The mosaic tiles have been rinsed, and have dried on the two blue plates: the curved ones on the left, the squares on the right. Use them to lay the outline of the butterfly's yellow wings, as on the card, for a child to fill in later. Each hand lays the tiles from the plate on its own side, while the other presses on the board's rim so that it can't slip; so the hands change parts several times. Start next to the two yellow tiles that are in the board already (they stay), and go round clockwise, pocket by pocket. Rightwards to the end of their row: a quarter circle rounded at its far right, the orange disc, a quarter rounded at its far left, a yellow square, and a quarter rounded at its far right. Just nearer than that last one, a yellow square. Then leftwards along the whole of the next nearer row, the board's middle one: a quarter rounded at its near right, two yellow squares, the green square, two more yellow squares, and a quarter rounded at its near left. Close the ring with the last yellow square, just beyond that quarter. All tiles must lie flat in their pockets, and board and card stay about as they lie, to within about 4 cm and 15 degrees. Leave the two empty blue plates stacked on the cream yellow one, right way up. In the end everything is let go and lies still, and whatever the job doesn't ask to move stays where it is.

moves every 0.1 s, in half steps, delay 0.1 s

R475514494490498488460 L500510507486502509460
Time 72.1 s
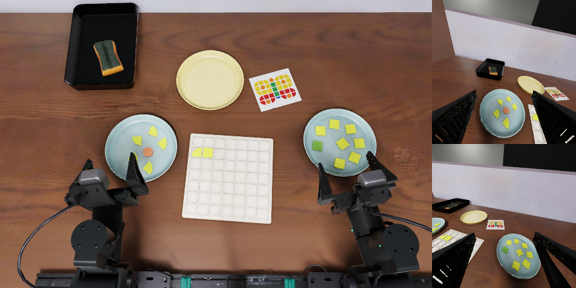C570 R562674304482504598597487518091 L447676308493507600598481508091

R450528489478496476460 L501520513474504514460
R439532486473496465460 L502520518465508523470
R454512491479504459460 L502494518469512527487
R463502495481508460460 L504484521475516528494
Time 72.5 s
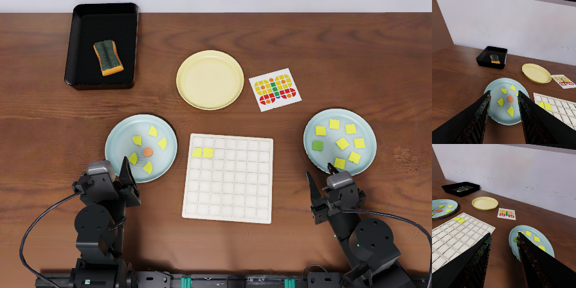C570 R548685300471526592591477535020 L446686310493529595599490510040

R462504496483506461480 L505486523475520528500
R457502496483504466500 L506492525472522527500
R450500496483500470500 L507490526471524525500
R442500499481496474500 L508488528473526524500
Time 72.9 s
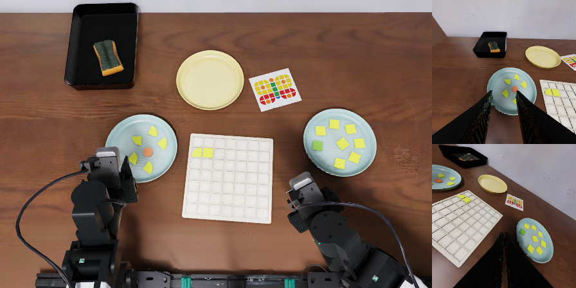C570 R539692297476548585580460545000 L446691311497550587600503502040

R434502497481492477500 L505486530475528523500
R427504497480486480500 L506486532476530522500
R420506494479484482500 L505488535476530522500
R416508491476480484500 L505488535477532519500
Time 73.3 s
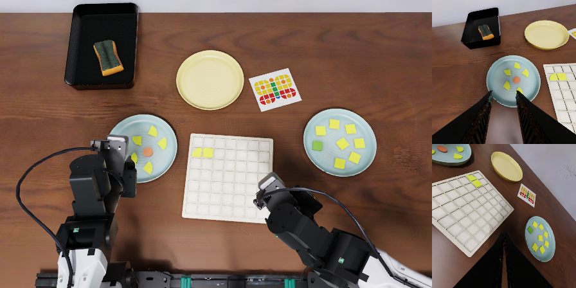C570 R530699294482565574567453557000 L447696313501568573599511489040

R410510489473476487500 L504490536477534519500
R408512482471472488500 L505490537477534517500
R405514477471468488500 L504490540478536514500
R410506460469464489500 L503492538479536511500
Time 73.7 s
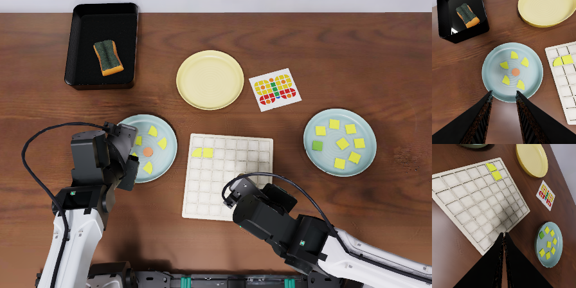C570 R519704292483579559554457572000 L447701315505583556595514471040

R415500445469462489500 L501494539479538511500
R430510450476470496500 L504496540479540508500
R443524463485478502500 L504498540480540506500
R464530478492488503500 L503502538481538503500
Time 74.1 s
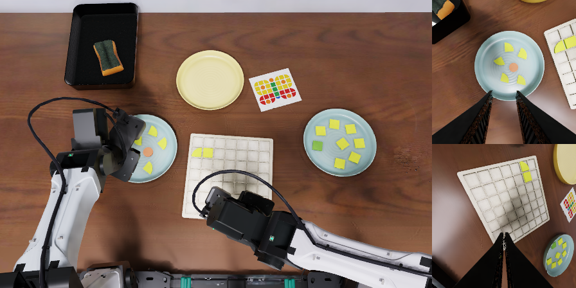C570 R511708284482588544540465585000 L447705317509593536588510453040

R475530487497492502500 L502506537482538502500
R489522490 L503512534491528501500
R497514492 L502512529502520499500
R494504494 L502508525508512497500
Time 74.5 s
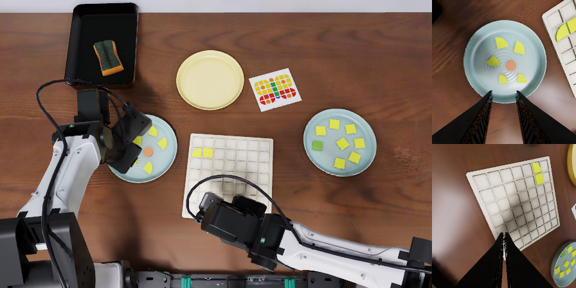C570 R509711283480588543538467586000 L447710318512597523581504441040

R492502495 L502506525511508498500
R492502495 L502508515505504497500
R492502495 L502516506
R495502496 L503518505
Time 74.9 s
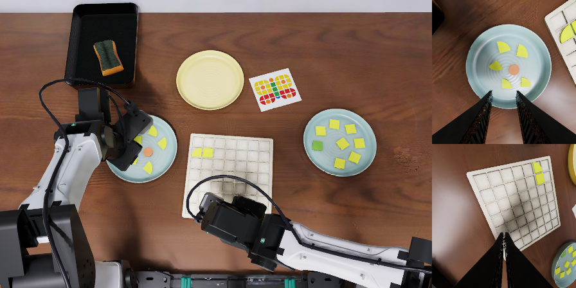C570 R509712283480588543538467586000 L447711321512596526580506440040

R496502498 L502520503
L502518503
L504512502
L502506503
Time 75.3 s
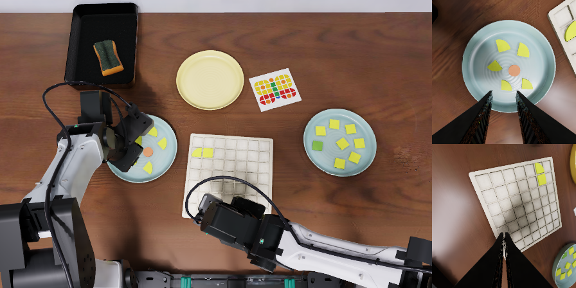C570 R508712282479588542537467587000 L447713320512596526580506440040

L503502505
L502502506
L503502505
L503502505
L502502503
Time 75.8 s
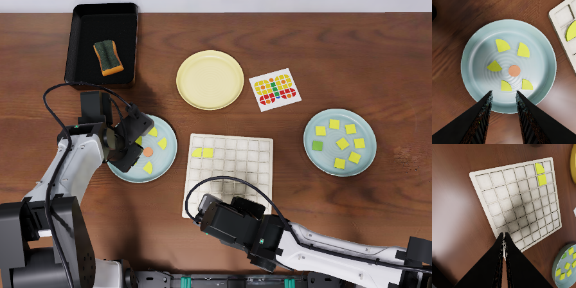C570 R508712282479588542537467587000 L447713321513596526580506440040

hold
hold
hold
hold
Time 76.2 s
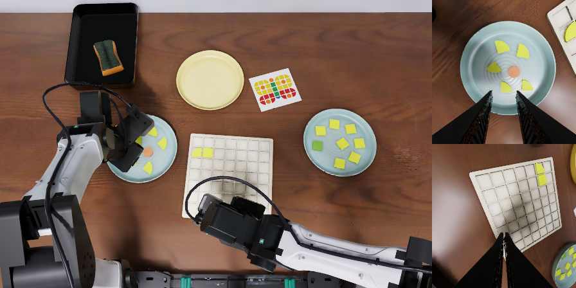C570 R508712282479588542537467587000 L447714321514595526579505439040

R501518494 L494518487491500501500
R501536487 L488536474481500500500
R508544486 L491542478481500500500
R511540488 L495534484486500500500
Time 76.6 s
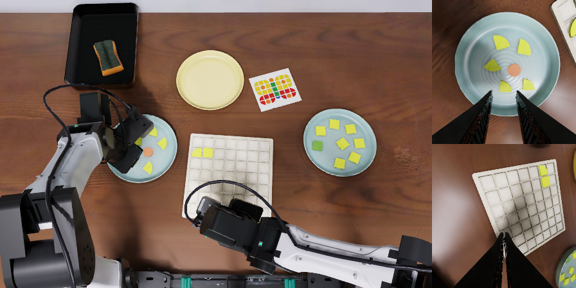C570 R507715281477588542536467587000 L446717320514597522579502439040

R508528495 L499526491491500501500
R508522497 L498524497493500500500
R508522502 L499524498
R508526502 L497522499496500500500
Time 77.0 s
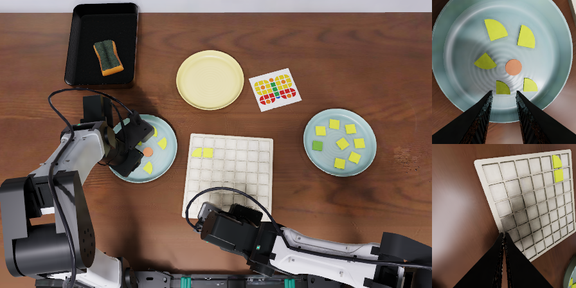C570 R507720280478588542535467588000 L446723318515598515579498439040

R508520502 L499512498
R510510501 L499506498
R510508501 L499506498
R510508501 L499506498
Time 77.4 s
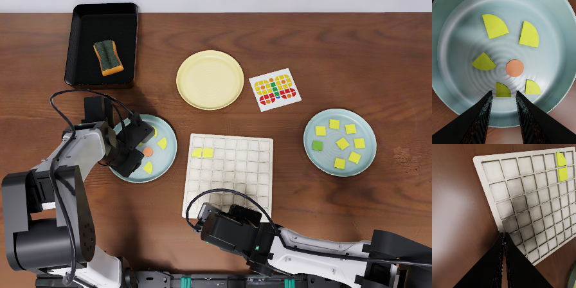C570 R507722280477588542535467588000 L446724318515598515579497439040

R510508501 L499506498
R510508501 L499506498
R513512499 L499506498498500501474
R518516495 L499506498498500501474
R523520492 L503506493494502499488
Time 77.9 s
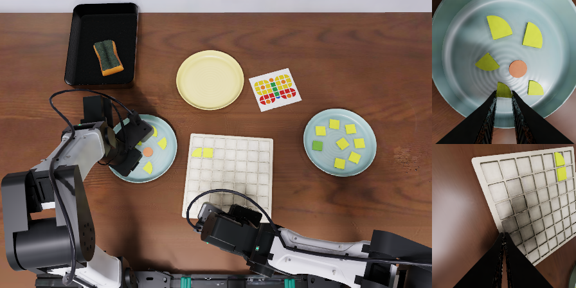C570 R507722280477587544537466587000 L446724319514598517579499439023

R526526488 L505506492494502499491
R526526488496500493500 L503478505507502500491
R526524488493500493500 L501448516518502503491
R527524490493500493500 L500422526528502503490
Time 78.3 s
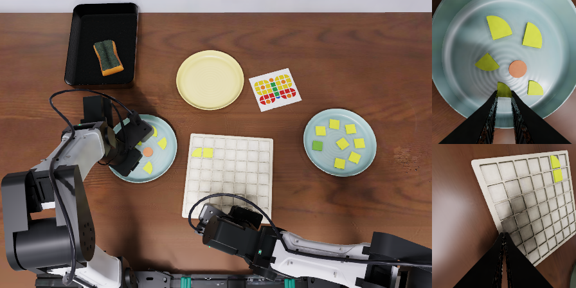C570 R507722280475585546538465586000 L446723319514598517579499439023

R526524488492500491500 L522408527522492500490
R525524487492500491500 L545410519508484495490
R525524487492500491500 L567430519497476492490
R526524488492500491500 L575436536500470493490
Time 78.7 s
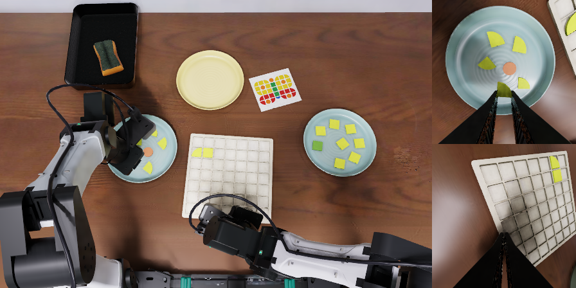C570 R507722281475585546538465586000 L451715318515597518581498441023

R526524488492500491500 L581448538500464493490
R526524488492500491500 L580462532496462493490
R526524488492500491500 L579474528491460494490
R526524488492500491500 L579474528490460495490
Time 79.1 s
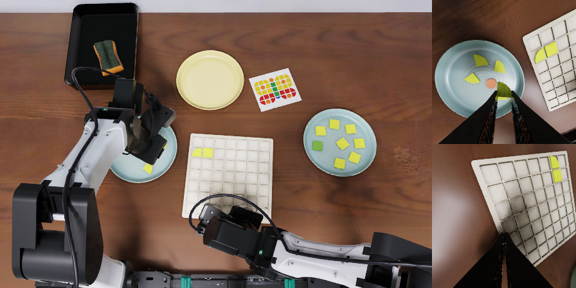C570 R507722281475585546538465586000 L465712321517598514587491452023

R525524487492500491500 L580472530492460495490
R525524487492500491500 L580472530492460495490
R526524488492500491500 L582472528492460495490
R526524488492500491500 L584472527490460495490
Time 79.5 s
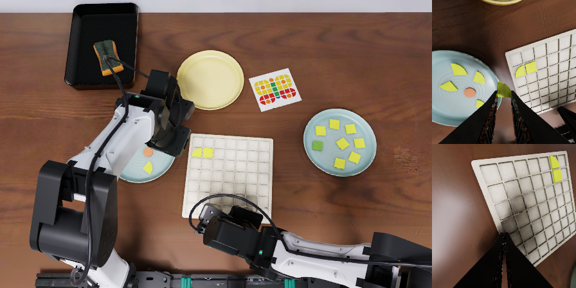C570 R507722281475585546538465586000 L479712323518598508593486467023

R526524488492500491500 L588472522490460495490
R526524488492500491500 L590472519491460494490
R526524488492500491500 L587474502491462494490
R526524488492500491500 L576476492491466494490
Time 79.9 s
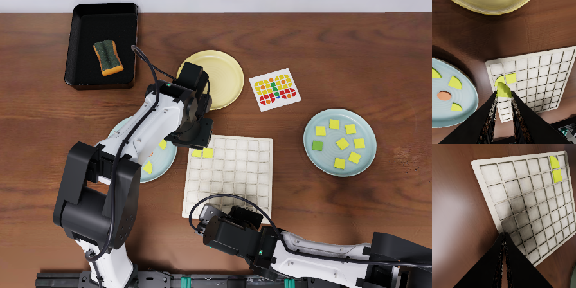C570 R507722281475585546538465586000 L492712324517598502597483483023

R526524488492500491500 L560476490494470494490
R525524487492500491500 L546486497497478495490
R525524487492500491500 L533494500500484496490
R526524488492500491500 L527500502501488497490
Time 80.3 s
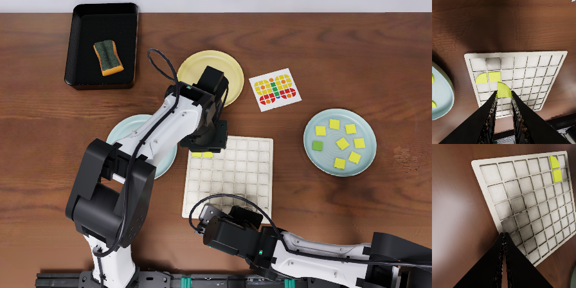C570 R507722281475585546538465586000 L498713320518598498598482494023

R526524488492500491500 L524500504503492498490
R526524488492500491500 L520498502503494498490
R526524488492500491500 L514500500
R526524488492500491500 L511504498
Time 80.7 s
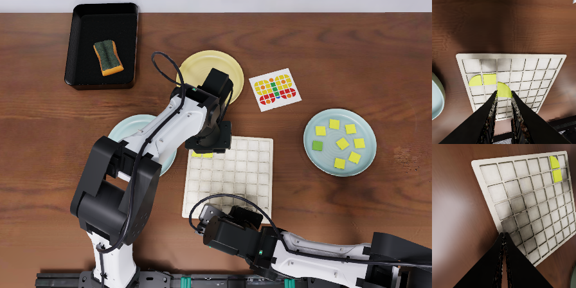C570 R507722281475585546538465586000 L501714321519598500598481496023

R525524487492500491500 L507510496
R525524487492500491500 L507512496
R526524488492500491500 L507504496
R526524488492500491500 L508498497
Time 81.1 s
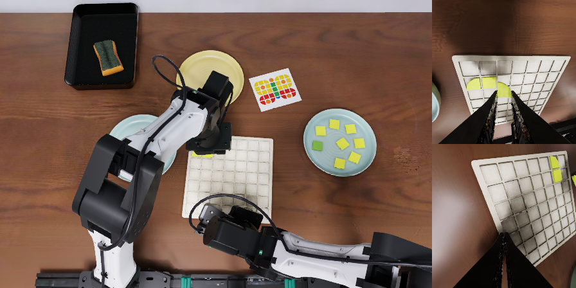C570 R507722281475585546538465586000 L501717321519598499598481497023

R526524488492500491500 L508492497
R526524488492500491500 L509492499
R526524488492500491500 L509492499
R526524488492500491500 L509492499
R525524487492500491500 L507492500
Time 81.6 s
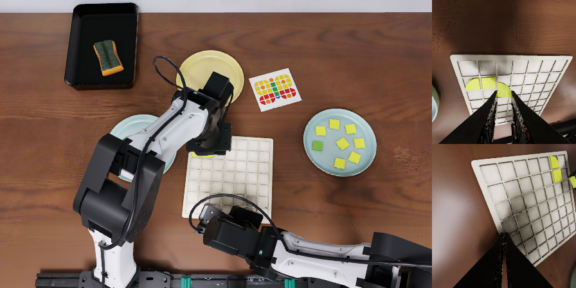C570 R507722281475585546538465586000 L501717320519598499598481497023

R525524487492500491500 L504492500
R526524488492500491500 L501492502
R526524488492500491500 L501492502
R526524488492500491500 L499492503
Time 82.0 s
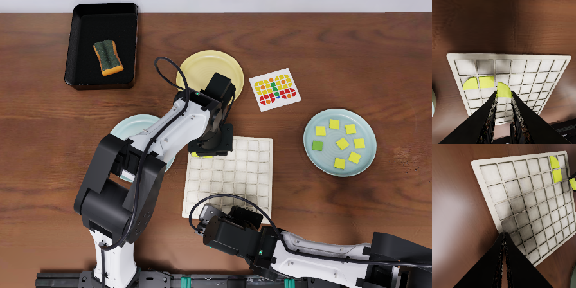C570 R507722281475585546538465586000 L502717320519598499598481498023

R526524488492500491500 L499492503
R526524488492500491500 L499492503
R525524487492500491500 L499494503
R525524487492500491500 L499494503
R526524488492500491500 L499494503
R526524488492500491500 L499494503
R526524488492500491500 L499494503
R526524488492500491500
R526524488492500491500
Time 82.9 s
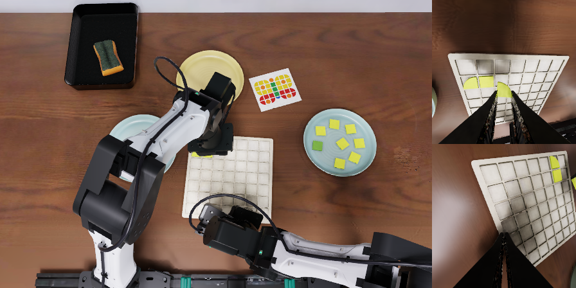C570 R507722281475585546538465586000 L502716320519598500598481498023

R526524488492500491500
R526524488492500491500
R525524487492500491500 L502508496497496499490
R525524487492500491500 L503516493493494500490
R526524488492500491500 L504520491490492499490
R526524488492500491500 L504522491490494499490
R526524488492500491500 L504526491490496499490
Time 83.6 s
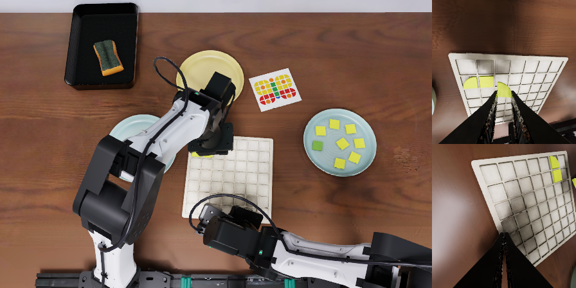C570 R507722281475585546538465586000 L502716321519598500598481500023

R526524488492500491500 L504532491491498501490
R526524488492500491500 L502538492489498502490
R526524488492500491500 L501544490488498503490
R525524487492500491500 L500542488488500503490
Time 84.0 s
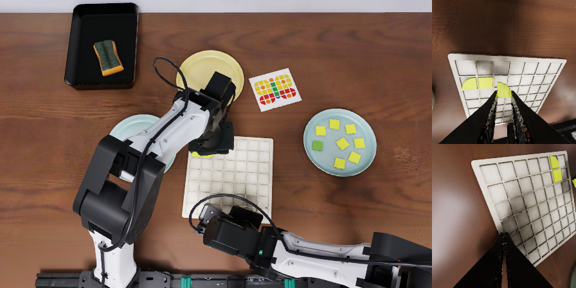C570 R507722281475585546538465586000 L502717321519598500598481501023

R525524487492500491500 L501536490489500502490
R526524488492500491500 L501530490491500501490
R526524488492500491500 L501528490491500501490
R526524488492500491500 L501528490491500501490
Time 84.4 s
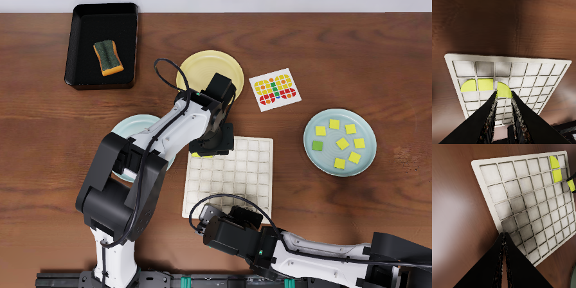C570 R507722281475585546538465586000 L502718321519598500598481502023

R526524488492500491500 L501528487491500501490
R526524488492500491500 L501524490491500501490
R526524488492500491500 L502514492493500500490
R526524488492500491500 L501506494
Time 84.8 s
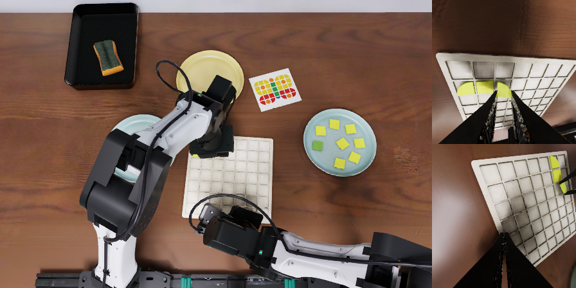C570 R507722281475585546538465586000 L502721320519598497598481502023

R525524487492500491500
R525524487492500491500
R526524488492500491500
R526524488492500491500
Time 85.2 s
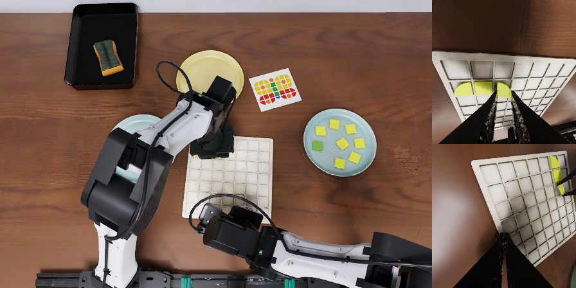C570 R507722281475585546538465586000 L502722319519598496598481502023

R526524488492500491500
R526524488492500491500 L494500506503500505490
R526524488492500491500 L489502509507502507490
R525524487492500491500 L485502514509502511490
R525524487492500491500 L486502511508502509490
R526524488492500491500 L484502515510502512490
R526524488492500491500 L480502520511502514490
R526524488492500491500 L480502520511502514490
R526524488492500491500 L480502520512502511490
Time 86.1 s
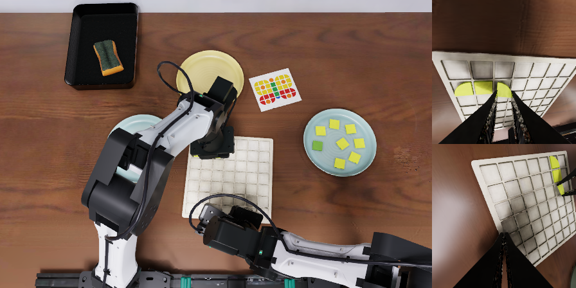C570 R507722281475585546538465586000 L502722319518598496598482502023

R526524488492500491500 L480502520512502511490
R526524488492500491500 L480502517509502511490
R525524487492500491500 L480502517509502511490
R525524487492500491500 L481502519509502511490
R526524488492500491500 L482502516509502511490
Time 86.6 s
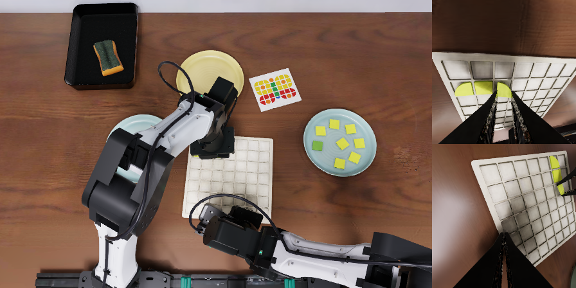C570 R507722281475585546538465586000 L502722319517598497599483501023

R526524488492500491500 L484500515508500509490
R526524488492500491500 L485500517508500509490
R526524488492500491500 L485500517508500509490
R526524488492500491500 L484500515508498509490
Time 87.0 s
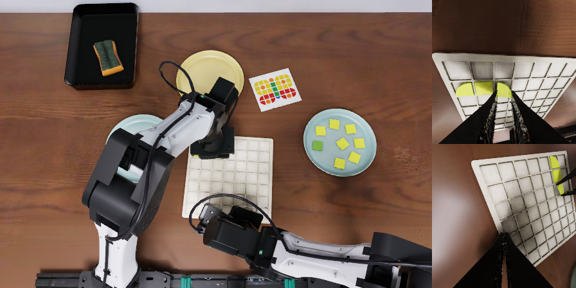C570 R507722281475585546538465586000 L502722320516599497599484500023

R526524488492500491500 L484500515507498507490
R525524487492498491500 L484500515507498507490
R525524487492498491500 L484500515507498507490
R525524487492500491500 L484500515507498507490
R526524488492500491500 L485500514507498507490
R526524488492500491500 L485500514507498507490
R526524488492500491500 L485500514506498506490
R525524487492500491500 L485500514506498506490
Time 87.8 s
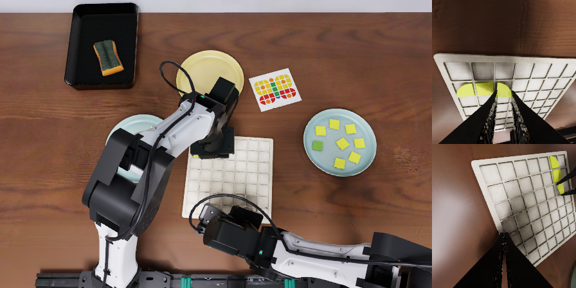C570 R507722281475585546538465586000 L502722320516599498599484499023

R525524487492500491500 L485500514506498506490
R526524488492500491500 L486500511506498506490
R526524488492500491500 L488500510506498506490
R526524488492500491500 L488500510505498504490
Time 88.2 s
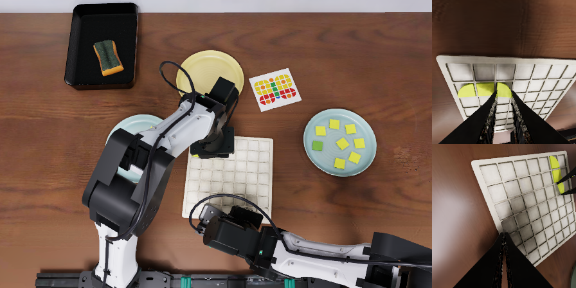C570 R507722281475585546538465586000 L502722320515599498599485499023

R526524488492500491500 L488500510503498505490
R526524488491500489500 L488500510503498505490
R526524488491500489500 L489500509
R525524487492498491500 L489500509
R523524488492498491500 L491500508
R525524487491498489500 L491500508
R525524487491498489500 L491500508
R525524487492498491500 L493498507
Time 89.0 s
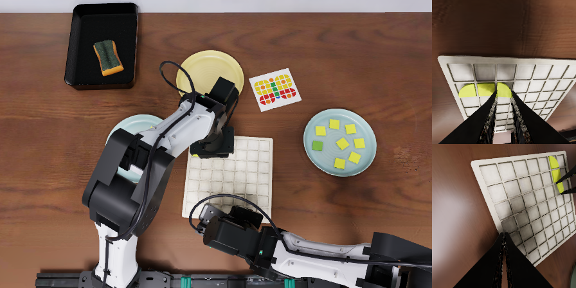C570 R507722281475585546538465585000 L501722320514599499599486499023

R522524486492498491500 L493500507
R522524486492498491500 L493500507
R522524486492498491500 L493498507
R522524486492498491500 L493500507
R522524486492498491500 L494498506
R522524486492498491500 L494498506
R523524488492498491500 L494498506
R523524488491498489500 L494498506
R522524486491498489500 L494498506
R522524486489498490500 L503498501500500496490
R522524486490498492500 L511496495496500490490
R522524486489498490500 L510496494495500492490
R524524485489498490500 L511496495496500490490
R522522486490498492500 L511496495496500490490
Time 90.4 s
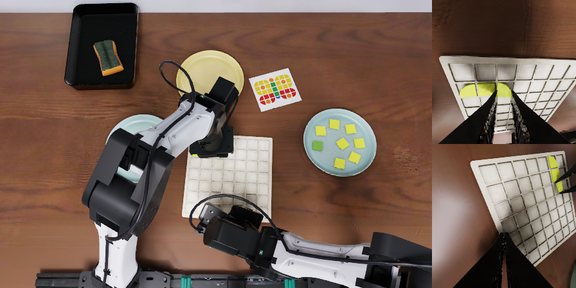C570 R507722281475585547539464585000 L501722321514599499599486499023

R521524484489498490500 L511496495495500492490
R522524486489498490500 L510492494497500492514
R522524486489498490500 L511488495497500492512
R521524484489498490500 L517446504509500485507
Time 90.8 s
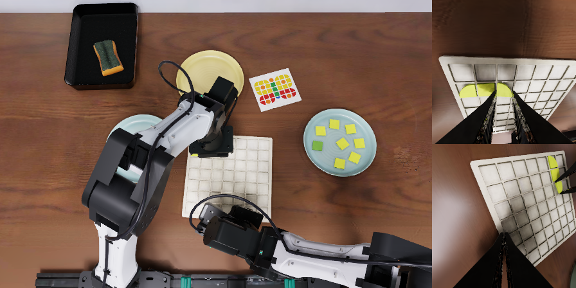C570 R507722281475584547539464585000 L502722321516599499599484500034

R521524484489498490500 L517404515521500482500
R521524484489498490500 L491402513518502487505
R521524484489498490500 L479420497505508490506
R521524484489498490500 L464458485491512496500
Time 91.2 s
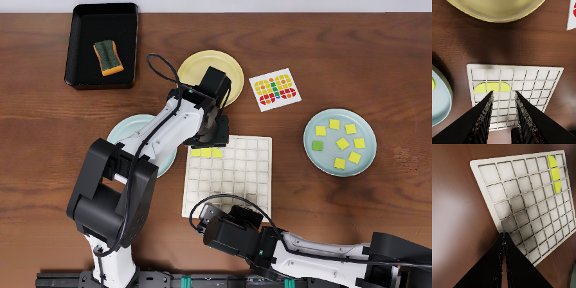C570 R507722281475584547539464585000 L496712326515598510599485502039

R521524484489498490500 L463476486488512496500
R521522484490498492500 L467474493491514494500
R521524484489498490500 L467474493491516494500
R523524483489498490500 L466472495491516494500
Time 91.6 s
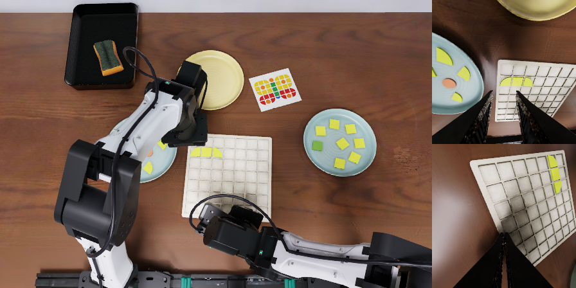C570 R507722281475584547539464585000 L482712325508600502600492502039

R521522484489498490500 L467474497492516495500
R521524484489498490500 L467476500492514495500
R521522484490498492500 L466482498491514494500
R521524484489498490500 L464486499490514495500
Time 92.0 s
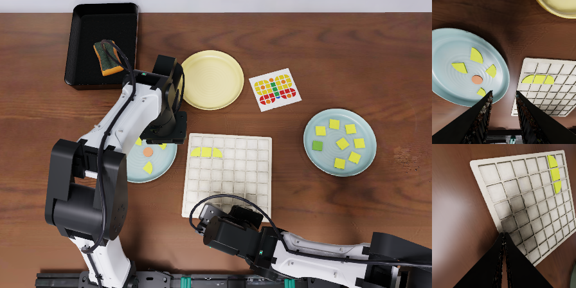C570 R507722281475584547539464585000 L469710326502600498600498500039

R523524483489498490500 L464490499488514496500
R521522484489498490500 L469498500488514496500
R521522484489498490500 L479502501491514494500
R521522484490498492500 L493504500492512491500
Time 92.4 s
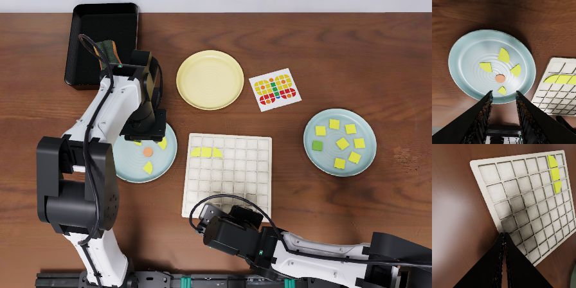C570 R507722281475584547539464585000 L456710326496600493600504498039

R521524484490498492500 L511512498492510488500
R521522484489498490500 L525518498496508486500
R523524483489498490500 L534520497498508485500
R521522484490498492500 L535520495496506483500
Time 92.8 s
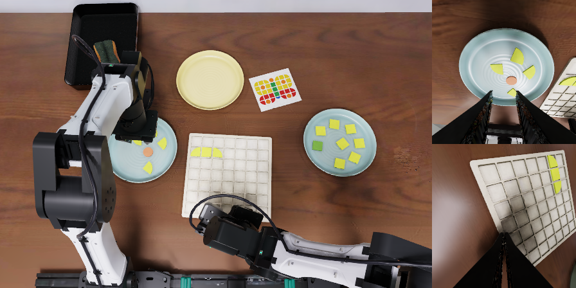C570 R507722281475584547539464585000 L452712327493600493600506495039

R521522484489498490500 L535522485492504484500
R521524484489498490500 L536526482492504484500
R521522484490498492500 L538526481492504484500
R521524484489498490500 L540526481492504484500
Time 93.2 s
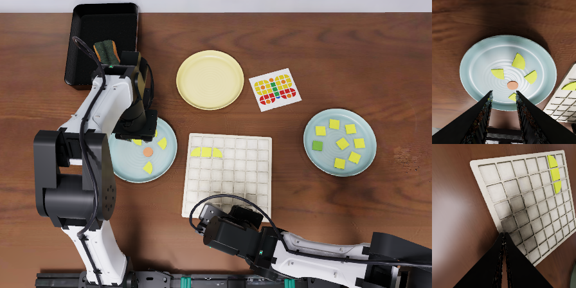C570 R507722281475584547539464585000 L452714328493600494600507495039

R523524483489498490500 L539526480492504484500
R521522484489498490500 L539520480492504484500
R521524484489498490500 L539514480491504482500
R521524484490498492500 L540512484492504484500
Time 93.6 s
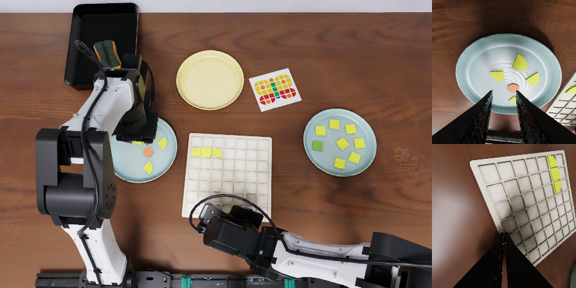C570 R507722281475584547539464585000 L452716328493600494600507494039

R521524484489498490500 L540512484492502484500
R523524483489498490500 L540510484492502484500
R521522484489498490500 L540508484494502483500
R521524484489498490500 L541506486494502483500
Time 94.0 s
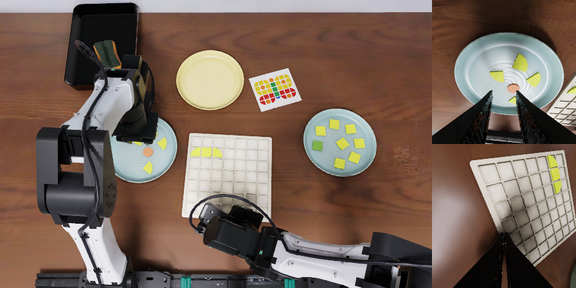C570 R507722281475584547539464585000 L452717327493599493600507494039

R521522484490498492500 L535506487495502484500
R521522484490498492500 L530504491497502488500
R521524484489498490500 L522502493496502490500
R521524484489498490500 L511500495498500494500
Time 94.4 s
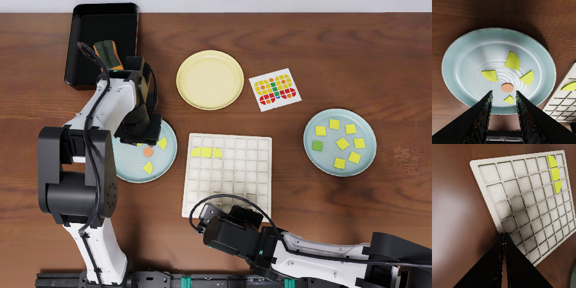C570 R507722281475584547539464585000 L455717326499600491600501494039

R521524484489498490500 L504500500
R521524484489498490500
R521522484490498492500
R521524484489498490500
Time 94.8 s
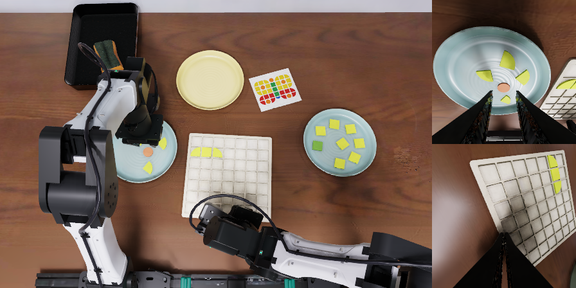C570 R507722281475584547539464585000 L456718326500600490600499494039

R521524484489498490500
R521522484490498492500 L495510489492500503500
R521522484489498490500 L494522475483498504500
R523524483489498490500 L493530478483498504500
R521522484490498492500 L494530490489498502500
R521524484489498490500 L494524499
R521524484489498490500 L497522502497500502500
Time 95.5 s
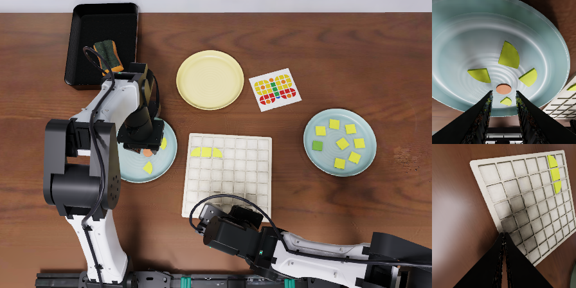C570 R507722281475584547539464585000 L456722322500598482600499494039

R521524484489498490500 L497516502
R521522484490498492500 L496510505
R521524484489498490500 L496508505
R521524484489498490500 L496508505
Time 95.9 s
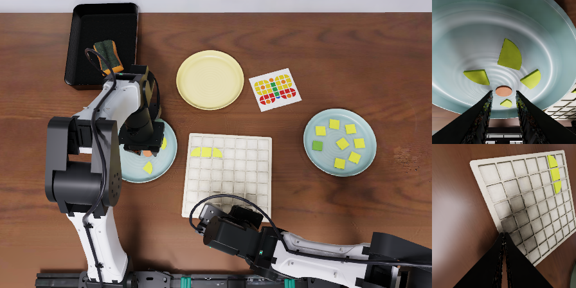C570 R507722281475584547539464585000 L456723321500598481600499494039

R521522484489498490500 L496506505
R521522484490498492500 L496508505
R521522484490498492500 L498506504501498502474
R521524484489498490500 L498506504500498500474
R521524484489498490500 L502506503499498498488
R521522484489498490500 L504506502501498497490
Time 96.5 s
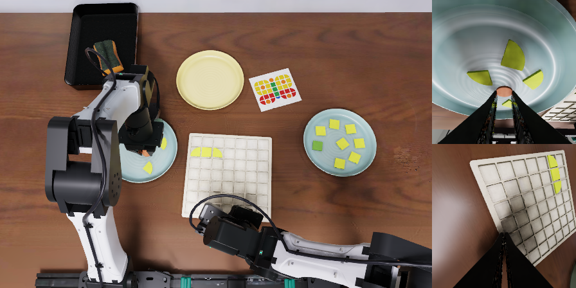C570 R507722281475584547539464585000 L455723322498598481600501493024

R521522484489498490500 L504506502501498497490
R521522484490498492500 L504506502499498498490
R521524484490498492500 L505464518514498496490
R521524484489498490500 L505420535530498495490
R523524483489498490500 L528406532533488496490
R521524484489498490500 L550396527531476497490
R521524484489498490500 L573418518523466499490
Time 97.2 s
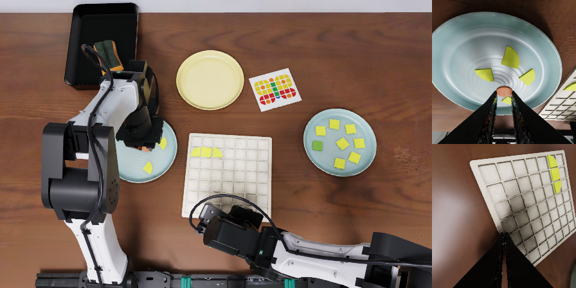C570 R507722281475584547539464585000 L458716325498600491600502496024

R521522484490498492500 L583440516519460500490
R521522484490498492500 L586450516518454498490
R521524484489498490500 L586452519519452497490
R521524484489498490500 L585456522519450497490
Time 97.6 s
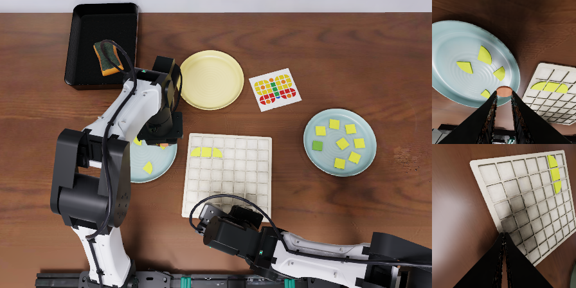C570 R507722281475584547539464585000 L471714326497600495599504512024

R521524484489498490500 L587460521517450496490
R521524484489498490500 L587466521517450496490
R521522484490498492500 L586474519515450498490
R521522484490498492500 L583478516513450499490
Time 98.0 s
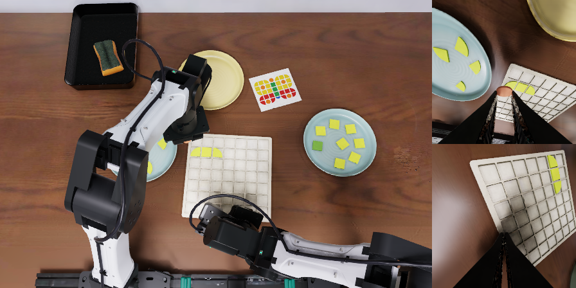C570 R507722281475584547539464585000 L486712327497600500595503532024

R521524484489498490500 L584476520514450496490
R521524484489498490500 L582474514515450498490
R521524484489498490500 L580474506515450498490
R521524484489498490500 L570480491513454499490
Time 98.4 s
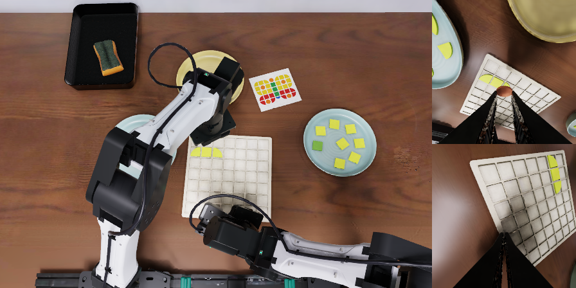C570 R507722281475584547539464585000 L500712327497600503587501550024

R521522484489498490500 L557484485513456499490
R521524484489498490500 L541484490513464499490
R521522484490498492500 L521498496512474500490
R521522484490498492500 L507508500508482502490
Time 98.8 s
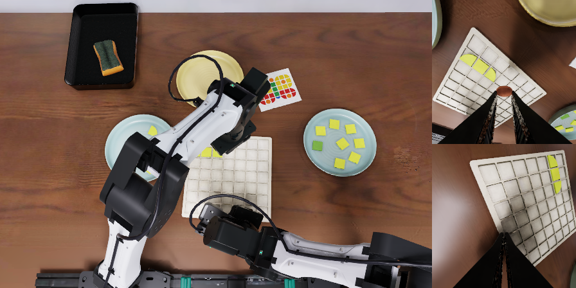C570 R507722281475584547539464585000 L510713325498600507578497563024

R521524484489498490500 L496516498505488504490
R521524484489498490500 L492516495503492505490
R521524484489498490500 L494510494502494503490
R521522484490498492500 L494508494
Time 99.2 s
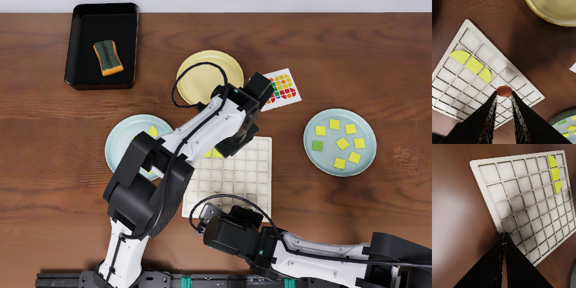C570 R507722281475584547539464585000 L510716325498600508575496566024

R521524484489498490500 L493508497
R521524484489498490500 L493510497
R521524484489498490500 L493510497
R521522484489498490500 L493504497
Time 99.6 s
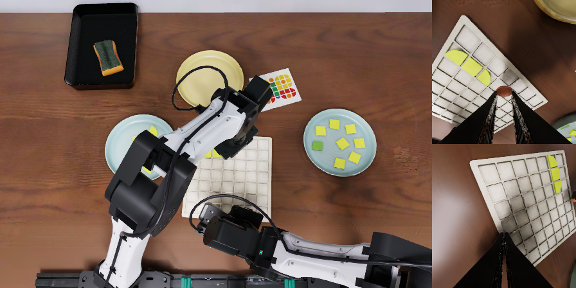C570 R507722281475584547539464585000 L510719325498600508575496566024

R521522484490498492500 L493496497
R521522484490498492500 L493492497
R521524484489498490500 L493492497
R521524484489498490500 L495492496
R521522484489498490500 L494492499
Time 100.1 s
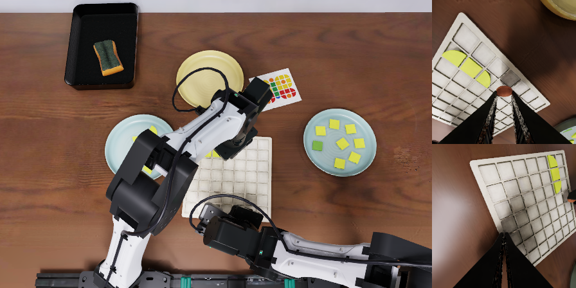C570 R507722281475584547539464585000 L510720324497600508575497566024

R521524484489498490500 L497490499
R521522484490498492500 L498488501
R521522484489498490500 L498490501
R521524484489498490500 L500488500
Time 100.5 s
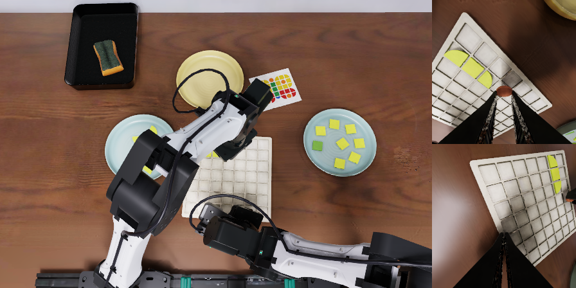C570 R507722281475584547539464585000 L509720324496600508574498567024

R521522484490498492500 L500488500
R521522484489498490500 L501488502
R521524484489498490500 L501488502
R521522484490498492500 L501490502
R521524484489498490500 L500492500
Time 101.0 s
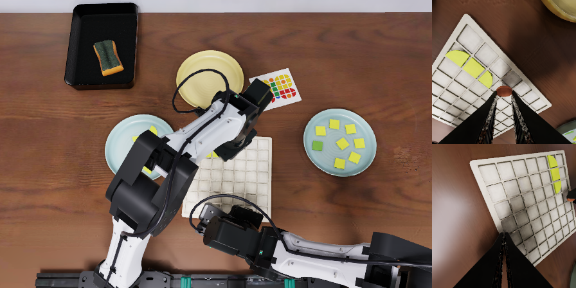C570 R507722281475584547539464585000 L509719324496600509574497567024

R521524484489498490500
R521522484489498490500
R521522484490498492500
R521522484490498492500
R521524484489498490500 L498508494497500502490
R523524483489498490500 L496514490495500503490
R521522484489498490500 L495518489493500504490
R521524484489498490500 L495520489490502504490
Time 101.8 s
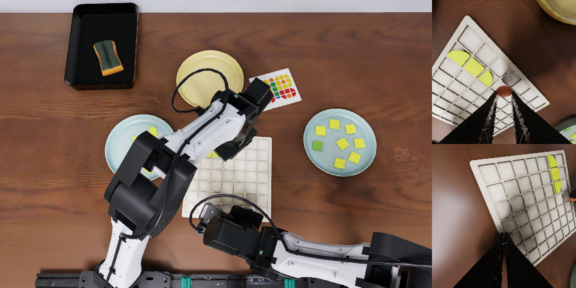C570 R507722281475584547539464585000 L509719324496600509574497567024

R521522484490498492500 L496524490490502504490
R521522484490498492500 L500530493492500503490
R521524484489498490500 L501536494492500503490
R521524484489498490500 L500536493490500504490
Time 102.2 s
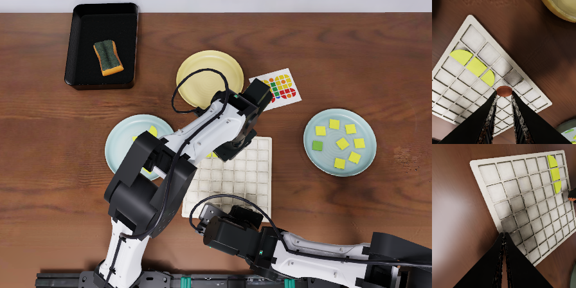C570 R507722281475584547539464585000 L509719324495600508574498567024

R521524484489498490500 L499536491490500504490
R521524484489498490500 L500534493490500504490
R521522484490498492500 L500532493492500503490
R521522484490498492500 L501532494492500503490
R523524483489498490500 L500530493492500503490
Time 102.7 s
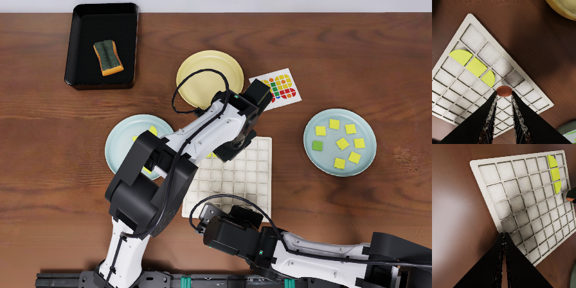C570 R507722281475584547539464585000 L509720323495600507574499567024

R521524484489498490500 L501524494494500502490
R521524484489498490500 L503512498
R521522484490498492500 L504502500
R521524484489498490500 L504502500
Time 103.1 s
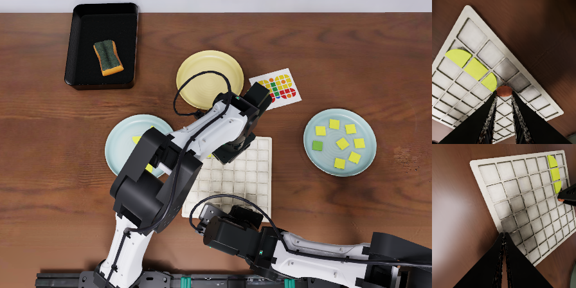C570 R507722281475584547539464585000 L508723322493600505574502567024

R521522484489498490500 L503502501
R521524484489498490500
R521522484490498492500
R521522484490498492500
R521524484489498490500
R521524484489498490500
R521522484489498490500
R521522484490498492500
R521522484490498492500
R521524484489498490500 L508502497498500497490
R521524484489498490500 L512500492496500493490
R521522484489498490500 L512502492494500494490
R521522484490498492500 L516502488492500491490
R521522484490498492500 L519502485491500489490
R521524484489498490500 L519502485491500489490
R521524484489498490500 L519502485491502489490
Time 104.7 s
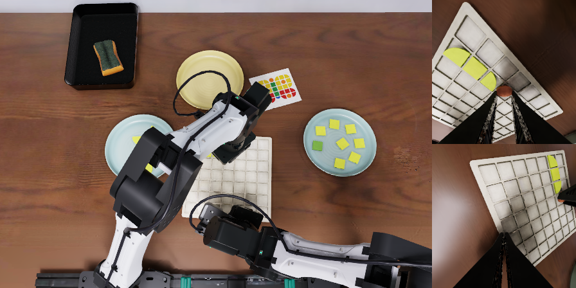C570 R507722281475584547539464585000 L508723322494600504574502567024

R521522484490498492500 L519502485492502491490
R521522484489498490500 L519502485492502491490
R521524484489498490500 L519502485492502491490
R521522484490498492500 L519502485492502491490
R521524484489498490500 L518502487492502491490
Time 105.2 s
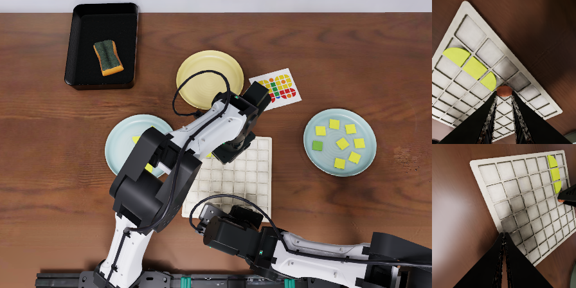C570 R507722281475584547539464585000 L508723322495600504574501568024

R521524484489498490500 L518502487492502491490
R521522484490498492500 L518502487493502493490
R521524484489498490500 L518502487493502493490
R521524484489498490500 L518502487493502493490
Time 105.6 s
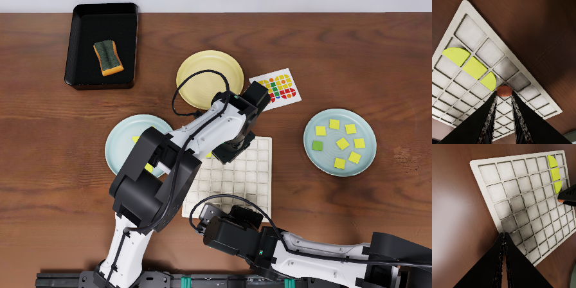C570 R507722281475584547539464585000 L509723322495600503573501568024

R521522484490498492500 L518502487493502493490
R521522484489498490500 L518502487493502493490
R521524484489498490500 L518502487493502493490
R521522484490498492500 L520500483492502491490
R521522484490498492500 L524498478490502488490
R521524484489498490500 L523498481490502488490
R521524484489498490500 L522498479491502489490
R521522484489498490500 L522498479491504489490
R521524484489498490500 L523498481491504489490
R521522484490498492500 L523498481491504489490
R521522484490498492500 L523498481491504489490
R521524484489498490500 L522498479492504491490
R521524484489498490500 L523498481492504491490
R521522484490498492500 L522498479492504491490
R521524484489498490500 L523498481492504491490
R521524484489498490500 L523498481492504491490
R521522484490498492500 L523498481492504491490
R521522484489498490500 L522498479492504491490
R521524484489498490500 L524496478491504489490
R521524484490498492500 L525494477490504488490
R521522484490498492500 L525494477490504488490
R521522484489498490500 L525494477490504488490
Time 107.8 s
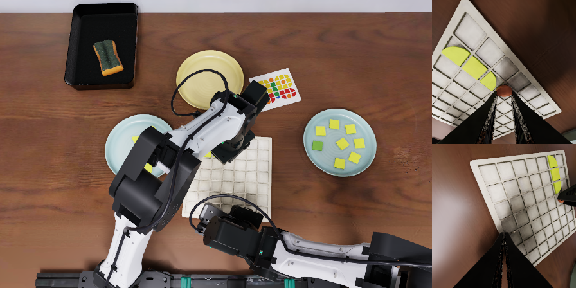C570 R507722281475584547539464585000 L509723322496600502573501568024

R521524484489498490500 L525494477491504489490
R521524484490498492500 L525494477491504489490
R521522484490498492500 L525494477491504489490
R521524484489498490500 L525494477491504489490
R521524484489498490500 L525494477491504489490
R521522484490498492500 L525494477491504489490
R521522484490498492500 L525494477491504489490
R521524484489498490500 L525494477491504489490
R521524484489498490500 L525494477491504489490
R521524484489498490500 L525494477491504489490
R521522484490498492500 L525494477491504489490
R521522484490498492500 L524492475490504488490
R521524484489498490500 L526490474490504488490
R521524484489498490500 L526490474490504488490
R521522484490498492500 L527490476490504488490
R521522484490498492500 L526490474490504488490
R521522484489498490500 L527490476490504488490
R521524484489498490500 L525490477491504489490
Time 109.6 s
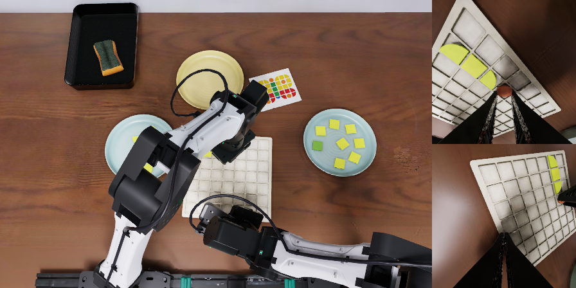C570 R507722281475585547539464585000 L510723321500600500573500568024

R521522484490498492500 L515490486496504493490
R521522484490498492500 L515492486497504495490
R521524484490498492500 L513492487497504495490
R521524484490498492500 L511492488497504495490
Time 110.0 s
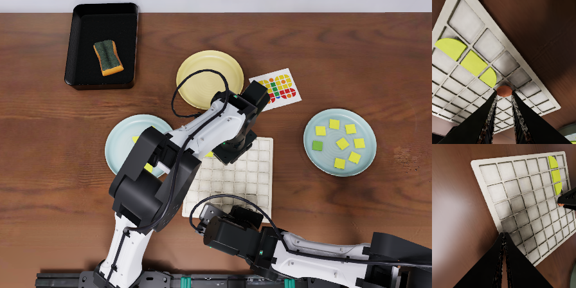C570 R507722281475585547539464585000 L511723321501600499573500568024

R521524484489498490500 L512492490497504495490
R522524486489498490500 L511492491
R522524486490498492500 L509492492
R520522487490498492500 L507492493
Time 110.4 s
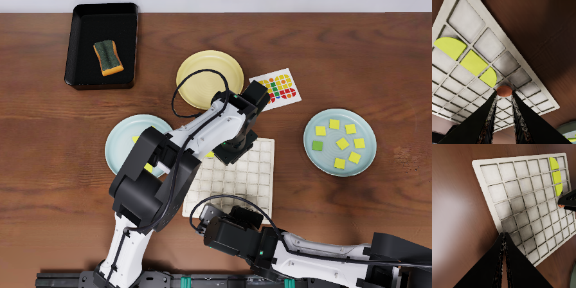C570 R507722281475585547538464585000 L511723320502600498573500568024

R520524487490498492500 L506494494
R520524487490498492500 L506494494
R520524487492498491500 L506494494
R520524487492498491500 L504494495
R520524487492498491500 L504494495
R520522487492498491500 L504494495
R520524487492498491500 L504494495
R520524487492498491500 L504494495
R520524487492498491500 L504494495
R520524487492498491500 L502494496
R520524487490498492500 L502494496
R520524487492498491500 L502494496
R521524489492498491500 L502494496
R521524489490498492500 L502494496
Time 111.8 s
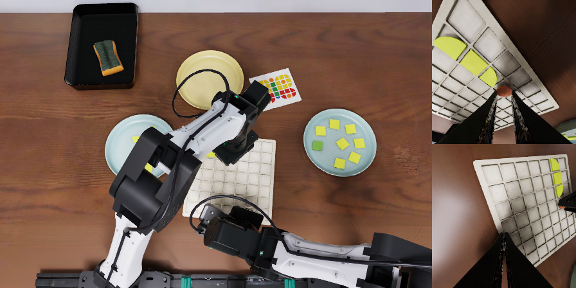C570 R507722281475585547538464585000 L512723320503600498574499567024

R520524487492498491500 L502494496
R520524487492498491500 L502494496
R521524489492498491500 L501496497
R521524489492498491500 L500500500
R521524489492500491500 L508456509509500492490
R523524488492498491500 L515412519521500484490
R521522489492498491500 L506416520522506498490
R520524487490498492500 L488434526527510516490
R520524487490498492500 L461482546528504525490
R520524487490498492500 L448510557528498525490
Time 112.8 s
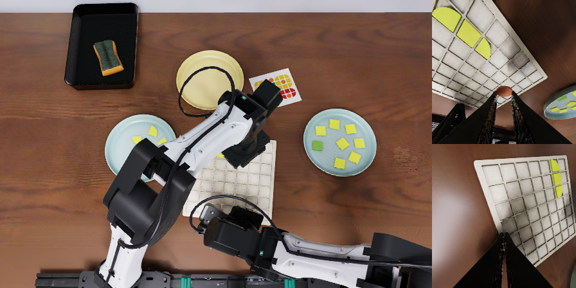C570 R507722281475585547538464585000 L519713314510599497579494561024

R520524487490498492500 L443518560527494523490
R520524487490498492500 L443524555525492524490
R520524487490498492500 L440524550522492527490
R520524487490498492500 L438530549520492528490
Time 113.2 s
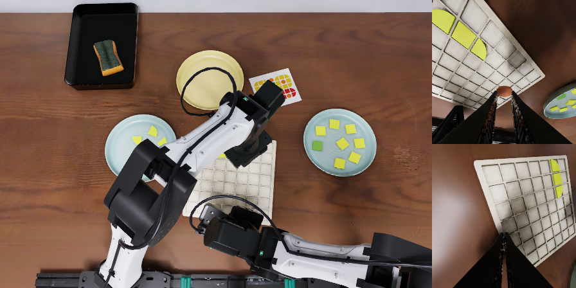C570 R507722281475585547538464585000 L520713316510599499579492560024

R520524487490498492500 L438534549520492528490
R520524487490498492500 L438540549520492528490
R520524487490498492500 L436538545520492528490
R520524487489498490500 L436532545519492526490
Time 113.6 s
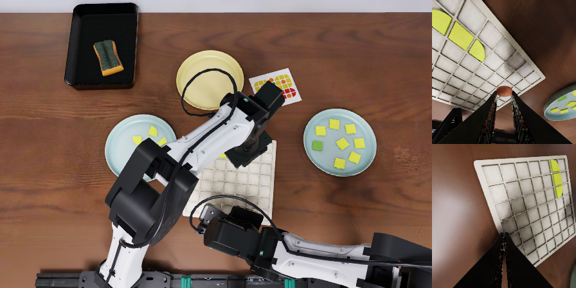C570 R507722281475585547538464585000 L520715316510599500579492560024

R520524487489498490500 L436528545519492526490
R520524487490498492500 L437524547519492526490
R520522487490498492500 L436524545519492526490
R520524487490498492500 L436524545519490526490
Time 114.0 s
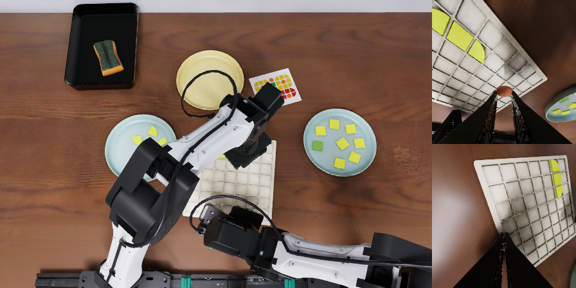C570 R507722281475585547538464585000 L520716316510599500580492560024

R520524487490498492500 L443520541517492527490
R520524487490498492500 L451512538517492523490
R520524487490498492500 L461506532515494519490
R520524487490498492500 L471500525514496515490
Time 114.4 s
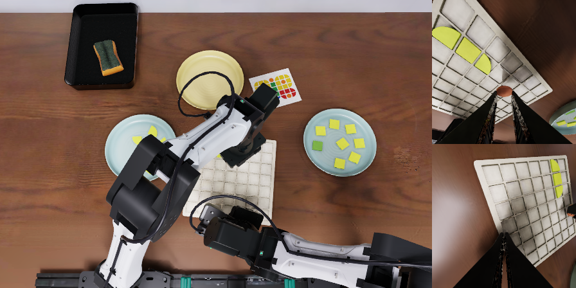C570 R507722281475585547538464585000 L515719319504600504579495562024

R520524487490498492500 L480498517510498512490
R520524487490498492500 L486498511507498507490
R520524487490498492500 L493498507505500504490
R520524487490498492500 L497498502
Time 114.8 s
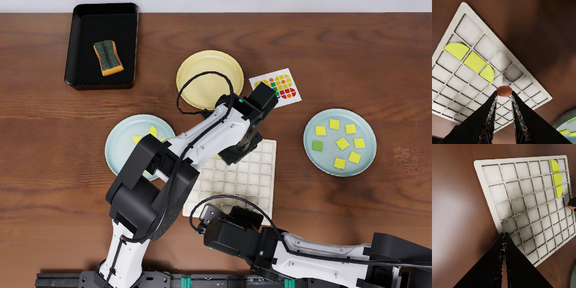C570 R507722281475585547538464585000 L513719321499600508578496562024

R520524487490498492500
R520524487489498490500
R520524487490498492500 L503496501
R520524487490498492500 L503496501
R520524487490498492500 L503496501
R520524487490498492500 L502498499
R520524487490498492500 L502496499
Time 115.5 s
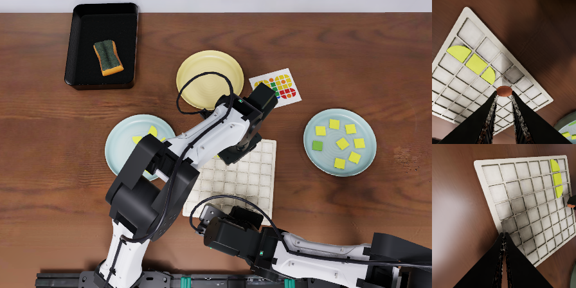C570 R507722281475585547538464585000 L512719322498600508578496562024

R520524487490498492500
R520524487490498492500 L502496499
R520524487490498492500 L503496501
R520524487490498492500 L500502500498500501490
R520524487490498492500 L497508499498500504490
R520524487490498492500 L496514500
R520524487490498492500 L496520500499500506490
R522524486489498490500 L496526500497500507490
R520524487490498492500 L496532500497500507490
R520522487490498492500 L496530500497500507490
R520524487490498492500 L496524500497500507490
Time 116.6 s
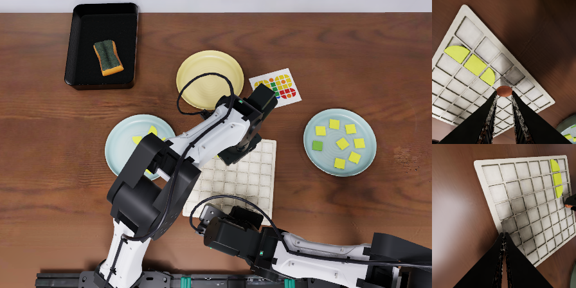C570 R507722281475585547538464585000 L512721322498600508578497562024

R520524487490498492500 L494520499497500507490
R520524487490498492500 L496518500497500507490
R520524487490498492500 L496518500
R520524487490498492500 L496516500
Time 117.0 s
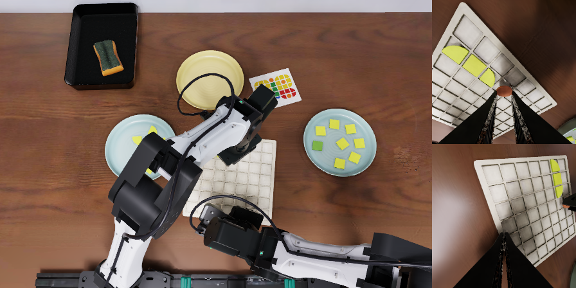C570 R507722281475585547538464585000 L512722321497600507578498562024

R520524487490498492500 L498510501
R520524487490498492500 L500502504
R520524487490498492500 L503502505
R520524487490498492500 L502502503
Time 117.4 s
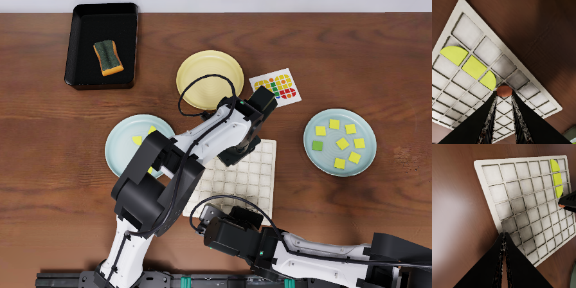C570 R507722281475585547538464585000 L511723321496600507578499562024

R520524487490498492500
R520524487490498492500
R520524487490498492500
R522524486489498490500
R520524487490498492500
R520524487490498492500 L501500494498500497490
R520522487490498492500 L505500490495500496490
R520522487490498492500 L506500484491500494490
R520524487490498492500 L510500479490500492490
R520524487490498492500 L510500482490500492490
R520524487490498492500 L510500482490500492490
R520524487490498492500 L508500483490500492490
R520524487490498492500 L510500482490500492490
R520524487490498492500 L510500482490500492490
R520524487490498492500 L510500482490500492490
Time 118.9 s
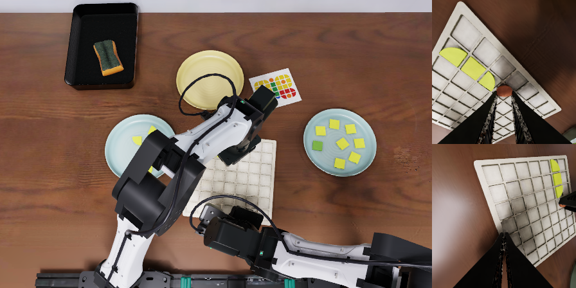C570 R507722281475585547538464585000 L512723321496600506578499562024

R520524487490498492500 L508500486493500493490
R520524487490498492500 L505500490495500496490
R520524487490498492500 L505500492
R520524487489498490500 L503500493
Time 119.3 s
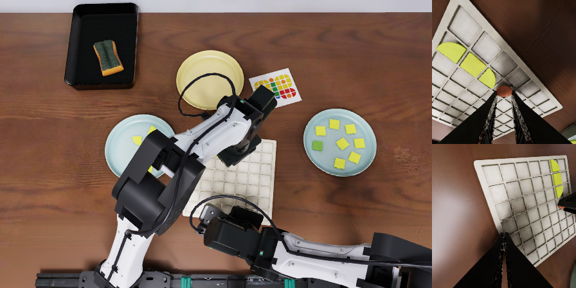C570 R507722281475585547538464585000 L512723320498600504578500562024

R522524486489498490500 L502500496
R520522487490498492500
R520522487490498492500
R520524487490498492500
R520522487490498492500
R520524487490498492500
R520524487490498492500
R520522487490498492500 L501500502502500499490
R520524487490498492500 L500498504503500501490
R520524487490498492500
R520524487490498492500
R520524487490498492500 L499498503
R520524487490498492500 L499498503
R520524487490498492500 L499494503503500501514
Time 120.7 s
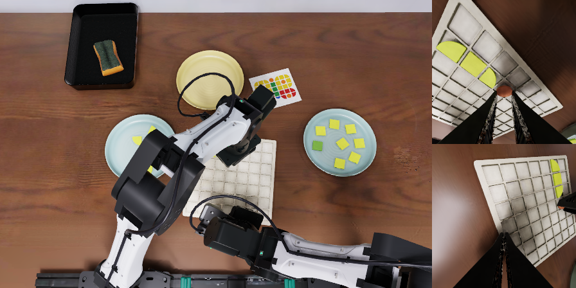C570 R507722281475585547538464585000 L512723320498600503578500562024

R520524487490498492500 L499490503504500500509
R520524487490498492500 L506446513514500491505
R520524487490498492500 L508402523525500487500
R520524487490498492500 L480398529524486489505
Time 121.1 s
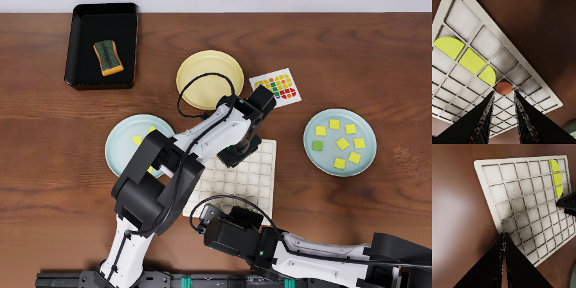C570 R507722281475585547538464585000 L513721320502600503578497562033

R520524487490498492500 L448410533519474497505
R520524487489498490500 L418448531509464506500
R520524487489498490500 L397474532505456511500
R520522487490498492500 L394478531506454513500
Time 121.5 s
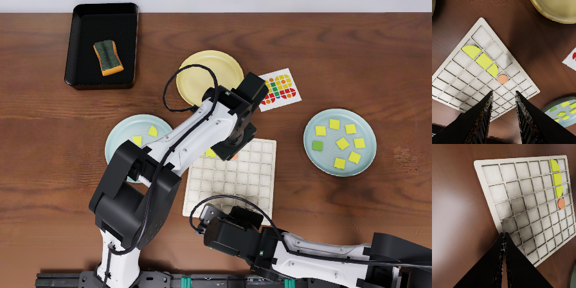C570 R507722281475585547538464585000 L507712323504600506569493572037

R520522487490498492500 L396470530509454514500
R520524487490498492500 L395466536512454516500
R520524487490498492500 L392468535512454516500
R520524487490498492500 L388470533512454519500
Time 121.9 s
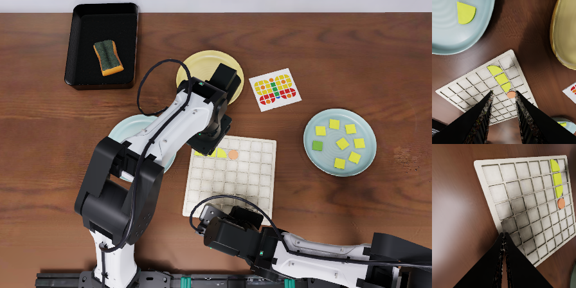C570 R507722281475585547538464585000 L494711326499600505552496585037

R520524487490498492500 L387470531512456519500
R520524487490498492500 L387470531513456520500
R520524487490498492500 L389470530513456520500
R520524487490498492500 L387470527513456520500
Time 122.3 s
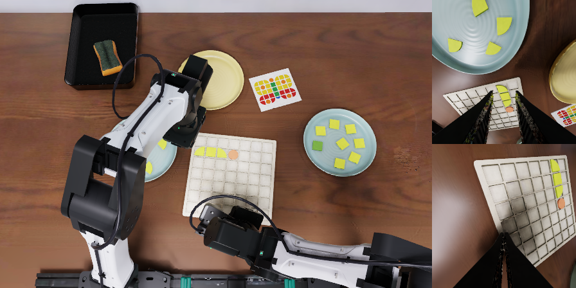C570 R507722281475585547538464585000 L479710330494600503533499595037

R520524487490498492500 L387470527513456520500
R520524487490498492500 L385468523514456522500
R520524487490498492500 L385470521512456523500
R520524487490498492500 L389480516512460523500
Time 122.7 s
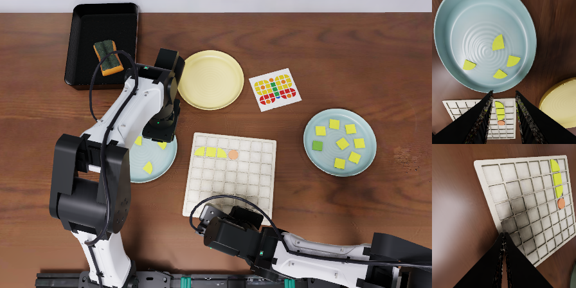C570 R507722281475585547538464585000 L465710333488599502512500599037

R520524487490498492500 L402490513514464522500
R520524487490498492500 L421494510513474520500
R520524487490498492500 L443502508511484517500
R520524487490498492500 L457506511510490515500
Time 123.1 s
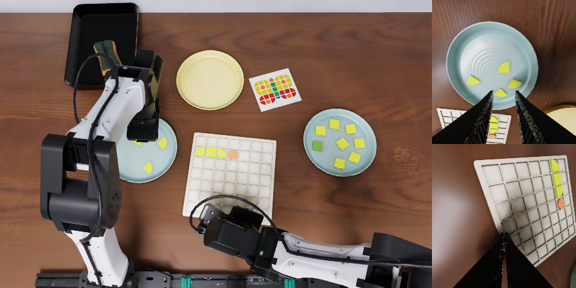C570 R507722281475585547538464585000 L456712333484599501498499600037

R520524487489498490500 L465510508510492515500
R520524487489498490500 L467510507507494515500
R520522487490498492500 L464510504505494516500
R520522487490498492500 L465510505505494516500
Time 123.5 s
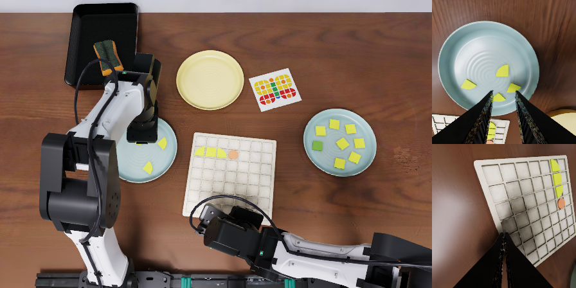C570 R507722281475585547538464585000 L456715333484599503498496600037

R520524487490498492500 L467512504504494514500
R520522487490498492500 L467514504502494515500
R520524487490498492500 L466516503502494515500
R520524487490498492500 L466514503502494515500
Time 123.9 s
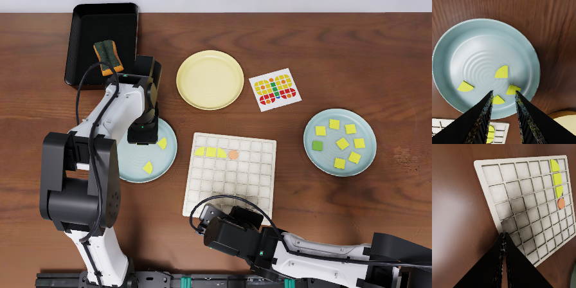C570 R507722281475585547538464585000 L456717334484599504498495600037

R520524487490498492500 L466508503502494515500
R520524487490498492500 L467502504502494515500
R520524487490498492500 L467500504502494515500
R520524487490498492500 L467500504502494515500
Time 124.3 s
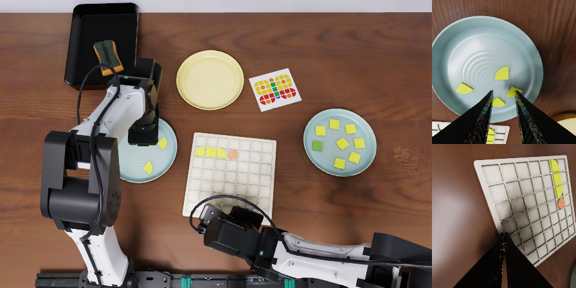C570 R507722281475585547538464585000 L456718333484599504497496600037

R520524487490498492500 L467500504502494515500
R520524487489498490500 L472500504501496513500
R520524487490498492500 L478500502501498509500
R520522487490498492500 L487500501
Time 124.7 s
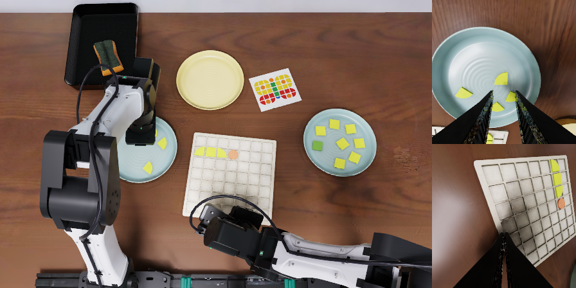C570 R507722281475585547538464585000 L452718334479598504496495600037

R520524487490498492500 L494500502
R520524487490498492500
R520524487490498492500
R520524487490498492500
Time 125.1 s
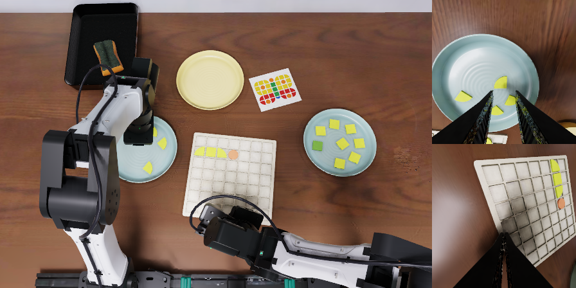C570 R507722281475585547538464585000 L451718334478597504495494600037

R520524487490498492500
R520524487490498492500 L499512491493500500500
R520524487490498492500 L494524483488500500500
R520524487490498492500 L495530484488500500500
R520524487489498490500 L496528490491500501500
R520524487490498492500 L500524496493500500500
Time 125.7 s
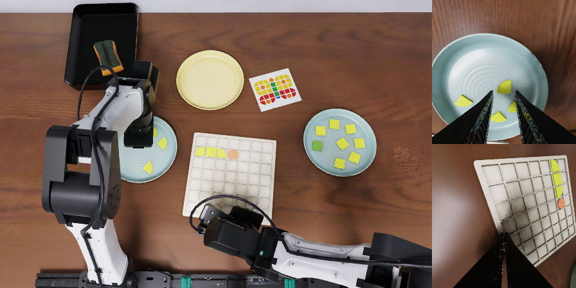C570 R507722281475585547538464585000 L450722332477597499495499600037

R520522487490498492500 L501520497
R520524487490498492500 L501512502
R520524487490498492500 L501510502
R520524487490498492500 L502510499
R520524487490498492500 L502510499
R520524487490498492500 L502510499
R520524487490498492500 L502512499
R520524487490498492500 L502510499497502499476
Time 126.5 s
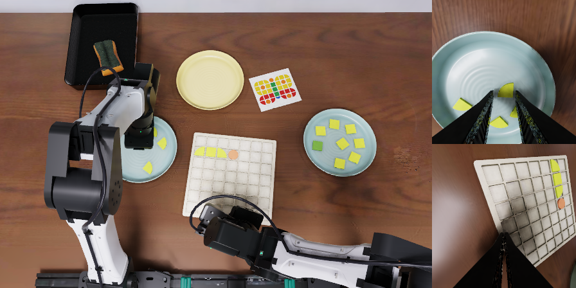C570 R507722281475585547538464585000 L450723332477597498495500600037

R520524487490498492500 L502510499497502499476
R520524487490498492500 L502510492494500499488
R520524487490498492500 L502510492493502500491
R520524487490498492500 L503466505508502497491
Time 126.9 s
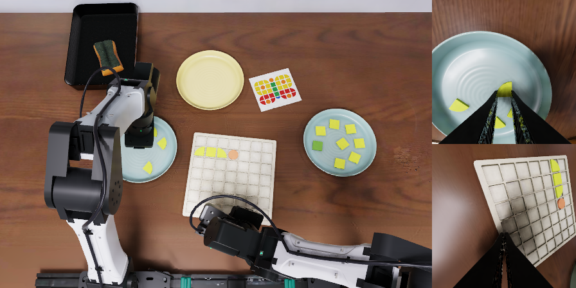C570 R507722281475585547538464585000 L450723333476597500495499600023

R522524486489498490500 L505424523523502495491
R522524486489498490500 L521412518518516495490
R520522487490498492500 L538402511512532497490
R520522487490498492500 L555418505503546498490
R520524487490498492500 L572430513502554499490
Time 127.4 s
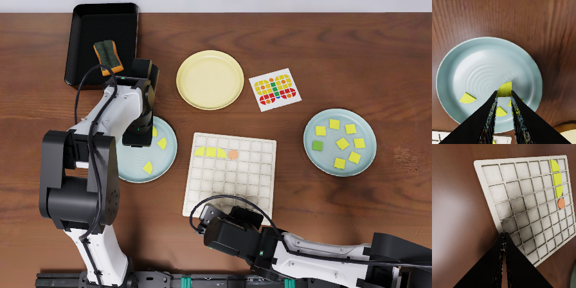C570 R507722281475585547538464585000 L452717332477597502504499600023

R520524487490498492500 L579438516503556498490
R520524487490498492500 L581446515504556495490
R520524487490498492500 L579452512502556496490
R520524487490498492500 L580456511500556496490
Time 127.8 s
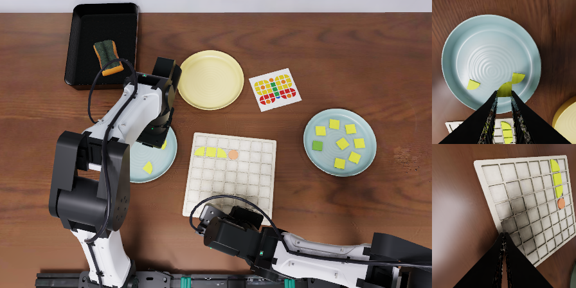C570 R507722281475585547538464585000 L463714331477597504531504595023

R520524487490498492500 L582458510500556496490
R520524487490498492500 L583466507497556495490
R520524487490498492500 L582474502493556497490
R520524487489498490500 L584476501492556495490
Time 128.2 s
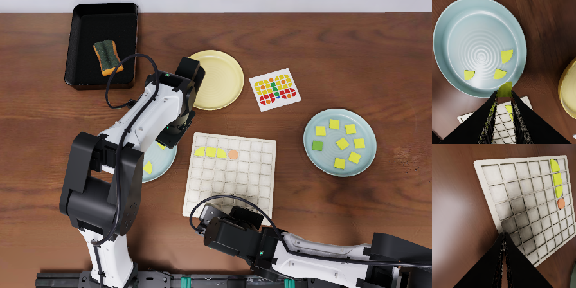C570 R507722281475585547538464585000 L474712330478597506555508583023

R520524487489498490500 L584474501492556495490
R520524487490498492500 L585472503494556494490
R520522487490498492500 L585472503494556494490
R520524487490498492500 L585474500494556494490
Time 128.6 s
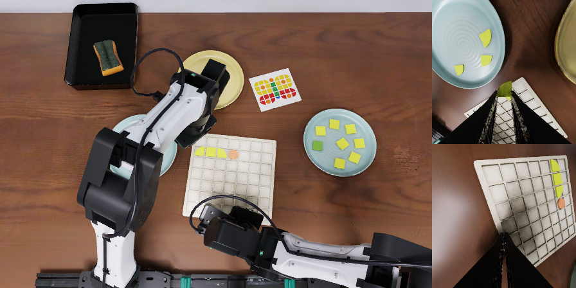C570 R507722281475585547538464585000 L485712329479598505575513565023

R520524487490498492500 L584474499493556493490
R520524487490498492500 L585474496493558493490
R520524487490498492500 L586474497493558493490
R520524487490498492500 L586474497493558493490
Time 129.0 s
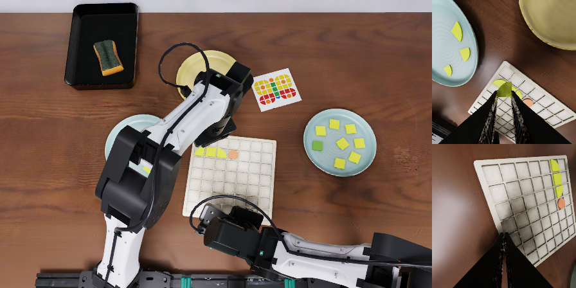C570 R507722281475585547538464585000 L495712327480598505590516541023

R520524487490498492500 L587474495493556493490
R520524487489498490500 L586474493493556493490
R520524487490498492500 L584474487493558493490
R520522487490498492500 L581474479493558493490
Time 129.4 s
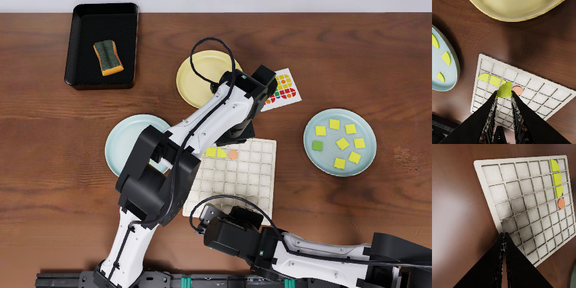C570 R507722281475585547538464585000 L506713326481598504597518515023

R520524487490498492500 L575476469490558492490
R520524487490498492500 L570478468492554491490
R520524487490498492500 L555480475495540492490
R520524487490498492500 L541490483497526492490
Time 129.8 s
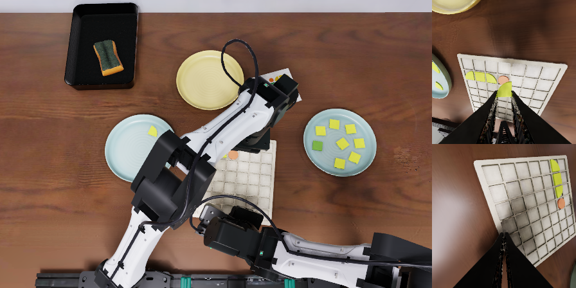C570 R507722281475585547538464585000 L514713321482598503598518489023

R520524487490498492500 L534496490499516491490
R520524487490498492500 L528500492500512493490
R520524487489498490500 L527502490500510493490
R520524487489498490500 L522502486498508494490
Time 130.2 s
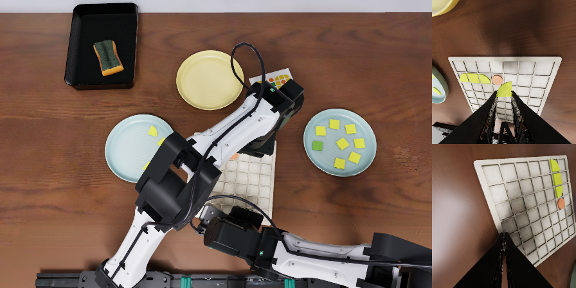C570 R507722281475585547538464585000 L516715320484599504597517484023

R520524487490498492500 L516506485497506495490
R520522487490498492500 L516506488497504495490
R520524487490498492500 L516508488498504497490
R520524487490498492500 L514506489500504496490
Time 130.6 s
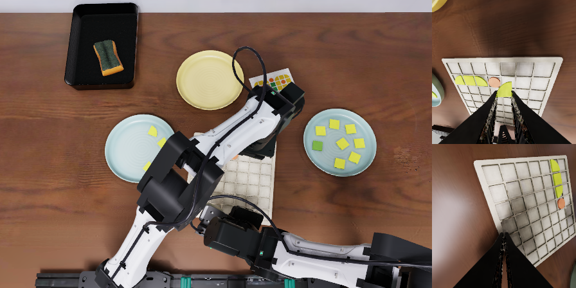C570 R507722281475585547538464585000 L517718320484599504597517483023

R520524487490498492500 L514500489500504496490
R520524487490498492500 L514494489500504496490
R520524487490498492500 L515490490500504496490
R520524487490498492500 L515490490500504496490
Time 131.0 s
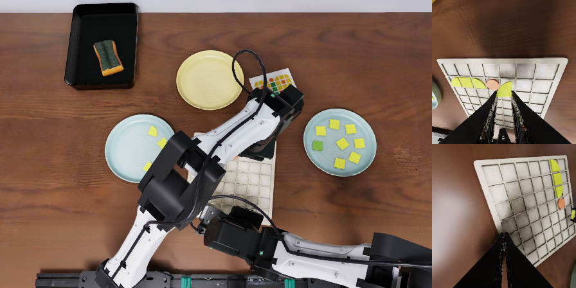C570 R507722281475585547538464585000 L517719320484599504597517483023

R520524487490498492500 L515490490500504496490
R520524487490498492500 L515490490500504496490
R520524487490498492500 L514490491500504496490
R520524487489498490500 L508490495
R520524487489498490500 L506490498
R520524487490498492500 L503490501
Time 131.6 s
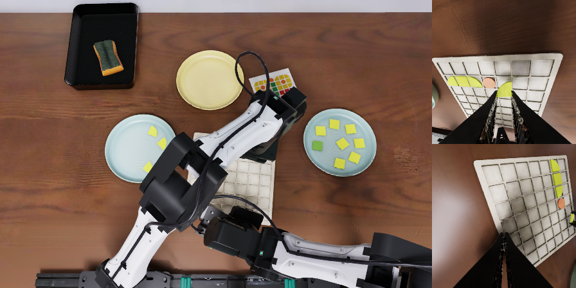C570 R507722281475585547538464585000 L518719318485599503597516481023

R520522487490498492500 L503490501
R520524487490498492500 L501490502
R520522487490498492500 L501490502
R520524487490498492500 L501490502
R520524487490498492500 L501490502
R520524487490498492500 L501490502
R520524487490498492500 L502490503
R520524487490498492500 L502494503
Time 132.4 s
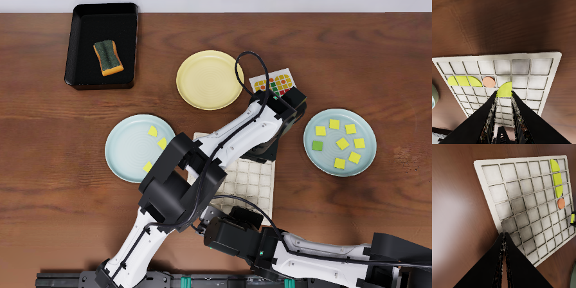C570 R507722281475585547538464585000 L518718318485599503597515481023

R520524487490498492500
R520524487490498492500
R520524487490498492500
R520524487489498490500 L496504500499498503490
R520524487489498490500 L492508498499498506490
R520522487490498492500 L487512499498498508490
R520522487490498492500 L487514499498498508490
R520524487490498492500 L488520500498498508490
R520524487490498492500 L488526500496498509490
R520524487490498492500 L488530500496498509490
R520524487490498492500 L488530500496498509490
R520524487490498492500 L488530500496498509490
R520524487490498492500 L487530499496498509490
R520524487490498492500 L487530499496498509490
R520524487490498492500 L490526499496498509490
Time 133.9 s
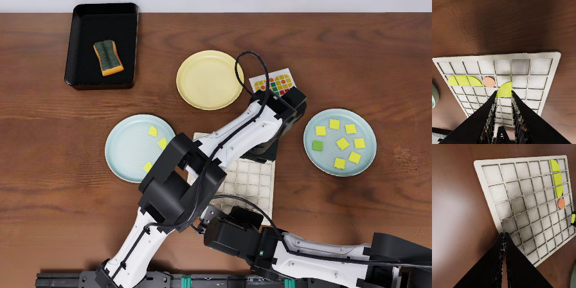C570 R507722281475585547538464585000 L518720318484599503597516481023

R520524487490498492500 L491518501500498507490
R520524487489498490500 L495506503
R520524487490498492500 L498500504
R520522487490498492500
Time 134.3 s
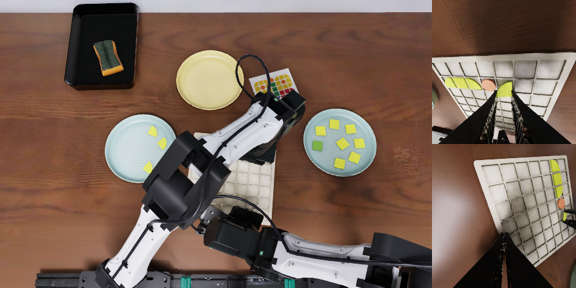C570 R507722281475585547538464585000 L517722318481598502596519481023

R520524487490498492500
R520524487490498492500
R520524487490498492500
R520524487490498492500
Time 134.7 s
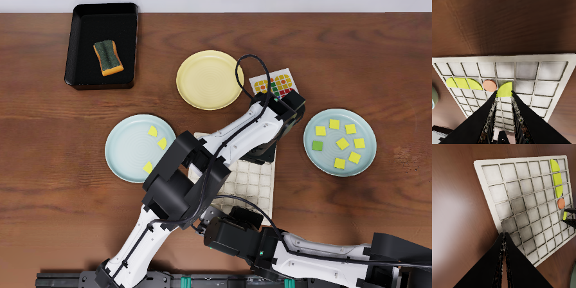C570 R507722281475585547538464585000 L516722318481598503596519482023

R520524487490498492500 L506500501501498497490
R520524487490498492500 L509500504500498496490
R520524487490498492500 L512500504501498494490
R520524487490498492500 L516500506502498492490
R520524487489498490500 L513500506500498493490
R520524487489498490500 L512500504500500493490
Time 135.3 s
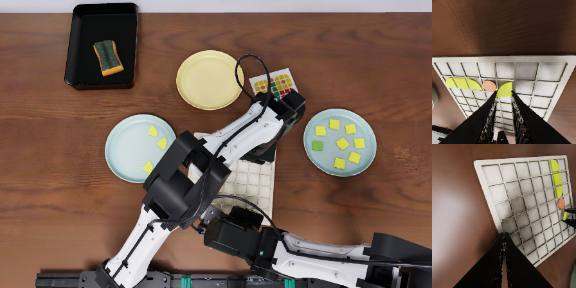C570 R507722281475585547538464585000 L517722318481598503597519483023

R520524487490498492500 L512500504500500493490
R520522487490498492500 L512500504500500493490
R520524487490498492500 L511500502500500493490
R520524487490498492500 L511500502500500493490
R520524487490498492500 L511500502
R520524487490498492500 L510500501
R520524487490498492500 L510500501
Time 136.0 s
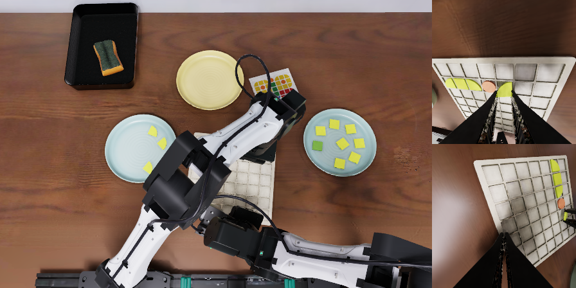C570 R507722281475585547538464585000 L517722319482598503597518483023

R520524487490498492500 L507500500
R520524487490498492500 L507500500
R520524487489498490500 L506500501
R520524487490498492500 L506500501
R520522487490498492500 L506500501
R520524487490498492500 L506500501
R520524487490498492500 L506500501
R520524487490498492500 L504500500
R520524487490498492500 L503498501
R520524487490498492500 L503500501
R520524487490498492500
R520524487490498492500
R520524487489498490500 L500498500500500500490
R520524487490498492500 L497498499
R520524487490498492500
R520524487490498492500
R520524487490498492500
R520524487490498492500
R520524487490498492500 L499494498501500502514
R520524487490498492500 L498490497501500502510
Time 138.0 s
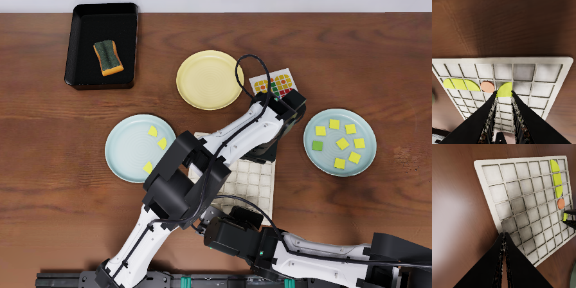C570 R507722281475585547538464585000 L518722319483599503597517483026

R515514490490498492500 L501460502507500496506
R510504494489498490500 L498432504510500494500
R503494498490498492500 L503404508516500488500
R489464502496498505500 L500412507514500491500
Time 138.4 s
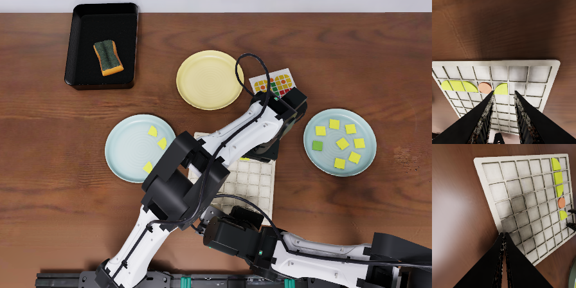C570 R508722280478586545537464586000 L520718321489599507598512484033

R477436508503498519500 L494438502510500496500
R464410514508498531500 L488468496
R482400531508496528539 L487478494
R514408541502494515539 L487478494
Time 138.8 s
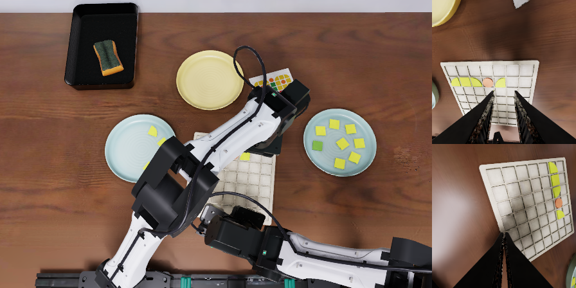C570 R508717280473586544538467587008 L521713322492599510598509484033

R537428550500490507522 L466480484503516501500
R535440556502486506500 L446482475505530497500
R538450556500482504500 L435484468508546495500
R543460553499478503500 L429490467508552497500
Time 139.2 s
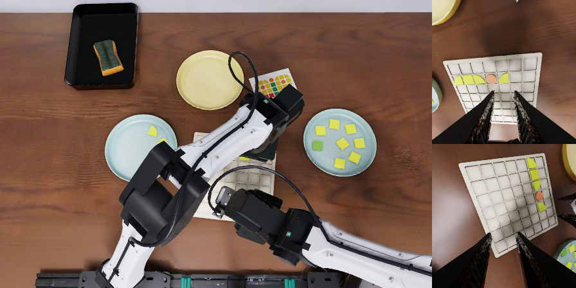C570 R519711288476588541539470587038 L517711318498599515596506474033

R543462553499476503500 L425496464506556498467
R543460553502474503500 L429502462507558500467
R543460553502474503500 L429502460507558500491
R546454565507478503500 L428504451507560503500
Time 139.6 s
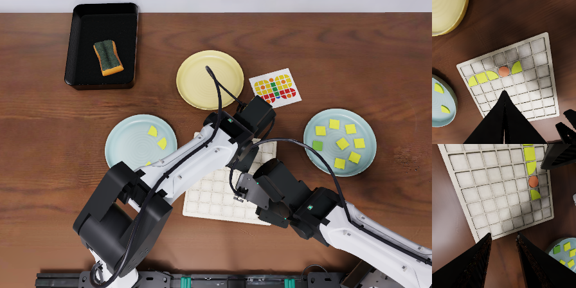C570 R530712292475592529529478593038 L506709316507597524588505453000

R551448581511484502500 L432512434504562507500
R544452574509476504500 L446508444511562502500
R546460568506474501500 L455502441511560502500
R547460570506474501500 L462502436512558504500
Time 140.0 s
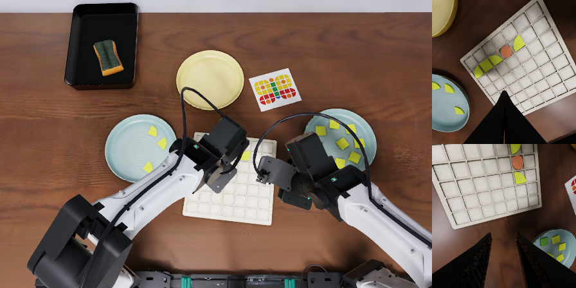C570 R542710301478594527529480594038 L497710306514595527570509429000

R548460572508472502500 L480502432514556503500
R549460573508474502500 L494502428517556504500
R553462573507474500500 L509502425518556505500
R554462574509474499500 L515504427518554505500
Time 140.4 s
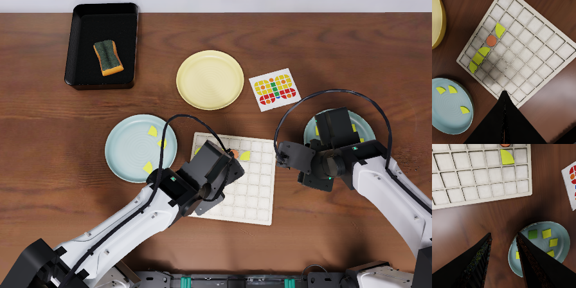C570 R553709309478596520522485596038 L495708296524592531549517414000

R557462575509474499500 L521510432520552509500
R559462574509474499500 L522514438521548510500
R563464576509476499500 L515534453516534511500
R564466575511476498500 L506550468512520511500
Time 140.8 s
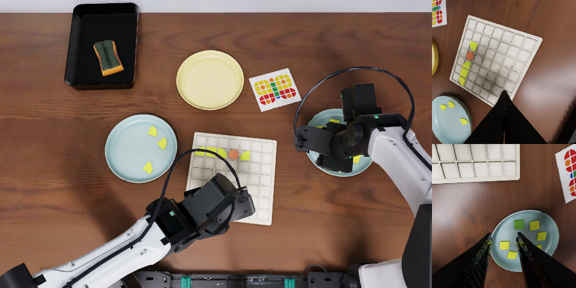C570 R563708317478597515515489598038 L501708286533588533527525407000

R567466576511478498500 L491558482508508512500
R568466573508478497500 L484558489501502513500
R571468571508478497500 L480544494500500514500
R574468569510478496500 L482530495500500512500
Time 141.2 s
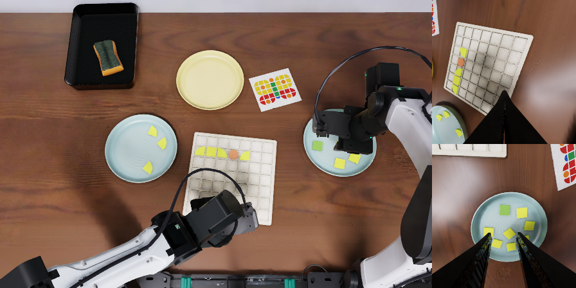C570 R575708326479597508507493599038 L503715284535587534520529406000

R577472551508480495500 L483520496501500509500
R574474534508482495500 L483518496499500510500
R564476523508484495500 L485518495499500510500
R551486520510486494500 L486516497501500509500
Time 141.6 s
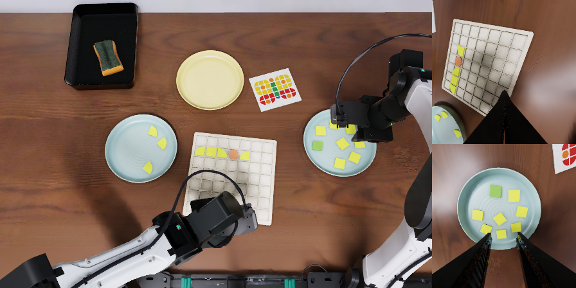C570 R586708329479598505502495600038 L503715284534587535520529407000

R538496519511488495500 L486514497500500507500
R531500518510490496500 L490510499
R527502516510494496500 L494506499
R523500514508496497500 L497504499
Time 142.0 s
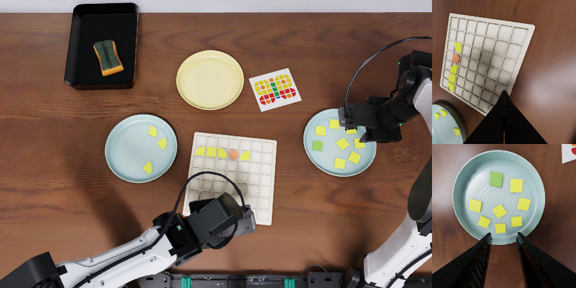C570 R589710330479598505498495600038 L501717283532588535520530407000

R516500511508496497500
R514504508505496497500
R511508507505498497500
R511508507
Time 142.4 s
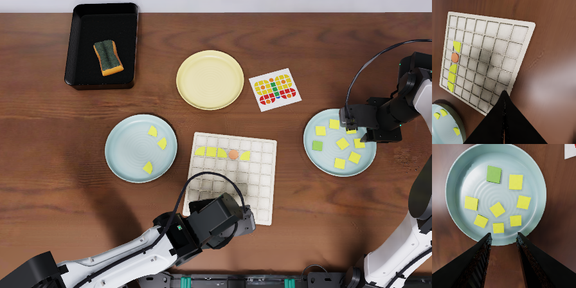C570 R590712330479598506497494600038 L501717283531588535519530407000

R511502507
R511496507
R513490509
R513490509
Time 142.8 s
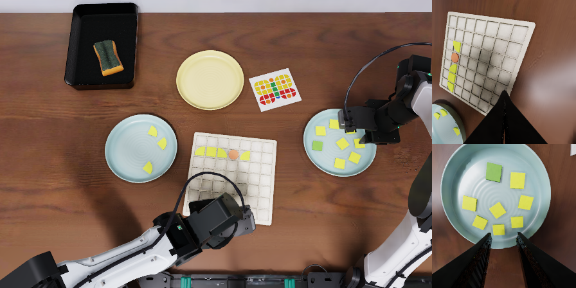C570 R590713330480598505497494600038 L501717283531588535519530407000

R513490509
R511490510
R510490508
R505490508
R503490508
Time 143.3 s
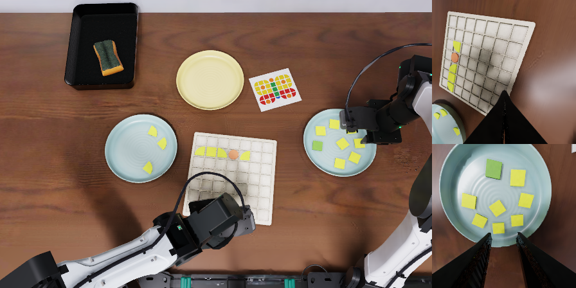C570 R591714330480598506497493600038 L501717283531588535519530407000

R503490508
R503490508
R503490508
R502492506
R500492504
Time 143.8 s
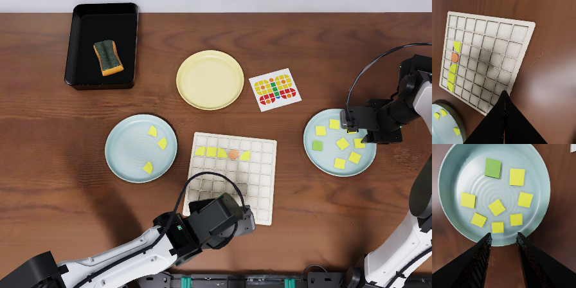C570 R591713331480598507496493600038 L501717283531588535519530407000

R499494503
R501494502
R501494502
R501494502
R501494502
R501496502
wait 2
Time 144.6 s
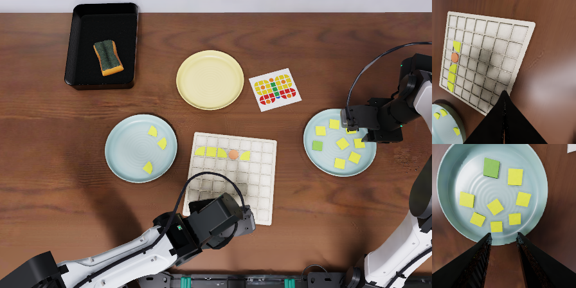C570 R591713331481598507496492600038 L501717283531588535519530407000

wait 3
R509518485490500504500 L502510499
R517538470483500506500 L502520499
R513546473483498506500 L501522497
R502556477483496506500 L501520497498498501500
R494558483483496506500 L503520498
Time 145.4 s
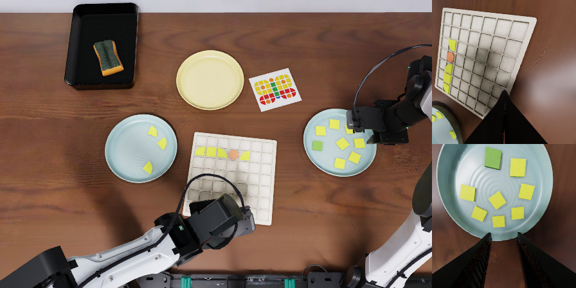C570 R594714329480598505497494600038 L501720283531589535519530406000

R493556485484498505500 L503524498
R492554488487498506500 L500518496
R494550490487498506500 L498508497
R492544488489498505500 L499504498
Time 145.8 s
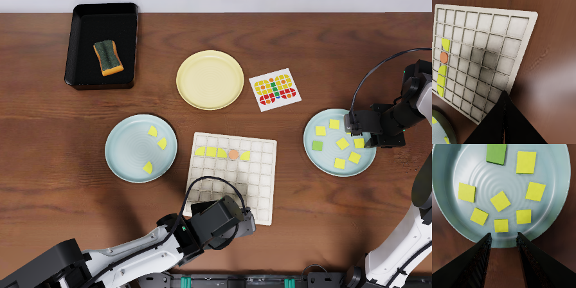C570 R594719329479598501497498600038 L502723283531588535519530406000

R492538488490498504500
R494530490490498504500 L499504498
R493530485490498504500 L498504497
R492530488490498504500 L494508494
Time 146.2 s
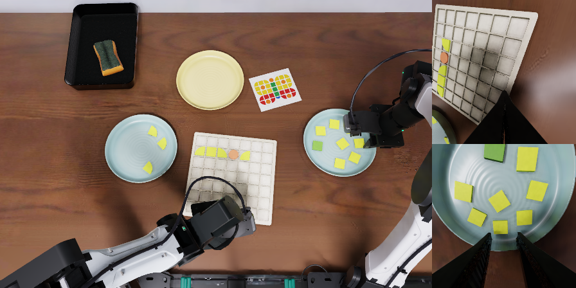C570 R594719329479598501497498600038 L502723283531588535519530407000

R492530488490498504500 L490512492
R492526488490500504474 L485516488
R496514493495500503474 L480522484
R497508495498500501488 L480520487
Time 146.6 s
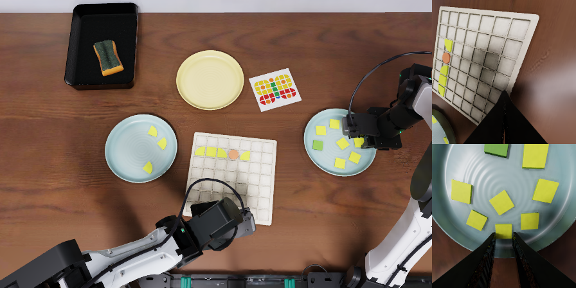C570 R594722328478597498497501600023 L502723284533587537521532407000

R497508495498500501490 L480520487495500508500
R499478503506500498490 L480520487495500508500
R503450512514500496490 L480520487495500508500
R505422523523500492490 L480520487494500509500
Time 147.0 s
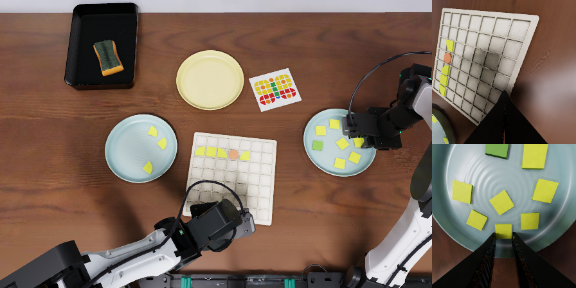C570 R594722328478597499497501600023 L502723284534586538521532408000

R484408520525502491490 L480520487493500507500
R463404512521502489490 L480520487493500507500
R436430500514506491490 L480520487493500507500
R418456490506508491490 L480520487493500507500
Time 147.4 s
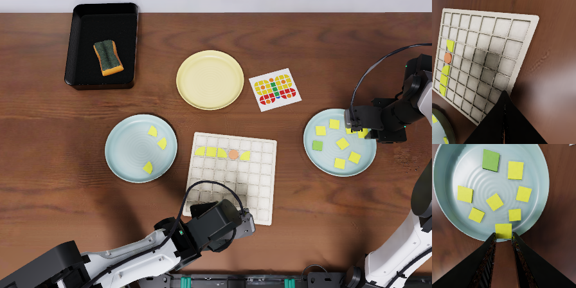C570 R590711331482598509495490599023 L502723284534586538521532408000

R417474484505512492490 L480520487494500509500
R420478487506514491490 L481520486493500507500
R421476488508516490490 L480520487493500507500
R423476490509516492490 L480520487493500507500
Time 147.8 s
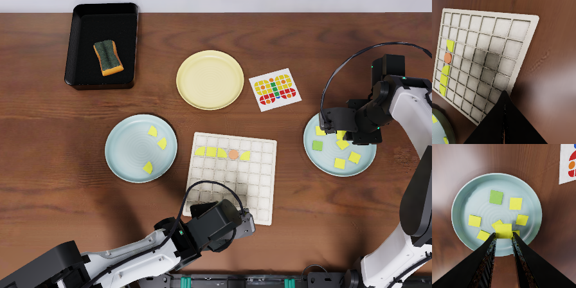C570 R576710329485598509495490599023 L502723284534586538521532408000

R423476490509516492490 L480520487493500507500
R425476491509518492490 L480520487493500507500
R424476492509518492490 L480520487493500507500
R424478492509518492490 L481520486494500509500
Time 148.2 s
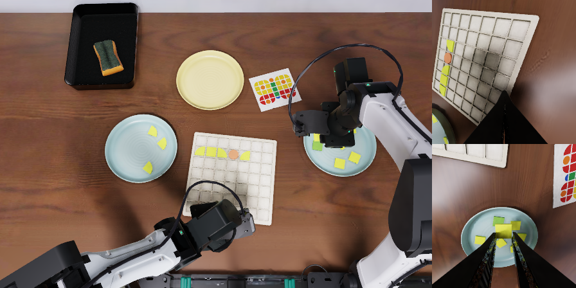C570 R562710328490599511497489599023 L502723284534586538521532408000

R425478491510518494490 L481520486493500507500
R426476492512518492490 L480520487493500507500
R426476492512518492490 L480520487493500507500
R426476495512518492490 L480520487493500507500
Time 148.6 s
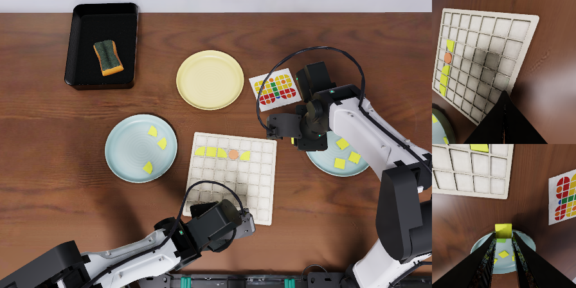C570 R548710326494599513499487599023 L502723284534586538521532408000

R425476498513518494490 L480520487493500507500
R423476502513518494490 L481520486493500507500
R429484493513516494490 L481520486493500507500
R439490486510516494490 L480520487493500507500
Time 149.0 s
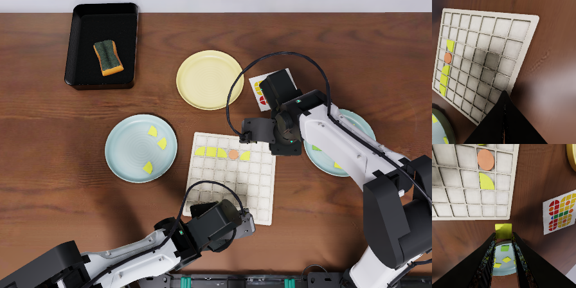C570 R534709324497599517502483599023 L502723284534586538521532408000

R456490483508516495490 L480520487493500507500
R471500492508514497490 L480520487493500507500
R483506499507512500490 L480520487493500507500
R488514500506510498490 L480520487493500507500
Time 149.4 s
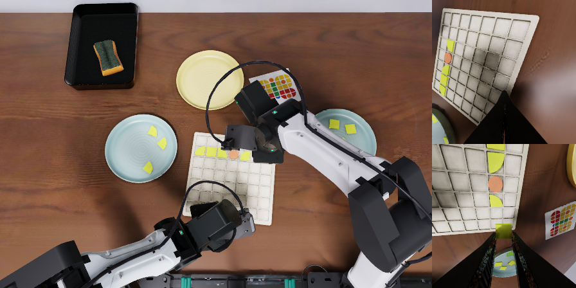C570 R529710321500598519505481598023 L502723284534586538521532408000

R491518494503506498490 L481520486493500507500
R495516489502506496490 L481520486493500507500
R501516490 L480520487493500507500
R500516493 L480520487493500507500
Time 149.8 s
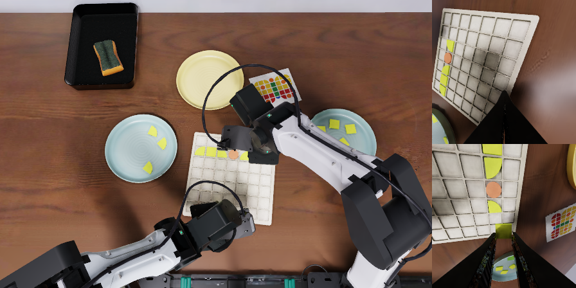C570 R527712322500598520507480598023 L502723284534586538521532408000

R502518492 L480520487493500507500
R502520492 L480520487493500507500
R502512492 L481520486493500507500
R502506492 L481520486493500507500
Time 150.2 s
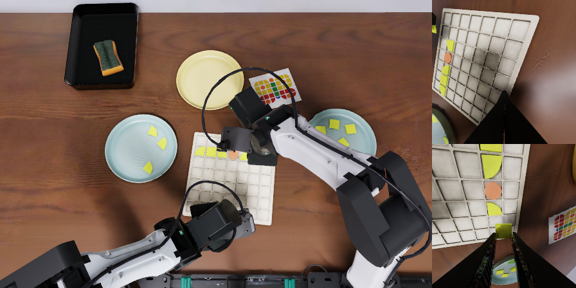C570 R527715322501598520507480598023 L502723284534586538521532408000

R502502492 L480520487493500507500
R502502492 L480520487493500507500
R502502492 L480520487494500509500
R501498494 L480520487494500509500
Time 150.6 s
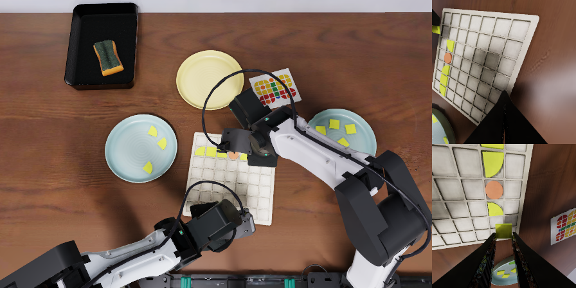C570 R527716321502598520507480598023 L502723284534586538521532408000

R500496500 L480520487493500507500
R498494501 L480520487493500507500
R498494501 L480520487493500507500
R500494500 L480520487493500507500
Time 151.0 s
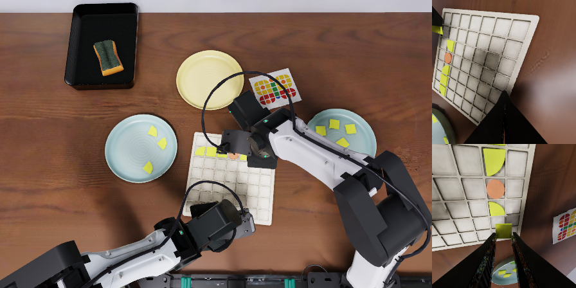C570 R527716321502598520508480598023 L502723284534586538521532408000

R498494501 L480520487493500507500
R499494503 L481520486493500507500
R499492503 L481520486493500507500
R499492503 L480520487493500507500
R500502500500498500490 L480520487493500507500
R502510499497498499490 L480520487494500509500
R503516498496496498490 L480520487494500509500
R505516497495496496490 L480520487493500507500
R504522495493496497490 L480520487493500507500
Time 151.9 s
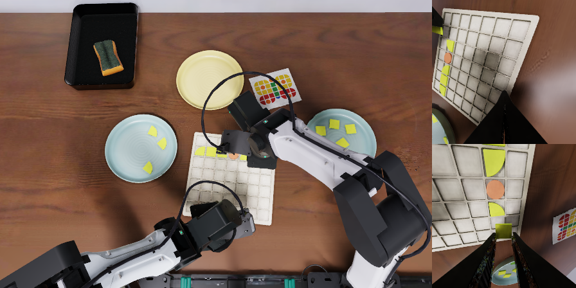C570 R527716321502598521508479597023 L502723284534586538521532408000

R504528495492498495490 L480520487493500507500
R504534495492498495490 L480520487493500507500
R504536495492498495490 L480520487493500507500
R506534494492498495490 L480520487493500507500
R507530493491498494490 L481520486493500507500
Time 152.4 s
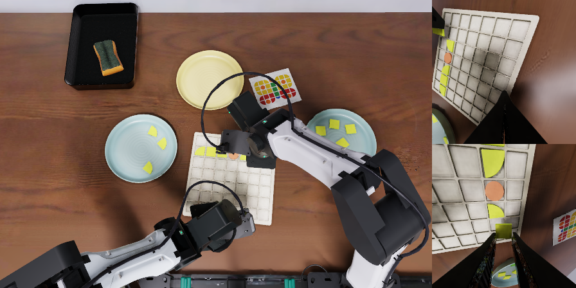C570 R527717321502598521508479597023 L502723284534586538521532408000

R507528493491498494490 L481520486494500509500
R507526493492498495490 L480520487493500507500
R506524494492498495490 L480520487493500507500
R506524494492498495490 L480520487493500507500
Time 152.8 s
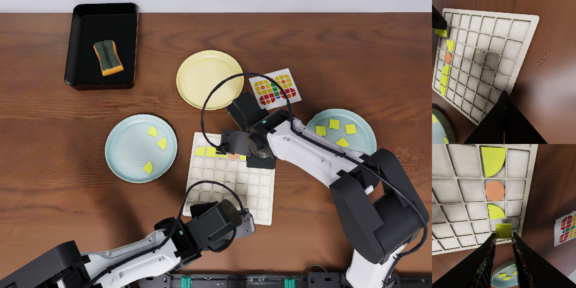C570 R527718321503598520508480598023 L502723284534586538521532408000

R506520494493498497490 L480520487493500507500
R503510498 L481520486493500507500
L481520486493500507500
L480520487494500509500
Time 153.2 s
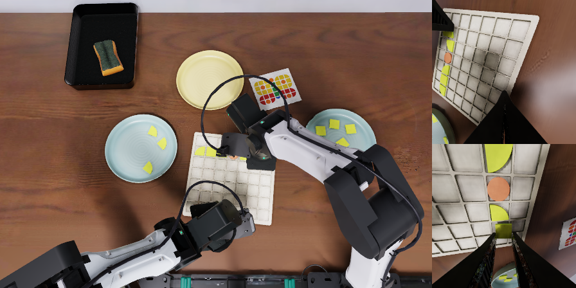C570 R528721320504598518507482598023 L502723284534586538521532408000

L480520487494500509500
L480520487493500507500
L480520487493500507500
L480520487493500507500
R495498496498502504490 L480520487493500507500
R490498492494504506490 L480520487494500509500
R489500490495504508490 L481520486494500509500
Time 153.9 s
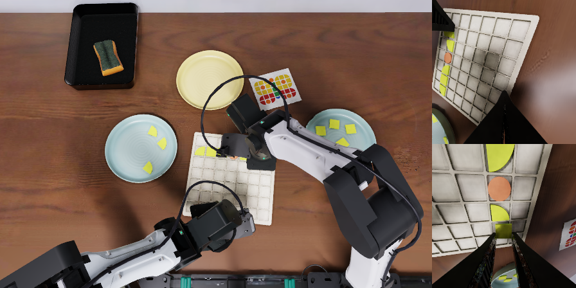C570 R527721320504598517506483598023 L502723284534586538521532408000

R484500489495504510490 L480520487493500507500
R483500487493504511490 L480520487493500507500
R486498490494504509490 L480520487493500507500
R490498492495504508490 L480520487493500507500
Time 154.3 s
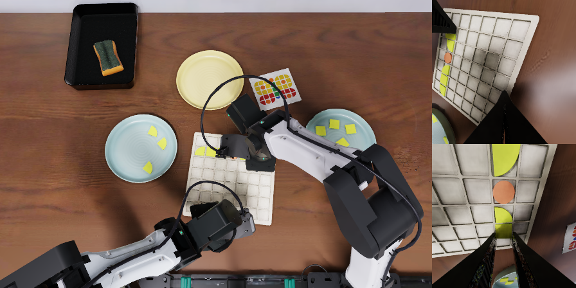C570 R527721319502599515507485599023 L502723284534586538521533408000

R489498493495504508490 L481520486493500507500
R489498493495504508490 L481520486493500507500
R489498493495504508490 L480520487493500507500
R490498495495504508490 L480520487493500507500
R490498495495504508490 L480520487493500507500
R490498495497502507490 L480520487493500507500
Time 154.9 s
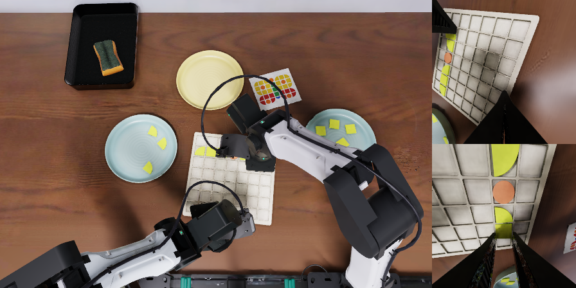C570 R527721319501599514509486599023 L502723284534586538521533408000

R491498496 L481520486493500507500
R491498496 L481520486493500507500
R491498496 L480520487493500507500
R491498496 L480520487493500507500
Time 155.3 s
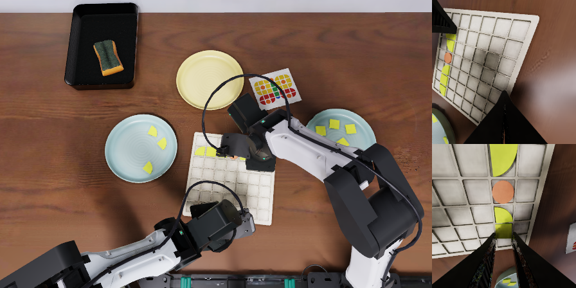C570 R526721319500599514510486599023 L502723284534586538521532408000

R491498496 L480520487493500507500
R492498498 L480520487493500507500
R492498498 L480520487493500507500
R492498498 L481520486493500507500
R492498498 L481520486493500507500
R492498498 L480520487493500507500
R492498498 L480520487494500509500
R492498498 L480520487493500507500
R493498497 L480520487493500507500
R492498498 L480520487494500509500
R493498497 L481520486493500507500
R494498499 L480520487493500507500
R494498499 L480520487494500509500
R494498499 L480520487494500509500
R494498499 L481520488493500507500
R494498499 L480520487493500507500
R494498499 L481520486494500509500
R494498499 L481520486494500509500
R494498499 L481520488493500507500
R496498498 L481520488493500507500
R496498498 L483520487493502507500
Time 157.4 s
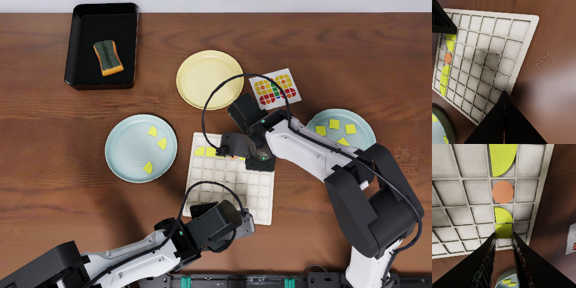C570 R526721319500599514510486599023 L502723283534586538522533408000

R496498498 L481520486493502507500
R498498504503498501490 L481520486493502507500
R502496511506498498490 L481520486493502507500
R501496509506498498490 L481520486493502507500
R503496508505500497490 L481520486493502507500
R503496508505500497490 L481520486493502507500
R503494508505498497490 L481520486493502507500
R503490508506498498514 L481520486493502507500
R503486508506500498509 L481520486493502507500
R500458514515500502505 L486510490493502507500
R513430532526504500500 L493500493493502507500
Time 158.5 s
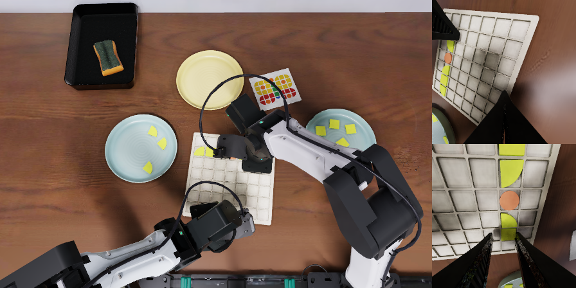C570 R522721316493599510508490599033 L502723283534586538522533408000

R523404547538506500500 L501490497493502507500
R533424545533508493500 L509472504499502498500
R541458538525510487500 L521454510506502487500
R545486533519510481500 L504436507505502485538
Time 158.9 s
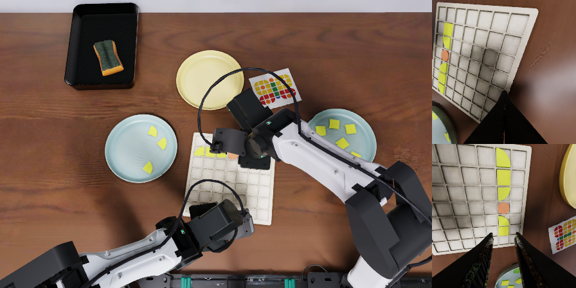C570 R519710318484597519509482598033 L501722283531588537521532407000

R545492530516510480500 L484422501506502487538
R546492532516510480500 L465424508501496487521
R546492532516510480500 L459432517499490487500
R545492530516510480500 L450450525492484488500
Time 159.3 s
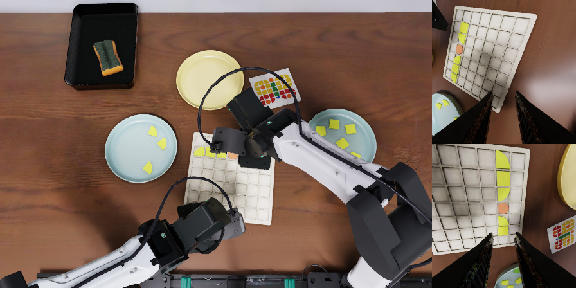C570 R519710318485597519509482598033 L493714282531587538526530408038

R540492526516508480500 L450458529490480488500
R527486497518512487500 L453464537489478486500
R512482466517516494500 L456464542490478485500
R503490437514520500500 L462462552490478485500
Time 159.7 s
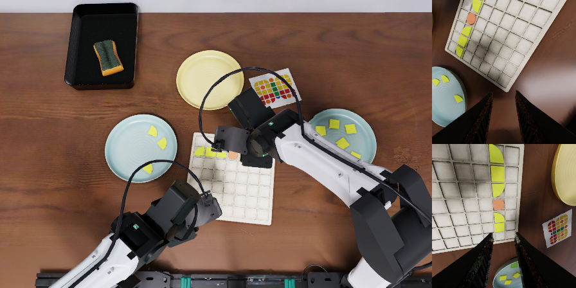C570 R521707319488596526511475596033 L480713286525591534544521413038

R492502420509520504500 L464462559493480485500
R492512417508524505467 L469464567492480488500
R493514419508526505467 L471466570492478488500
R495512421509528506490 L477466579494478490500
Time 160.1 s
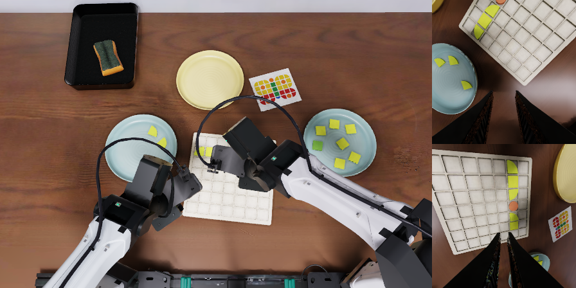C570 R517706306483594530516472595005 L472712293522592532558514420038

R496512422509528506500 L477464583494476490500
R494512423510530508500 L482464587495474492500
R492514427510530508500 L484464591496470490500
R488518432510532508500 L482466592495466492500
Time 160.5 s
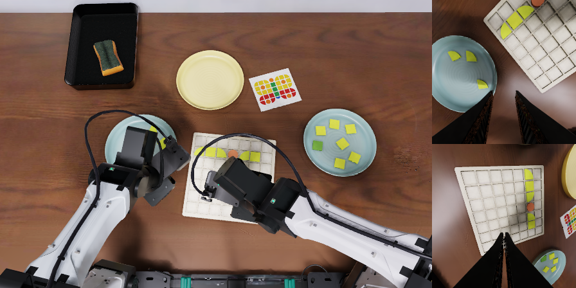C570 R512706290478591535526471592000 L467710306518594528571507430038

R484520437513532509500 L481468593496464493500
R493542459510528505500 L481468593496462493500
R506558480509524499500 L479468594497460495500
R521564499506520494500 L473474595498458497500
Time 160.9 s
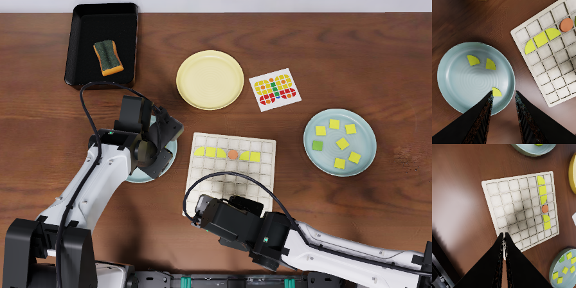C570 R505708281473588540536471589000 L465709319515596524583501444038

R527568502504514488500 L471480596497458499500
R527552502504510488500 L470494588498466501500
R527536502504508488500 L473502577503474501500
R524528501504508488500 L475502561503482501500
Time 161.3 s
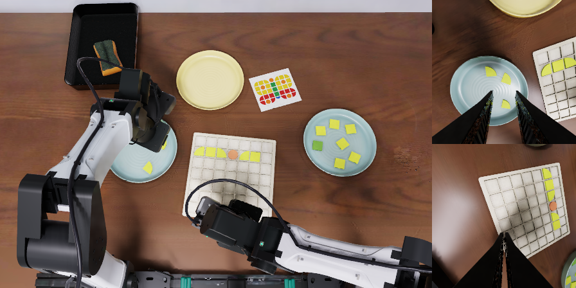C570 R506714281475588540539471588000 L462711330512597522591498459038

R523526502505506490500 L478502552507488500500
R523524502507506489500 L484502546509492499500
R523524502506506487500 L486502537507494500500
R520520502505506490500 L488502534506496501500
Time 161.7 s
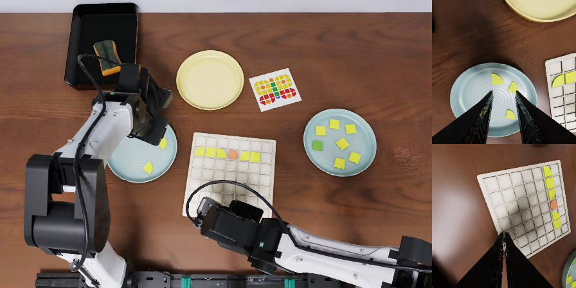C570 R507715281477588542539469587000 L461715334511597522593498462038

R514512503503504493500 L488496534507498500500
R508506502 L488494534510498501500
L487494532510498501500
L488498526507498500500
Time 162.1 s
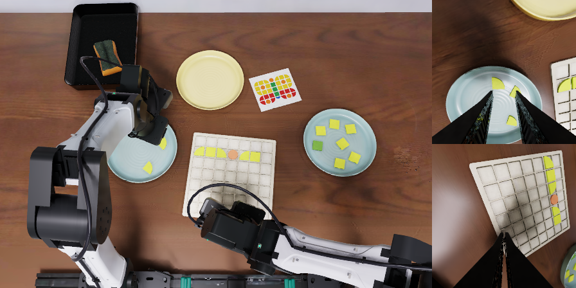C570 R509717281480588543540467586000 L461718336511597523593499462038

L488502519
L489498516
L489494516
L490492514
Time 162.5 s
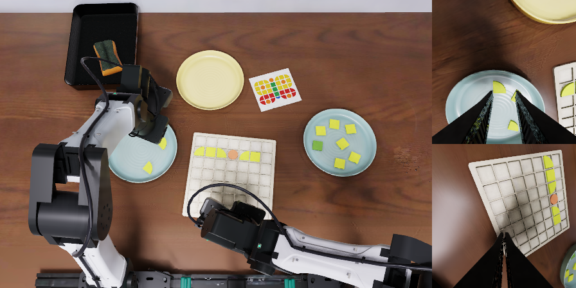C570 R509717281480588543540467585000 L461719337511597523593499463038

L490492514
L490492514
L488492515
L491492513
L496492512
L499492513
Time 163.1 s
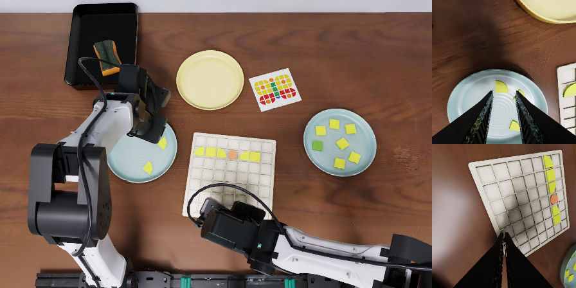C570 R509717281480588543540467585000 L459719337511597523593499464038

L500492512
L498494508
L499498503
hold
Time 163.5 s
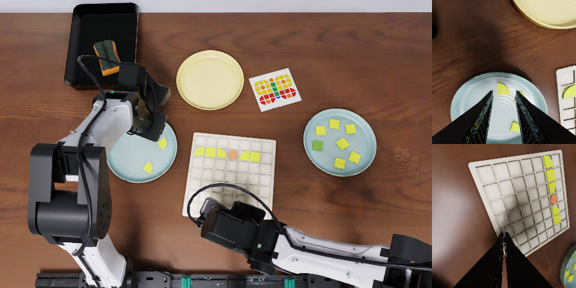C570 R509717281480588543540467585000 L459718338511596525593499463038

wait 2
R498514497 L495510492494496502500
R497528492 L489522483488492500500
R499534491 L489530483488492500500
R505534492 L493532485488494500500
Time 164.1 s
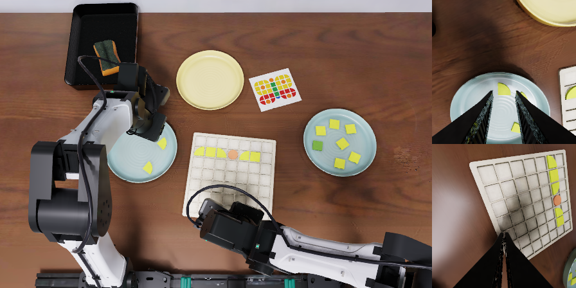C570 R508720281480588543539467586000 L458720338510597523593499464038

R503520498 L499530487490496499500
R503510498 L501526490493496500500
R503506498 L500516493494496499500
R503506498 L501512494496496498500
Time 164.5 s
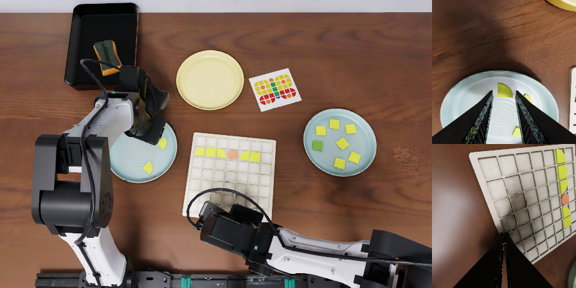C570 R508722280480588543539467586000 L458723337509598519593498465038

R503508498 L501512494
R503508498 L500512493496496500500
R508512495 L500512493496496500500
R514516491 L500512493494496499500
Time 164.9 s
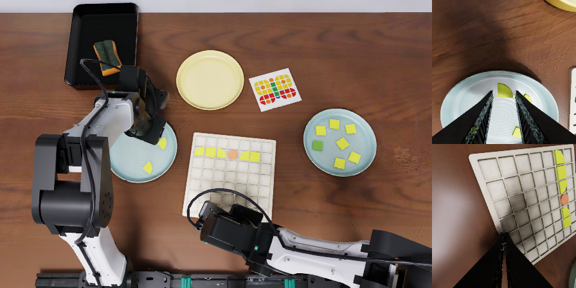C570 R508722281480587544539466585000 L458723337509598520594498465038

R517520489 L500512493497496499475
R523524488 L500512493497498499475
R522524486495500496500 L504512488494500499488
R522524486494500494500 L506512487493500497491
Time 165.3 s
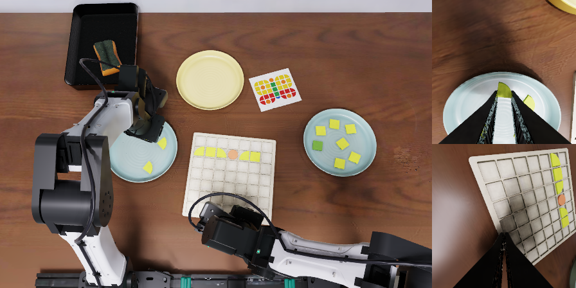C570 R508722281478585547541465584000 L457723338508598521594500466023

R523524488493500493500 L507482496503500498491
R522524486490500492500 L506452506512500497491
R522524486490500492500 L507426515521500496490
R522524486491500494500 L529410508517498494490
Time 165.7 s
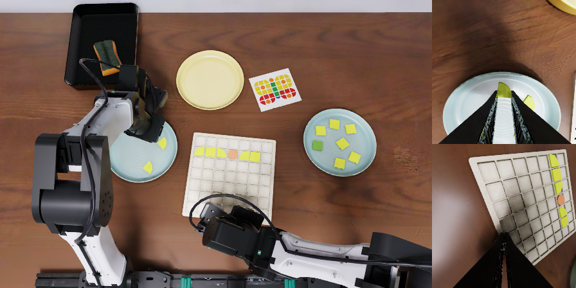C570 R508722281477585547541464584000 L457723338508597522594500467023

R522524486491500494500 L551400498512496492490
R522524486490500492500 L575418495505494492490
R522524486490500492500 L589430503506494491490
R520524487490500492500 L592440503506492491490
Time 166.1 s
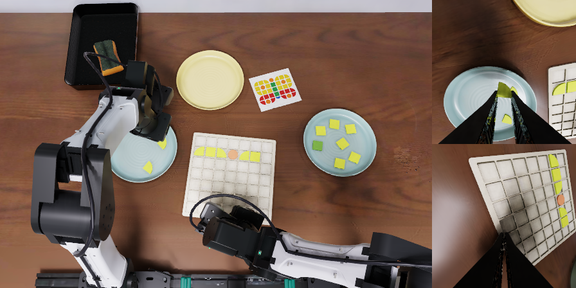C570 R508722281477585547541464584000 L466716335509598519595497469023

R522524486490500492500 L588450501504488491490
R522524486490500492500 L588454501502488492490
R522524486490500492500 L589462498499486491490
R522524486490500492500 L588472494497488492490
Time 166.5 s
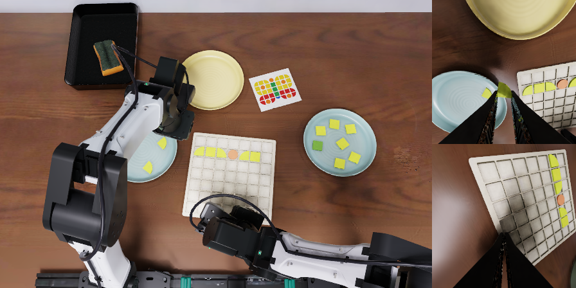C570 R508722281477585547541464584000 L480712334511598517596494472023

R522524486490500492500 L589476491495486492490
R522524486490500492500 L591474490495488492490
R522524486490500492500 L592472492496488490490
R522524486490500492500 L593474490495488489490
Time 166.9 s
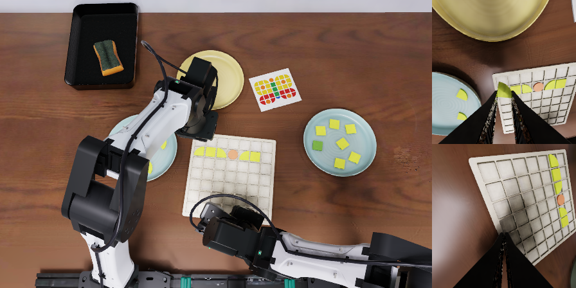C570 R508722281477585547541464584000 L494712331512599512597491477023

R522524486490500492500 L594474488494488490490
R520524487490500492500 L594474488494488490490
R522524486490500492500 L596472487494488490490
R522524486490500492500 L595472485494488490490
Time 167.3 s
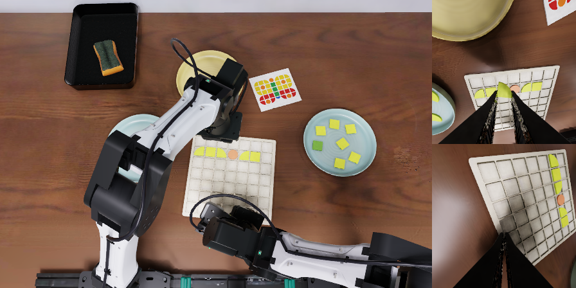C570 R508722281477585547541464584000 L508713329513599507598488483023

R522524486490500492500 L595474485494488490490
R522524486490500492500 L593474482492488491490
R522524486490500492500 L592474477492488491490
R522524486490500492500 L583476466492488491490
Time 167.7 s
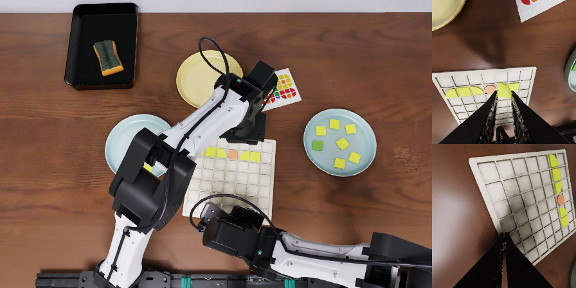C570 R508722281477585547541464584000 L522713326514599502598486489023

R522524486490500492500 L571476459494490490490
R522524486490500492500 L555476463495492492490
R522524486490500492500 L539486475497494492490
R522524486490500492500 L528496485498496494490
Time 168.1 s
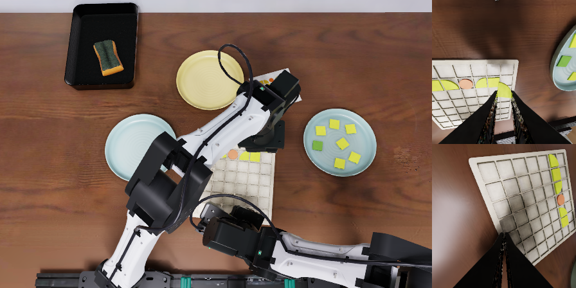C570 R508722281477585547541464584000 L530713320516599498598484494023

R522524486490500492500 L520502487
R522524486490500492500 L518506487
R522524486490500492500 L514502484
R522524486490500492500 L508506483
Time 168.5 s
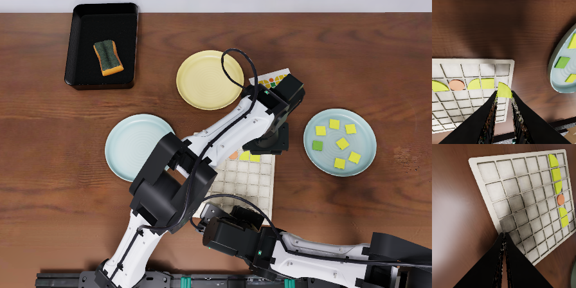C570 R508722281477585547541464584000 L532715319517598499598483495023

R522524486490500492500 L506508484
R522524486490500492500 L505510485
R520524487490500492500 L503512486
R522524486492500491500 L503504486
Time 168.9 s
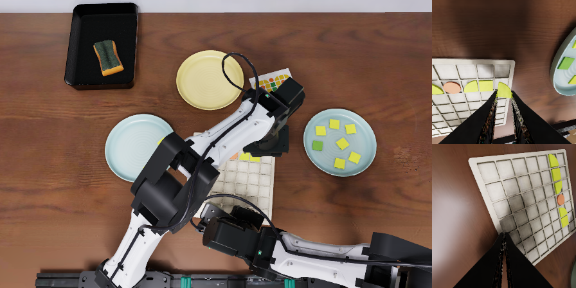C570 R508722281477585547541464584000 L532717319517598499598482496023

R520524487490500492500 L503498486
R522524486490500492500 L504494488
R522524486492500491500 L506492487
R522524486492500491500 L504492488
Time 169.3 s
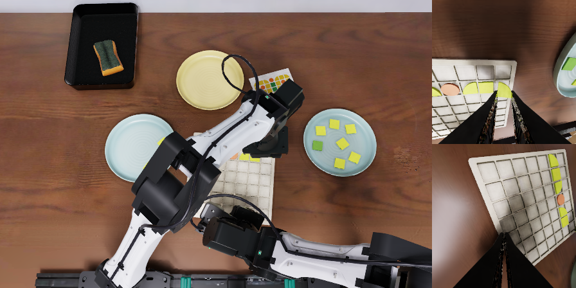C570 R508722281477585547541464584000 L532719319517599498598483496023

R522524486492500491500 L505492490
R522524486492498491500 L504488495
R522524486492498491500 L504486500
R522524486492498491500 L504486502
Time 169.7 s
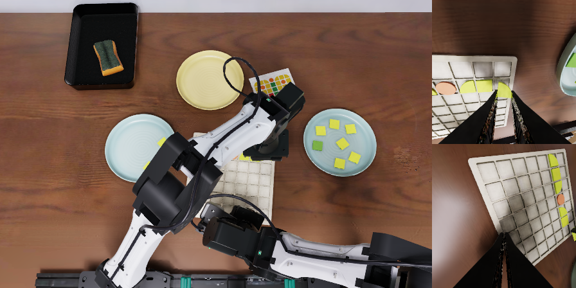C570 R508722281477585547542465584000 L532719317517599497598483495023

R522524486492498491500 L504486502
R522524486492498491500 L502486503
R522524486492498491500 L502486503
R522524486492498491500 L502488503
R522524486492498491500 L501488502
R522524486492498491500 L501492502
R522524486492498491500
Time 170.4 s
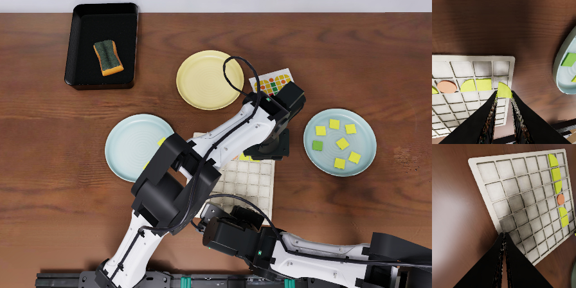C570 R508722281477585547542465584000 L533718317518598498598482495023

R522524486492498491500
R522524486492498491500
R522524486492498491500
R522524486492498491500 L498508497496492500490
R522524486492498491500 L498514494492486503490
R522524486492498491500 L497518492490482504490
R522524486492498491500 L496524493492486503490
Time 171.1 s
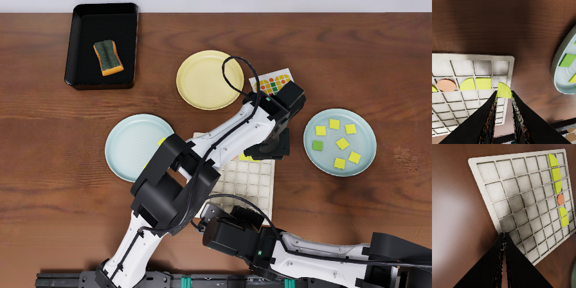C570 R508722281477585547542465584000 L533718317518598498598482499023

R522524486492498491500 L497530495493490504490
R522524486492498491500 L494534494493494504490
R522524486492498491500 L495530496493498504490
R522524486492498491500 L494530494494498506490
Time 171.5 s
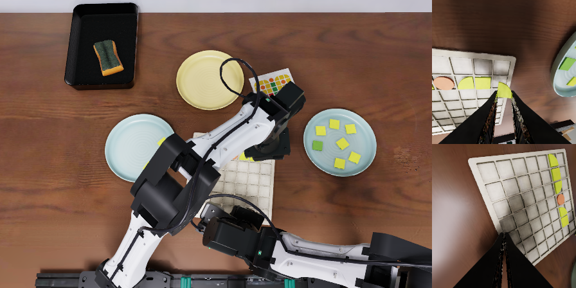C570 R508722281477585547542465584000 L533718317519598498598481502023

R522524486492498491500 L494530494494498506490
R522524486492498491500 L494530494494498506490
R522524486492498491500 L494530494494498506490
R522524486492498491500 L494530494494500506490
R522524486492498491500 L494530494494500506490
R522524486492498491500 L495524496496500505490
R522524486492498491500 L496512498
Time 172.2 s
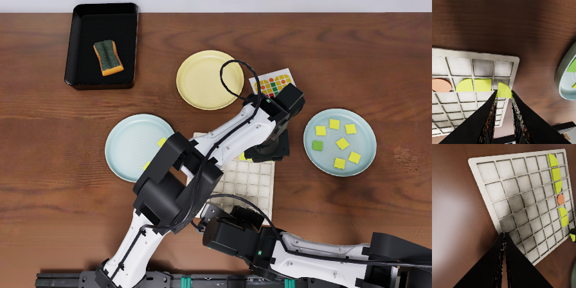C570 R508722281477585547542465584000 L533721317517598496598483503023

R522524486492498491500
R522524486492498491500
R522524486492498491500
R522524486492498491500
R522524486492498491500 L496500505502500503490
R522524486492498491500 L490502511506500506490
R522524486492498491500 L488502515508500509490
R522524486492498491500 L487502513507500507490
R522524486492498491500 L486500516510500508490
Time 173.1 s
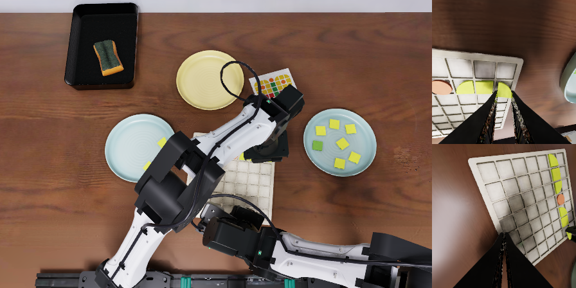C570 R508722281477585547542465584000 L532722317515599497599485503023

R522524486492498491500 L486502519511500510490
R522524486492498491500 L486500516510500508490
R522524486492498491500 L488500515507500507490
R522524486492498491500 L488500515507500507490
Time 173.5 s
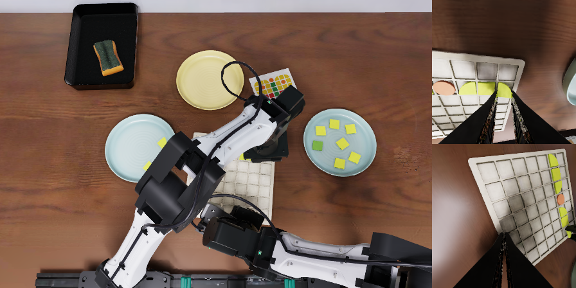C570 R508722281477585547542465584000 L532722317514599498599486503023

R522524486492498491500 L488500515506500506490
R522524486492498491500 L488500515506500506490
R522524486492498491500 L488500515506500506490
R522524486492498491500 L491500513506500506490
R522524486492498491500 L493500511505500504490
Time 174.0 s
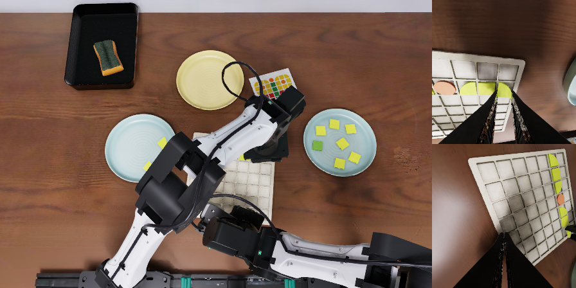C570 R508722281477585547542464584000 L531722317513599499599488502023

R522524486492498491500 L493500511
R522524486492498491500 L495498510
R522524486492498491500 L495498510
R522524486492498491500 L495500510
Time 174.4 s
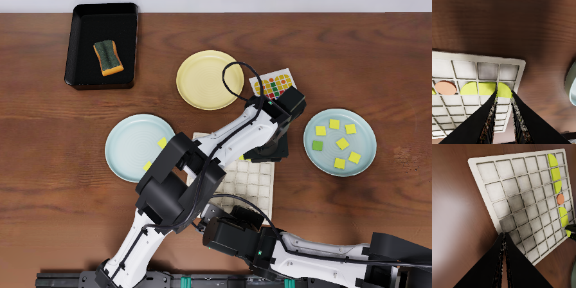C570 R508722281477585548542464584000 L531722318512599499599488502023

R520524487490498492500 L496500509
R520524487490498492500 L498498508
R519524485490498492500 L498498508
R519524485490498492500 L499498506
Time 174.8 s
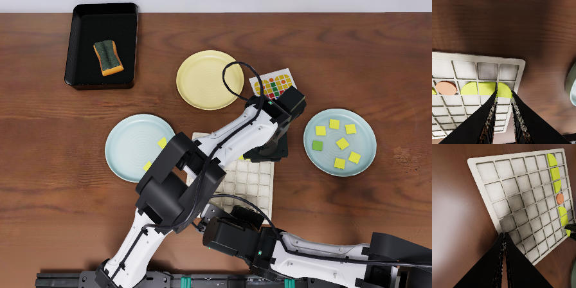C570 R508722281477585548542464583000 L531722318511599500599489501023

R519524485490498492500 L499498506
R518522484490498492500 L499498506
R518522484490498492500 L499498506
R516522485490498492500 L500498504
R518522487490498492500 L500498504
R519522485490498492500 L500498504
R518522484490498492500
R518522484490498492500
R518522484490498492500 L505498497498500497490
R518522484490498492500 L511498491495500492490
R516522485490498492500 L511498491495500492490
R518522487490498492500 L511498491496500493490
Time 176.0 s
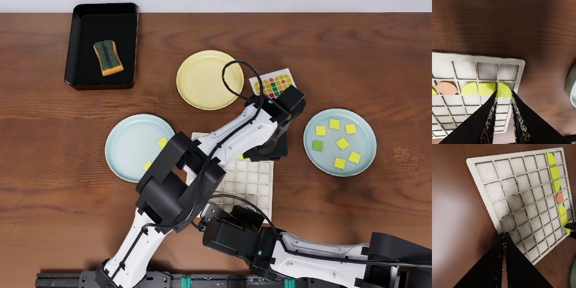C570 R508722281477585548542464583000 L531722318511599500599489502023

R519522485490498492500 L510498489496500493490
R518522484490498492500 L510498489496500493490
R518522484490498492500 L510494489496500493514
R516522485490498492500 L510490489497500495510
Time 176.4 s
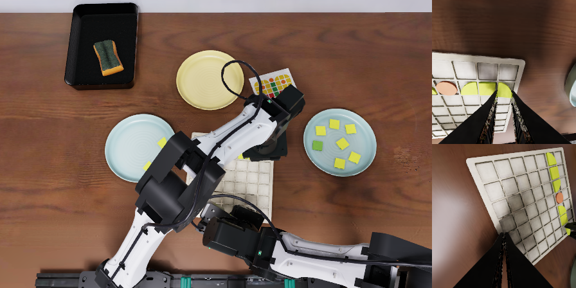C570 R508722281477585548542464583000 L531722319512599500599488502026

R512512490490498492500 L515460493502500489506
R507502493490498492500 L524432489506504484500
R501492494489498493500 L533404489509504477500
R489474498495496503500 L511408476514520477500
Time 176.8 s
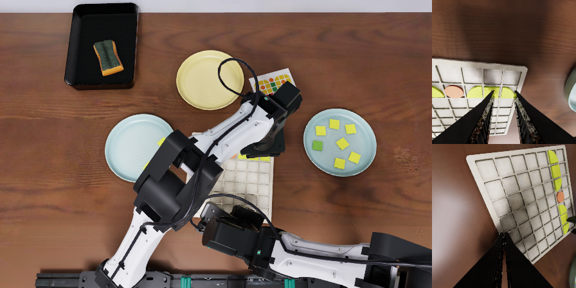C570 R509722280480586546540464584000 L530720322512599504599488504033

R479456504500496514500 L485428465518536479500
R495434503504498517538 L455460448517550489500
R513414501505500516538 L440484439513556499500
R533410510507500515521 L440490439514560500467
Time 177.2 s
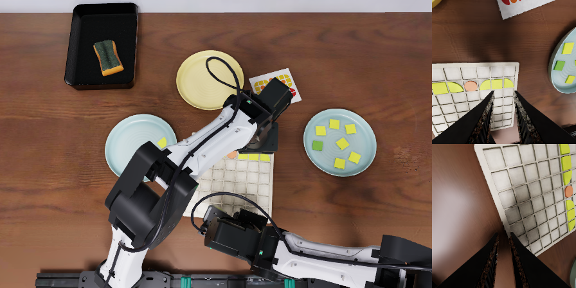C570 R512719277480589541539469587037 L523712321519597514597482486033

R542420518508498512500 L443488439516562499467
R553438523505494508500 L445484440518562498491
R557450526504488507500 L446486442516564499500
R560460531502486506500 L447488439517564501500
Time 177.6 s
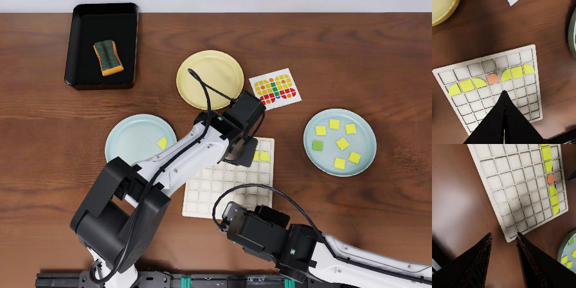C570 R524712278480590539540471587037 L510712317521596520591488461000

R561466532502482503500 L447492439518564503500
R556470540501478502500 L451492434518564503500
R551472546501476502500 L453492433518564503500
R544472558501474502500 L461492423519564504500
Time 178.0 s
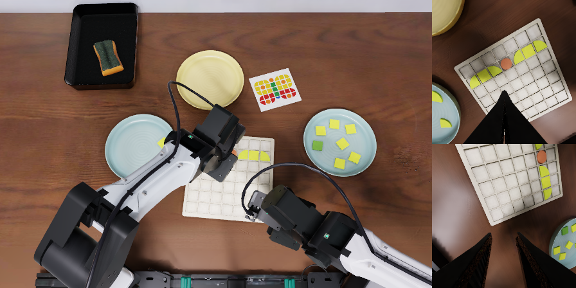C570 R537711283481592533539476589037 L499712312523594525578498438000

R537470566504472502500 L468492416519564504500
R526468578504470502500 L492492406519564504500
R517460591507470503500 L512492403518564505500
R512456601509470504500 L528494399519562507500
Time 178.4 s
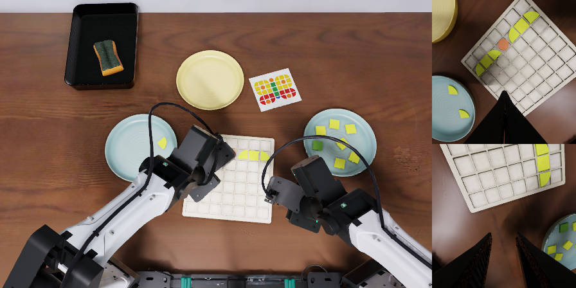C570 R546713291481595524533483593037 L492710303525592531559512420000

R513458606509472504500 L537496398519560507500
R514460607510474501500 L542502402518556510500
R516460608510476501500 L543508407519554512500
R518460610510478501500 L533530422513542509500
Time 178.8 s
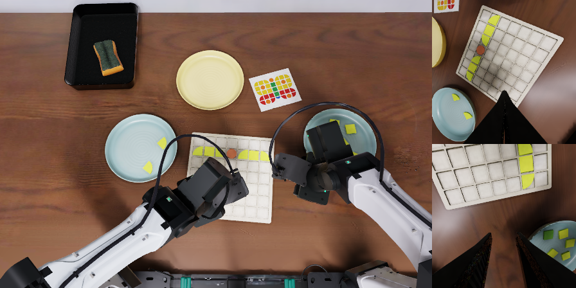C570 R550712303479596517524488596037 L499708292528589536533527409000

R521460612510478501500 L522550434506528506500
R523462611512478500500 L510558449498518504500
R524462613512480500500 L502560454490512504500
R527462610511480498500 L498544459489510502500
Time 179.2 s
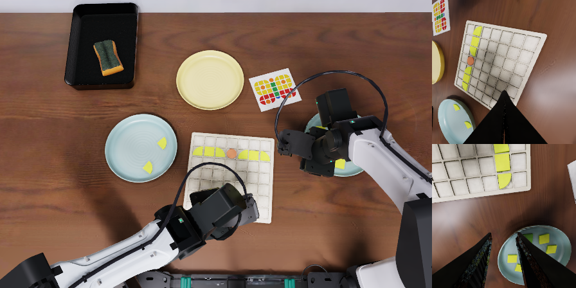C570 R553712317478597511517493598037 L502713289529587541524534409000

R530464611511482498500 L498530459488510500500
R538464608511482498500 L500520460489510498500
R543464605509482499500 L502520458489510498500
R556468588509482499500 L502520458489510498500
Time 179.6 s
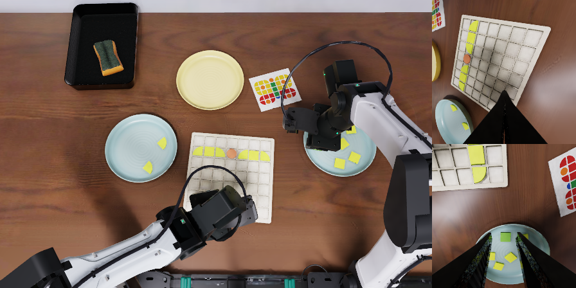C570 R559712329479598504511498599037 L501715289528587541524535409000

R559472571512482500500 L502518458489510498500
R553472554513484499500 L503512467488508496500
R537482543515486498500 L508504479491504494500
R525490536516490499500 L508500486494504494500
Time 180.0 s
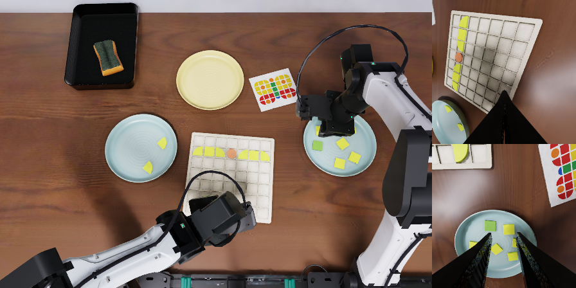C570 R566713334478598501506500600037 L501717285529588537521532408000

R521496534513492499500 L505500490
R521496529513496499500 L502500496
R519496526511496498500
R517494523511498498500
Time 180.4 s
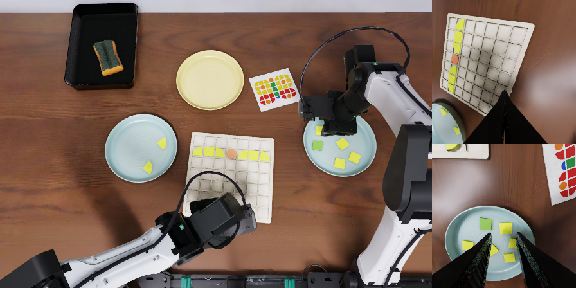C570 R568715336478598502504499600037 L502717284530588535521530407000

R515498519511498498500
R515500519511498498500
R513500518509498499500
R513496518509498499500
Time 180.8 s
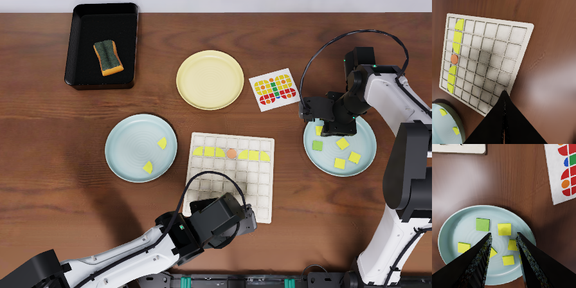C570 R568718336478598502503498600037 L502717283531589535521530407000

R513490518509498499500
R512484519509498499500
R512484519509498499500
R512484519509498499500
R512484519509498499500
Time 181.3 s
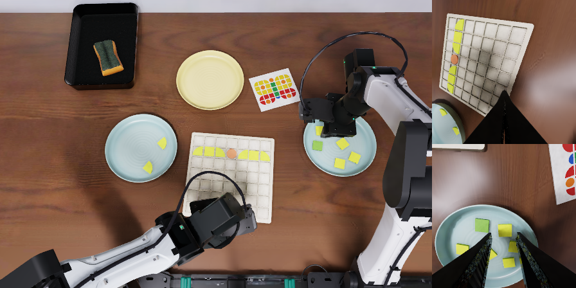C570 R568718336478597502503498600037 L502717283531588535521530407000

R510484520509498499500
R505484518509498499500
R502484518506500498500
R502484515506500498500
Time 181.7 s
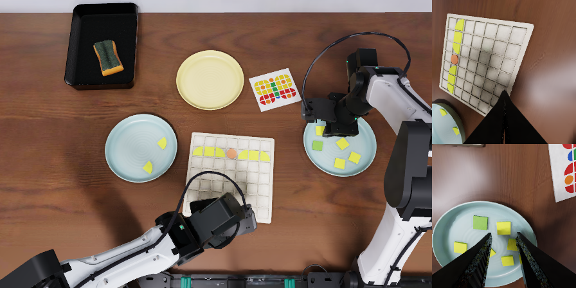C570 R569718337478597504502497600037 L502717283531588535521530407000

R502488511
R502492503
R501494502
R502494503
R501494502
R501494502
R501494502
R501494502
R501494502
R501494502
R501494502
R501496502
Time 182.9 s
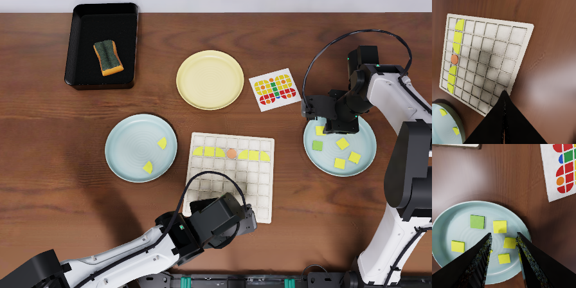C570 R570717338478597505502495600037 L502717283531588535521530407000

hold
hold
hold
R499514491493502500500 L499510498
R500528481486504500500 L499520498500498500500
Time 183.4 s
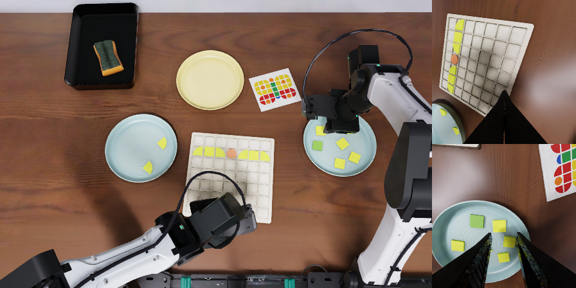C570 R570717338478597506502495600037 L502717284531588536521530407000

R499536484486504500500 L496524498499496503500
R499544484486504500500 L493528497498494504500
R498552485484502501500 L495528496498496504500
R498556485484502501500 L496530498
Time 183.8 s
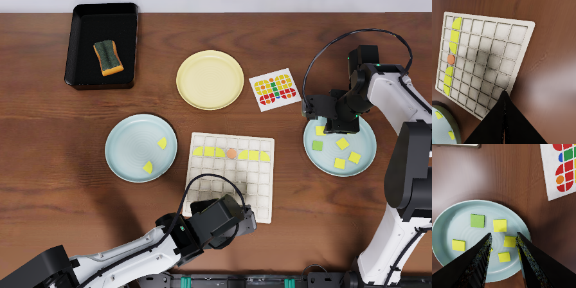C570 R570718338479598504503496600037 L502720284532588536522530407000

R499550487487502501500 L493524497
R499540487488502500500 L493516497
R498534489489502502500 L496508498
R499534487489502502500 L497506499
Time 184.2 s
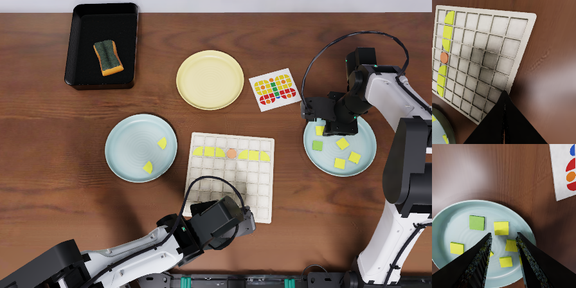C570 R570720337479598502503498600037 L502723283531588535522530407000

R497534488489502502500 L497506499
R497534488489502502500 L497506499
R498528489491502501475 L493508497
R498516494496502500475 L490512495
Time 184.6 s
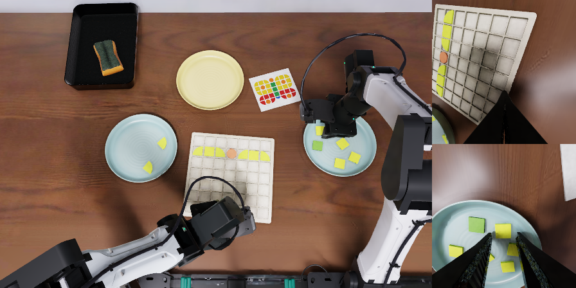C570 R570722337479598500503501600024 L502723283531588536522530407000

R497512492496502500489 L485518491
R499512491496500500490 L480522487
R498484501504500500490 L480522487496498505500
R499454510514500500490 L480522487494500506500
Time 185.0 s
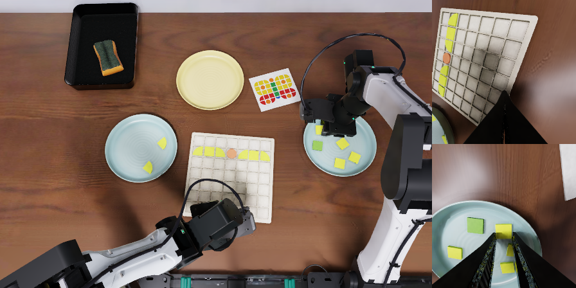C570 R570722337479598500504501600023 L502723284533586538523532408000

R500426519523500499490 L480522487494500509500
R484412508523500495490 L480522487494500509500
R464402492521500492490 L480522487494500509500
R450424473517502489490 L480522487494500509500
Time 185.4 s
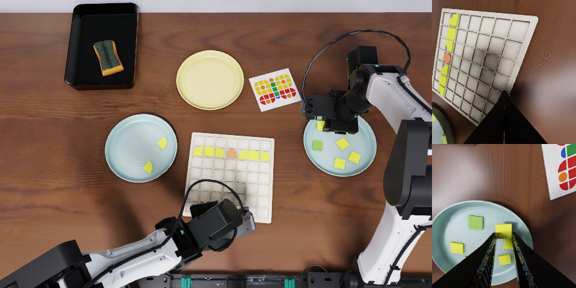C570 R569715338480598507505493600023 L502723284533586538524532408000

R434446459513502487490 L480522487494500509500
R435464454510504486490 L480522487494500509500
R437470457512506485490 L480522487494500509500
R440470458513506487490 L480522487494500509500
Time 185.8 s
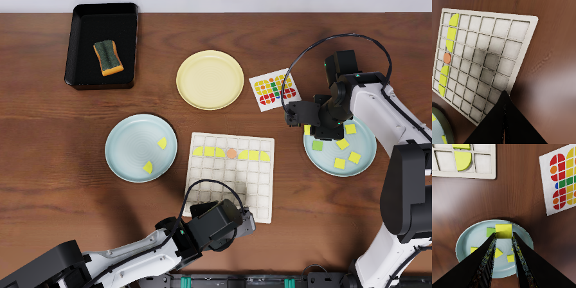C570 R557712331486599509503491600023 L502723284533586538524532408000

R440470458513506487490 L480522487494500509500
R441470459515508486490 L480522487494500509500
R441470459515508486490 L480520487494500509500
R443472458515508486490 L480522487494500509500
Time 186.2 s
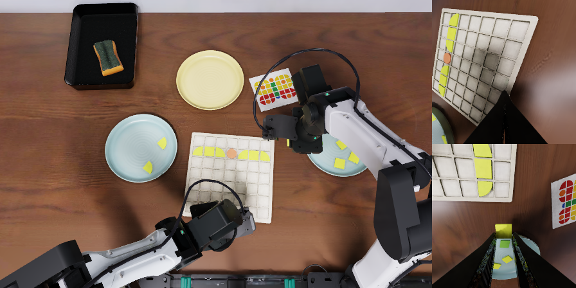C570 R546712324493599512503488599023 L502723284533586538524532408000

R442472461516508488490 L480522487494500509500
R447476465516510488490 L480522487494500509500
R453480471515510490490 L480522487494500509500
R466480479515508493490 L480522487494500509500
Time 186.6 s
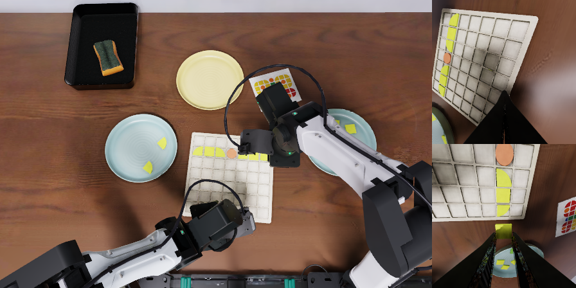C570 R535712317499599514503486599023 L502723284533586538524532408000

R481492488514508496490 L480522487494500509500
R492500495512506497490 L480522487494500509500
R498506494508504497490 L480522487494500509500
R500506493506500498490 L480522487494500509500
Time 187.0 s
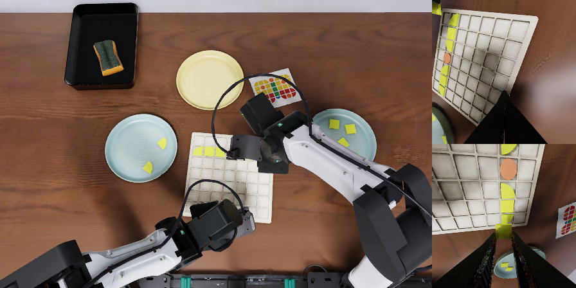C570 R532713316501598518506482598023 L502723284533586538524532408000

R499506491 L480522487494500509500
R501508490 L480520487493500507500
R499510491 L480520487493500507500
R502514492 L480520487494500509500
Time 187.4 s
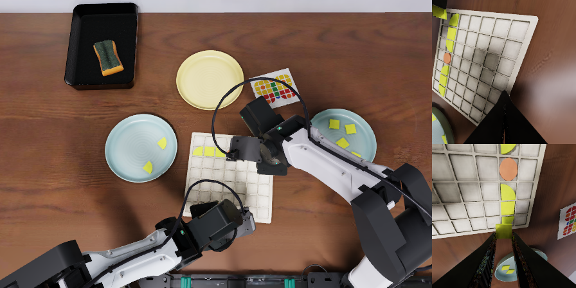C570 R532715316500598520507481598023 L502723284533586538524532408000

R502514492 L480520487494500509500
R502506492 L480520487493500507500
R502500492 L480520487493500507500
R500496493 L480520487493500507500
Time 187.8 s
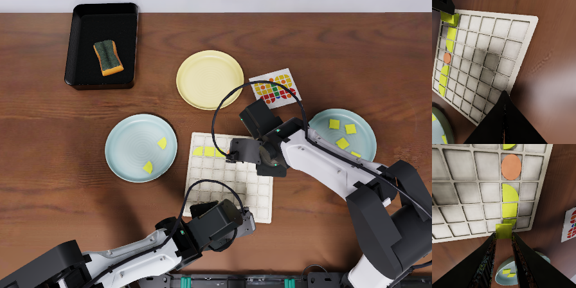C570 R532717316500598519507481598023 L502723284533586538524532408000

R501496494 L480520487494500509500
R501494494 L480520487494500509500
R501496494 L480520487494500509500
R500494496 L480520487493500507500
R499492498 L480520487493500507500
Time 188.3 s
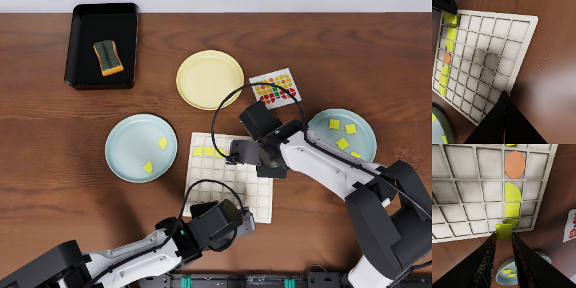C570 R532718315501598519506481598023 L502723284533586538524532408000

R498490501 L480520487493500507500
R499490503 L480520487494500509500
R498488504 L480520487494500509500
R498490504 L480520487494500509500
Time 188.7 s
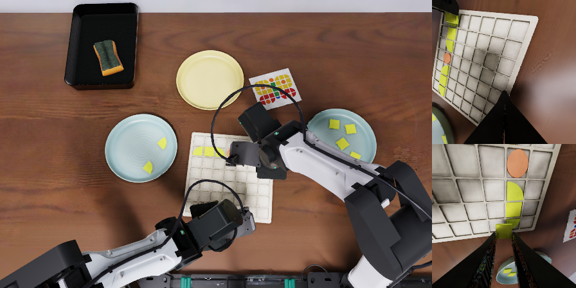C570 R532718315502598519505480598023 L502723284533586538524532408000

R499492503 L480520487493500507500
L480520487493500507500
L480520487493500507500
L480520487494500509500
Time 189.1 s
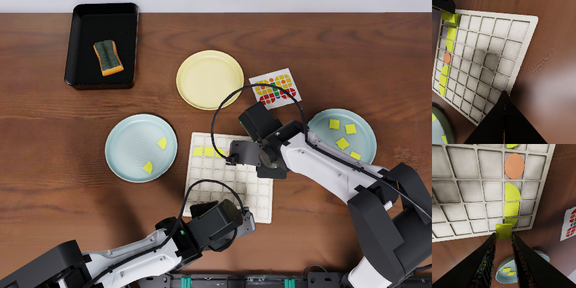C570 R532717315501598520505480598023 L502723284533586538524532408000

L480520487494500509500
R502506496496500498490 L480520487494500509500
R505512492495500496490 L480520487493500507500
R507516489492500495490 L480520487493500507500
R507516489491500494490 L480520487494500509500
R505522490491500494490 L480520487494500509500
R505528492491500494490 L480520487493500507500
R503532493491500494490 L480520487493500507500
R505532492491500494490 L480520487494500509500
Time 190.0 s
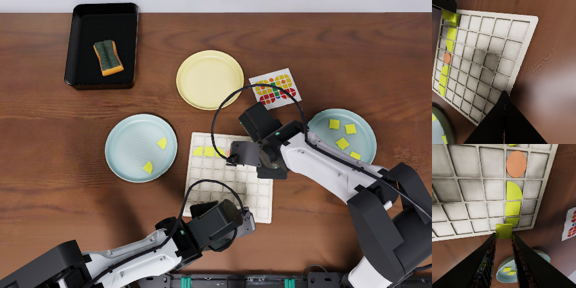C570 R533718314502598519505481598023 L502723284533586538524532408000

R503526493492500495490 L480520487494500509500
R503522493493500497490 L480520487493500507500
R503520493495500496490 L480520487493500507500
R503520493495500496490 L480520487494500509500
R503522493493500497490 L480520487494500509500
R503520493495500496490 L480520487493500507500
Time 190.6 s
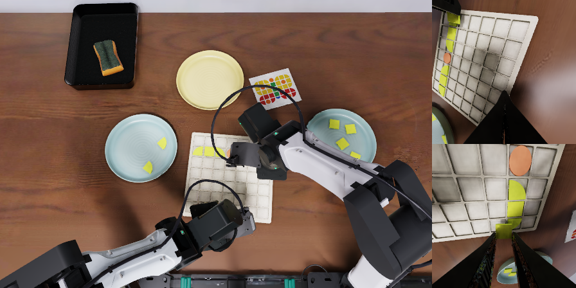C570 R533719314503598517505483598023 L502723284533586538524532408000

R502512496 L480520487493500507500
R499504498 L480520487494500509500
L480520487494500509500
L480520487493500507500
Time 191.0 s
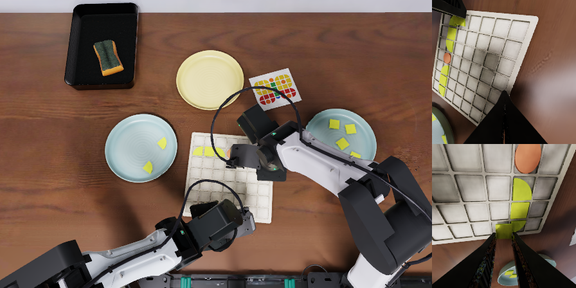C570 R533721313504599516505484599023 L502723284533586538524532408000

L480520487493500507500
L480520487494500509500
R495500496497500502490 L480520487494500509500
R490500492494500506490 L480520487493500507500
R490500492493500507490 L480520487493500507500
R488500489492500510490 L480520487493500507500
R481500486489500512490 L480520487494500509500
R483502485490500511490 L480520487494500509500
R483500487491500513490 L480520487494500509500
R485500488492500510490 L480520487493500507500
R487500487492500510490 L480520487493500507500
R489500490493500507490 L480520487493500507500
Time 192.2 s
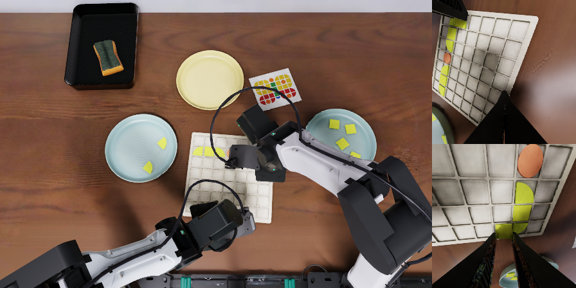C570 R532721313502599515505485599023 L502723284533586538524532408000

R491500489493500507490 L480520487494500509500
R489500490494500509490 L480520487494500509500
R490500492494500509490 L480520487494500509500
R490500492494500506490 L480520487493500507500
R489500493496498505490 L480520487493500507500
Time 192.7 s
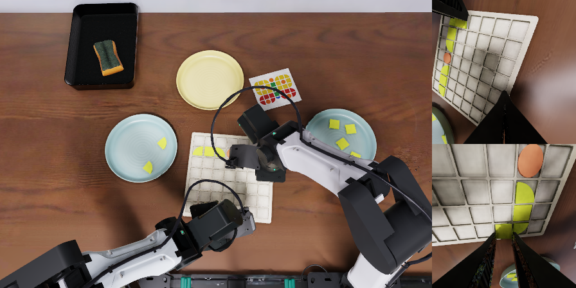C570 R532721312501599513506487599023 L502723284533586538524532408000

R491500496 L480520487494500509500
R491500496 L480520487494500509500
R491500496 L480520487493500507500
R492498498 L480520487493500507500
R492498498 L480520487494500509500
R492500498 L480520487494500509500
R492500498 L480520487493500507500
R492498498 L480520487493500507500
R492498498 L480520487494500509500
R492500498 L480520487494500509500
R492500498 L480520487493500507500
R492500498 L480520487493500507500
R498498504502500499490 L480520487494500509500
R503498508505500497490 L480520487494500509500
R503496508 L480520487493500507500
R503496508 L480520487493500507500
R503498505 L480520487494500509500
R503496505 L480520487494500509500
R503492505505498497514 L480520487493500507500
R503488505505498497509 L480520487493500507500
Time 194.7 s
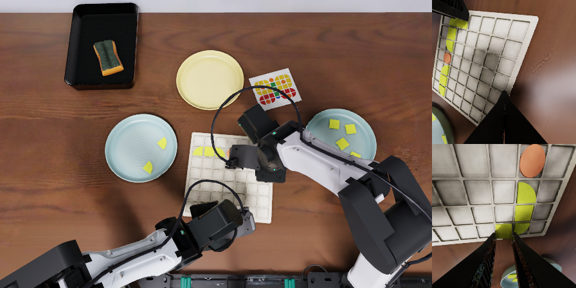C570 R532721312500599512506488599027 L502723284533586539524532408000

R500460514514500503500 L486510490493500507500
R512430537529504501500 L491500494494500509500
R519402552539506501500 L497490499494500506500
R526418548536508496500 L508472505501500497500
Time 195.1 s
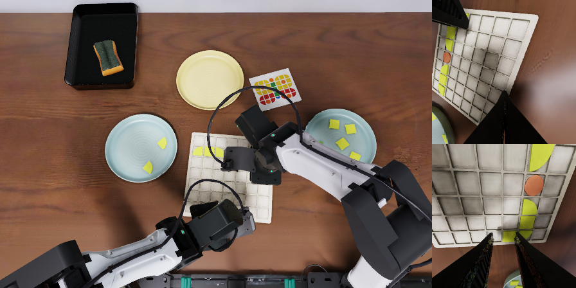C570 R526716311489599513504487599032 L501723283531588537523531408000

R533448541529508489500 L519454512506500487500
R537472536521508484500 L503436508506500484538
R540478534520508483500 L486422504506500487538
R539478535520508483500 L469424508501498487521
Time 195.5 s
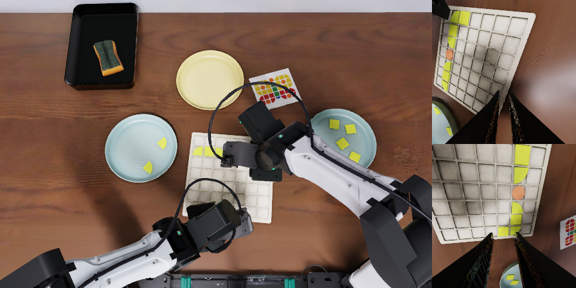C570 R525712311487598517505484599032 L498718282531587538524531408037

R539478535520508483500 L457434515500496488500
R539478535520508483500 L454446524495494489500
R534480531518508484500 L453456527492494488500
R530486526515506486500 L455464533491494489500
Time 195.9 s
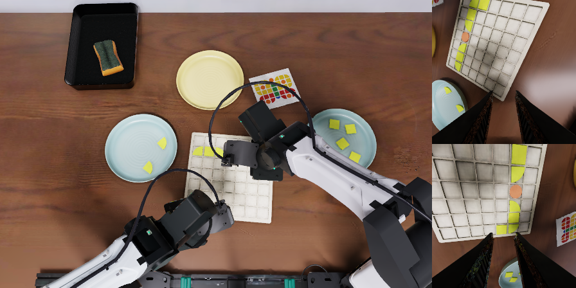C570 R526710313488597520505480598032 L486713284527589537534527410038

R525494520511506488500 L460464537491494489500
R521498515508504490500 L466462548492496488500
R514500510506502494500 L470460557494496487500
R495492484506506501500 L474462567494496487500
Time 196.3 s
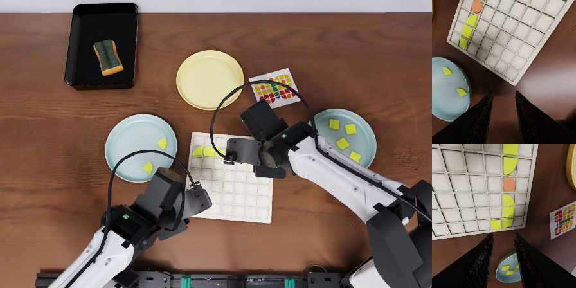C570 R529709315494597524506476597032 L475712290523592531545518413038

R476486458508512509500 L477464572494496490500
R464490435507516515500 L485462581495496492500
R459506417502518515500 L488460586497494492500
R463518415500522514467 L493460590497492492500
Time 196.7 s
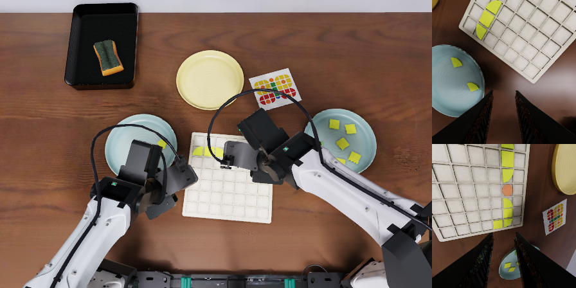C570 R524705309489594532511469595032 L469711300521594525553511416038

R465522415500524514467 L494462591496488493500
R466520417502526515491 L495464593496486493500
R467518419502528515500 L495464596497484495500
R471518421501528516500 L493468597497482495500
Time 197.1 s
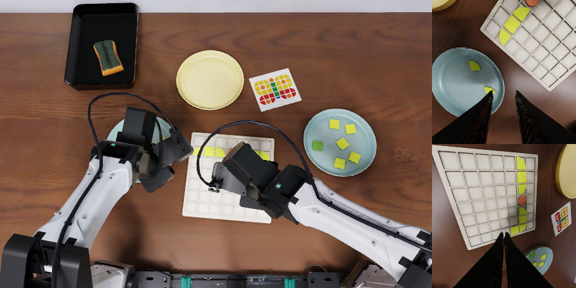C570 R516705297483591537520467592000 L467710312519596520559505419038

R471518424502528518500 L491474598497478495500
R474526429501526516500 L489490590500482496500
R479532437501524513500 L487500577502486496500
R489534450498522508500 L489500561505490497500
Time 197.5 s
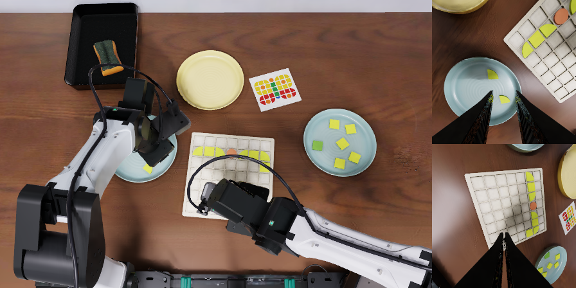C570 R509706286477588542530466589000 L466712323517597516566500425038

R502540466498518504500 L492500555508494497500
R508546479498514501500 L496498550510496496500
R513552483495510496500 L495498544510498496500
R514556481495506492500 L494496539510498496500
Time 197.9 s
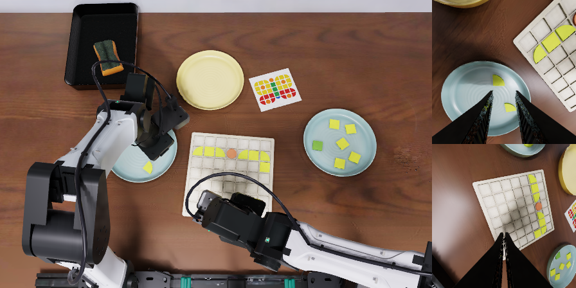C570 R507708284475586545538466586000 L465716326517597515567500426038

R514552481495502492500 L496490538510498496500
R517552482495502492500 L497492533510498496500
R517550482495502492500 L499494532510498496500
R517552482494502490500 L497496528508498497500
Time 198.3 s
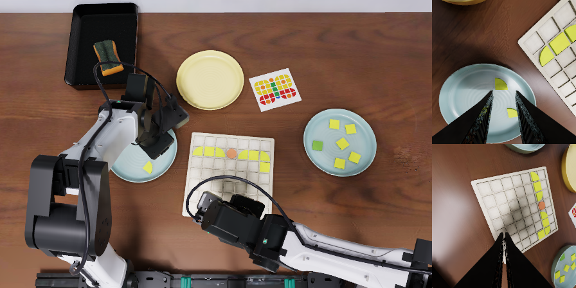C570 R507710284476586545539466586000 L465718328517597517567501426038

R517550482494500490500 L497500521505498497500
R517544482495500492500 L496496519505498497500
R517540482495500492500 L495492518505498497500
R517536482495500492500 L496490517
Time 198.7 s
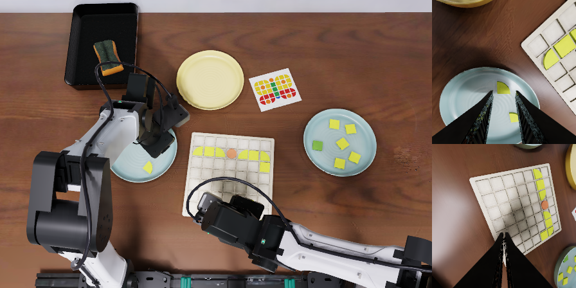C570 R507712284476586545539466586000 L465719329517597517567501426038

R515534483495500492500 L496490517
R517534482495500492500 L496490517
R516534480495500492500 L496490517
R514528484496500493500 L498490515
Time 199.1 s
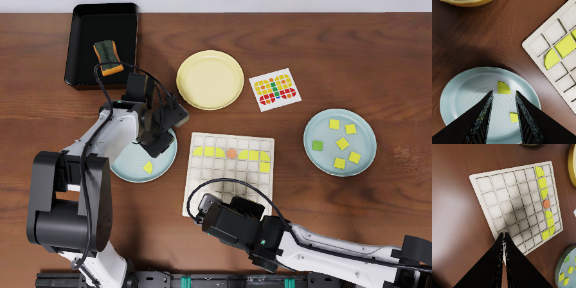C570 R508714283477587544538466586000 L465719329517597517568501426038

R506514491 L501490513
R502506496 L503490512
L505490511
L503492508
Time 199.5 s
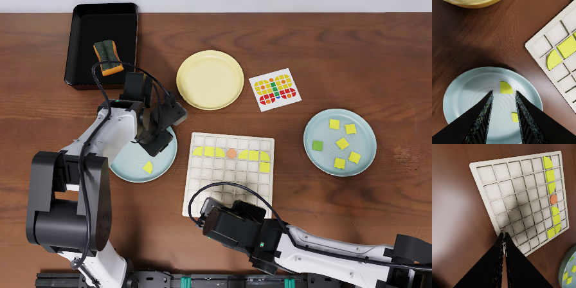C570 R509717282479588543538467586000 L464718331518597519568502427038

L502496503
hold
hold
hold
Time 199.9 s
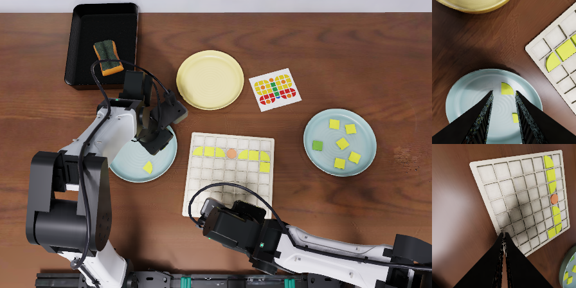C570 R509717281479588543538467586000 L465718331518596519568501427038

R497514499 L498510489494500502500
R495528496 L495522477487500501500
R501534494 L493530478485500502500
R504532495 L495532482487500501500
R503518498 L497528488489500502500
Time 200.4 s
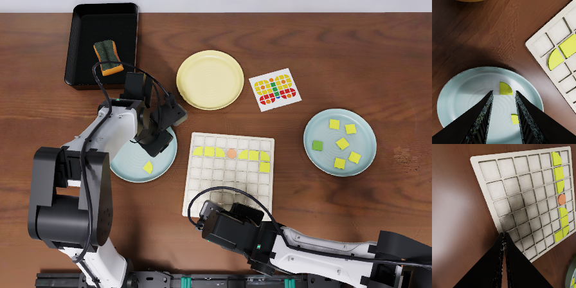C570 R508722281479588543537467587000 L464722329518597514569498427038

R502508499 L499524491492500503500
R503506498 L500516496
R503506498 L500510496
R503506498 L498510494
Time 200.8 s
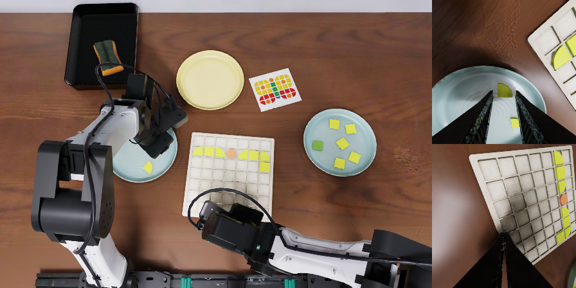C570 R508722281478587544538466586000 L464723329518598512569497427038

R503506498 L499510491
R508512495 L499510491
R512516492 L499510491
R517520489 L499510491497500502475
R522524486495502496500 L497510492497500502475
R523524488492502495500 L499510491496500500488
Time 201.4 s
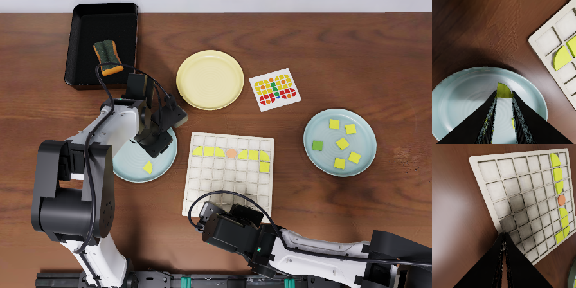C570 R508722282477586546539464585000 L464723329517598513569497427023

R523524488491500494500 L501510490496500500491
R522524486491500494500 L500480500506500498491
R521524484491498494500 L502452511515500498491
R522524486491500494500 L503424519525500498490
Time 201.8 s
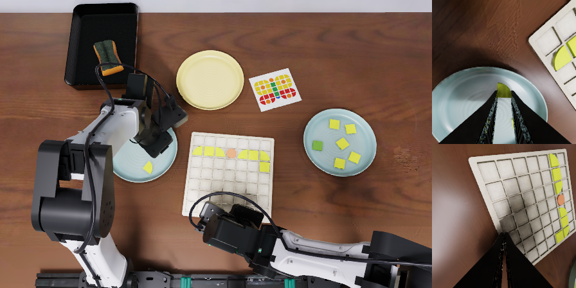C570 R508722282477585547539464585000 L464723329517598513569497427023

R522524486490500492500 L524410511520510502490
R522524486490500492500 L543406497513518506490
R522524486490500492500 L563426491506526510490
R522524486490500492500 L574438501509528511490
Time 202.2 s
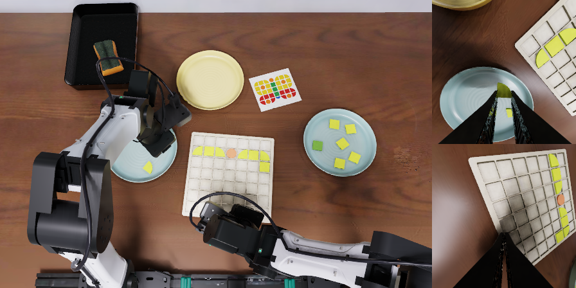C570 R508722282477585547539464585000 L469716327517598511563498422023

R522524486490498492500 L575448502509528511490
R522524486490498492500 L575458499506528510490
R522524486490498492500 L575468495504526510490
R521524484490498492500 L576478492502526511490
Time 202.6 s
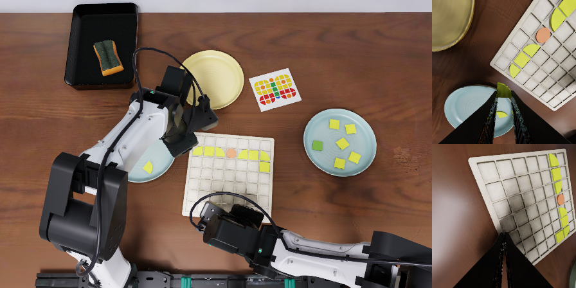C570 R508722282477585547539464585000 L483712325514599508549500413023

R521524484490498492500 L576480490499526510490
R521524484490498492500 L577478491499526510490
R522524486490498492500 L578476493500526507490
R522524486490498492500 L578476493500526507490
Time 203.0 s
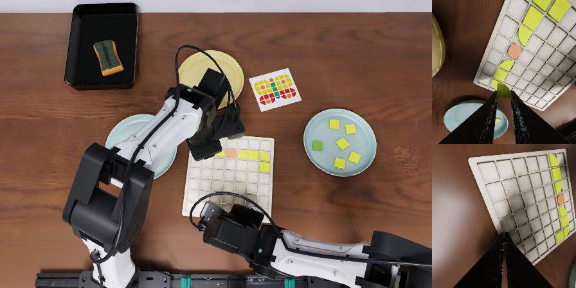C570 R508722282477585547539464585000 L495712320509600500534497406023

R521524484490498492500 L580478492499526506490
R521524484490498492500 L580478492498526504490
R521524484490498492500 L581480489498528504490
R522524486490498492500 L582480488497530502490
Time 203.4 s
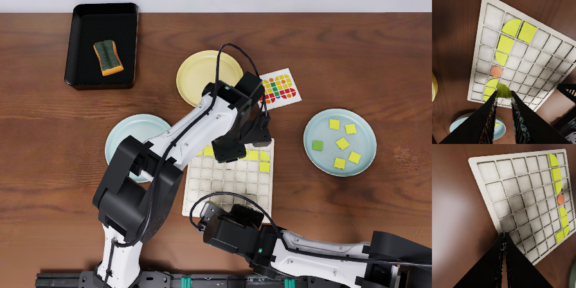C570 R508722282477585547539464585000 L508712317503600493522492403023

R522524486490498492500 L584478482496530500490
R521524484490498492500 L583478478494532499490
R521524484490498492500 L574482467495530496490
R521524484490498492500 L565484464494528494490
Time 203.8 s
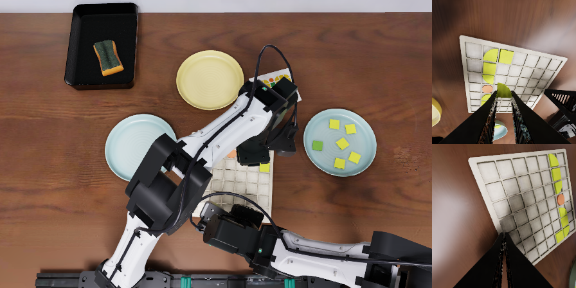C570 R508722282477585547539464585000 L520712313498599488507488401023

R521524484490498492500 L549484464494522494490
R521524484490498492500 L537494476497516495490
R522524486490498492500 L525502484498510494490
R522524486490498492500 L520504490500508493490
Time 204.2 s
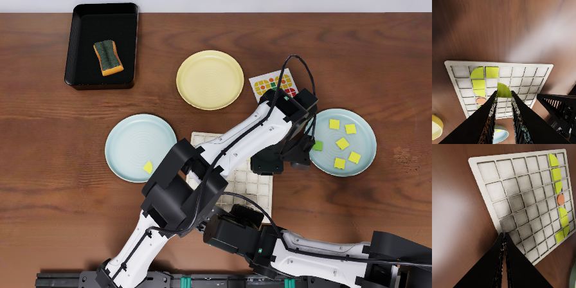C570 R508722282477585547539464585000 L525713308496599484499484401023

R521524484490498492500 L515504490500506493490
R521524484490498492500 L511504488500506496490
R522524486490498492500 L508508486498506497490
R522524486490498492500 L506512487498504497490
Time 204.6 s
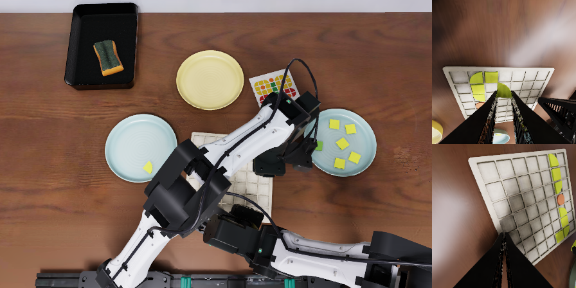C570 R508722282477585547539464585000 L527715308497599485498485401023

R521524484490498492500 L502514489
R521524484490498492500 L502514489
R521524484490498492500 L502506489
R521524484490498492500 L502502489
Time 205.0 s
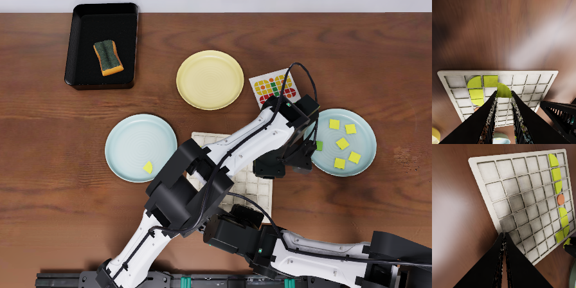C570 R508722282477585547539464585000 L527718308497599485498485401023

R522524486490498492500 L504498491
R522524486490498492500 L504496491
R521524484490498492500 L504494491
R521524484490498492500 L504496491
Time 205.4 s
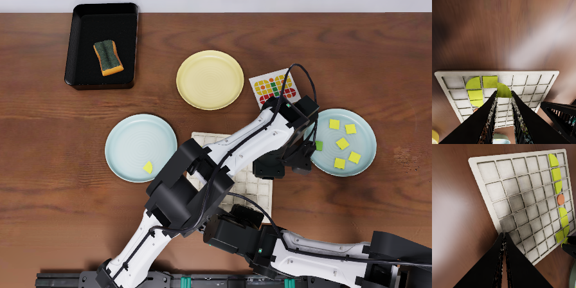C570 R508722282477585547539464585000 L526718307497599485498485401023

R521524484490498492500 L505494492
R521524484490498492500 L505492497
R522524486490498492500 L503490498
R522524486490498492500 L503490501
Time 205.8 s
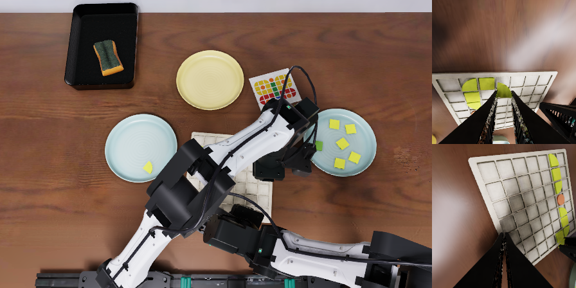C570 R508722282477585547539464585000 L527719306497599483497483401023

R521524484490498492500 L503490501
R521524484490498492500 L504490502
R521524484490498492500 L502490503
R522524486490498492500 L500498500500496500490
R522524486490498492500 L499504498499492503490
R521524484490498492500 L498508497498488504490
R521524484490498492500 L498514497498490504490
R521524484490498492500 L499520498496492505490
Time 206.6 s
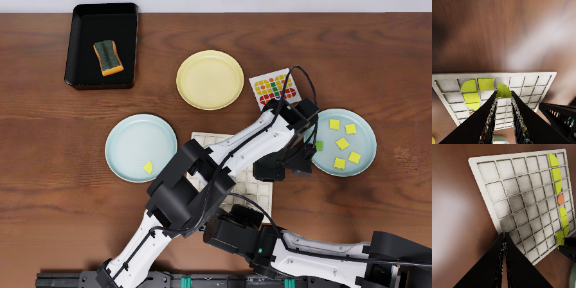C570 R508722282477585547539464585000 L527719306498599483498483401023

R521524484490498492500 L499526498496494505490
R522524486490498492500 L499526498496494505490
R522524486490498492500 L496526498496494505490
R521524484490498492500 L496526498497494507490
R521524484490498492500 L496526498497494507490
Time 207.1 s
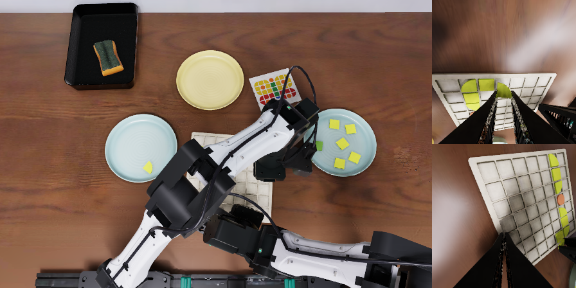C570 R508722282477585547539464585000 L527719306498599483499483401023

R521524484490498492500 L495526496495494508490
R522524486490498492500 L493526497495496508490
R522524486490498492500 L494522499496496505490
R521524484490498492500 L498510501
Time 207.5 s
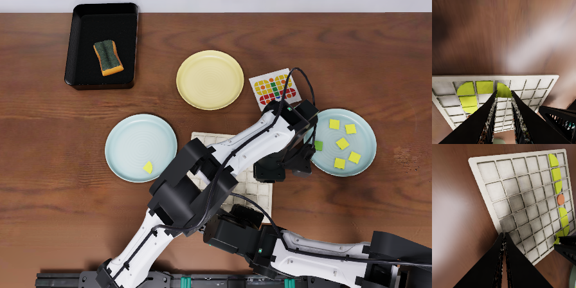C570 R508722282477585547539464585000 L527722305496598482501482402023

R521524484490498492500
R521524484490498492500
R522524486490498492500
R522524486490498492500
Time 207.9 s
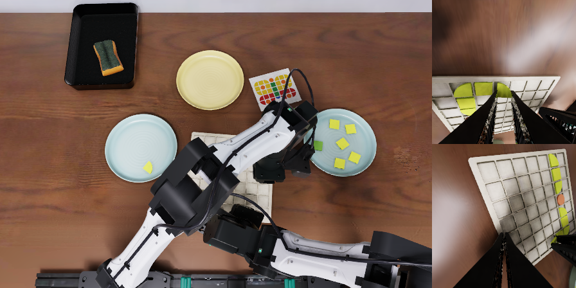C570 R508722282477585547539464585000 L527722305496598482501482402023

R521524484490498492500
R521524484490498492500
R521524484490498492500 L504500507503500498490
R522524486490498492500 L507500507
R521524484490498492500 L509500511505500497490
R521524484490498492500 L512500516507500493490
R521524484490498492500 L511500514507500496490
R522524486490498492500 L508500509505500497490
R522524486490498492500 L509500511505500497490
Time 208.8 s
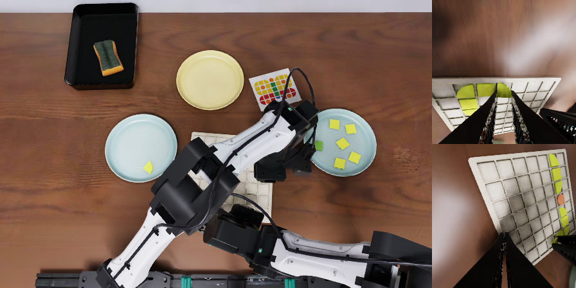C570 R508722282477585547540464585000 L527722306497598483501483402023

R521524484490498492500 L508500512505500497490
R521524484490498492500 L509500511507500496490
R521524484490498492500 L509500511507500496490
R522524486490498492500 L506500510505500497490
R522524486490498492500 L505500508
R521524484490498492500 L508498509
R521524484490498492500 L507500507
R521524484490498492500 L505500508
R522524486490498492500 L507498507
R522524486490498492500 L507500507
R521524484490498492500 L505498508
R521524484490498492500 L507498507
R521524484490498492500 L506498506
R521524484490498492500 L504498507
R521524484490498492500 L504498507
R521524484490498492500 L504498507
R521524484490498492500 L506498506
R519524485490498492500 L504498507
R522524486490498492500 L503498505
R522524486490498492500 L503498505
R521524484490498492500 L503498505
R521524484490498492500 L503498505
R518524484490498492500 L503498505
R519524485491498494500 L503498505
R519522485491498494500 L503498501501500497490
R519524485490498492500 L500498496497500499490
R518524484490498492500 L500498496
R518524484490498492500
R519522485491498494500 L501498497
R519522485491498494500 L501498497
R519524485490498492500 L501492497499500498514
R519524485490498492500 L501490497499500498510
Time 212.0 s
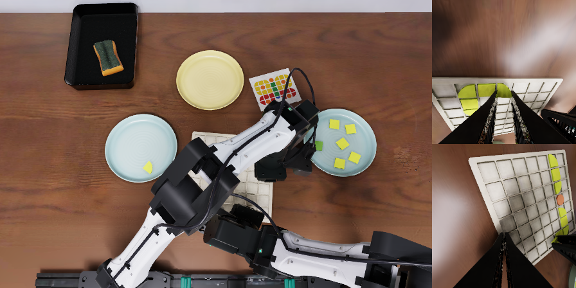C570 R508722282477585548540464584000 L528722307498599483501483401026

R514514489490498492500 L506460501505500492506
R508502490489498493500 L509432511513500487500
R500492496490498495500 L514406515519500481500
R489474498495498503500 L481410507520498483500
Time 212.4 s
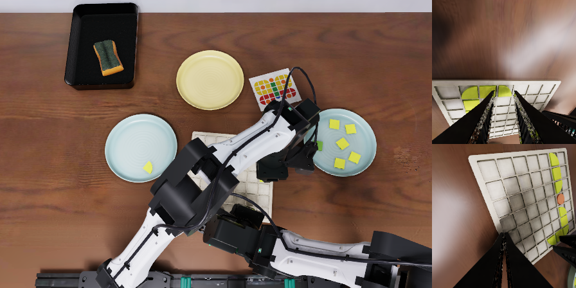C570 R509722281479586546538464585000 L530719308503599486501486401033

R479456504500498514500 L446430501521496484500
R497436499501498516538 L413460489517494494500
R514418496502498515538 L394480489515492498500
R534416502502502515521 L391486489516494499467
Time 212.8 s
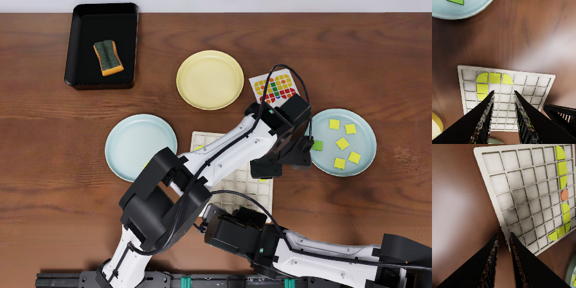C570 R512718278479588542537467587037 L524713309514599498504497400033

R546428509502506515500 L393482488516494499467
R557448516499510513500 L397480487518496498491
R561458518497510514500 L398482489518496498500
R564466523496510512500 L398486482516496499500
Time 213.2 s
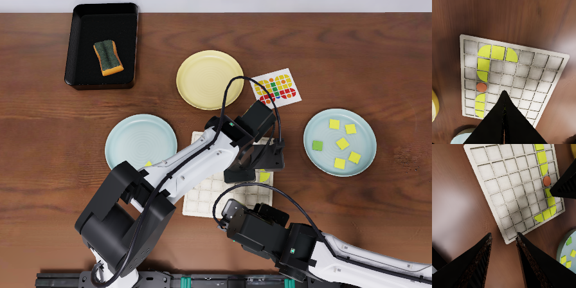C570 R523711279480589542545471584037 L511712309519598508509507401000

R563472524496510512500 L398490477515496498500
R560476531495508510500 L407490462515498498500
R559478536496506509500 L415490448515498498500
R554478544496504509500 L446490430517498496500
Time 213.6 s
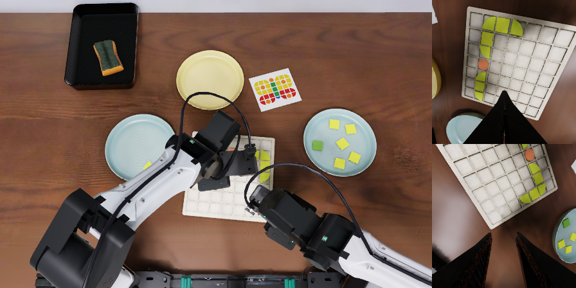C570 R536710284483590539556476579037 L499711306524595518514515402000

R549480547496502509500 L468490421517496496500
R544480555498502508500 L491492415514492496500
R540478560498500508500 L501496416513490494500
R533472571500500507500 L508504424513484494500
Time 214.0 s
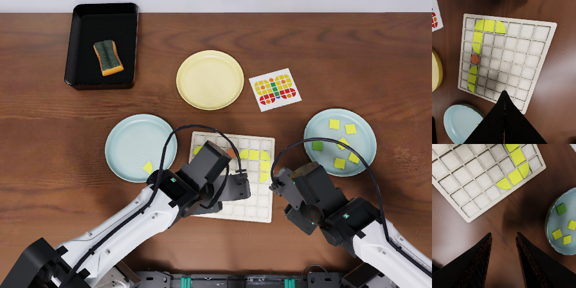C570 R548713290486593533564483575037 L500708294531591527513524404000

R528460584504500510500 L509512428514482496500
R526458590505502508500 L498532449509482499500
R529460591505504508500 L484548467505482504500
R532464591507504507500 L473552484503484508500
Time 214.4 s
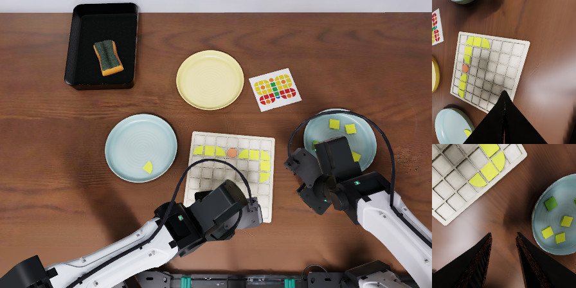C570 R555712300487595528570489571037 L506711285536587534518529406000

R536464591506506506500 L470552486499488510500
R539464591506506506500 L467538490498492511500
R540462593508508505500 L467526490499494510500
R543464594507508503500 L470516490499496510500
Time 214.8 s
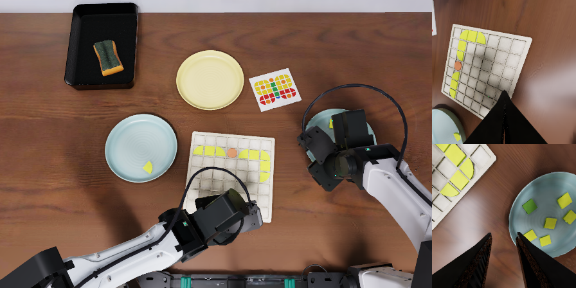C570 R562712312487596525575493565037 L506715285535587535521529407000

R546464591507510503500 L470516490499498510500
R552464590507510503500 L473514491499498510500
R558464584506512501500 L473514491499498510500
R562468567507510500500 L476512492501498509500
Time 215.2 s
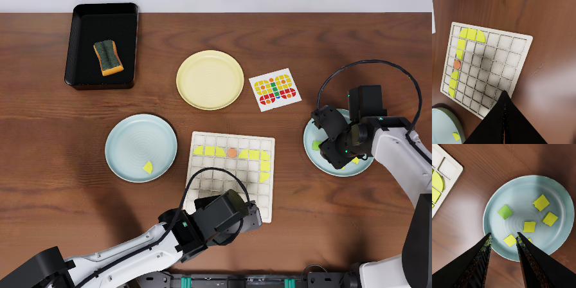C570 R570712322489597521581496559037 L504716284533588535522529407000

R561472551507508500500 L482506495
R552474538509506499500 L492500498
R538484533510502501500 L498496501
R525490529512498500500
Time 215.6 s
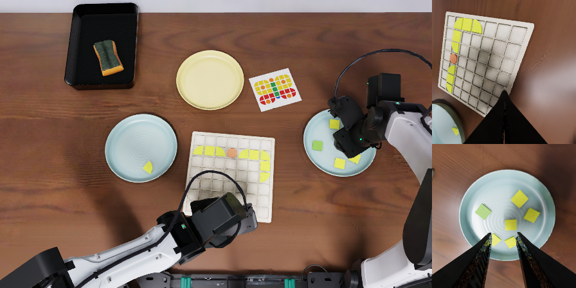C570 R578713325491598519585498553037 L502717284530589535521530407000

R520492528512496500500
R516492525512496500500
R513492520510496501500
R511496517510496501500
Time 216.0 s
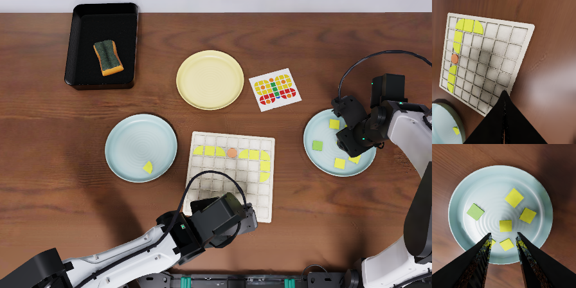C570 R580715327491597521585497553037 L502717284530588536522530407000

R509498514510496501500
R508502512507496500500
R506500510507496500500
R508494512507498500500
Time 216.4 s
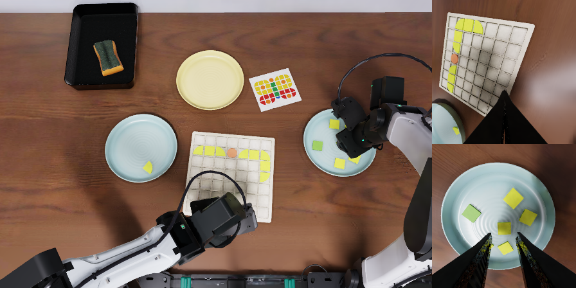C570 R580718327491597521584496554037 L502717284530588536522530407000

R508488512507498500500
R507484515508498502500
R507484515508498502500
R507484515507498500500
R507484515507498500500
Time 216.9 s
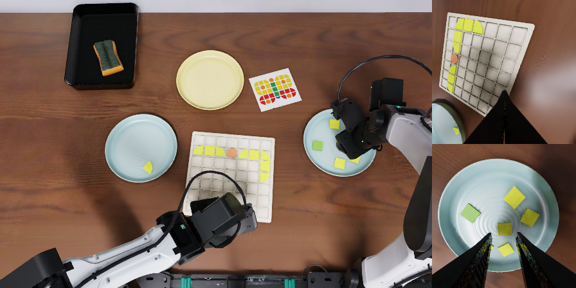C570 R580719326490597521584497554037 L502717284530588536521530407000

R507484515507498500500
R504484514507498500500
R501486513507498500500
R501486513506498498500
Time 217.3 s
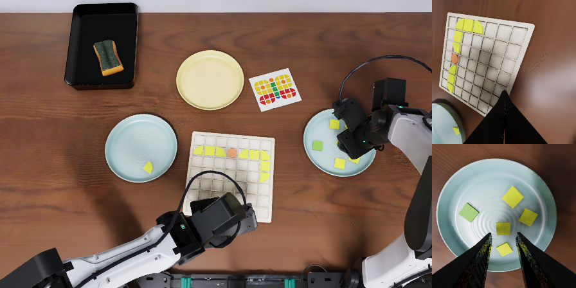C570 R581718327490597522584497554037 L502717284530588536521530407000

R502486511
R501486509
R501488509
R502490506
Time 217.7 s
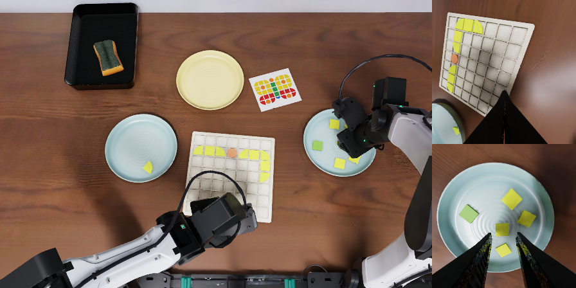C570 R581718328490597523584496555037 L502717284530588536521530407000

R500492504
R501494502
hold
hold
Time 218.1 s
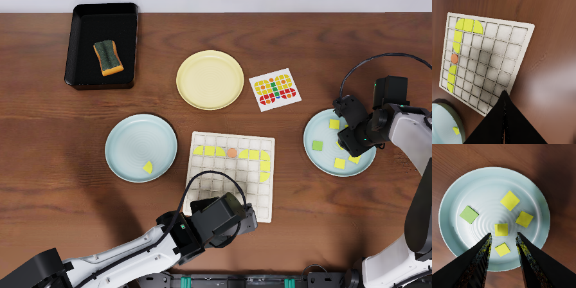C570 R581717328490597524584495555037 L502717284530588536521530407000

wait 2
R500512488494500502500 L500514500
R498524478487498501500 L499530498
R498532478485498502500 L500536500
R498540482485498502500 L497538499
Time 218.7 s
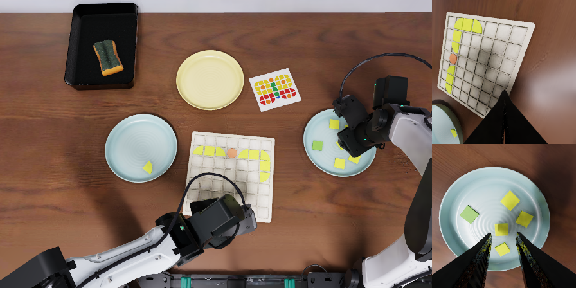C570 R581717327490597523583496555037 L502720284531588536522530407000

R500546486485500502500 L500526500
R500548486485500502500 L500514500
R501538490489500502500 L501508502
R500528493491500501500 L501506502
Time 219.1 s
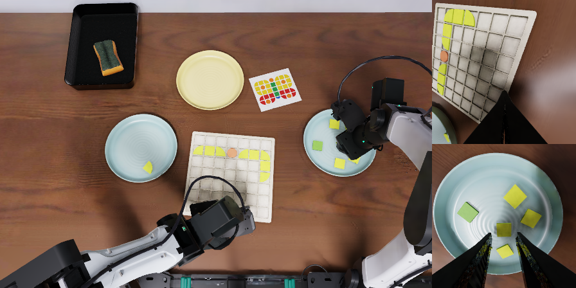C570 R580721326489598519583499555037 L501723283530588536521530407000

R500524493494500502500 L501506502
R500524493494500502500 L501506502
R501524490491500501500 L497508499
R500526488491500501500 L492512495
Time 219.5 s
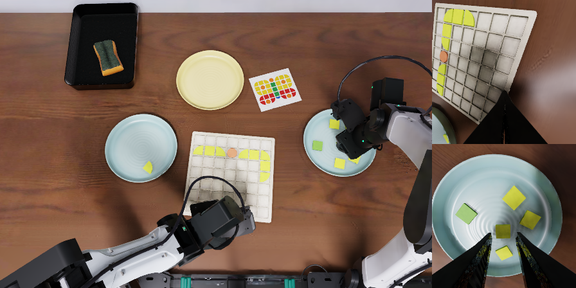C570 R581721327489598519583498555037 L502723284531588536522530407000

R501520490494500502475 L487516491
R500510493496500500475 L483522487
R500510493496500500488 L480520487496498505500
R500510493496500500490 L480520487495498508500
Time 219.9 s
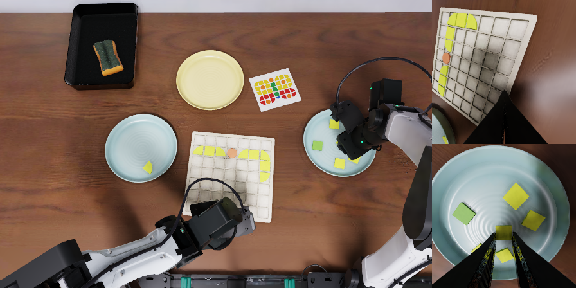C570 R581722326489598518583499556023 L502723284533587538523532408000

R502482503506500498490 L481520488495498508500
R503452512515500498490 L481520488495498508500
R505426523524500497490 L480520487495500508500
R482410513520508494490 L480520487495500508500
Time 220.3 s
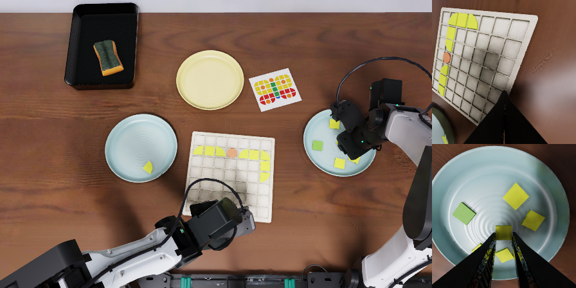C570 R581720327489597520583498556023 L502723284533586538523532408000

R461406501511516495490 L481520486495500508500
R439428489501524494490 L481520486494500509500
R424446492500530496490 L480520487494500509500
R423458490498536494490 L481520488494500509500
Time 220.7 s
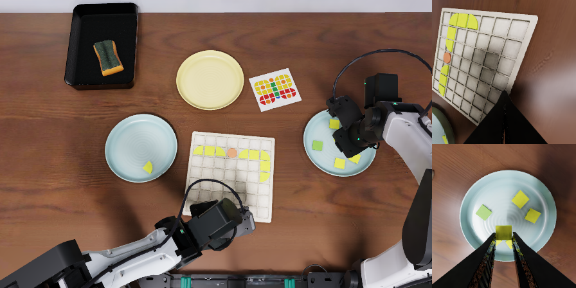C570 R572712324492598519586497551023 L502723284533586538523532408000

R424462489500538493490 L481520488495500508500
R424464492502540492490 L482518490495500508500
R424464492503540493490 L481520488495500508500
R424466492503542493490 L481520488495500508500
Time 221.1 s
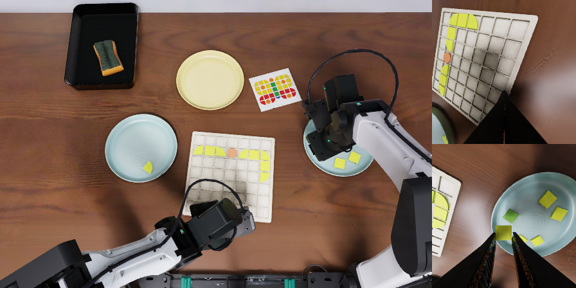C570 R558711320498599512592497540023 L502723284533586538523532408000

R423470487503542493490 L481520488495500508500
R420476487500542493490 L481520488494500509500
R421484484497542492490 L481518488494500509500
R421488484499542491490 L481518488494500509500
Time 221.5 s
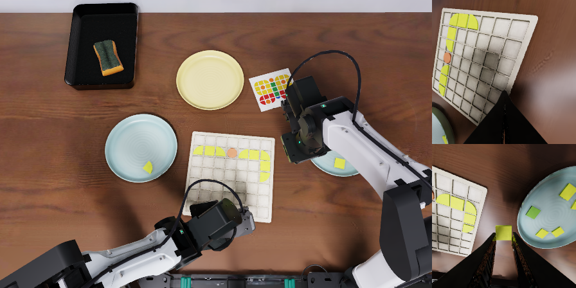C570 R545709316503600508596495526023 L502723284533586538523532408000

R421486484499542491490 L484518489495500508500
R420484482501540490490 L484518489495500508500
R420486482501540490490 L484518489495500508500
R426490473502538492490 L482518490494500509500
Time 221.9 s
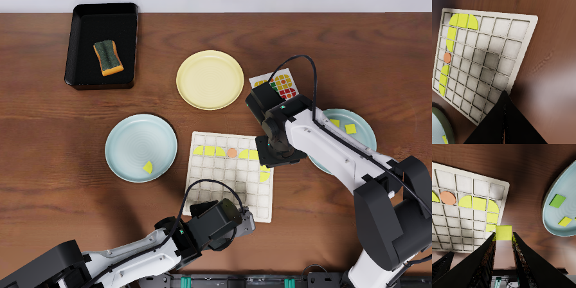C570 R531709312510600501599490512023 L502723284533586539523532408000

R437492471503536493490 L481520488494500509500
R453490475505532492490 L484518489495500508500
R467502485507524496490 L484518489494500506500
R477512493506518498490 L481518488494500509500
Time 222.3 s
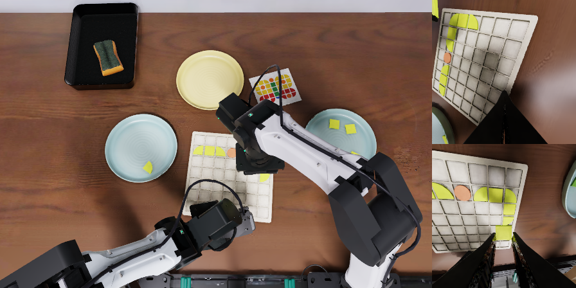C570 R523710307514599497599486500023 L502723284533586539523532408000

R484516494505512497490 L481520488494500509500
R487516491503508498490 L484518489495500508500
R491512489503504498490 L484518489494500506500
R495512492 L481520488494500509500
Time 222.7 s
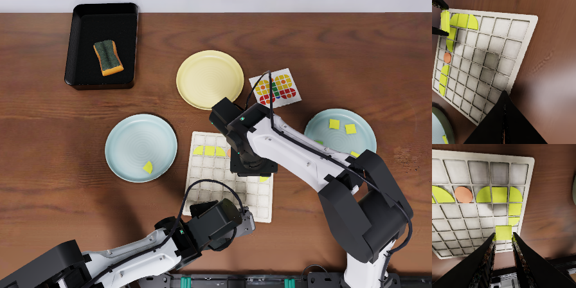C570 R521713308514599498599486495023 L502723284533586539523532408000

R500516488 L481520488494500509500
R501520487 L481518488494500509500
R501520487 L482518490494500509500
R501514487 L484518489494500506500
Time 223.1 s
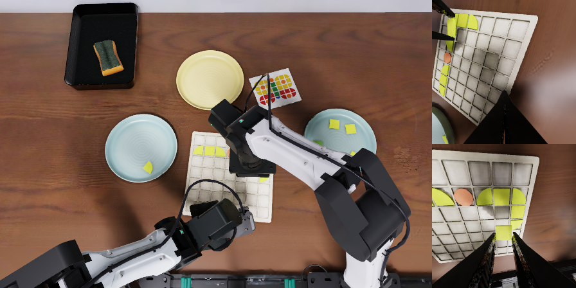C570 R521716308513599498599486495023 L502723284533586539523532408000

R501508487 L484518489494500506500
R501502487 L482518490494500509500
R500500488 L481520488494500509500
R500500488 L484518489494500506500
R500502488 L484518489494500506500
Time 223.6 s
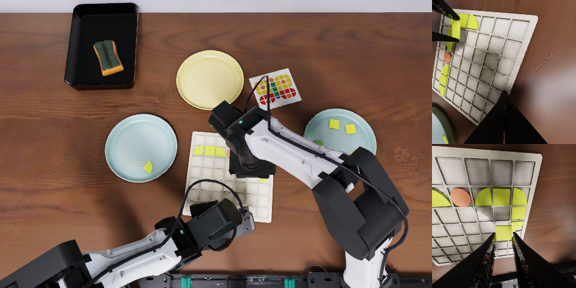C570 R521717307514599498599486495023 L502723284533586539523532408000

R500498493 L481520488494500509500
R502496499 L481520488494500509500
R501494502 L481518488494500509500
R501494502 L482518490494500509500
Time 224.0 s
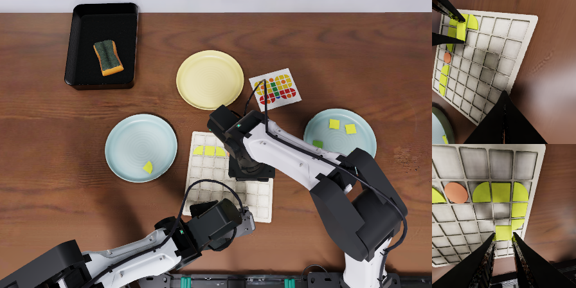C570 R521717306515599497599485494023 L502723284533586539523532408000

R499494503 L484518489494500506500
R499494503 L484518489494500506500
R498492504 L482518490494500509500
R498494501 L481518488494500509500
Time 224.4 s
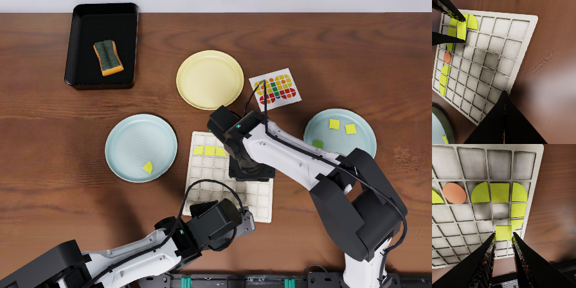C570 R521717306516599498599484494023 L502723284533586539523532408000

R498494501 L484518489494500506500
R498494501 L484518489494500506500
R498494501 L481520488494500509500
L481520488494500509500
L481518488494500509500
L482518490494500509500
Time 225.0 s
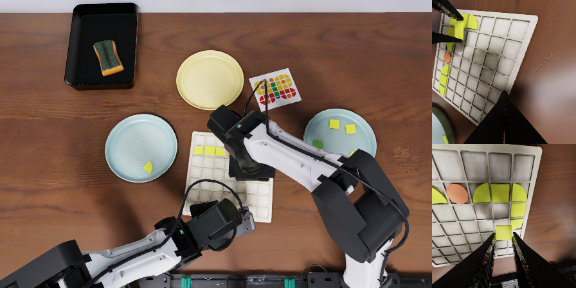C570 R521717306515599498599485495023 L502723284533586539523532408000

L484518489494500506500
R502506496497498499490 L484518489494500506500
R503512493495496496490 L482518490494500509500
R506518491492496495490 L481520488494500509500
R506518491492496495490 L484518489495500508500
R506522494492496495490 L484518489494500506500
R506528494492496495490 L481518488494500509500
R506534494491496494490 L481520488494500509500
R506536491491496494490 L484518489495500508500
R506534491491496494490 L484518489494500506500
R506530491491498494490 L481520488494500509500
R506528491491498494490 L481520488494500509500
R506528491491498494490 L481518488494500509500
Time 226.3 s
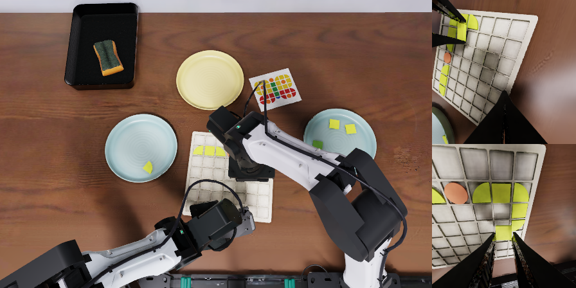C570 R521718306515599498599484495023 L502723284533586539523532408000

R506526491491498494490 L482518490494500509500
R504520495493498497490 L484518489494500506500
R502510499 L484518489494500506500
L482518490494500509500
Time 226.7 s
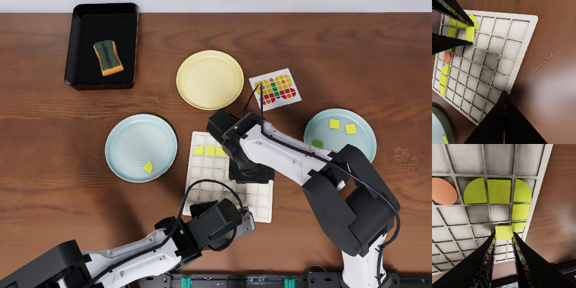C570 R522721305518598495598482496023 L502723284533586539523532408000

L481520488494500509500
L484518489494500506500
L484518489494500506500
L481520488494500509500
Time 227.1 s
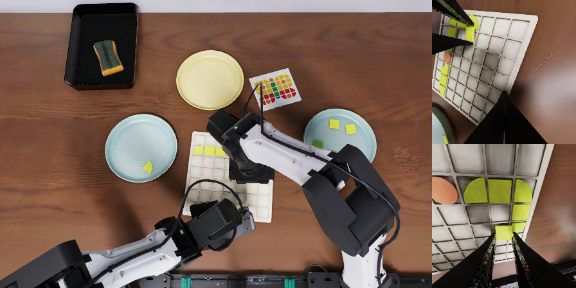C570 R522721305518598496598482497023 L502723284533586539523532408000

L481520488494500509500
R497502502501500502490 L481518488494500509500
R492500505502500503490 L482518490494500509500
R488500510505500504490 L484518489494500506500
R485500514507500507490 L484518489494500506500
R485500514506500506490 L482518490494500509500
R487500513506500506490 L481520488494500509500
R487500513506500506490 L484518489494500506500
R489500512506500506490 L484518489494500506500
R489500512506500506490 L481520488494500509500
R489500512505500504490 L481520488494500509500
R489500509505500504490 L481518488494500509500
R489500509503500505490 L482518490494500509500
R489500509503500505490 L485518491494500506500
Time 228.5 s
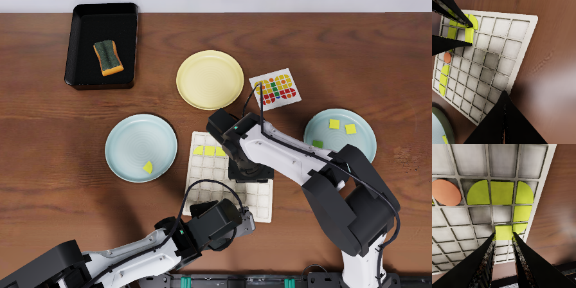C570 R521721306517599496599483497023 L502723284533586539523532408000

R490500511505500504490 L484518489494500506500
R490500511505500504490 L481520488494500509500
R490500511505500504490 L481520488494500509500
R489500509503502505490 L481518488494500509500
R489500509503502505490 L482518490494500509500
R489500509505500504490 L484518489494500506500
R492500510505500504490 L484518489494500506500
R492500510 L481518488494500509500
R491500508 L481518488494500509500
R491500508 L484518489494500506500
R491500508 L484518489494500506500
R491500508 L481520488494500509500
R491500508 L481520488494500509500
R491500508 L481518488494500509500
R490498506502502506490 L482518490494500509500
R486498504502502506490 L484518489494500506500
R487498506502500506490 L484518489494500506500
R489498505502500506490 L482518490494500509500
R489498505502500506490 L481520488494500509500
R489498505502500506490 L484518489494500506500
R489498505502500506490 L484518489494500506500
R489498505502502506490 L481520488494500509500
R489498505 L481520488494500509500
R489498505 L481518488494500509500
R489498505 L482518490494500509500
R489498505 L484518489494500506500
R490498504 L484518489494500506500
R490498504 L482518490494500509500
R490498504 L481520488494500509500
R490498504 L484518489494500509500
R497498502501500502490 L484518489494500506500
R503496501501500497490 L485518491494500506500
R503496501 L481518488494500509500
R503496501 L481518488494500509500
L484518489494500506500
L484518489494500506500
R502492499500502500514 L481518488494500509500
R500488500501502502509 L481520488494500509500
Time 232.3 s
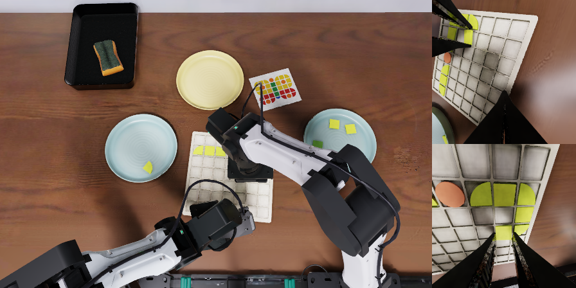C570 R521721306516599497599484497027 L502723284533586539523532408000

R490446511514502510505 L484518489493500507500
R483402522525500520500 L484518489494500506500
R507400538527502521505 L484518489494500506500
R537416547524504516505 L481520488494500509500
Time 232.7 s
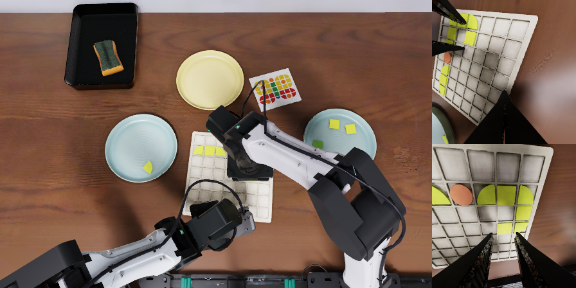C570 R519714308509600504600491496034 L502723284533586539523532408000

R566454548516506506500 L481520488494500509500
R580478551512506500500 L481518488494500509500
R577478551513504499500 L482518490494500509500
R576474553516502499500 L484518489494500506500
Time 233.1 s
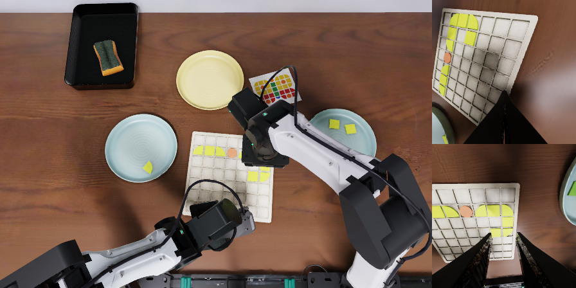C570 R529711316506600507599494491037 L502723284533586539523532408000

R579472554516502499500 L484518489494500506500
R581470553516502499500 L482518490494500509500
R579470554516500499500 L481518488494500509500
R578470552516500499500 L484518489493500507500
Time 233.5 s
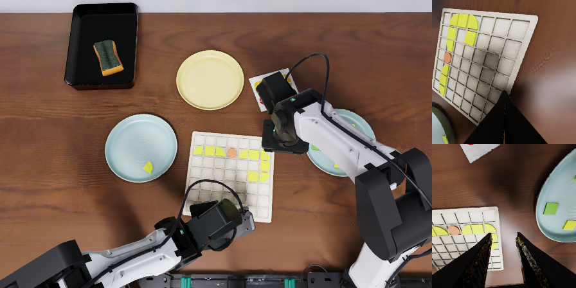C570 R540711325505599511599496487037 L502723284533586539523532408000

R578470552516500499500 L484518489494500506500
R576472553515502498500 L484518489494500506500
R575472554515502498500 L481520488494500509500
R574472560516502499500 L481520488494500509500
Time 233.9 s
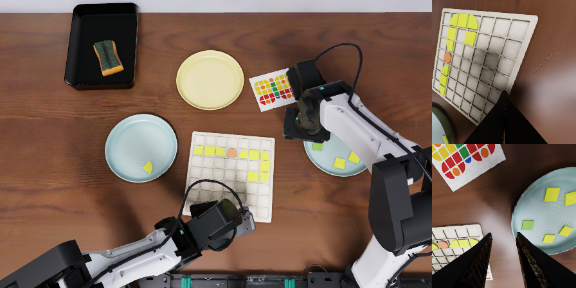C570 R553711332505599516599497485037 L502723284533586539523532408000

R575474562516502499500 L481518488494500509500
R575478559514502500500 L482518490494500509500
R575484540512500500500 L484518489494500506500
R570486529512500500500 L484518489494500506500
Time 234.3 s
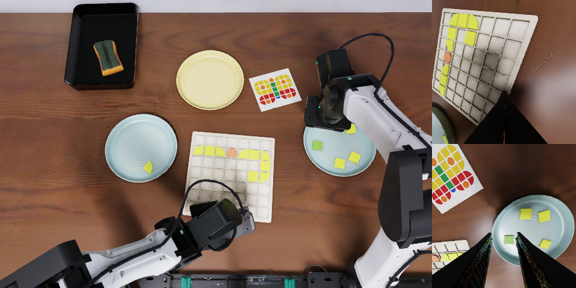C570 R565710340506597522598498481037 L502723284533586539523532408000

R557486518510500501500 L482518490494500509500
R538500507506498501500 L481520488494500509500
R523512499 L484518489494500506500
R516520495 L484518489494500506500
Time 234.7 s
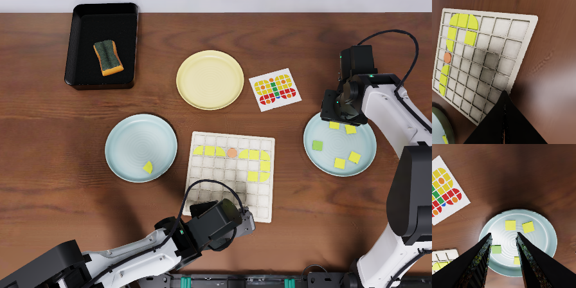C570 R572710344506596526598499481037 L502723284533586539523532408000

R515522490 L481520488494500509500
R514518491 L481520488494500509500
R512516492 L481518488494500509500
R508514495 L481518488494500509500
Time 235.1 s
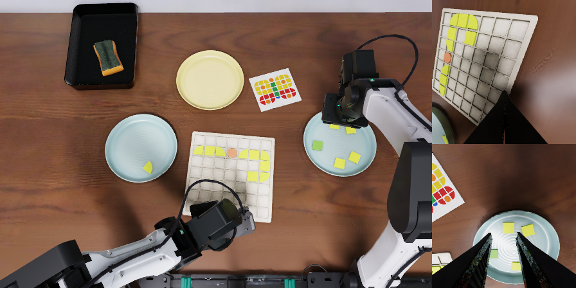C570 R573714343505596526598499482037 L502723284533586539523532408000

R507516493 L484518489494500506500
R507518493 L484518489494500506500
R507512493 L482518490494500509500
R507506493 L481518488494500509500
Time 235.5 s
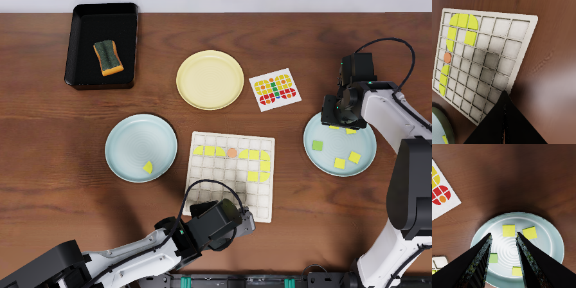C570 R573717343505596526598499483037 L502723284533586539523532408000

R508500495 L484518489494500506500
R508498495 L484518489494500506500
R508498495 L481518488494500509500
R508498495 L481520488494500509500
R507498496 L484518489493500507500
R503496498 L484518489494500506500
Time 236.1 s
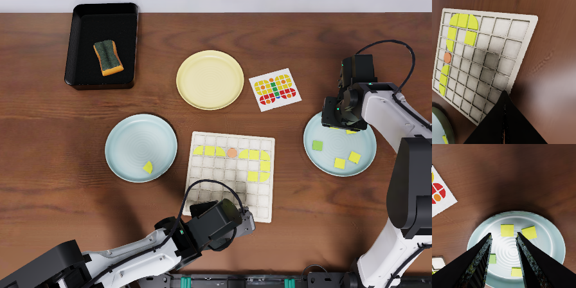C570 R574717342505597525598499482037 L502723284533586539523532408000

R500496500 L484518489494500506500
R501494502 L481520488494500509500
R501494502 L481520488494500509500
R501494502 L481518488494500509500
R501494502 L482518490494500509500
R500494500 L484518489494500506500
R500494500 L484518489494500506500
R500494500 L482518490494500509500
R500504493497498499500 L481520488494500509500
R501514483492496498500 L484518489493500507500
R500522486490496499500 L484518489494500506500
R501528490490498499500 L484518489494500506500
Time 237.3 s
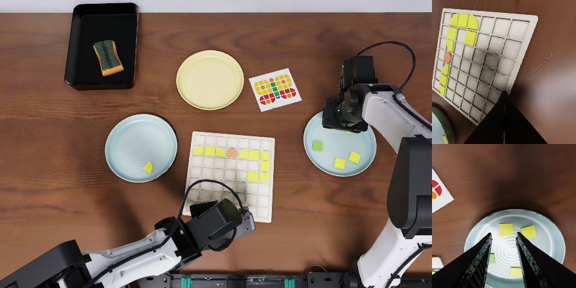C570 R575718341505597524599499483037 L502723284533586539523532408000

R500534493492498498500 L481520488494500509500
R500540493490500499500 L481518488494500509500
R500538493490500499500 L481518488494500509500
R500532493493500500500 L484518489494500506500
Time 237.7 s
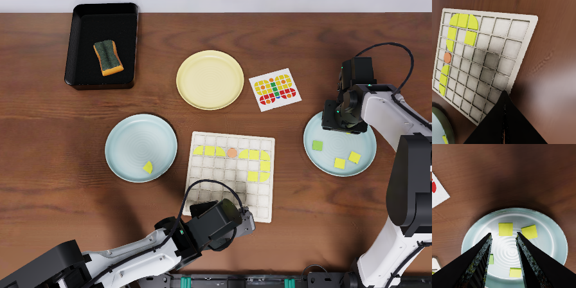C570 R575720341505597522599498483037 L502723284533586539523532408000

R501524494 L484518489494500506500
R501522494 L482518490494500509500
R501520494494500499500 L481520488494500509500
R500520496 L484518489494500509500
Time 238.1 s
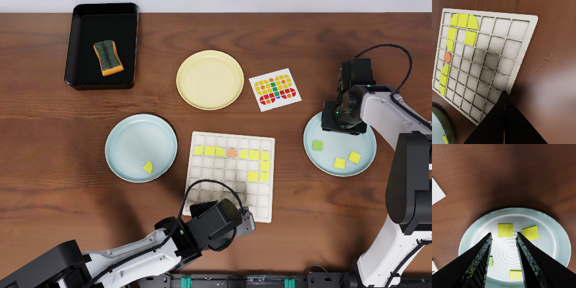C570 R575721341505597522599498483037 L502723284533586539523532408000

R501518497494500499476 L484518489494500506500
R501512497497500499476 L484518489494500506500
R502506499499500498488 L482518490494500509500
R502506499499500498490 L481520488494500509500
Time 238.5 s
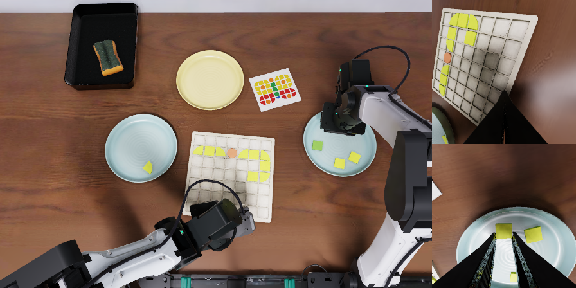C570 R574722340504598520599499484023 L502723284533586539523532408000

R503462512511500498490 L484518489493500507500
R502418525522500498490 L484518489494500506500
R481406512519500497490 L484518489495500508500
R460396500514498496490 L481520488494500509500
R439416486507498496490 L481520488494500509500
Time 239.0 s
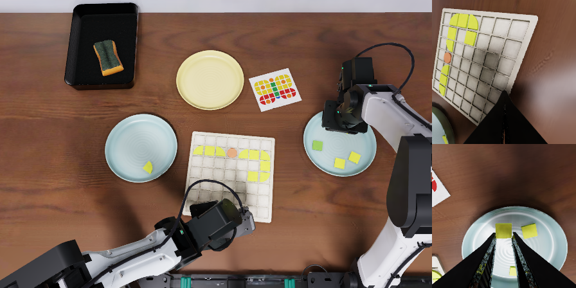C570 R573716339506597522599498484023 L502723284533586539523532408000

R422436485505498497490 L481518488494500509500
R422446485505500497490 L481518488494500509500
R424446484505504497490 L484518489494500506500
R424446484508504497490 L484518489494500506500
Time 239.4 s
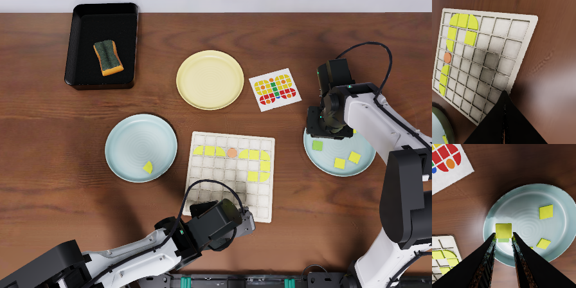C570 R561715332508599515599494489023 L502723284533586539523532408000

R421448484508506497490 L482518490494500509500
R419448485506506498490 L481520488494500509500
R419450485507506500490 L484518489493500507500
R418452486507506500490 L484518489494500506500
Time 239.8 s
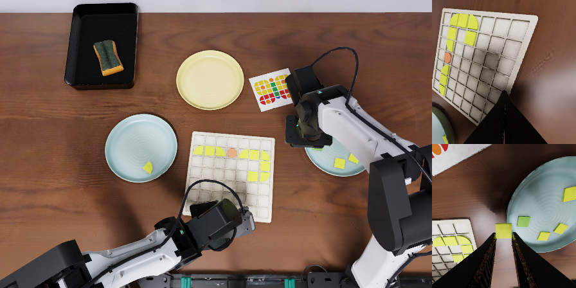C570 R549713326510599510599490492023 L502723284533586539523532408000

R419460480504506500490 L484518489494500506500
R418464479503506501490 L481520488494500509500
R418470479500506500490 L481520488494500509500
R419478473497506499490 L481520488494500509500
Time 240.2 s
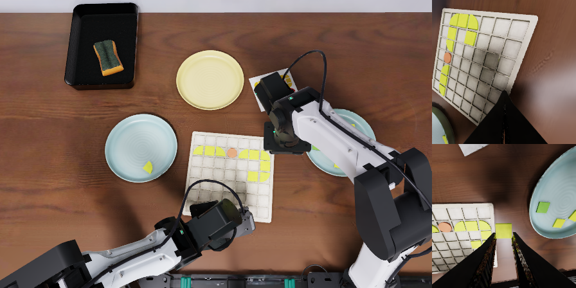C570 R537710320512599507599488494023 L502723284533586539523532408000

R416482473497504499490 L482518490494500509500
R417480470496504500490 L482518490494500509500
R415480466497506502490 L484518489494500506500
R418482464495506503490 L484518489494500506500
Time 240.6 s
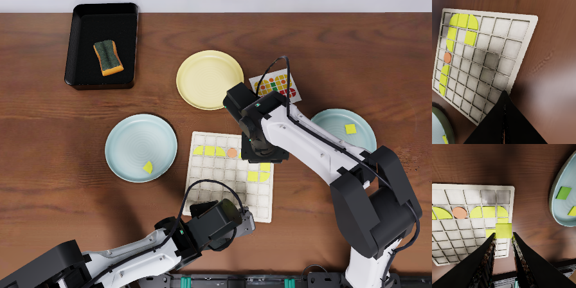C570 R525710314516599502599484497023 L502723284533586539523532408000

R427486463496506505490 L482518490494500509500
R440488469496506505490 L481518488494500509500
R457498477499506506490 L484518489494500506500
R466504488502506506490 L484518489494500506500
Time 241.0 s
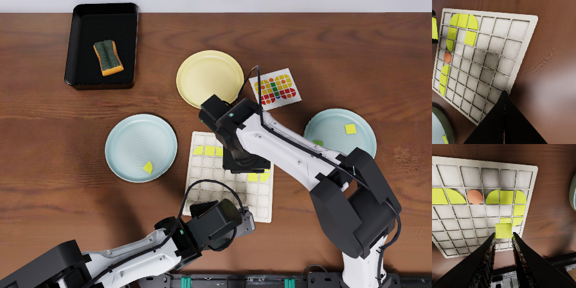C570 R517711308517598498598483497023 L502723284533586539523532408000

R473508491502506506490 L481518488494500509500
R479510490500504504490 L481520488494500509500
R484510486 L484518489493500507500
R489510486 L484518489494500506500
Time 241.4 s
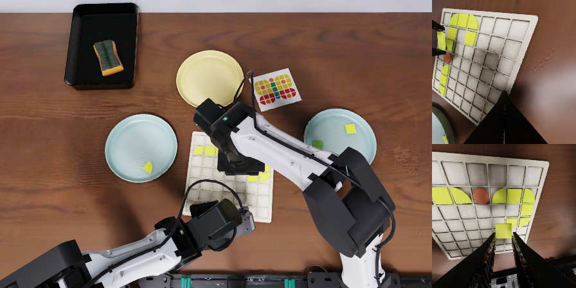C570 R515714308516599499599484496023 L502723284533586539523532408000

R489512486 L484518489494500506500
R490514488 L481520488494500509500
R491514486 L481520488494500509500
R491506486 L481520488494500509500
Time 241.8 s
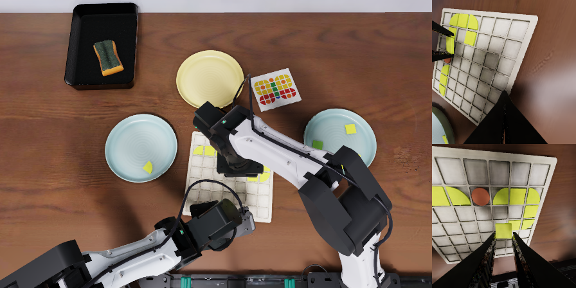C570 R515716308516599499599484496023 L502723284533586539523532408000

R492500488 L482518490494500509500
R491496489 L482518490494500509500
R491496489 L484518489494500506500
R491496489 L484518489494500506500
R491496489 L482518490494500509500
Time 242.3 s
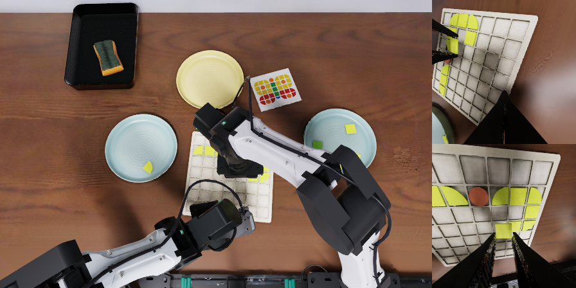C570 R515717308516599498599484496023 L502723284533586539523532408000

R490496492 L481520488494500509500
R495494496 L484518489493500507500
R496494498 L484518489494500506500
R498494501 L484518489494500506500
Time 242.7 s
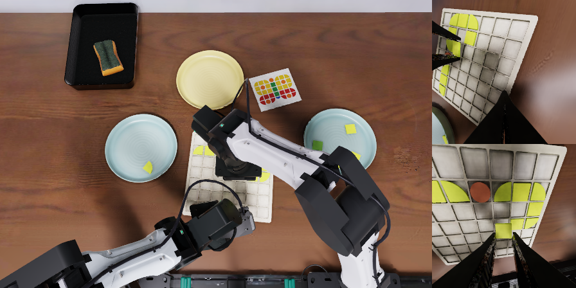C570 R514717307515599497599485495023 L502723284533586539523532408000

R498494501 L481520488494500509500
R498494501 L481520488494500509500
R498494501 L481518488494500509500
R498494501 L482518490494500509500
R498494501 L484518489494500506500
R499494503 L484518489494500506500
R499496503 L482518490494500509500
R499496503 L481520488494500509500
R498494501 L484518489493500507500
R501500497499500498490 L484518489494500506500
R503506493496498498490 L484518489494500506500
R505510492493498497490 L481520488494500509500
R505510492493498497490 L481518488494500509500
R503516493493498497490 L481518488494500509500
R504522495495498496490 L484518489494500506500
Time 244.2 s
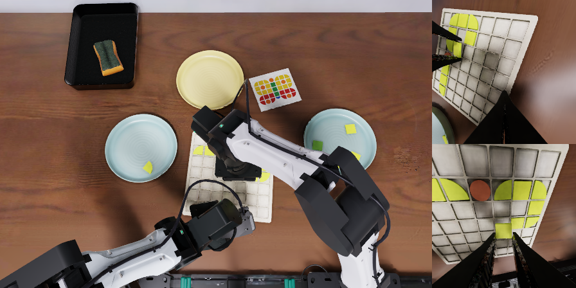C570 R514717306515599497599485495023 L502723284533586539523532408000

R504528495494498494490 L484518489494500506500
R504526495494498494490 L482518490494500509500
R506526494494498494490 L481520488494500509500
R506526494494498494490 L484518489493500507500
R506526494494498494490 L484518489493500507500
R506526494494498494490 L484518489494500506500
R506526494494498494490 L484518489494500506500
R504522495495498496490 L481520488494500509500
R502514496 L481520488494500509500
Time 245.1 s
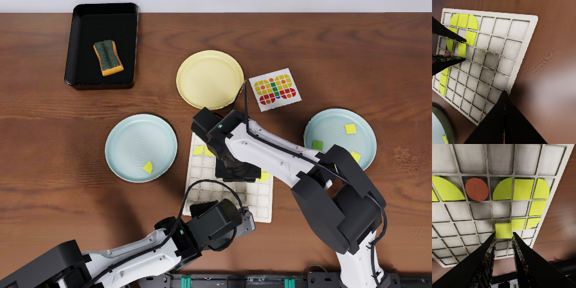C570 R514720305517598495598483495023 L502723284533586539523532408000

R501506497 L481518488494500509500
R502504496 L482518490494500509500
R502502499 L484518489494500506500
L484518489494500506500
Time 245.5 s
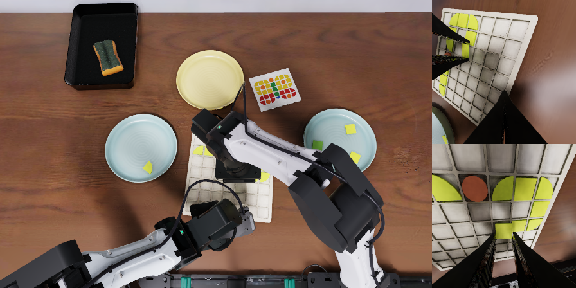C570 R514720305517598494598483496023 L502723284533586539523532408000

L481518488494500509500
L481520488494500509500
L484518489494500506500
R498498504 L484518489494500506500
R495498508504502502490 L481520488494500509500
R490498514506502506490 L481520488494500509500
R488498515506502506490 L481520488494500509500
R488498515506502506490 L481518488494500509500
R490498514506502506490 L482518490494500509500
R490498514506502506490 L484518489494500506500
R490498514505502504490 L484518489494500506500
R491498513505502504490 L482518490494500509500
R491498513505502504490 L481520488494500509500
R491498513505502504490 L484518489493500507500
R490498511505502504490 L484518489494500506500
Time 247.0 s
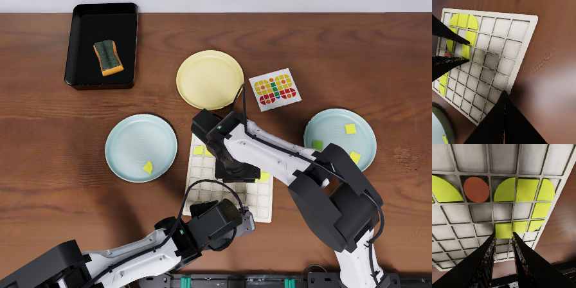C570 R514721306516599495599484496023 L502723284533586539523532408000

R492498510505502504490 L484518489494500506500
R492498510 L481520488494500509500
R494498509 L481520488494500509500
R494498509 L481518488494500509500
R494498509 L482518490494500509500
R494498509 L484518489494500506500
R495498508 L484518489494500506500
R495498508 L481518488494500509500
R495498508 L481520488494500509500
R495498508 L484518489494500506500
R495498508 L484518489494500506500
R495498508 L481520488494500509500
R495498508 L481518488494500509500
R497498507 L481518488494500509500
R497498507 L484518489494500506500
R497498507 L484518489494500506500
R497498507 L482518490494500509500
R496498505 L481520488494500509500
R496498505 L484518489493500507500
R497498507 L484518489493500507500
R499496503500502500490 L484518489494500506500
R502496499 L484518489494500506500
L481520488494500509500
R502496499 L481520488494500509500
R500496500 L481518488494500509500
R502496499 L483518487494500509500
R500492500500502500514 L484518489494500506500
R500488500500502500509 L484518489494500506500
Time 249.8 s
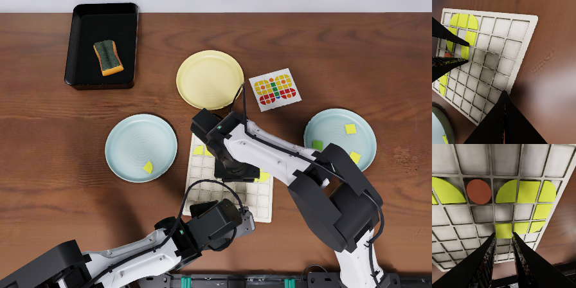C570 R513721306516599496599484496027 L502723284533586539523532408000

R494444509511502510505 L482518490494500509500
R486400516519502519500 L481520488494500509500
R508404523518484521505 L484518489493500507500
R533428526513468518505 L484518489493500507500
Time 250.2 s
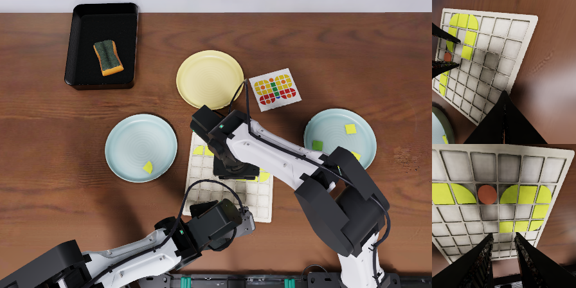C570 R510712309507600504600493496034 L502723284533586539523532408000

R561468521503454508500 L484518489494500506500
R576490516497446502500 L484518489494500506500
R572488516499440503500 L481520488494500509500
R567478516502436506500 L481520488494500509500
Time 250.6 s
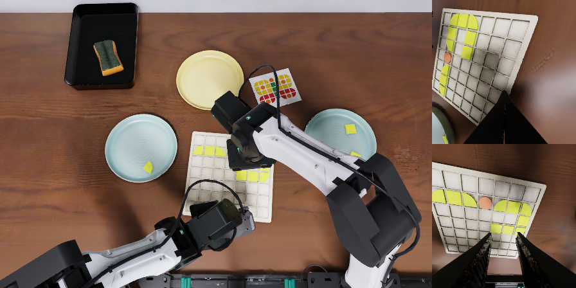C570 R521711314503600507599496516037 L502723284533586539523532408000

R564476519503434505500 L481518488494500509500
R565478516503434505500 L482518490494500509500
R563480514503434505500 L484518489494500506500
R563480514503432505500 L484518489494500506500
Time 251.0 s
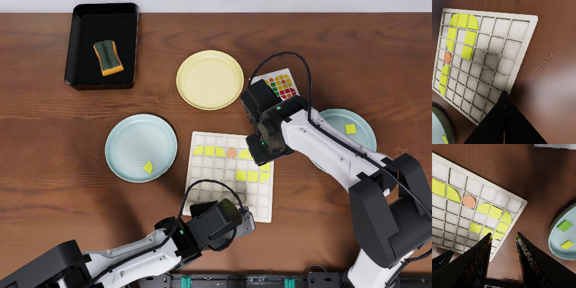C570 R531711318498600508590499543037 L502723284533586539523532408000

R562480515504432507500 L482518490494500509500
R562482515507432507500 L481520488494500509500
R561482514507432507500 L484518489493500507500
R558480513507432507500 L484518489493500507500
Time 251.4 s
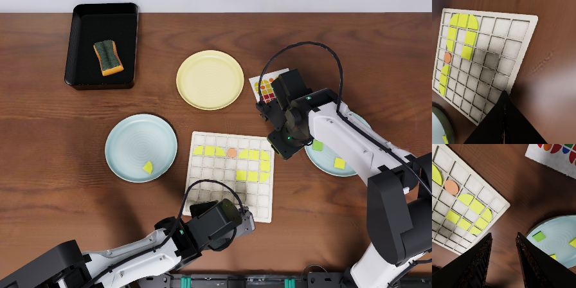C570 R542710323492599509575500566037 L502723284533586539523532408000

R556480514509432506500 L484518489494500506500
R556480514510434508500 L484518489494500506500
R555480512511434507500 L481520488494500509500
R557480511511434507500 L481520488494500509500
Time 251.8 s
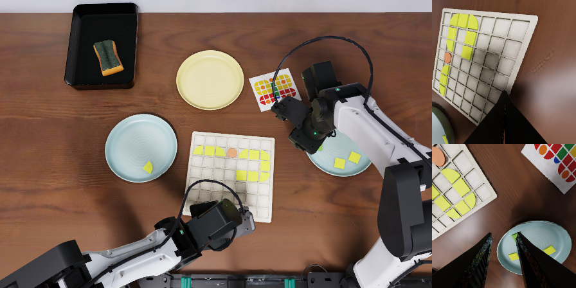C570 R553710326487599509553499585037 L502723284533586539523532408000

R556484507513432506500 L481518488494500509500
R553488505511436507500 L481518488494500509500
R533488500509450506500 L484518489494500506500
R517502496506464506500 L484518489494500506500
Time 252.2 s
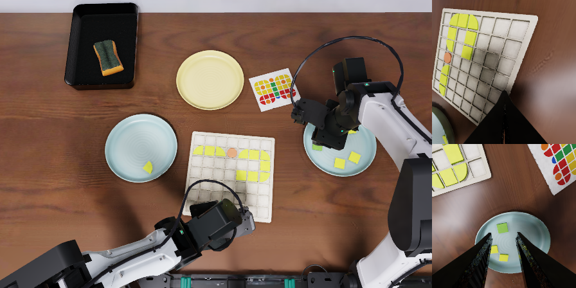C570 R564710328483598511529495596037 L502723284533586539523532408000

R507512496503476505500 L484518489494500509500
R507522489499486506500 L481520488494500509500
R509526480493490504500 L484518489493500507500
R506524480492494505500 L484518489494500506500
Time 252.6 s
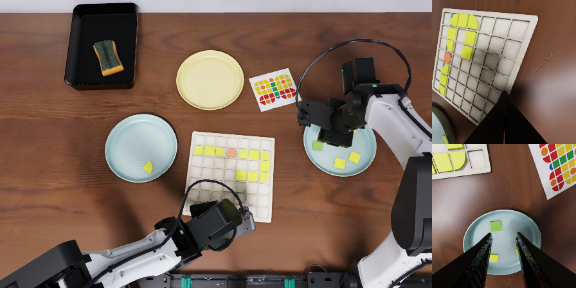C570 R565712330481597514520490597037 L502723284533586539523532408000

R503524482492496505500 L484518489494500506500
R500524481493496504500 L481520488494500509500
R500524481490498504500 L481520488494500509500
R499524479490498504500 L481518488494500509500
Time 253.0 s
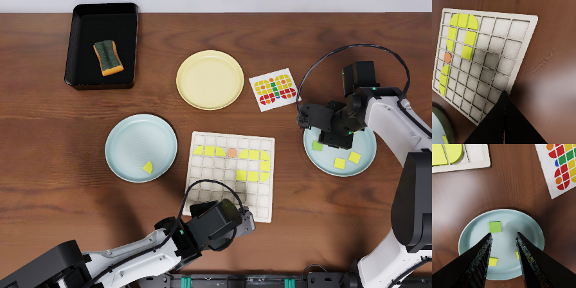C570 R565714330480597514519490598037 L502723284533586539523532408000

R500520481490498504500 L482518490494500509500
R500514481490498504500 L484518489494500506500
R500510481492498503500 L484518489494500506500
R499508484493498504500 L481518488494500509500
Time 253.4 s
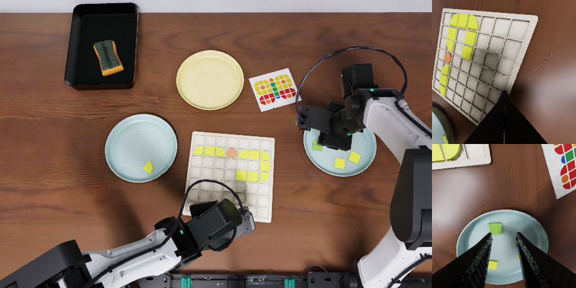C570 R565716330480597513519490598037 L502723284533586539523532408000

R500508481493498504500 L481518488494500509500
R500506481493498504500 L484518489493500507500
R499506484492498503500 L484518489494500506500
R499502491 L484518489494500506500
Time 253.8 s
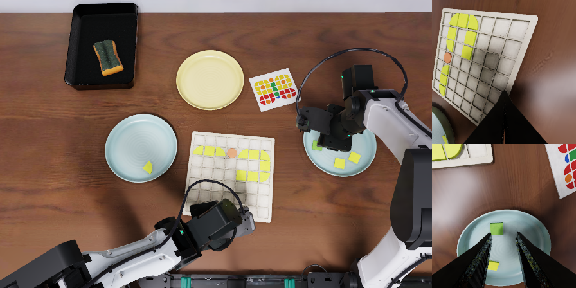C570 R565716329479597512519492598037 L502723284533586539523532408000

R500502496 L481518488494500509500
L481520488494500509500
L484518489493500507500
L484518489494500506500
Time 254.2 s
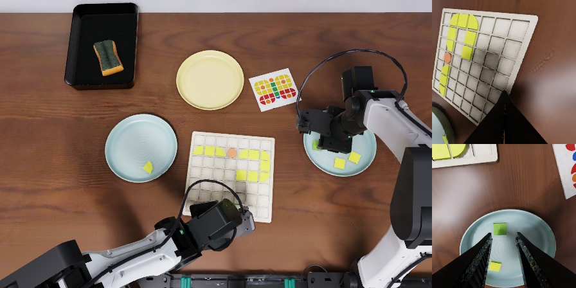C570 R565717328479597510518494598037 L502723284533586539523532408000

R499496503 L484518489494500506500
R500496504 L481520488494500509500
R500496504 L481520488494500509500
R500496504 L481518488494500509500
R500496504 L482518490494500509500
R500496504 L484518489494500506500
R500496504 L484518489494500506500
R500498504 L481518488494500509500
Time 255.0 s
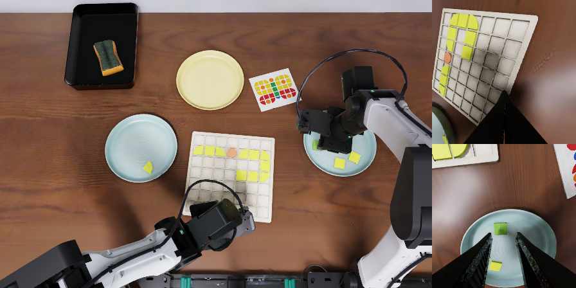C570 R565717328479597510518494598037 L502723284533586539523532408000

L481520488494500509500
L484518489493500507500
L484518489493500507500
L484518489494500506500
L484518489494500506500
L483518487494500509500
R507512489493502500500 L481520488494500509500
R511526476486502500500 L484518489493500507500
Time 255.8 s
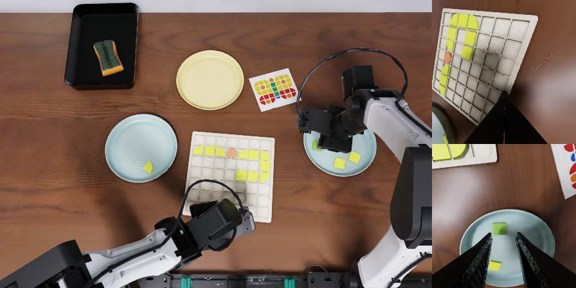C570 R565717328479597510518494598037 L502723284533586539523532408000

R510532479486502500500 L484518489493500507500
R505532490491502501500 L484518489494500506500
R501526494 L484518489494500506500
R501524494496500500500 L481520488494500509500
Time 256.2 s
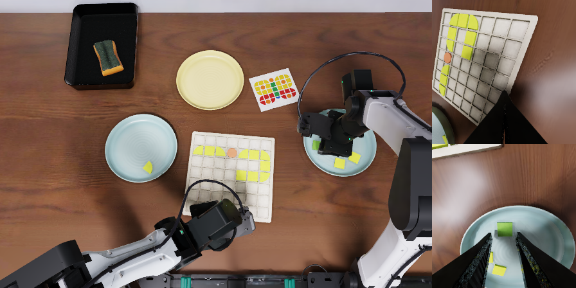C570 R567722325479598503520501598037 L502723284533586539523532408000

R500518496 L481520488494500509500
R500514496 L481518488494500509500
R500512496 L482518490494500509500
R500512496 L484518489494500506500
R500512496 L484518489494500506500
R500514496 L481518488494500509500
R501512494497500499476 L481520488494500509500
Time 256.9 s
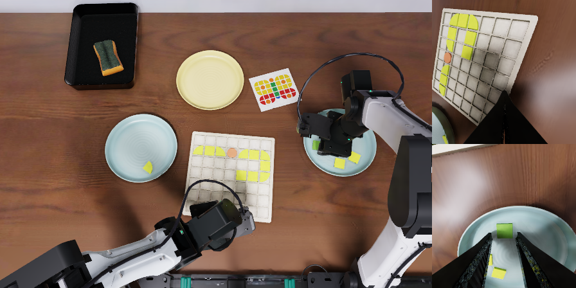C570 R567722325479598503520501598037 L502723284533586539523532408000

R501512494497500499476 L484518489493500507500
R500512488496498500488 L484518489494500506500
R499512487494498499490 L484518489493500507500
R499470503509498499490 L481520488494500509500
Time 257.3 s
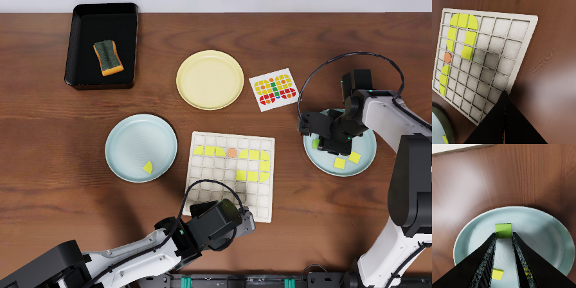C570 R567722327479598505520500598023 L502723284533586539523532408000

R500426519525500498490 L484518489494500509500
R480410513526498496490 L484518489493500507500
R460398504523496492490 L484518489494500506500
R438422492515496490490 L484518489494500506500
R426446488512498490490 L481518488494500509500
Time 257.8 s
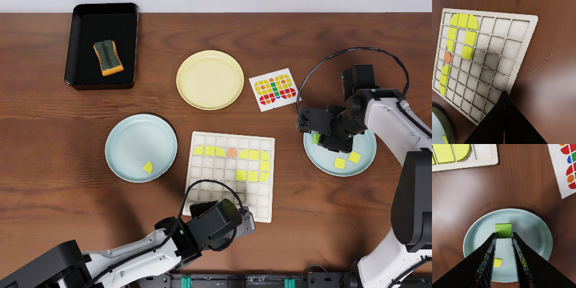C570 R562713327480597511516492598023 L502723284533586539523532408000

R425460486512500490490 L481520488494500509500
R425464483511504488490 L484518489493500507500
R427466482511504488490 L484518489493500507500
R427468485514506489490 L484518489494500506500
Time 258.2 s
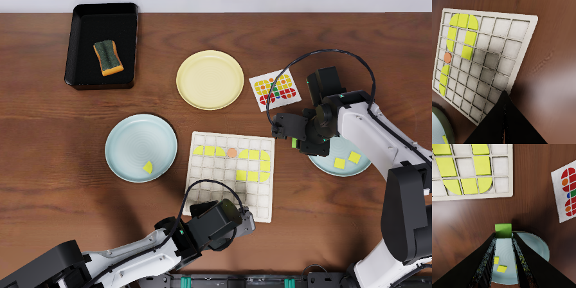C570 R548712323485598510511491599023 L502723284533586539523532408000

R428466487514506489490 L484518489494500506500
R426466488515506490490 L483518487494500509500
R426466492515506490490 L481520488494500509500
R424464496516506492490 L484518489493500507500
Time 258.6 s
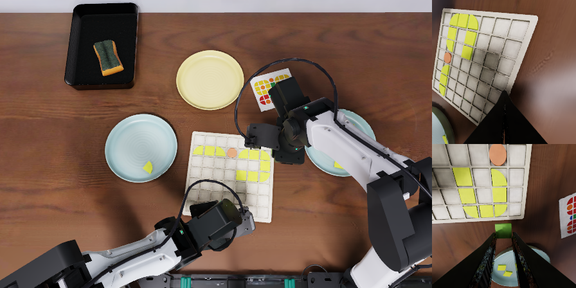C570 R536712319491599511508489599023 L502723284533586539523532408000

R420466501516506492490 L484518489493500507500
R421472498514506491490 L484518489493500507500
R424476492512506490490 L484518489494500506500
R423474490514506491490 L484518489494500506500
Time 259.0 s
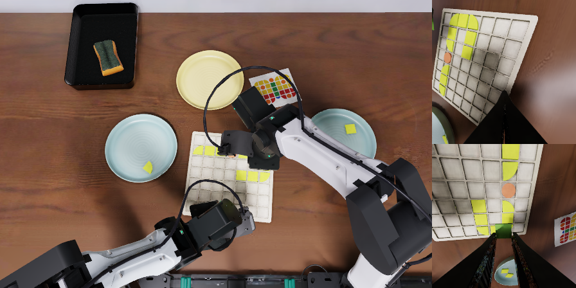C570 R522712316496599513505487599023 L502723284533586539523532408000

R430474483515506493490 L483520487494500509500
R441476481513506494490 L481520488494500509500
R456478483511506495490 L481518488494500509500
R468488494512506500490 L484518489494500509500
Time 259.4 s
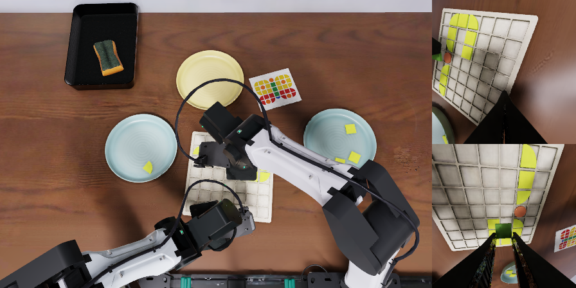C570 R513712310501599514503486599023 L502723284533586539523532408000

R477496501513506501490 L484518489494500506500
R482500502510506501490 L484518489494500506500
R487502499510504501490 L481518488494500509500
R492502498507502500490 L481520488494500509500
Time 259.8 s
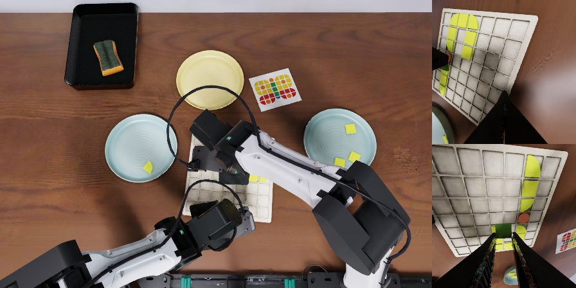C570 R510714310501599516505484599023 L502723284533586539523532408000

R496500498507502500490 L484518489493500507500
R496504498507502500490 L484518489494500506500
R498506497506502498490 L484518489494500506500
R498506497 L481520488494500509500
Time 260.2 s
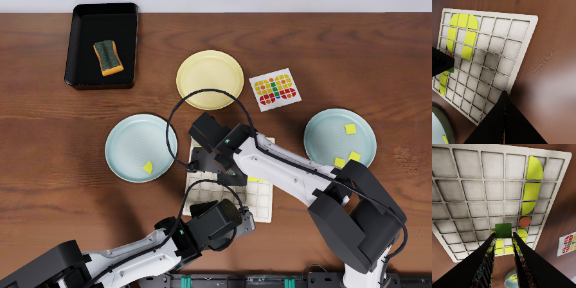C570 R510717310501599517505483598023 L502723284533586539523532408000

R499500498506502498490 L481518488494500509500
R497494499507502500490 L481518488494500509500
R497490499507502500490 L484518489494500506500
R497488499506500501490 L484518489494500506500
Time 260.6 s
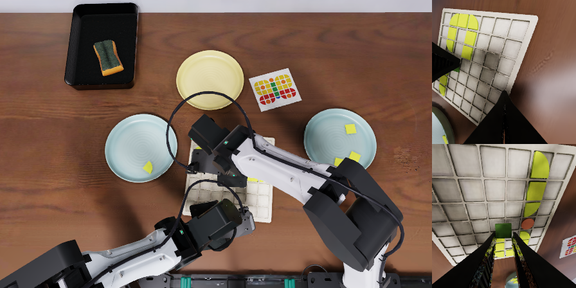C570 R510718310501599517505483598023 L502723284533586539523532408000

R497488499506500501490 L482518490494500509500
R496488498506500501490 L481520488494500509500
R497488499506500501490 L484518489493500507500
R497486502506502501490 L484518489493500507500
R498484504506502501490 L484518489493500507500
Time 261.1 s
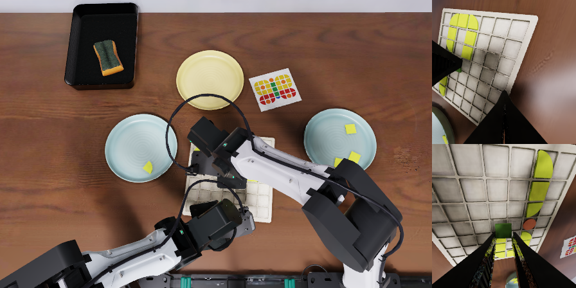C570 R510719309502598517505483598023 L502723284533586539523532408000

R498484504 L484518489494500506500
R497486502 L484518489494500506500
R497488502 L483518487494500509500
R498492501 L481520488494500509500
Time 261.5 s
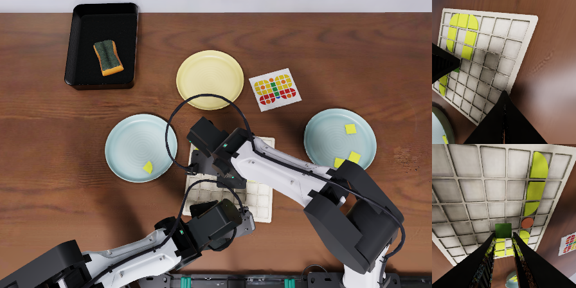C570 R510717310502598519506481598023 L502723284533586539523532408000

L484518489493500507500
L484518489493500507500
L484518489493500507500
R491456508509500511490 L484518489494500506500
R484412515518500521490 L484518489494500506500
R511422521514500522490 L483518487494500509500
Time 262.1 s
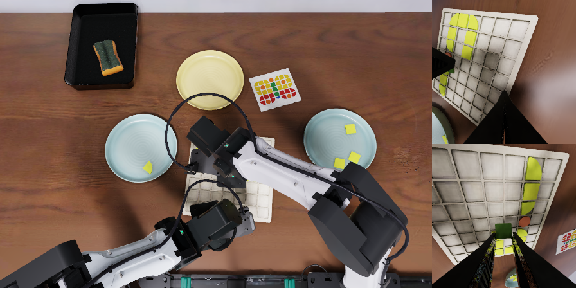C570 R509711311498597523507477597023 L502723284533586539523532408000

R543458523502502515490 L481520488494500509500
R571504519490502506490 L484518489493500507500
R583522518485500502490 L484518489493500507500
R576516518485498507490 L484518489493500507500
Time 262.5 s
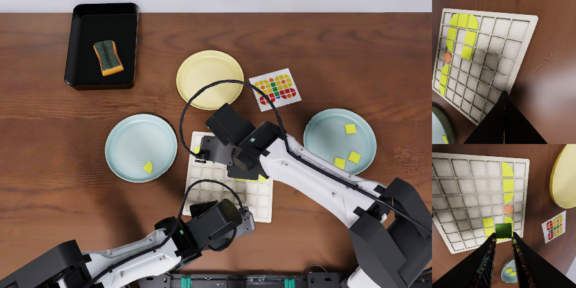C570 R518706314493596525512476596023 L502723284533586539523532408000

R569506520488496510490 L484518489494500506500
R568504518488494510490 L484518489494500506500
R569506515488494510490 L483518487494500509500
R569508515488494510490 L481520488494500509500
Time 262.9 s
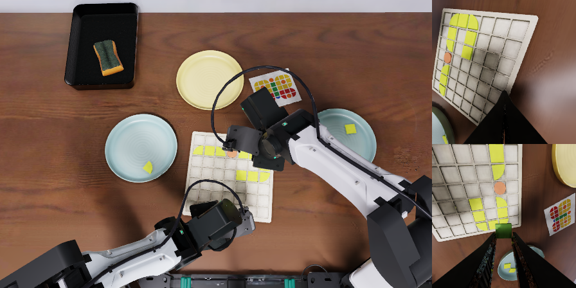C570 R530706319491597521516480597023 L502723284533586539523532408000

R570510513485494510490 L484518489493500507500
R571510512485494510490 L484518489493500507500
R570510513485494510490 L484518489493500507500
R569508515486494511490 L484518489494500506500
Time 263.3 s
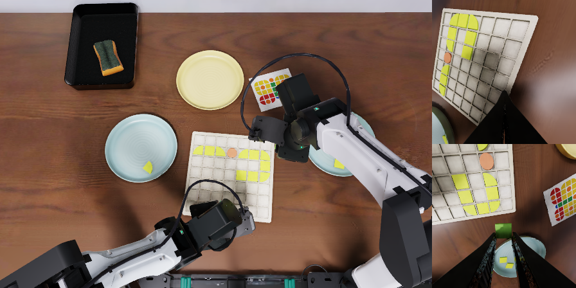C570 R544706321488598516520486597023 L502723284533586539523532408000

R567508519487492513490 L484518489494500506500
R565508528489492512490 L483518487494500509500
R565510528489494512490 L481520488494500509500
R566514522489494512490 L484518489493500507500
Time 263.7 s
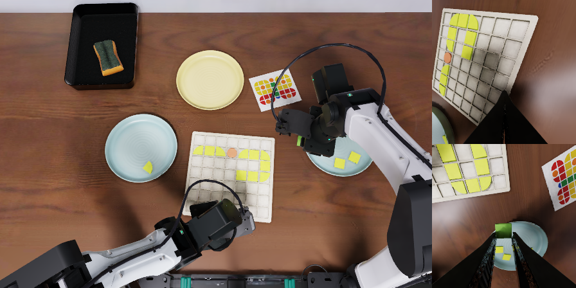C570 R557706324486598511522493597023 L502723284533586539523532408000

R568516518487494513490 L484518489493500507500
R550536516490492511490 L484518489493500507500
R530552514495492510490 L484518489494500506500
R513554509496492509490 L484518489494500506500
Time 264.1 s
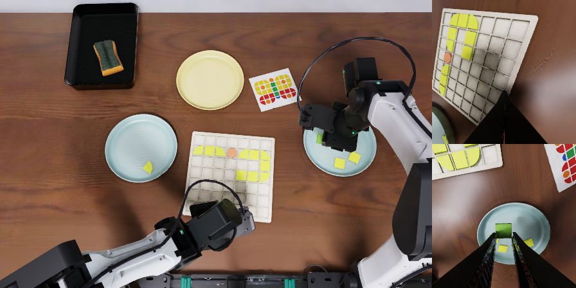C570 R567709326483598507522496597023 L502723284533586539523532408000

R505556497494494509490 L483518487494500509500
R501556490490496506490 L481520488494500509500
R500556488488496508490 L484518489493500507500
R500552488490498506490 L484518489493500507500
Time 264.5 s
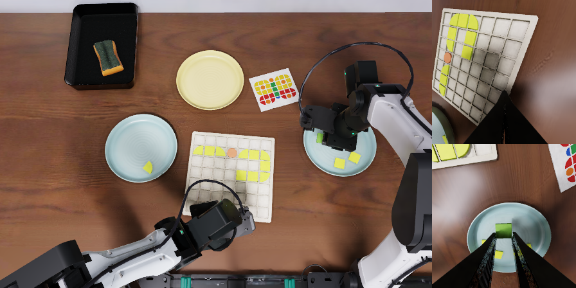C570 R567714327483598508521496598023 L502723284533586539523532408000

R500546488491498508490 L484518489494500506500
R500542488491498508490 L484518489494500506500
R501542490490498506490 L481520488494500509500
R501544490490498506490 L481520488494500509500
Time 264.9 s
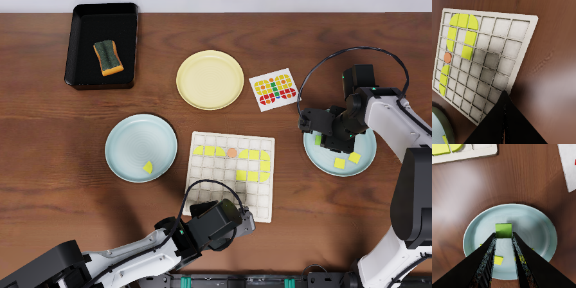C570 R567717327482598508520496598023 L502723284533586539523532408000

R501544490492498505490 L481518488494500509500
R501538487492498505490 L483518487494500509500
R501532487490498506490 L484518489494500506500
R502528489490498506490 L484518489494500506500
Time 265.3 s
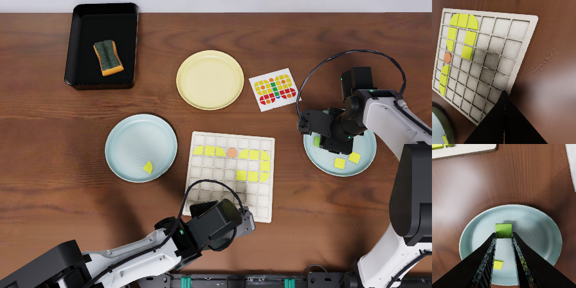C570 R567719327482598508520496598023 L502723284533586539523532408000

R501526490492498505490 L482518490494500509500
R501526490493498507490 L481520488494500509500
R501524490493498507490 L484518489493500507500
R502520492494500506490 L484518489493500507500
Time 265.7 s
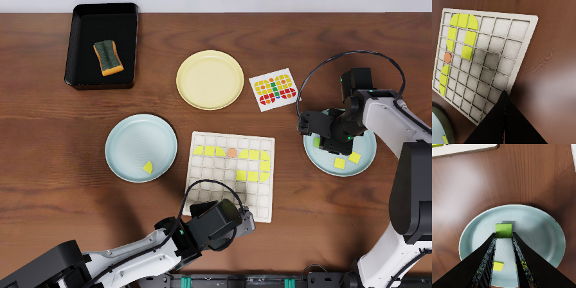C570 R567720326481598506520498598023 L502723284533586539523532408000

R500512496 L484518489493500507500
R499506498 L484518489494500506500
L484518489494500506500
L483518487494500509500
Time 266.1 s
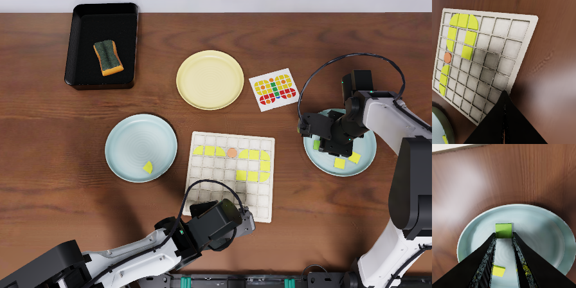C570 R567722326479598504520500598023 L502723284533586539523532408000

L481520488494500509500
L484518489493500507500
L484518489493500507500
R500500500499500498515 L484518489493500507500
R500500500499500498515 L484518489494500506500
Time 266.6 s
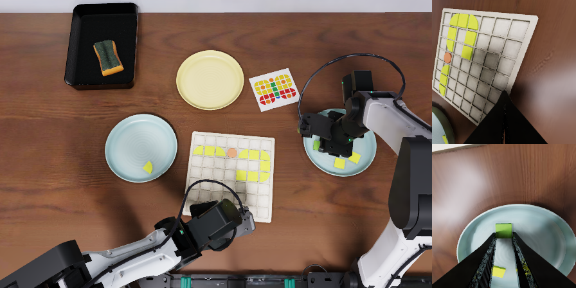C570 R567722325479598504520500598027 L502723284533586539523532408000

R500500500499500498510 L484518489494500506500
L483518487494500509500
L481520488494500509500
L484518489493500507500
L484518489493500507500
L484518489493500507500
R502454518516500499500 L484518489494500506500
R501412532531500500500 L484518489494500506500
R480404517528512499500 L483520487494500509500
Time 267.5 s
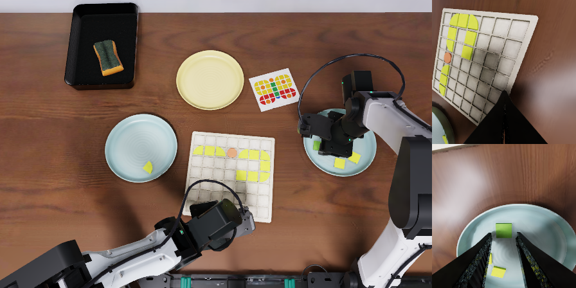C570 R567721326479598505520499598037 L502723284533586539523532408000

R458410498518522498500 L481520488494500509500
R441448471503532501500 L481518488494500509500
R431476454494538502500 L484518489494500509500
R433482450492544503470 L484518489494500506500
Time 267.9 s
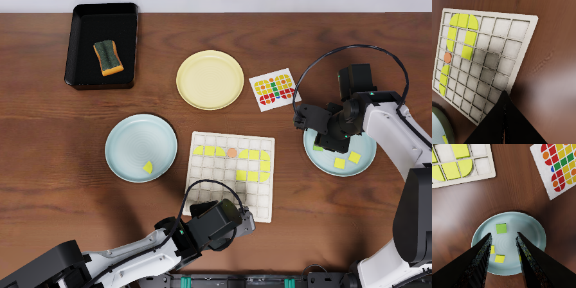C570 R559710325481597515529491595037 L502723284533586539523532408000

R433478455494546502470 L484518489494500506500
R434476456496548500487 L481518488494500509500
R436480455496548500500 L481520488494500509500
R438480454496550500500 L484518489493500507500
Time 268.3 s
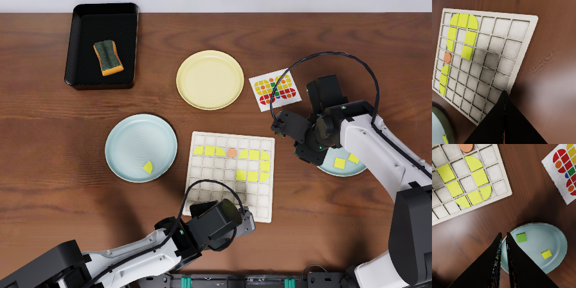C570 R547709318484598514546495589005 L502723284533586539523532408000

R439480456497550502500 L484518489493500507500
R439480456497550502500 L484518489493500507500
R441482455497550502500 L484518489494500506500
R443486455498550501500 L484518489494500506500
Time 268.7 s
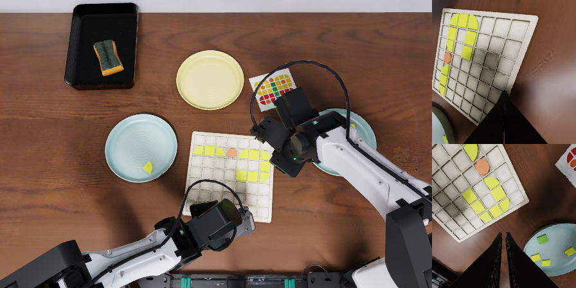C570 R535708311487598513562498578005 L502723284533586539523532408000

R453490459498546501500 L483518487494500509500
R465490468501540502500 L481520488494500509500
R481500477503530501500 L484518489493500507500
R490508485503520501500 L484518489493500507500
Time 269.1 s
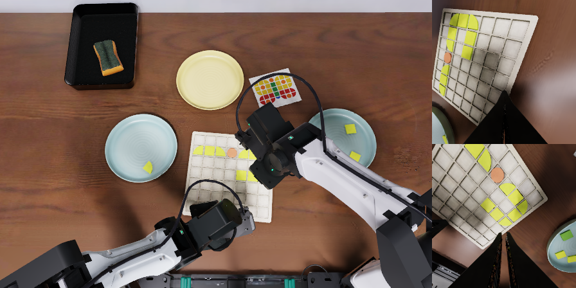C570 R527709305489599512574500567005 L502723284533586539523532408000

R494512490504514500500 L484518489493500507500
R494512494506508501500 L484518489494500506500
R496510493503506501500 L484518489494500506500
R498512494 L483518487494500509500
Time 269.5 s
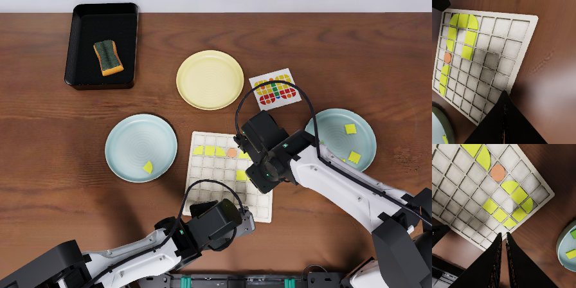C570 R526711304489599513578500563005 L502723284533586539523532408000

R500514496 L481520488494500509500
R501518494 L484518489493500507500
R503520493 L484518489493500507500
R501514494 L484518489493500507500
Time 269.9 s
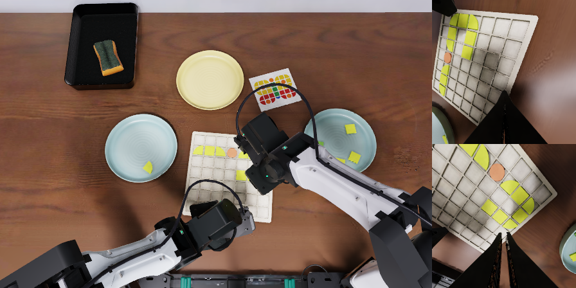C570 R526713304489598514578500562005 L502723284533586539523532408000

R501508494 L484518489494500506500
R500504496 L484518489494500506500
R500504496 L483518487494500509500
R500504496 L481520488494500509500
R500504496 L484518489493500507500
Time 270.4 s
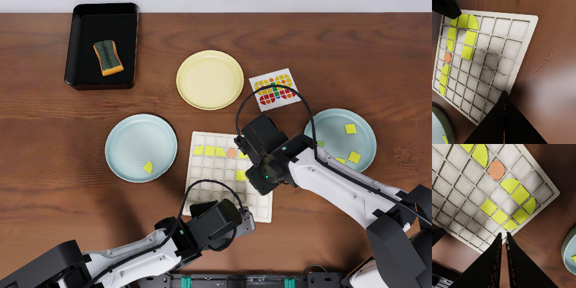C570 R526714304489598514578500562005 L502723284533586539523532408000

R501502497 L484518489493500507500
L484518489493500507500
L484518489494500506500
L484518489494500506500
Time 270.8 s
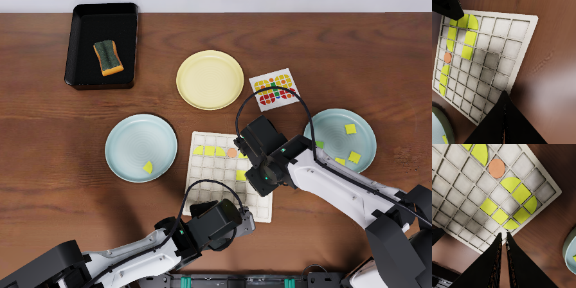C570 R526714303490599514578500562005 L502723284533586539523532408000

L483520487494500509500
L481520488494500509500
L481518488494500509500
R492502503497514495500 L484518489494500509500
R484504505492528488500 L484518489494500506500
R476504511490542485500 L484518489494500506500
R469498522495550484500 L481518488494500509500
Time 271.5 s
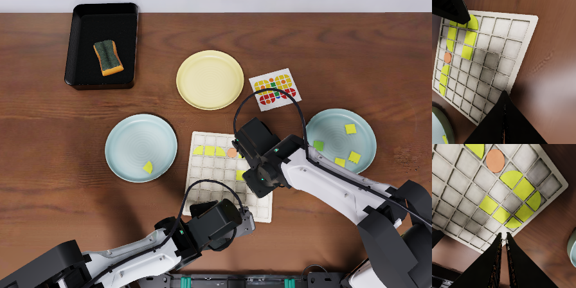C570 R525716302497600509583497555005 L502723284533586539523532408000

R468494528498554485500 L481520488494500509500
R469496527499554484500 L484518489493500507500
R472498527501554483500 L484518489493500507500
R471498525503554482500 L484518489493500507500
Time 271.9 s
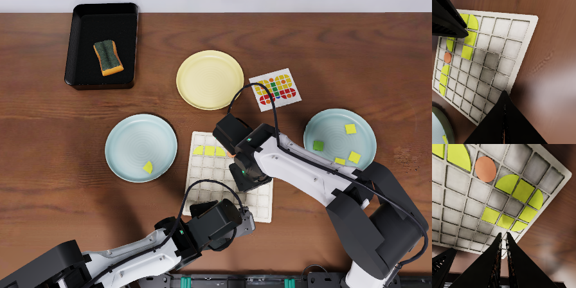C570 R520717304510599504594489533005 L502723284533586539523532408000

R473500524504556481500 L484518489494500506500
R475500523506556480500 L484518489494500506500
R481502522508554479500 L483518487494500509500
R482504521509554477500 L481520488494500509500
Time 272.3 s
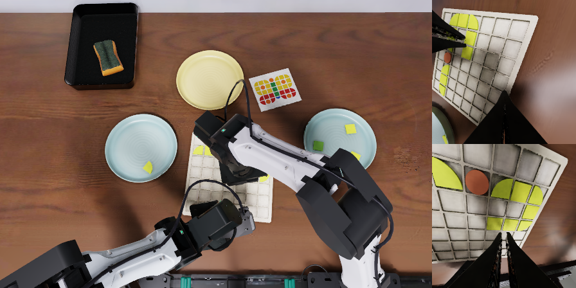C570 R516718305523597498597477509005 L502723284533586539523532408000

R487508517510538486500 L484518489493500507500
R489512516510524494500 L484518489493500507500
R494510516508512497500 L484518489493500507500
R492512514504506500500 L484518489494500506500
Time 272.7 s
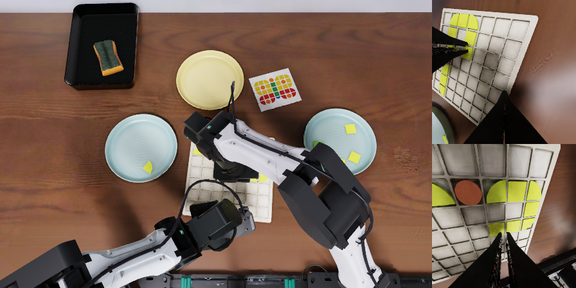C570 R516721306529596497595471494005 L502723284533586539524532408000

R492510514 L484518489494500506500
R493504511 L483518487494500509500
R495502510 L481520488494500509500
R495502510 L484518489494500509500
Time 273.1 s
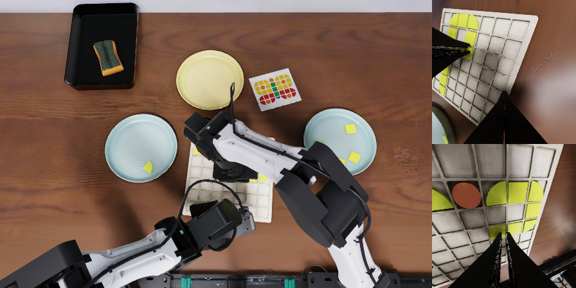C570 R516721306529596497595471493005 L502723284533586539524532408000

R495502510 L484518489493500507500
R495502510 L484518489494500506500
R495502510 L484518489494500506500
R496502509 L481520488494500509500
R499502506 L481520488494500509500
L481518488494500509500
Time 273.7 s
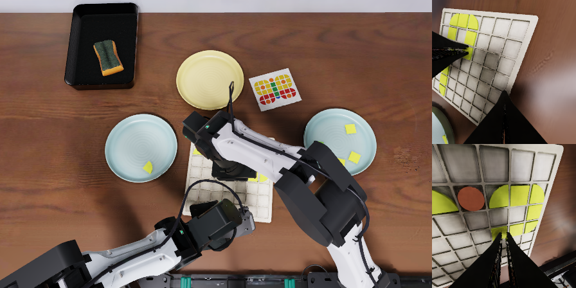C570 R515722308529596498595471492004 L502723284533586539524532408000

L482518490494500509500
L484518489494500506500
L484518489494500506500
L481518488494500509500
R507502500 L481520488494500509500
R512502500 L484518489493500507500
R517502496 L484518489493500507500
R521502496 L484518489493500507500
R527502495 L484518489494500506500
R532502494 L484518489494500506500
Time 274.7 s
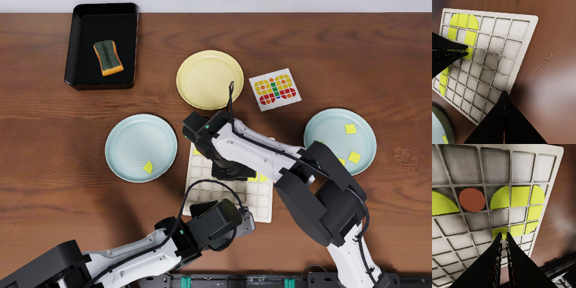C570 R515722308528596499596472492004 L502723284533586539524532408000

R538502493 L483518487494500509500
R542500492 L481520488494500509500
R542500492497500495500 L484518489493500507500
R540502491497500492500 L484518489494500509500
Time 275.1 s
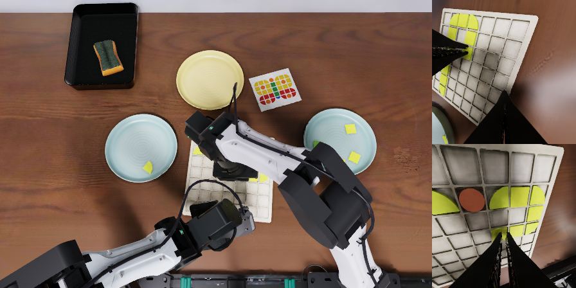C570 R515722308526597499596474492004 L502723284533586539524532408000

R537502491497500492500 L484518489493500507500
R535502492497500492500 L484518489494500506500
R535502492497500492500 L484518489494500506500
R537500491497500492500 L481518488494500509500
R537502491497500492500 L481520488494500509500
R537502491497500492500 L484518489494500509500
R531498492496500490500 L484518489493500507500
R525494491495500492500 L484518489494500506500
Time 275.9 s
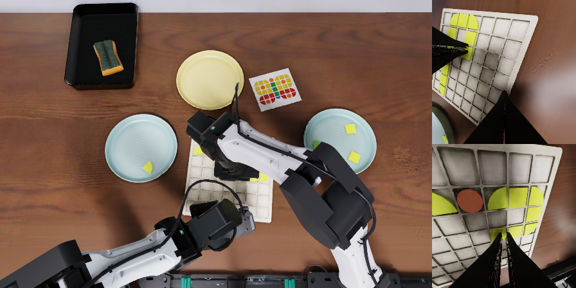C570 R515722308526597500596474492004 L502723284533586539524532408000

R515452505507500503500 L484518489494500506500
R502410515519500514500 L481518488494500509500
R506416510517484520500 L481520488494500509500
R516434499512470523500 L484518489494500509500
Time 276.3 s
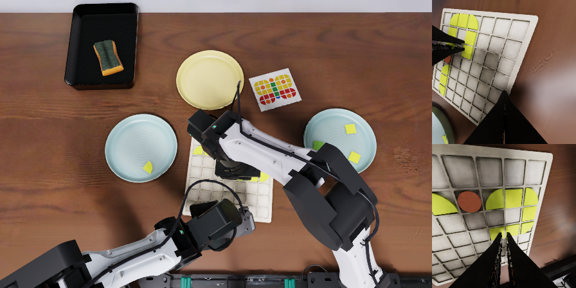C570 R515716309522597504597478491004 L502723284533586539524532408000

R534470486504456517500 L484518489493500507500
R541494474496450512500 L484518489494500506500
R536494470494446513500 L484518489494500506500
R528488473496444517500 L481518488494500509500
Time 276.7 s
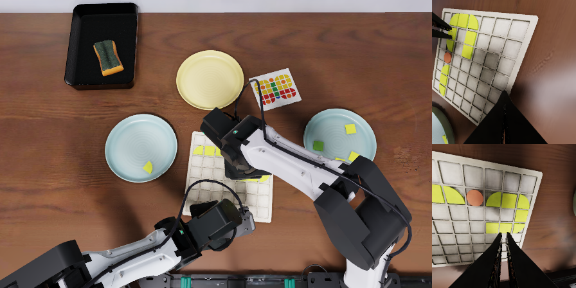C570 R520715308514599510598485510004 L502723284533586539524532408000

R517482478497456514500 L481520488494500509500
R513482480499456513500 L484518489493500507500
R512486481501456516500 L484518489493500507500
R513486480500464514500 L484518489494500509500
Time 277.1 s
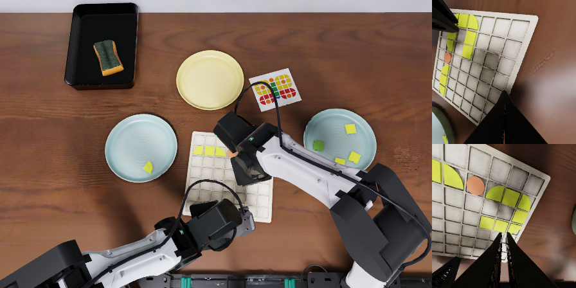C570 R522716307506599512595490530004 L502723284533586539524532408000

R513484480500460514500 L484518489494500506500
R512486481502454515500 L484518489494500506500
R512486478504446517500 L484518489494500509500
R512486478505444516500 L481520488494500509500
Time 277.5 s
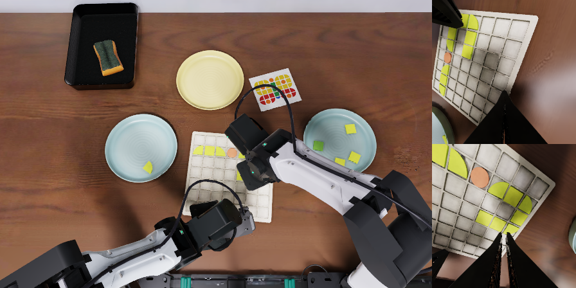C570 R525716306499599515588494547004 L502723284533586539524532408000

R506484480503456512500 L484518489493500507500
R503484482501472509500 L484518489493500507500
R500484486498482508500 L484518489494500509500
R501484487500490507500 L484518489494500506500
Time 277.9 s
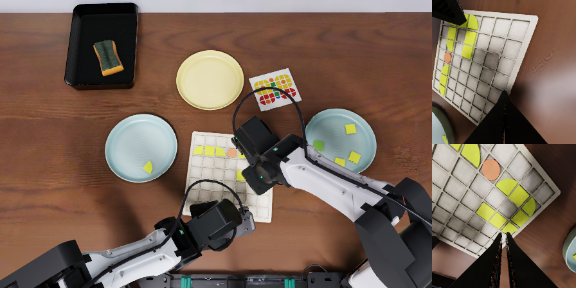C570 R526716305494599515580496560004 L502723284533586539524532408000

R501484487500492507500 L484518489494500506500
R501484487500494507500 L483518487494500509500
R501486490500496507500 L481520488494500509500
R502494492 L484518489493500507500
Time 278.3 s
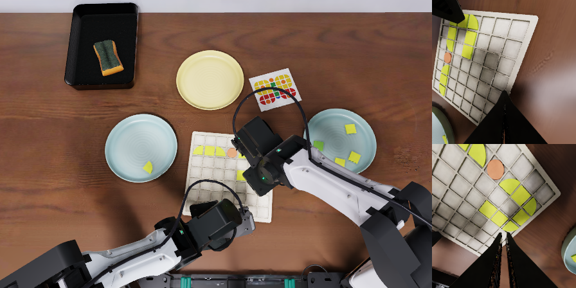C570 R526714304491598515578497562004 L502723284533586539524532408000

R501500494 L484518489493500507500
R502502496 L484518489495500508500
L484518489494500506500
L482518490494500509500
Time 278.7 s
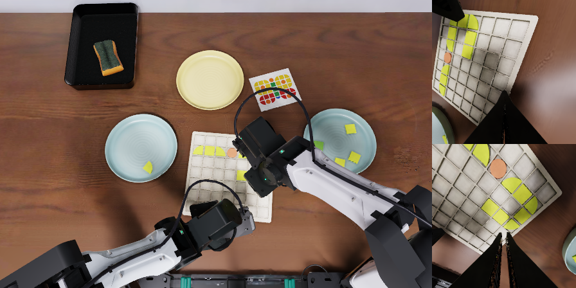C570 R526714303490598514578499563004 L502723284533586539524532408000

L481520488494500509500
L484518489493500507500
R490502504497516495500 L484518489493500507500
R484504508492530488500 L484518489494500509500
R475506513490544485500 L484518489494500506500
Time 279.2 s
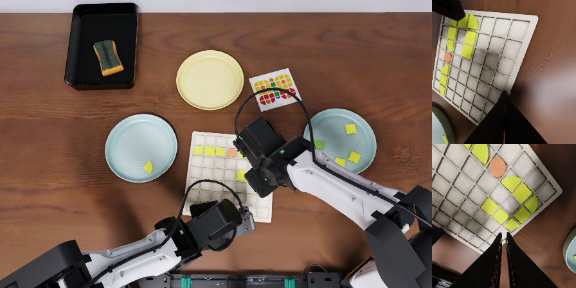C570 R526714302492599511581499559004 L502723284533586539524532408000

R466510521493550481500 L484518489494500506500
R466512521494552480500 L484518489494500509500
R467512523498554478500 L481520488494500509500
R469512522499556477500 L484518489493500507500
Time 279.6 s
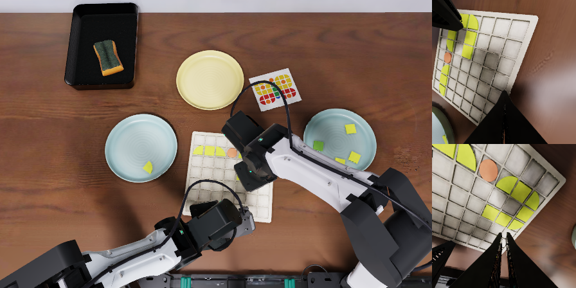C570 R521715304504600505592494539004 L502723284533586539524532408000

R468514520501556476500 L484518489493500507500
R471516521504556473500 L484518489493500507500
R472518520506556472500 L484518489494500506500
R476520518509554473500 L484518489494500506500
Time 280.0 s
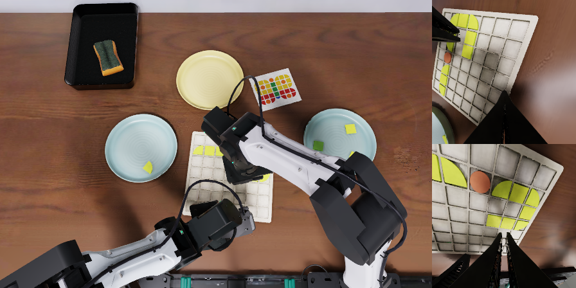C570 R518716306516599500597485518004 L502723284533586539524532408000

R480522517511554472500 L483518487494500509500
R487518513510538479500 L481520488494500509500
R490522514510524486500 L484518489493500507500
R492522510508512490500 L484518489493500507500
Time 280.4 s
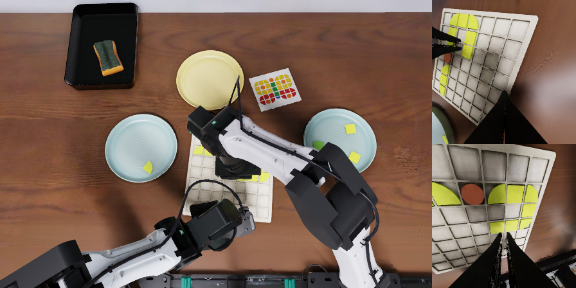C570 R516718307525597496597475496004 L502723284533586539524532408000

R493526507506506491500 L484518489493500507500
R493530507505502492500 L484518489494500506500
R493526507505502492500 L484518489494500506500
R493524504505500492500 L483518487494500509500
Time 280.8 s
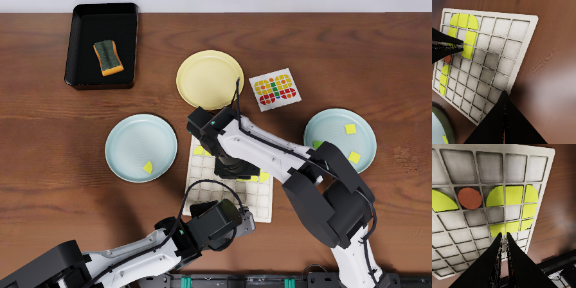C570 R516719308526596496596474492004 L502723284533586539524532408000

R495520503505500492500 L481520488494500509500
R495518503502500492500 L484518489493500507500
R497518502502500492500 L484518489493500507500
R495518503503500493500 L484518489493500507500
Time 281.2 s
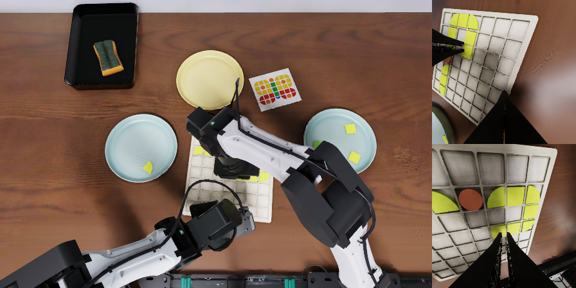C570 R515720308527596496596473491004 L502723284533586539524532408000

R495514503503500493500 L484518489494500506500
R494504506 L484518489494500506500
R496504505 L483518487494500509500
R500504500 L481520488494500509500
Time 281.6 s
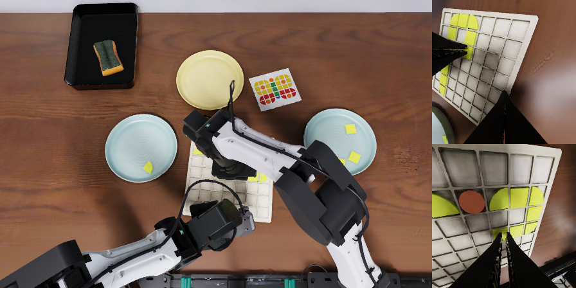C570 R515722308529596498595471491004 L502723284533586539524532408000

L484518489493500507500
L484518489493500507500
L484518489493500507500
L484518489494500506500
L484518489494500506500
L483518487494500509500
L481520488494500509500
L484518489493500507500
R507502500 L484518489493500507500
R515502498 L484518489493500507500
R521502496 L484518489493500507500
R527502495 L484518489494500506500
R532502491 L485518488494500506500
R539502490 L483518487494500509500
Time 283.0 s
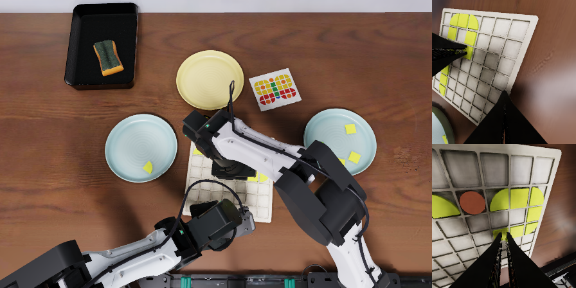C570 R515722308528596499596472491004 L502723284533586539524532408000

R546502490 L481518488494500509500
R550502489495498496500 L484518489494500509500
R548504491495500496500 L484518489494500506500
R544504491494500494500 L484518489494500506500
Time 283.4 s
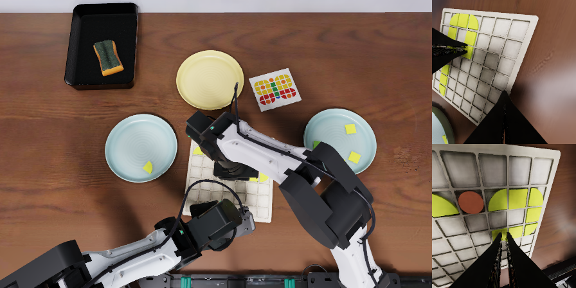C570 R515722308526597500596474491004 L502723284533586539524532408000

R541502490495500492500 L484518489494500509500
R540502491495500492500 L481520488494500509500
R540502491495500492500 L484518489493500507500
R540502491495500492500 L484518489494500509500
R540504491495500492500 L484518489494500509500
R540502491495500492500 L484518489494500506500
R534498490495500492500 L484518489494500506500
R528494492495500492500 L484518489494500509500
R518450503507500503500 L481520488494500509500
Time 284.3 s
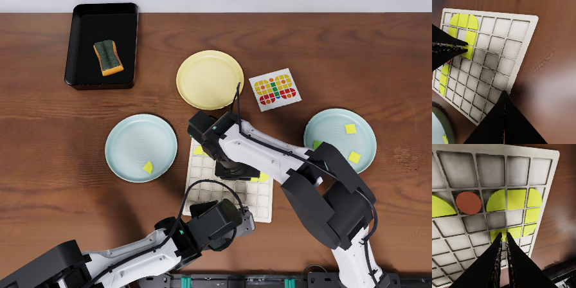C570 R516721308526596500596474492004 L502723284533586539524532408000

R507408515519500514500 L484518489493500507500
R510416512517486523500 L484518489493500507500
R519434504513472525500 L484518489494500509500
R530470491505458518500 L484518489494500506500
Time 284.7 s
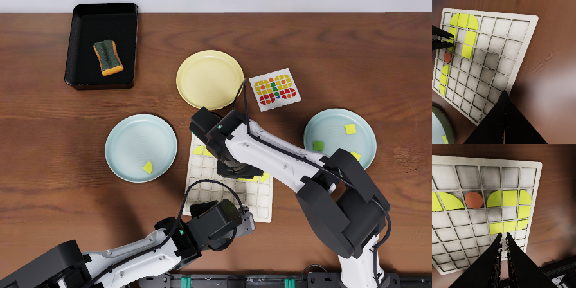C570 R517714309519598508598481494004 L502723284533586539524532408000

R534490479497450514500 L484518489494500506500
R528488477496446517500 L484518489494500509500
R524480482498446520500 L481520488494500509500
R514474489501460516500 L484518489494500509500
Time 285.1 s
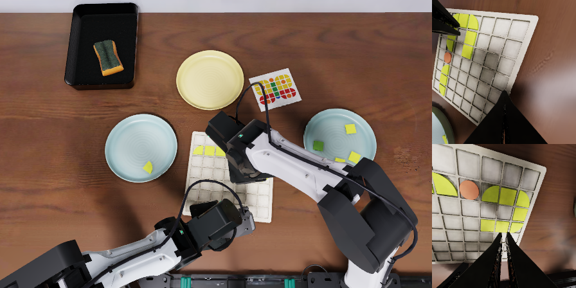C570 R522716306512599510598487517004 L502723284533586539524532408000

R511476488501458516500 L484518489493500507500
R511482488504456517500 L484518489494500506500
R511480488502464515500 L484518489494500506500
R510478489504460517500 L483518487494500509500
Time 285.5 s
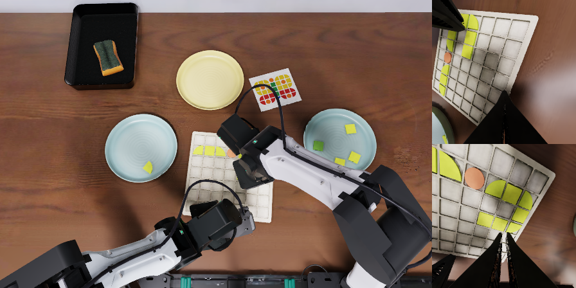C570 R524717305506599511593491535004 L502723284533586539524532408000

R508480490505456518500 L481520488494500509500
R511480488507450519500 L484518489494500509500
R509480487507446519500 L484518489493500507500
R505478490505458516500 L484518489494500506500
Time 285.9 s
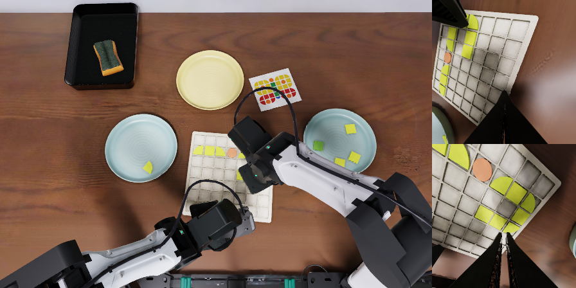C570 R525717304497599514585495553004 L502723284533586539524532408000

R502478492505472511500 L484518489494500506500
R500478493504484510500 L481518488494500509500
R501478494504492510500 L481520488494500509500
R500476496504494510500 L484518489494500509500
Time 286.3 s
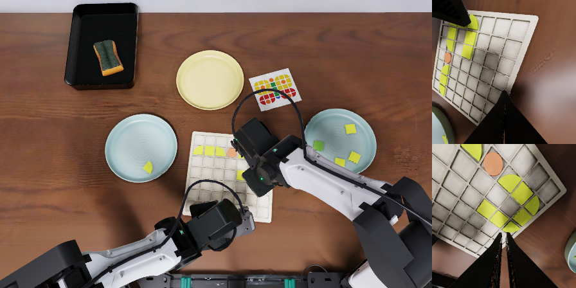C570 R526717304495599513579496561004 L502723284533586539524532408000

R500476496504496510500 L484518489493500507500
R499480498503496508500 L484518489494500506500
R502490499 L484518489493500507500
L481518488494500509500
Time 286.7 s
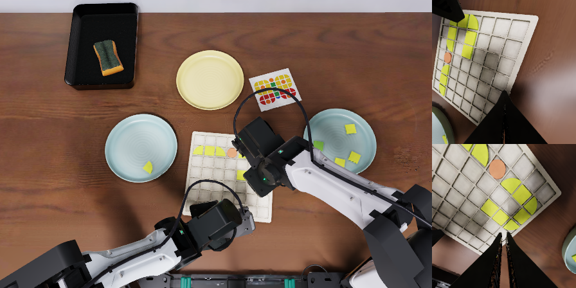C570 R526714303491598515578498562004 L502723284533586539524532408000

L484518489494500509500
L484518489494500506500
L484518489494500506500
L482518490494500509500
R492502503496516493500 L481520488494500509500
R484504505492532488500 L484518489494500509500
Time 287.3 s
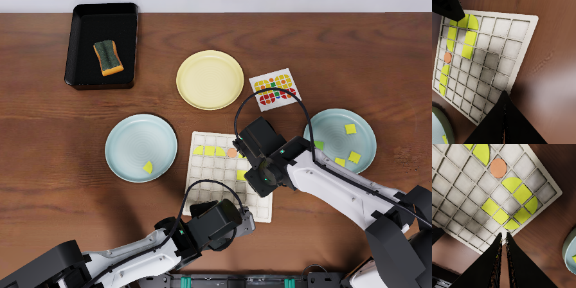C570 R526714303490599514578499562004 L502723284533586539524532408000

R474506514490544485500 L484518489493500507500
R466510521493550481500 L484518489494500506500
R466512521494554480500 L484518489494500506500
R469514522498556478500 L481518488494500509500
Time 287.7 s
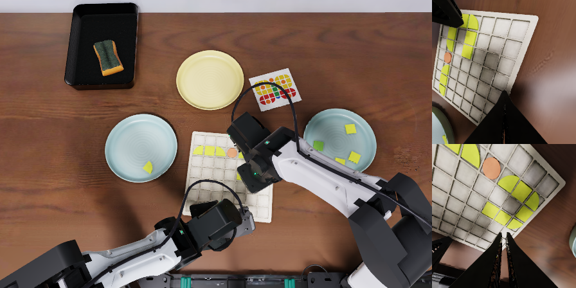C570 R522715304501600507589496545004 L502723284533586539524532408000

R469514522499556477500 L481518488494500509500
R469514522501556476500 L484518489494500509500
R471516521504556473500 L484518489493500507500
R472518520506556472500 L484518489494500506500
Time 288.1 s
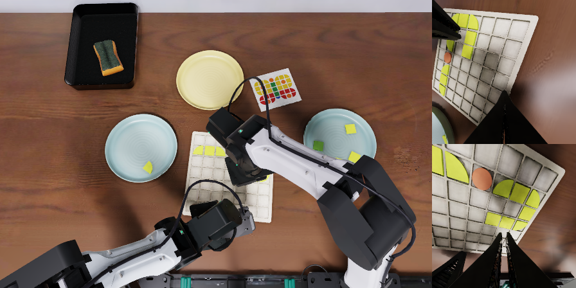C570 R518716306514599501597487521004 L502723284533586539524532408000

R477520517508554471500 L484518489494500506500
R482524516511554472500 L483518487494500509500
R487520513510540479500 L481520488494500509500
R491522513510524486500 L484518489493500507500
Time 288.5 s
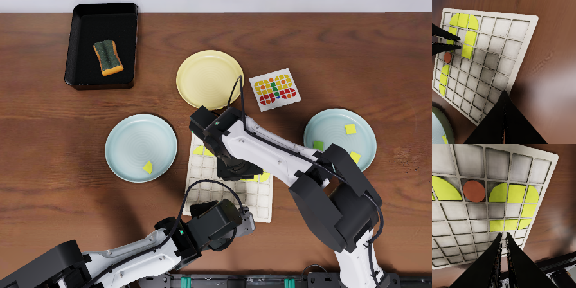C570 R516718307525597496597475497004 L502723284533586539524532408000

R494522509508512490500 L484518489493500507500
R494528509506506491500 L484518489493500507500
R493532507505502492500 L484518489494500506500
R494528506505502492500 L484518489493500507500
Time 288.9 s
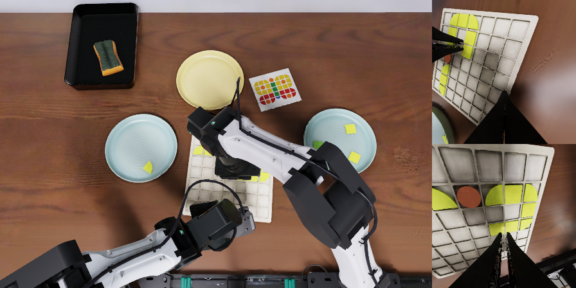C570 R516719307526597496596474492004 L502723284533586539524532408000

R496524505504500491500 L483518487494500509500
R497520502504500491500 L484518489494500509500
R497520502504500491500 L484518489494500506500
R495518503505500492500 L484518489494500506500
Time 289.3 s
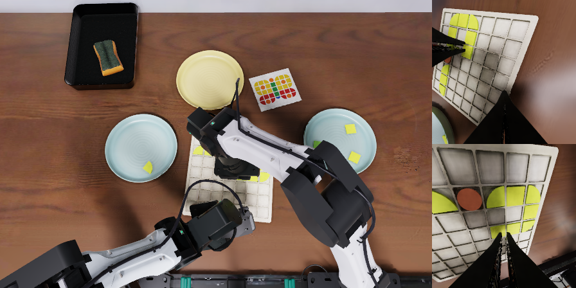C570 R516720308526596496596474492004 L502723284533586539524532408000

R495518503505500492500 L484518489494500509500
R496514505503500493500 L481520488494500509500
R497506507 L484518489494500509500
R496506505 L484518489494500509500
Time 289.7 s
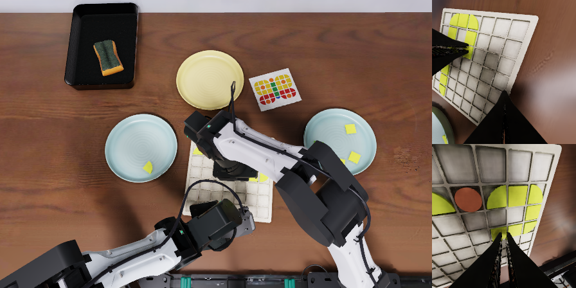C570 R515722308529596498595471492004 L502723284533586539524532408000

R498506504 L484518489494500506500
R498506501 L484518489494500506500
R500506500 L482518490494500509500
R500506500 L481520488494500509500
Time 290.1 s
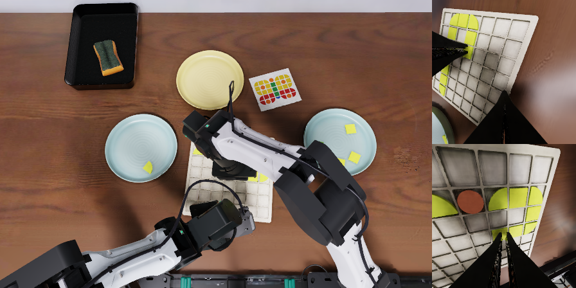C570 R515722308530595498595470491004 L502723284533586539524532408000

R500504500 L484518489494500509500
R500504500 L484518489493500507500
R500504500 L484518489494500506500
R502504499 L484518489493500507500
R502504499 L481518488494500509500
R502504499 L484518489494500509500
R506504498 L484518489494500506500
R512504497 L484518489494500506500
R519504497 L484518489494500509500
R525504494 L481520488494500509500
R528504492 L484518489494500509500
R534504490 L484518489494500509500
R540504491 L484518489494500506500
R546504490495500496500 L484518489494500506500
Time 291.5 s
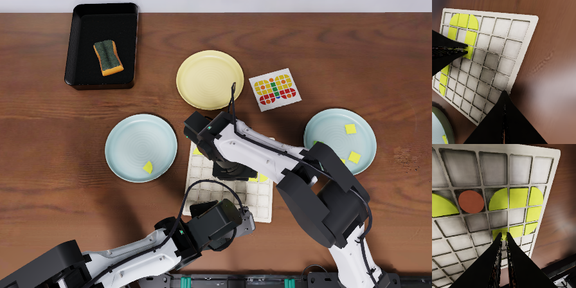C570 R515722308527596500596473491004 L502723284533586539524532408000

R550506489494500494500 L484518489494500509500
R556504488493500493500 L481520488494500509500
R555504489494500490500 L484518489493500507500
R553506490494500490500 L484518489493500507500
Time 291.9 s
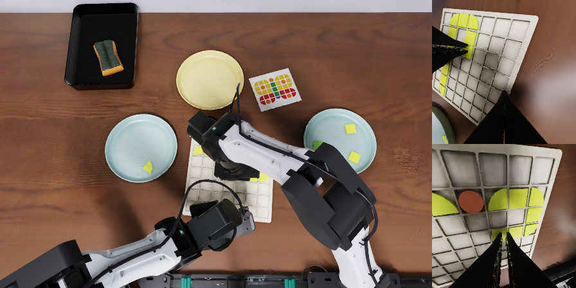C570 R516722308524597501597476491004 L502723284533586539524532408000

R550506489495500489500 L484518489494500509500
R549504488495500489500 L484518489493500507500
R549504488494502487500 L484518489494500506500
R547506489494502487500 L484518489494500506500
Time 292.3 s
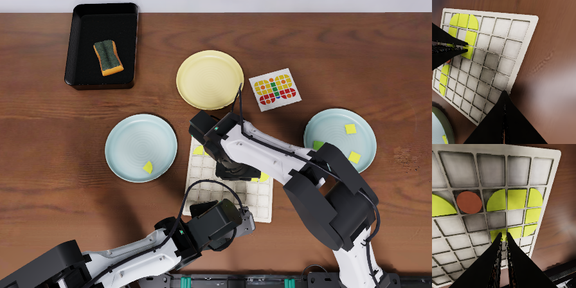C570 R516722308524597501597476492004 L502723284533586539524532408000

R547506489494502487500 L483518487494500509500
R547506489494502487500 L481520488494500509500
R543500489494502487500 L484518489494500509500
R537492491495502489500 L484518489493500507500
R527450502504502500500 L484518489494500506500
R517408513516502511500 L484518489494500506500
R518416510515486516500 L481518488494500509500
R521432499513470520500 L481520488494500509500
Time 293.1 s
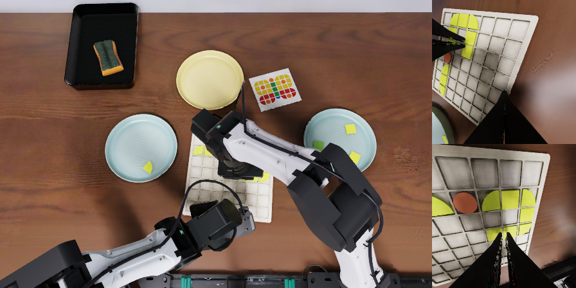C570 R517716309522597504597479491004 L502723284533586539524532408000

R531466485504458517500 L484518489494500509500
R536486475497450514500 L484518489494500509500
R532486475497446514500 L484518489494500506500
R524480478499446517500 L484518489494500506500
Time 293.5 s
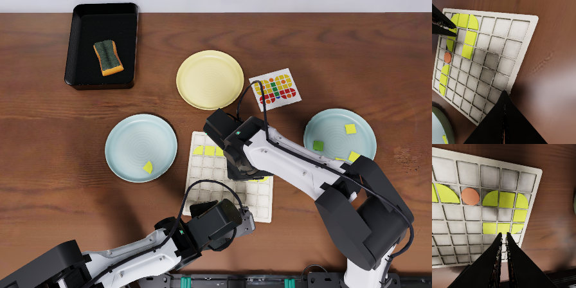C570 R521716308514599510598485511004 L502723284533586539524532408000

R515474483500458514500 L484518489494500509500
R514476481500458514500 L481520488494500509500
R513478483501454516500 L484518489494500509500
R516480480501448516500 L484518489494500509500
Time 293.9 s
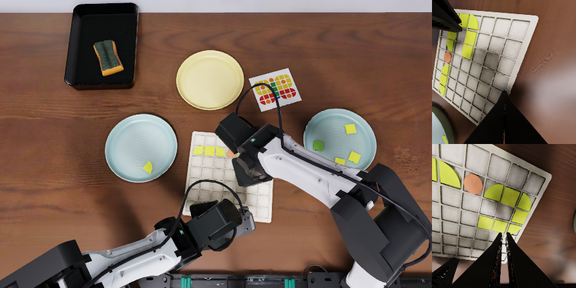C570 R523717306506599512595491531004 L502723284533586539524532408000

R514478481504446517500 L484518489493500507500
R512480481505444518500 L484518489494500506500
R509478480506442517500 L484518489494500506500
R506478484504458514500 L481518488494500509500
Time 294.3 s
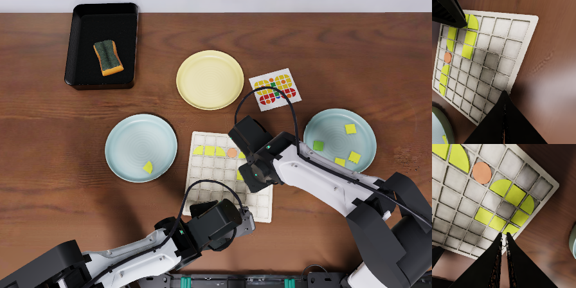C570 R525717305496599515585495553004 L502723284533586539524532408000

R505478485501472509500 L481520488494500509500
R502478489501484509500 L484518489494500509500
R502478489501490509500 L484518489494500509500
R504478491500494507500 L484518489493500507500
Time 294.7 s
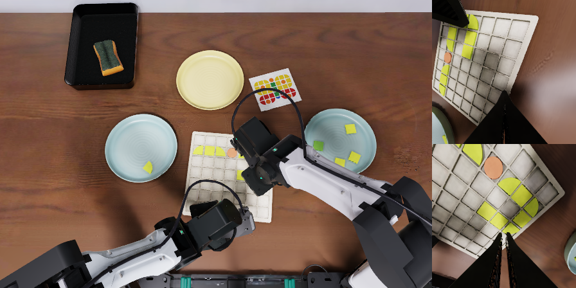C570 R525717304494599514579496561004 L502723284533586539524532408000

R504478491502496506500 L484518489494500506500
R503480493502498506500 L484518489493500507500
R504488491 L481518488494500509500
R503496493 L484518489494500509500
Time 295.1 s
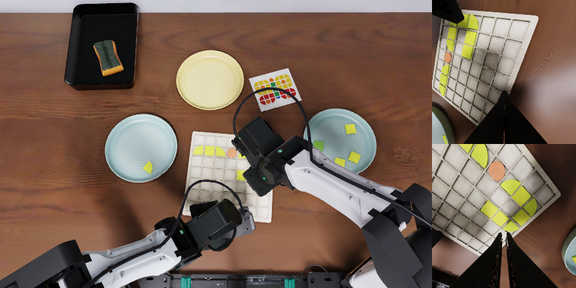C570 R525714304490598516578498562004 L502723284533586539524532408000

R502500496 L484518489493500507500
L484518489493500507500
L484518489493500507500
L484518489494500509500
R492502503496514493500 L484518489494500506500
R484506505492530488500 L484518489494500506500
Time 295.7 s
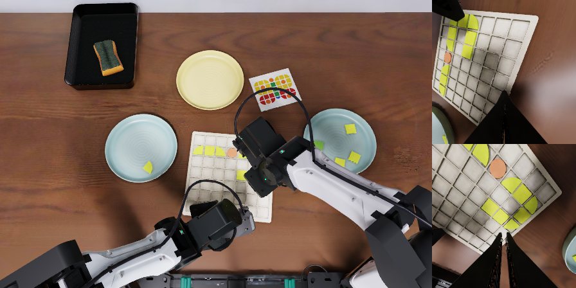C570 R526714302491599513579499562004 L502723284533586539524532408000

R471506518493544485500 L484518489494500509500
R464510525495550484500 L481520488494500509500
R466510524497554481500 L484518489494500509500
R466512524499554479500 L484518489494500509500
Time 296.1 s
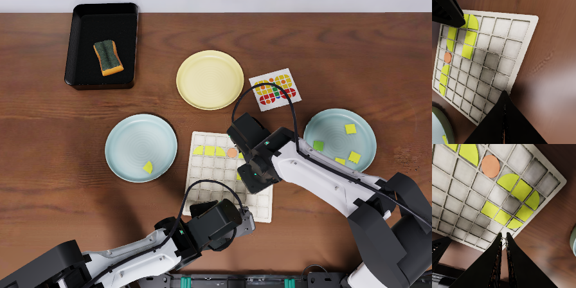C570 R523715303501600506589496545004 L502723284533586539524532408000

R464512525502556477500 L484518489494500506500
R466512524504556476500 L484518489494500506500
R468514525506556475500 L484518489494500509500
R470516524508556476500 L481520488494500509500
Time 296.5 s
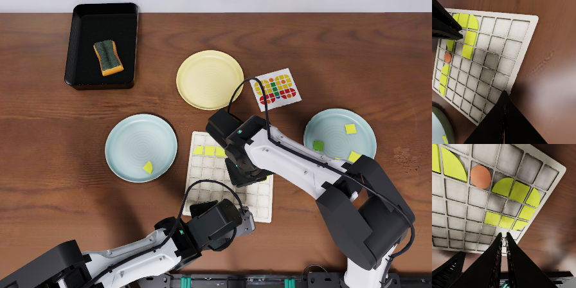C570 R519716305515599500597486521004 L502723284533586539524532408000

R475520521510554475500 L484518489494500509500
R480522517512554474500 L484518489494500509500
R484520515510538479500 L484518489494500506500
R488522515510524486500 L484518489494500506500
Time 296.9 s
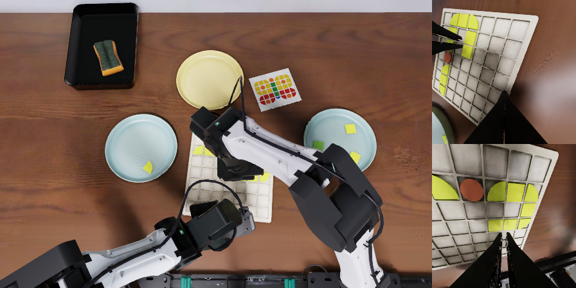C570 R516718307526597495597474497004 L502723284533586539524532408000

R490522514509512492500 L484518489494500509500
R490526511507506493500 L481520488494500509500
R490528511508502495500 L484518489494500509500
R490526511508502495500 L484518489494500509500
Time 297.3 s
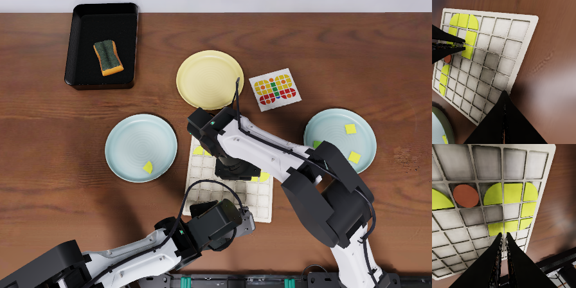C570 R516720307527596495596473492004 L502723284533586539524532408000

R494522506506500494500 L484518489493500507500
R497520502505500492500 L484518489494500506500
R497520502505500492500 L484518489494500509500
R497520502504500491500 L483518487494500509500
R497520502502500492500 L484518489494500506500
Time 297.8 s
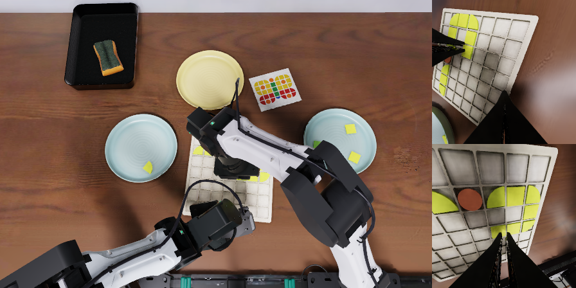C570 R516720308527596496596473492004 L502723284533586539524532408000

R498516504503500493500 L484518489493500507500
R495506508 L484518489494500509500
R496506505 L484518489494500509500
R496506505 L484518489493500507500
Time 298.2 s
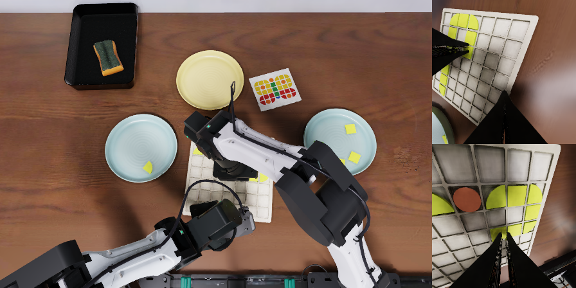C570 R516722307530595497595470491004 L502723284533586539524532408000

R498506504 L484518489493500507500
R498506501 L484518489494500509500
R498506501 L484518489493500507500
R498506501 L484518489494500506500
R498506501 L484518489493500507500
R498506501 L483518487494500509500
R498506501 L484518489494500509500
R498506501 L484518489493500507500
R498506501 L484518489494500506500
R498506501 L484518489494500506500
R498506501 L483518487494500509500
R506506501 L481520488494500509500
R512506500 L484518489493500507500
R518506498 L484518489494500509500
R522506498 L484518489494500509500
R527506495 L484518489493500507500
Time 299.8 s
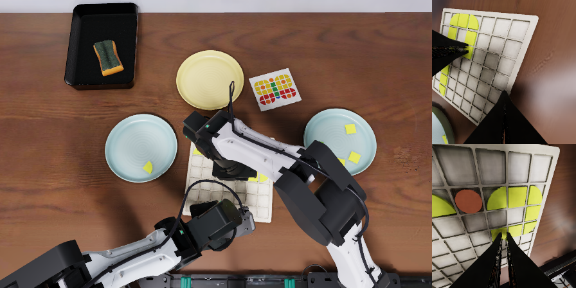C570 R515722308530595498595470491004 L502723284533586539524532408000

R532506494 L484518489494500506500
R538506493 L484518489493500507500
R542506492 L483518487494500509500
R548506491495500496500 L484518489494500509500
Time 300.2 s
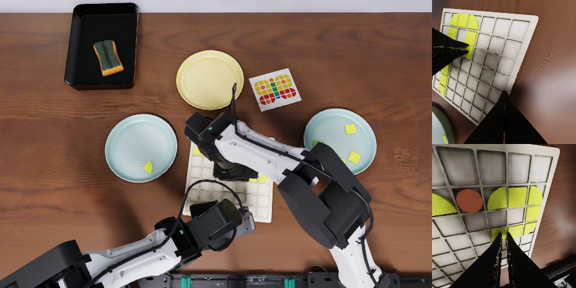C570 R515722308527596500596473491004 L502723284533586539524532408000

R554506492494500494500 L484518489494500506500
R554506492493500493500 L484518489494500506500
R551506491492500491500 L484518489494500509500
R547506489494500490500 L481520488494500509500
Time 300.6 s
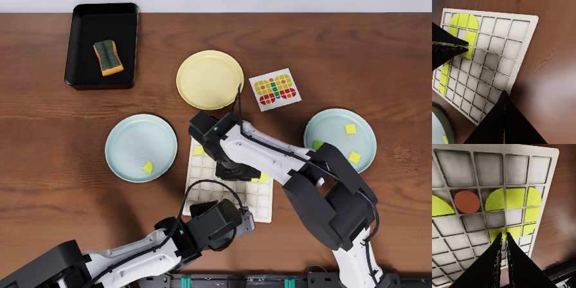C570 R516722308525597500596475491004 L502723284533586539524532408000

R546506490494500490500 L484518489494500509500
R546506490494500490500 L484518489494500509500
R546506490494500490500 L484518489493500507500
R544506491495500492500 L484518489494500506500
R544506491495500492500 L484518489494500509500
R541500490494500490500 L483518487494500509500
R534494490494500490500 L484518489494500506500
R523452502506500501500 L484518489493500507500
R513410513517500513500 L483518487494500509500
R515416509516486518500 L484518489494500509500
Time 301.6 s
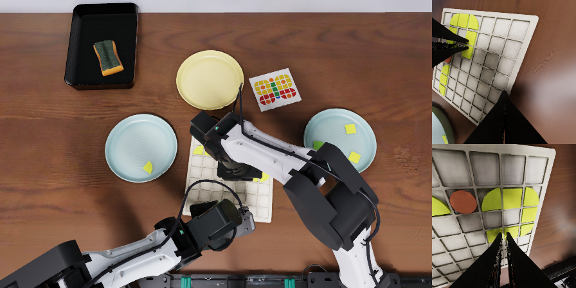C570 R517720308525597502596475491004 L502723284533586539524532408000

R522434498511470521500 L484518489493500507500
R534472486502458518500 L484518489493500507500
R537492476496450512500 L484518489494500509500
R529490475494446513500 L484518489493500507500
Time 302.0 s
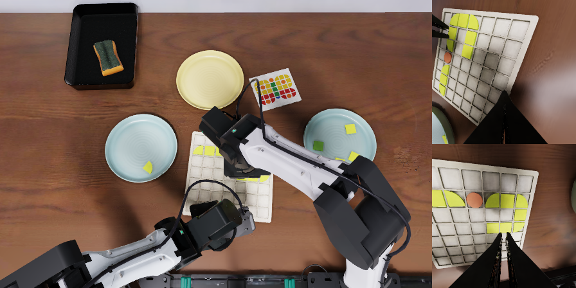C570 R519715309516598510599484501004 L502723284533586539524532408000

R523484476496444517500 L484518489494500506500
R515480483498458515500 L484518489493500507500
R515480483498458515500 L483518487494500509500
R513484483501454516500 L484518489494500509500
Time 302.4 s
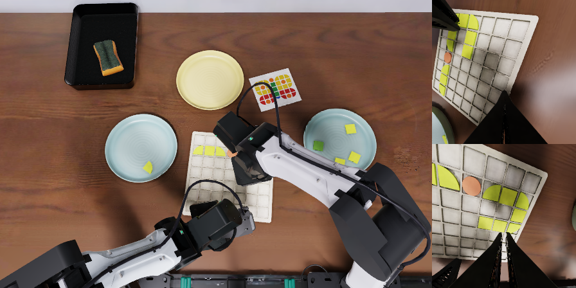C570 R522716307508599512596489525004 L502723284533586539524532408000

R515484479501448516500 L484518489493500507500
R515482479502444518500 L484518489493500507500
R512482481504442517500 L484518489494500509500
R512484481504442517500 L484518489493500507500
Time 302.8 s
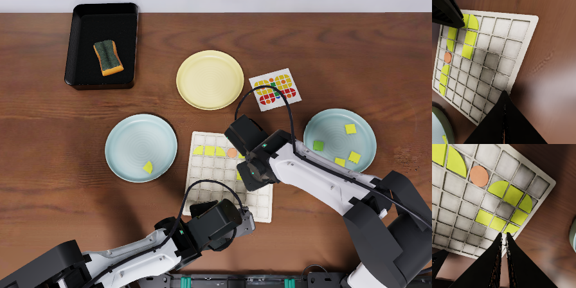C570 R525716305499599515588494547004 L502723284533586539524532408000

R507484481501456513500 L484518489494500506500
R505482485500472512500 L484518489494500509500
R501480487501484509500 L483518487494500509500
R502480489501490509500 L484518489493500507500
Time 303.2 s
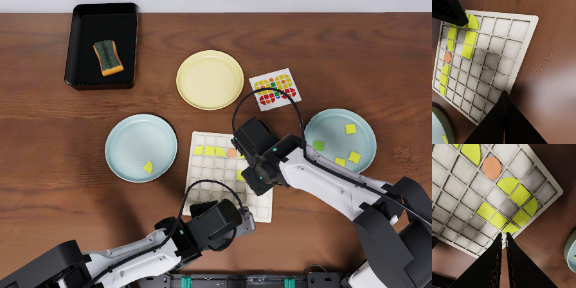C570 R525717304494599514580496560004 L502723284533586539524532408000

R504480491501494509500 L484518489493500507500
R504482491501494509500 L484518489493500507500
R501484494502496506500 L484518489494500509500
R501490494 L484518489494500509500
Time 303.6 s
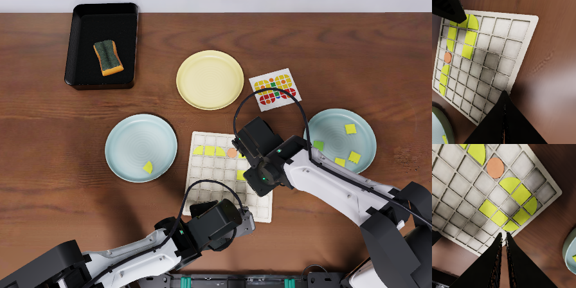C570 R526715304491598515578498562004 L502723284533586539524532408000

R501498494 L484518489494500506500
R502500496 L484518489494500506500
L484518489494500509500
L481520488494500509500
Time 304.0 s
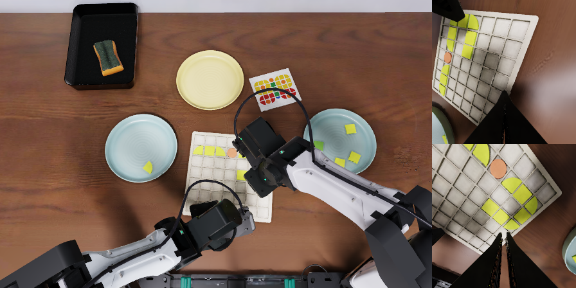C570 R526714303490598515578498563004 L502723284533586539524532408000

L484518489494500509500
R494502502494516494500 L484518489494500509500
R484504505491530489500 L484518489494500506500
R473506517490544485500 L484518489493500507500
R464510525494550483500 L484518489494500509500
R465512523497554481500 L484518489494500509500
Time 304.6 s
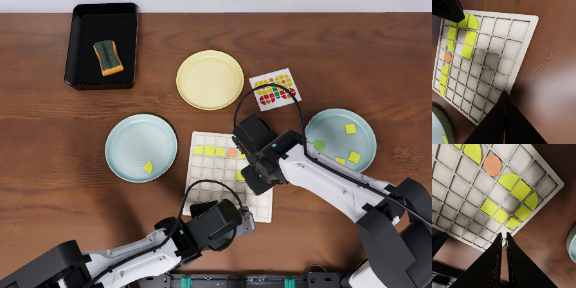C570 R524714303498600508587498550004 L502723284533586539524532408000

R466512521499554479500 L484518489493500507500
R467512523499556477500 L484518489493500507500
R467514523501556476500 L484518489493500507500
R467518523506556475500 L484518489493500507500
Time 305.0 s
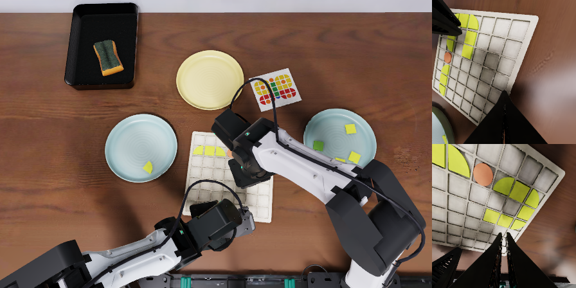C570 R520715305511599502596489527004 L502723284533586539524532408000

R471518521507554474500 L484518489494500509500
R477520519509554473500 L485518488493500507500
R480524517511554472500 L484518489494500506500
R485522514510540479500 L484518489493500507500
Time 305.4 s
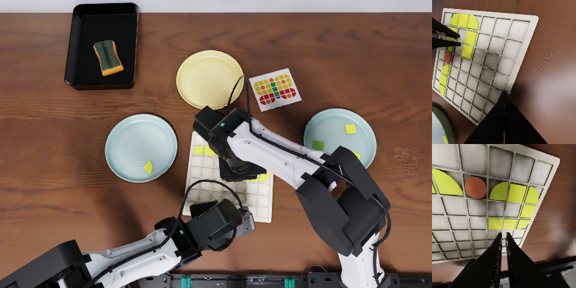C570 R516717307523597496597477503004 L502723284533586539524532408000

R489524512510524486500 L481518488494500509500
R492524510509512492500 L484518489494500509500
R492526510507506493500 L484518489493500507500
R491532508505502492500 L484518489493500507500
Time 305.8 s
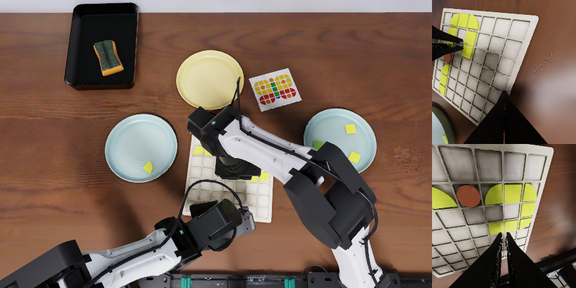C570 R516718307526596496596474493004 L502723284533586539524532408000

R494530506505502492500 L484518489493500507500
R494526506505500492500 L484518489494500509500
R496520505505500492500 L484518489493500507500
R497520502504500491500 L484518489493500507500
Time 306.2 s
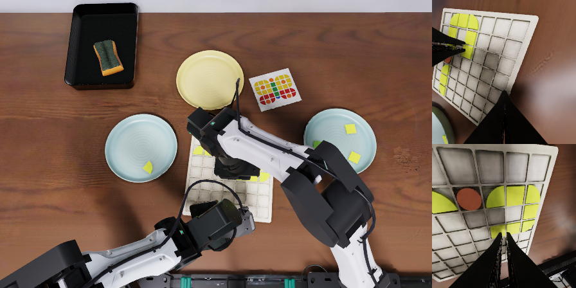C570 R516720308526596496596474492004 L502723284533586539524532408000

R495520503505500492500 L484518489493500507500
R495520503505500492500 L484518489493502507500
R496514505503500493500 L484518489493500507500
R496506505 L485518488493502507500
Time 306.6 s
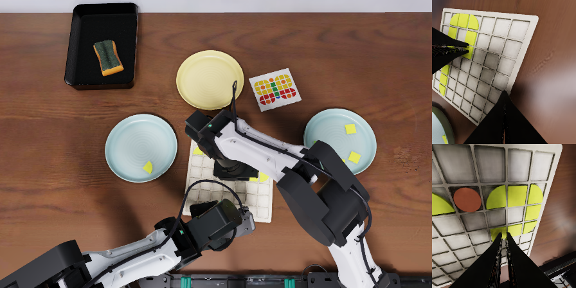C570 R516722307529596497595471491004 L502723284533586539524532408000

R496506505 L485518488493502507500
R498506504 L485518488494502509500
R499506503 L485518488493502507500
R498506501 L485518488493500507500
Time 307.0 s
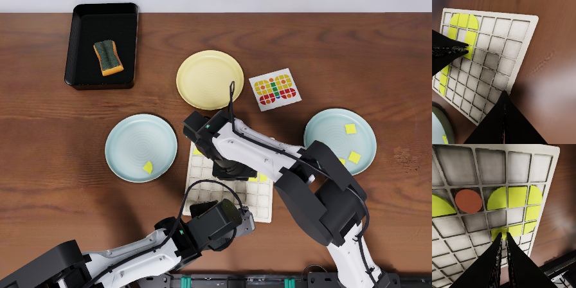C570 R515722308530595498595470491004 L502723284533586539524532408000

R500506500 L484518489493500507500
R500506500 L484518489493500507500
R500506500 L484518489493500507500
R500506500 L485518488494502509500
R500506500 L485518488493502507500
R500506500 L484518489494500506500
R500506500 L484518489494500509500
R500504500 L483518487494500509500
R500504500 L484518489493500507500
R504506500 L484518489493500507500
R512506500 L484518489494500509500
R518506498 L484518489494500509500
R524506497 L484518489493500507500
R526506493 L484518489493500507500
R533506493 L484518489493500507500
R538506493 L484518489493500507500
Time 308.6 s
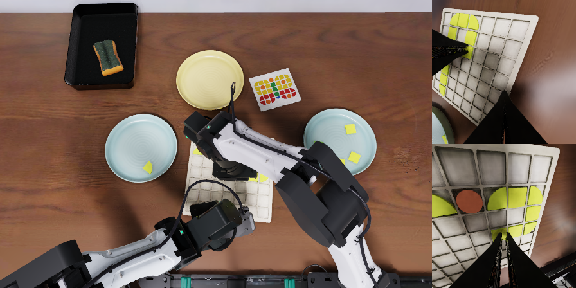C570 R515722308528596500595472491004 L502723284533586539524532408000

R544506491 L484518489493500507500
R548506491495500496500 L484518489493502507500
R556506491494500494500 L485518488493502507500
R555506489493500493500 L485518488493502507500
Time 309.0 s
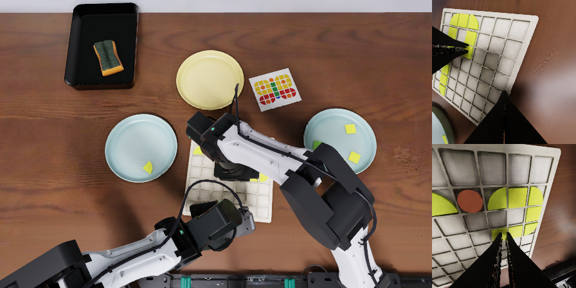C570 R516722308525597501596475491004 L502723284533586539524532408000

R552506488494500490500 L485518488493500507500
R547506489494500490500 L485518488493502507500
R546506490494500490500 L485518488493502507500
R546506490494500490500 L485518488494502509500
R546506490494500490500 L485518488493502507500
R546506490494500490500 L484518489493500507500
R546506490494500490500 L484518489493500507500
R541500490494500490500 L485518488493500507500
R534494490494500490500 L485518488493502507500
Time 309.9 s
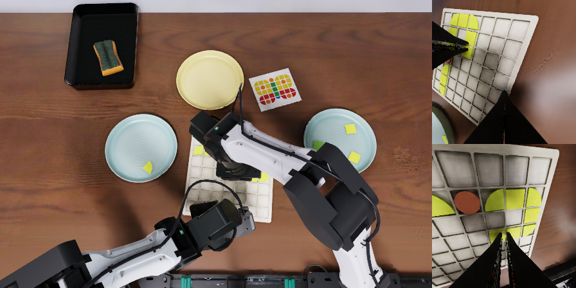C570 R516722308525597501597476491004 L502723284533586539524532408000

R525452503506500501500 L485518488494502509500
R514408515516502511500 L485518488494502509500
R514416508516486518500 L484518489493500507500
R519436497511470521500 L484518489493500507500
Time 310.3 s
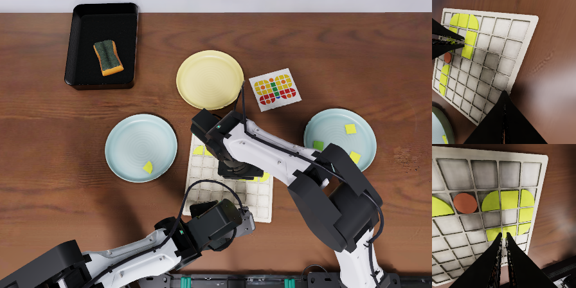C570 R517716309522597505597478491004 L502723284533586539524532408000

R533470484502458518500 L484518489494500509500
R539492475496450512500 L484518489493500507500
R531490473495446515500 L484518489494500506500
R523484476496444517500 L484518489493500507500
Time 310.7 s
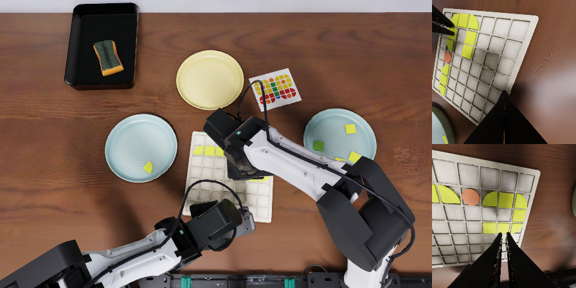C570 R521716308514599510598485510004 L502723284533586539524532408000

R514478481497458514500 L483518487494500509500
R514482481497458514500 L484518489494500509500
R514484481501454516500 L484518489493500507500
R516484480502448518500 L484518489493500507500
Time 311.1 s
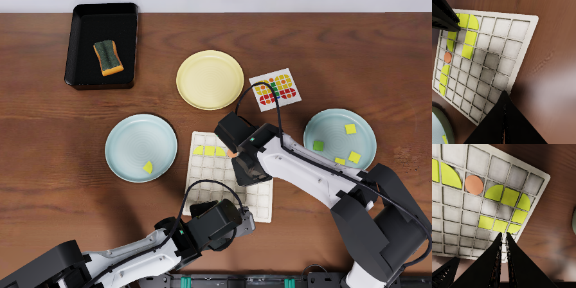C570 R523716306506599512595491530004 L502723284533586539524532408000

R513482480502444518500 L484518489495500508500
R512482481504442517500 L484518489494500509500
R510484479504442517500 L484518489494500509500
R509484480501456513500 L484518489493500507500
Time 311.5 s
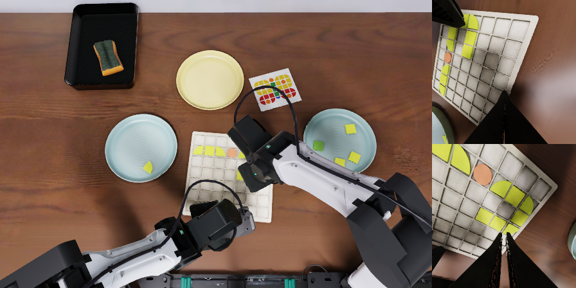C570 R525717305497599515585495552004 L502723284533586539524532408000

R506482484502472511500 L484518489493500507500
R503482486501484509500 L484518489493500507500
R502480489501490509500 L484518489493500507500
R502480489500494507500 L484518489493500507500
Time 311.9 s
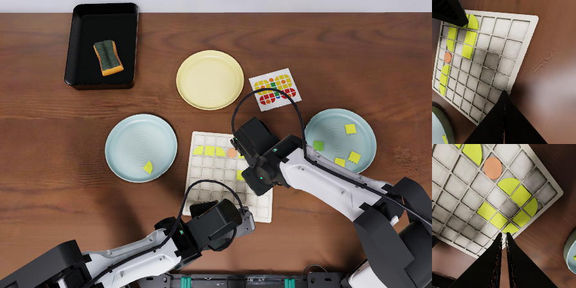C570 R525717304494599515579496561004 L502723284533586539524532408000

R504480491500494507500 L485518488493502507500
R502484492500496507500 L485518488493502507500
R505492492 L485518488493502507500
R505498492 L485518488493502507500
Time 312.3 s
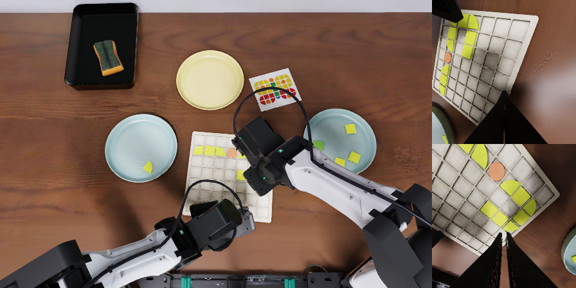C570 R525714304490598515578498562004 L502723284533586539524532408000

R502500496 L485518488493502507500
L485518488493502507500
L485518488493502507500
L485518488493502507500
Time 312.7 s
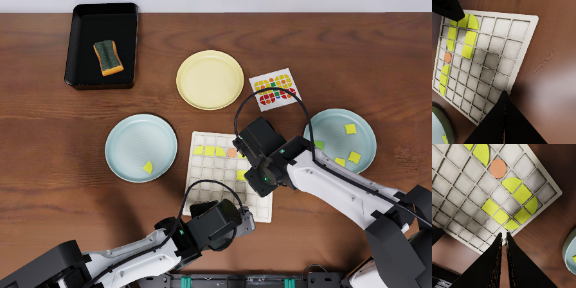C570 R526714303490598514578499563004 L502723284533586539524532408000

R494456509514502510500 L485518488493502507500
R487412520526502519500 L485518488493502507500
R510424534524490516533 L485518488493502507500
R537464543512478504533 L485518488493502507500
R555504546503468493515 L485518488493500507500
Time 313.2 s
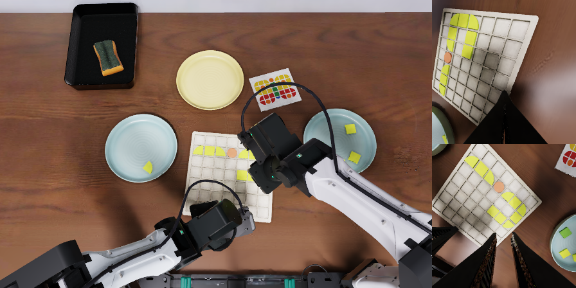C570 R528704307482595525577498564037 L502723284533586539524532408000

R555512546499458491500 L485518488493502507500
R550514549500454493500 L485518488493502507500
R549510554501452494500 L485518488493502507500
R547506555503450493500 L485518488493502507500
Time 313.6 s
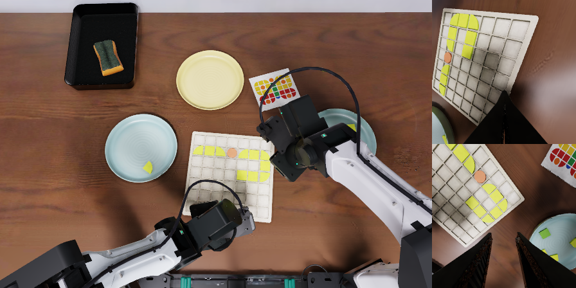C570 R540706313482596520566496575037 L502723284533586539524532408000

R548508557504450495500 L485518488493502507500
R548510557502450496500 L485518488493502507500
R550510556502450496500 L485518488493502507500
R552508552502450496500 L485518488493502507500
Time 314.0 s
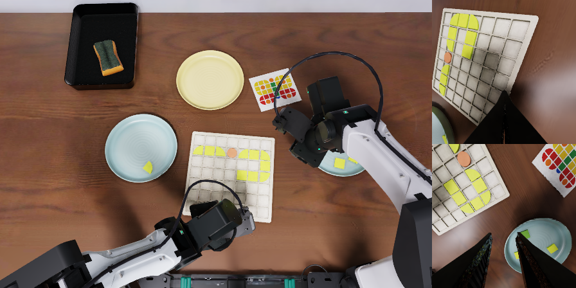C570 R551707321482597516549495587037 L502723284533586539524532408000

R555508550503450498500 L485518488493502507500
R557510537503452498500 L485518488493502507500
R552514529503456498500 L485518488493500507500
R539514520502462499500 L485518488493500507500
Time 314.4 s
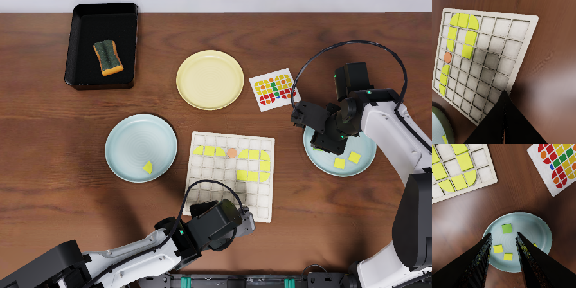C570 R563708325481597513531494595037 L502723284533586539524532408000

R522522519503472501500 L485518488493502507500
R509530518501482502500 L484518489493502507500
R502534515499488503500 L485518488493502507500
R500534512499494503500 L485518488493502507500
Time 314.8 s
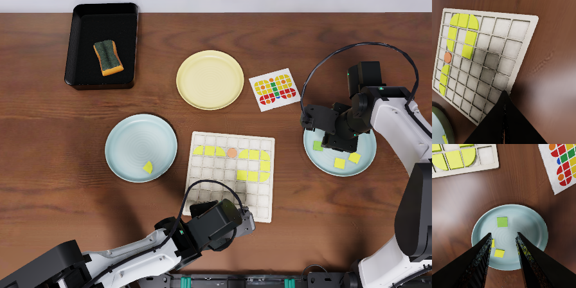C570 R566710327480597511521493598037 L502723284533586539524532408000

R500530507 L485518488493500507500
R498534501 L485518488493502507500
R496538498494498502500 L485518488493502507500
R496542498494498502500 L485518488493502507500
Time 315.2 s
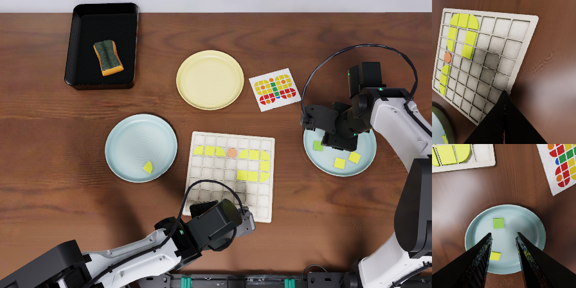C570 R567712328480597513520491598037 L502723284533586539524532408000

R496540498494498502500 L485518488493502507500
R496532498494500502500 L485518488493502507500
R495528496494500502500 L485518488493500507500
R496524498494500502500 L485518488493502507500
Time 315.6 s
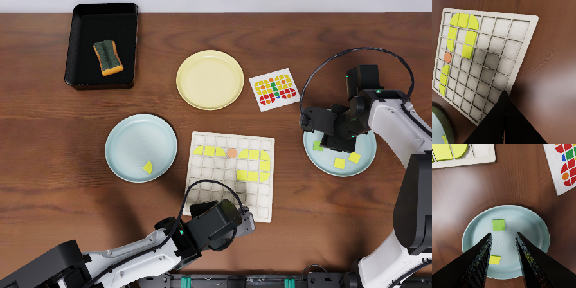C570 R567714328480597513519491598037 L502723284533586539524532408000

R496524498494500502500 L485518488493502507500
R496522498494500502500 L485518488493502507500
R496522498494500502500 L485518488493502507500
R497518499 L485518488493502507500
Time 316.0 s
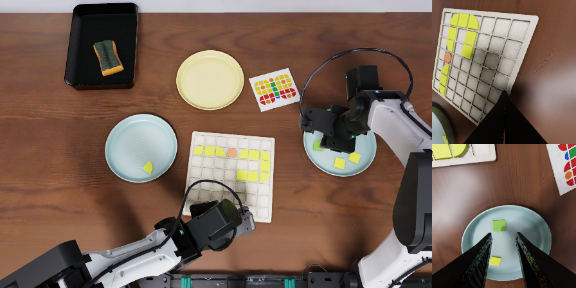C570 R567716327479597511519493598037 L502723284533586539524532408000

R497508502 L485518488493502507500
R497502502 L485518488493502507500
L485518488493500507500
L485518488493500507500
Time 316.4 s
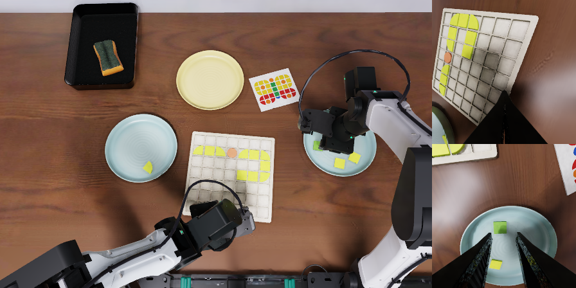C570 R566717327479597510519494598037 L502723284533586539524532408000

L485518488493502507500
L484518489493502507500
R503510493496500500500 L485518488493502507500
R506522484488502500500 L485518488493502507500
R505528485488502500500 L485518488493500507500
R505528490490502499500 L485518488493502507500
R506522494493502500500 L485518488493502507500
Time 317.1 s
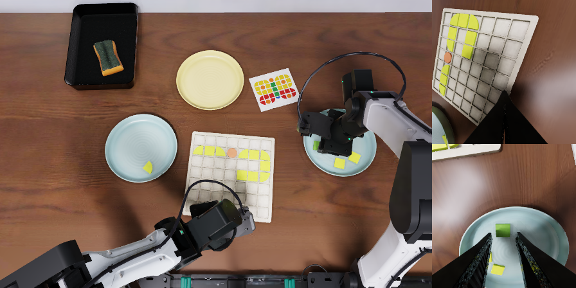C570 R566721326479598505519499598037 L502723284533586539524532408000

R505520497 L485518488493502507500
R504512500 L485518488493500507500
R504512500 L485518488493502507500
R506512498 L485518488493502507500
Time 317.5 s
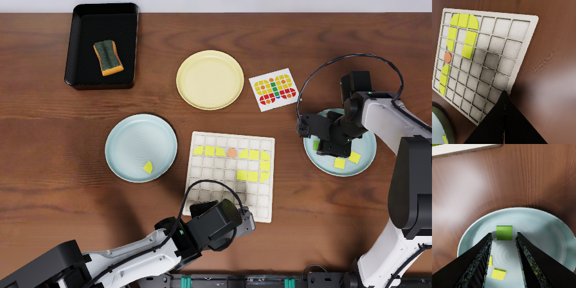C570 R566722326478598504519500598037 L502723284533586539524532408000

R505512497 L485518488493502507500
R505512497 L485518488493502507500
R505512497 L485518488493502507500
R505512497497502499476 L485518488493502507500
R507510496496502498476 L485518488493502507500
R506510491494500499488 L485518488493502507500
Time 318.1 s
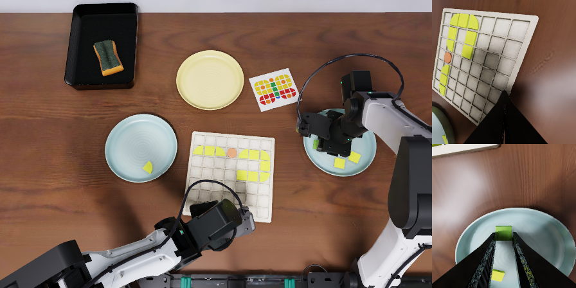C570 R566722326478597505520499598024 L502723284533586539524532408000

R506512491494500499490 L485518488493502507500
R505468508510500496490 L485518488493502507500
R508426523524502497490 L485518488493500507500
R486410516525500494490 L485518488493502507500
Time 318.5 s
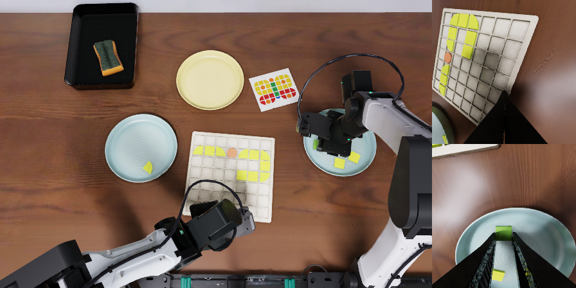C570 R566722327478597506520498598023 L502723284533586539524532408000

R464400506522498491490 L485518488493502507500
R444426493514498489490 L485518488493502507500
R427450485509496487490 L485518488493502507500
R425464483509500487490 L485518488493502507500
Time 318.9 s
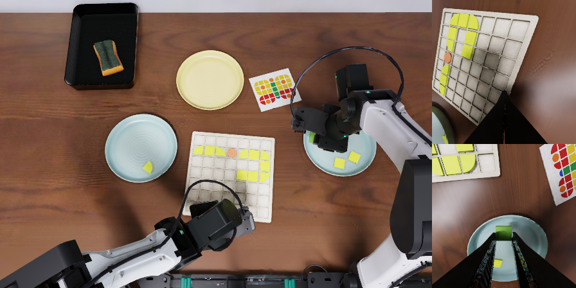C570 R558712327481597513516490598023 L502723284533586539524532408000

R427468482510502486490 L485518488493502507500
R431472480510504486490 L485518488493500507500
R431474480509504487490 L485518488493500507500
R432474482511504488490 L485518488493502507500
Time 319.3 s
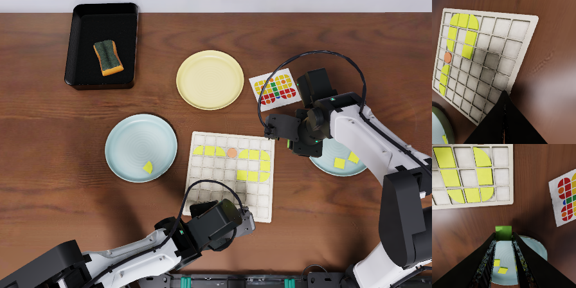C570 R546712324485598513512489599023 L502723284533586539524532408000

R429474486511504488490 L484518489493500507500
R428472487511504488490 L485518488493502507500
R426472492512504490490 L485518488493502507500
R424474496512504490490 L485518488493502507500
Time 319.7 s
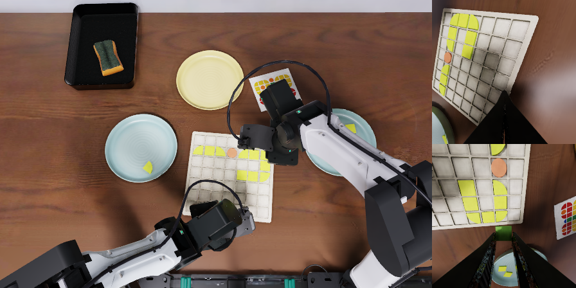C570 R533711319490598514508486599023 L502723284533586539524532408000

R425480493510504489490 L485518488493502507500
R424482489509504487490 L485518488493502507500
R426480488510504489490 L485518488493502507500
R433480481511504491490 L485518488493502507500
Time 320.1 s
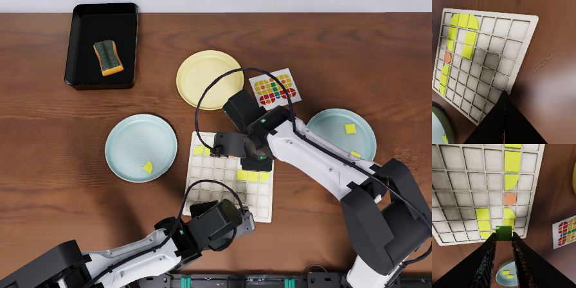C570 R518711315496599515505485599023 L502723284533586539524532408000

R444482479511504491490 L485518488493502507500
R457482480510504494490 L485518488493500507500
R470494490511504495490 L485518488493502507500
R482500497511506498490 L485518488493502507500
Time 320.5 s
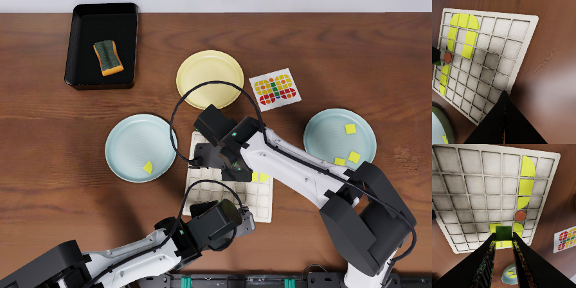C570 R511712310499599516504484599023 L502723284533586539524532408000

R490506499508504497490 L485518488493502507500
R493508500506504498490 L485518488493502507500
R497508495505502497490 L485518488493502507500
R500510496505500497490 L485518488493502507500
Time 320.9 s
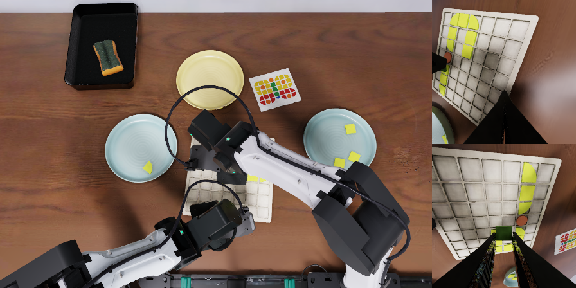C570 R509714310499598517506483598023 L502723284533586539524532408000

R501510494504500495490 L485518488493502507500
R504512495504500495490 L485518488493502507500
R504512495 L485518488493502507500
R504506495 L485518488493502507500
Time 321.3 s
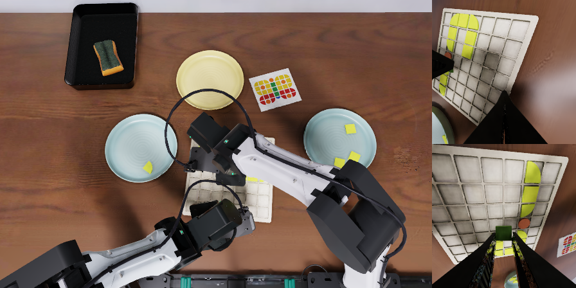C570 R509717310500598518506482598023 L502723284533586539524532408000

R502500496 L485518488493502507500
R502496496 L485518488493502507500
R501496497 L485518488493502507500
R501496497 L485518488493502507500
R501496497 L485518488493502507500
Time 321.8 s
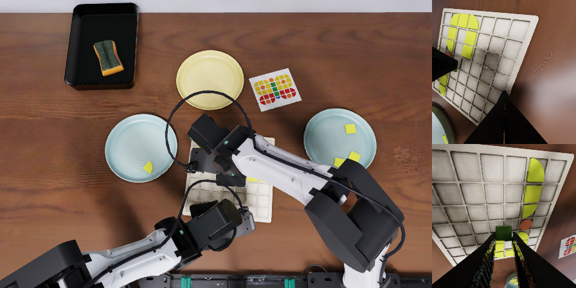C570 R509717310500598518505482598023 L502723284533586539524532408000

R502494499 L485518488493500507500
R503494501 L485518488493502507500
R501494502 L485518488493502507500
R500494500 L485518488493502507500
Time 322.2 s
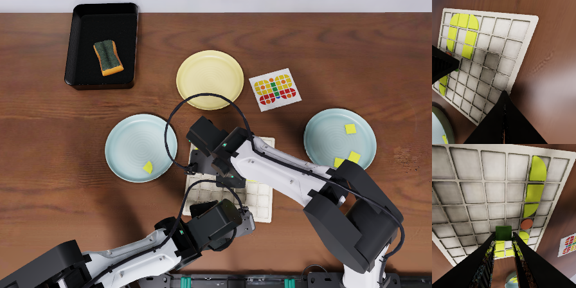C570 R510718310502598519505481598023 L502723284533586539524532408000

R498492501 L485518488493502507500
R497494499 L485518488493500507500
R498492501 L485518488493502507500
R498492501 L485518488493502507500
R499500498498500501490 L485518488493502507500
R501506497497498499490 L485518488493502507500
R501510494496498498490 L485518488493502507500
R501516494 L485518488493500507500
R502522496495498496490 L485518488493500507500
R502528496495498496490 L485518488493502507500
R502526496495498496490 L484518489493500507500
R506526494494498494490 L484518489493502507500
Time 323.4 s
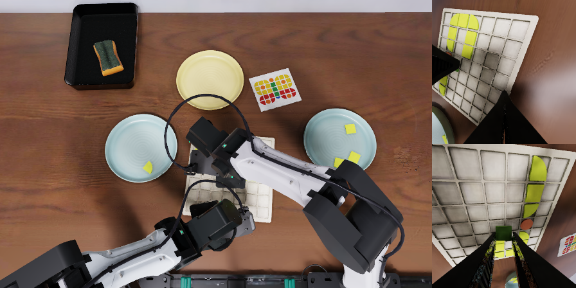C570 R509718310502598519505481598023 L502723284533586539524532408000

R505526492492498495490 L485518488493502507500
R505524492492498495490 L485518488493502507500
R505524492494498494490 L485518488493502507500
R506524494494498494490 L485518488493502507500
R504518495495498496490 L485518488493502507500
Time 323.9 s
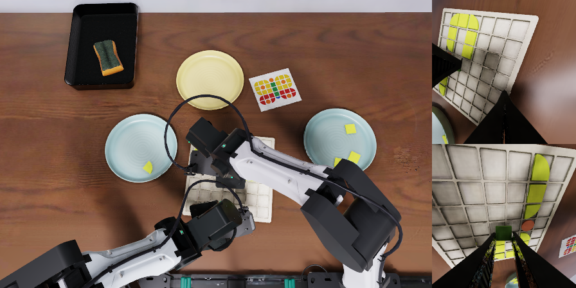C570 R510720309503598518505482598023 L502723284533586539524532408000

R502510496 L485518488493502507500
L485518488493502507500
L485518488493502507500
L485518488493500507500
L485518488493502507500
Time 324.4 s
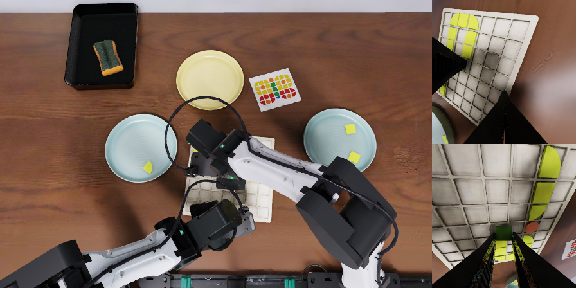C570 R510721309504598517504483598023 L502723284533586539524532408000

L485518488493502507500
R495500496497498502490 L485518488493502507500
R492498491494496506490 L485518488493502507500
R488498489493496507490 L485518488493502507500
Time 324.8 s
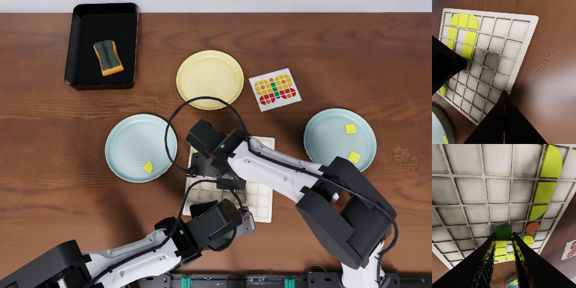C570 R510721309504598517503483598023 L502723284533586539524532408000

R485498484489498509490 L485518488493502507500
R480500480487498513490 L485518488493502507500
R480500480487498513490 L485518488493502507500
R480500480487498513490 L485518488493502507500
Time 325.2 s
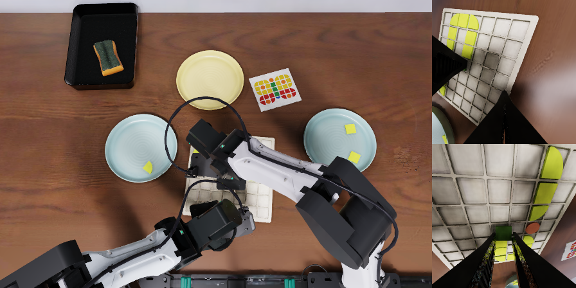C570 R510721309503599517503483599023 L502723284533586539524532408000

R480500480487498513490 L485518488493502507500
R483500480487498513490 L485518488493502507500
R483498480489498512490 L485518488493502507500
R484498482488500510490 L485518488493502507500
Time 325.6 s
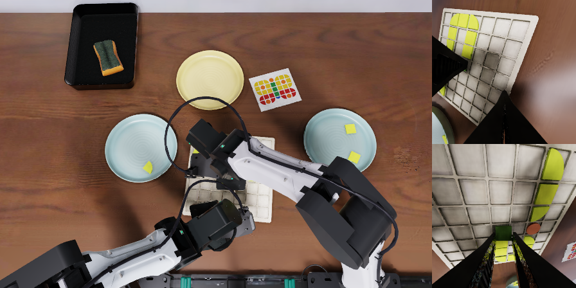C570 R510721309503599516503484599023 L502723284533586539524532408000

R484498482488500510490 L485518488493502507500
R482498483489500512490 L485518488493500507500
R483498485490500511490 L485518488493502507500
R485498484489500509490 L485518488493502507500
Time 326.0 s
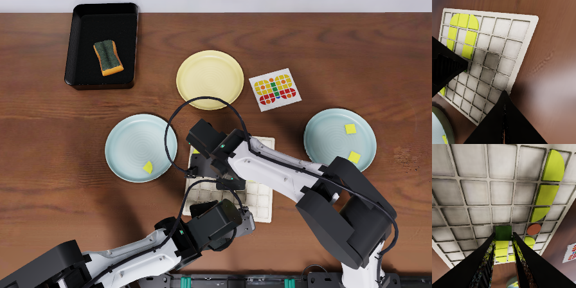C570 R509721308502599515503485599023 L502723284533586539524532408000

R485498484489500509490 L485518488493502507500
R484498486490500511490 L485518488493502507500
R484498486492500510490 L485518488493502507500
R488498489493500507490 L485518488493502507500
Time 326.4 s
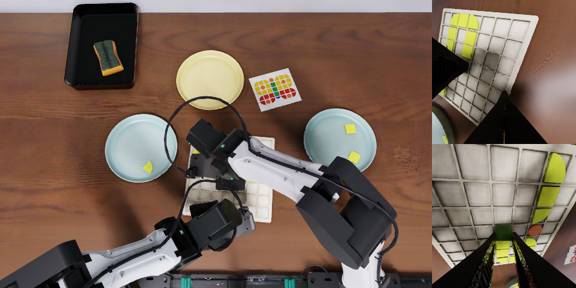C570 R509721308501599514503486599023 L502723284533586539524532408000

R488498489493500507490 L485518488493502507500
R486498490494500506490 L485518488493502507500
R487498491494498506490 L485518488493502507500
R487498491496498505490 L485518488493502507500
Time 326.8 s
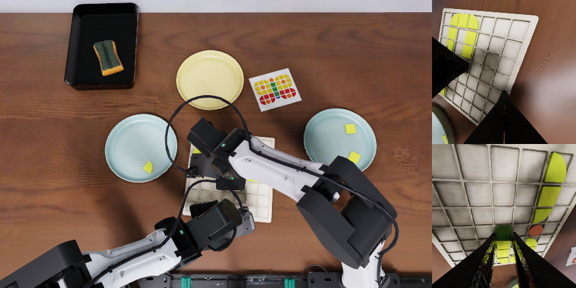C570 R509721308500599513503487599023 L502723284533586539524532408000

R487498491496498505490 L485518488493502507500
R487498491496498505490 L485518488493502507500
R487498491496498505490 L485518488493502507500
R489498493496498505490 L485518488493500507500
R489498493497498507490 L485518488493502507500
R487498494497498507490 L485518488493502507500
R490498492 L485518488493502507500
R490498492 L485518488493502507500
R490498492 L485518488493502507500
R490498492 L485518488493500507500
R490498492 L485518488493502507500
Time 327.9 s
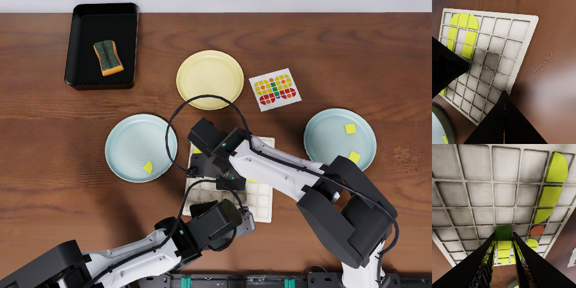C570 R509721307500599512504488599023 L502723284533586539524532408000

R491498494 L485518488493502507500
R491498494 L485518488493502507500
R491498494 L485518488493502507500
R490498492 L485518488493502507500
R497496499502498499490 L485518488493502507500
R503496508507498496490 L485518488493502507500
R503494508507498496490 L485518488493502507500
R503494508507498496490 L485518488493500507500
R502496506507498496490 L485518488493502507500
R503494508507498496490 L485518488493502507500
R503490508507498496514 L485518488493502507500
R503486508508498497510 L485518488493502507500
R493442519519500507505 L485518488493502507500
R497398540532504513500 L485518488493502507500
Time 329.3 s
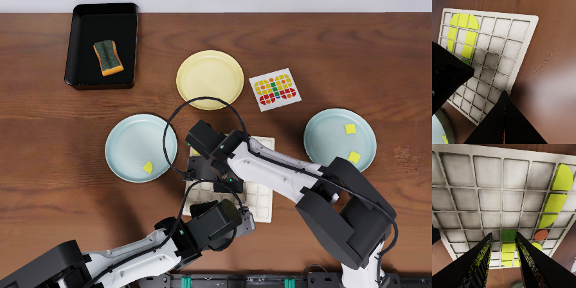C570 R506721304496600508501492600033 L502723284533586539524532408000

R535402551530510507505 L485518488493502507500
R571430552522516498505 L485518488493502507500
R604472548510520486500 L485518488493502507500
R625494548507524481500 L485518488493500507500
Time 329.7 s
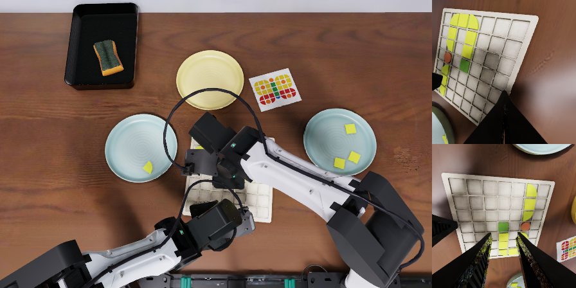C570 R508710307488598513505487599037 L502723284533586539524532408000

R625490548507522481500 L485518488493502507500
R622482546510520482500 L485518488493502507500
R619480545510520482500 L485518488493502507500
R619482543509520480500 L485518488493502507500
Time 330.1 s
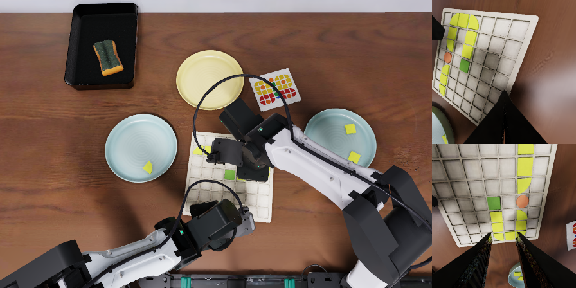C570 R523710311493599509515492599037 L502723284533586539524532408000

R623484540508520479500 L485518488493502507500
R625486539508518479500 L485518488493502507500
R626486538507518477500 L485518488493502507500
R627484536507518477500 L485518488493502507500
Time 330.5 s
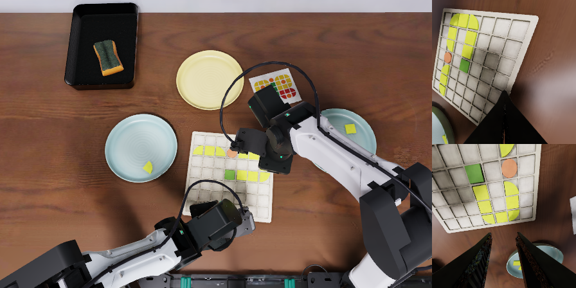C570 R536710314496600506523495597037 L502723284533586539524532408000

R627484536506518475500 L485518488493502507500
R629484535506518475500 L485518488493502507500
R630484536506516472500 L485518488493502507500
R631482538506516472500 L485518488493502507500
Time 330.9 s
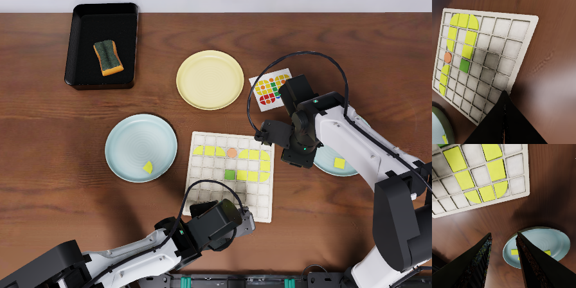C570 R550710316499600501532499595037 L502723284533586539524532408000

R632482540507516470500 L485518488493502507500
R634484543506516468500 L485518488493502507500
R635488537503516467500 L485518488493502507500
R638492531500516467500 L485518488493502507500
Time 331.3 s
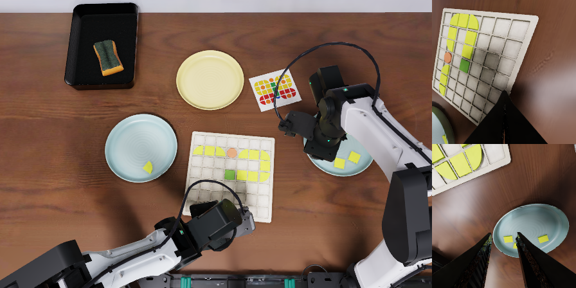C570 R561709319501600500539499592037 L502723284533586539524532408000

R635494519499516465500 L485518488493502507500
R626496512500514467500 L485518488493502507500
R611496507499510468500 L485518488493502507500
R592508508500508469500 L485518488493502507500
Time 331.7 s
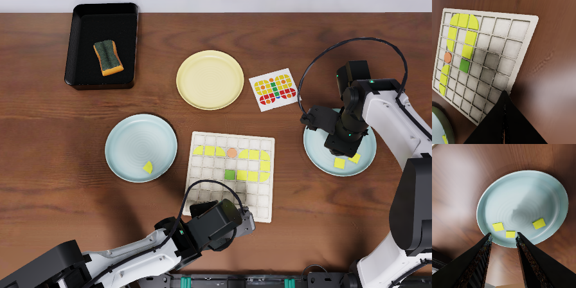C570 R575709321505600498546499589037 L502723284533586539524532408000

R578516507501504471500 L485518488493502507500
R571520504499504472500 L485518488493502507500
R569522497497504473500 L485518488493502507500
R567522490496506474500 L485518488493502507500
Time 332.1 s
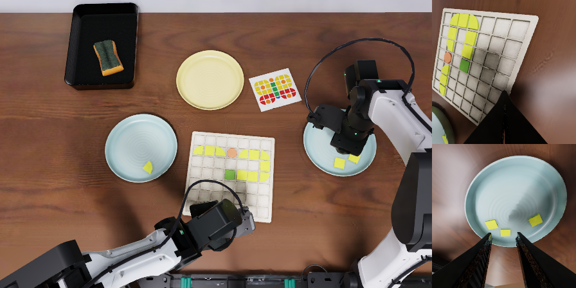C570 R578712322506600499546498589037 L502723284533586539524532408000

R562522489496506474500 L485518488493502507500
R560520490496506474500 L485518488493502507500
R558522491496504474500 L485518488493502507500
R558522491496504474500 L485518488493502507500
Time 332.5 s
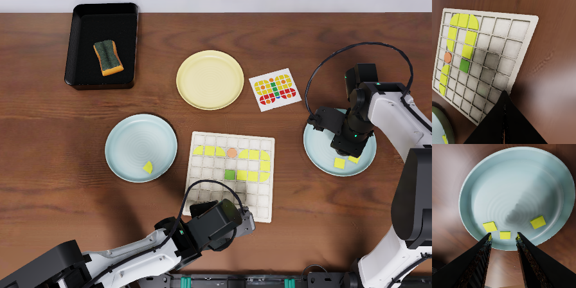C570 R578714322506600499546498589037 L502723284533586539524532408000

R558518491496504474500 L485518488493502507500
R557512490496506474500 L485518488493502507500
R558506491496506474500 L485518488493502507500
R558504491497506473500 L485518488493502507500
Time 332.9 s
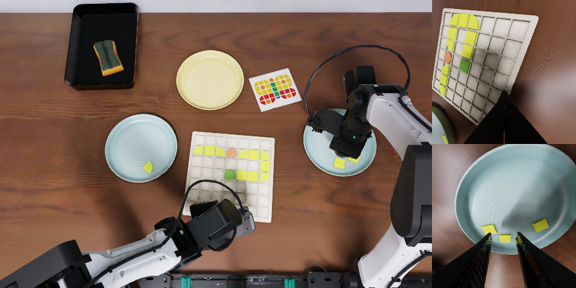C570 R578716322506600498546499589037 L502723284533586539524532408000

R558504491498506475500 L485518488493502507500
R558504491498506475500 L485518488493502507500
R552502493497504476500 L485518488493502507500
R540500496499502479500 L485518488493502507500
R529500498498500482500 L485518488493502507500
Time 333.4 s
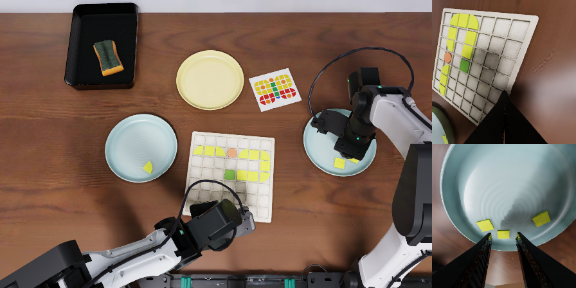C570 R583717321512599497548497588037 L502723284533586539524532408000

R522498498499500487500 L485518488493502507500
R513498499499500491500 L485518488493500507500
R507500500 L485518488493502507500
L485518488493502507500
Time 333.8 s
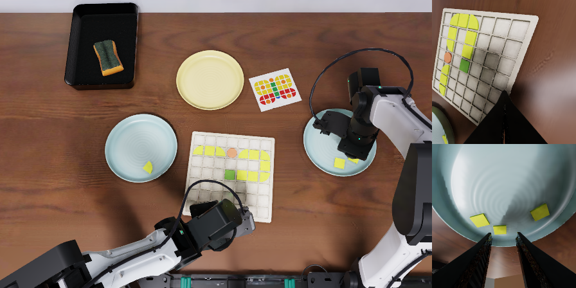C570 R585717321518598497547494588037 L502723284533586539524532408000

L485518488493502507500
L485518488493502507500
L485518488493502507500
R500510488492500503500 L485518488493502507500
R500522478485502502500 L485518488493500507500
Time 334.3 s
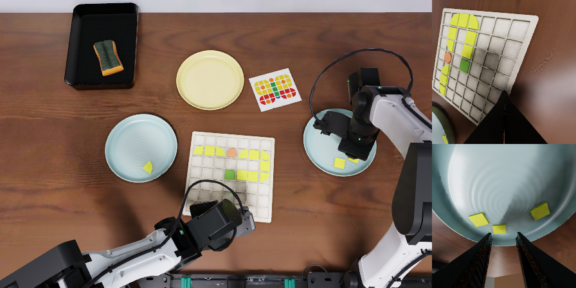C570 R586717321518598497547494588037 L502723284533586539524532408000

R501528483488502503500 L485518488493502507500
R499526491492500503500 L485518488493502507500
R496520498495500503500 L485518488493502507500
R496520498 L485518488493502507500
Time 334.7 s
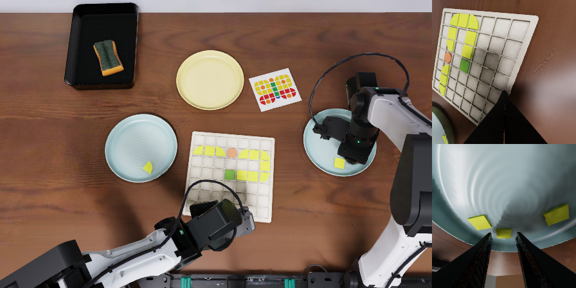C570 R586721318518598490548500588037 L502723284533586539524532408000

R496514500 L485518488493502507500
R497510502 L485518488493502507500
R497510502 L485518488493502507500
R497510502 L485518488493502507500
R497510502 L485518488493502507500
R497510502 L485518488493502507500
R497510502498500501475 L485518488493502507500
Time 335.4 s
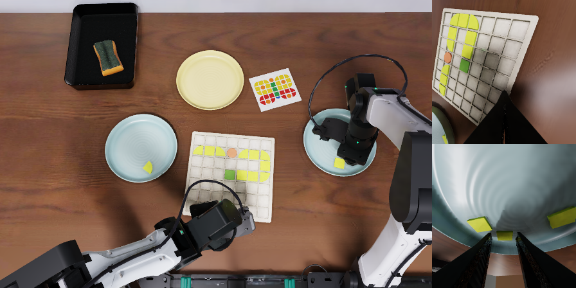C570 R586722318518598489548501588037 L502723284533586539524532408000

R497510502498500501475 L485518488493502507500
R493510497497500502488 L485518488493502507500
R493510497497500502490 L485518488493502507500
R494468513513500501490 L485518488493502507500
R495426529527500502490 L485518488493502507500
R476410525529510501490 L485518488493502507500
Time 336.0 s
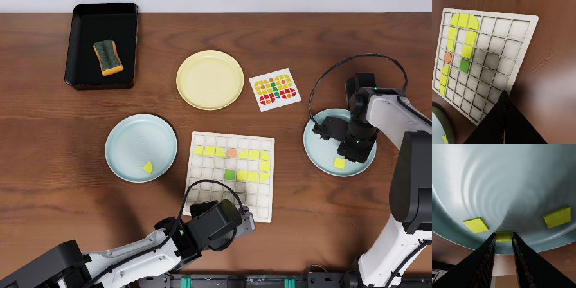C570 R587721319519598492548498588024 L502723284533586539524532408000

R453402520527520502490 L485518488493502507500
R431428511521530503490 L485518488493502507500
R414450517521534503490 L485518488493502507500
R407458518522540505490 L485518488493502507500
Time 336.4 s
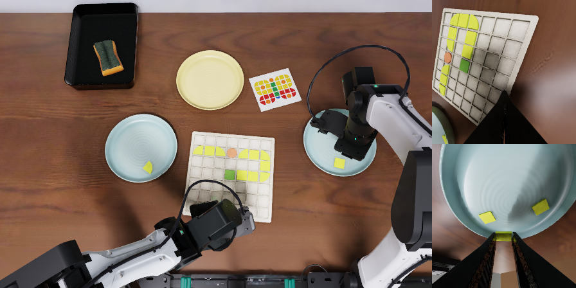C570 R579713319520598496555492583024 L502723284533586539524532408000

R407460518522542505490 L485518488493500507500
R407462518523544507490 L485518488493502507500
R406466517522544505490 L485518488493502507500
R407470514520546506490 L485518488493502507500
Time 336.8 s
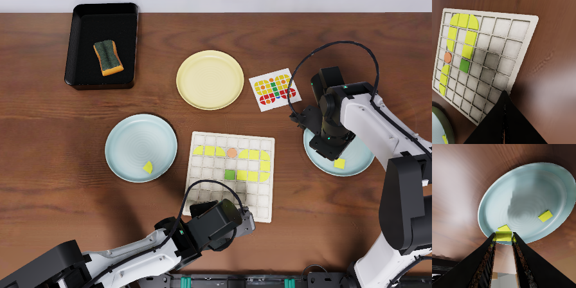C570 R566711319520598499568487572024 L502723284533586539524532408000

R406474512519546507490 L485518488493502507500
R405480511516546506490 L485518488493502507500
R404484506513546506490 L485518488493502507500
R404486506513544506490 L485518488493502507500
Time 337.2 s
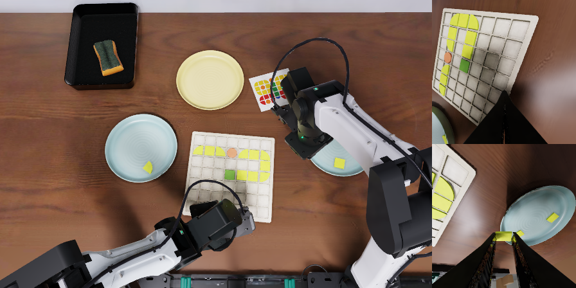C570 R552710320520598501580483558024 L502723284533586539524532408000

R404484506514546508490 L485518488493502507500
R404484506514546508490 L485518488493502507500
R403484504513544509490 L485518488493502507500
R403484504511544507490 L485518488493502507500
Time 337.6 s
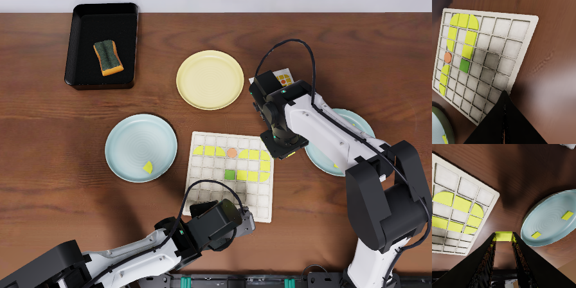C570 R538710320519598502589482542024 L502723284533586539524532408000

R402484503511544507490 L485518488493502507500
R402484503513544509490 L485518488493502507500
R403484500513544509490 L485518488493502507500
R403484500511544507490 L485518488493502507500
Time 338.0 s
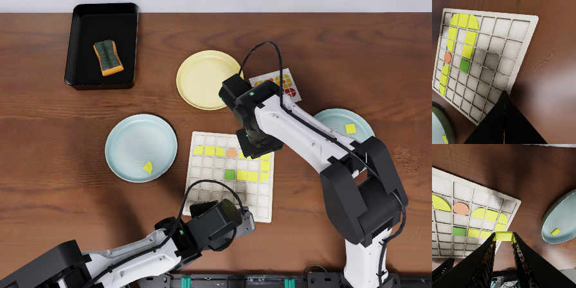C570 R526710320518598502595482527024 L502723284533586539524532408000

R403484500511544507490 L485518488493502507500
R404486495511544507490 L485518488493502507500
R406486486510544508490 L485518488493502507500
R415488474510542508490 L485518488493502507500
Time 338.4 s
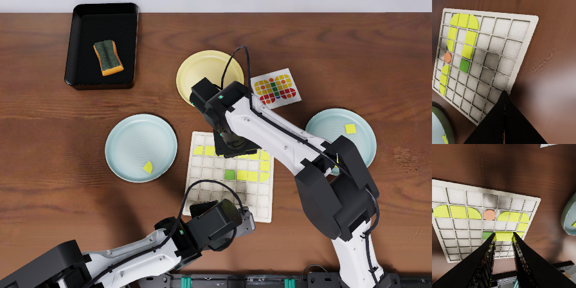C570 R511710319518598502598482507024 L502723284533586539524532408000

R427490468510538508490 L485518488493502507500
R444490467509534506490 L485518488493502507500
R457500477506524506490 L485518488493502507500
R468508487506516506490 L485518488493502507500
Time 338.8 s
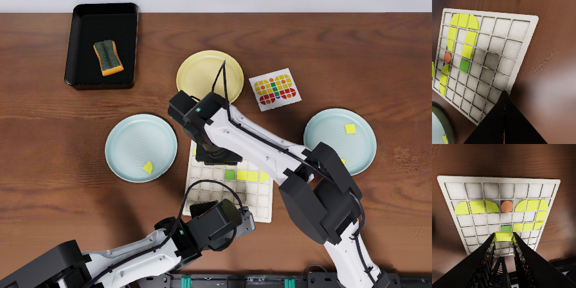C570 R503711314518598503598483492024 L502723284533586539524532408000

R476514492505510504490 L485518488493502507500
R481514488502508503490 L485518488493502507500
R488514484 L485518488493502507500
R489514486 L485518488493502507500
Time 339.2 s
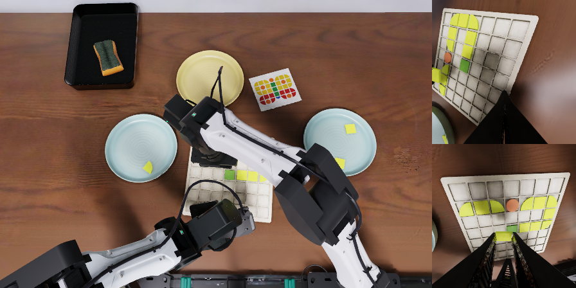C570 R501714314516599503598484488024 L502723284533586539524532408000

R490516488 L485518488493502507500
R490516488 L485518488493502507500
R490516488 L485518488493502507500
R490510488 L485518488493502507500
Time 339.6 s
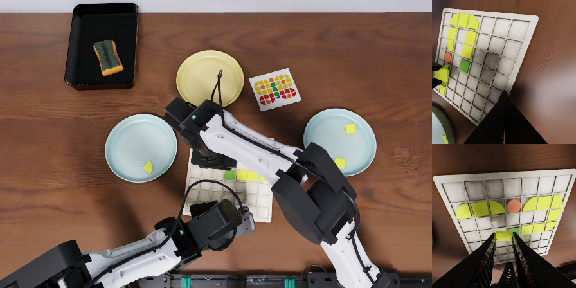C570 R501716314516599503598484487024 L502723284533586539524532408000

R490504488 L485518488493502507500
R490500488 L485518488493502507500
R488498489 L485518488493502507500
R489500490 L485518488493502507500
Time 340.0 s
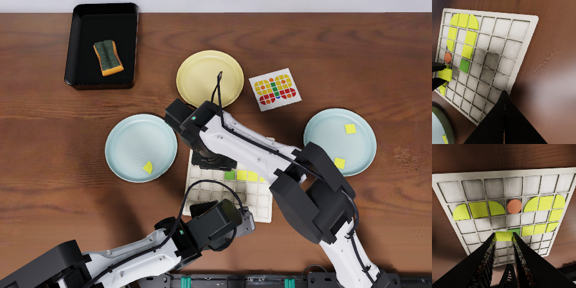C570 R501717314516599503598484487024 L502723284533586539524532408000

R492498491 L485518488493502507500
R495498496 L485518488493502507500
L485518488493502507500
L485518488493502507500
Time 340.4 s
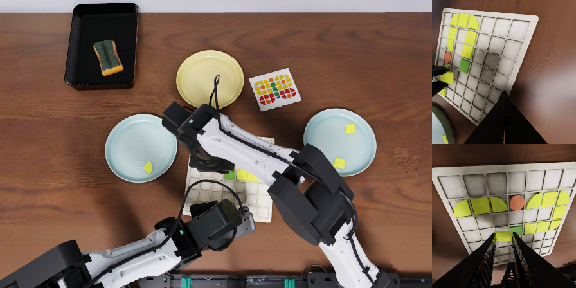C570 R500717312516599503598484486023 L502723284533586539524532408000

L485518488493502507500
L485518488493502507500
L485518488493502507500
L485518488493502507500
R501504497499498498490 L485518488493502507500
R502510492496496498490 L485518488493502507500
R504514491493496497490 L485518488493502507500
R504514491493496497490 L485518488493502507500
R503520493493496497490 L485518488493502507500
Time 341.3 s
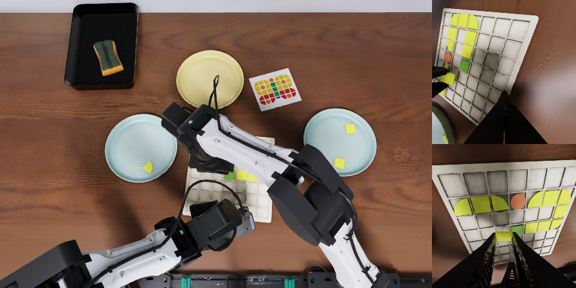C570 R499717312516599502598485487023 L502723284533586539524532408000

R504522495495496496490 L485518488493502507500
R503524498495496496490 L485518488493502507500
R503518498496496498490 L485518488493502507500
R503514498 L485518488493502507500
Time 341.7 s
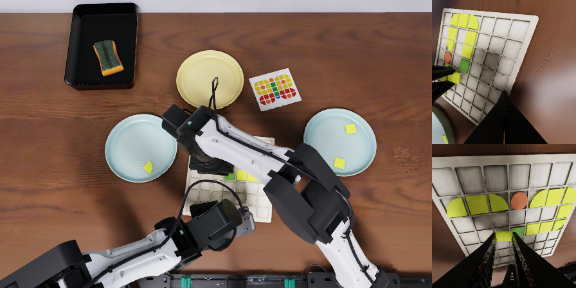C570 R500720311518598500598483487023 L502723284533586539524532408000

R502508499 L485518488493502507500
R503508498 L485518488493502507500
R503508498 L485518488493502507500
R503508498 L485518488493502507500
R503506498 L485518488493502507500
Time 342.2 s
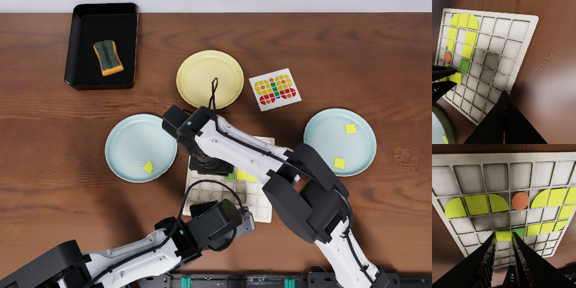C570 R500720311517599500598483488023 L502723284533586539524532408000

R503506498 L485518488493502507500
R502504499 L485518488493502507500
L485518488493502507500
L485518488493502507500
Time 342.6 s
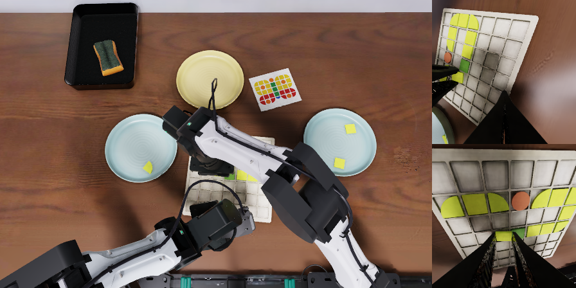C570 R500721311518598500598482489023 L502723284533586539524532408000

L485518488493502507500
L485518488493502507500
R496500498497502502490 L485518488493502507500
R491500494494502506490 L485518488493502507500
R490498492494502506490 L485518488493502507500
R487498491493502507490 L485518488493502507500
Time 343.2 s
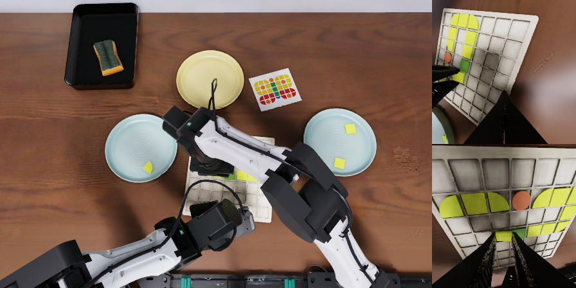C570 R500721310517598499598483489023 L502723284533586539524532408000

R484500486490502511490 L485518488493502507500
R483500487492502510490 L485518488493502507500
R486498490493502507490 L485518488493502507500
R492498495496500505490 L485518488493502507500
R492498495496500505490 L485518488493502507500
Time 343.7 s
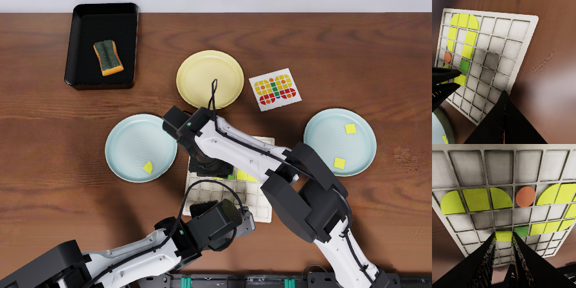C570 R499721309515599497598484489023 L502723284533586539524532408000

R492498495 L485518488493502507500
R492498495 L485518488493502507500
R492498495 L485518488493502507500
R492498495 L485518488493502507500
R492498495 L485518488493502507500
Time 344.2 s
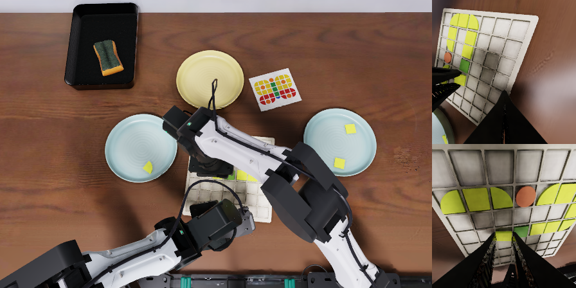C570 R499721309515599496598485489023 L502723284533586539524532408000

R492498495 L485518488493502507500
R493498497 L485518488493502507500
R493498497 L485518488493502507500
R493498497 L485518488493502507500
R493498497 L485518488493502507500
R493498497 L485518488493502507500
R498498501502500499490 L485518488493502507500
R502496503505500497490 L485518488493502507500
R502496503 L485518488493502507500
R502496503 L485518488493502507500
R502496503 L485518488493502507500
R502496503 L485518488493502507500
R502492503503500498514 L485518488493502507500
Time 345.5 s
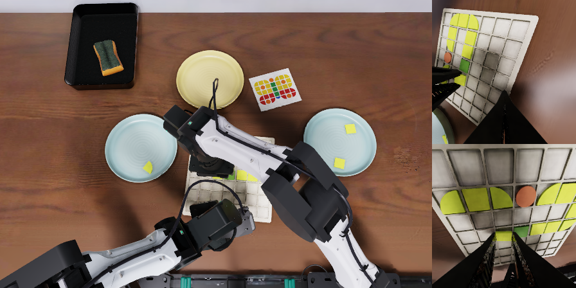C570 R499721309514599496598485489023 L502723284533586539524532408000

R502488503503500498509 L485518488493502507500
R494444513514500508505 L485518488493502507500
R493400530526502514500 L485518488493502507500
R527402539525504513505 L485518488493502507500
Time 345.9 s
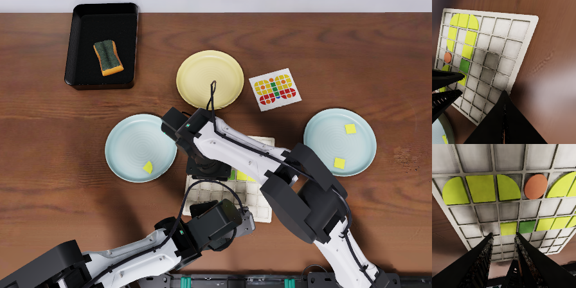C570 R496719307510599494599490490033 L502723284533586539524532408000

R562420541523506509505 L485518488493502507500
R597458533513506501500 L485518488493502507500
R619486534506508494500 L485518488493502507500
R619490531505506492500 L485518488493502507500
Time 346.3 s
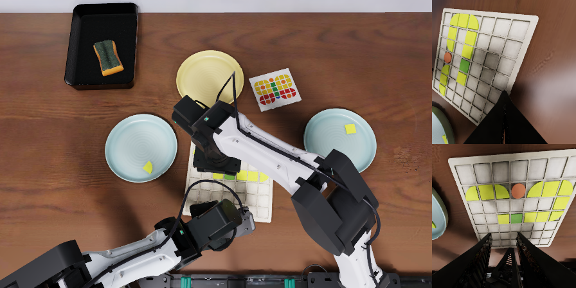C570 R504711310502600497599497486037 L502723284533586539524532408000

R614482530507504496500 L485518488493502507500
R611478529508502497500 L485518488493502507500
R613478528508502497500 L485518488493502507500
R613482525507502496500 L485518488493502507500
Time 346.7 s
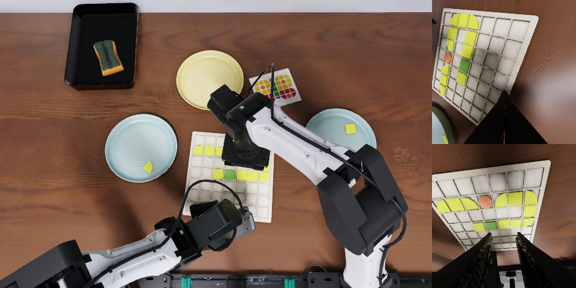C570 R518710312500600494599499483037 L502723284533586539524532408000

R612484524506500494500 L485518488493502507500
R612484524506500494500 L485518488493502507500
R613484521506500494500 L485518488493502507500
R615484517506500494500 L485518488493502507500
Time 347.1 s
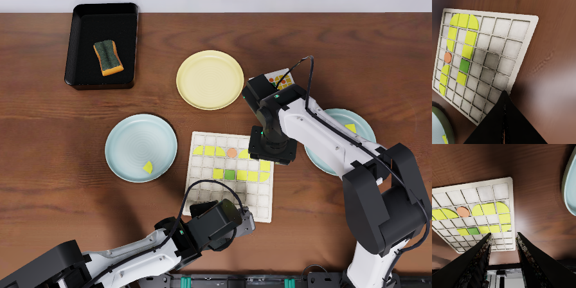C570 R530710315499600492598500481037 L502723284533586539524532408000

R616486514506500494500 L485518488493502507500
R616486514505500492500 L485518488493502507500
R616488511502500492500 L485518488493502507500
R615488510502500492500 L485518488493502507500
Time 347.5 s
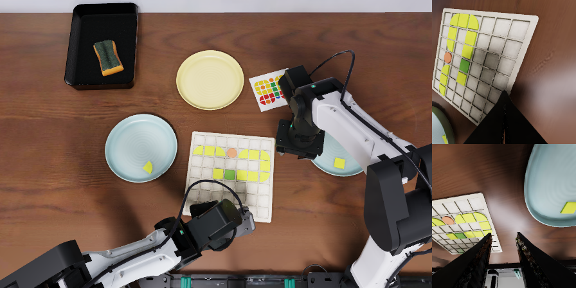C570 R546709318495599491597502477037 L502723284533586539524532408000

R616488504500498493500 L485518488493502507500
R615488503499498491500 L485518488493502507500
R616488500499498491500 L485518488493502507500
R610492499499498491500 L485518488493502507500
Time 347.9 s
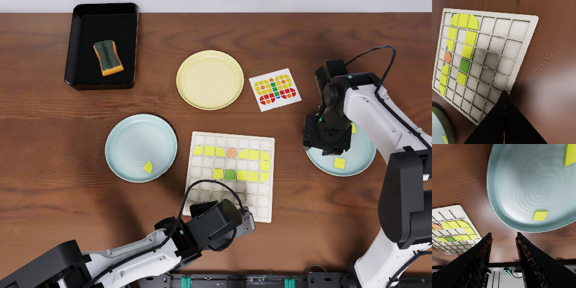C570 R560709319493599488597504475037 L502723284533586539524532408000

R602494499501498490500 L485518488493502507500
R584496499501498490500 L485518488493502507500
R566508496500496488500 L485518488493502507500
R553518495500496488500 L485518488493502507500
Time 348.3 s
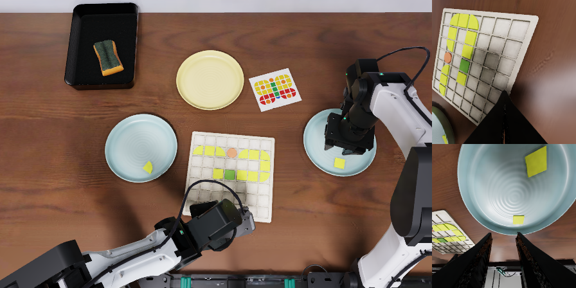C570 R570709320492599489596505474037 L502723284533586539524532408000

R546526494497498488500 L485518488493502507500
R545532488494500487500 L485518488493502507500
R543530482494500487500 L485518488493502507500
R540528481494500487500 L485518488493502507500
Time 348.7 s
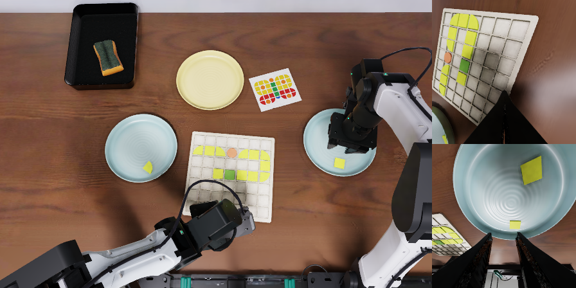C570 R572712321491599490597506476037 L502723284533586539524532408000

R538526481494500487500 L485518488493502507500
R536528482494502487500 L485518488493502507500
R537530479493502485500 L485518488493502507500
R537524479493502485500 L485518488493502507500
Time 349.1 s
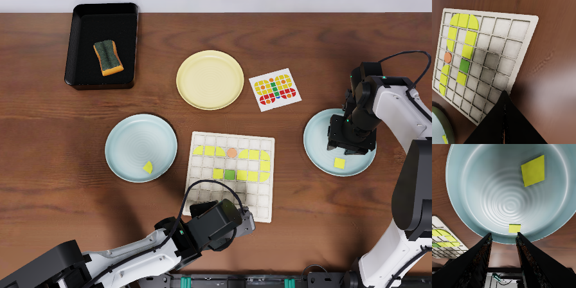C570 R572714321491599490597506476037 L502723284533586539524532408000

R537518479493502485500 L485518488493502507500
R536514482494502487500 L485518488493502507500
R537512484494502487500 L485518488493502507500
R532508487495502489500 L485518488493502507500
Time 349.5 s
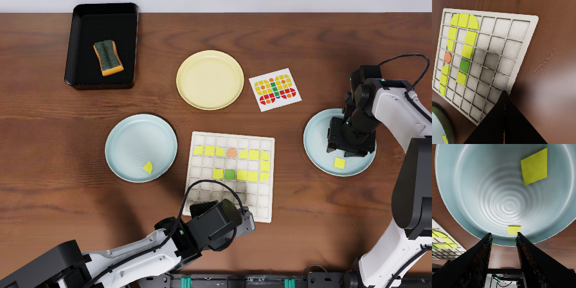C570 R573716320492599489597505475037 L502723284533586539524532408000

R525506491496500490500 L485518488493502507500
R515504493497500492500 L485518488493502507500
R508502497 L485518488493502507500
L485518488493502507500
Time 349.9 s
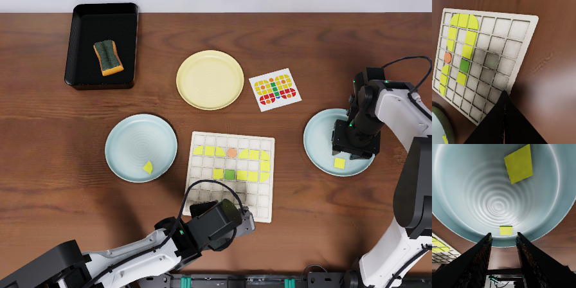C570 R576717319496599488597501475037 L502723284533586539524532408000

L485518488493502507500
L485518488493502507500
L485518488493502507500
L485518488493502507500
R496508493495500503500 L485518488493502507500
R495520484488498503500 L485518488493502507500
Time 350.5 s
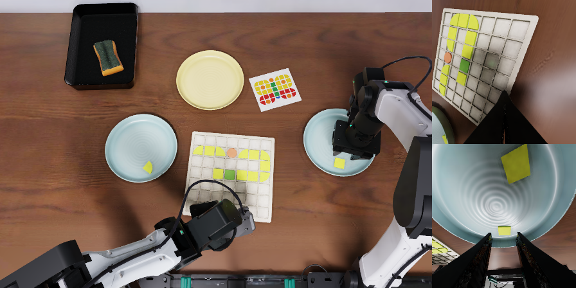C570 R576717318497599487597500475037 L502723284533586539524532408000

R494526487488498503500 L485518488493502507500
R495526492490498504500 L485518488493502507500
R496520498 L485518488493502507500
R497516502498500504500 L485518488493502507500
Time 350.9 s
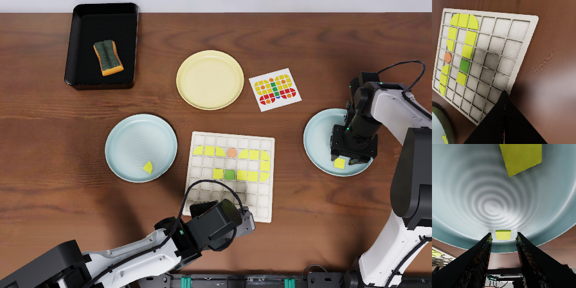C570 R576722316496598480597499476037 L502723284533586539524532408000

R497510502 L485518488493502507500
R497508502 L485518488493502507500
R498508501 L485518488493502507500
R498508501 L485518488493502507500
R498508501 L485518488493502507500
R498508501 L485518488493502507500
R498508501500500500476 L485518488493502507500
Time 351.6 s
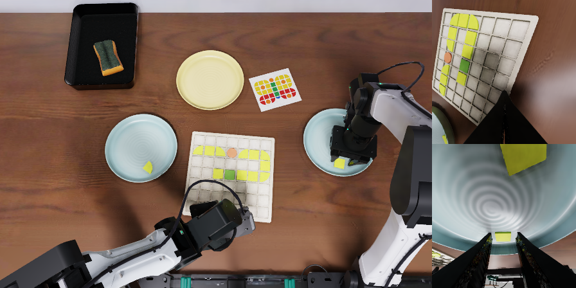C570 R576722316496598480597499476037 L502723284533586539524532408000

R498508501500498500476 L485518488493502507500
R497508499498500501488 L485518488493502507500
R497508499498500501490 L485518488493502507500
R499466517513500499490 L485518488493502507500
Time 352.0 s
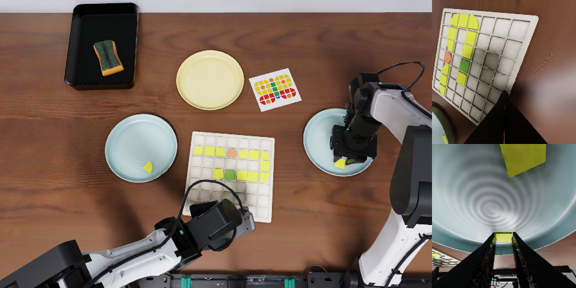C570 R576722317496598481597500476023 L502723284533586539524532408000

R501424532531500497490 L485518488493502507500
R477408531531498497490 L485518488493502507500
R456398523527496495490 L485518488493502507500
R430424513519496493490 L485518488493502507500
R415446511515498493490 L485518488493502507500
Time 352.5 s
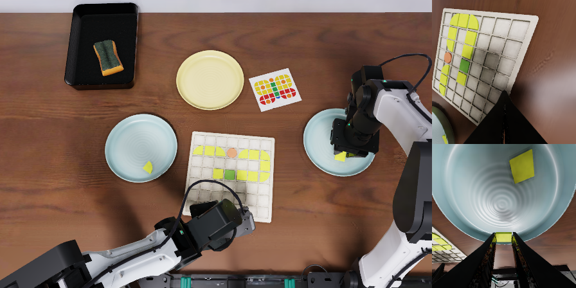C570 R573714319497599490597501478023 L502723284533586539524532408000

R411454514515502493490 L485518488493502507500
R414456514517504494490 L485518488493502507500
R414456517517506494490 L485518488493502507500
R414456517517506494490 L485518488493502507500
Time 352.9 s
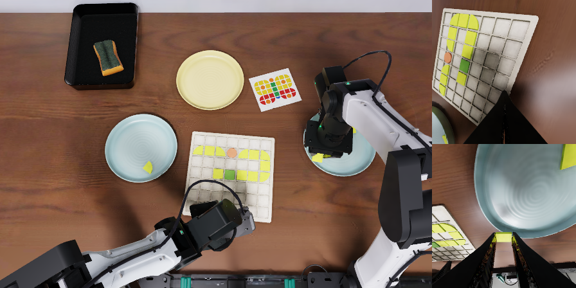C570 R557713318501600490598498482023 L502723284533586539524532408000

R413458520517506494490 L485518488493500507500
R413464515516506495490 L485518488493502507500
R413470512513504494490 L485518488493502507500
R413478508509504492490 L485518488493502507500
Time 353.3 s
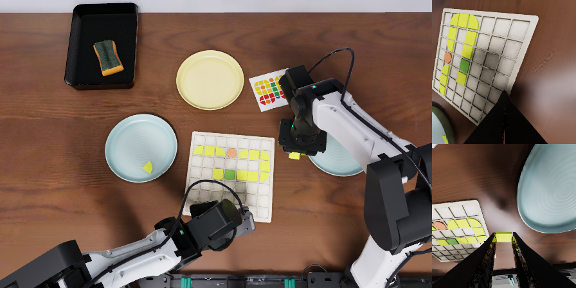C570 R542710320503600496599496484023 L502723284533586539524532408000

R413480508509504492490 L485518488493502507500
R411478509512506492490 L485518488493502507500
R413478508512506492490 L485518488493502507500
R413476508510506494490 L485518488493502507500
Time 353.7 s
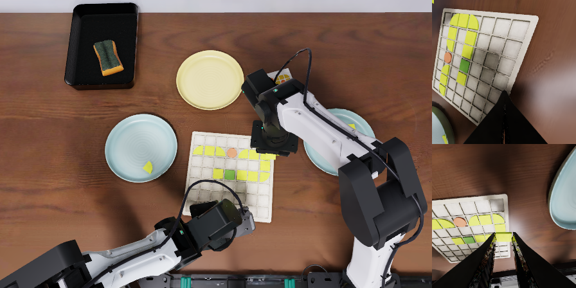C570 R528711319507600497599492486023 L502723284533586539524532408000

R413478508510504494490 L485518488493502507500
R411478509511504495490 L485518488493502507500
R410476507511504495490 L485518488493502507500
R409476506511504495490 L485518488493502507500
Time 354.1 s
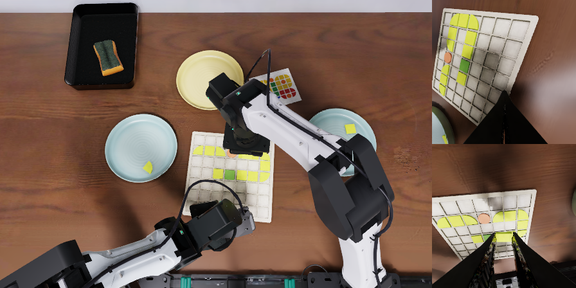C570 R514711320511599498599489487023 L502723284533586539524532408000

R409478503513502494490 L485518488493502507500
R411478497513502494490 L485518488493502507500
R420480482511502495490 L485518488493502507500
R433480474512504497490 L485518488493502507500
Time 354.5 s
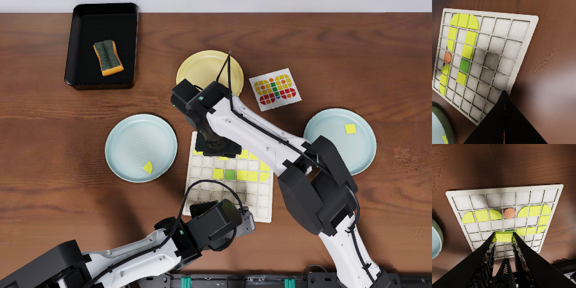C570 R500712318515599501598486489023 L502723284533586539524532408000

R451480472511504498490 L485518488493502507500
R467490481509504499490 L485518488493502507500
R476498489509504499490 L485518488493502507500
R484504494509504499490 L485518488493502507500
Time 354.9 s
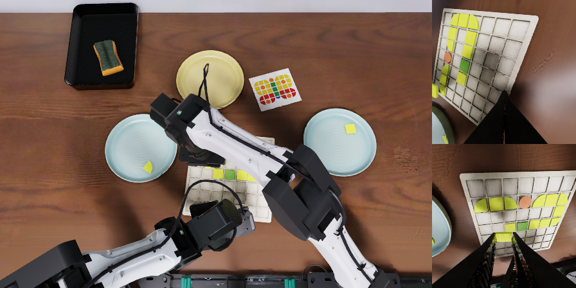C570 R494713314516599502598484489023 L502723284533586539524532408000

R486506492507504500490 L485518488493502507500
R491504489506502498490 L485518488493502507500
R495506489 L485518488493500507500
R496508490 L485518488493502507500
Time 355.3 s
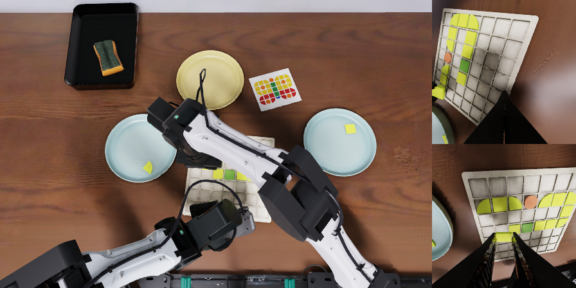C570 R492715314515599503598485488023 L502723284533586539524532408000

R497510492 L485518488493502507500
R499510491 L485518488493502507500
R499504491 L485518488493502507500
R499498491 L485518488493502507500
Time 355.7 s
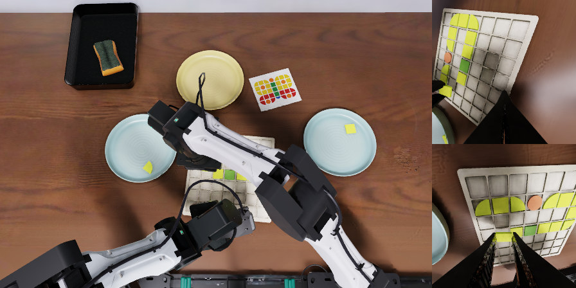C570 R493718314515599503598485488023 L502723284533586539524532408000

R498494494 L485518488493502507500
R497492492 L485518488493502507500
R497492492 L485518488493502507500
R498492494 L485518488493502507500
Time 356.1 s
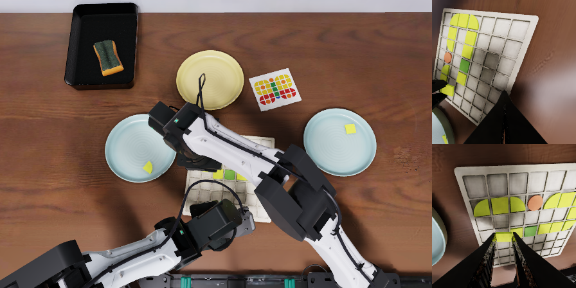C570 R493718313516599503598485487023 L502723284533586539524532408000

R497490495 L485518488493502507500
R497490499 L485518488493502507500
R498488501 L485518488493502507500
R498490501 L485518488493502507500
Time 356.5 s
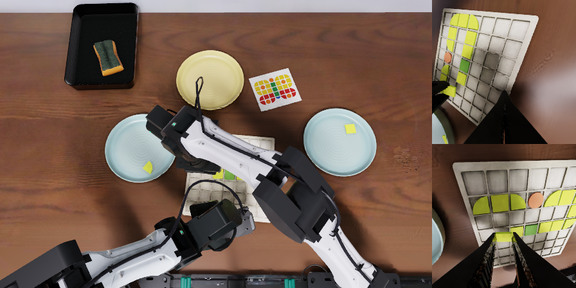C570 R492718313517598504598484487023 L502723284533586539524532408000

R498490501 L485518488493502507500
R498490501 L485518488493502507500
R498490501 L485518488493502507500
R498490501 L485518488493502507500
R499498498498498501490 L485518488493502507500
R500504496496496500490 L485518488493502507500
R500508493494494499490 L485518488493502507500
R500510493493494500490 L485518488493502507500
R500516493493494500490 L485518488493502507500
R500522493493496500490 L485518488493502507500
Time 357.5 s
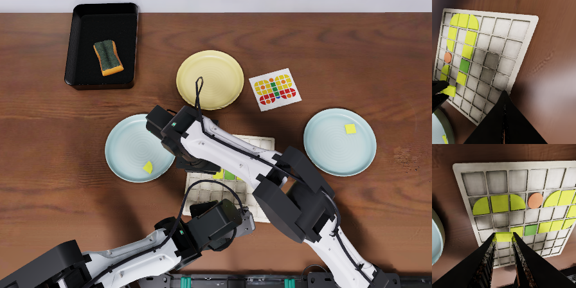C570 R492718313517598505598483487023 L502723284533586539524532408000

R500526493492496498490 L485518488493502507500
R500526493492496498490 L485518488493502507500
R500524493492496498490 L485518488493502507500
R500524493492496498490 L485518488493502507500
R500524493492496498490 L485518488493502507500
R498524494492496498490 L485518488493502507500
R498524494492496498490 L485518488493502507500
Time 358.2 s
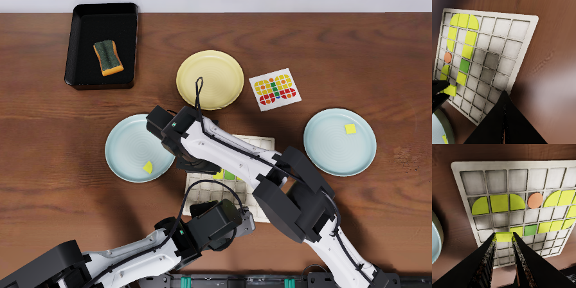C570 R493719312517598504598483488023 L502723284533586539524532408000

R500524496494498499490 L485518488493502507500
R497514499 L485518488493502507500
R497504499 L485518488493502507500
R498504501 L485518488493502507500
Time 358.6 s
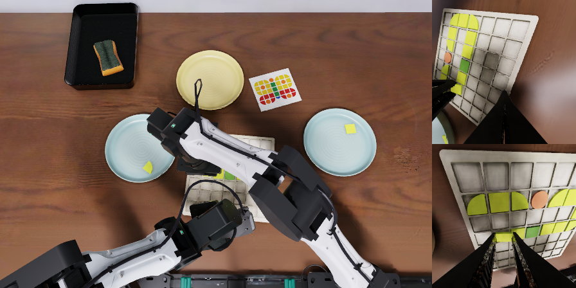C570 R493721312518598502598482490023 L502723284533586539524532408000

R498504501 L485518488493502507500
R498504501 L485518488493502507500
R498504501 L485518488493502507500
R498504501 L485518488493502507500
L485518488493502507500
L485518488493502507500
L485518488493502507500
L485518488493502507500
R497504495497500502490 L485518488493502507500
R492506491493500504490 L485518488493502507500
R490506488492500505490 L485518488493502507500
R487506482488500508490 L485518488493502507500
R486508478486500509490 L485518488493502507500
R486508478486500509490 L485518488493502507500
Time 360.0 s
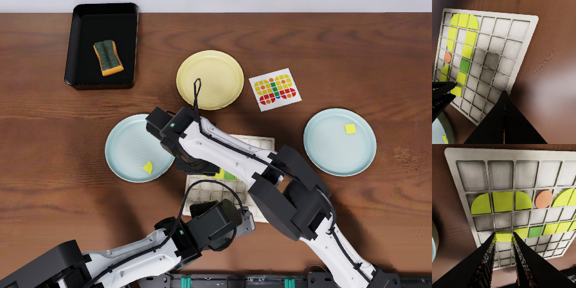C570 R492721312517599500598483490023 L502723284533586539524532408000

R487506480486500509490 L485518488493502507500
R487506480488500508490 L485518488493502507500
R487506480490500506490 L485518488493502507500
R487506480490500506490 L485518488493502507500
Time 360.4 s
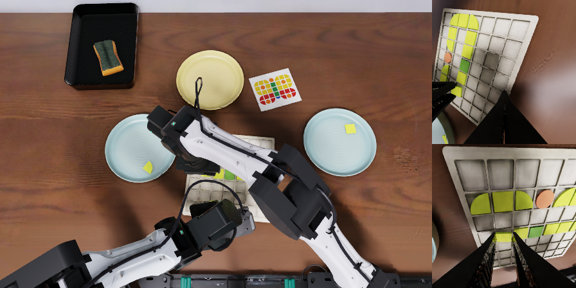C570 R492721311516599499598484490023 L502723284533586539524532408000

R487506480490500506490 L485518488493502507500
R487506480490500506490 L485518488493502507500
R487506480492498505490 L485518488493502507500
R487506480492498505490 L485518488493502507500
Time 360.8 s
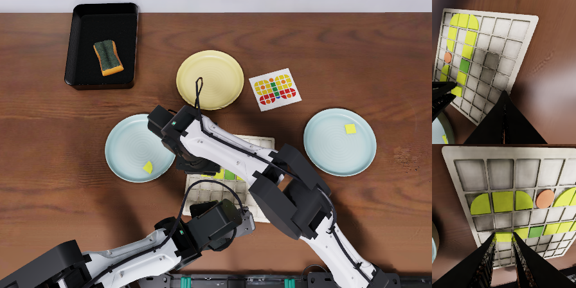C570 R492721311516599499598484490023 L502723284533586539524532408000

R487506480492498505490 L485518488493502507500
R487506480492498505490 L485518488493502507500
R489506479492498505490 L485518488493502507500
R487506480492498505490 L485518488493502507500
R489506479492498505490 L485518488493502507500
R491504478490500504490 L485518488493502507500
R494502475489500505490 L485518488493502507500
R492502477489500505490 L485518488493502507500
R492502477489500505490 L485518488493502507500
R492502477490498504490 L485518488493502507500
R492502477490498504490 L485518488493502507500
R492502477490498504490 L485518488493502507500
R492502477490498504490 L485518488493502507500
R492502477490498504490 L485518488493502507500
R493502478490498504490 L485518488493502507500
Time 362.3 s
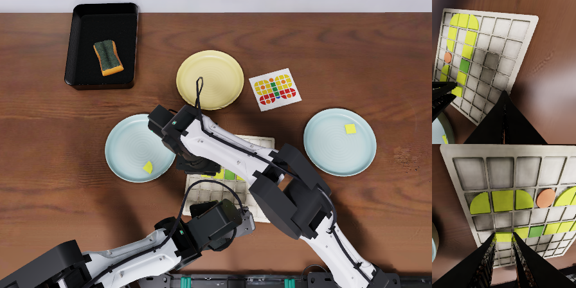C570 R492721311515599498598485490023 L502723284533586539524532408000

R493502478492500503490 L485518488493502507500
R493502481492500503490 L485518488493502507500
R493502481492500503490 L485518488493502507500
R493502481493500504490 L485518488493502507500
R491502482495500503490 L485518488493502507500
R493502481494500502490 L485518488493502507500
R493502481494500502490 L485518488493502507500
R494502483495500503490 L485518488493502507500
R494502483495498503490 L485518488493502507500
R494502483494498502490 L485518488493502507500
R494502483494500502490 L485518488493502507500
R493502481492500503490 L485518488493502507500
R494502480492500503490 L485518488493502507500
R493502481492500503490 L485518488493502507500
R493502481492500503490 L485518488493502507500
R493502481493500504490 L485518488493502507500
R493502481493500504490 L485518488493502507500
R494502480492500503490 L485518488493502507500
R494502480494500502490 L485518488493502507500
R494502480494500502490 L485518488493502507500
R494502480494500502490 L485518488493502507500
R494502480494498502490 L485518488493502507500
R493502481494498502490 L485518488493502507500
R493502481494498502490 L485518488493502507500
R494502483495500503490 L485518488493502507500
R494502483495500503490 L485518488493502507500
R494502480494500502490 L485518488493502507500
R500498493502498499490 L485518488493502507500
R505496504508498495490 L485518488493502507500
R505496504508498495490 L485518488493502507500
R505496504507498496490 L485518488493502507500
R505496504507498496490 L485518488493502507500
R504494502507498496490 L485518488493502507500
R505490504507500496514 L485518488493502507500
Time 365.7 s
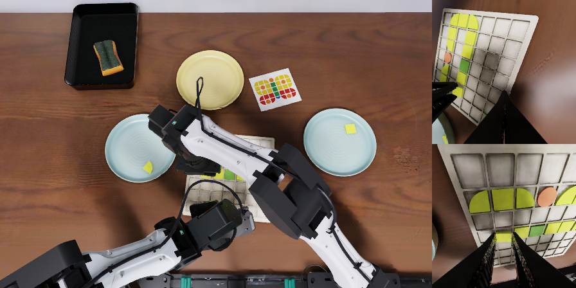C570 R492721311515599497598485490023 L502723284533586539524532408000

R504486502508498497509 L485518488493502507500
R499458510514500503505 L490508492493502507500
R504426528521502508500 L495498496493502507500
R503398534526504512500 L502488499494502506500
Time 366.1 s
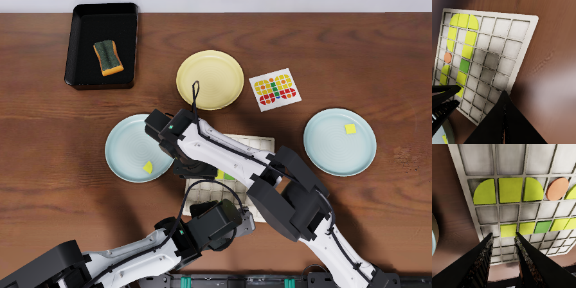C570 R490721308513599495599486492032 L502723284532587538523532408000

R504400536526504512500 L510470505501502497500
R507414538526504507500 L522452512506502487500
R514436536523504502500 L505434508506502484538
R517450534521504499500 L490418506508500483538
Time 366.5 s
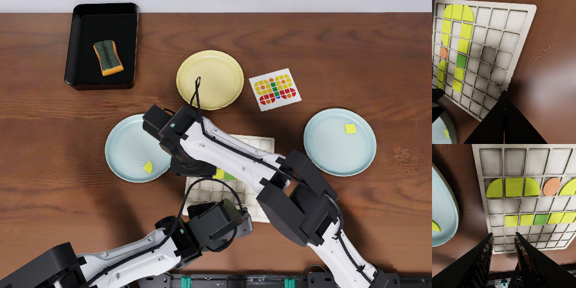C570 R487715308507600498599492492032 L499721282530588536522531407017

R538450530525490503500 L479422511503492482520
R558450527528474506500 L476436515496486483500
R575450521528460503500 L479452518488476481500
R581454522529454501500 L487456520485470476500
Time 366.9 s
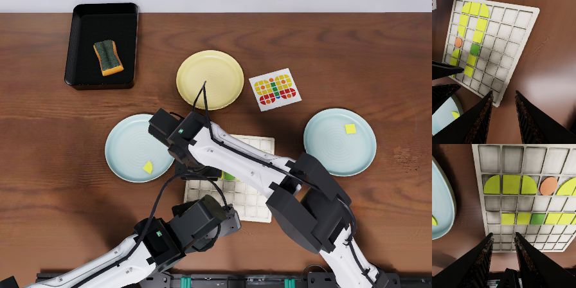C570 R491713306502600503600498502032 L491715282528589535531526409037

R589462524529452498500 L493454526483464473500
R592466525531450497500 L497452528483460473500
R589466521532450494467 L500450533485458472500
R587464521533450493467 L499450536485458472500
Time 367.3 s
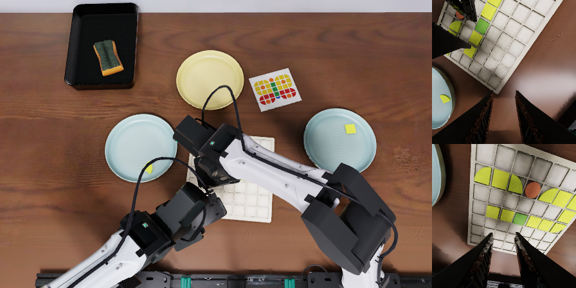C570 R502712303495599510596502526009 L484714282526592529552512415037

R585466517533450493491 L496454535486456474500
R588470508532448491500 L495454544487454475500
R579472502532450491500 L492458540486454478500
R573472496533450489500 L491460541486456478500
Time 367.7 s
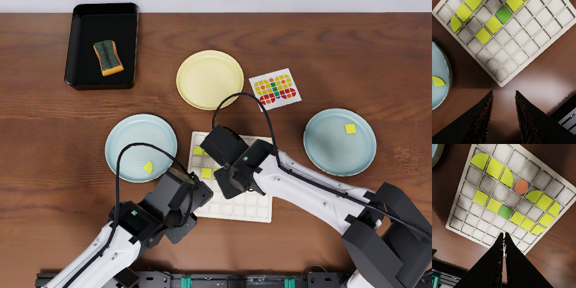C570 R512711300489598518586500551000 L480713284524594523572499430037

R548476486535452487500 L492460543487456480500
R528476480535454487500 L491460546487456480500
R508478476536454486500 L491460549488454481500
R495480473536456486500 L489462550489454483500
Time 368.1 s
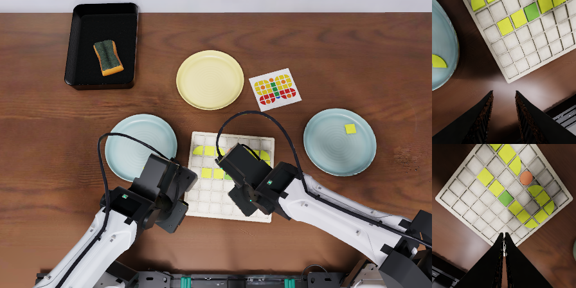C570 R515710293484596525570493571000 L475713287523596517587488451037

R489480476539458487500 L490462551489454486500
R491480478539460487500 L488462552490454488500
R491482482539462487500 L487462558491452489500
R490486485541464486500 L485462559491452489500
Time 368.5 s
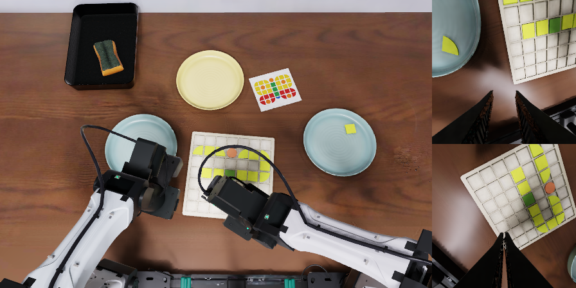C570 R510710283479593531548482586000 L471712290521597511595482476037

R497504495534478490500 L485464559492450491500
R503520505528490492500 L485464559493450493500
R513524518522502493500 L484466560491450494500
R518528521518506491500 L483466563492450495500
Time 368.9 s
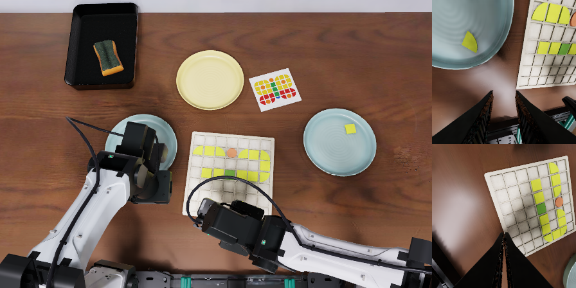C570 R506714278474590536536475590000 L468711295519598506598480503037

R522516527515508490500 L483466563491448496500
R519502526515508493500 L483466563492448498500
R515492528516508495500 L481468564493448500500
R515492528516508495500 L480470565494448502500
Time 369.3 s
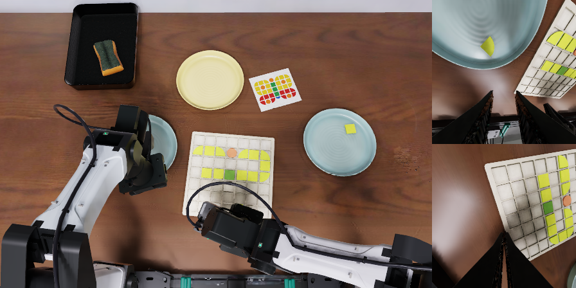C570 R507717278476590536536474590000 L465709300518598499594483529037

R515492528516508495500 L477472564495446503500
R514492526514506496500 L477474564493446504500
R512492523512506497500 L474478564493446507500
R512492519510506496500 L472482565494446509500
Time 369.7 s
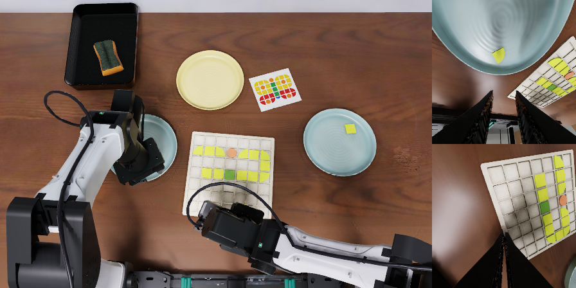C570 R508717280478589539536470588000 L463709306517598493584489554037

R507494515508504497500 L469492567496454509500
R503494508 L465500567500464507500
R502496503 L470498557504476507500
L475502547506486506500
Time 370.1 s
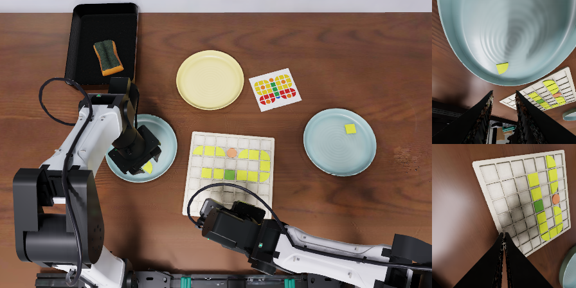C570 R509717281480588543537466587000 L460712311516598489572497569037

L480504546510492505500
L480506546512496504500
L480504543512496504500
L482500540512498504500
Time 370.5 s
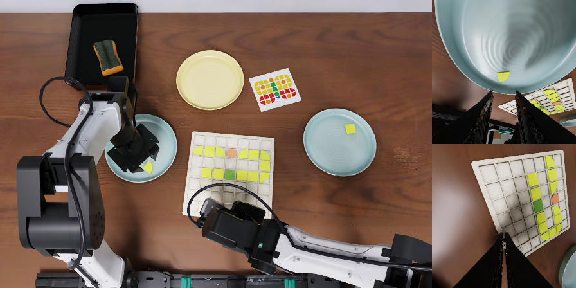C570 R509717281480588543537466587000 L459714313515598488570497571037

L484500534509498504500
L484502531509498504500
L484504531509498504500
L485506529509498504500
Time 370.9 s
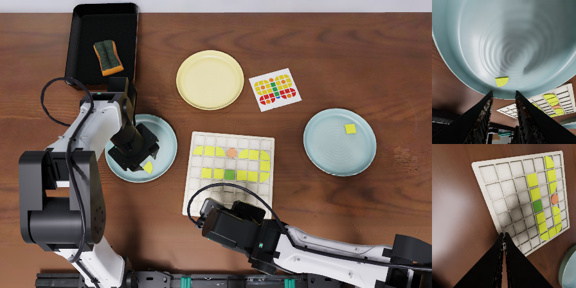C570 R509716281479588543537466586000 L459717315515598490570496571037

L486502523508498505500
L486498519507498503500
L486496516505498504500
L486496516505498504500
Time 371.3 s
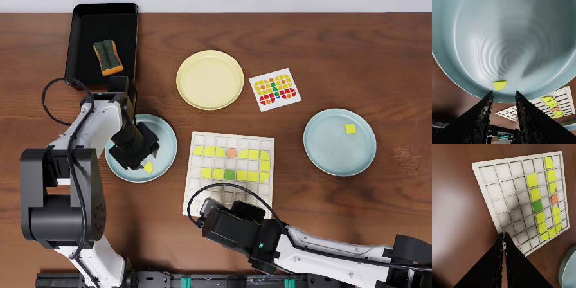C570 R509716281479588543537466586000 L458718316515598491570496571037

L486496516505498504500
L486496516507498503500
L489496516507500503500
L491494513
L496494509
L499494510
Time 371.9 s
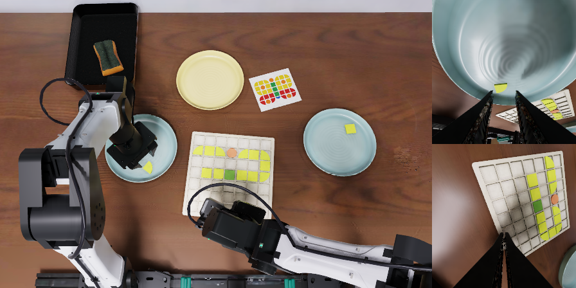C570 R509716281479588543537467587000 L457718316514599492569496572037

L499494510
L501494509
L501494509
L500496507
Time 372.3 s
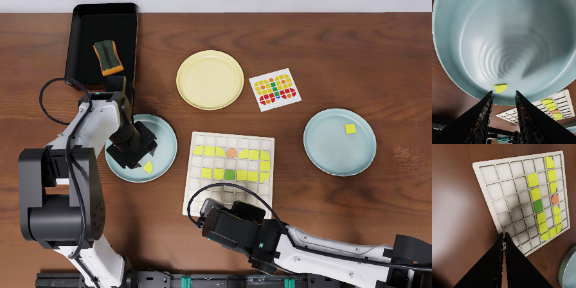C570 R509716281479588543537467587000 L457718317514599492570496572037

L500496504
hold
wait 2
R498514501 L507508489489488498500
R497530502 L514520474478476495500
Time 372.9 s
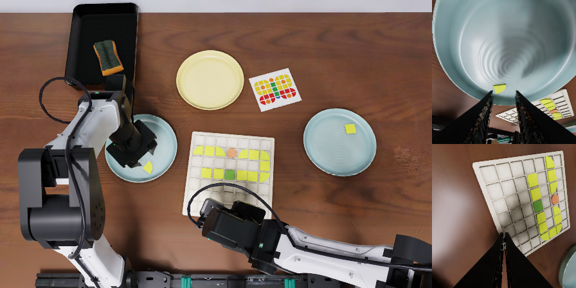C570 R509716281479588543537467587000 L457717318514599493570495571037

R498538501 L513528475478476495500
R506546498 L511534476480482494500
R508536497 L511528484485488495500
R504524500 L510526486488492496500
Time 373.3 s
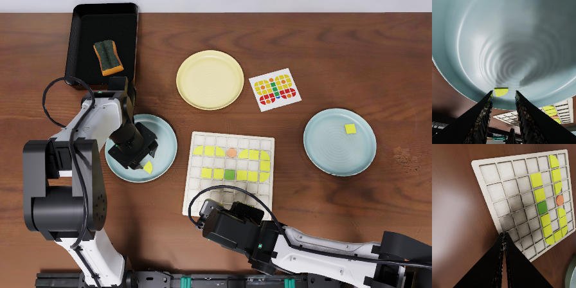C570 R508721281478587543538467586000 L457721316514598487564501576037

R503516501 L509518487490494495500
R503514501 L510512489492494495500
R503514501 L509508492495494496500
R503514501 L509506492495494496500
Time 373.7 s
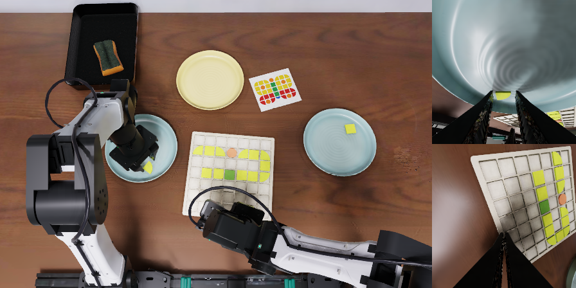C570 R508721281478588543537467587000 L457723315514598484564503577037

R506516498 L509506492495494496500
R508516495 L509508492495494496500
R514520491 L509506492495496496476
R520524487 L507506493495498496476
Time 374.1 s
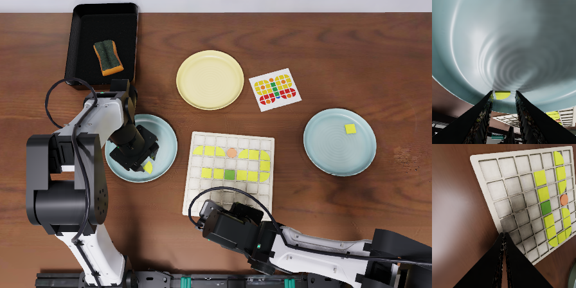C570 R508722282477587544538466586000 L458723315516598484562502578025

R522524486497500495500 L503506493496500498488
R523524488496502493500 L503506493496500498491
R523524488495502492500 L503478505509500499491
R523524488495500492500 L502450518521500499491
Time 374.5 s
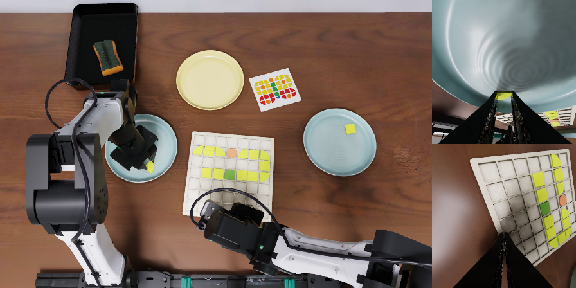C570 R508722282475586545539466586000 L458723315516597484562502578024

R523524488495500492500 L503424527531500500490
R522524486495500492500 L506424525531518500490
R522524486495500492500 L510438512524534501490
R522524486495500492500 L514458503517548501490
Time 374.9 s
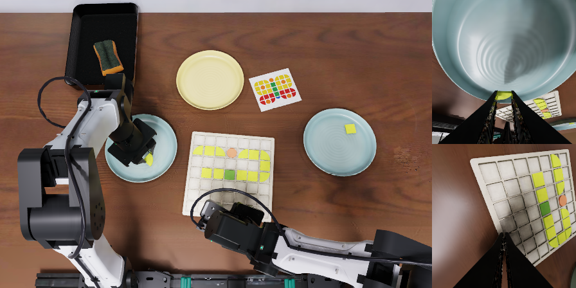C570 R508722282475586545539466586000 L458716318517598494563494577024

R522524486494500490500 L517460501515556502490
R522524486494500490500 L518456505518560503490
R522524486494500490500 L517452513521562503490
R522524486494500490500 L517454513523562502490
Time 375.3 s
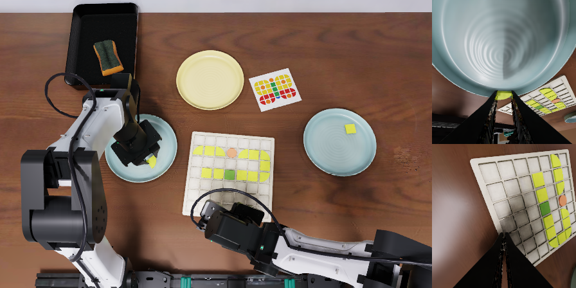C570 R508722282475586545539466586000 L462715316517598491581491558024

R522524486495500492500 L517454513523562502490
R523524488494500490500 L518458510521564503490
R523524488494500490500 L519460512521564503490
R522524486495500492500 L519462512519564504490
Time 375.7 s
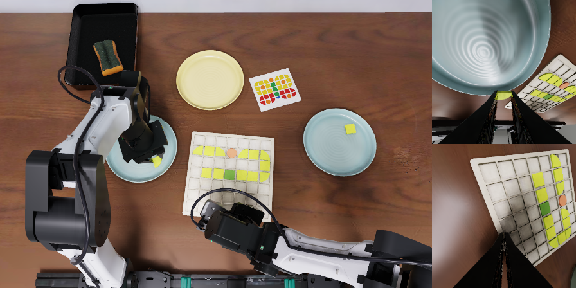C570 R508722282475586545539466586000 L465713316517598491594487533024

R523524488495500489500 L516464511519564504490
R523524488495502489500 L516468511519564504490
R523524488494502490500 L516472511519562504490
R523524488494500490500 L518472510518562505490
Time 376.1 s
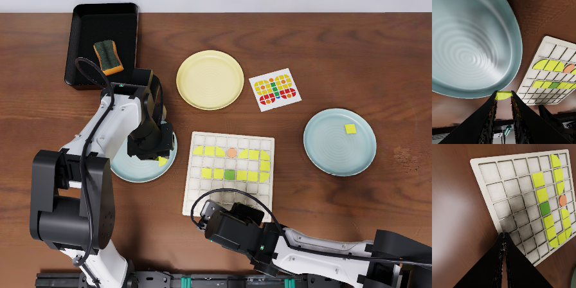C570 R508722282475586545539466586000 L469712316515598491599485504024

R520524487494500490500 L518474510517562504490
R522524486494500490500 L518474510515564505490
R522524486494500490500 L517478508514564503490
R522524486494500490500 L519482507512564504490
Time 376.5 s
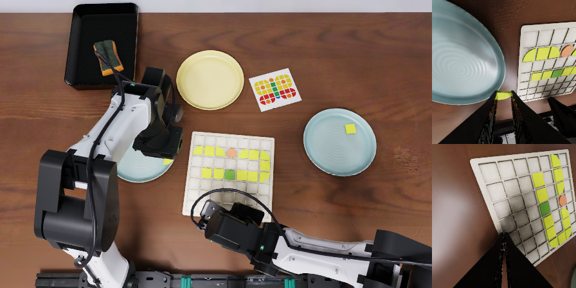C570 R508722282475586545539466586000 L473710316514599491596484476024

R522524486494500490500 L518484505512564504490
R523524488494502490500 L518486505509564504490
R521524489496502490500 L518486505509564504490
R523524488495500489500 L519486507509564504490
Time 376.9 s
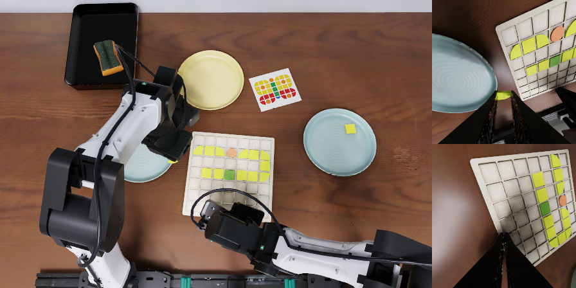C570 R508722282475586545539466586000 L476710316512599490585484450023

R523524488494500490500 L519486507511564502490
R523524488494500490500 L519486507510564501490
R522524486494500490500 L519486504508562502490
R522524486494500490500 L520486502508564502490
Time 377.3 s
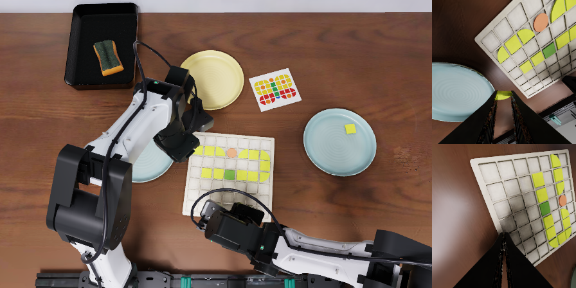C570 R508722282475586545539466586000 L479710316510599488568485428023

R522524486494500490500 L520486502508564502490
R523524488494500490500 L519486500508564502490
R523524488495502489500 L519486500507564500490
R523524488495502489500 L518486498507564500490
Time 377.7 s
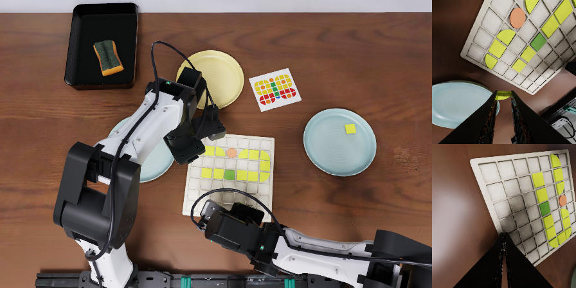C570 R508722282475586545539466586000 L483710314508599486544484412023

R523524488494500490500 L518486498507564500490
R521524489494500490500 L519486497507564500490
R522524486494500490500 L518486495507564500490
R522524486494500490500 L518490495506564498490
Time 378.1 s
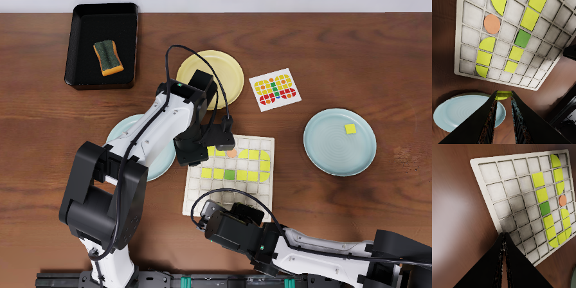C570 R508722282475586545539466586000 L486711313505599485518484403023

R522524486494500490500 L517494496504564500490
R523524488494500490500 L513504499504548500490
R523524488494502490500 L510510501506534501490
R523524488495502489500 L507512500506522501490
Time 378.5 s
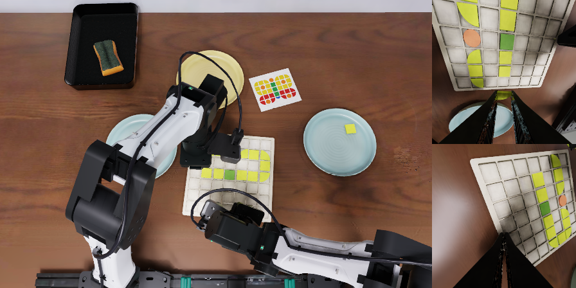C570 R508722282475586545539466586000 L488712312503599483495484401023

R523524488495500489500 L503514498506516501490
R521524489494500490500 L498512494504512502490
R523524488494500490500 L495514492500510504490
R522524486494500490500 L495516492500510504490
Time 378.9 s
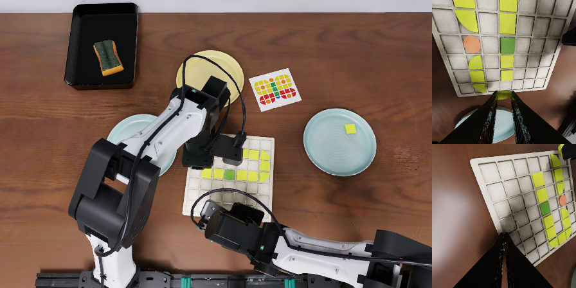C570 R508722282475586545539466586000 L490714313504599485492485401023

R522524486494500490500 L495518492500510504490
R522524486494500490500 L495518492502510503490
R523524488494500490500 L495512492502508503490
R523524488495502489500 L494506490500508504490
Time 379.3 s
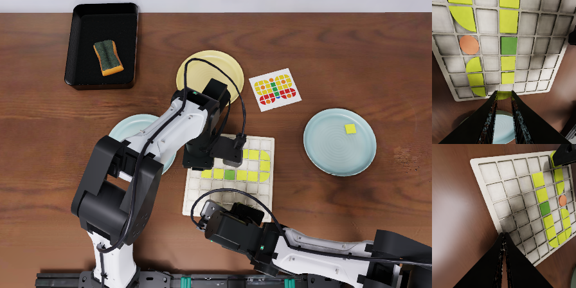C570 R508722282475586545539466586000 L490717313504599485491485401023

R523524488495502489500 L495502492500508504490
R523524488494500490500 L496500493502508503490
R521524489494500490500 L496500493502508503490
R522524486494500490500 L496500493502508503490
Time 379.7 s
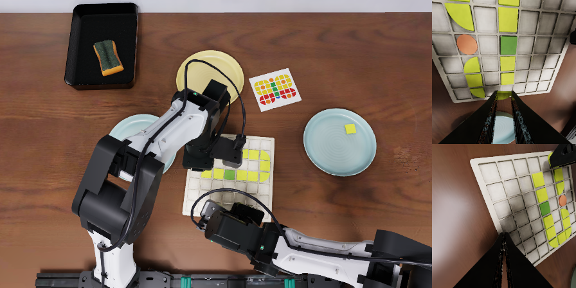C570 R508722282475586545539466586000 L489717312503599484491485402023

R522524486494500490500 L495498496502506503490
R522524486494500490500 L497496499
R523524488494500490500 L498494501
R523524488495502489500 L498494501
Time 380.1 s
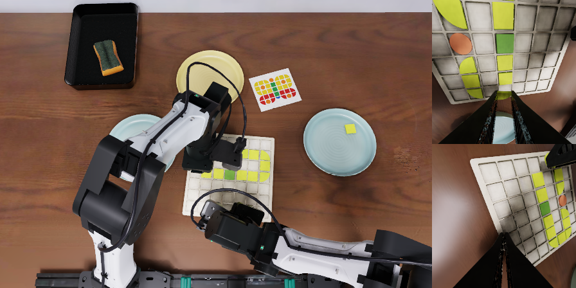C570 R508722282475586545539466586000 L489718312501599484488485402023

R523524488495502489500 L500494500
R523524488494500490500 L501494502
R521524489494500490500 L501494502
R522524486494500490500 L501494502
R522524486494500490500 L501500497500500500490
R523524488494500490500 L498506494496500500490
R523524488494500490500 L496512490492498503490
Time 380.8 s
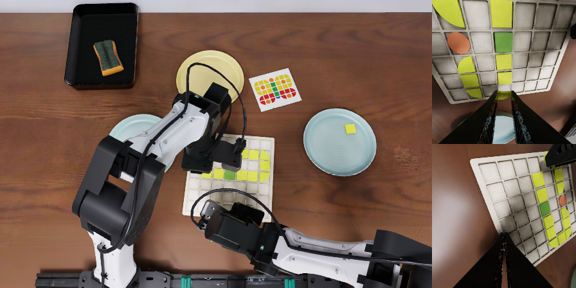C570 R508722282475586545539466586000 L489718311501599484488485402023

R523524488495502489500 L496514490492498503490
R523524488495502489500 L497520492492498503490
R523524488494500490500 L497526492492498503490
R521524489495500492500 L497530492490498504490
R522524486494500490500 L496530490490498504490
R522524486494500490500 L497528492490498504490
R522524486494500490500 L497524492492498503490
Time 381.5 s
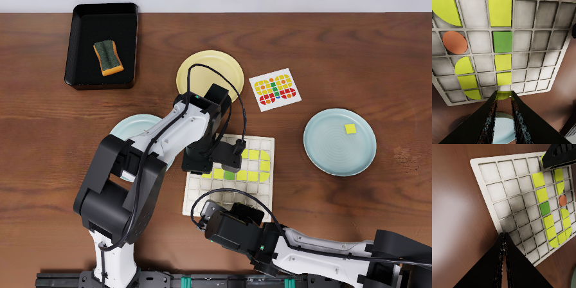C570 R508722282475586545539466586000 L488719311500599483488484402023

R522524486494500490500 L497524492492498503490
R523524488494502490500 L497522492492498503490
R523524488494502490500 L497522492492498503490
R523524488495500489500 L498518494494498502490
R520524487495500489500 L501510497
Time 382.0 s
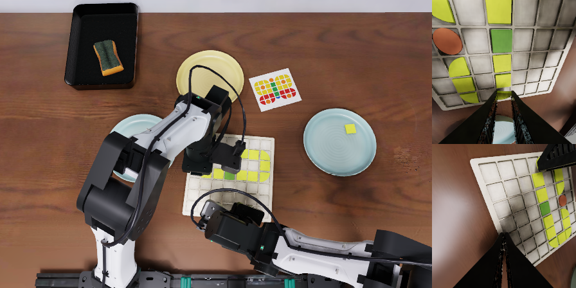C570 R508722282475586545539466586000 L488721310499598481488481403023

R522524486494500490500 L501504497
R523524488494502490500
R522524486494500490500
R522524486494500490500
R522524486494500490500
R522524486494500490500
R522524486494500490500 L497502502500500504490
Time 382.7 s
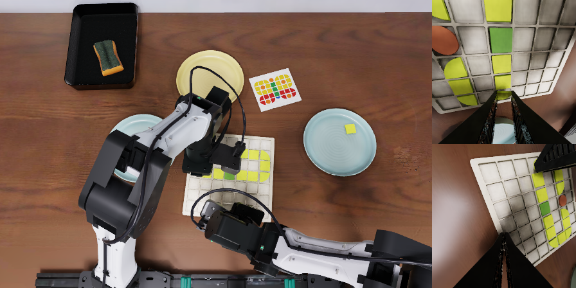C570 R508722282475586545539466586000 L488722310499598481489481403023

R522524486494500490500 L492502505503500508490
R523524488494500490500 L485502510506500510490
R523524488494500490500 L485502510506500510490
R523524488495502489500 L480502513507500515490
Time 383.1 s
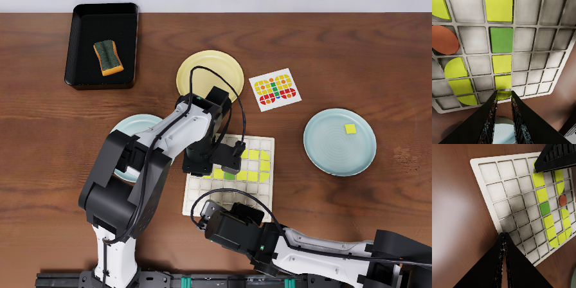C570 R508722282475586545539466586000 L488722310499598481490481402023

R523524488495502489500 L476504515508500516490
R523524488494502490500 L477504517510502515490
R521524489494500490500 L479504516509502514490
R520524487494500490500 L480502513506502513490
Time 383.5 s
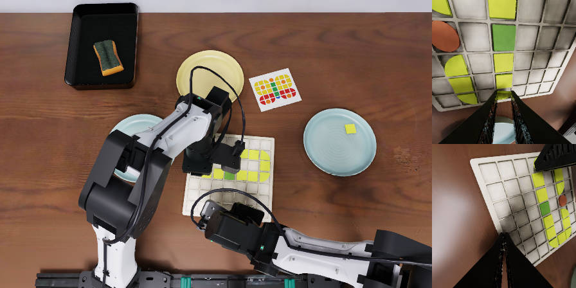C570 R508722282475586545539466586000 L487722311497598482491482402023

R522524486494500490500 L481502512506502513490
R522524486494500490500 L483502511506502510490
R522524486494500490500 L483502511506502510490
R523524488494500490500 L485502510505502508490
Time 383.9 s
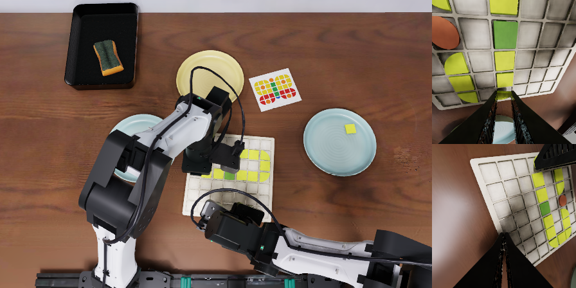C570 R508722282475586545539466586000 L487722311496598483491482402023

R523524488494502490500 L489502509505502508490
R523524488495502489500 L489502509504502507490
R523524488495502489500 L489500509504502507490
R521524489494500490500 L489500509
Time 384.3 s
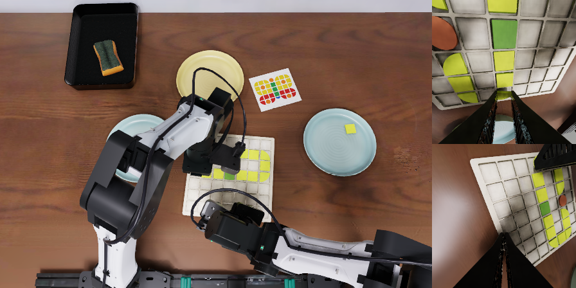C570 R508722282475586545539466586000 L487722311494598483490483402023

R521524489495500492500 L491500508
R522524486494500490500 L491500508
R523524488494500490500 L491500508
R521522489495500492500 L493500507
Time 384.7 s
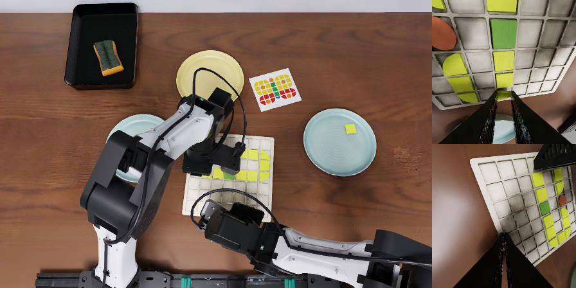C570 R508722282475586545539466586000 L486722311493598484490483402023

R520522487495500492500 L493500507
R520522487495500492500 L494500506
R520522487495500492500 L494500506
R520522487495500492500 L494500506
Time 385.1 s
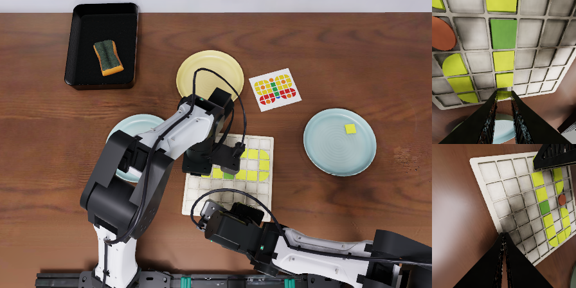C570 R508722282475585545539466586000 L486722311493598484490483402023

R521522489495500492500 L494500506
R521522489495500492500 L494500506
R520522487495500492500 L494500506
R520522487495500492500 L494500506
R520522487495500492500 L496500505
R521522489495500492500 L494500506
R521522489495500492500 L494500506
R521522489495500492500 L502498499498500497490
R520522487495500492500 L507496493495500492490
R520522487495500492500 L507494493495500492490
R520522487495500492500 L508494495495500492490
R521522489495500492500 L508494495496500493490
R521522489495500492500 L508494495496500493490
R520522487495500492500 L508490495496500493514
R520522487495500492500 L508486495497500492510
R515512490495500492500 L515458505508500486506
R511502495495500492500 L530430507514500477500
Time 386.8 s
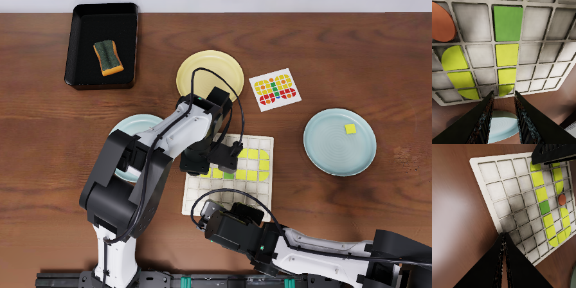C570 R508722282475585545539466586000 L484722313490598486490485402033

R504492500495500492500 L541404512521502470500
R502492499496500493500 L540414508517502470500
R487464506501500509500 L534440497508502476500
R474434512507500522500 L531466490500502481500
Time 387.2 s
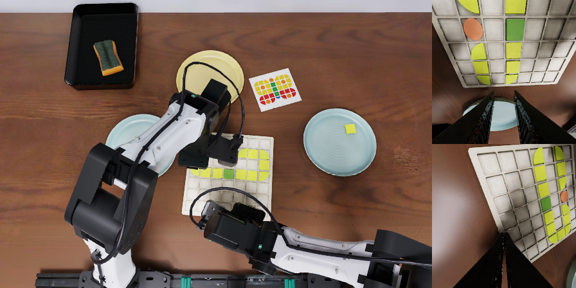C570 R509722281479588543537466586000 L485713316495600496490495401033

R463408516511500533500 L530472488498502482500
R482406535509510532538 L530472488498502482500
R516424547501518523538 L530472488497502481500
R538446556496522517521 L529474489498502482500
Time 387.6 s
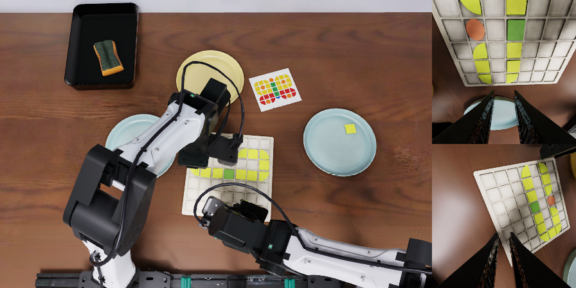C570 R511714284474586544544470585037 L485713316495600496490496401033

R539454558495522518500 L530480491498502482500
R542462559495520518500 L523488492497502488500
R544468558494520516500 L517496494497502492500
R544470555494518513500 L511498498
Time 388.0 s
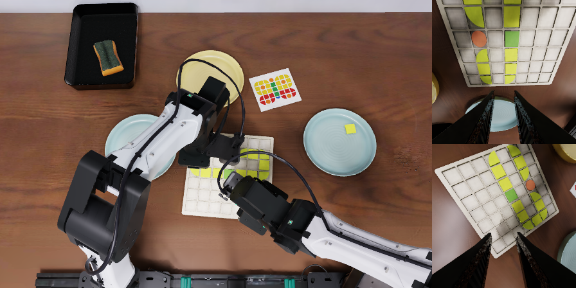C570 R521712293479588543559477578037 L488710315501600495489496401033

R546470554494518513500 L507498500
R543466560497518514500 L504498502
R539462565500518514500 L504498502
R536458572502518515500 L502498503
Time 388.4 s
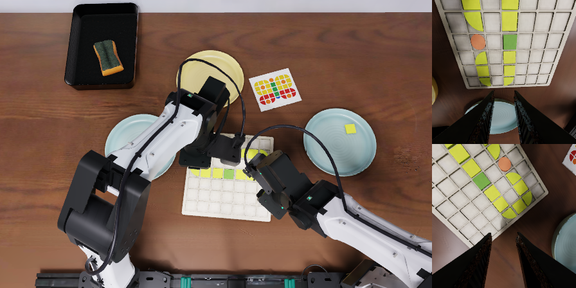C570 R533713299484591537570484570037 L488710314502600495489495401033

R537458576502518515500
R539462577502518511500
R541464576502518511500
R542462578504518510500
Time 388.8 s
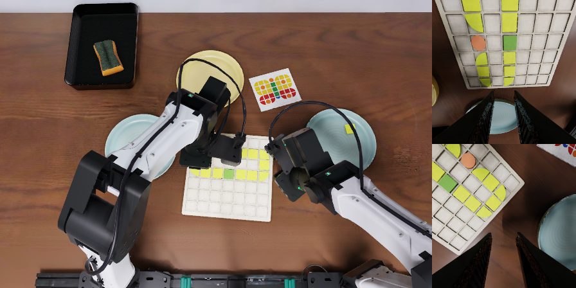C570 R543713308486593534580490560037 L488710314503600495489495401033

R546462580504518510500
R547462582504520507500 L506498475510492494500
R550464582504520507500 L511498450518486487500
R550464582506520506500 L511502420520478483500
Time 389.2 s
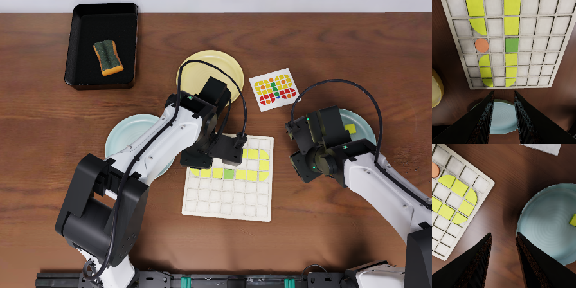C570 R553712316489595530587494548037 L491708313507600503489504401033

R555464583506522506500 L507512410515474483500
R555464583507522503500 L505520407513470483467
R558466584507522503500 L501522409510468482467
R558466584507524503500 L504522412512466481491
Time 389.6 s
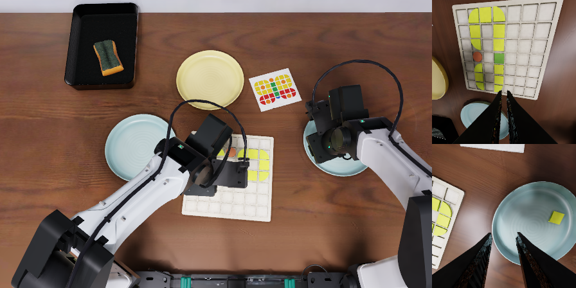C570 R563712325493596527593497536037 L495707300521596519498519402000

R562466584506524501500 L506522420512466481500
R565466580507526500500 L511528427513464483500
R570466576507528500500 L513534435513462483500
R573468555509528499500 L500552455506466491500
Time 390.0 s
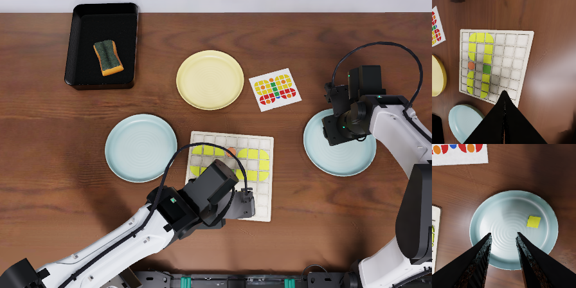C570 R572712333495597524597498526037 L502706289533590529508528404000

R572472542509526499500 L485562476500470500500
R560472528508522497500 L475564490497476507500
R543484530510514496500 L472560494496482509500
R529492531511510495500 L471556495496486512500
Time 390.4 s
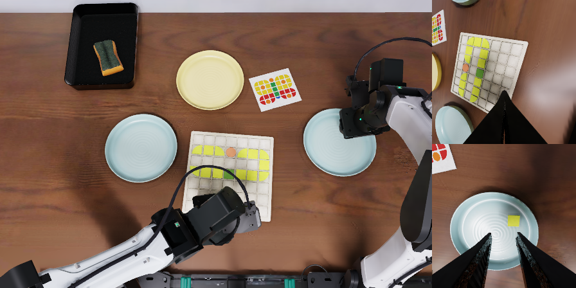C570 R582713335498598522599500513037 L505710285536586535519530407000

R524498530512506497500 L471552495496490512500
R522498524510506496500 L471548495496492512500
R520498516508504497500 L472546494496492512500
R514502515507504496500 L472540494496492512500
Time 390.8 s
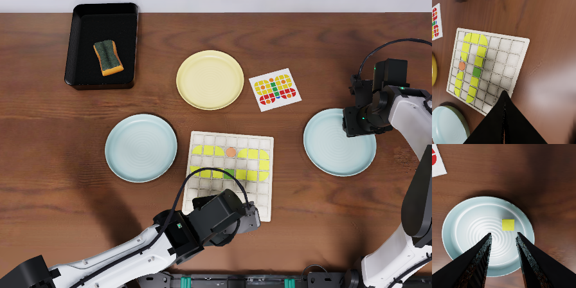C570 R584715337498597524599499511037 L505713285535586536520530407000

R511502514507502496500 L472538494496492512500
R510504515507502496500 L472536494498492511500
R510504515505502497500 L472536494498494511500
R510498515505502497500 L471536495498494511500
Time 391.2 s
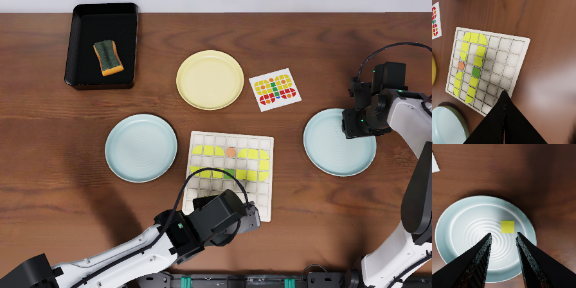C570 R584718337498597524599499511037 L504714284534587536521530407000

R510492515508502497500 L476528496496494509500
R511486517510502496500 L488514500498496504500
R510484515508502497500 L494506502
R511482517508502497500 L496502500
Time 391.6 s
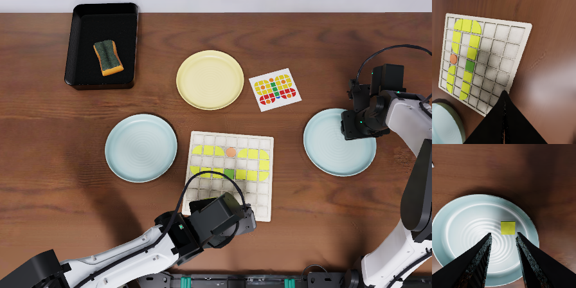C570 R584719336498597523599499511037 L501717284531589535521530407000

R511482517508502497500
R509482518508502497500
R508482516508502497500
R505484516507502496500
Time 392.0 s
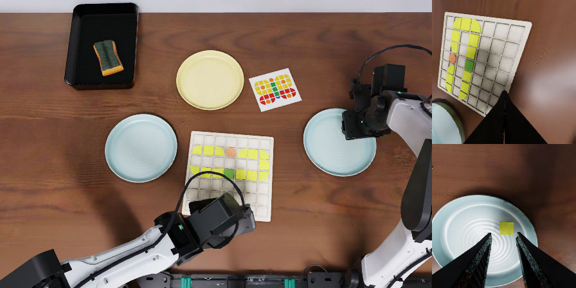C570 R585719337499597524599499511037 L501718283530589535521530407000

R504484514505502497500
R503484512
R501486509
R500490504
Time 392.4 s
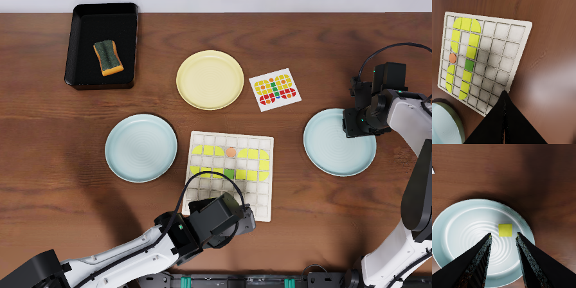C570 R585718338499597526599498511037 L501718284530589535521530407000

R499492503
R499492503
R498492501
R498494501
hold
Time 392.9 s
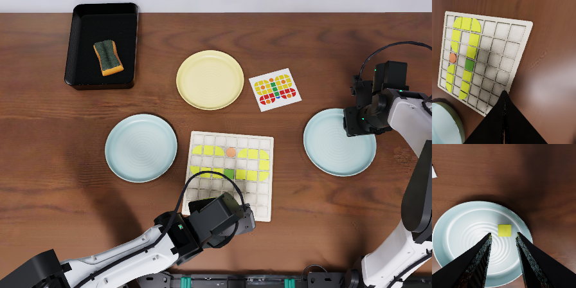C570 R585717339500596527599497510037 L501718284530589535521530407000

hold
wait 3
R500514488494500502500 L501514502
R499528479488500503500 L502528503500498500500
R498536482488500503500 L502536503
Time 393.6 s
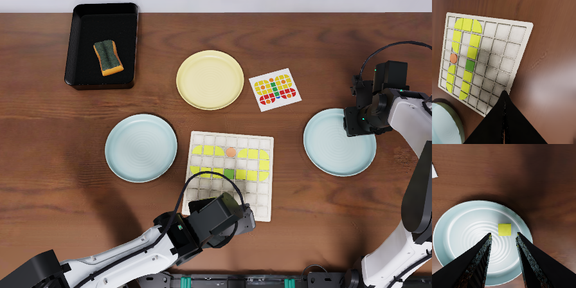C570 R585717338500597525599498510037 L502718284532587536522530407000

R499542487488500503500 L494542499499498506500
R500548488488500503500 L496528498
R500552488488500503500 L496516498
R499544491489500502500 L500508500
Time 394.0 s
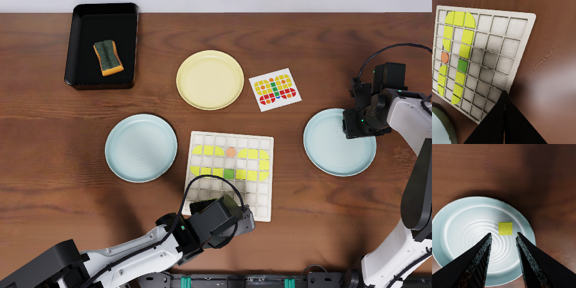C570 R585720337499597522600499510037 L501723284531588536522530407000

R501536494494500502500 L500506500
R501530494494500502500 L500506500
R500528493494500502500 L500508500
R500530493494500502500 L496510498
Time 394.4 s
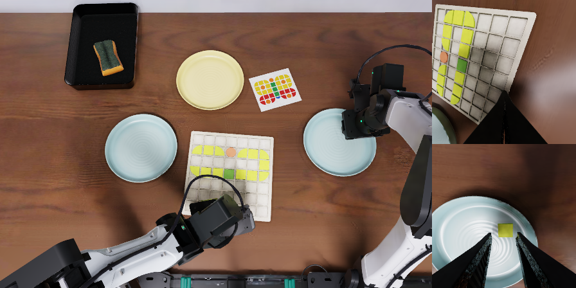C570 R585720337499597522600499510037 L501723284531588536522530407000

R500530493494500502500 L490514495
R500526493494500502475 L485518491
R500516493496500500475 L480522487
R502514492496500500489 L479522485496500505500
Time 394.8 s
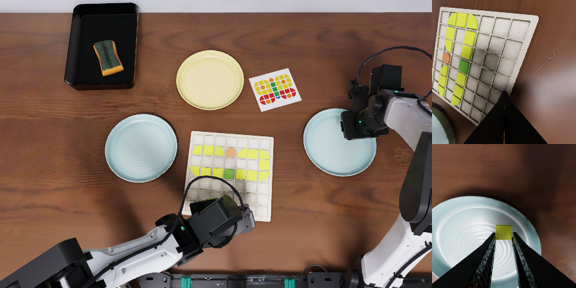C570 R585722337499598521600499510024 L502723285533587538524531408000

R500514493496500500490 L479522485495500508500
R503484501504500500490 L479522485494500509500
R504456510512500497490 L479522485494500509500
R505428518521500496490 L479522485494500509500
R484412515520490494490 L479522485494500509500
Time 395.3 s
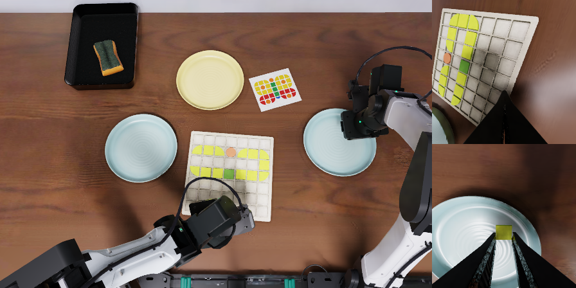C570 R585721337499597522599499510024 L502723285533586538524531408000

R462402507516480492490 L479522485494500509500
R441422500510470489490 L479522485494500509500
R419438504510464486490 L479522485494500509500
R413448505510462486490 L480522484494500509500
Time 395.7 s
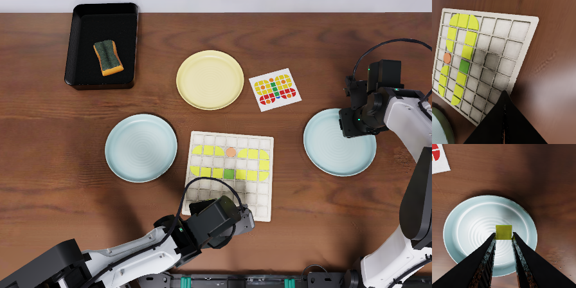C570 R578714336499597524598496520024 L502723285533586538524531408000

R416454501510462486490 L480522484494500509500
R419458499509464487490 L479522485494500509500
R420460497507464489490 L479522485495502510500
R419462495507464489490 L479522485495502510500
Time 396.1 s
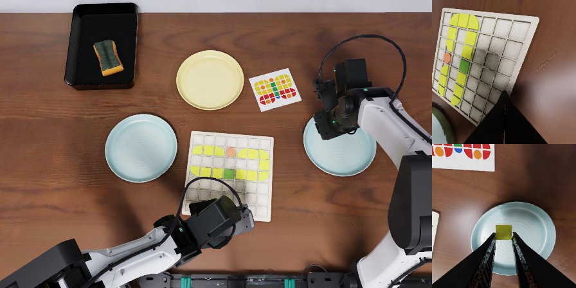C570 R565713335500597523592491538024 L502723285533586538525531408000

R416460499510464489490 L479522485495502510500
R416460501510464489490 L479522485495502510500
R416462501508464490490 L479522485495502510500
R416466501508464490490 L480522484495502510500
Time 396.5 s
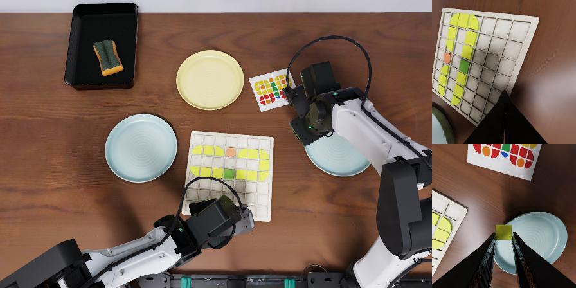C570 R551711333501597523583487554024 L502723285533586538525531408000

R415474500505462490490 L479522485495502510500
R416482494502462489490 L479522485495502510500
R416484494501462490490 L479522485494502509500
R416484494501464490490 L480520487494502509500
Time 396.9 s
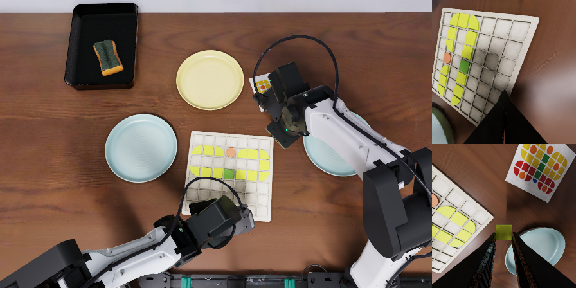C570 R538710331501597523571483569024 L502723285533586538525531408000

R414482495502464489490 L480522484494502509500
R413482494504464491490 L480520484494502509500
R413482494502462492490 L480522484494502509500
R415482493502462492490 L481520486494500509500
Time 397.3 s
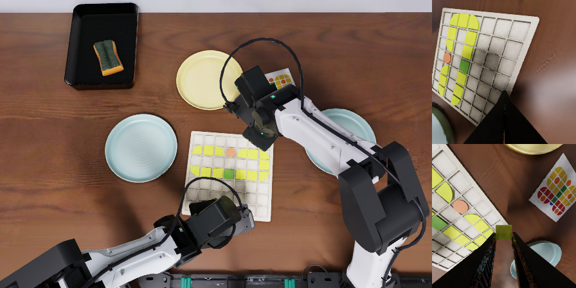C570 R525710330502598522557481580024 L502723285533586538525531408000

R413484494502462492490 L480520487494500509500
R411484490502462492490 L481520486494502509500
R411484490502462492490 L481520486494502509500
R413484489500462493490 L481520486494502509500
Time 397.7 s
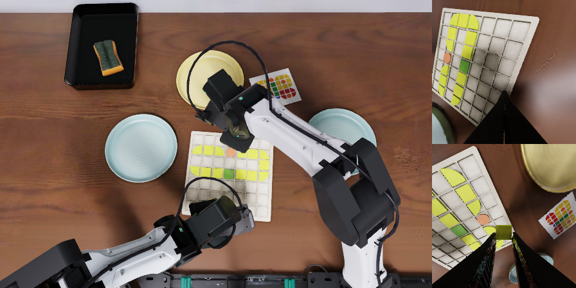C570 R511710329502598520540481589024 L502723285533586538525531408000

R413484489500462493490 L481520486494502509500
R412484485501460494490 L481520486494502509500
R413484479501460494490 L481520486494500509500
R424488466501462494490 L481520486494500509500
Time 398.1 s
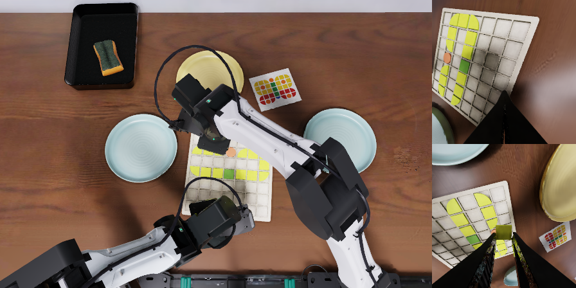C570 R498710327502598518523481596024 L502723285533586538525531408000

R438490461501466494490 L481520486494502509500
R454490461501470494490 L481520486494502509500
R467500474501478497490 L480520487494502509500
R478506483502486499490 L481520486494502509500
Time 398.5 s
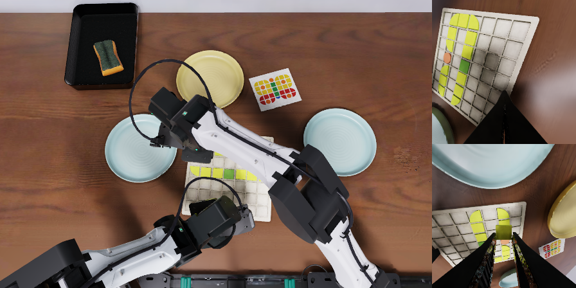C570 R491711321502598518509482598024 L502723285533586538525531408000

R485512488502490499490 L480520484494502509500
R485512488502492499490 L480520484494502509500
R489512483501492497490 L481520486494500509500
R494516483501492497490 L481520486494500509500
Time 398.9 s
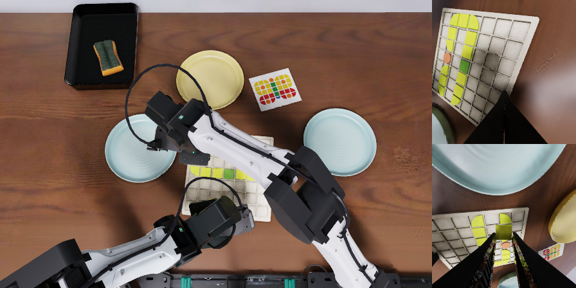C570 R489713321502598519507481598023 L502723285533586538525531408000

R496518483501494497490 L481520486494502509500
R499518484500494496490 L481520486494502509500
R499516484500494496490 L481520486494502509500
R499512484498494497490 L481520486494502509500
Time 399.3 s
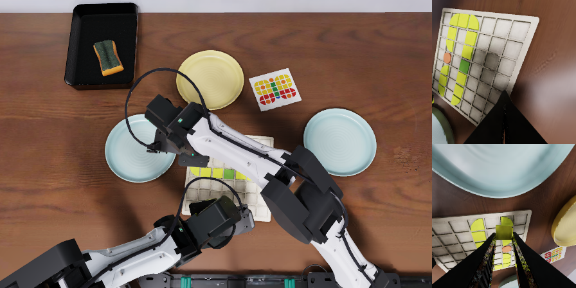C570 R489716322501598519507481598023 L502723285533586538525531408000

R499508484498494497490 L481520486494502509500
R498504485498494497490 L481520486494502509500
R498504485499494498490 L481520486494500509500
R498502485499494498490 L481520486494500509500
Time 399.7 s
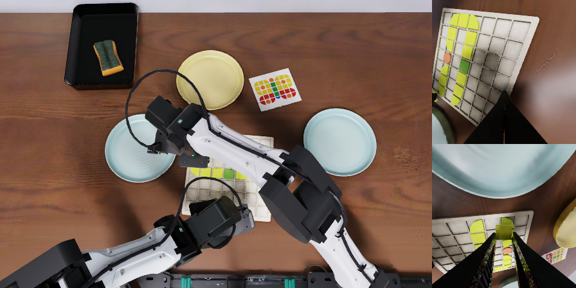C570 R489717321502598519507481598023 L502723285533586538525531408000

R498500485499494498490 L481520486494502509500
R497496488 L481520486494502509500
R496496490 L481520486494502509500
R500494496 L481520486494502509500
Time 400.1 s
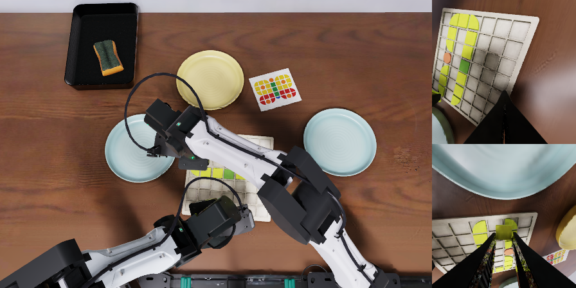C570 R489718320503598518505482598023 L502723285533586538525531408000

R502492499 L481520486494502509500
R500492500 L481520486494500509500
R498492501 L481520486494500509500
R498490501 L481520486494502509500
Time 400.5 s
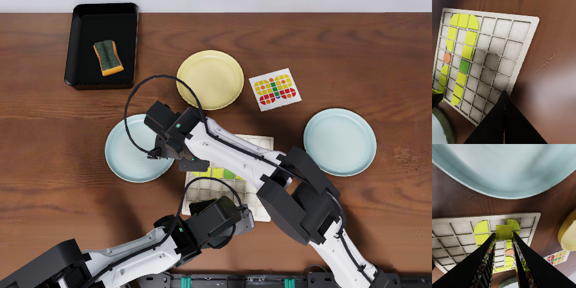C570 R489718319503598518504482598023 L502723285533586538525531408000

R498490501 L481520486494502509500
R498490501 L481520486494502509500
R498490501 L480520484494502509500
R498490501 L481520486494502509500
R499496498500500500490 L481520486494502509500
R501504497497498499490 L481522486494502509500
R500508496 L481520486494500509500
R500514496496496498490 L480522484494500509500
R500520496 L480520487494502509500
R500524496 L479522485494502509500
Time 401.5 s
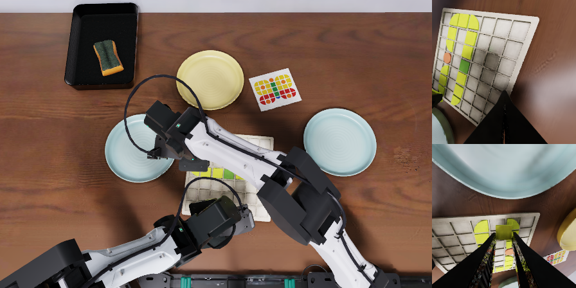C570 R489718319503598518503482598023 L502723285533586538525531408000

R500524496 L481520486494502509500
R500522496 L480522484494502509500
R501522497 L480520484494502509500
R501522497 L480520484494502509500
R501522497 L481520486494500509500
R501522497 L481520486494500509500
R502522496 L480520487494502509500
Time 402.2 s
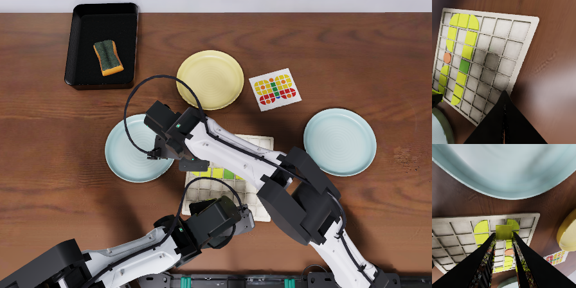C570 R489718319503598518503482598023 L502723285533586538525531408000

R502520496 L480520487494502509500
R502514496 L481520486494502509500
R501508497 L480520484494502509500
L480522484494502509500
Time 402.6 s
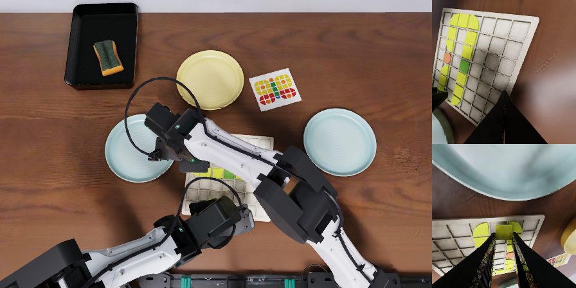C570 R489720319504598517502483599023 L502723285533586538525531408000

L480522484494502509500
L480520484494502509500
R495500496497502502490 L481520486494500509500
R491500489494502506490 L481520486494500509500
R487500487491502508490 L481520486494502509500
R485500484489502509490 L481520486494502509500
R481500481486502511490 L481520486494502509500
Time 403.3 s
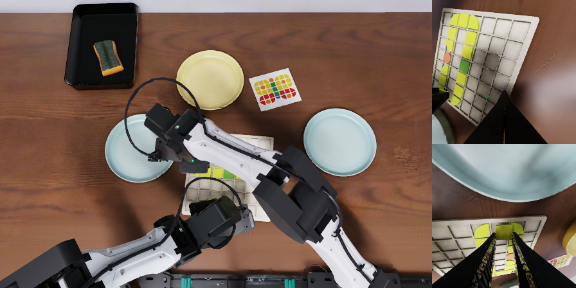C570 R488721318502599514502486599023 L502723285533586538525531408000

R482500483488502510490 L481520486494502509500
R488498489491502508490 L481520486494502509500
R488498489491502508490 L481520486494500509500
R488498489491502508490 L481520486494502509500
R488498489491502508490 L480520487494502509500
R488498489491502508490 L481520486494502509500
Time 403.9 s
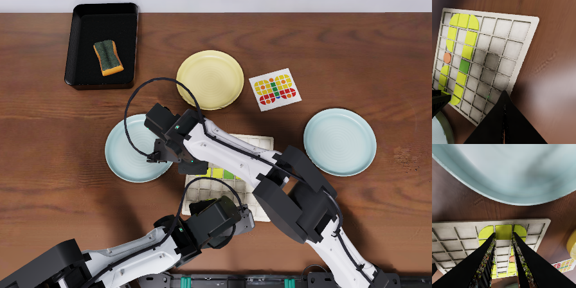C570 R488721317501599513502487599023 L502723285533586538525531408000

R488498489493502507490 L480520484494502509500
R486498490494500506490 L480520484494502509500
R487498491496500505490 L481520486494500509500
R487498491496500505490 L481520486494502509500
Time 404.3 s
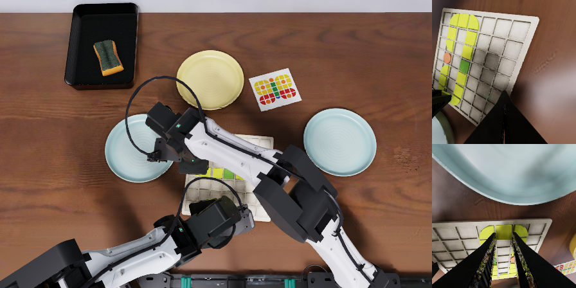C570 R488721317500599511504489599023 L502723285533586538525531408000

R489498493 L481520486494502509500
R489498493 L481520486494502509500
R492498495 L481520486494502509500
R496498498 L481522486494502509500
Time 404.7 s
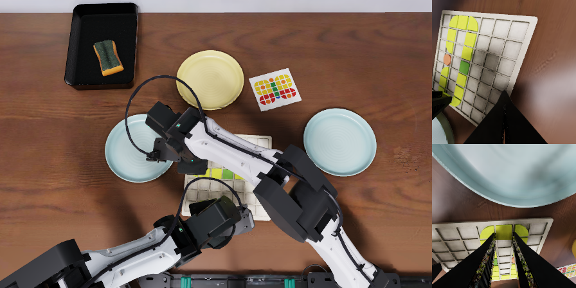C570 R487721316498600509504491599023 L502723285533586538525531408000

R496498498 L481522486494502509500
R496498498 L481522486494502509500
R497498499 L481522486494500509500
L481520486494502509500
L481522486494502509500
L481520486494502509500
L481520486494502509500
R500498504503498498490 L481520486494502509500
R504496510507498496490 L481520486494502509500
R506496510507500496490 L481522486494502509500
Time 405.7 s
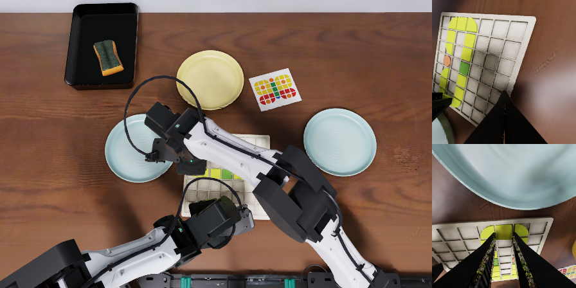C570 R486721316498600509504491600023 L502723285533586538525531408000

R506498510507500496490 L481520486494502509500
R509498511505500497490 L481522486494502509500
R509498511505500497490 L481520486494502509500
R509494511505500497514 L481520486494502509500
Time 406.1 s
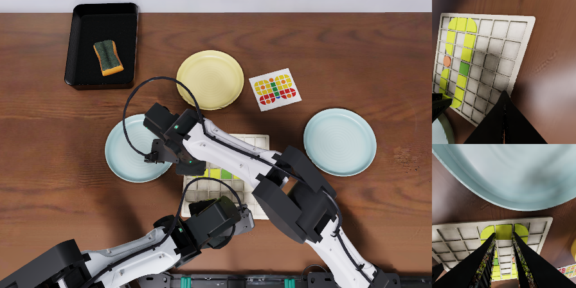C570 R486721316498599510503490599023 L502723285533586539525531408000

R509488511505500497509 L481520486494502509500
R502446518513502506505 L481520486494502509500
R503400538523504514500 L481520486494502509500
R541396545529512508500 L481520486494502509500
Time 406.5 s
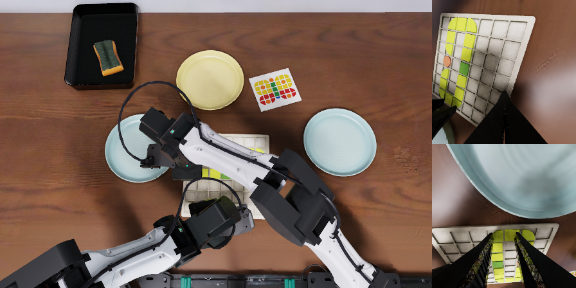C570 R483720312494600507501493600032 L502723285533586539525531408000

R575400543530520502500 L481520486494502509500
R605434535529526493500 L484520486494502509500
R623466533527530487500 L484520486494502509500
R635482537527532483500 L484520486495502508500
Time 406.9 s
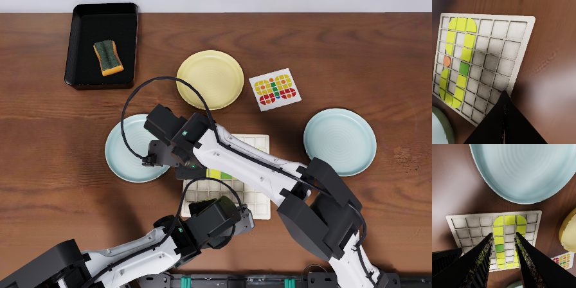C570 R488710310490598514505486599032 L502723285533586539525531408000

R637478541529534482500 L484520486495502508500
R634470540531534482500 L481520486494502509500
R633470538533534484500 L481520486494502509500
R634472536533534484500 L481520486494502509500
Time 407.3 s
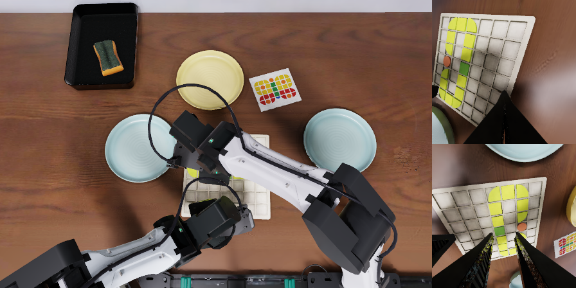C570 R503710310496598520514480597032 L502723285533586539525532408000

R637474534533534484500 L484520486494502509500
R638474531533534484500 L484520486495502508500
R637474529530534483500 L484520486495502508500
R637476529530534483500 L481520486494502509500
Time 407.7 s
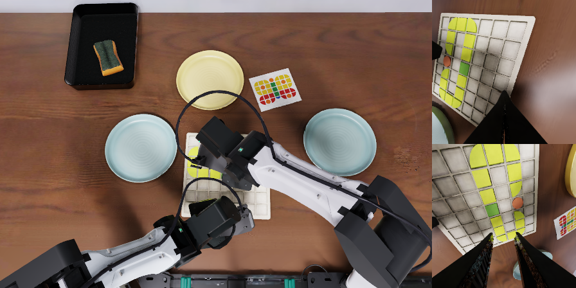C570 R515709309500596527522474594032 L502723285533586539525532408000

R636478527531532482500 L481520486494502509500
R637478522531532482500 L483520485494502509500
R639478518531532482500 L484520486494502509500
R639478518531534482500 L484520486494502509500
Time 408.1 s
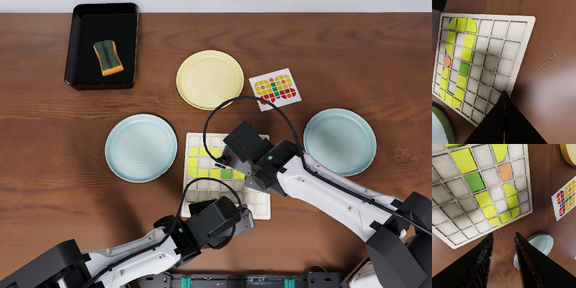C570 R530709309505594535532465588032 L502723285533586539525532408000

R640480515530532481500 L484520486494502506500
R640482515530532481500 L484520486494502506500
R641482513529530482500 L481520486494502509500
R637484515528528480500 L481520486494502509500
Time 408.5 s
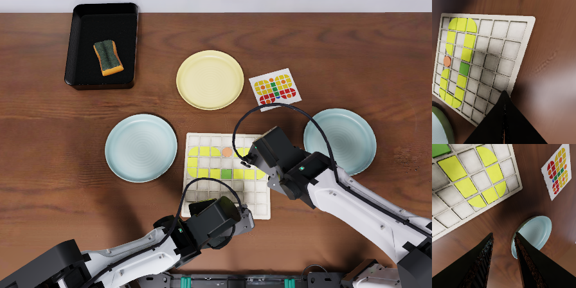C570 R545708309510590543543457580032 L502723285533586539525532408000

R626488515525526479500 L483520485494502509500
R612490512519522478500 L484520486494502509500
R595502508515518479500 L484520486494502509500
R580510506513516480500 L484520486494502509500
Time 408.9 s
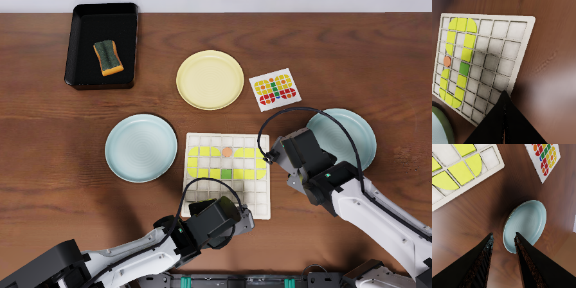C570 R554709311513586549547451573032 L502723285533586539525532408000

R572514502510514479500 L484520486494502509500
R571514500508516479500 L484518486494502509500
R568512499506516480500 L484518486495502508500
R566514499506516480500 L484518486495502508500
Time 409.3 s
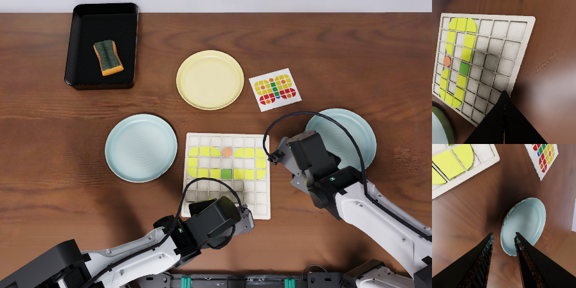C570 R556711312513585551547449572032 L502723285533586539525532408000

R562516496504516481500 L484520486494502509500
R561518495504516481500 L484520486494500509500
R561518495504516481500 L484520486493502507500
R561512495504516481500 L484518486493502507500
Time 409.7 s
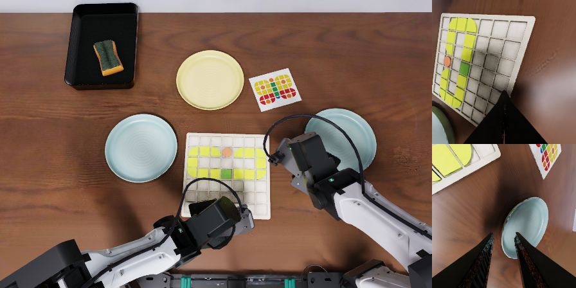C570 R557714312513585552547449572032 L502723285533586539525532408000

R562504496504516481500 L484520486494502509500
R560500497504516481500 L484520486494502509500
R558500499504516481500 L484518486494500509500
R558500499504516481500 L484518486493500507500
R558498499505516482500 L484518486493502507500
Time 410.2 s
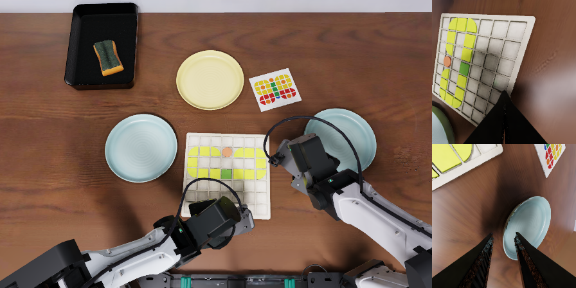C570 R558715312515585551548449572032 L502723285533586539525532408000

R549496499505512482500 L484518486493502507500
R535494499505508485500 L484520486494502509500
R521490503505506490500 L484518486495502508500
R514492503506504494500 L484518486495502508500
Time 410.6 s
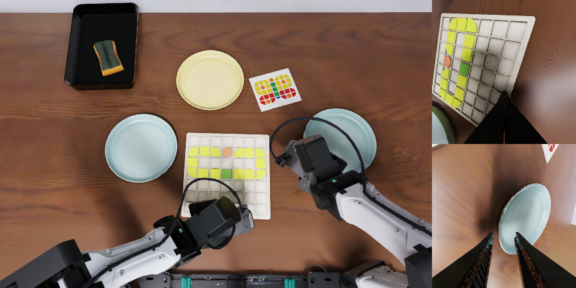C570 R563715311522583550547445569032 L502723285533586539525532408000

R507494503 L484520486493500507500
R503494501 L484520486494502509500
R499496503 L484520486494502509500
L484520486494502509500
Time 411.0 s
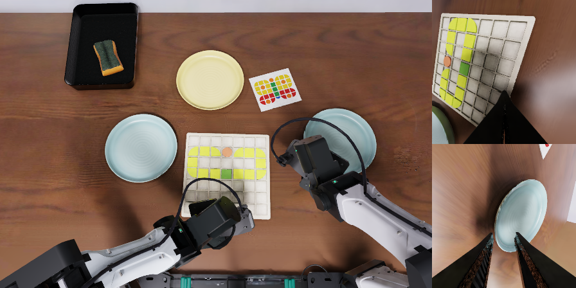C570 R564715312524582552547443568032 L502723285533586539525532408000

L484520486493502507500
L484520486493500507500
R500514486490498499500 L492504491494502509500
R503528472480498498500 L499490498494502509500
R502534473479498497500 L510462505501502494500
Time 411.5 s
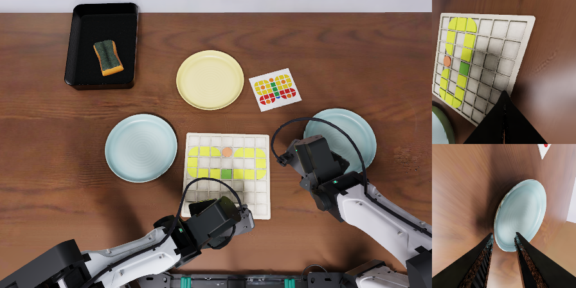C570 R565715311525582551547444568032 L501723285532587538524531408000

R498538482483498499500 L527434513510502479500
R495536489486498500500 L538418519517502470500
R496530493488498500500 L517414530513494483534
R494528494491498501500 L488420534507488500534
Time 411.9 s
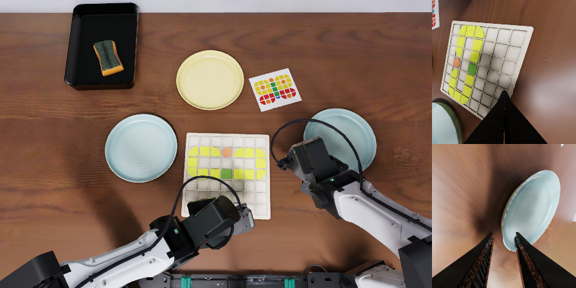C570 R565719309527585545545448572032 L500717284534586539525532409015

R495520496493498500500 L478426552508482505519
R496518493493498500500 L481422571515480502500
R496514493494498502500 L469438574516480506500
R496514493494498502500 L462448574515480509500
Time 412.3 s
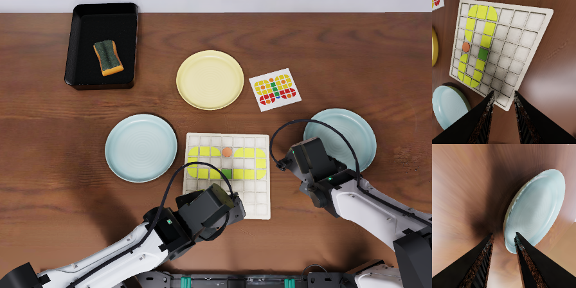C570 R565720309527585544545448572032 L491713289520589540532533411033

R499512498494498499491 L460452575516482511500
R501514502497498495491 L456458576517482513500
R502510506500498496472 L453460575517482515500
R505504508500498493476 L450460574518482517500
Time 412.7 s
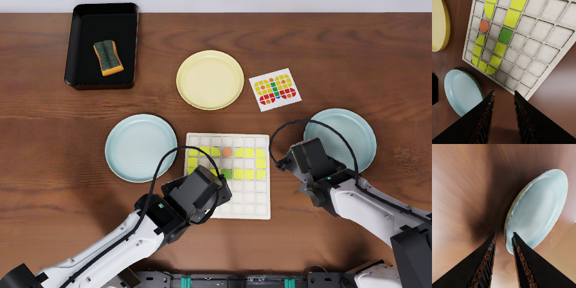C570 R565721310527585545545448573006 L481712297506590544540538417033

R505504504500500493494 L449460573518482517500
R504502502 L445460570519482519500
R504502502 L439462565519482519500
R504500502 L435466558522482519500
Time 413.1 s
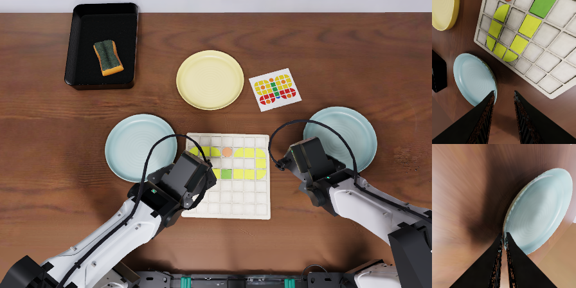C570 R566721310528585545544447573004 L470712303490588546544545422033

R499472513510500501497 L456478549520488513500
R493444523523500507497 L472496539515494509500
R490426533530500510497 L481512522509498506500
R475422535520494506497 L485518514505500504500
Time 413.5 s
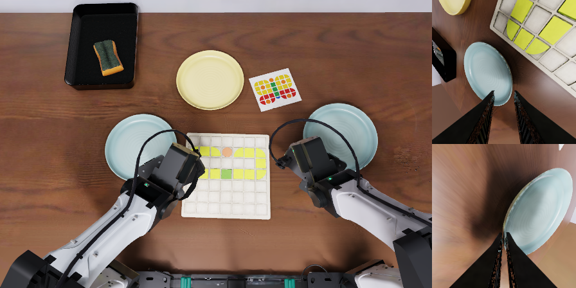C570 R565716312525582552545443568004 L464713308483585550546552428033

R463432535507488500497 L492514514507500503500
R448442552504484500497 L498504515506502501500
R430446568506482501497 L500494514506500501500
R426466566500480500497 L501486516507500500500
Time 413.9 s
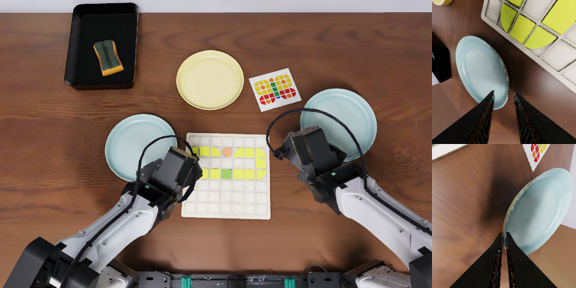C570 R559708318523581554542442570004 L462717308482585549545552427033

R425480562497480499497 L502484518509500499500
R424482563497478499497 L502482518509500499500
R421480562498478501497 L502482518509500499500
R419480563497478502497 L502484515507500500500
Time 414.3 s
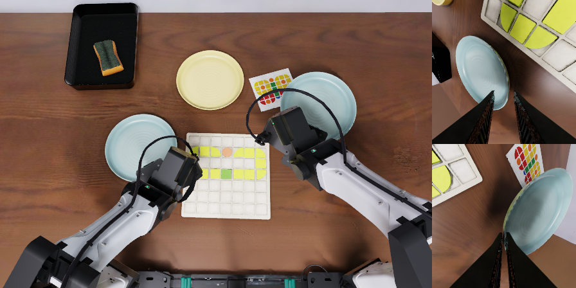C570 R550707327519582553534443575003 L462717308482585550545553428033

R418482561497478502497 L502484515506500498500
R418482561497476502497 L503486512
R417484560498476501497 L505486511
R417484560498476501497 L506488510
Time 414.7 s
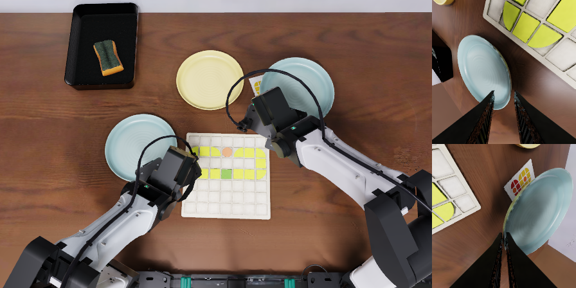C570 R540706337515584553526445580003 L462716309481584551544553428033

R416484558498476501497 L506490510
R416484558497476502497 L505492508
R416484558497476502497 L504494507
R416484558498474501497 L502496503
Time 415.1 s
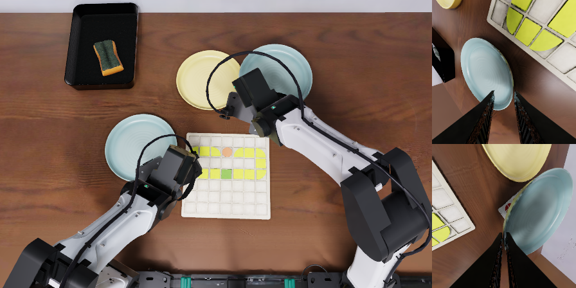C570 R530705345511585552518447583003 L462715310482583552545554429034

R415484556498474501497
R412486551498474501497
R409486546499474503497
R409490517499476503497
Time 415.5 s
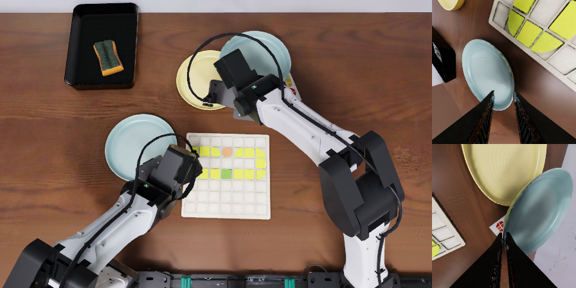C570 R518704356506586551508448585003 L463715310482583552545554429034

R414494495498478504497
R425496483498482504497
R442506487499486503497
R460514492499492503497
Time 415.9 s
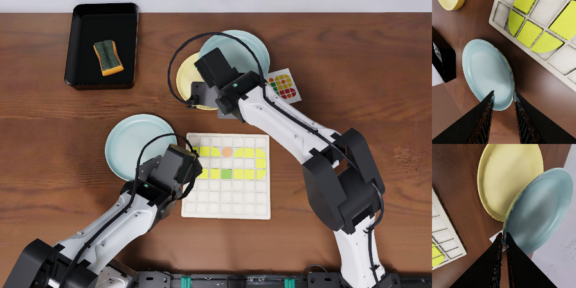C570 R509705354502586551500449586003 L463715310482583552545554429034

R469520496499494503497
R472520497500496504497
R475518494
R480524491
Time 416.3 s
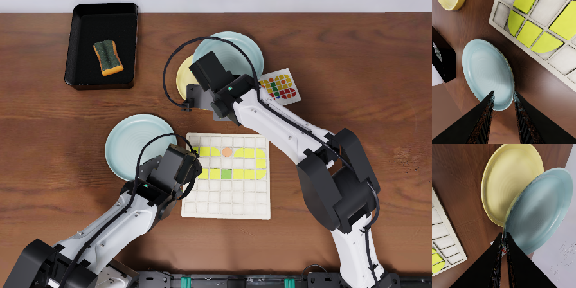C570 R507706354500586552500448586003 L463715310482583553545554429034

R484532489
R485534488
R485534488496496500497
R485526488
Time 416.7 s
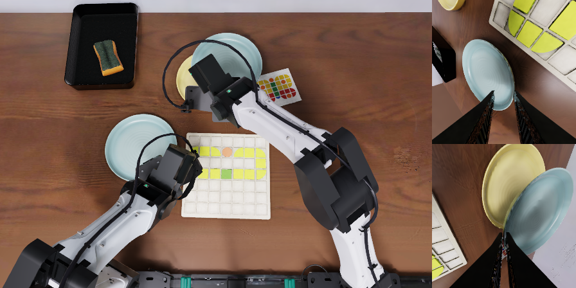C570 R507709355500585552499448585003 L463715310482583553545554429034

R485520488
R484516489
R485514491
R485514491
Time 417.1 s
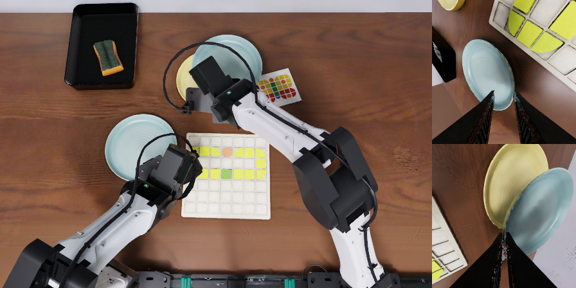C570 R507710354500585552499448585003 L463715310482583553545554429034

R485514491
R486512490
R491508494
R496504498
hold
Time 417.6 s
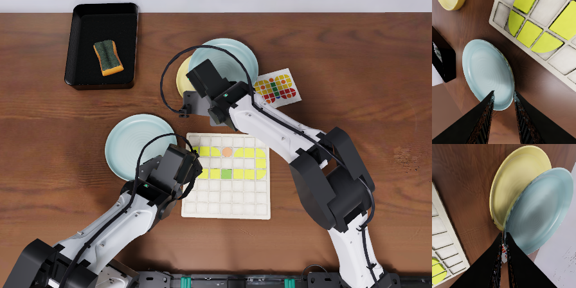C570 R505711353499586551498449586003 L463715310482583553545554429034

hold
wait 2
R474502500497500499497
R450506499493500500497
R442516501492500503497
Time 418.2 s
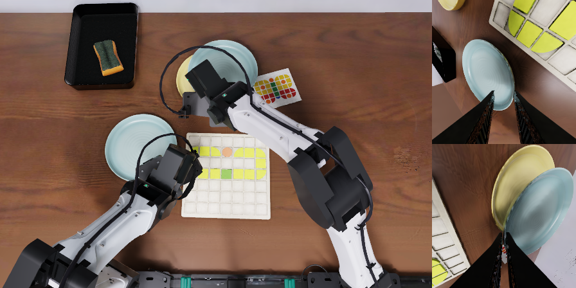C570 R503714352501588547496453588003 L463715310482583553545554429034

R447516505494502506497
R469514508493504507497
R485512510493506507497
R491504508494504506497 L496514483490502504500
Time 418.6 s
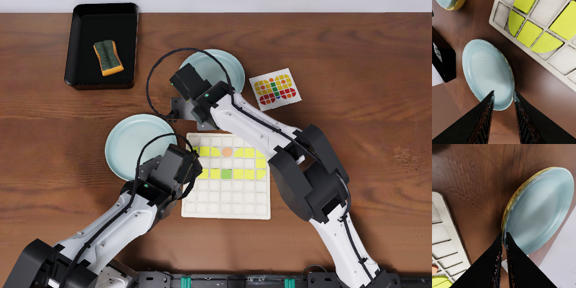C570 R497719352500590543496457590003 L463715310482583553545554429034

R494498509499504506497 L492526469480504506500
R497498507 L495536473480504506500
R499498506 L498540485484502505500
R499498506 L499538491487502506500
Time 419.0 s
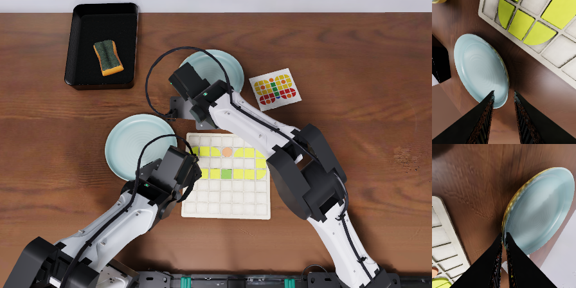C570 R496719352500590543497457590003 L462718307481587546543550425034

R499498506 L498530494490500504500
R497498507499502503527 L500520496495500503500
R495496508499502503527 L501514497
R498496508498500501517 L501512497
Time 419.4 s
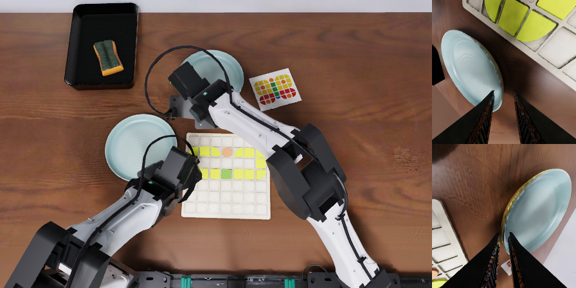C570 R495719353498590543498457590029 L462721306480587544542548423034

R503494508 L500510496
R504490510 L496510500499500506490
R505490511 L494508506500502507490
R504462514506500501500 L493504507503502508471
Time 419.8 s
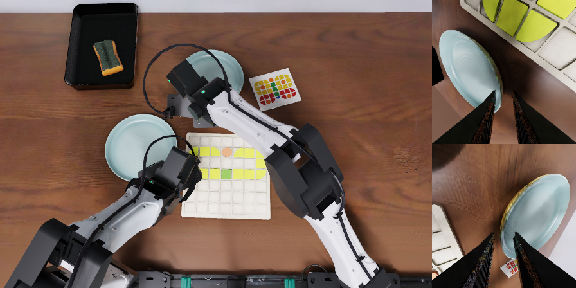C570 R494718353498591542498458591029 L462722307479588543542548423025

R502436515510500505500 L491500508504502510476
R502420515513500509500 L490500506504500510495
R507400503510510512500 L490500504503500508500
R512378490506518517500 L490498504503500508500
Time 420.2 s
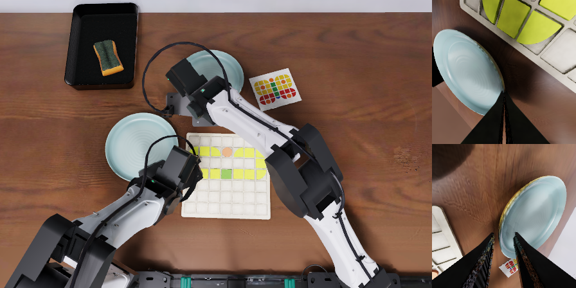C570 R494717353497591542499458591029 L462722308479587544541549423003

R534382483505528523500 L490498504503500508500
R550396482506532525500 L490498504503500508499
R567428479502532522500 L497470514514500500499
R573456480499530517500 L503442524525500494499
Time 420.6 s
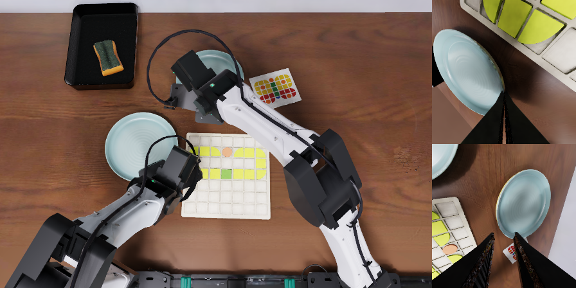C570 R500704349495590543515458590029 L461722308478587545541550424002

R563470479497524514500 L508430528530500488499
R565468475497524514500 L513426532519504493499
R571462474497526518500 L516432533506508501499
R579456471498530520500 L526438545499510503499
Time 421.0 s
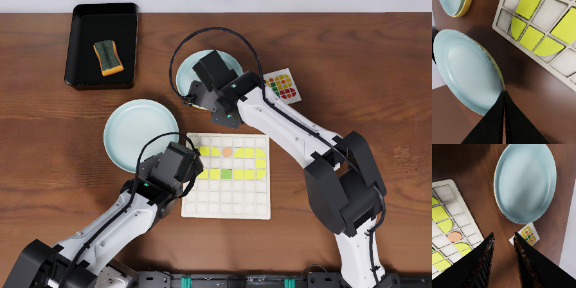C570 R510705345495592539529464589029 L464711313482583553541556428003

R582456472498532520500 L536444557500512500499
R581462470497532518500 L540468560497514502499
R579466468496532517500 L542486559492516503499
R578470467496532517500 L544492558489516502499
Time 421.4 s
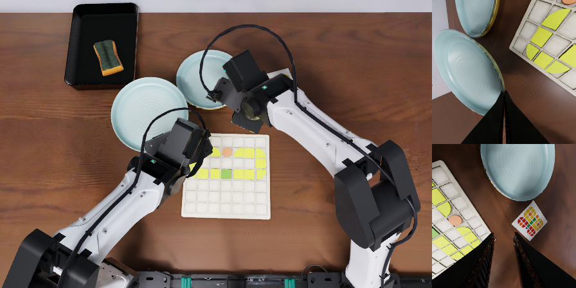C570 R522702341494593536546471584029 L470704324484582555536557426002

R578470467496532517500 L545490559489516502499
R578470467496532517500 L546488561491516501499
R580472466496532517500 L547490563493516500499
R580474461495532515500 L546490561493516500499
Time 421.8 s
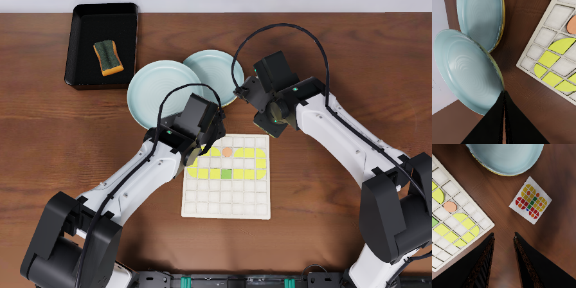C570 R535701337494594533562478575029 L478702335487584553529555421002

R579476460495530515500 L545492559491516501499
R579478460494530513500 L545492559491518501499
R579478460494530513500 L546490561492518498499
R578480458494530513500 L545498559492518498499
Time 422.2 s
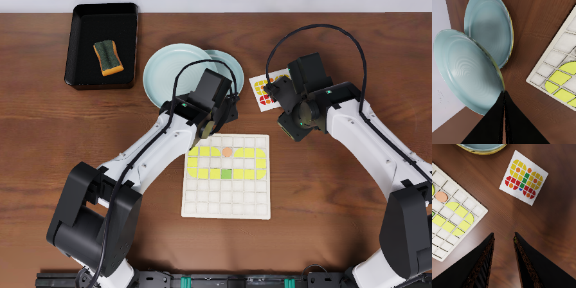C570 R547699333493595530575485564029 L485701345489585551522552418002

R576482456494530513500 L545506559492516498499
R570482458493528511500 L531526537493512500499
R561484461495524510500 L518538517494508499499
R550486466496520509500 L508540505494504499499
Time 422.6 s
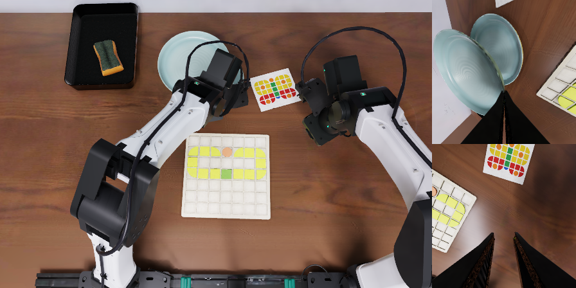C570 R559698329492596527586493551029 L490704353491586550517551415002

R531488471499512506500 L506528501
R526488474498510504500 L502526496
R523488473498508504500 L502522496
R527486476499510503500 L501522494
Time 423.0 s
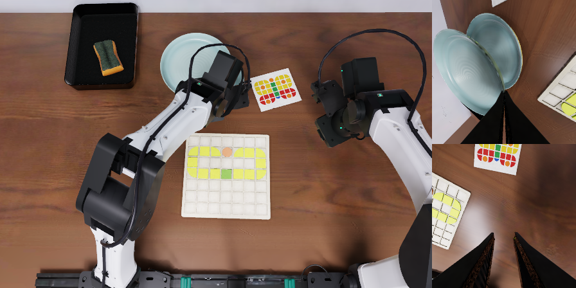C570 R564698327491597524589497545029 L491706354492586550517551416002

R524486478501508502500 L502524492
R523486476501508502500 L501526490494502499499
R522490474499508503500 L500528488494502499499
R522490474499508503500 L499530487492502498499
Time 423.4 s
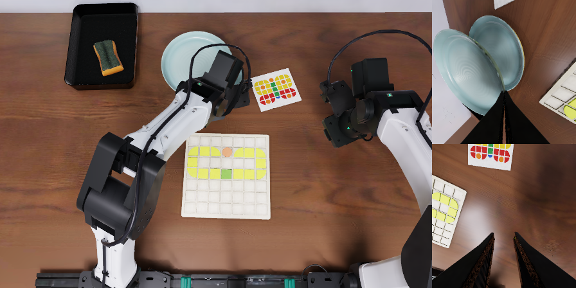C570 R567697326491597524591498541029 L492706356492585552517552416002

R518490477499506503500 L496534483490502499499
R512488478 L496532483490502499499
R509488480 L496530483493502500499
R505488482 L496526483493502500499
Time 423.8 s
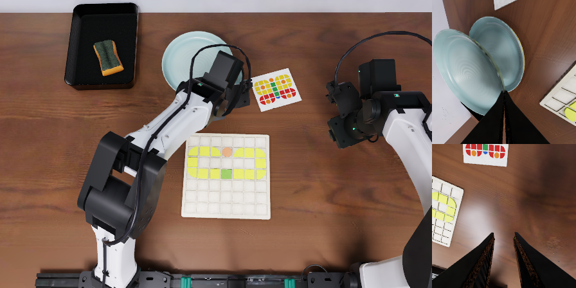C570 R568697325491597523592500539029 L492706356493585552517552416002

R505488482 L494526483493502500499
R505488482 L495524484493502500499
R505488482 L497518488493502500499
R504490488 L498510494
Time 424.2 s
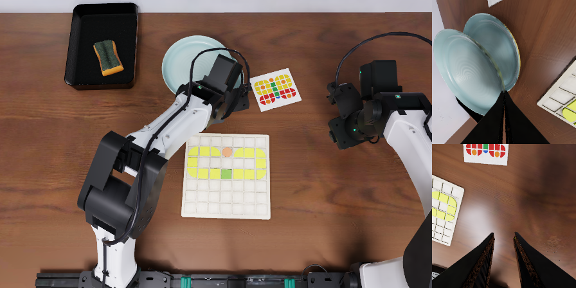C570 R569696324490597524592499539029 L491709354493586550516550415002

R503498493 L498506497
R501502494 L498506497
R502502496 L498506497
L498504497
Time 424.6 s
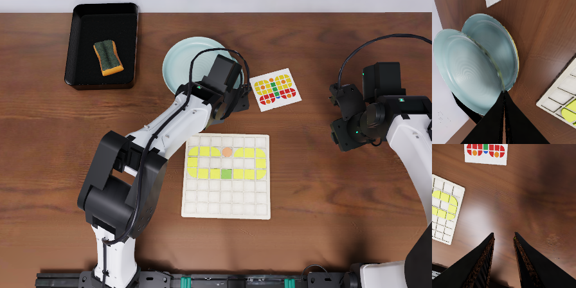C570 R569696323491597524592499538029 L491709354493587549516549415002

hold
hold
hold
L523506502496498498499
L546512506492498498499
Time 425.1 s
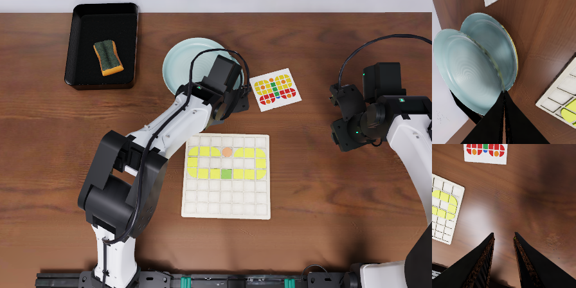C570 R569696323491597524592499538029 L491711353493588547516548414002

L554520513491498494499
L559514522498498489499
L545508519497498488499
L535510514494498487499
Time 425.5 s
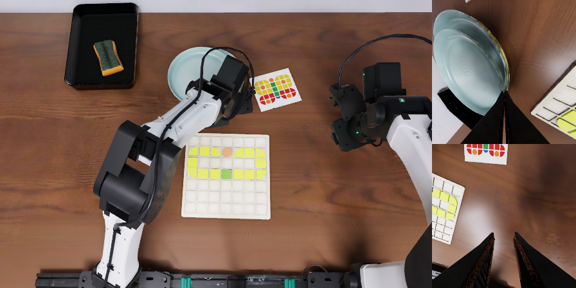C570 R569696323491597524592499539029 L494717354491591541516542411002

L529508508495498489499
L525506503496500490499
L525506498496500490499
L525506498496502490499
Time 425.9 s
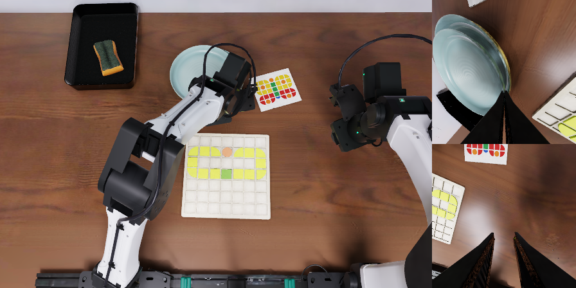C570 R569696323491597524592499539029 L495717355491591541517542411002

L525506498495502492499
L525506498495502492499
L519504500497500492529
L513502499497500495529
L507498503498500497517
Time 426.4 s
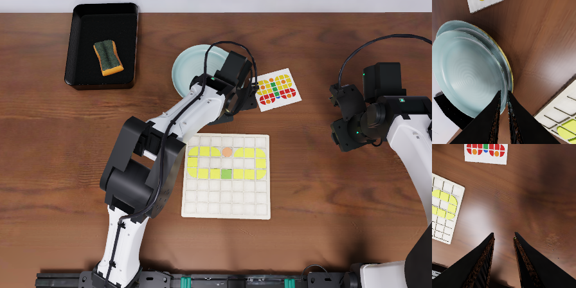C570 R569696323491597524592499539029 L498717355495592539519539410029

L500496507
L499490513
L495490515
L498450520513500499500
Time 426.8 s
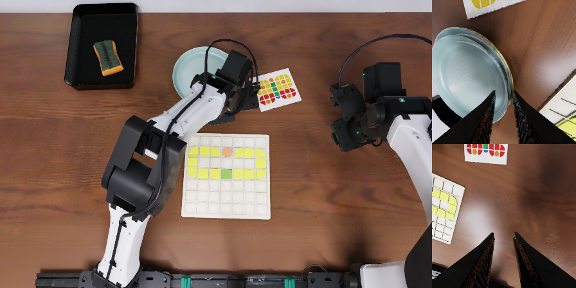C570 R569696323491597524592499539029 L499718355497593537519537409030

L502410525523500495500
L501388509523500499500
L501366494525498503500
L499372477525498506500
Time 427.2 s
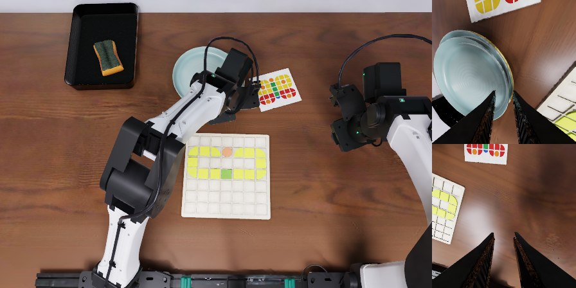C570 R569696323491597524592499539029 L499713353498593537519537409030

L503394467525498506500
L493424462521496510500
L479450471515494512500
L476460477515492512500
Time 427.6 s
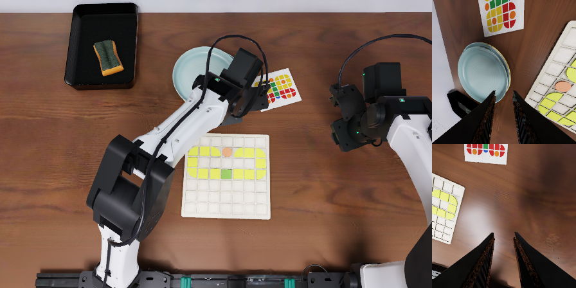C570 R569696323491597524592499539029 L503703348500591542517542411030

L474458478515492512500
L479454478515494509500
L481450481517494508500
L479452485517494508500
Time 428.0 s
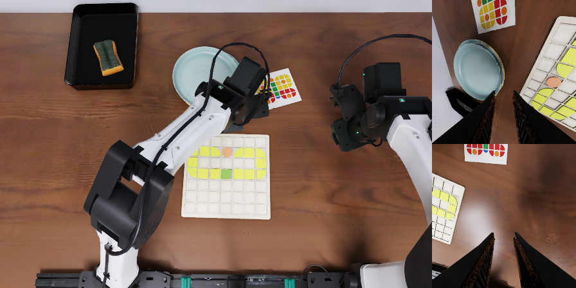C570 R569696323491597524592499539029 L503703344497591542517542411030

L480454487515494509500
L479456485515494509500
L479456485515494509500
L477458491517496508500
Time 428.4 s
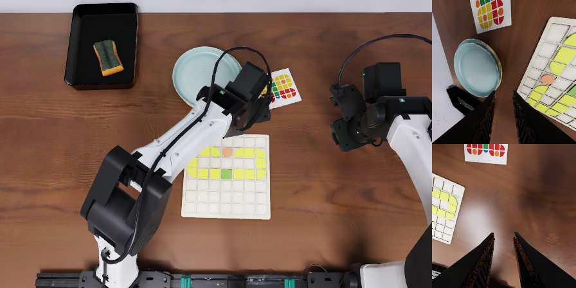C570 R569696323491597524592499539029 L503702341496590543517543411030

L477458498516496506500
L478460502516496506500
L480460506516496506500
L480460506516496506500
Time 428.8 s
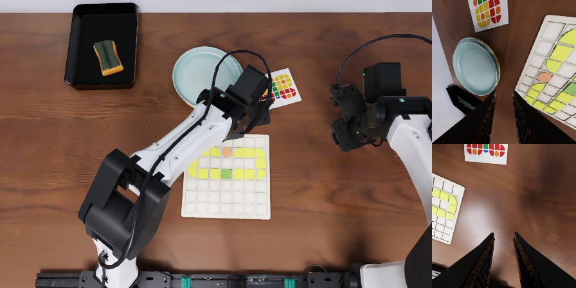C570 R569696323491597524592499539029 L502702340496590543517543411030

L482460505516496506500
L485464507515496505500
L490476506510496505500
L493492504505498504500
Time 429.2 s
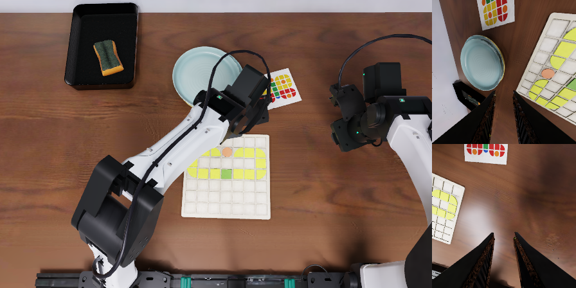C570 R569696323491597524592499539029 L501697340494588547517548414030

hold
hold
hold
hold
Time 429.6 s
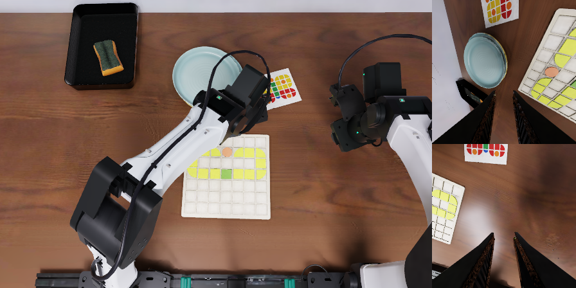C570 R569696323491597524592499539029 L500696341492587549517550415030

hold
L486506519494502499478
L469510541490506499478
L459512559487510499491
L456514573485512498500
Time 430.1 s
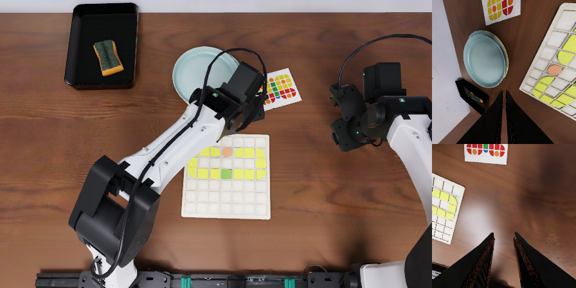C570 R569696323491597524592499539029 L495696345491587548517549414006

L461520570483516499500
L465524565482518497500
L465524565481520496500
L464522566481520496500
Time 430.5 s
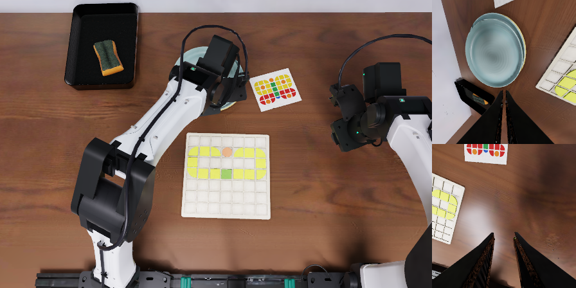C570 R569696323491597524592499539029 L487698355493591542514543411006

L465522567482520495500
L465522567482520495500
L464524566482520495500
L461524565484520494500
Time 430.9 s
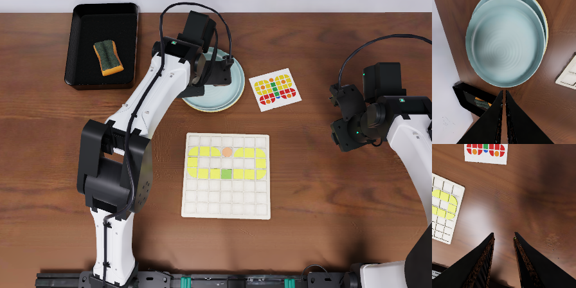C570 R569696323491597524592499539029 L479700365495594535509535407006

L452522554484520494500
L445520544485520491500
L446532530487518491500
L456540521490516492500
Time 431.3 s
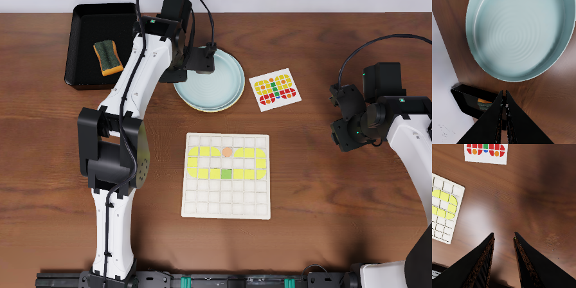C570 R569696323491597524592499539029 L469701373498596529505529404006

L471544511490514492500
L489550509491512494500
L500552507493508493500
L501554502494506494500
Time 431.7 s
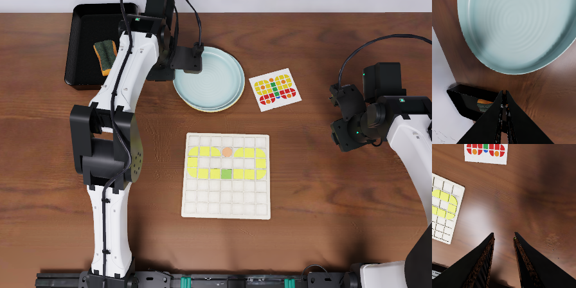C570 R569696323491597524592499539029 L466704374500596528502528404006

L500558496491506494500
L499554491488504496500
L498548494490504495500
L498552497491504494500
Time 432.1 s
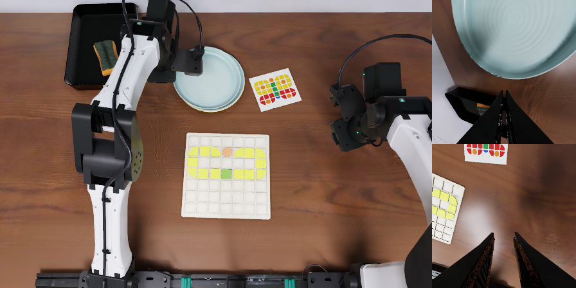C570 R569696323491597524592499539029 L466707375500596529501529404006

L498556494490504495500
L497556492490504495500
L497548492490504495500
L497544492490504495500
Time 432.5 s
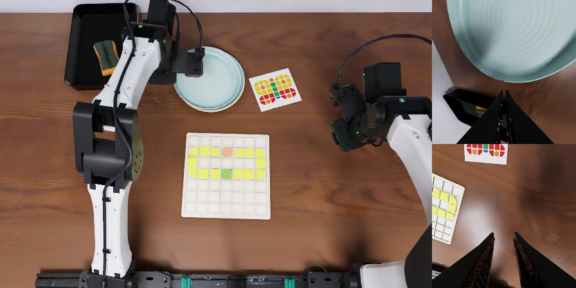C570 R569696323491597524592499539029 L466710375500596529501529404006

L497540492490502495500
L497540492490502495500
L497540492490502495500
L497540492490502495500
L497534495491502496500
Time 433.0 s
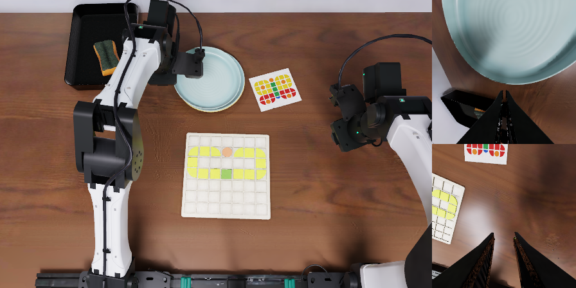C570 R569696323491597524592499539029 L466712374501596527501527404006

L498518497493502497500
hold
L501494502
L499492503
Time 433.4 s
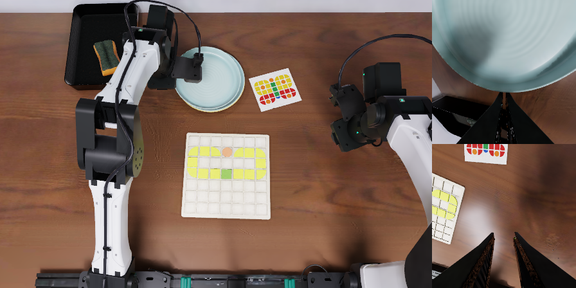C570 R569696323491597524592499539029 L466716373503597524500524403006

L500492504
L500490504
L500490507
L500492507
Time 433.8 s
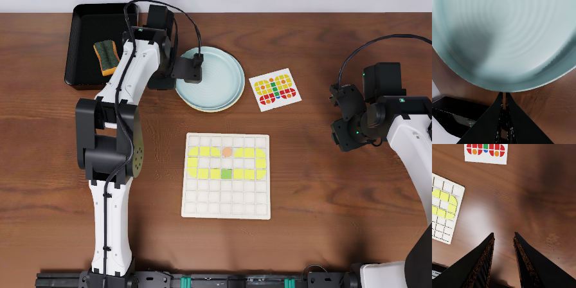C570 R569696323491597524592499539029 L466715373503597523500523403006

L499496506
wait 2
L506502501
L513504501
L517504501
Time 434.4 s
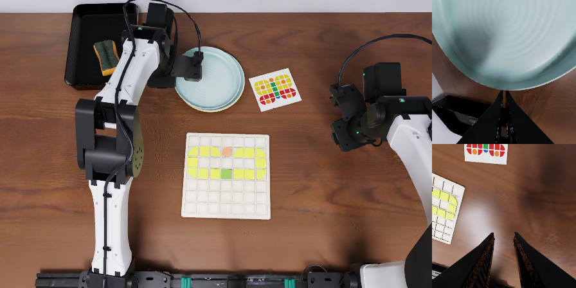C570 R569696323491597524592499539029 L466715374503597524500524403006

L521506499
L521506499
L524504497
L527504497
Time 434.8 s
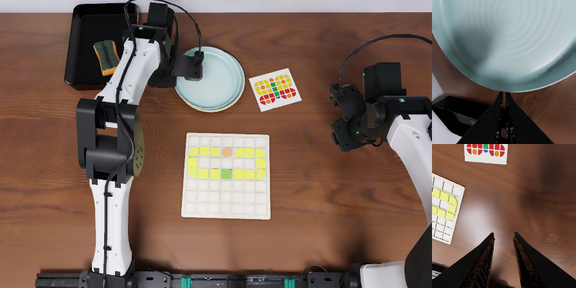C570 R569696323491597524592499539029 L467715374503597524500524403006

L524504497
L522504498
L522504498
L522504498
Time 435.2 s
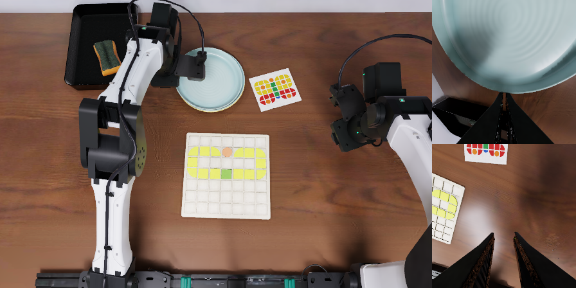C570 R569696323491597524592499539029 L468715375503597524500524403006

L524504497
L520504494
L518504495
L517504494
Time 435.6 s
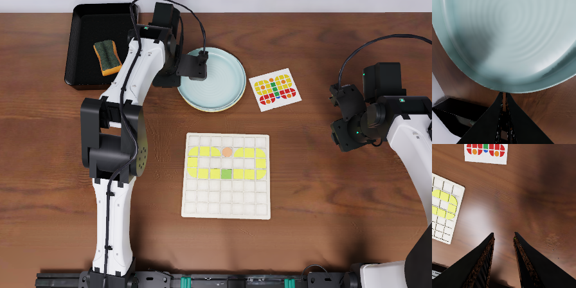C570 R569696323491597524592499539029 L469715375503597524500524403006

L516504495
L516504495
L510504496
L502504499
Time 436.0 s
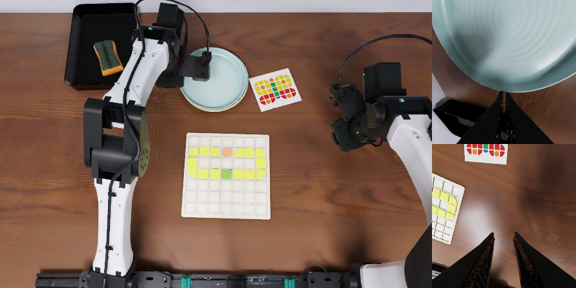C570 R569696323491597524592499539029 L471715374503597525500525403006

L497504499
L497504499
hold
hold
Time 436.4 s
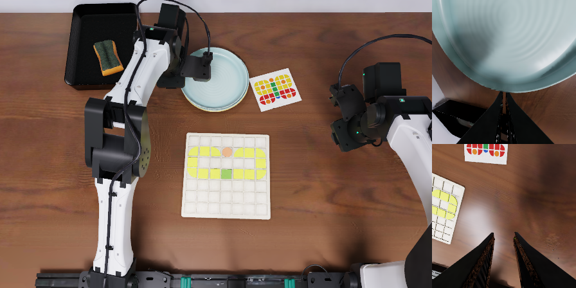C570 R569696323491597524592499539029 L471715374503597524501524403006

hold
L490498499
L483494499
L481470496503500501500
L480446491
L482424483507498500524
L484400482515496498524
L491386470521494496511
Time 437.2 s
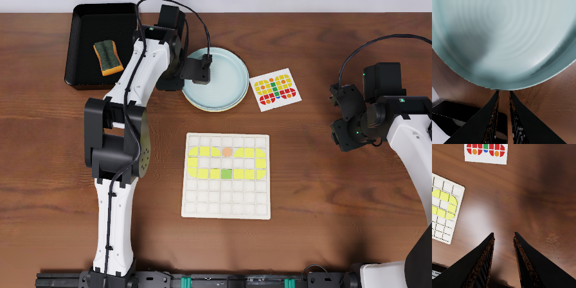C570 R569696323491597524592499539029 L471713371502598522500522402029

L498390459524492497500
L504406450524490497500
L509422442519490497500
L514428439517490496500
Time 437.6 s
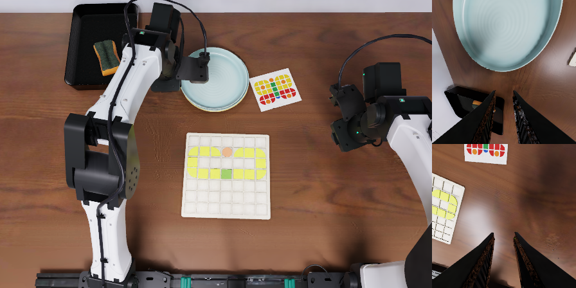C570 R569696323491597524592499539029 L471701363503595530504530405029

L513428442518490498500
L504440462515490498500
L496454483513492499500
L490472495510494501500
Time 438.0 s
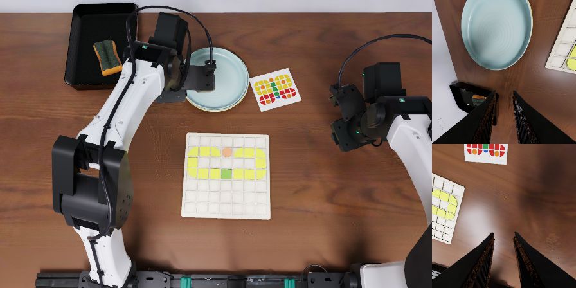C570 R569696323491597524592499539029 L474694357504594535508534406029

L490480495507496500500
L491478494507498500500
L492476495507498500500
L492476498507498500500
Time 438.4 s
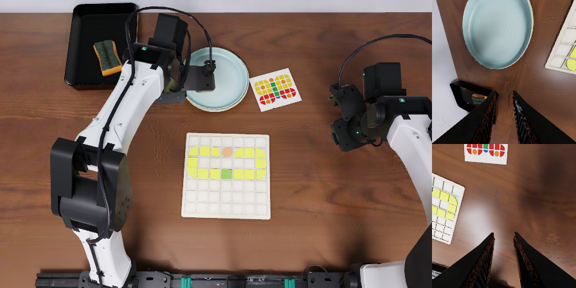C570 R569696323491597524592499539029 L474694356503594535508535407029

L494480502507498500500
L496492500
hold
L499504498
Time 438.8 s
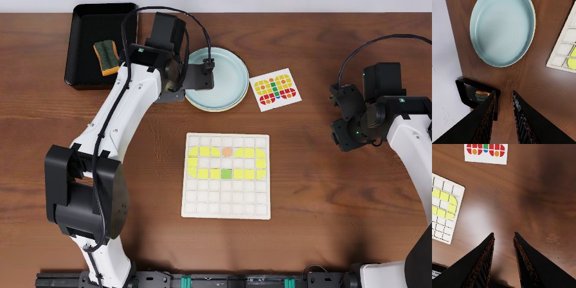C570 R569696323491597524592499539029 L473691356503592538509538408029

hold
hold
hold
hold
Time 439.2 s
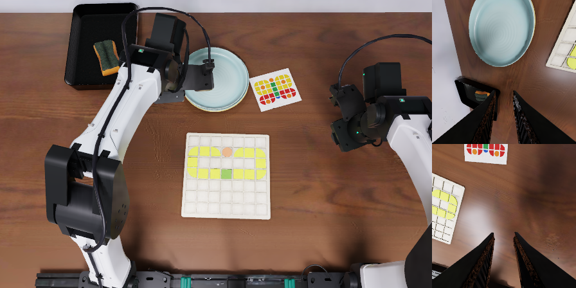C570 R569696323491597524592499539029 L473692356503592538509538408029

hold
hold
hold
hold
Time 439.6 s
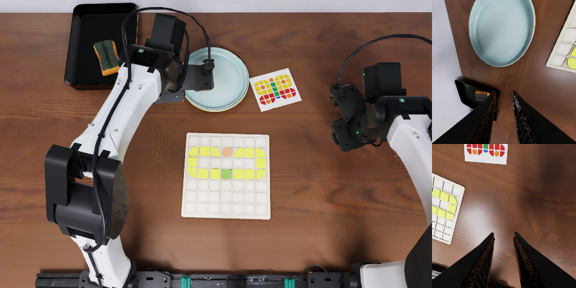C570 R569696323491597524592499539029 L473692356503592538509538408029

hold
hold
hold
hold
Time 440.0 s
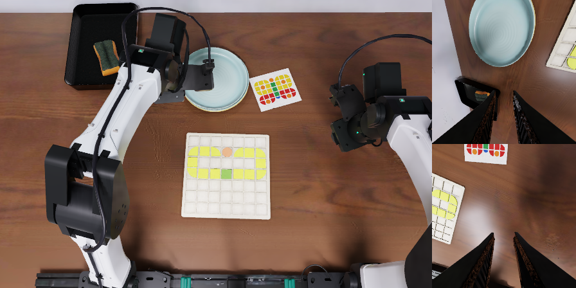C570 R569696323491597524592499539029 L473692356503592538509538408029

done
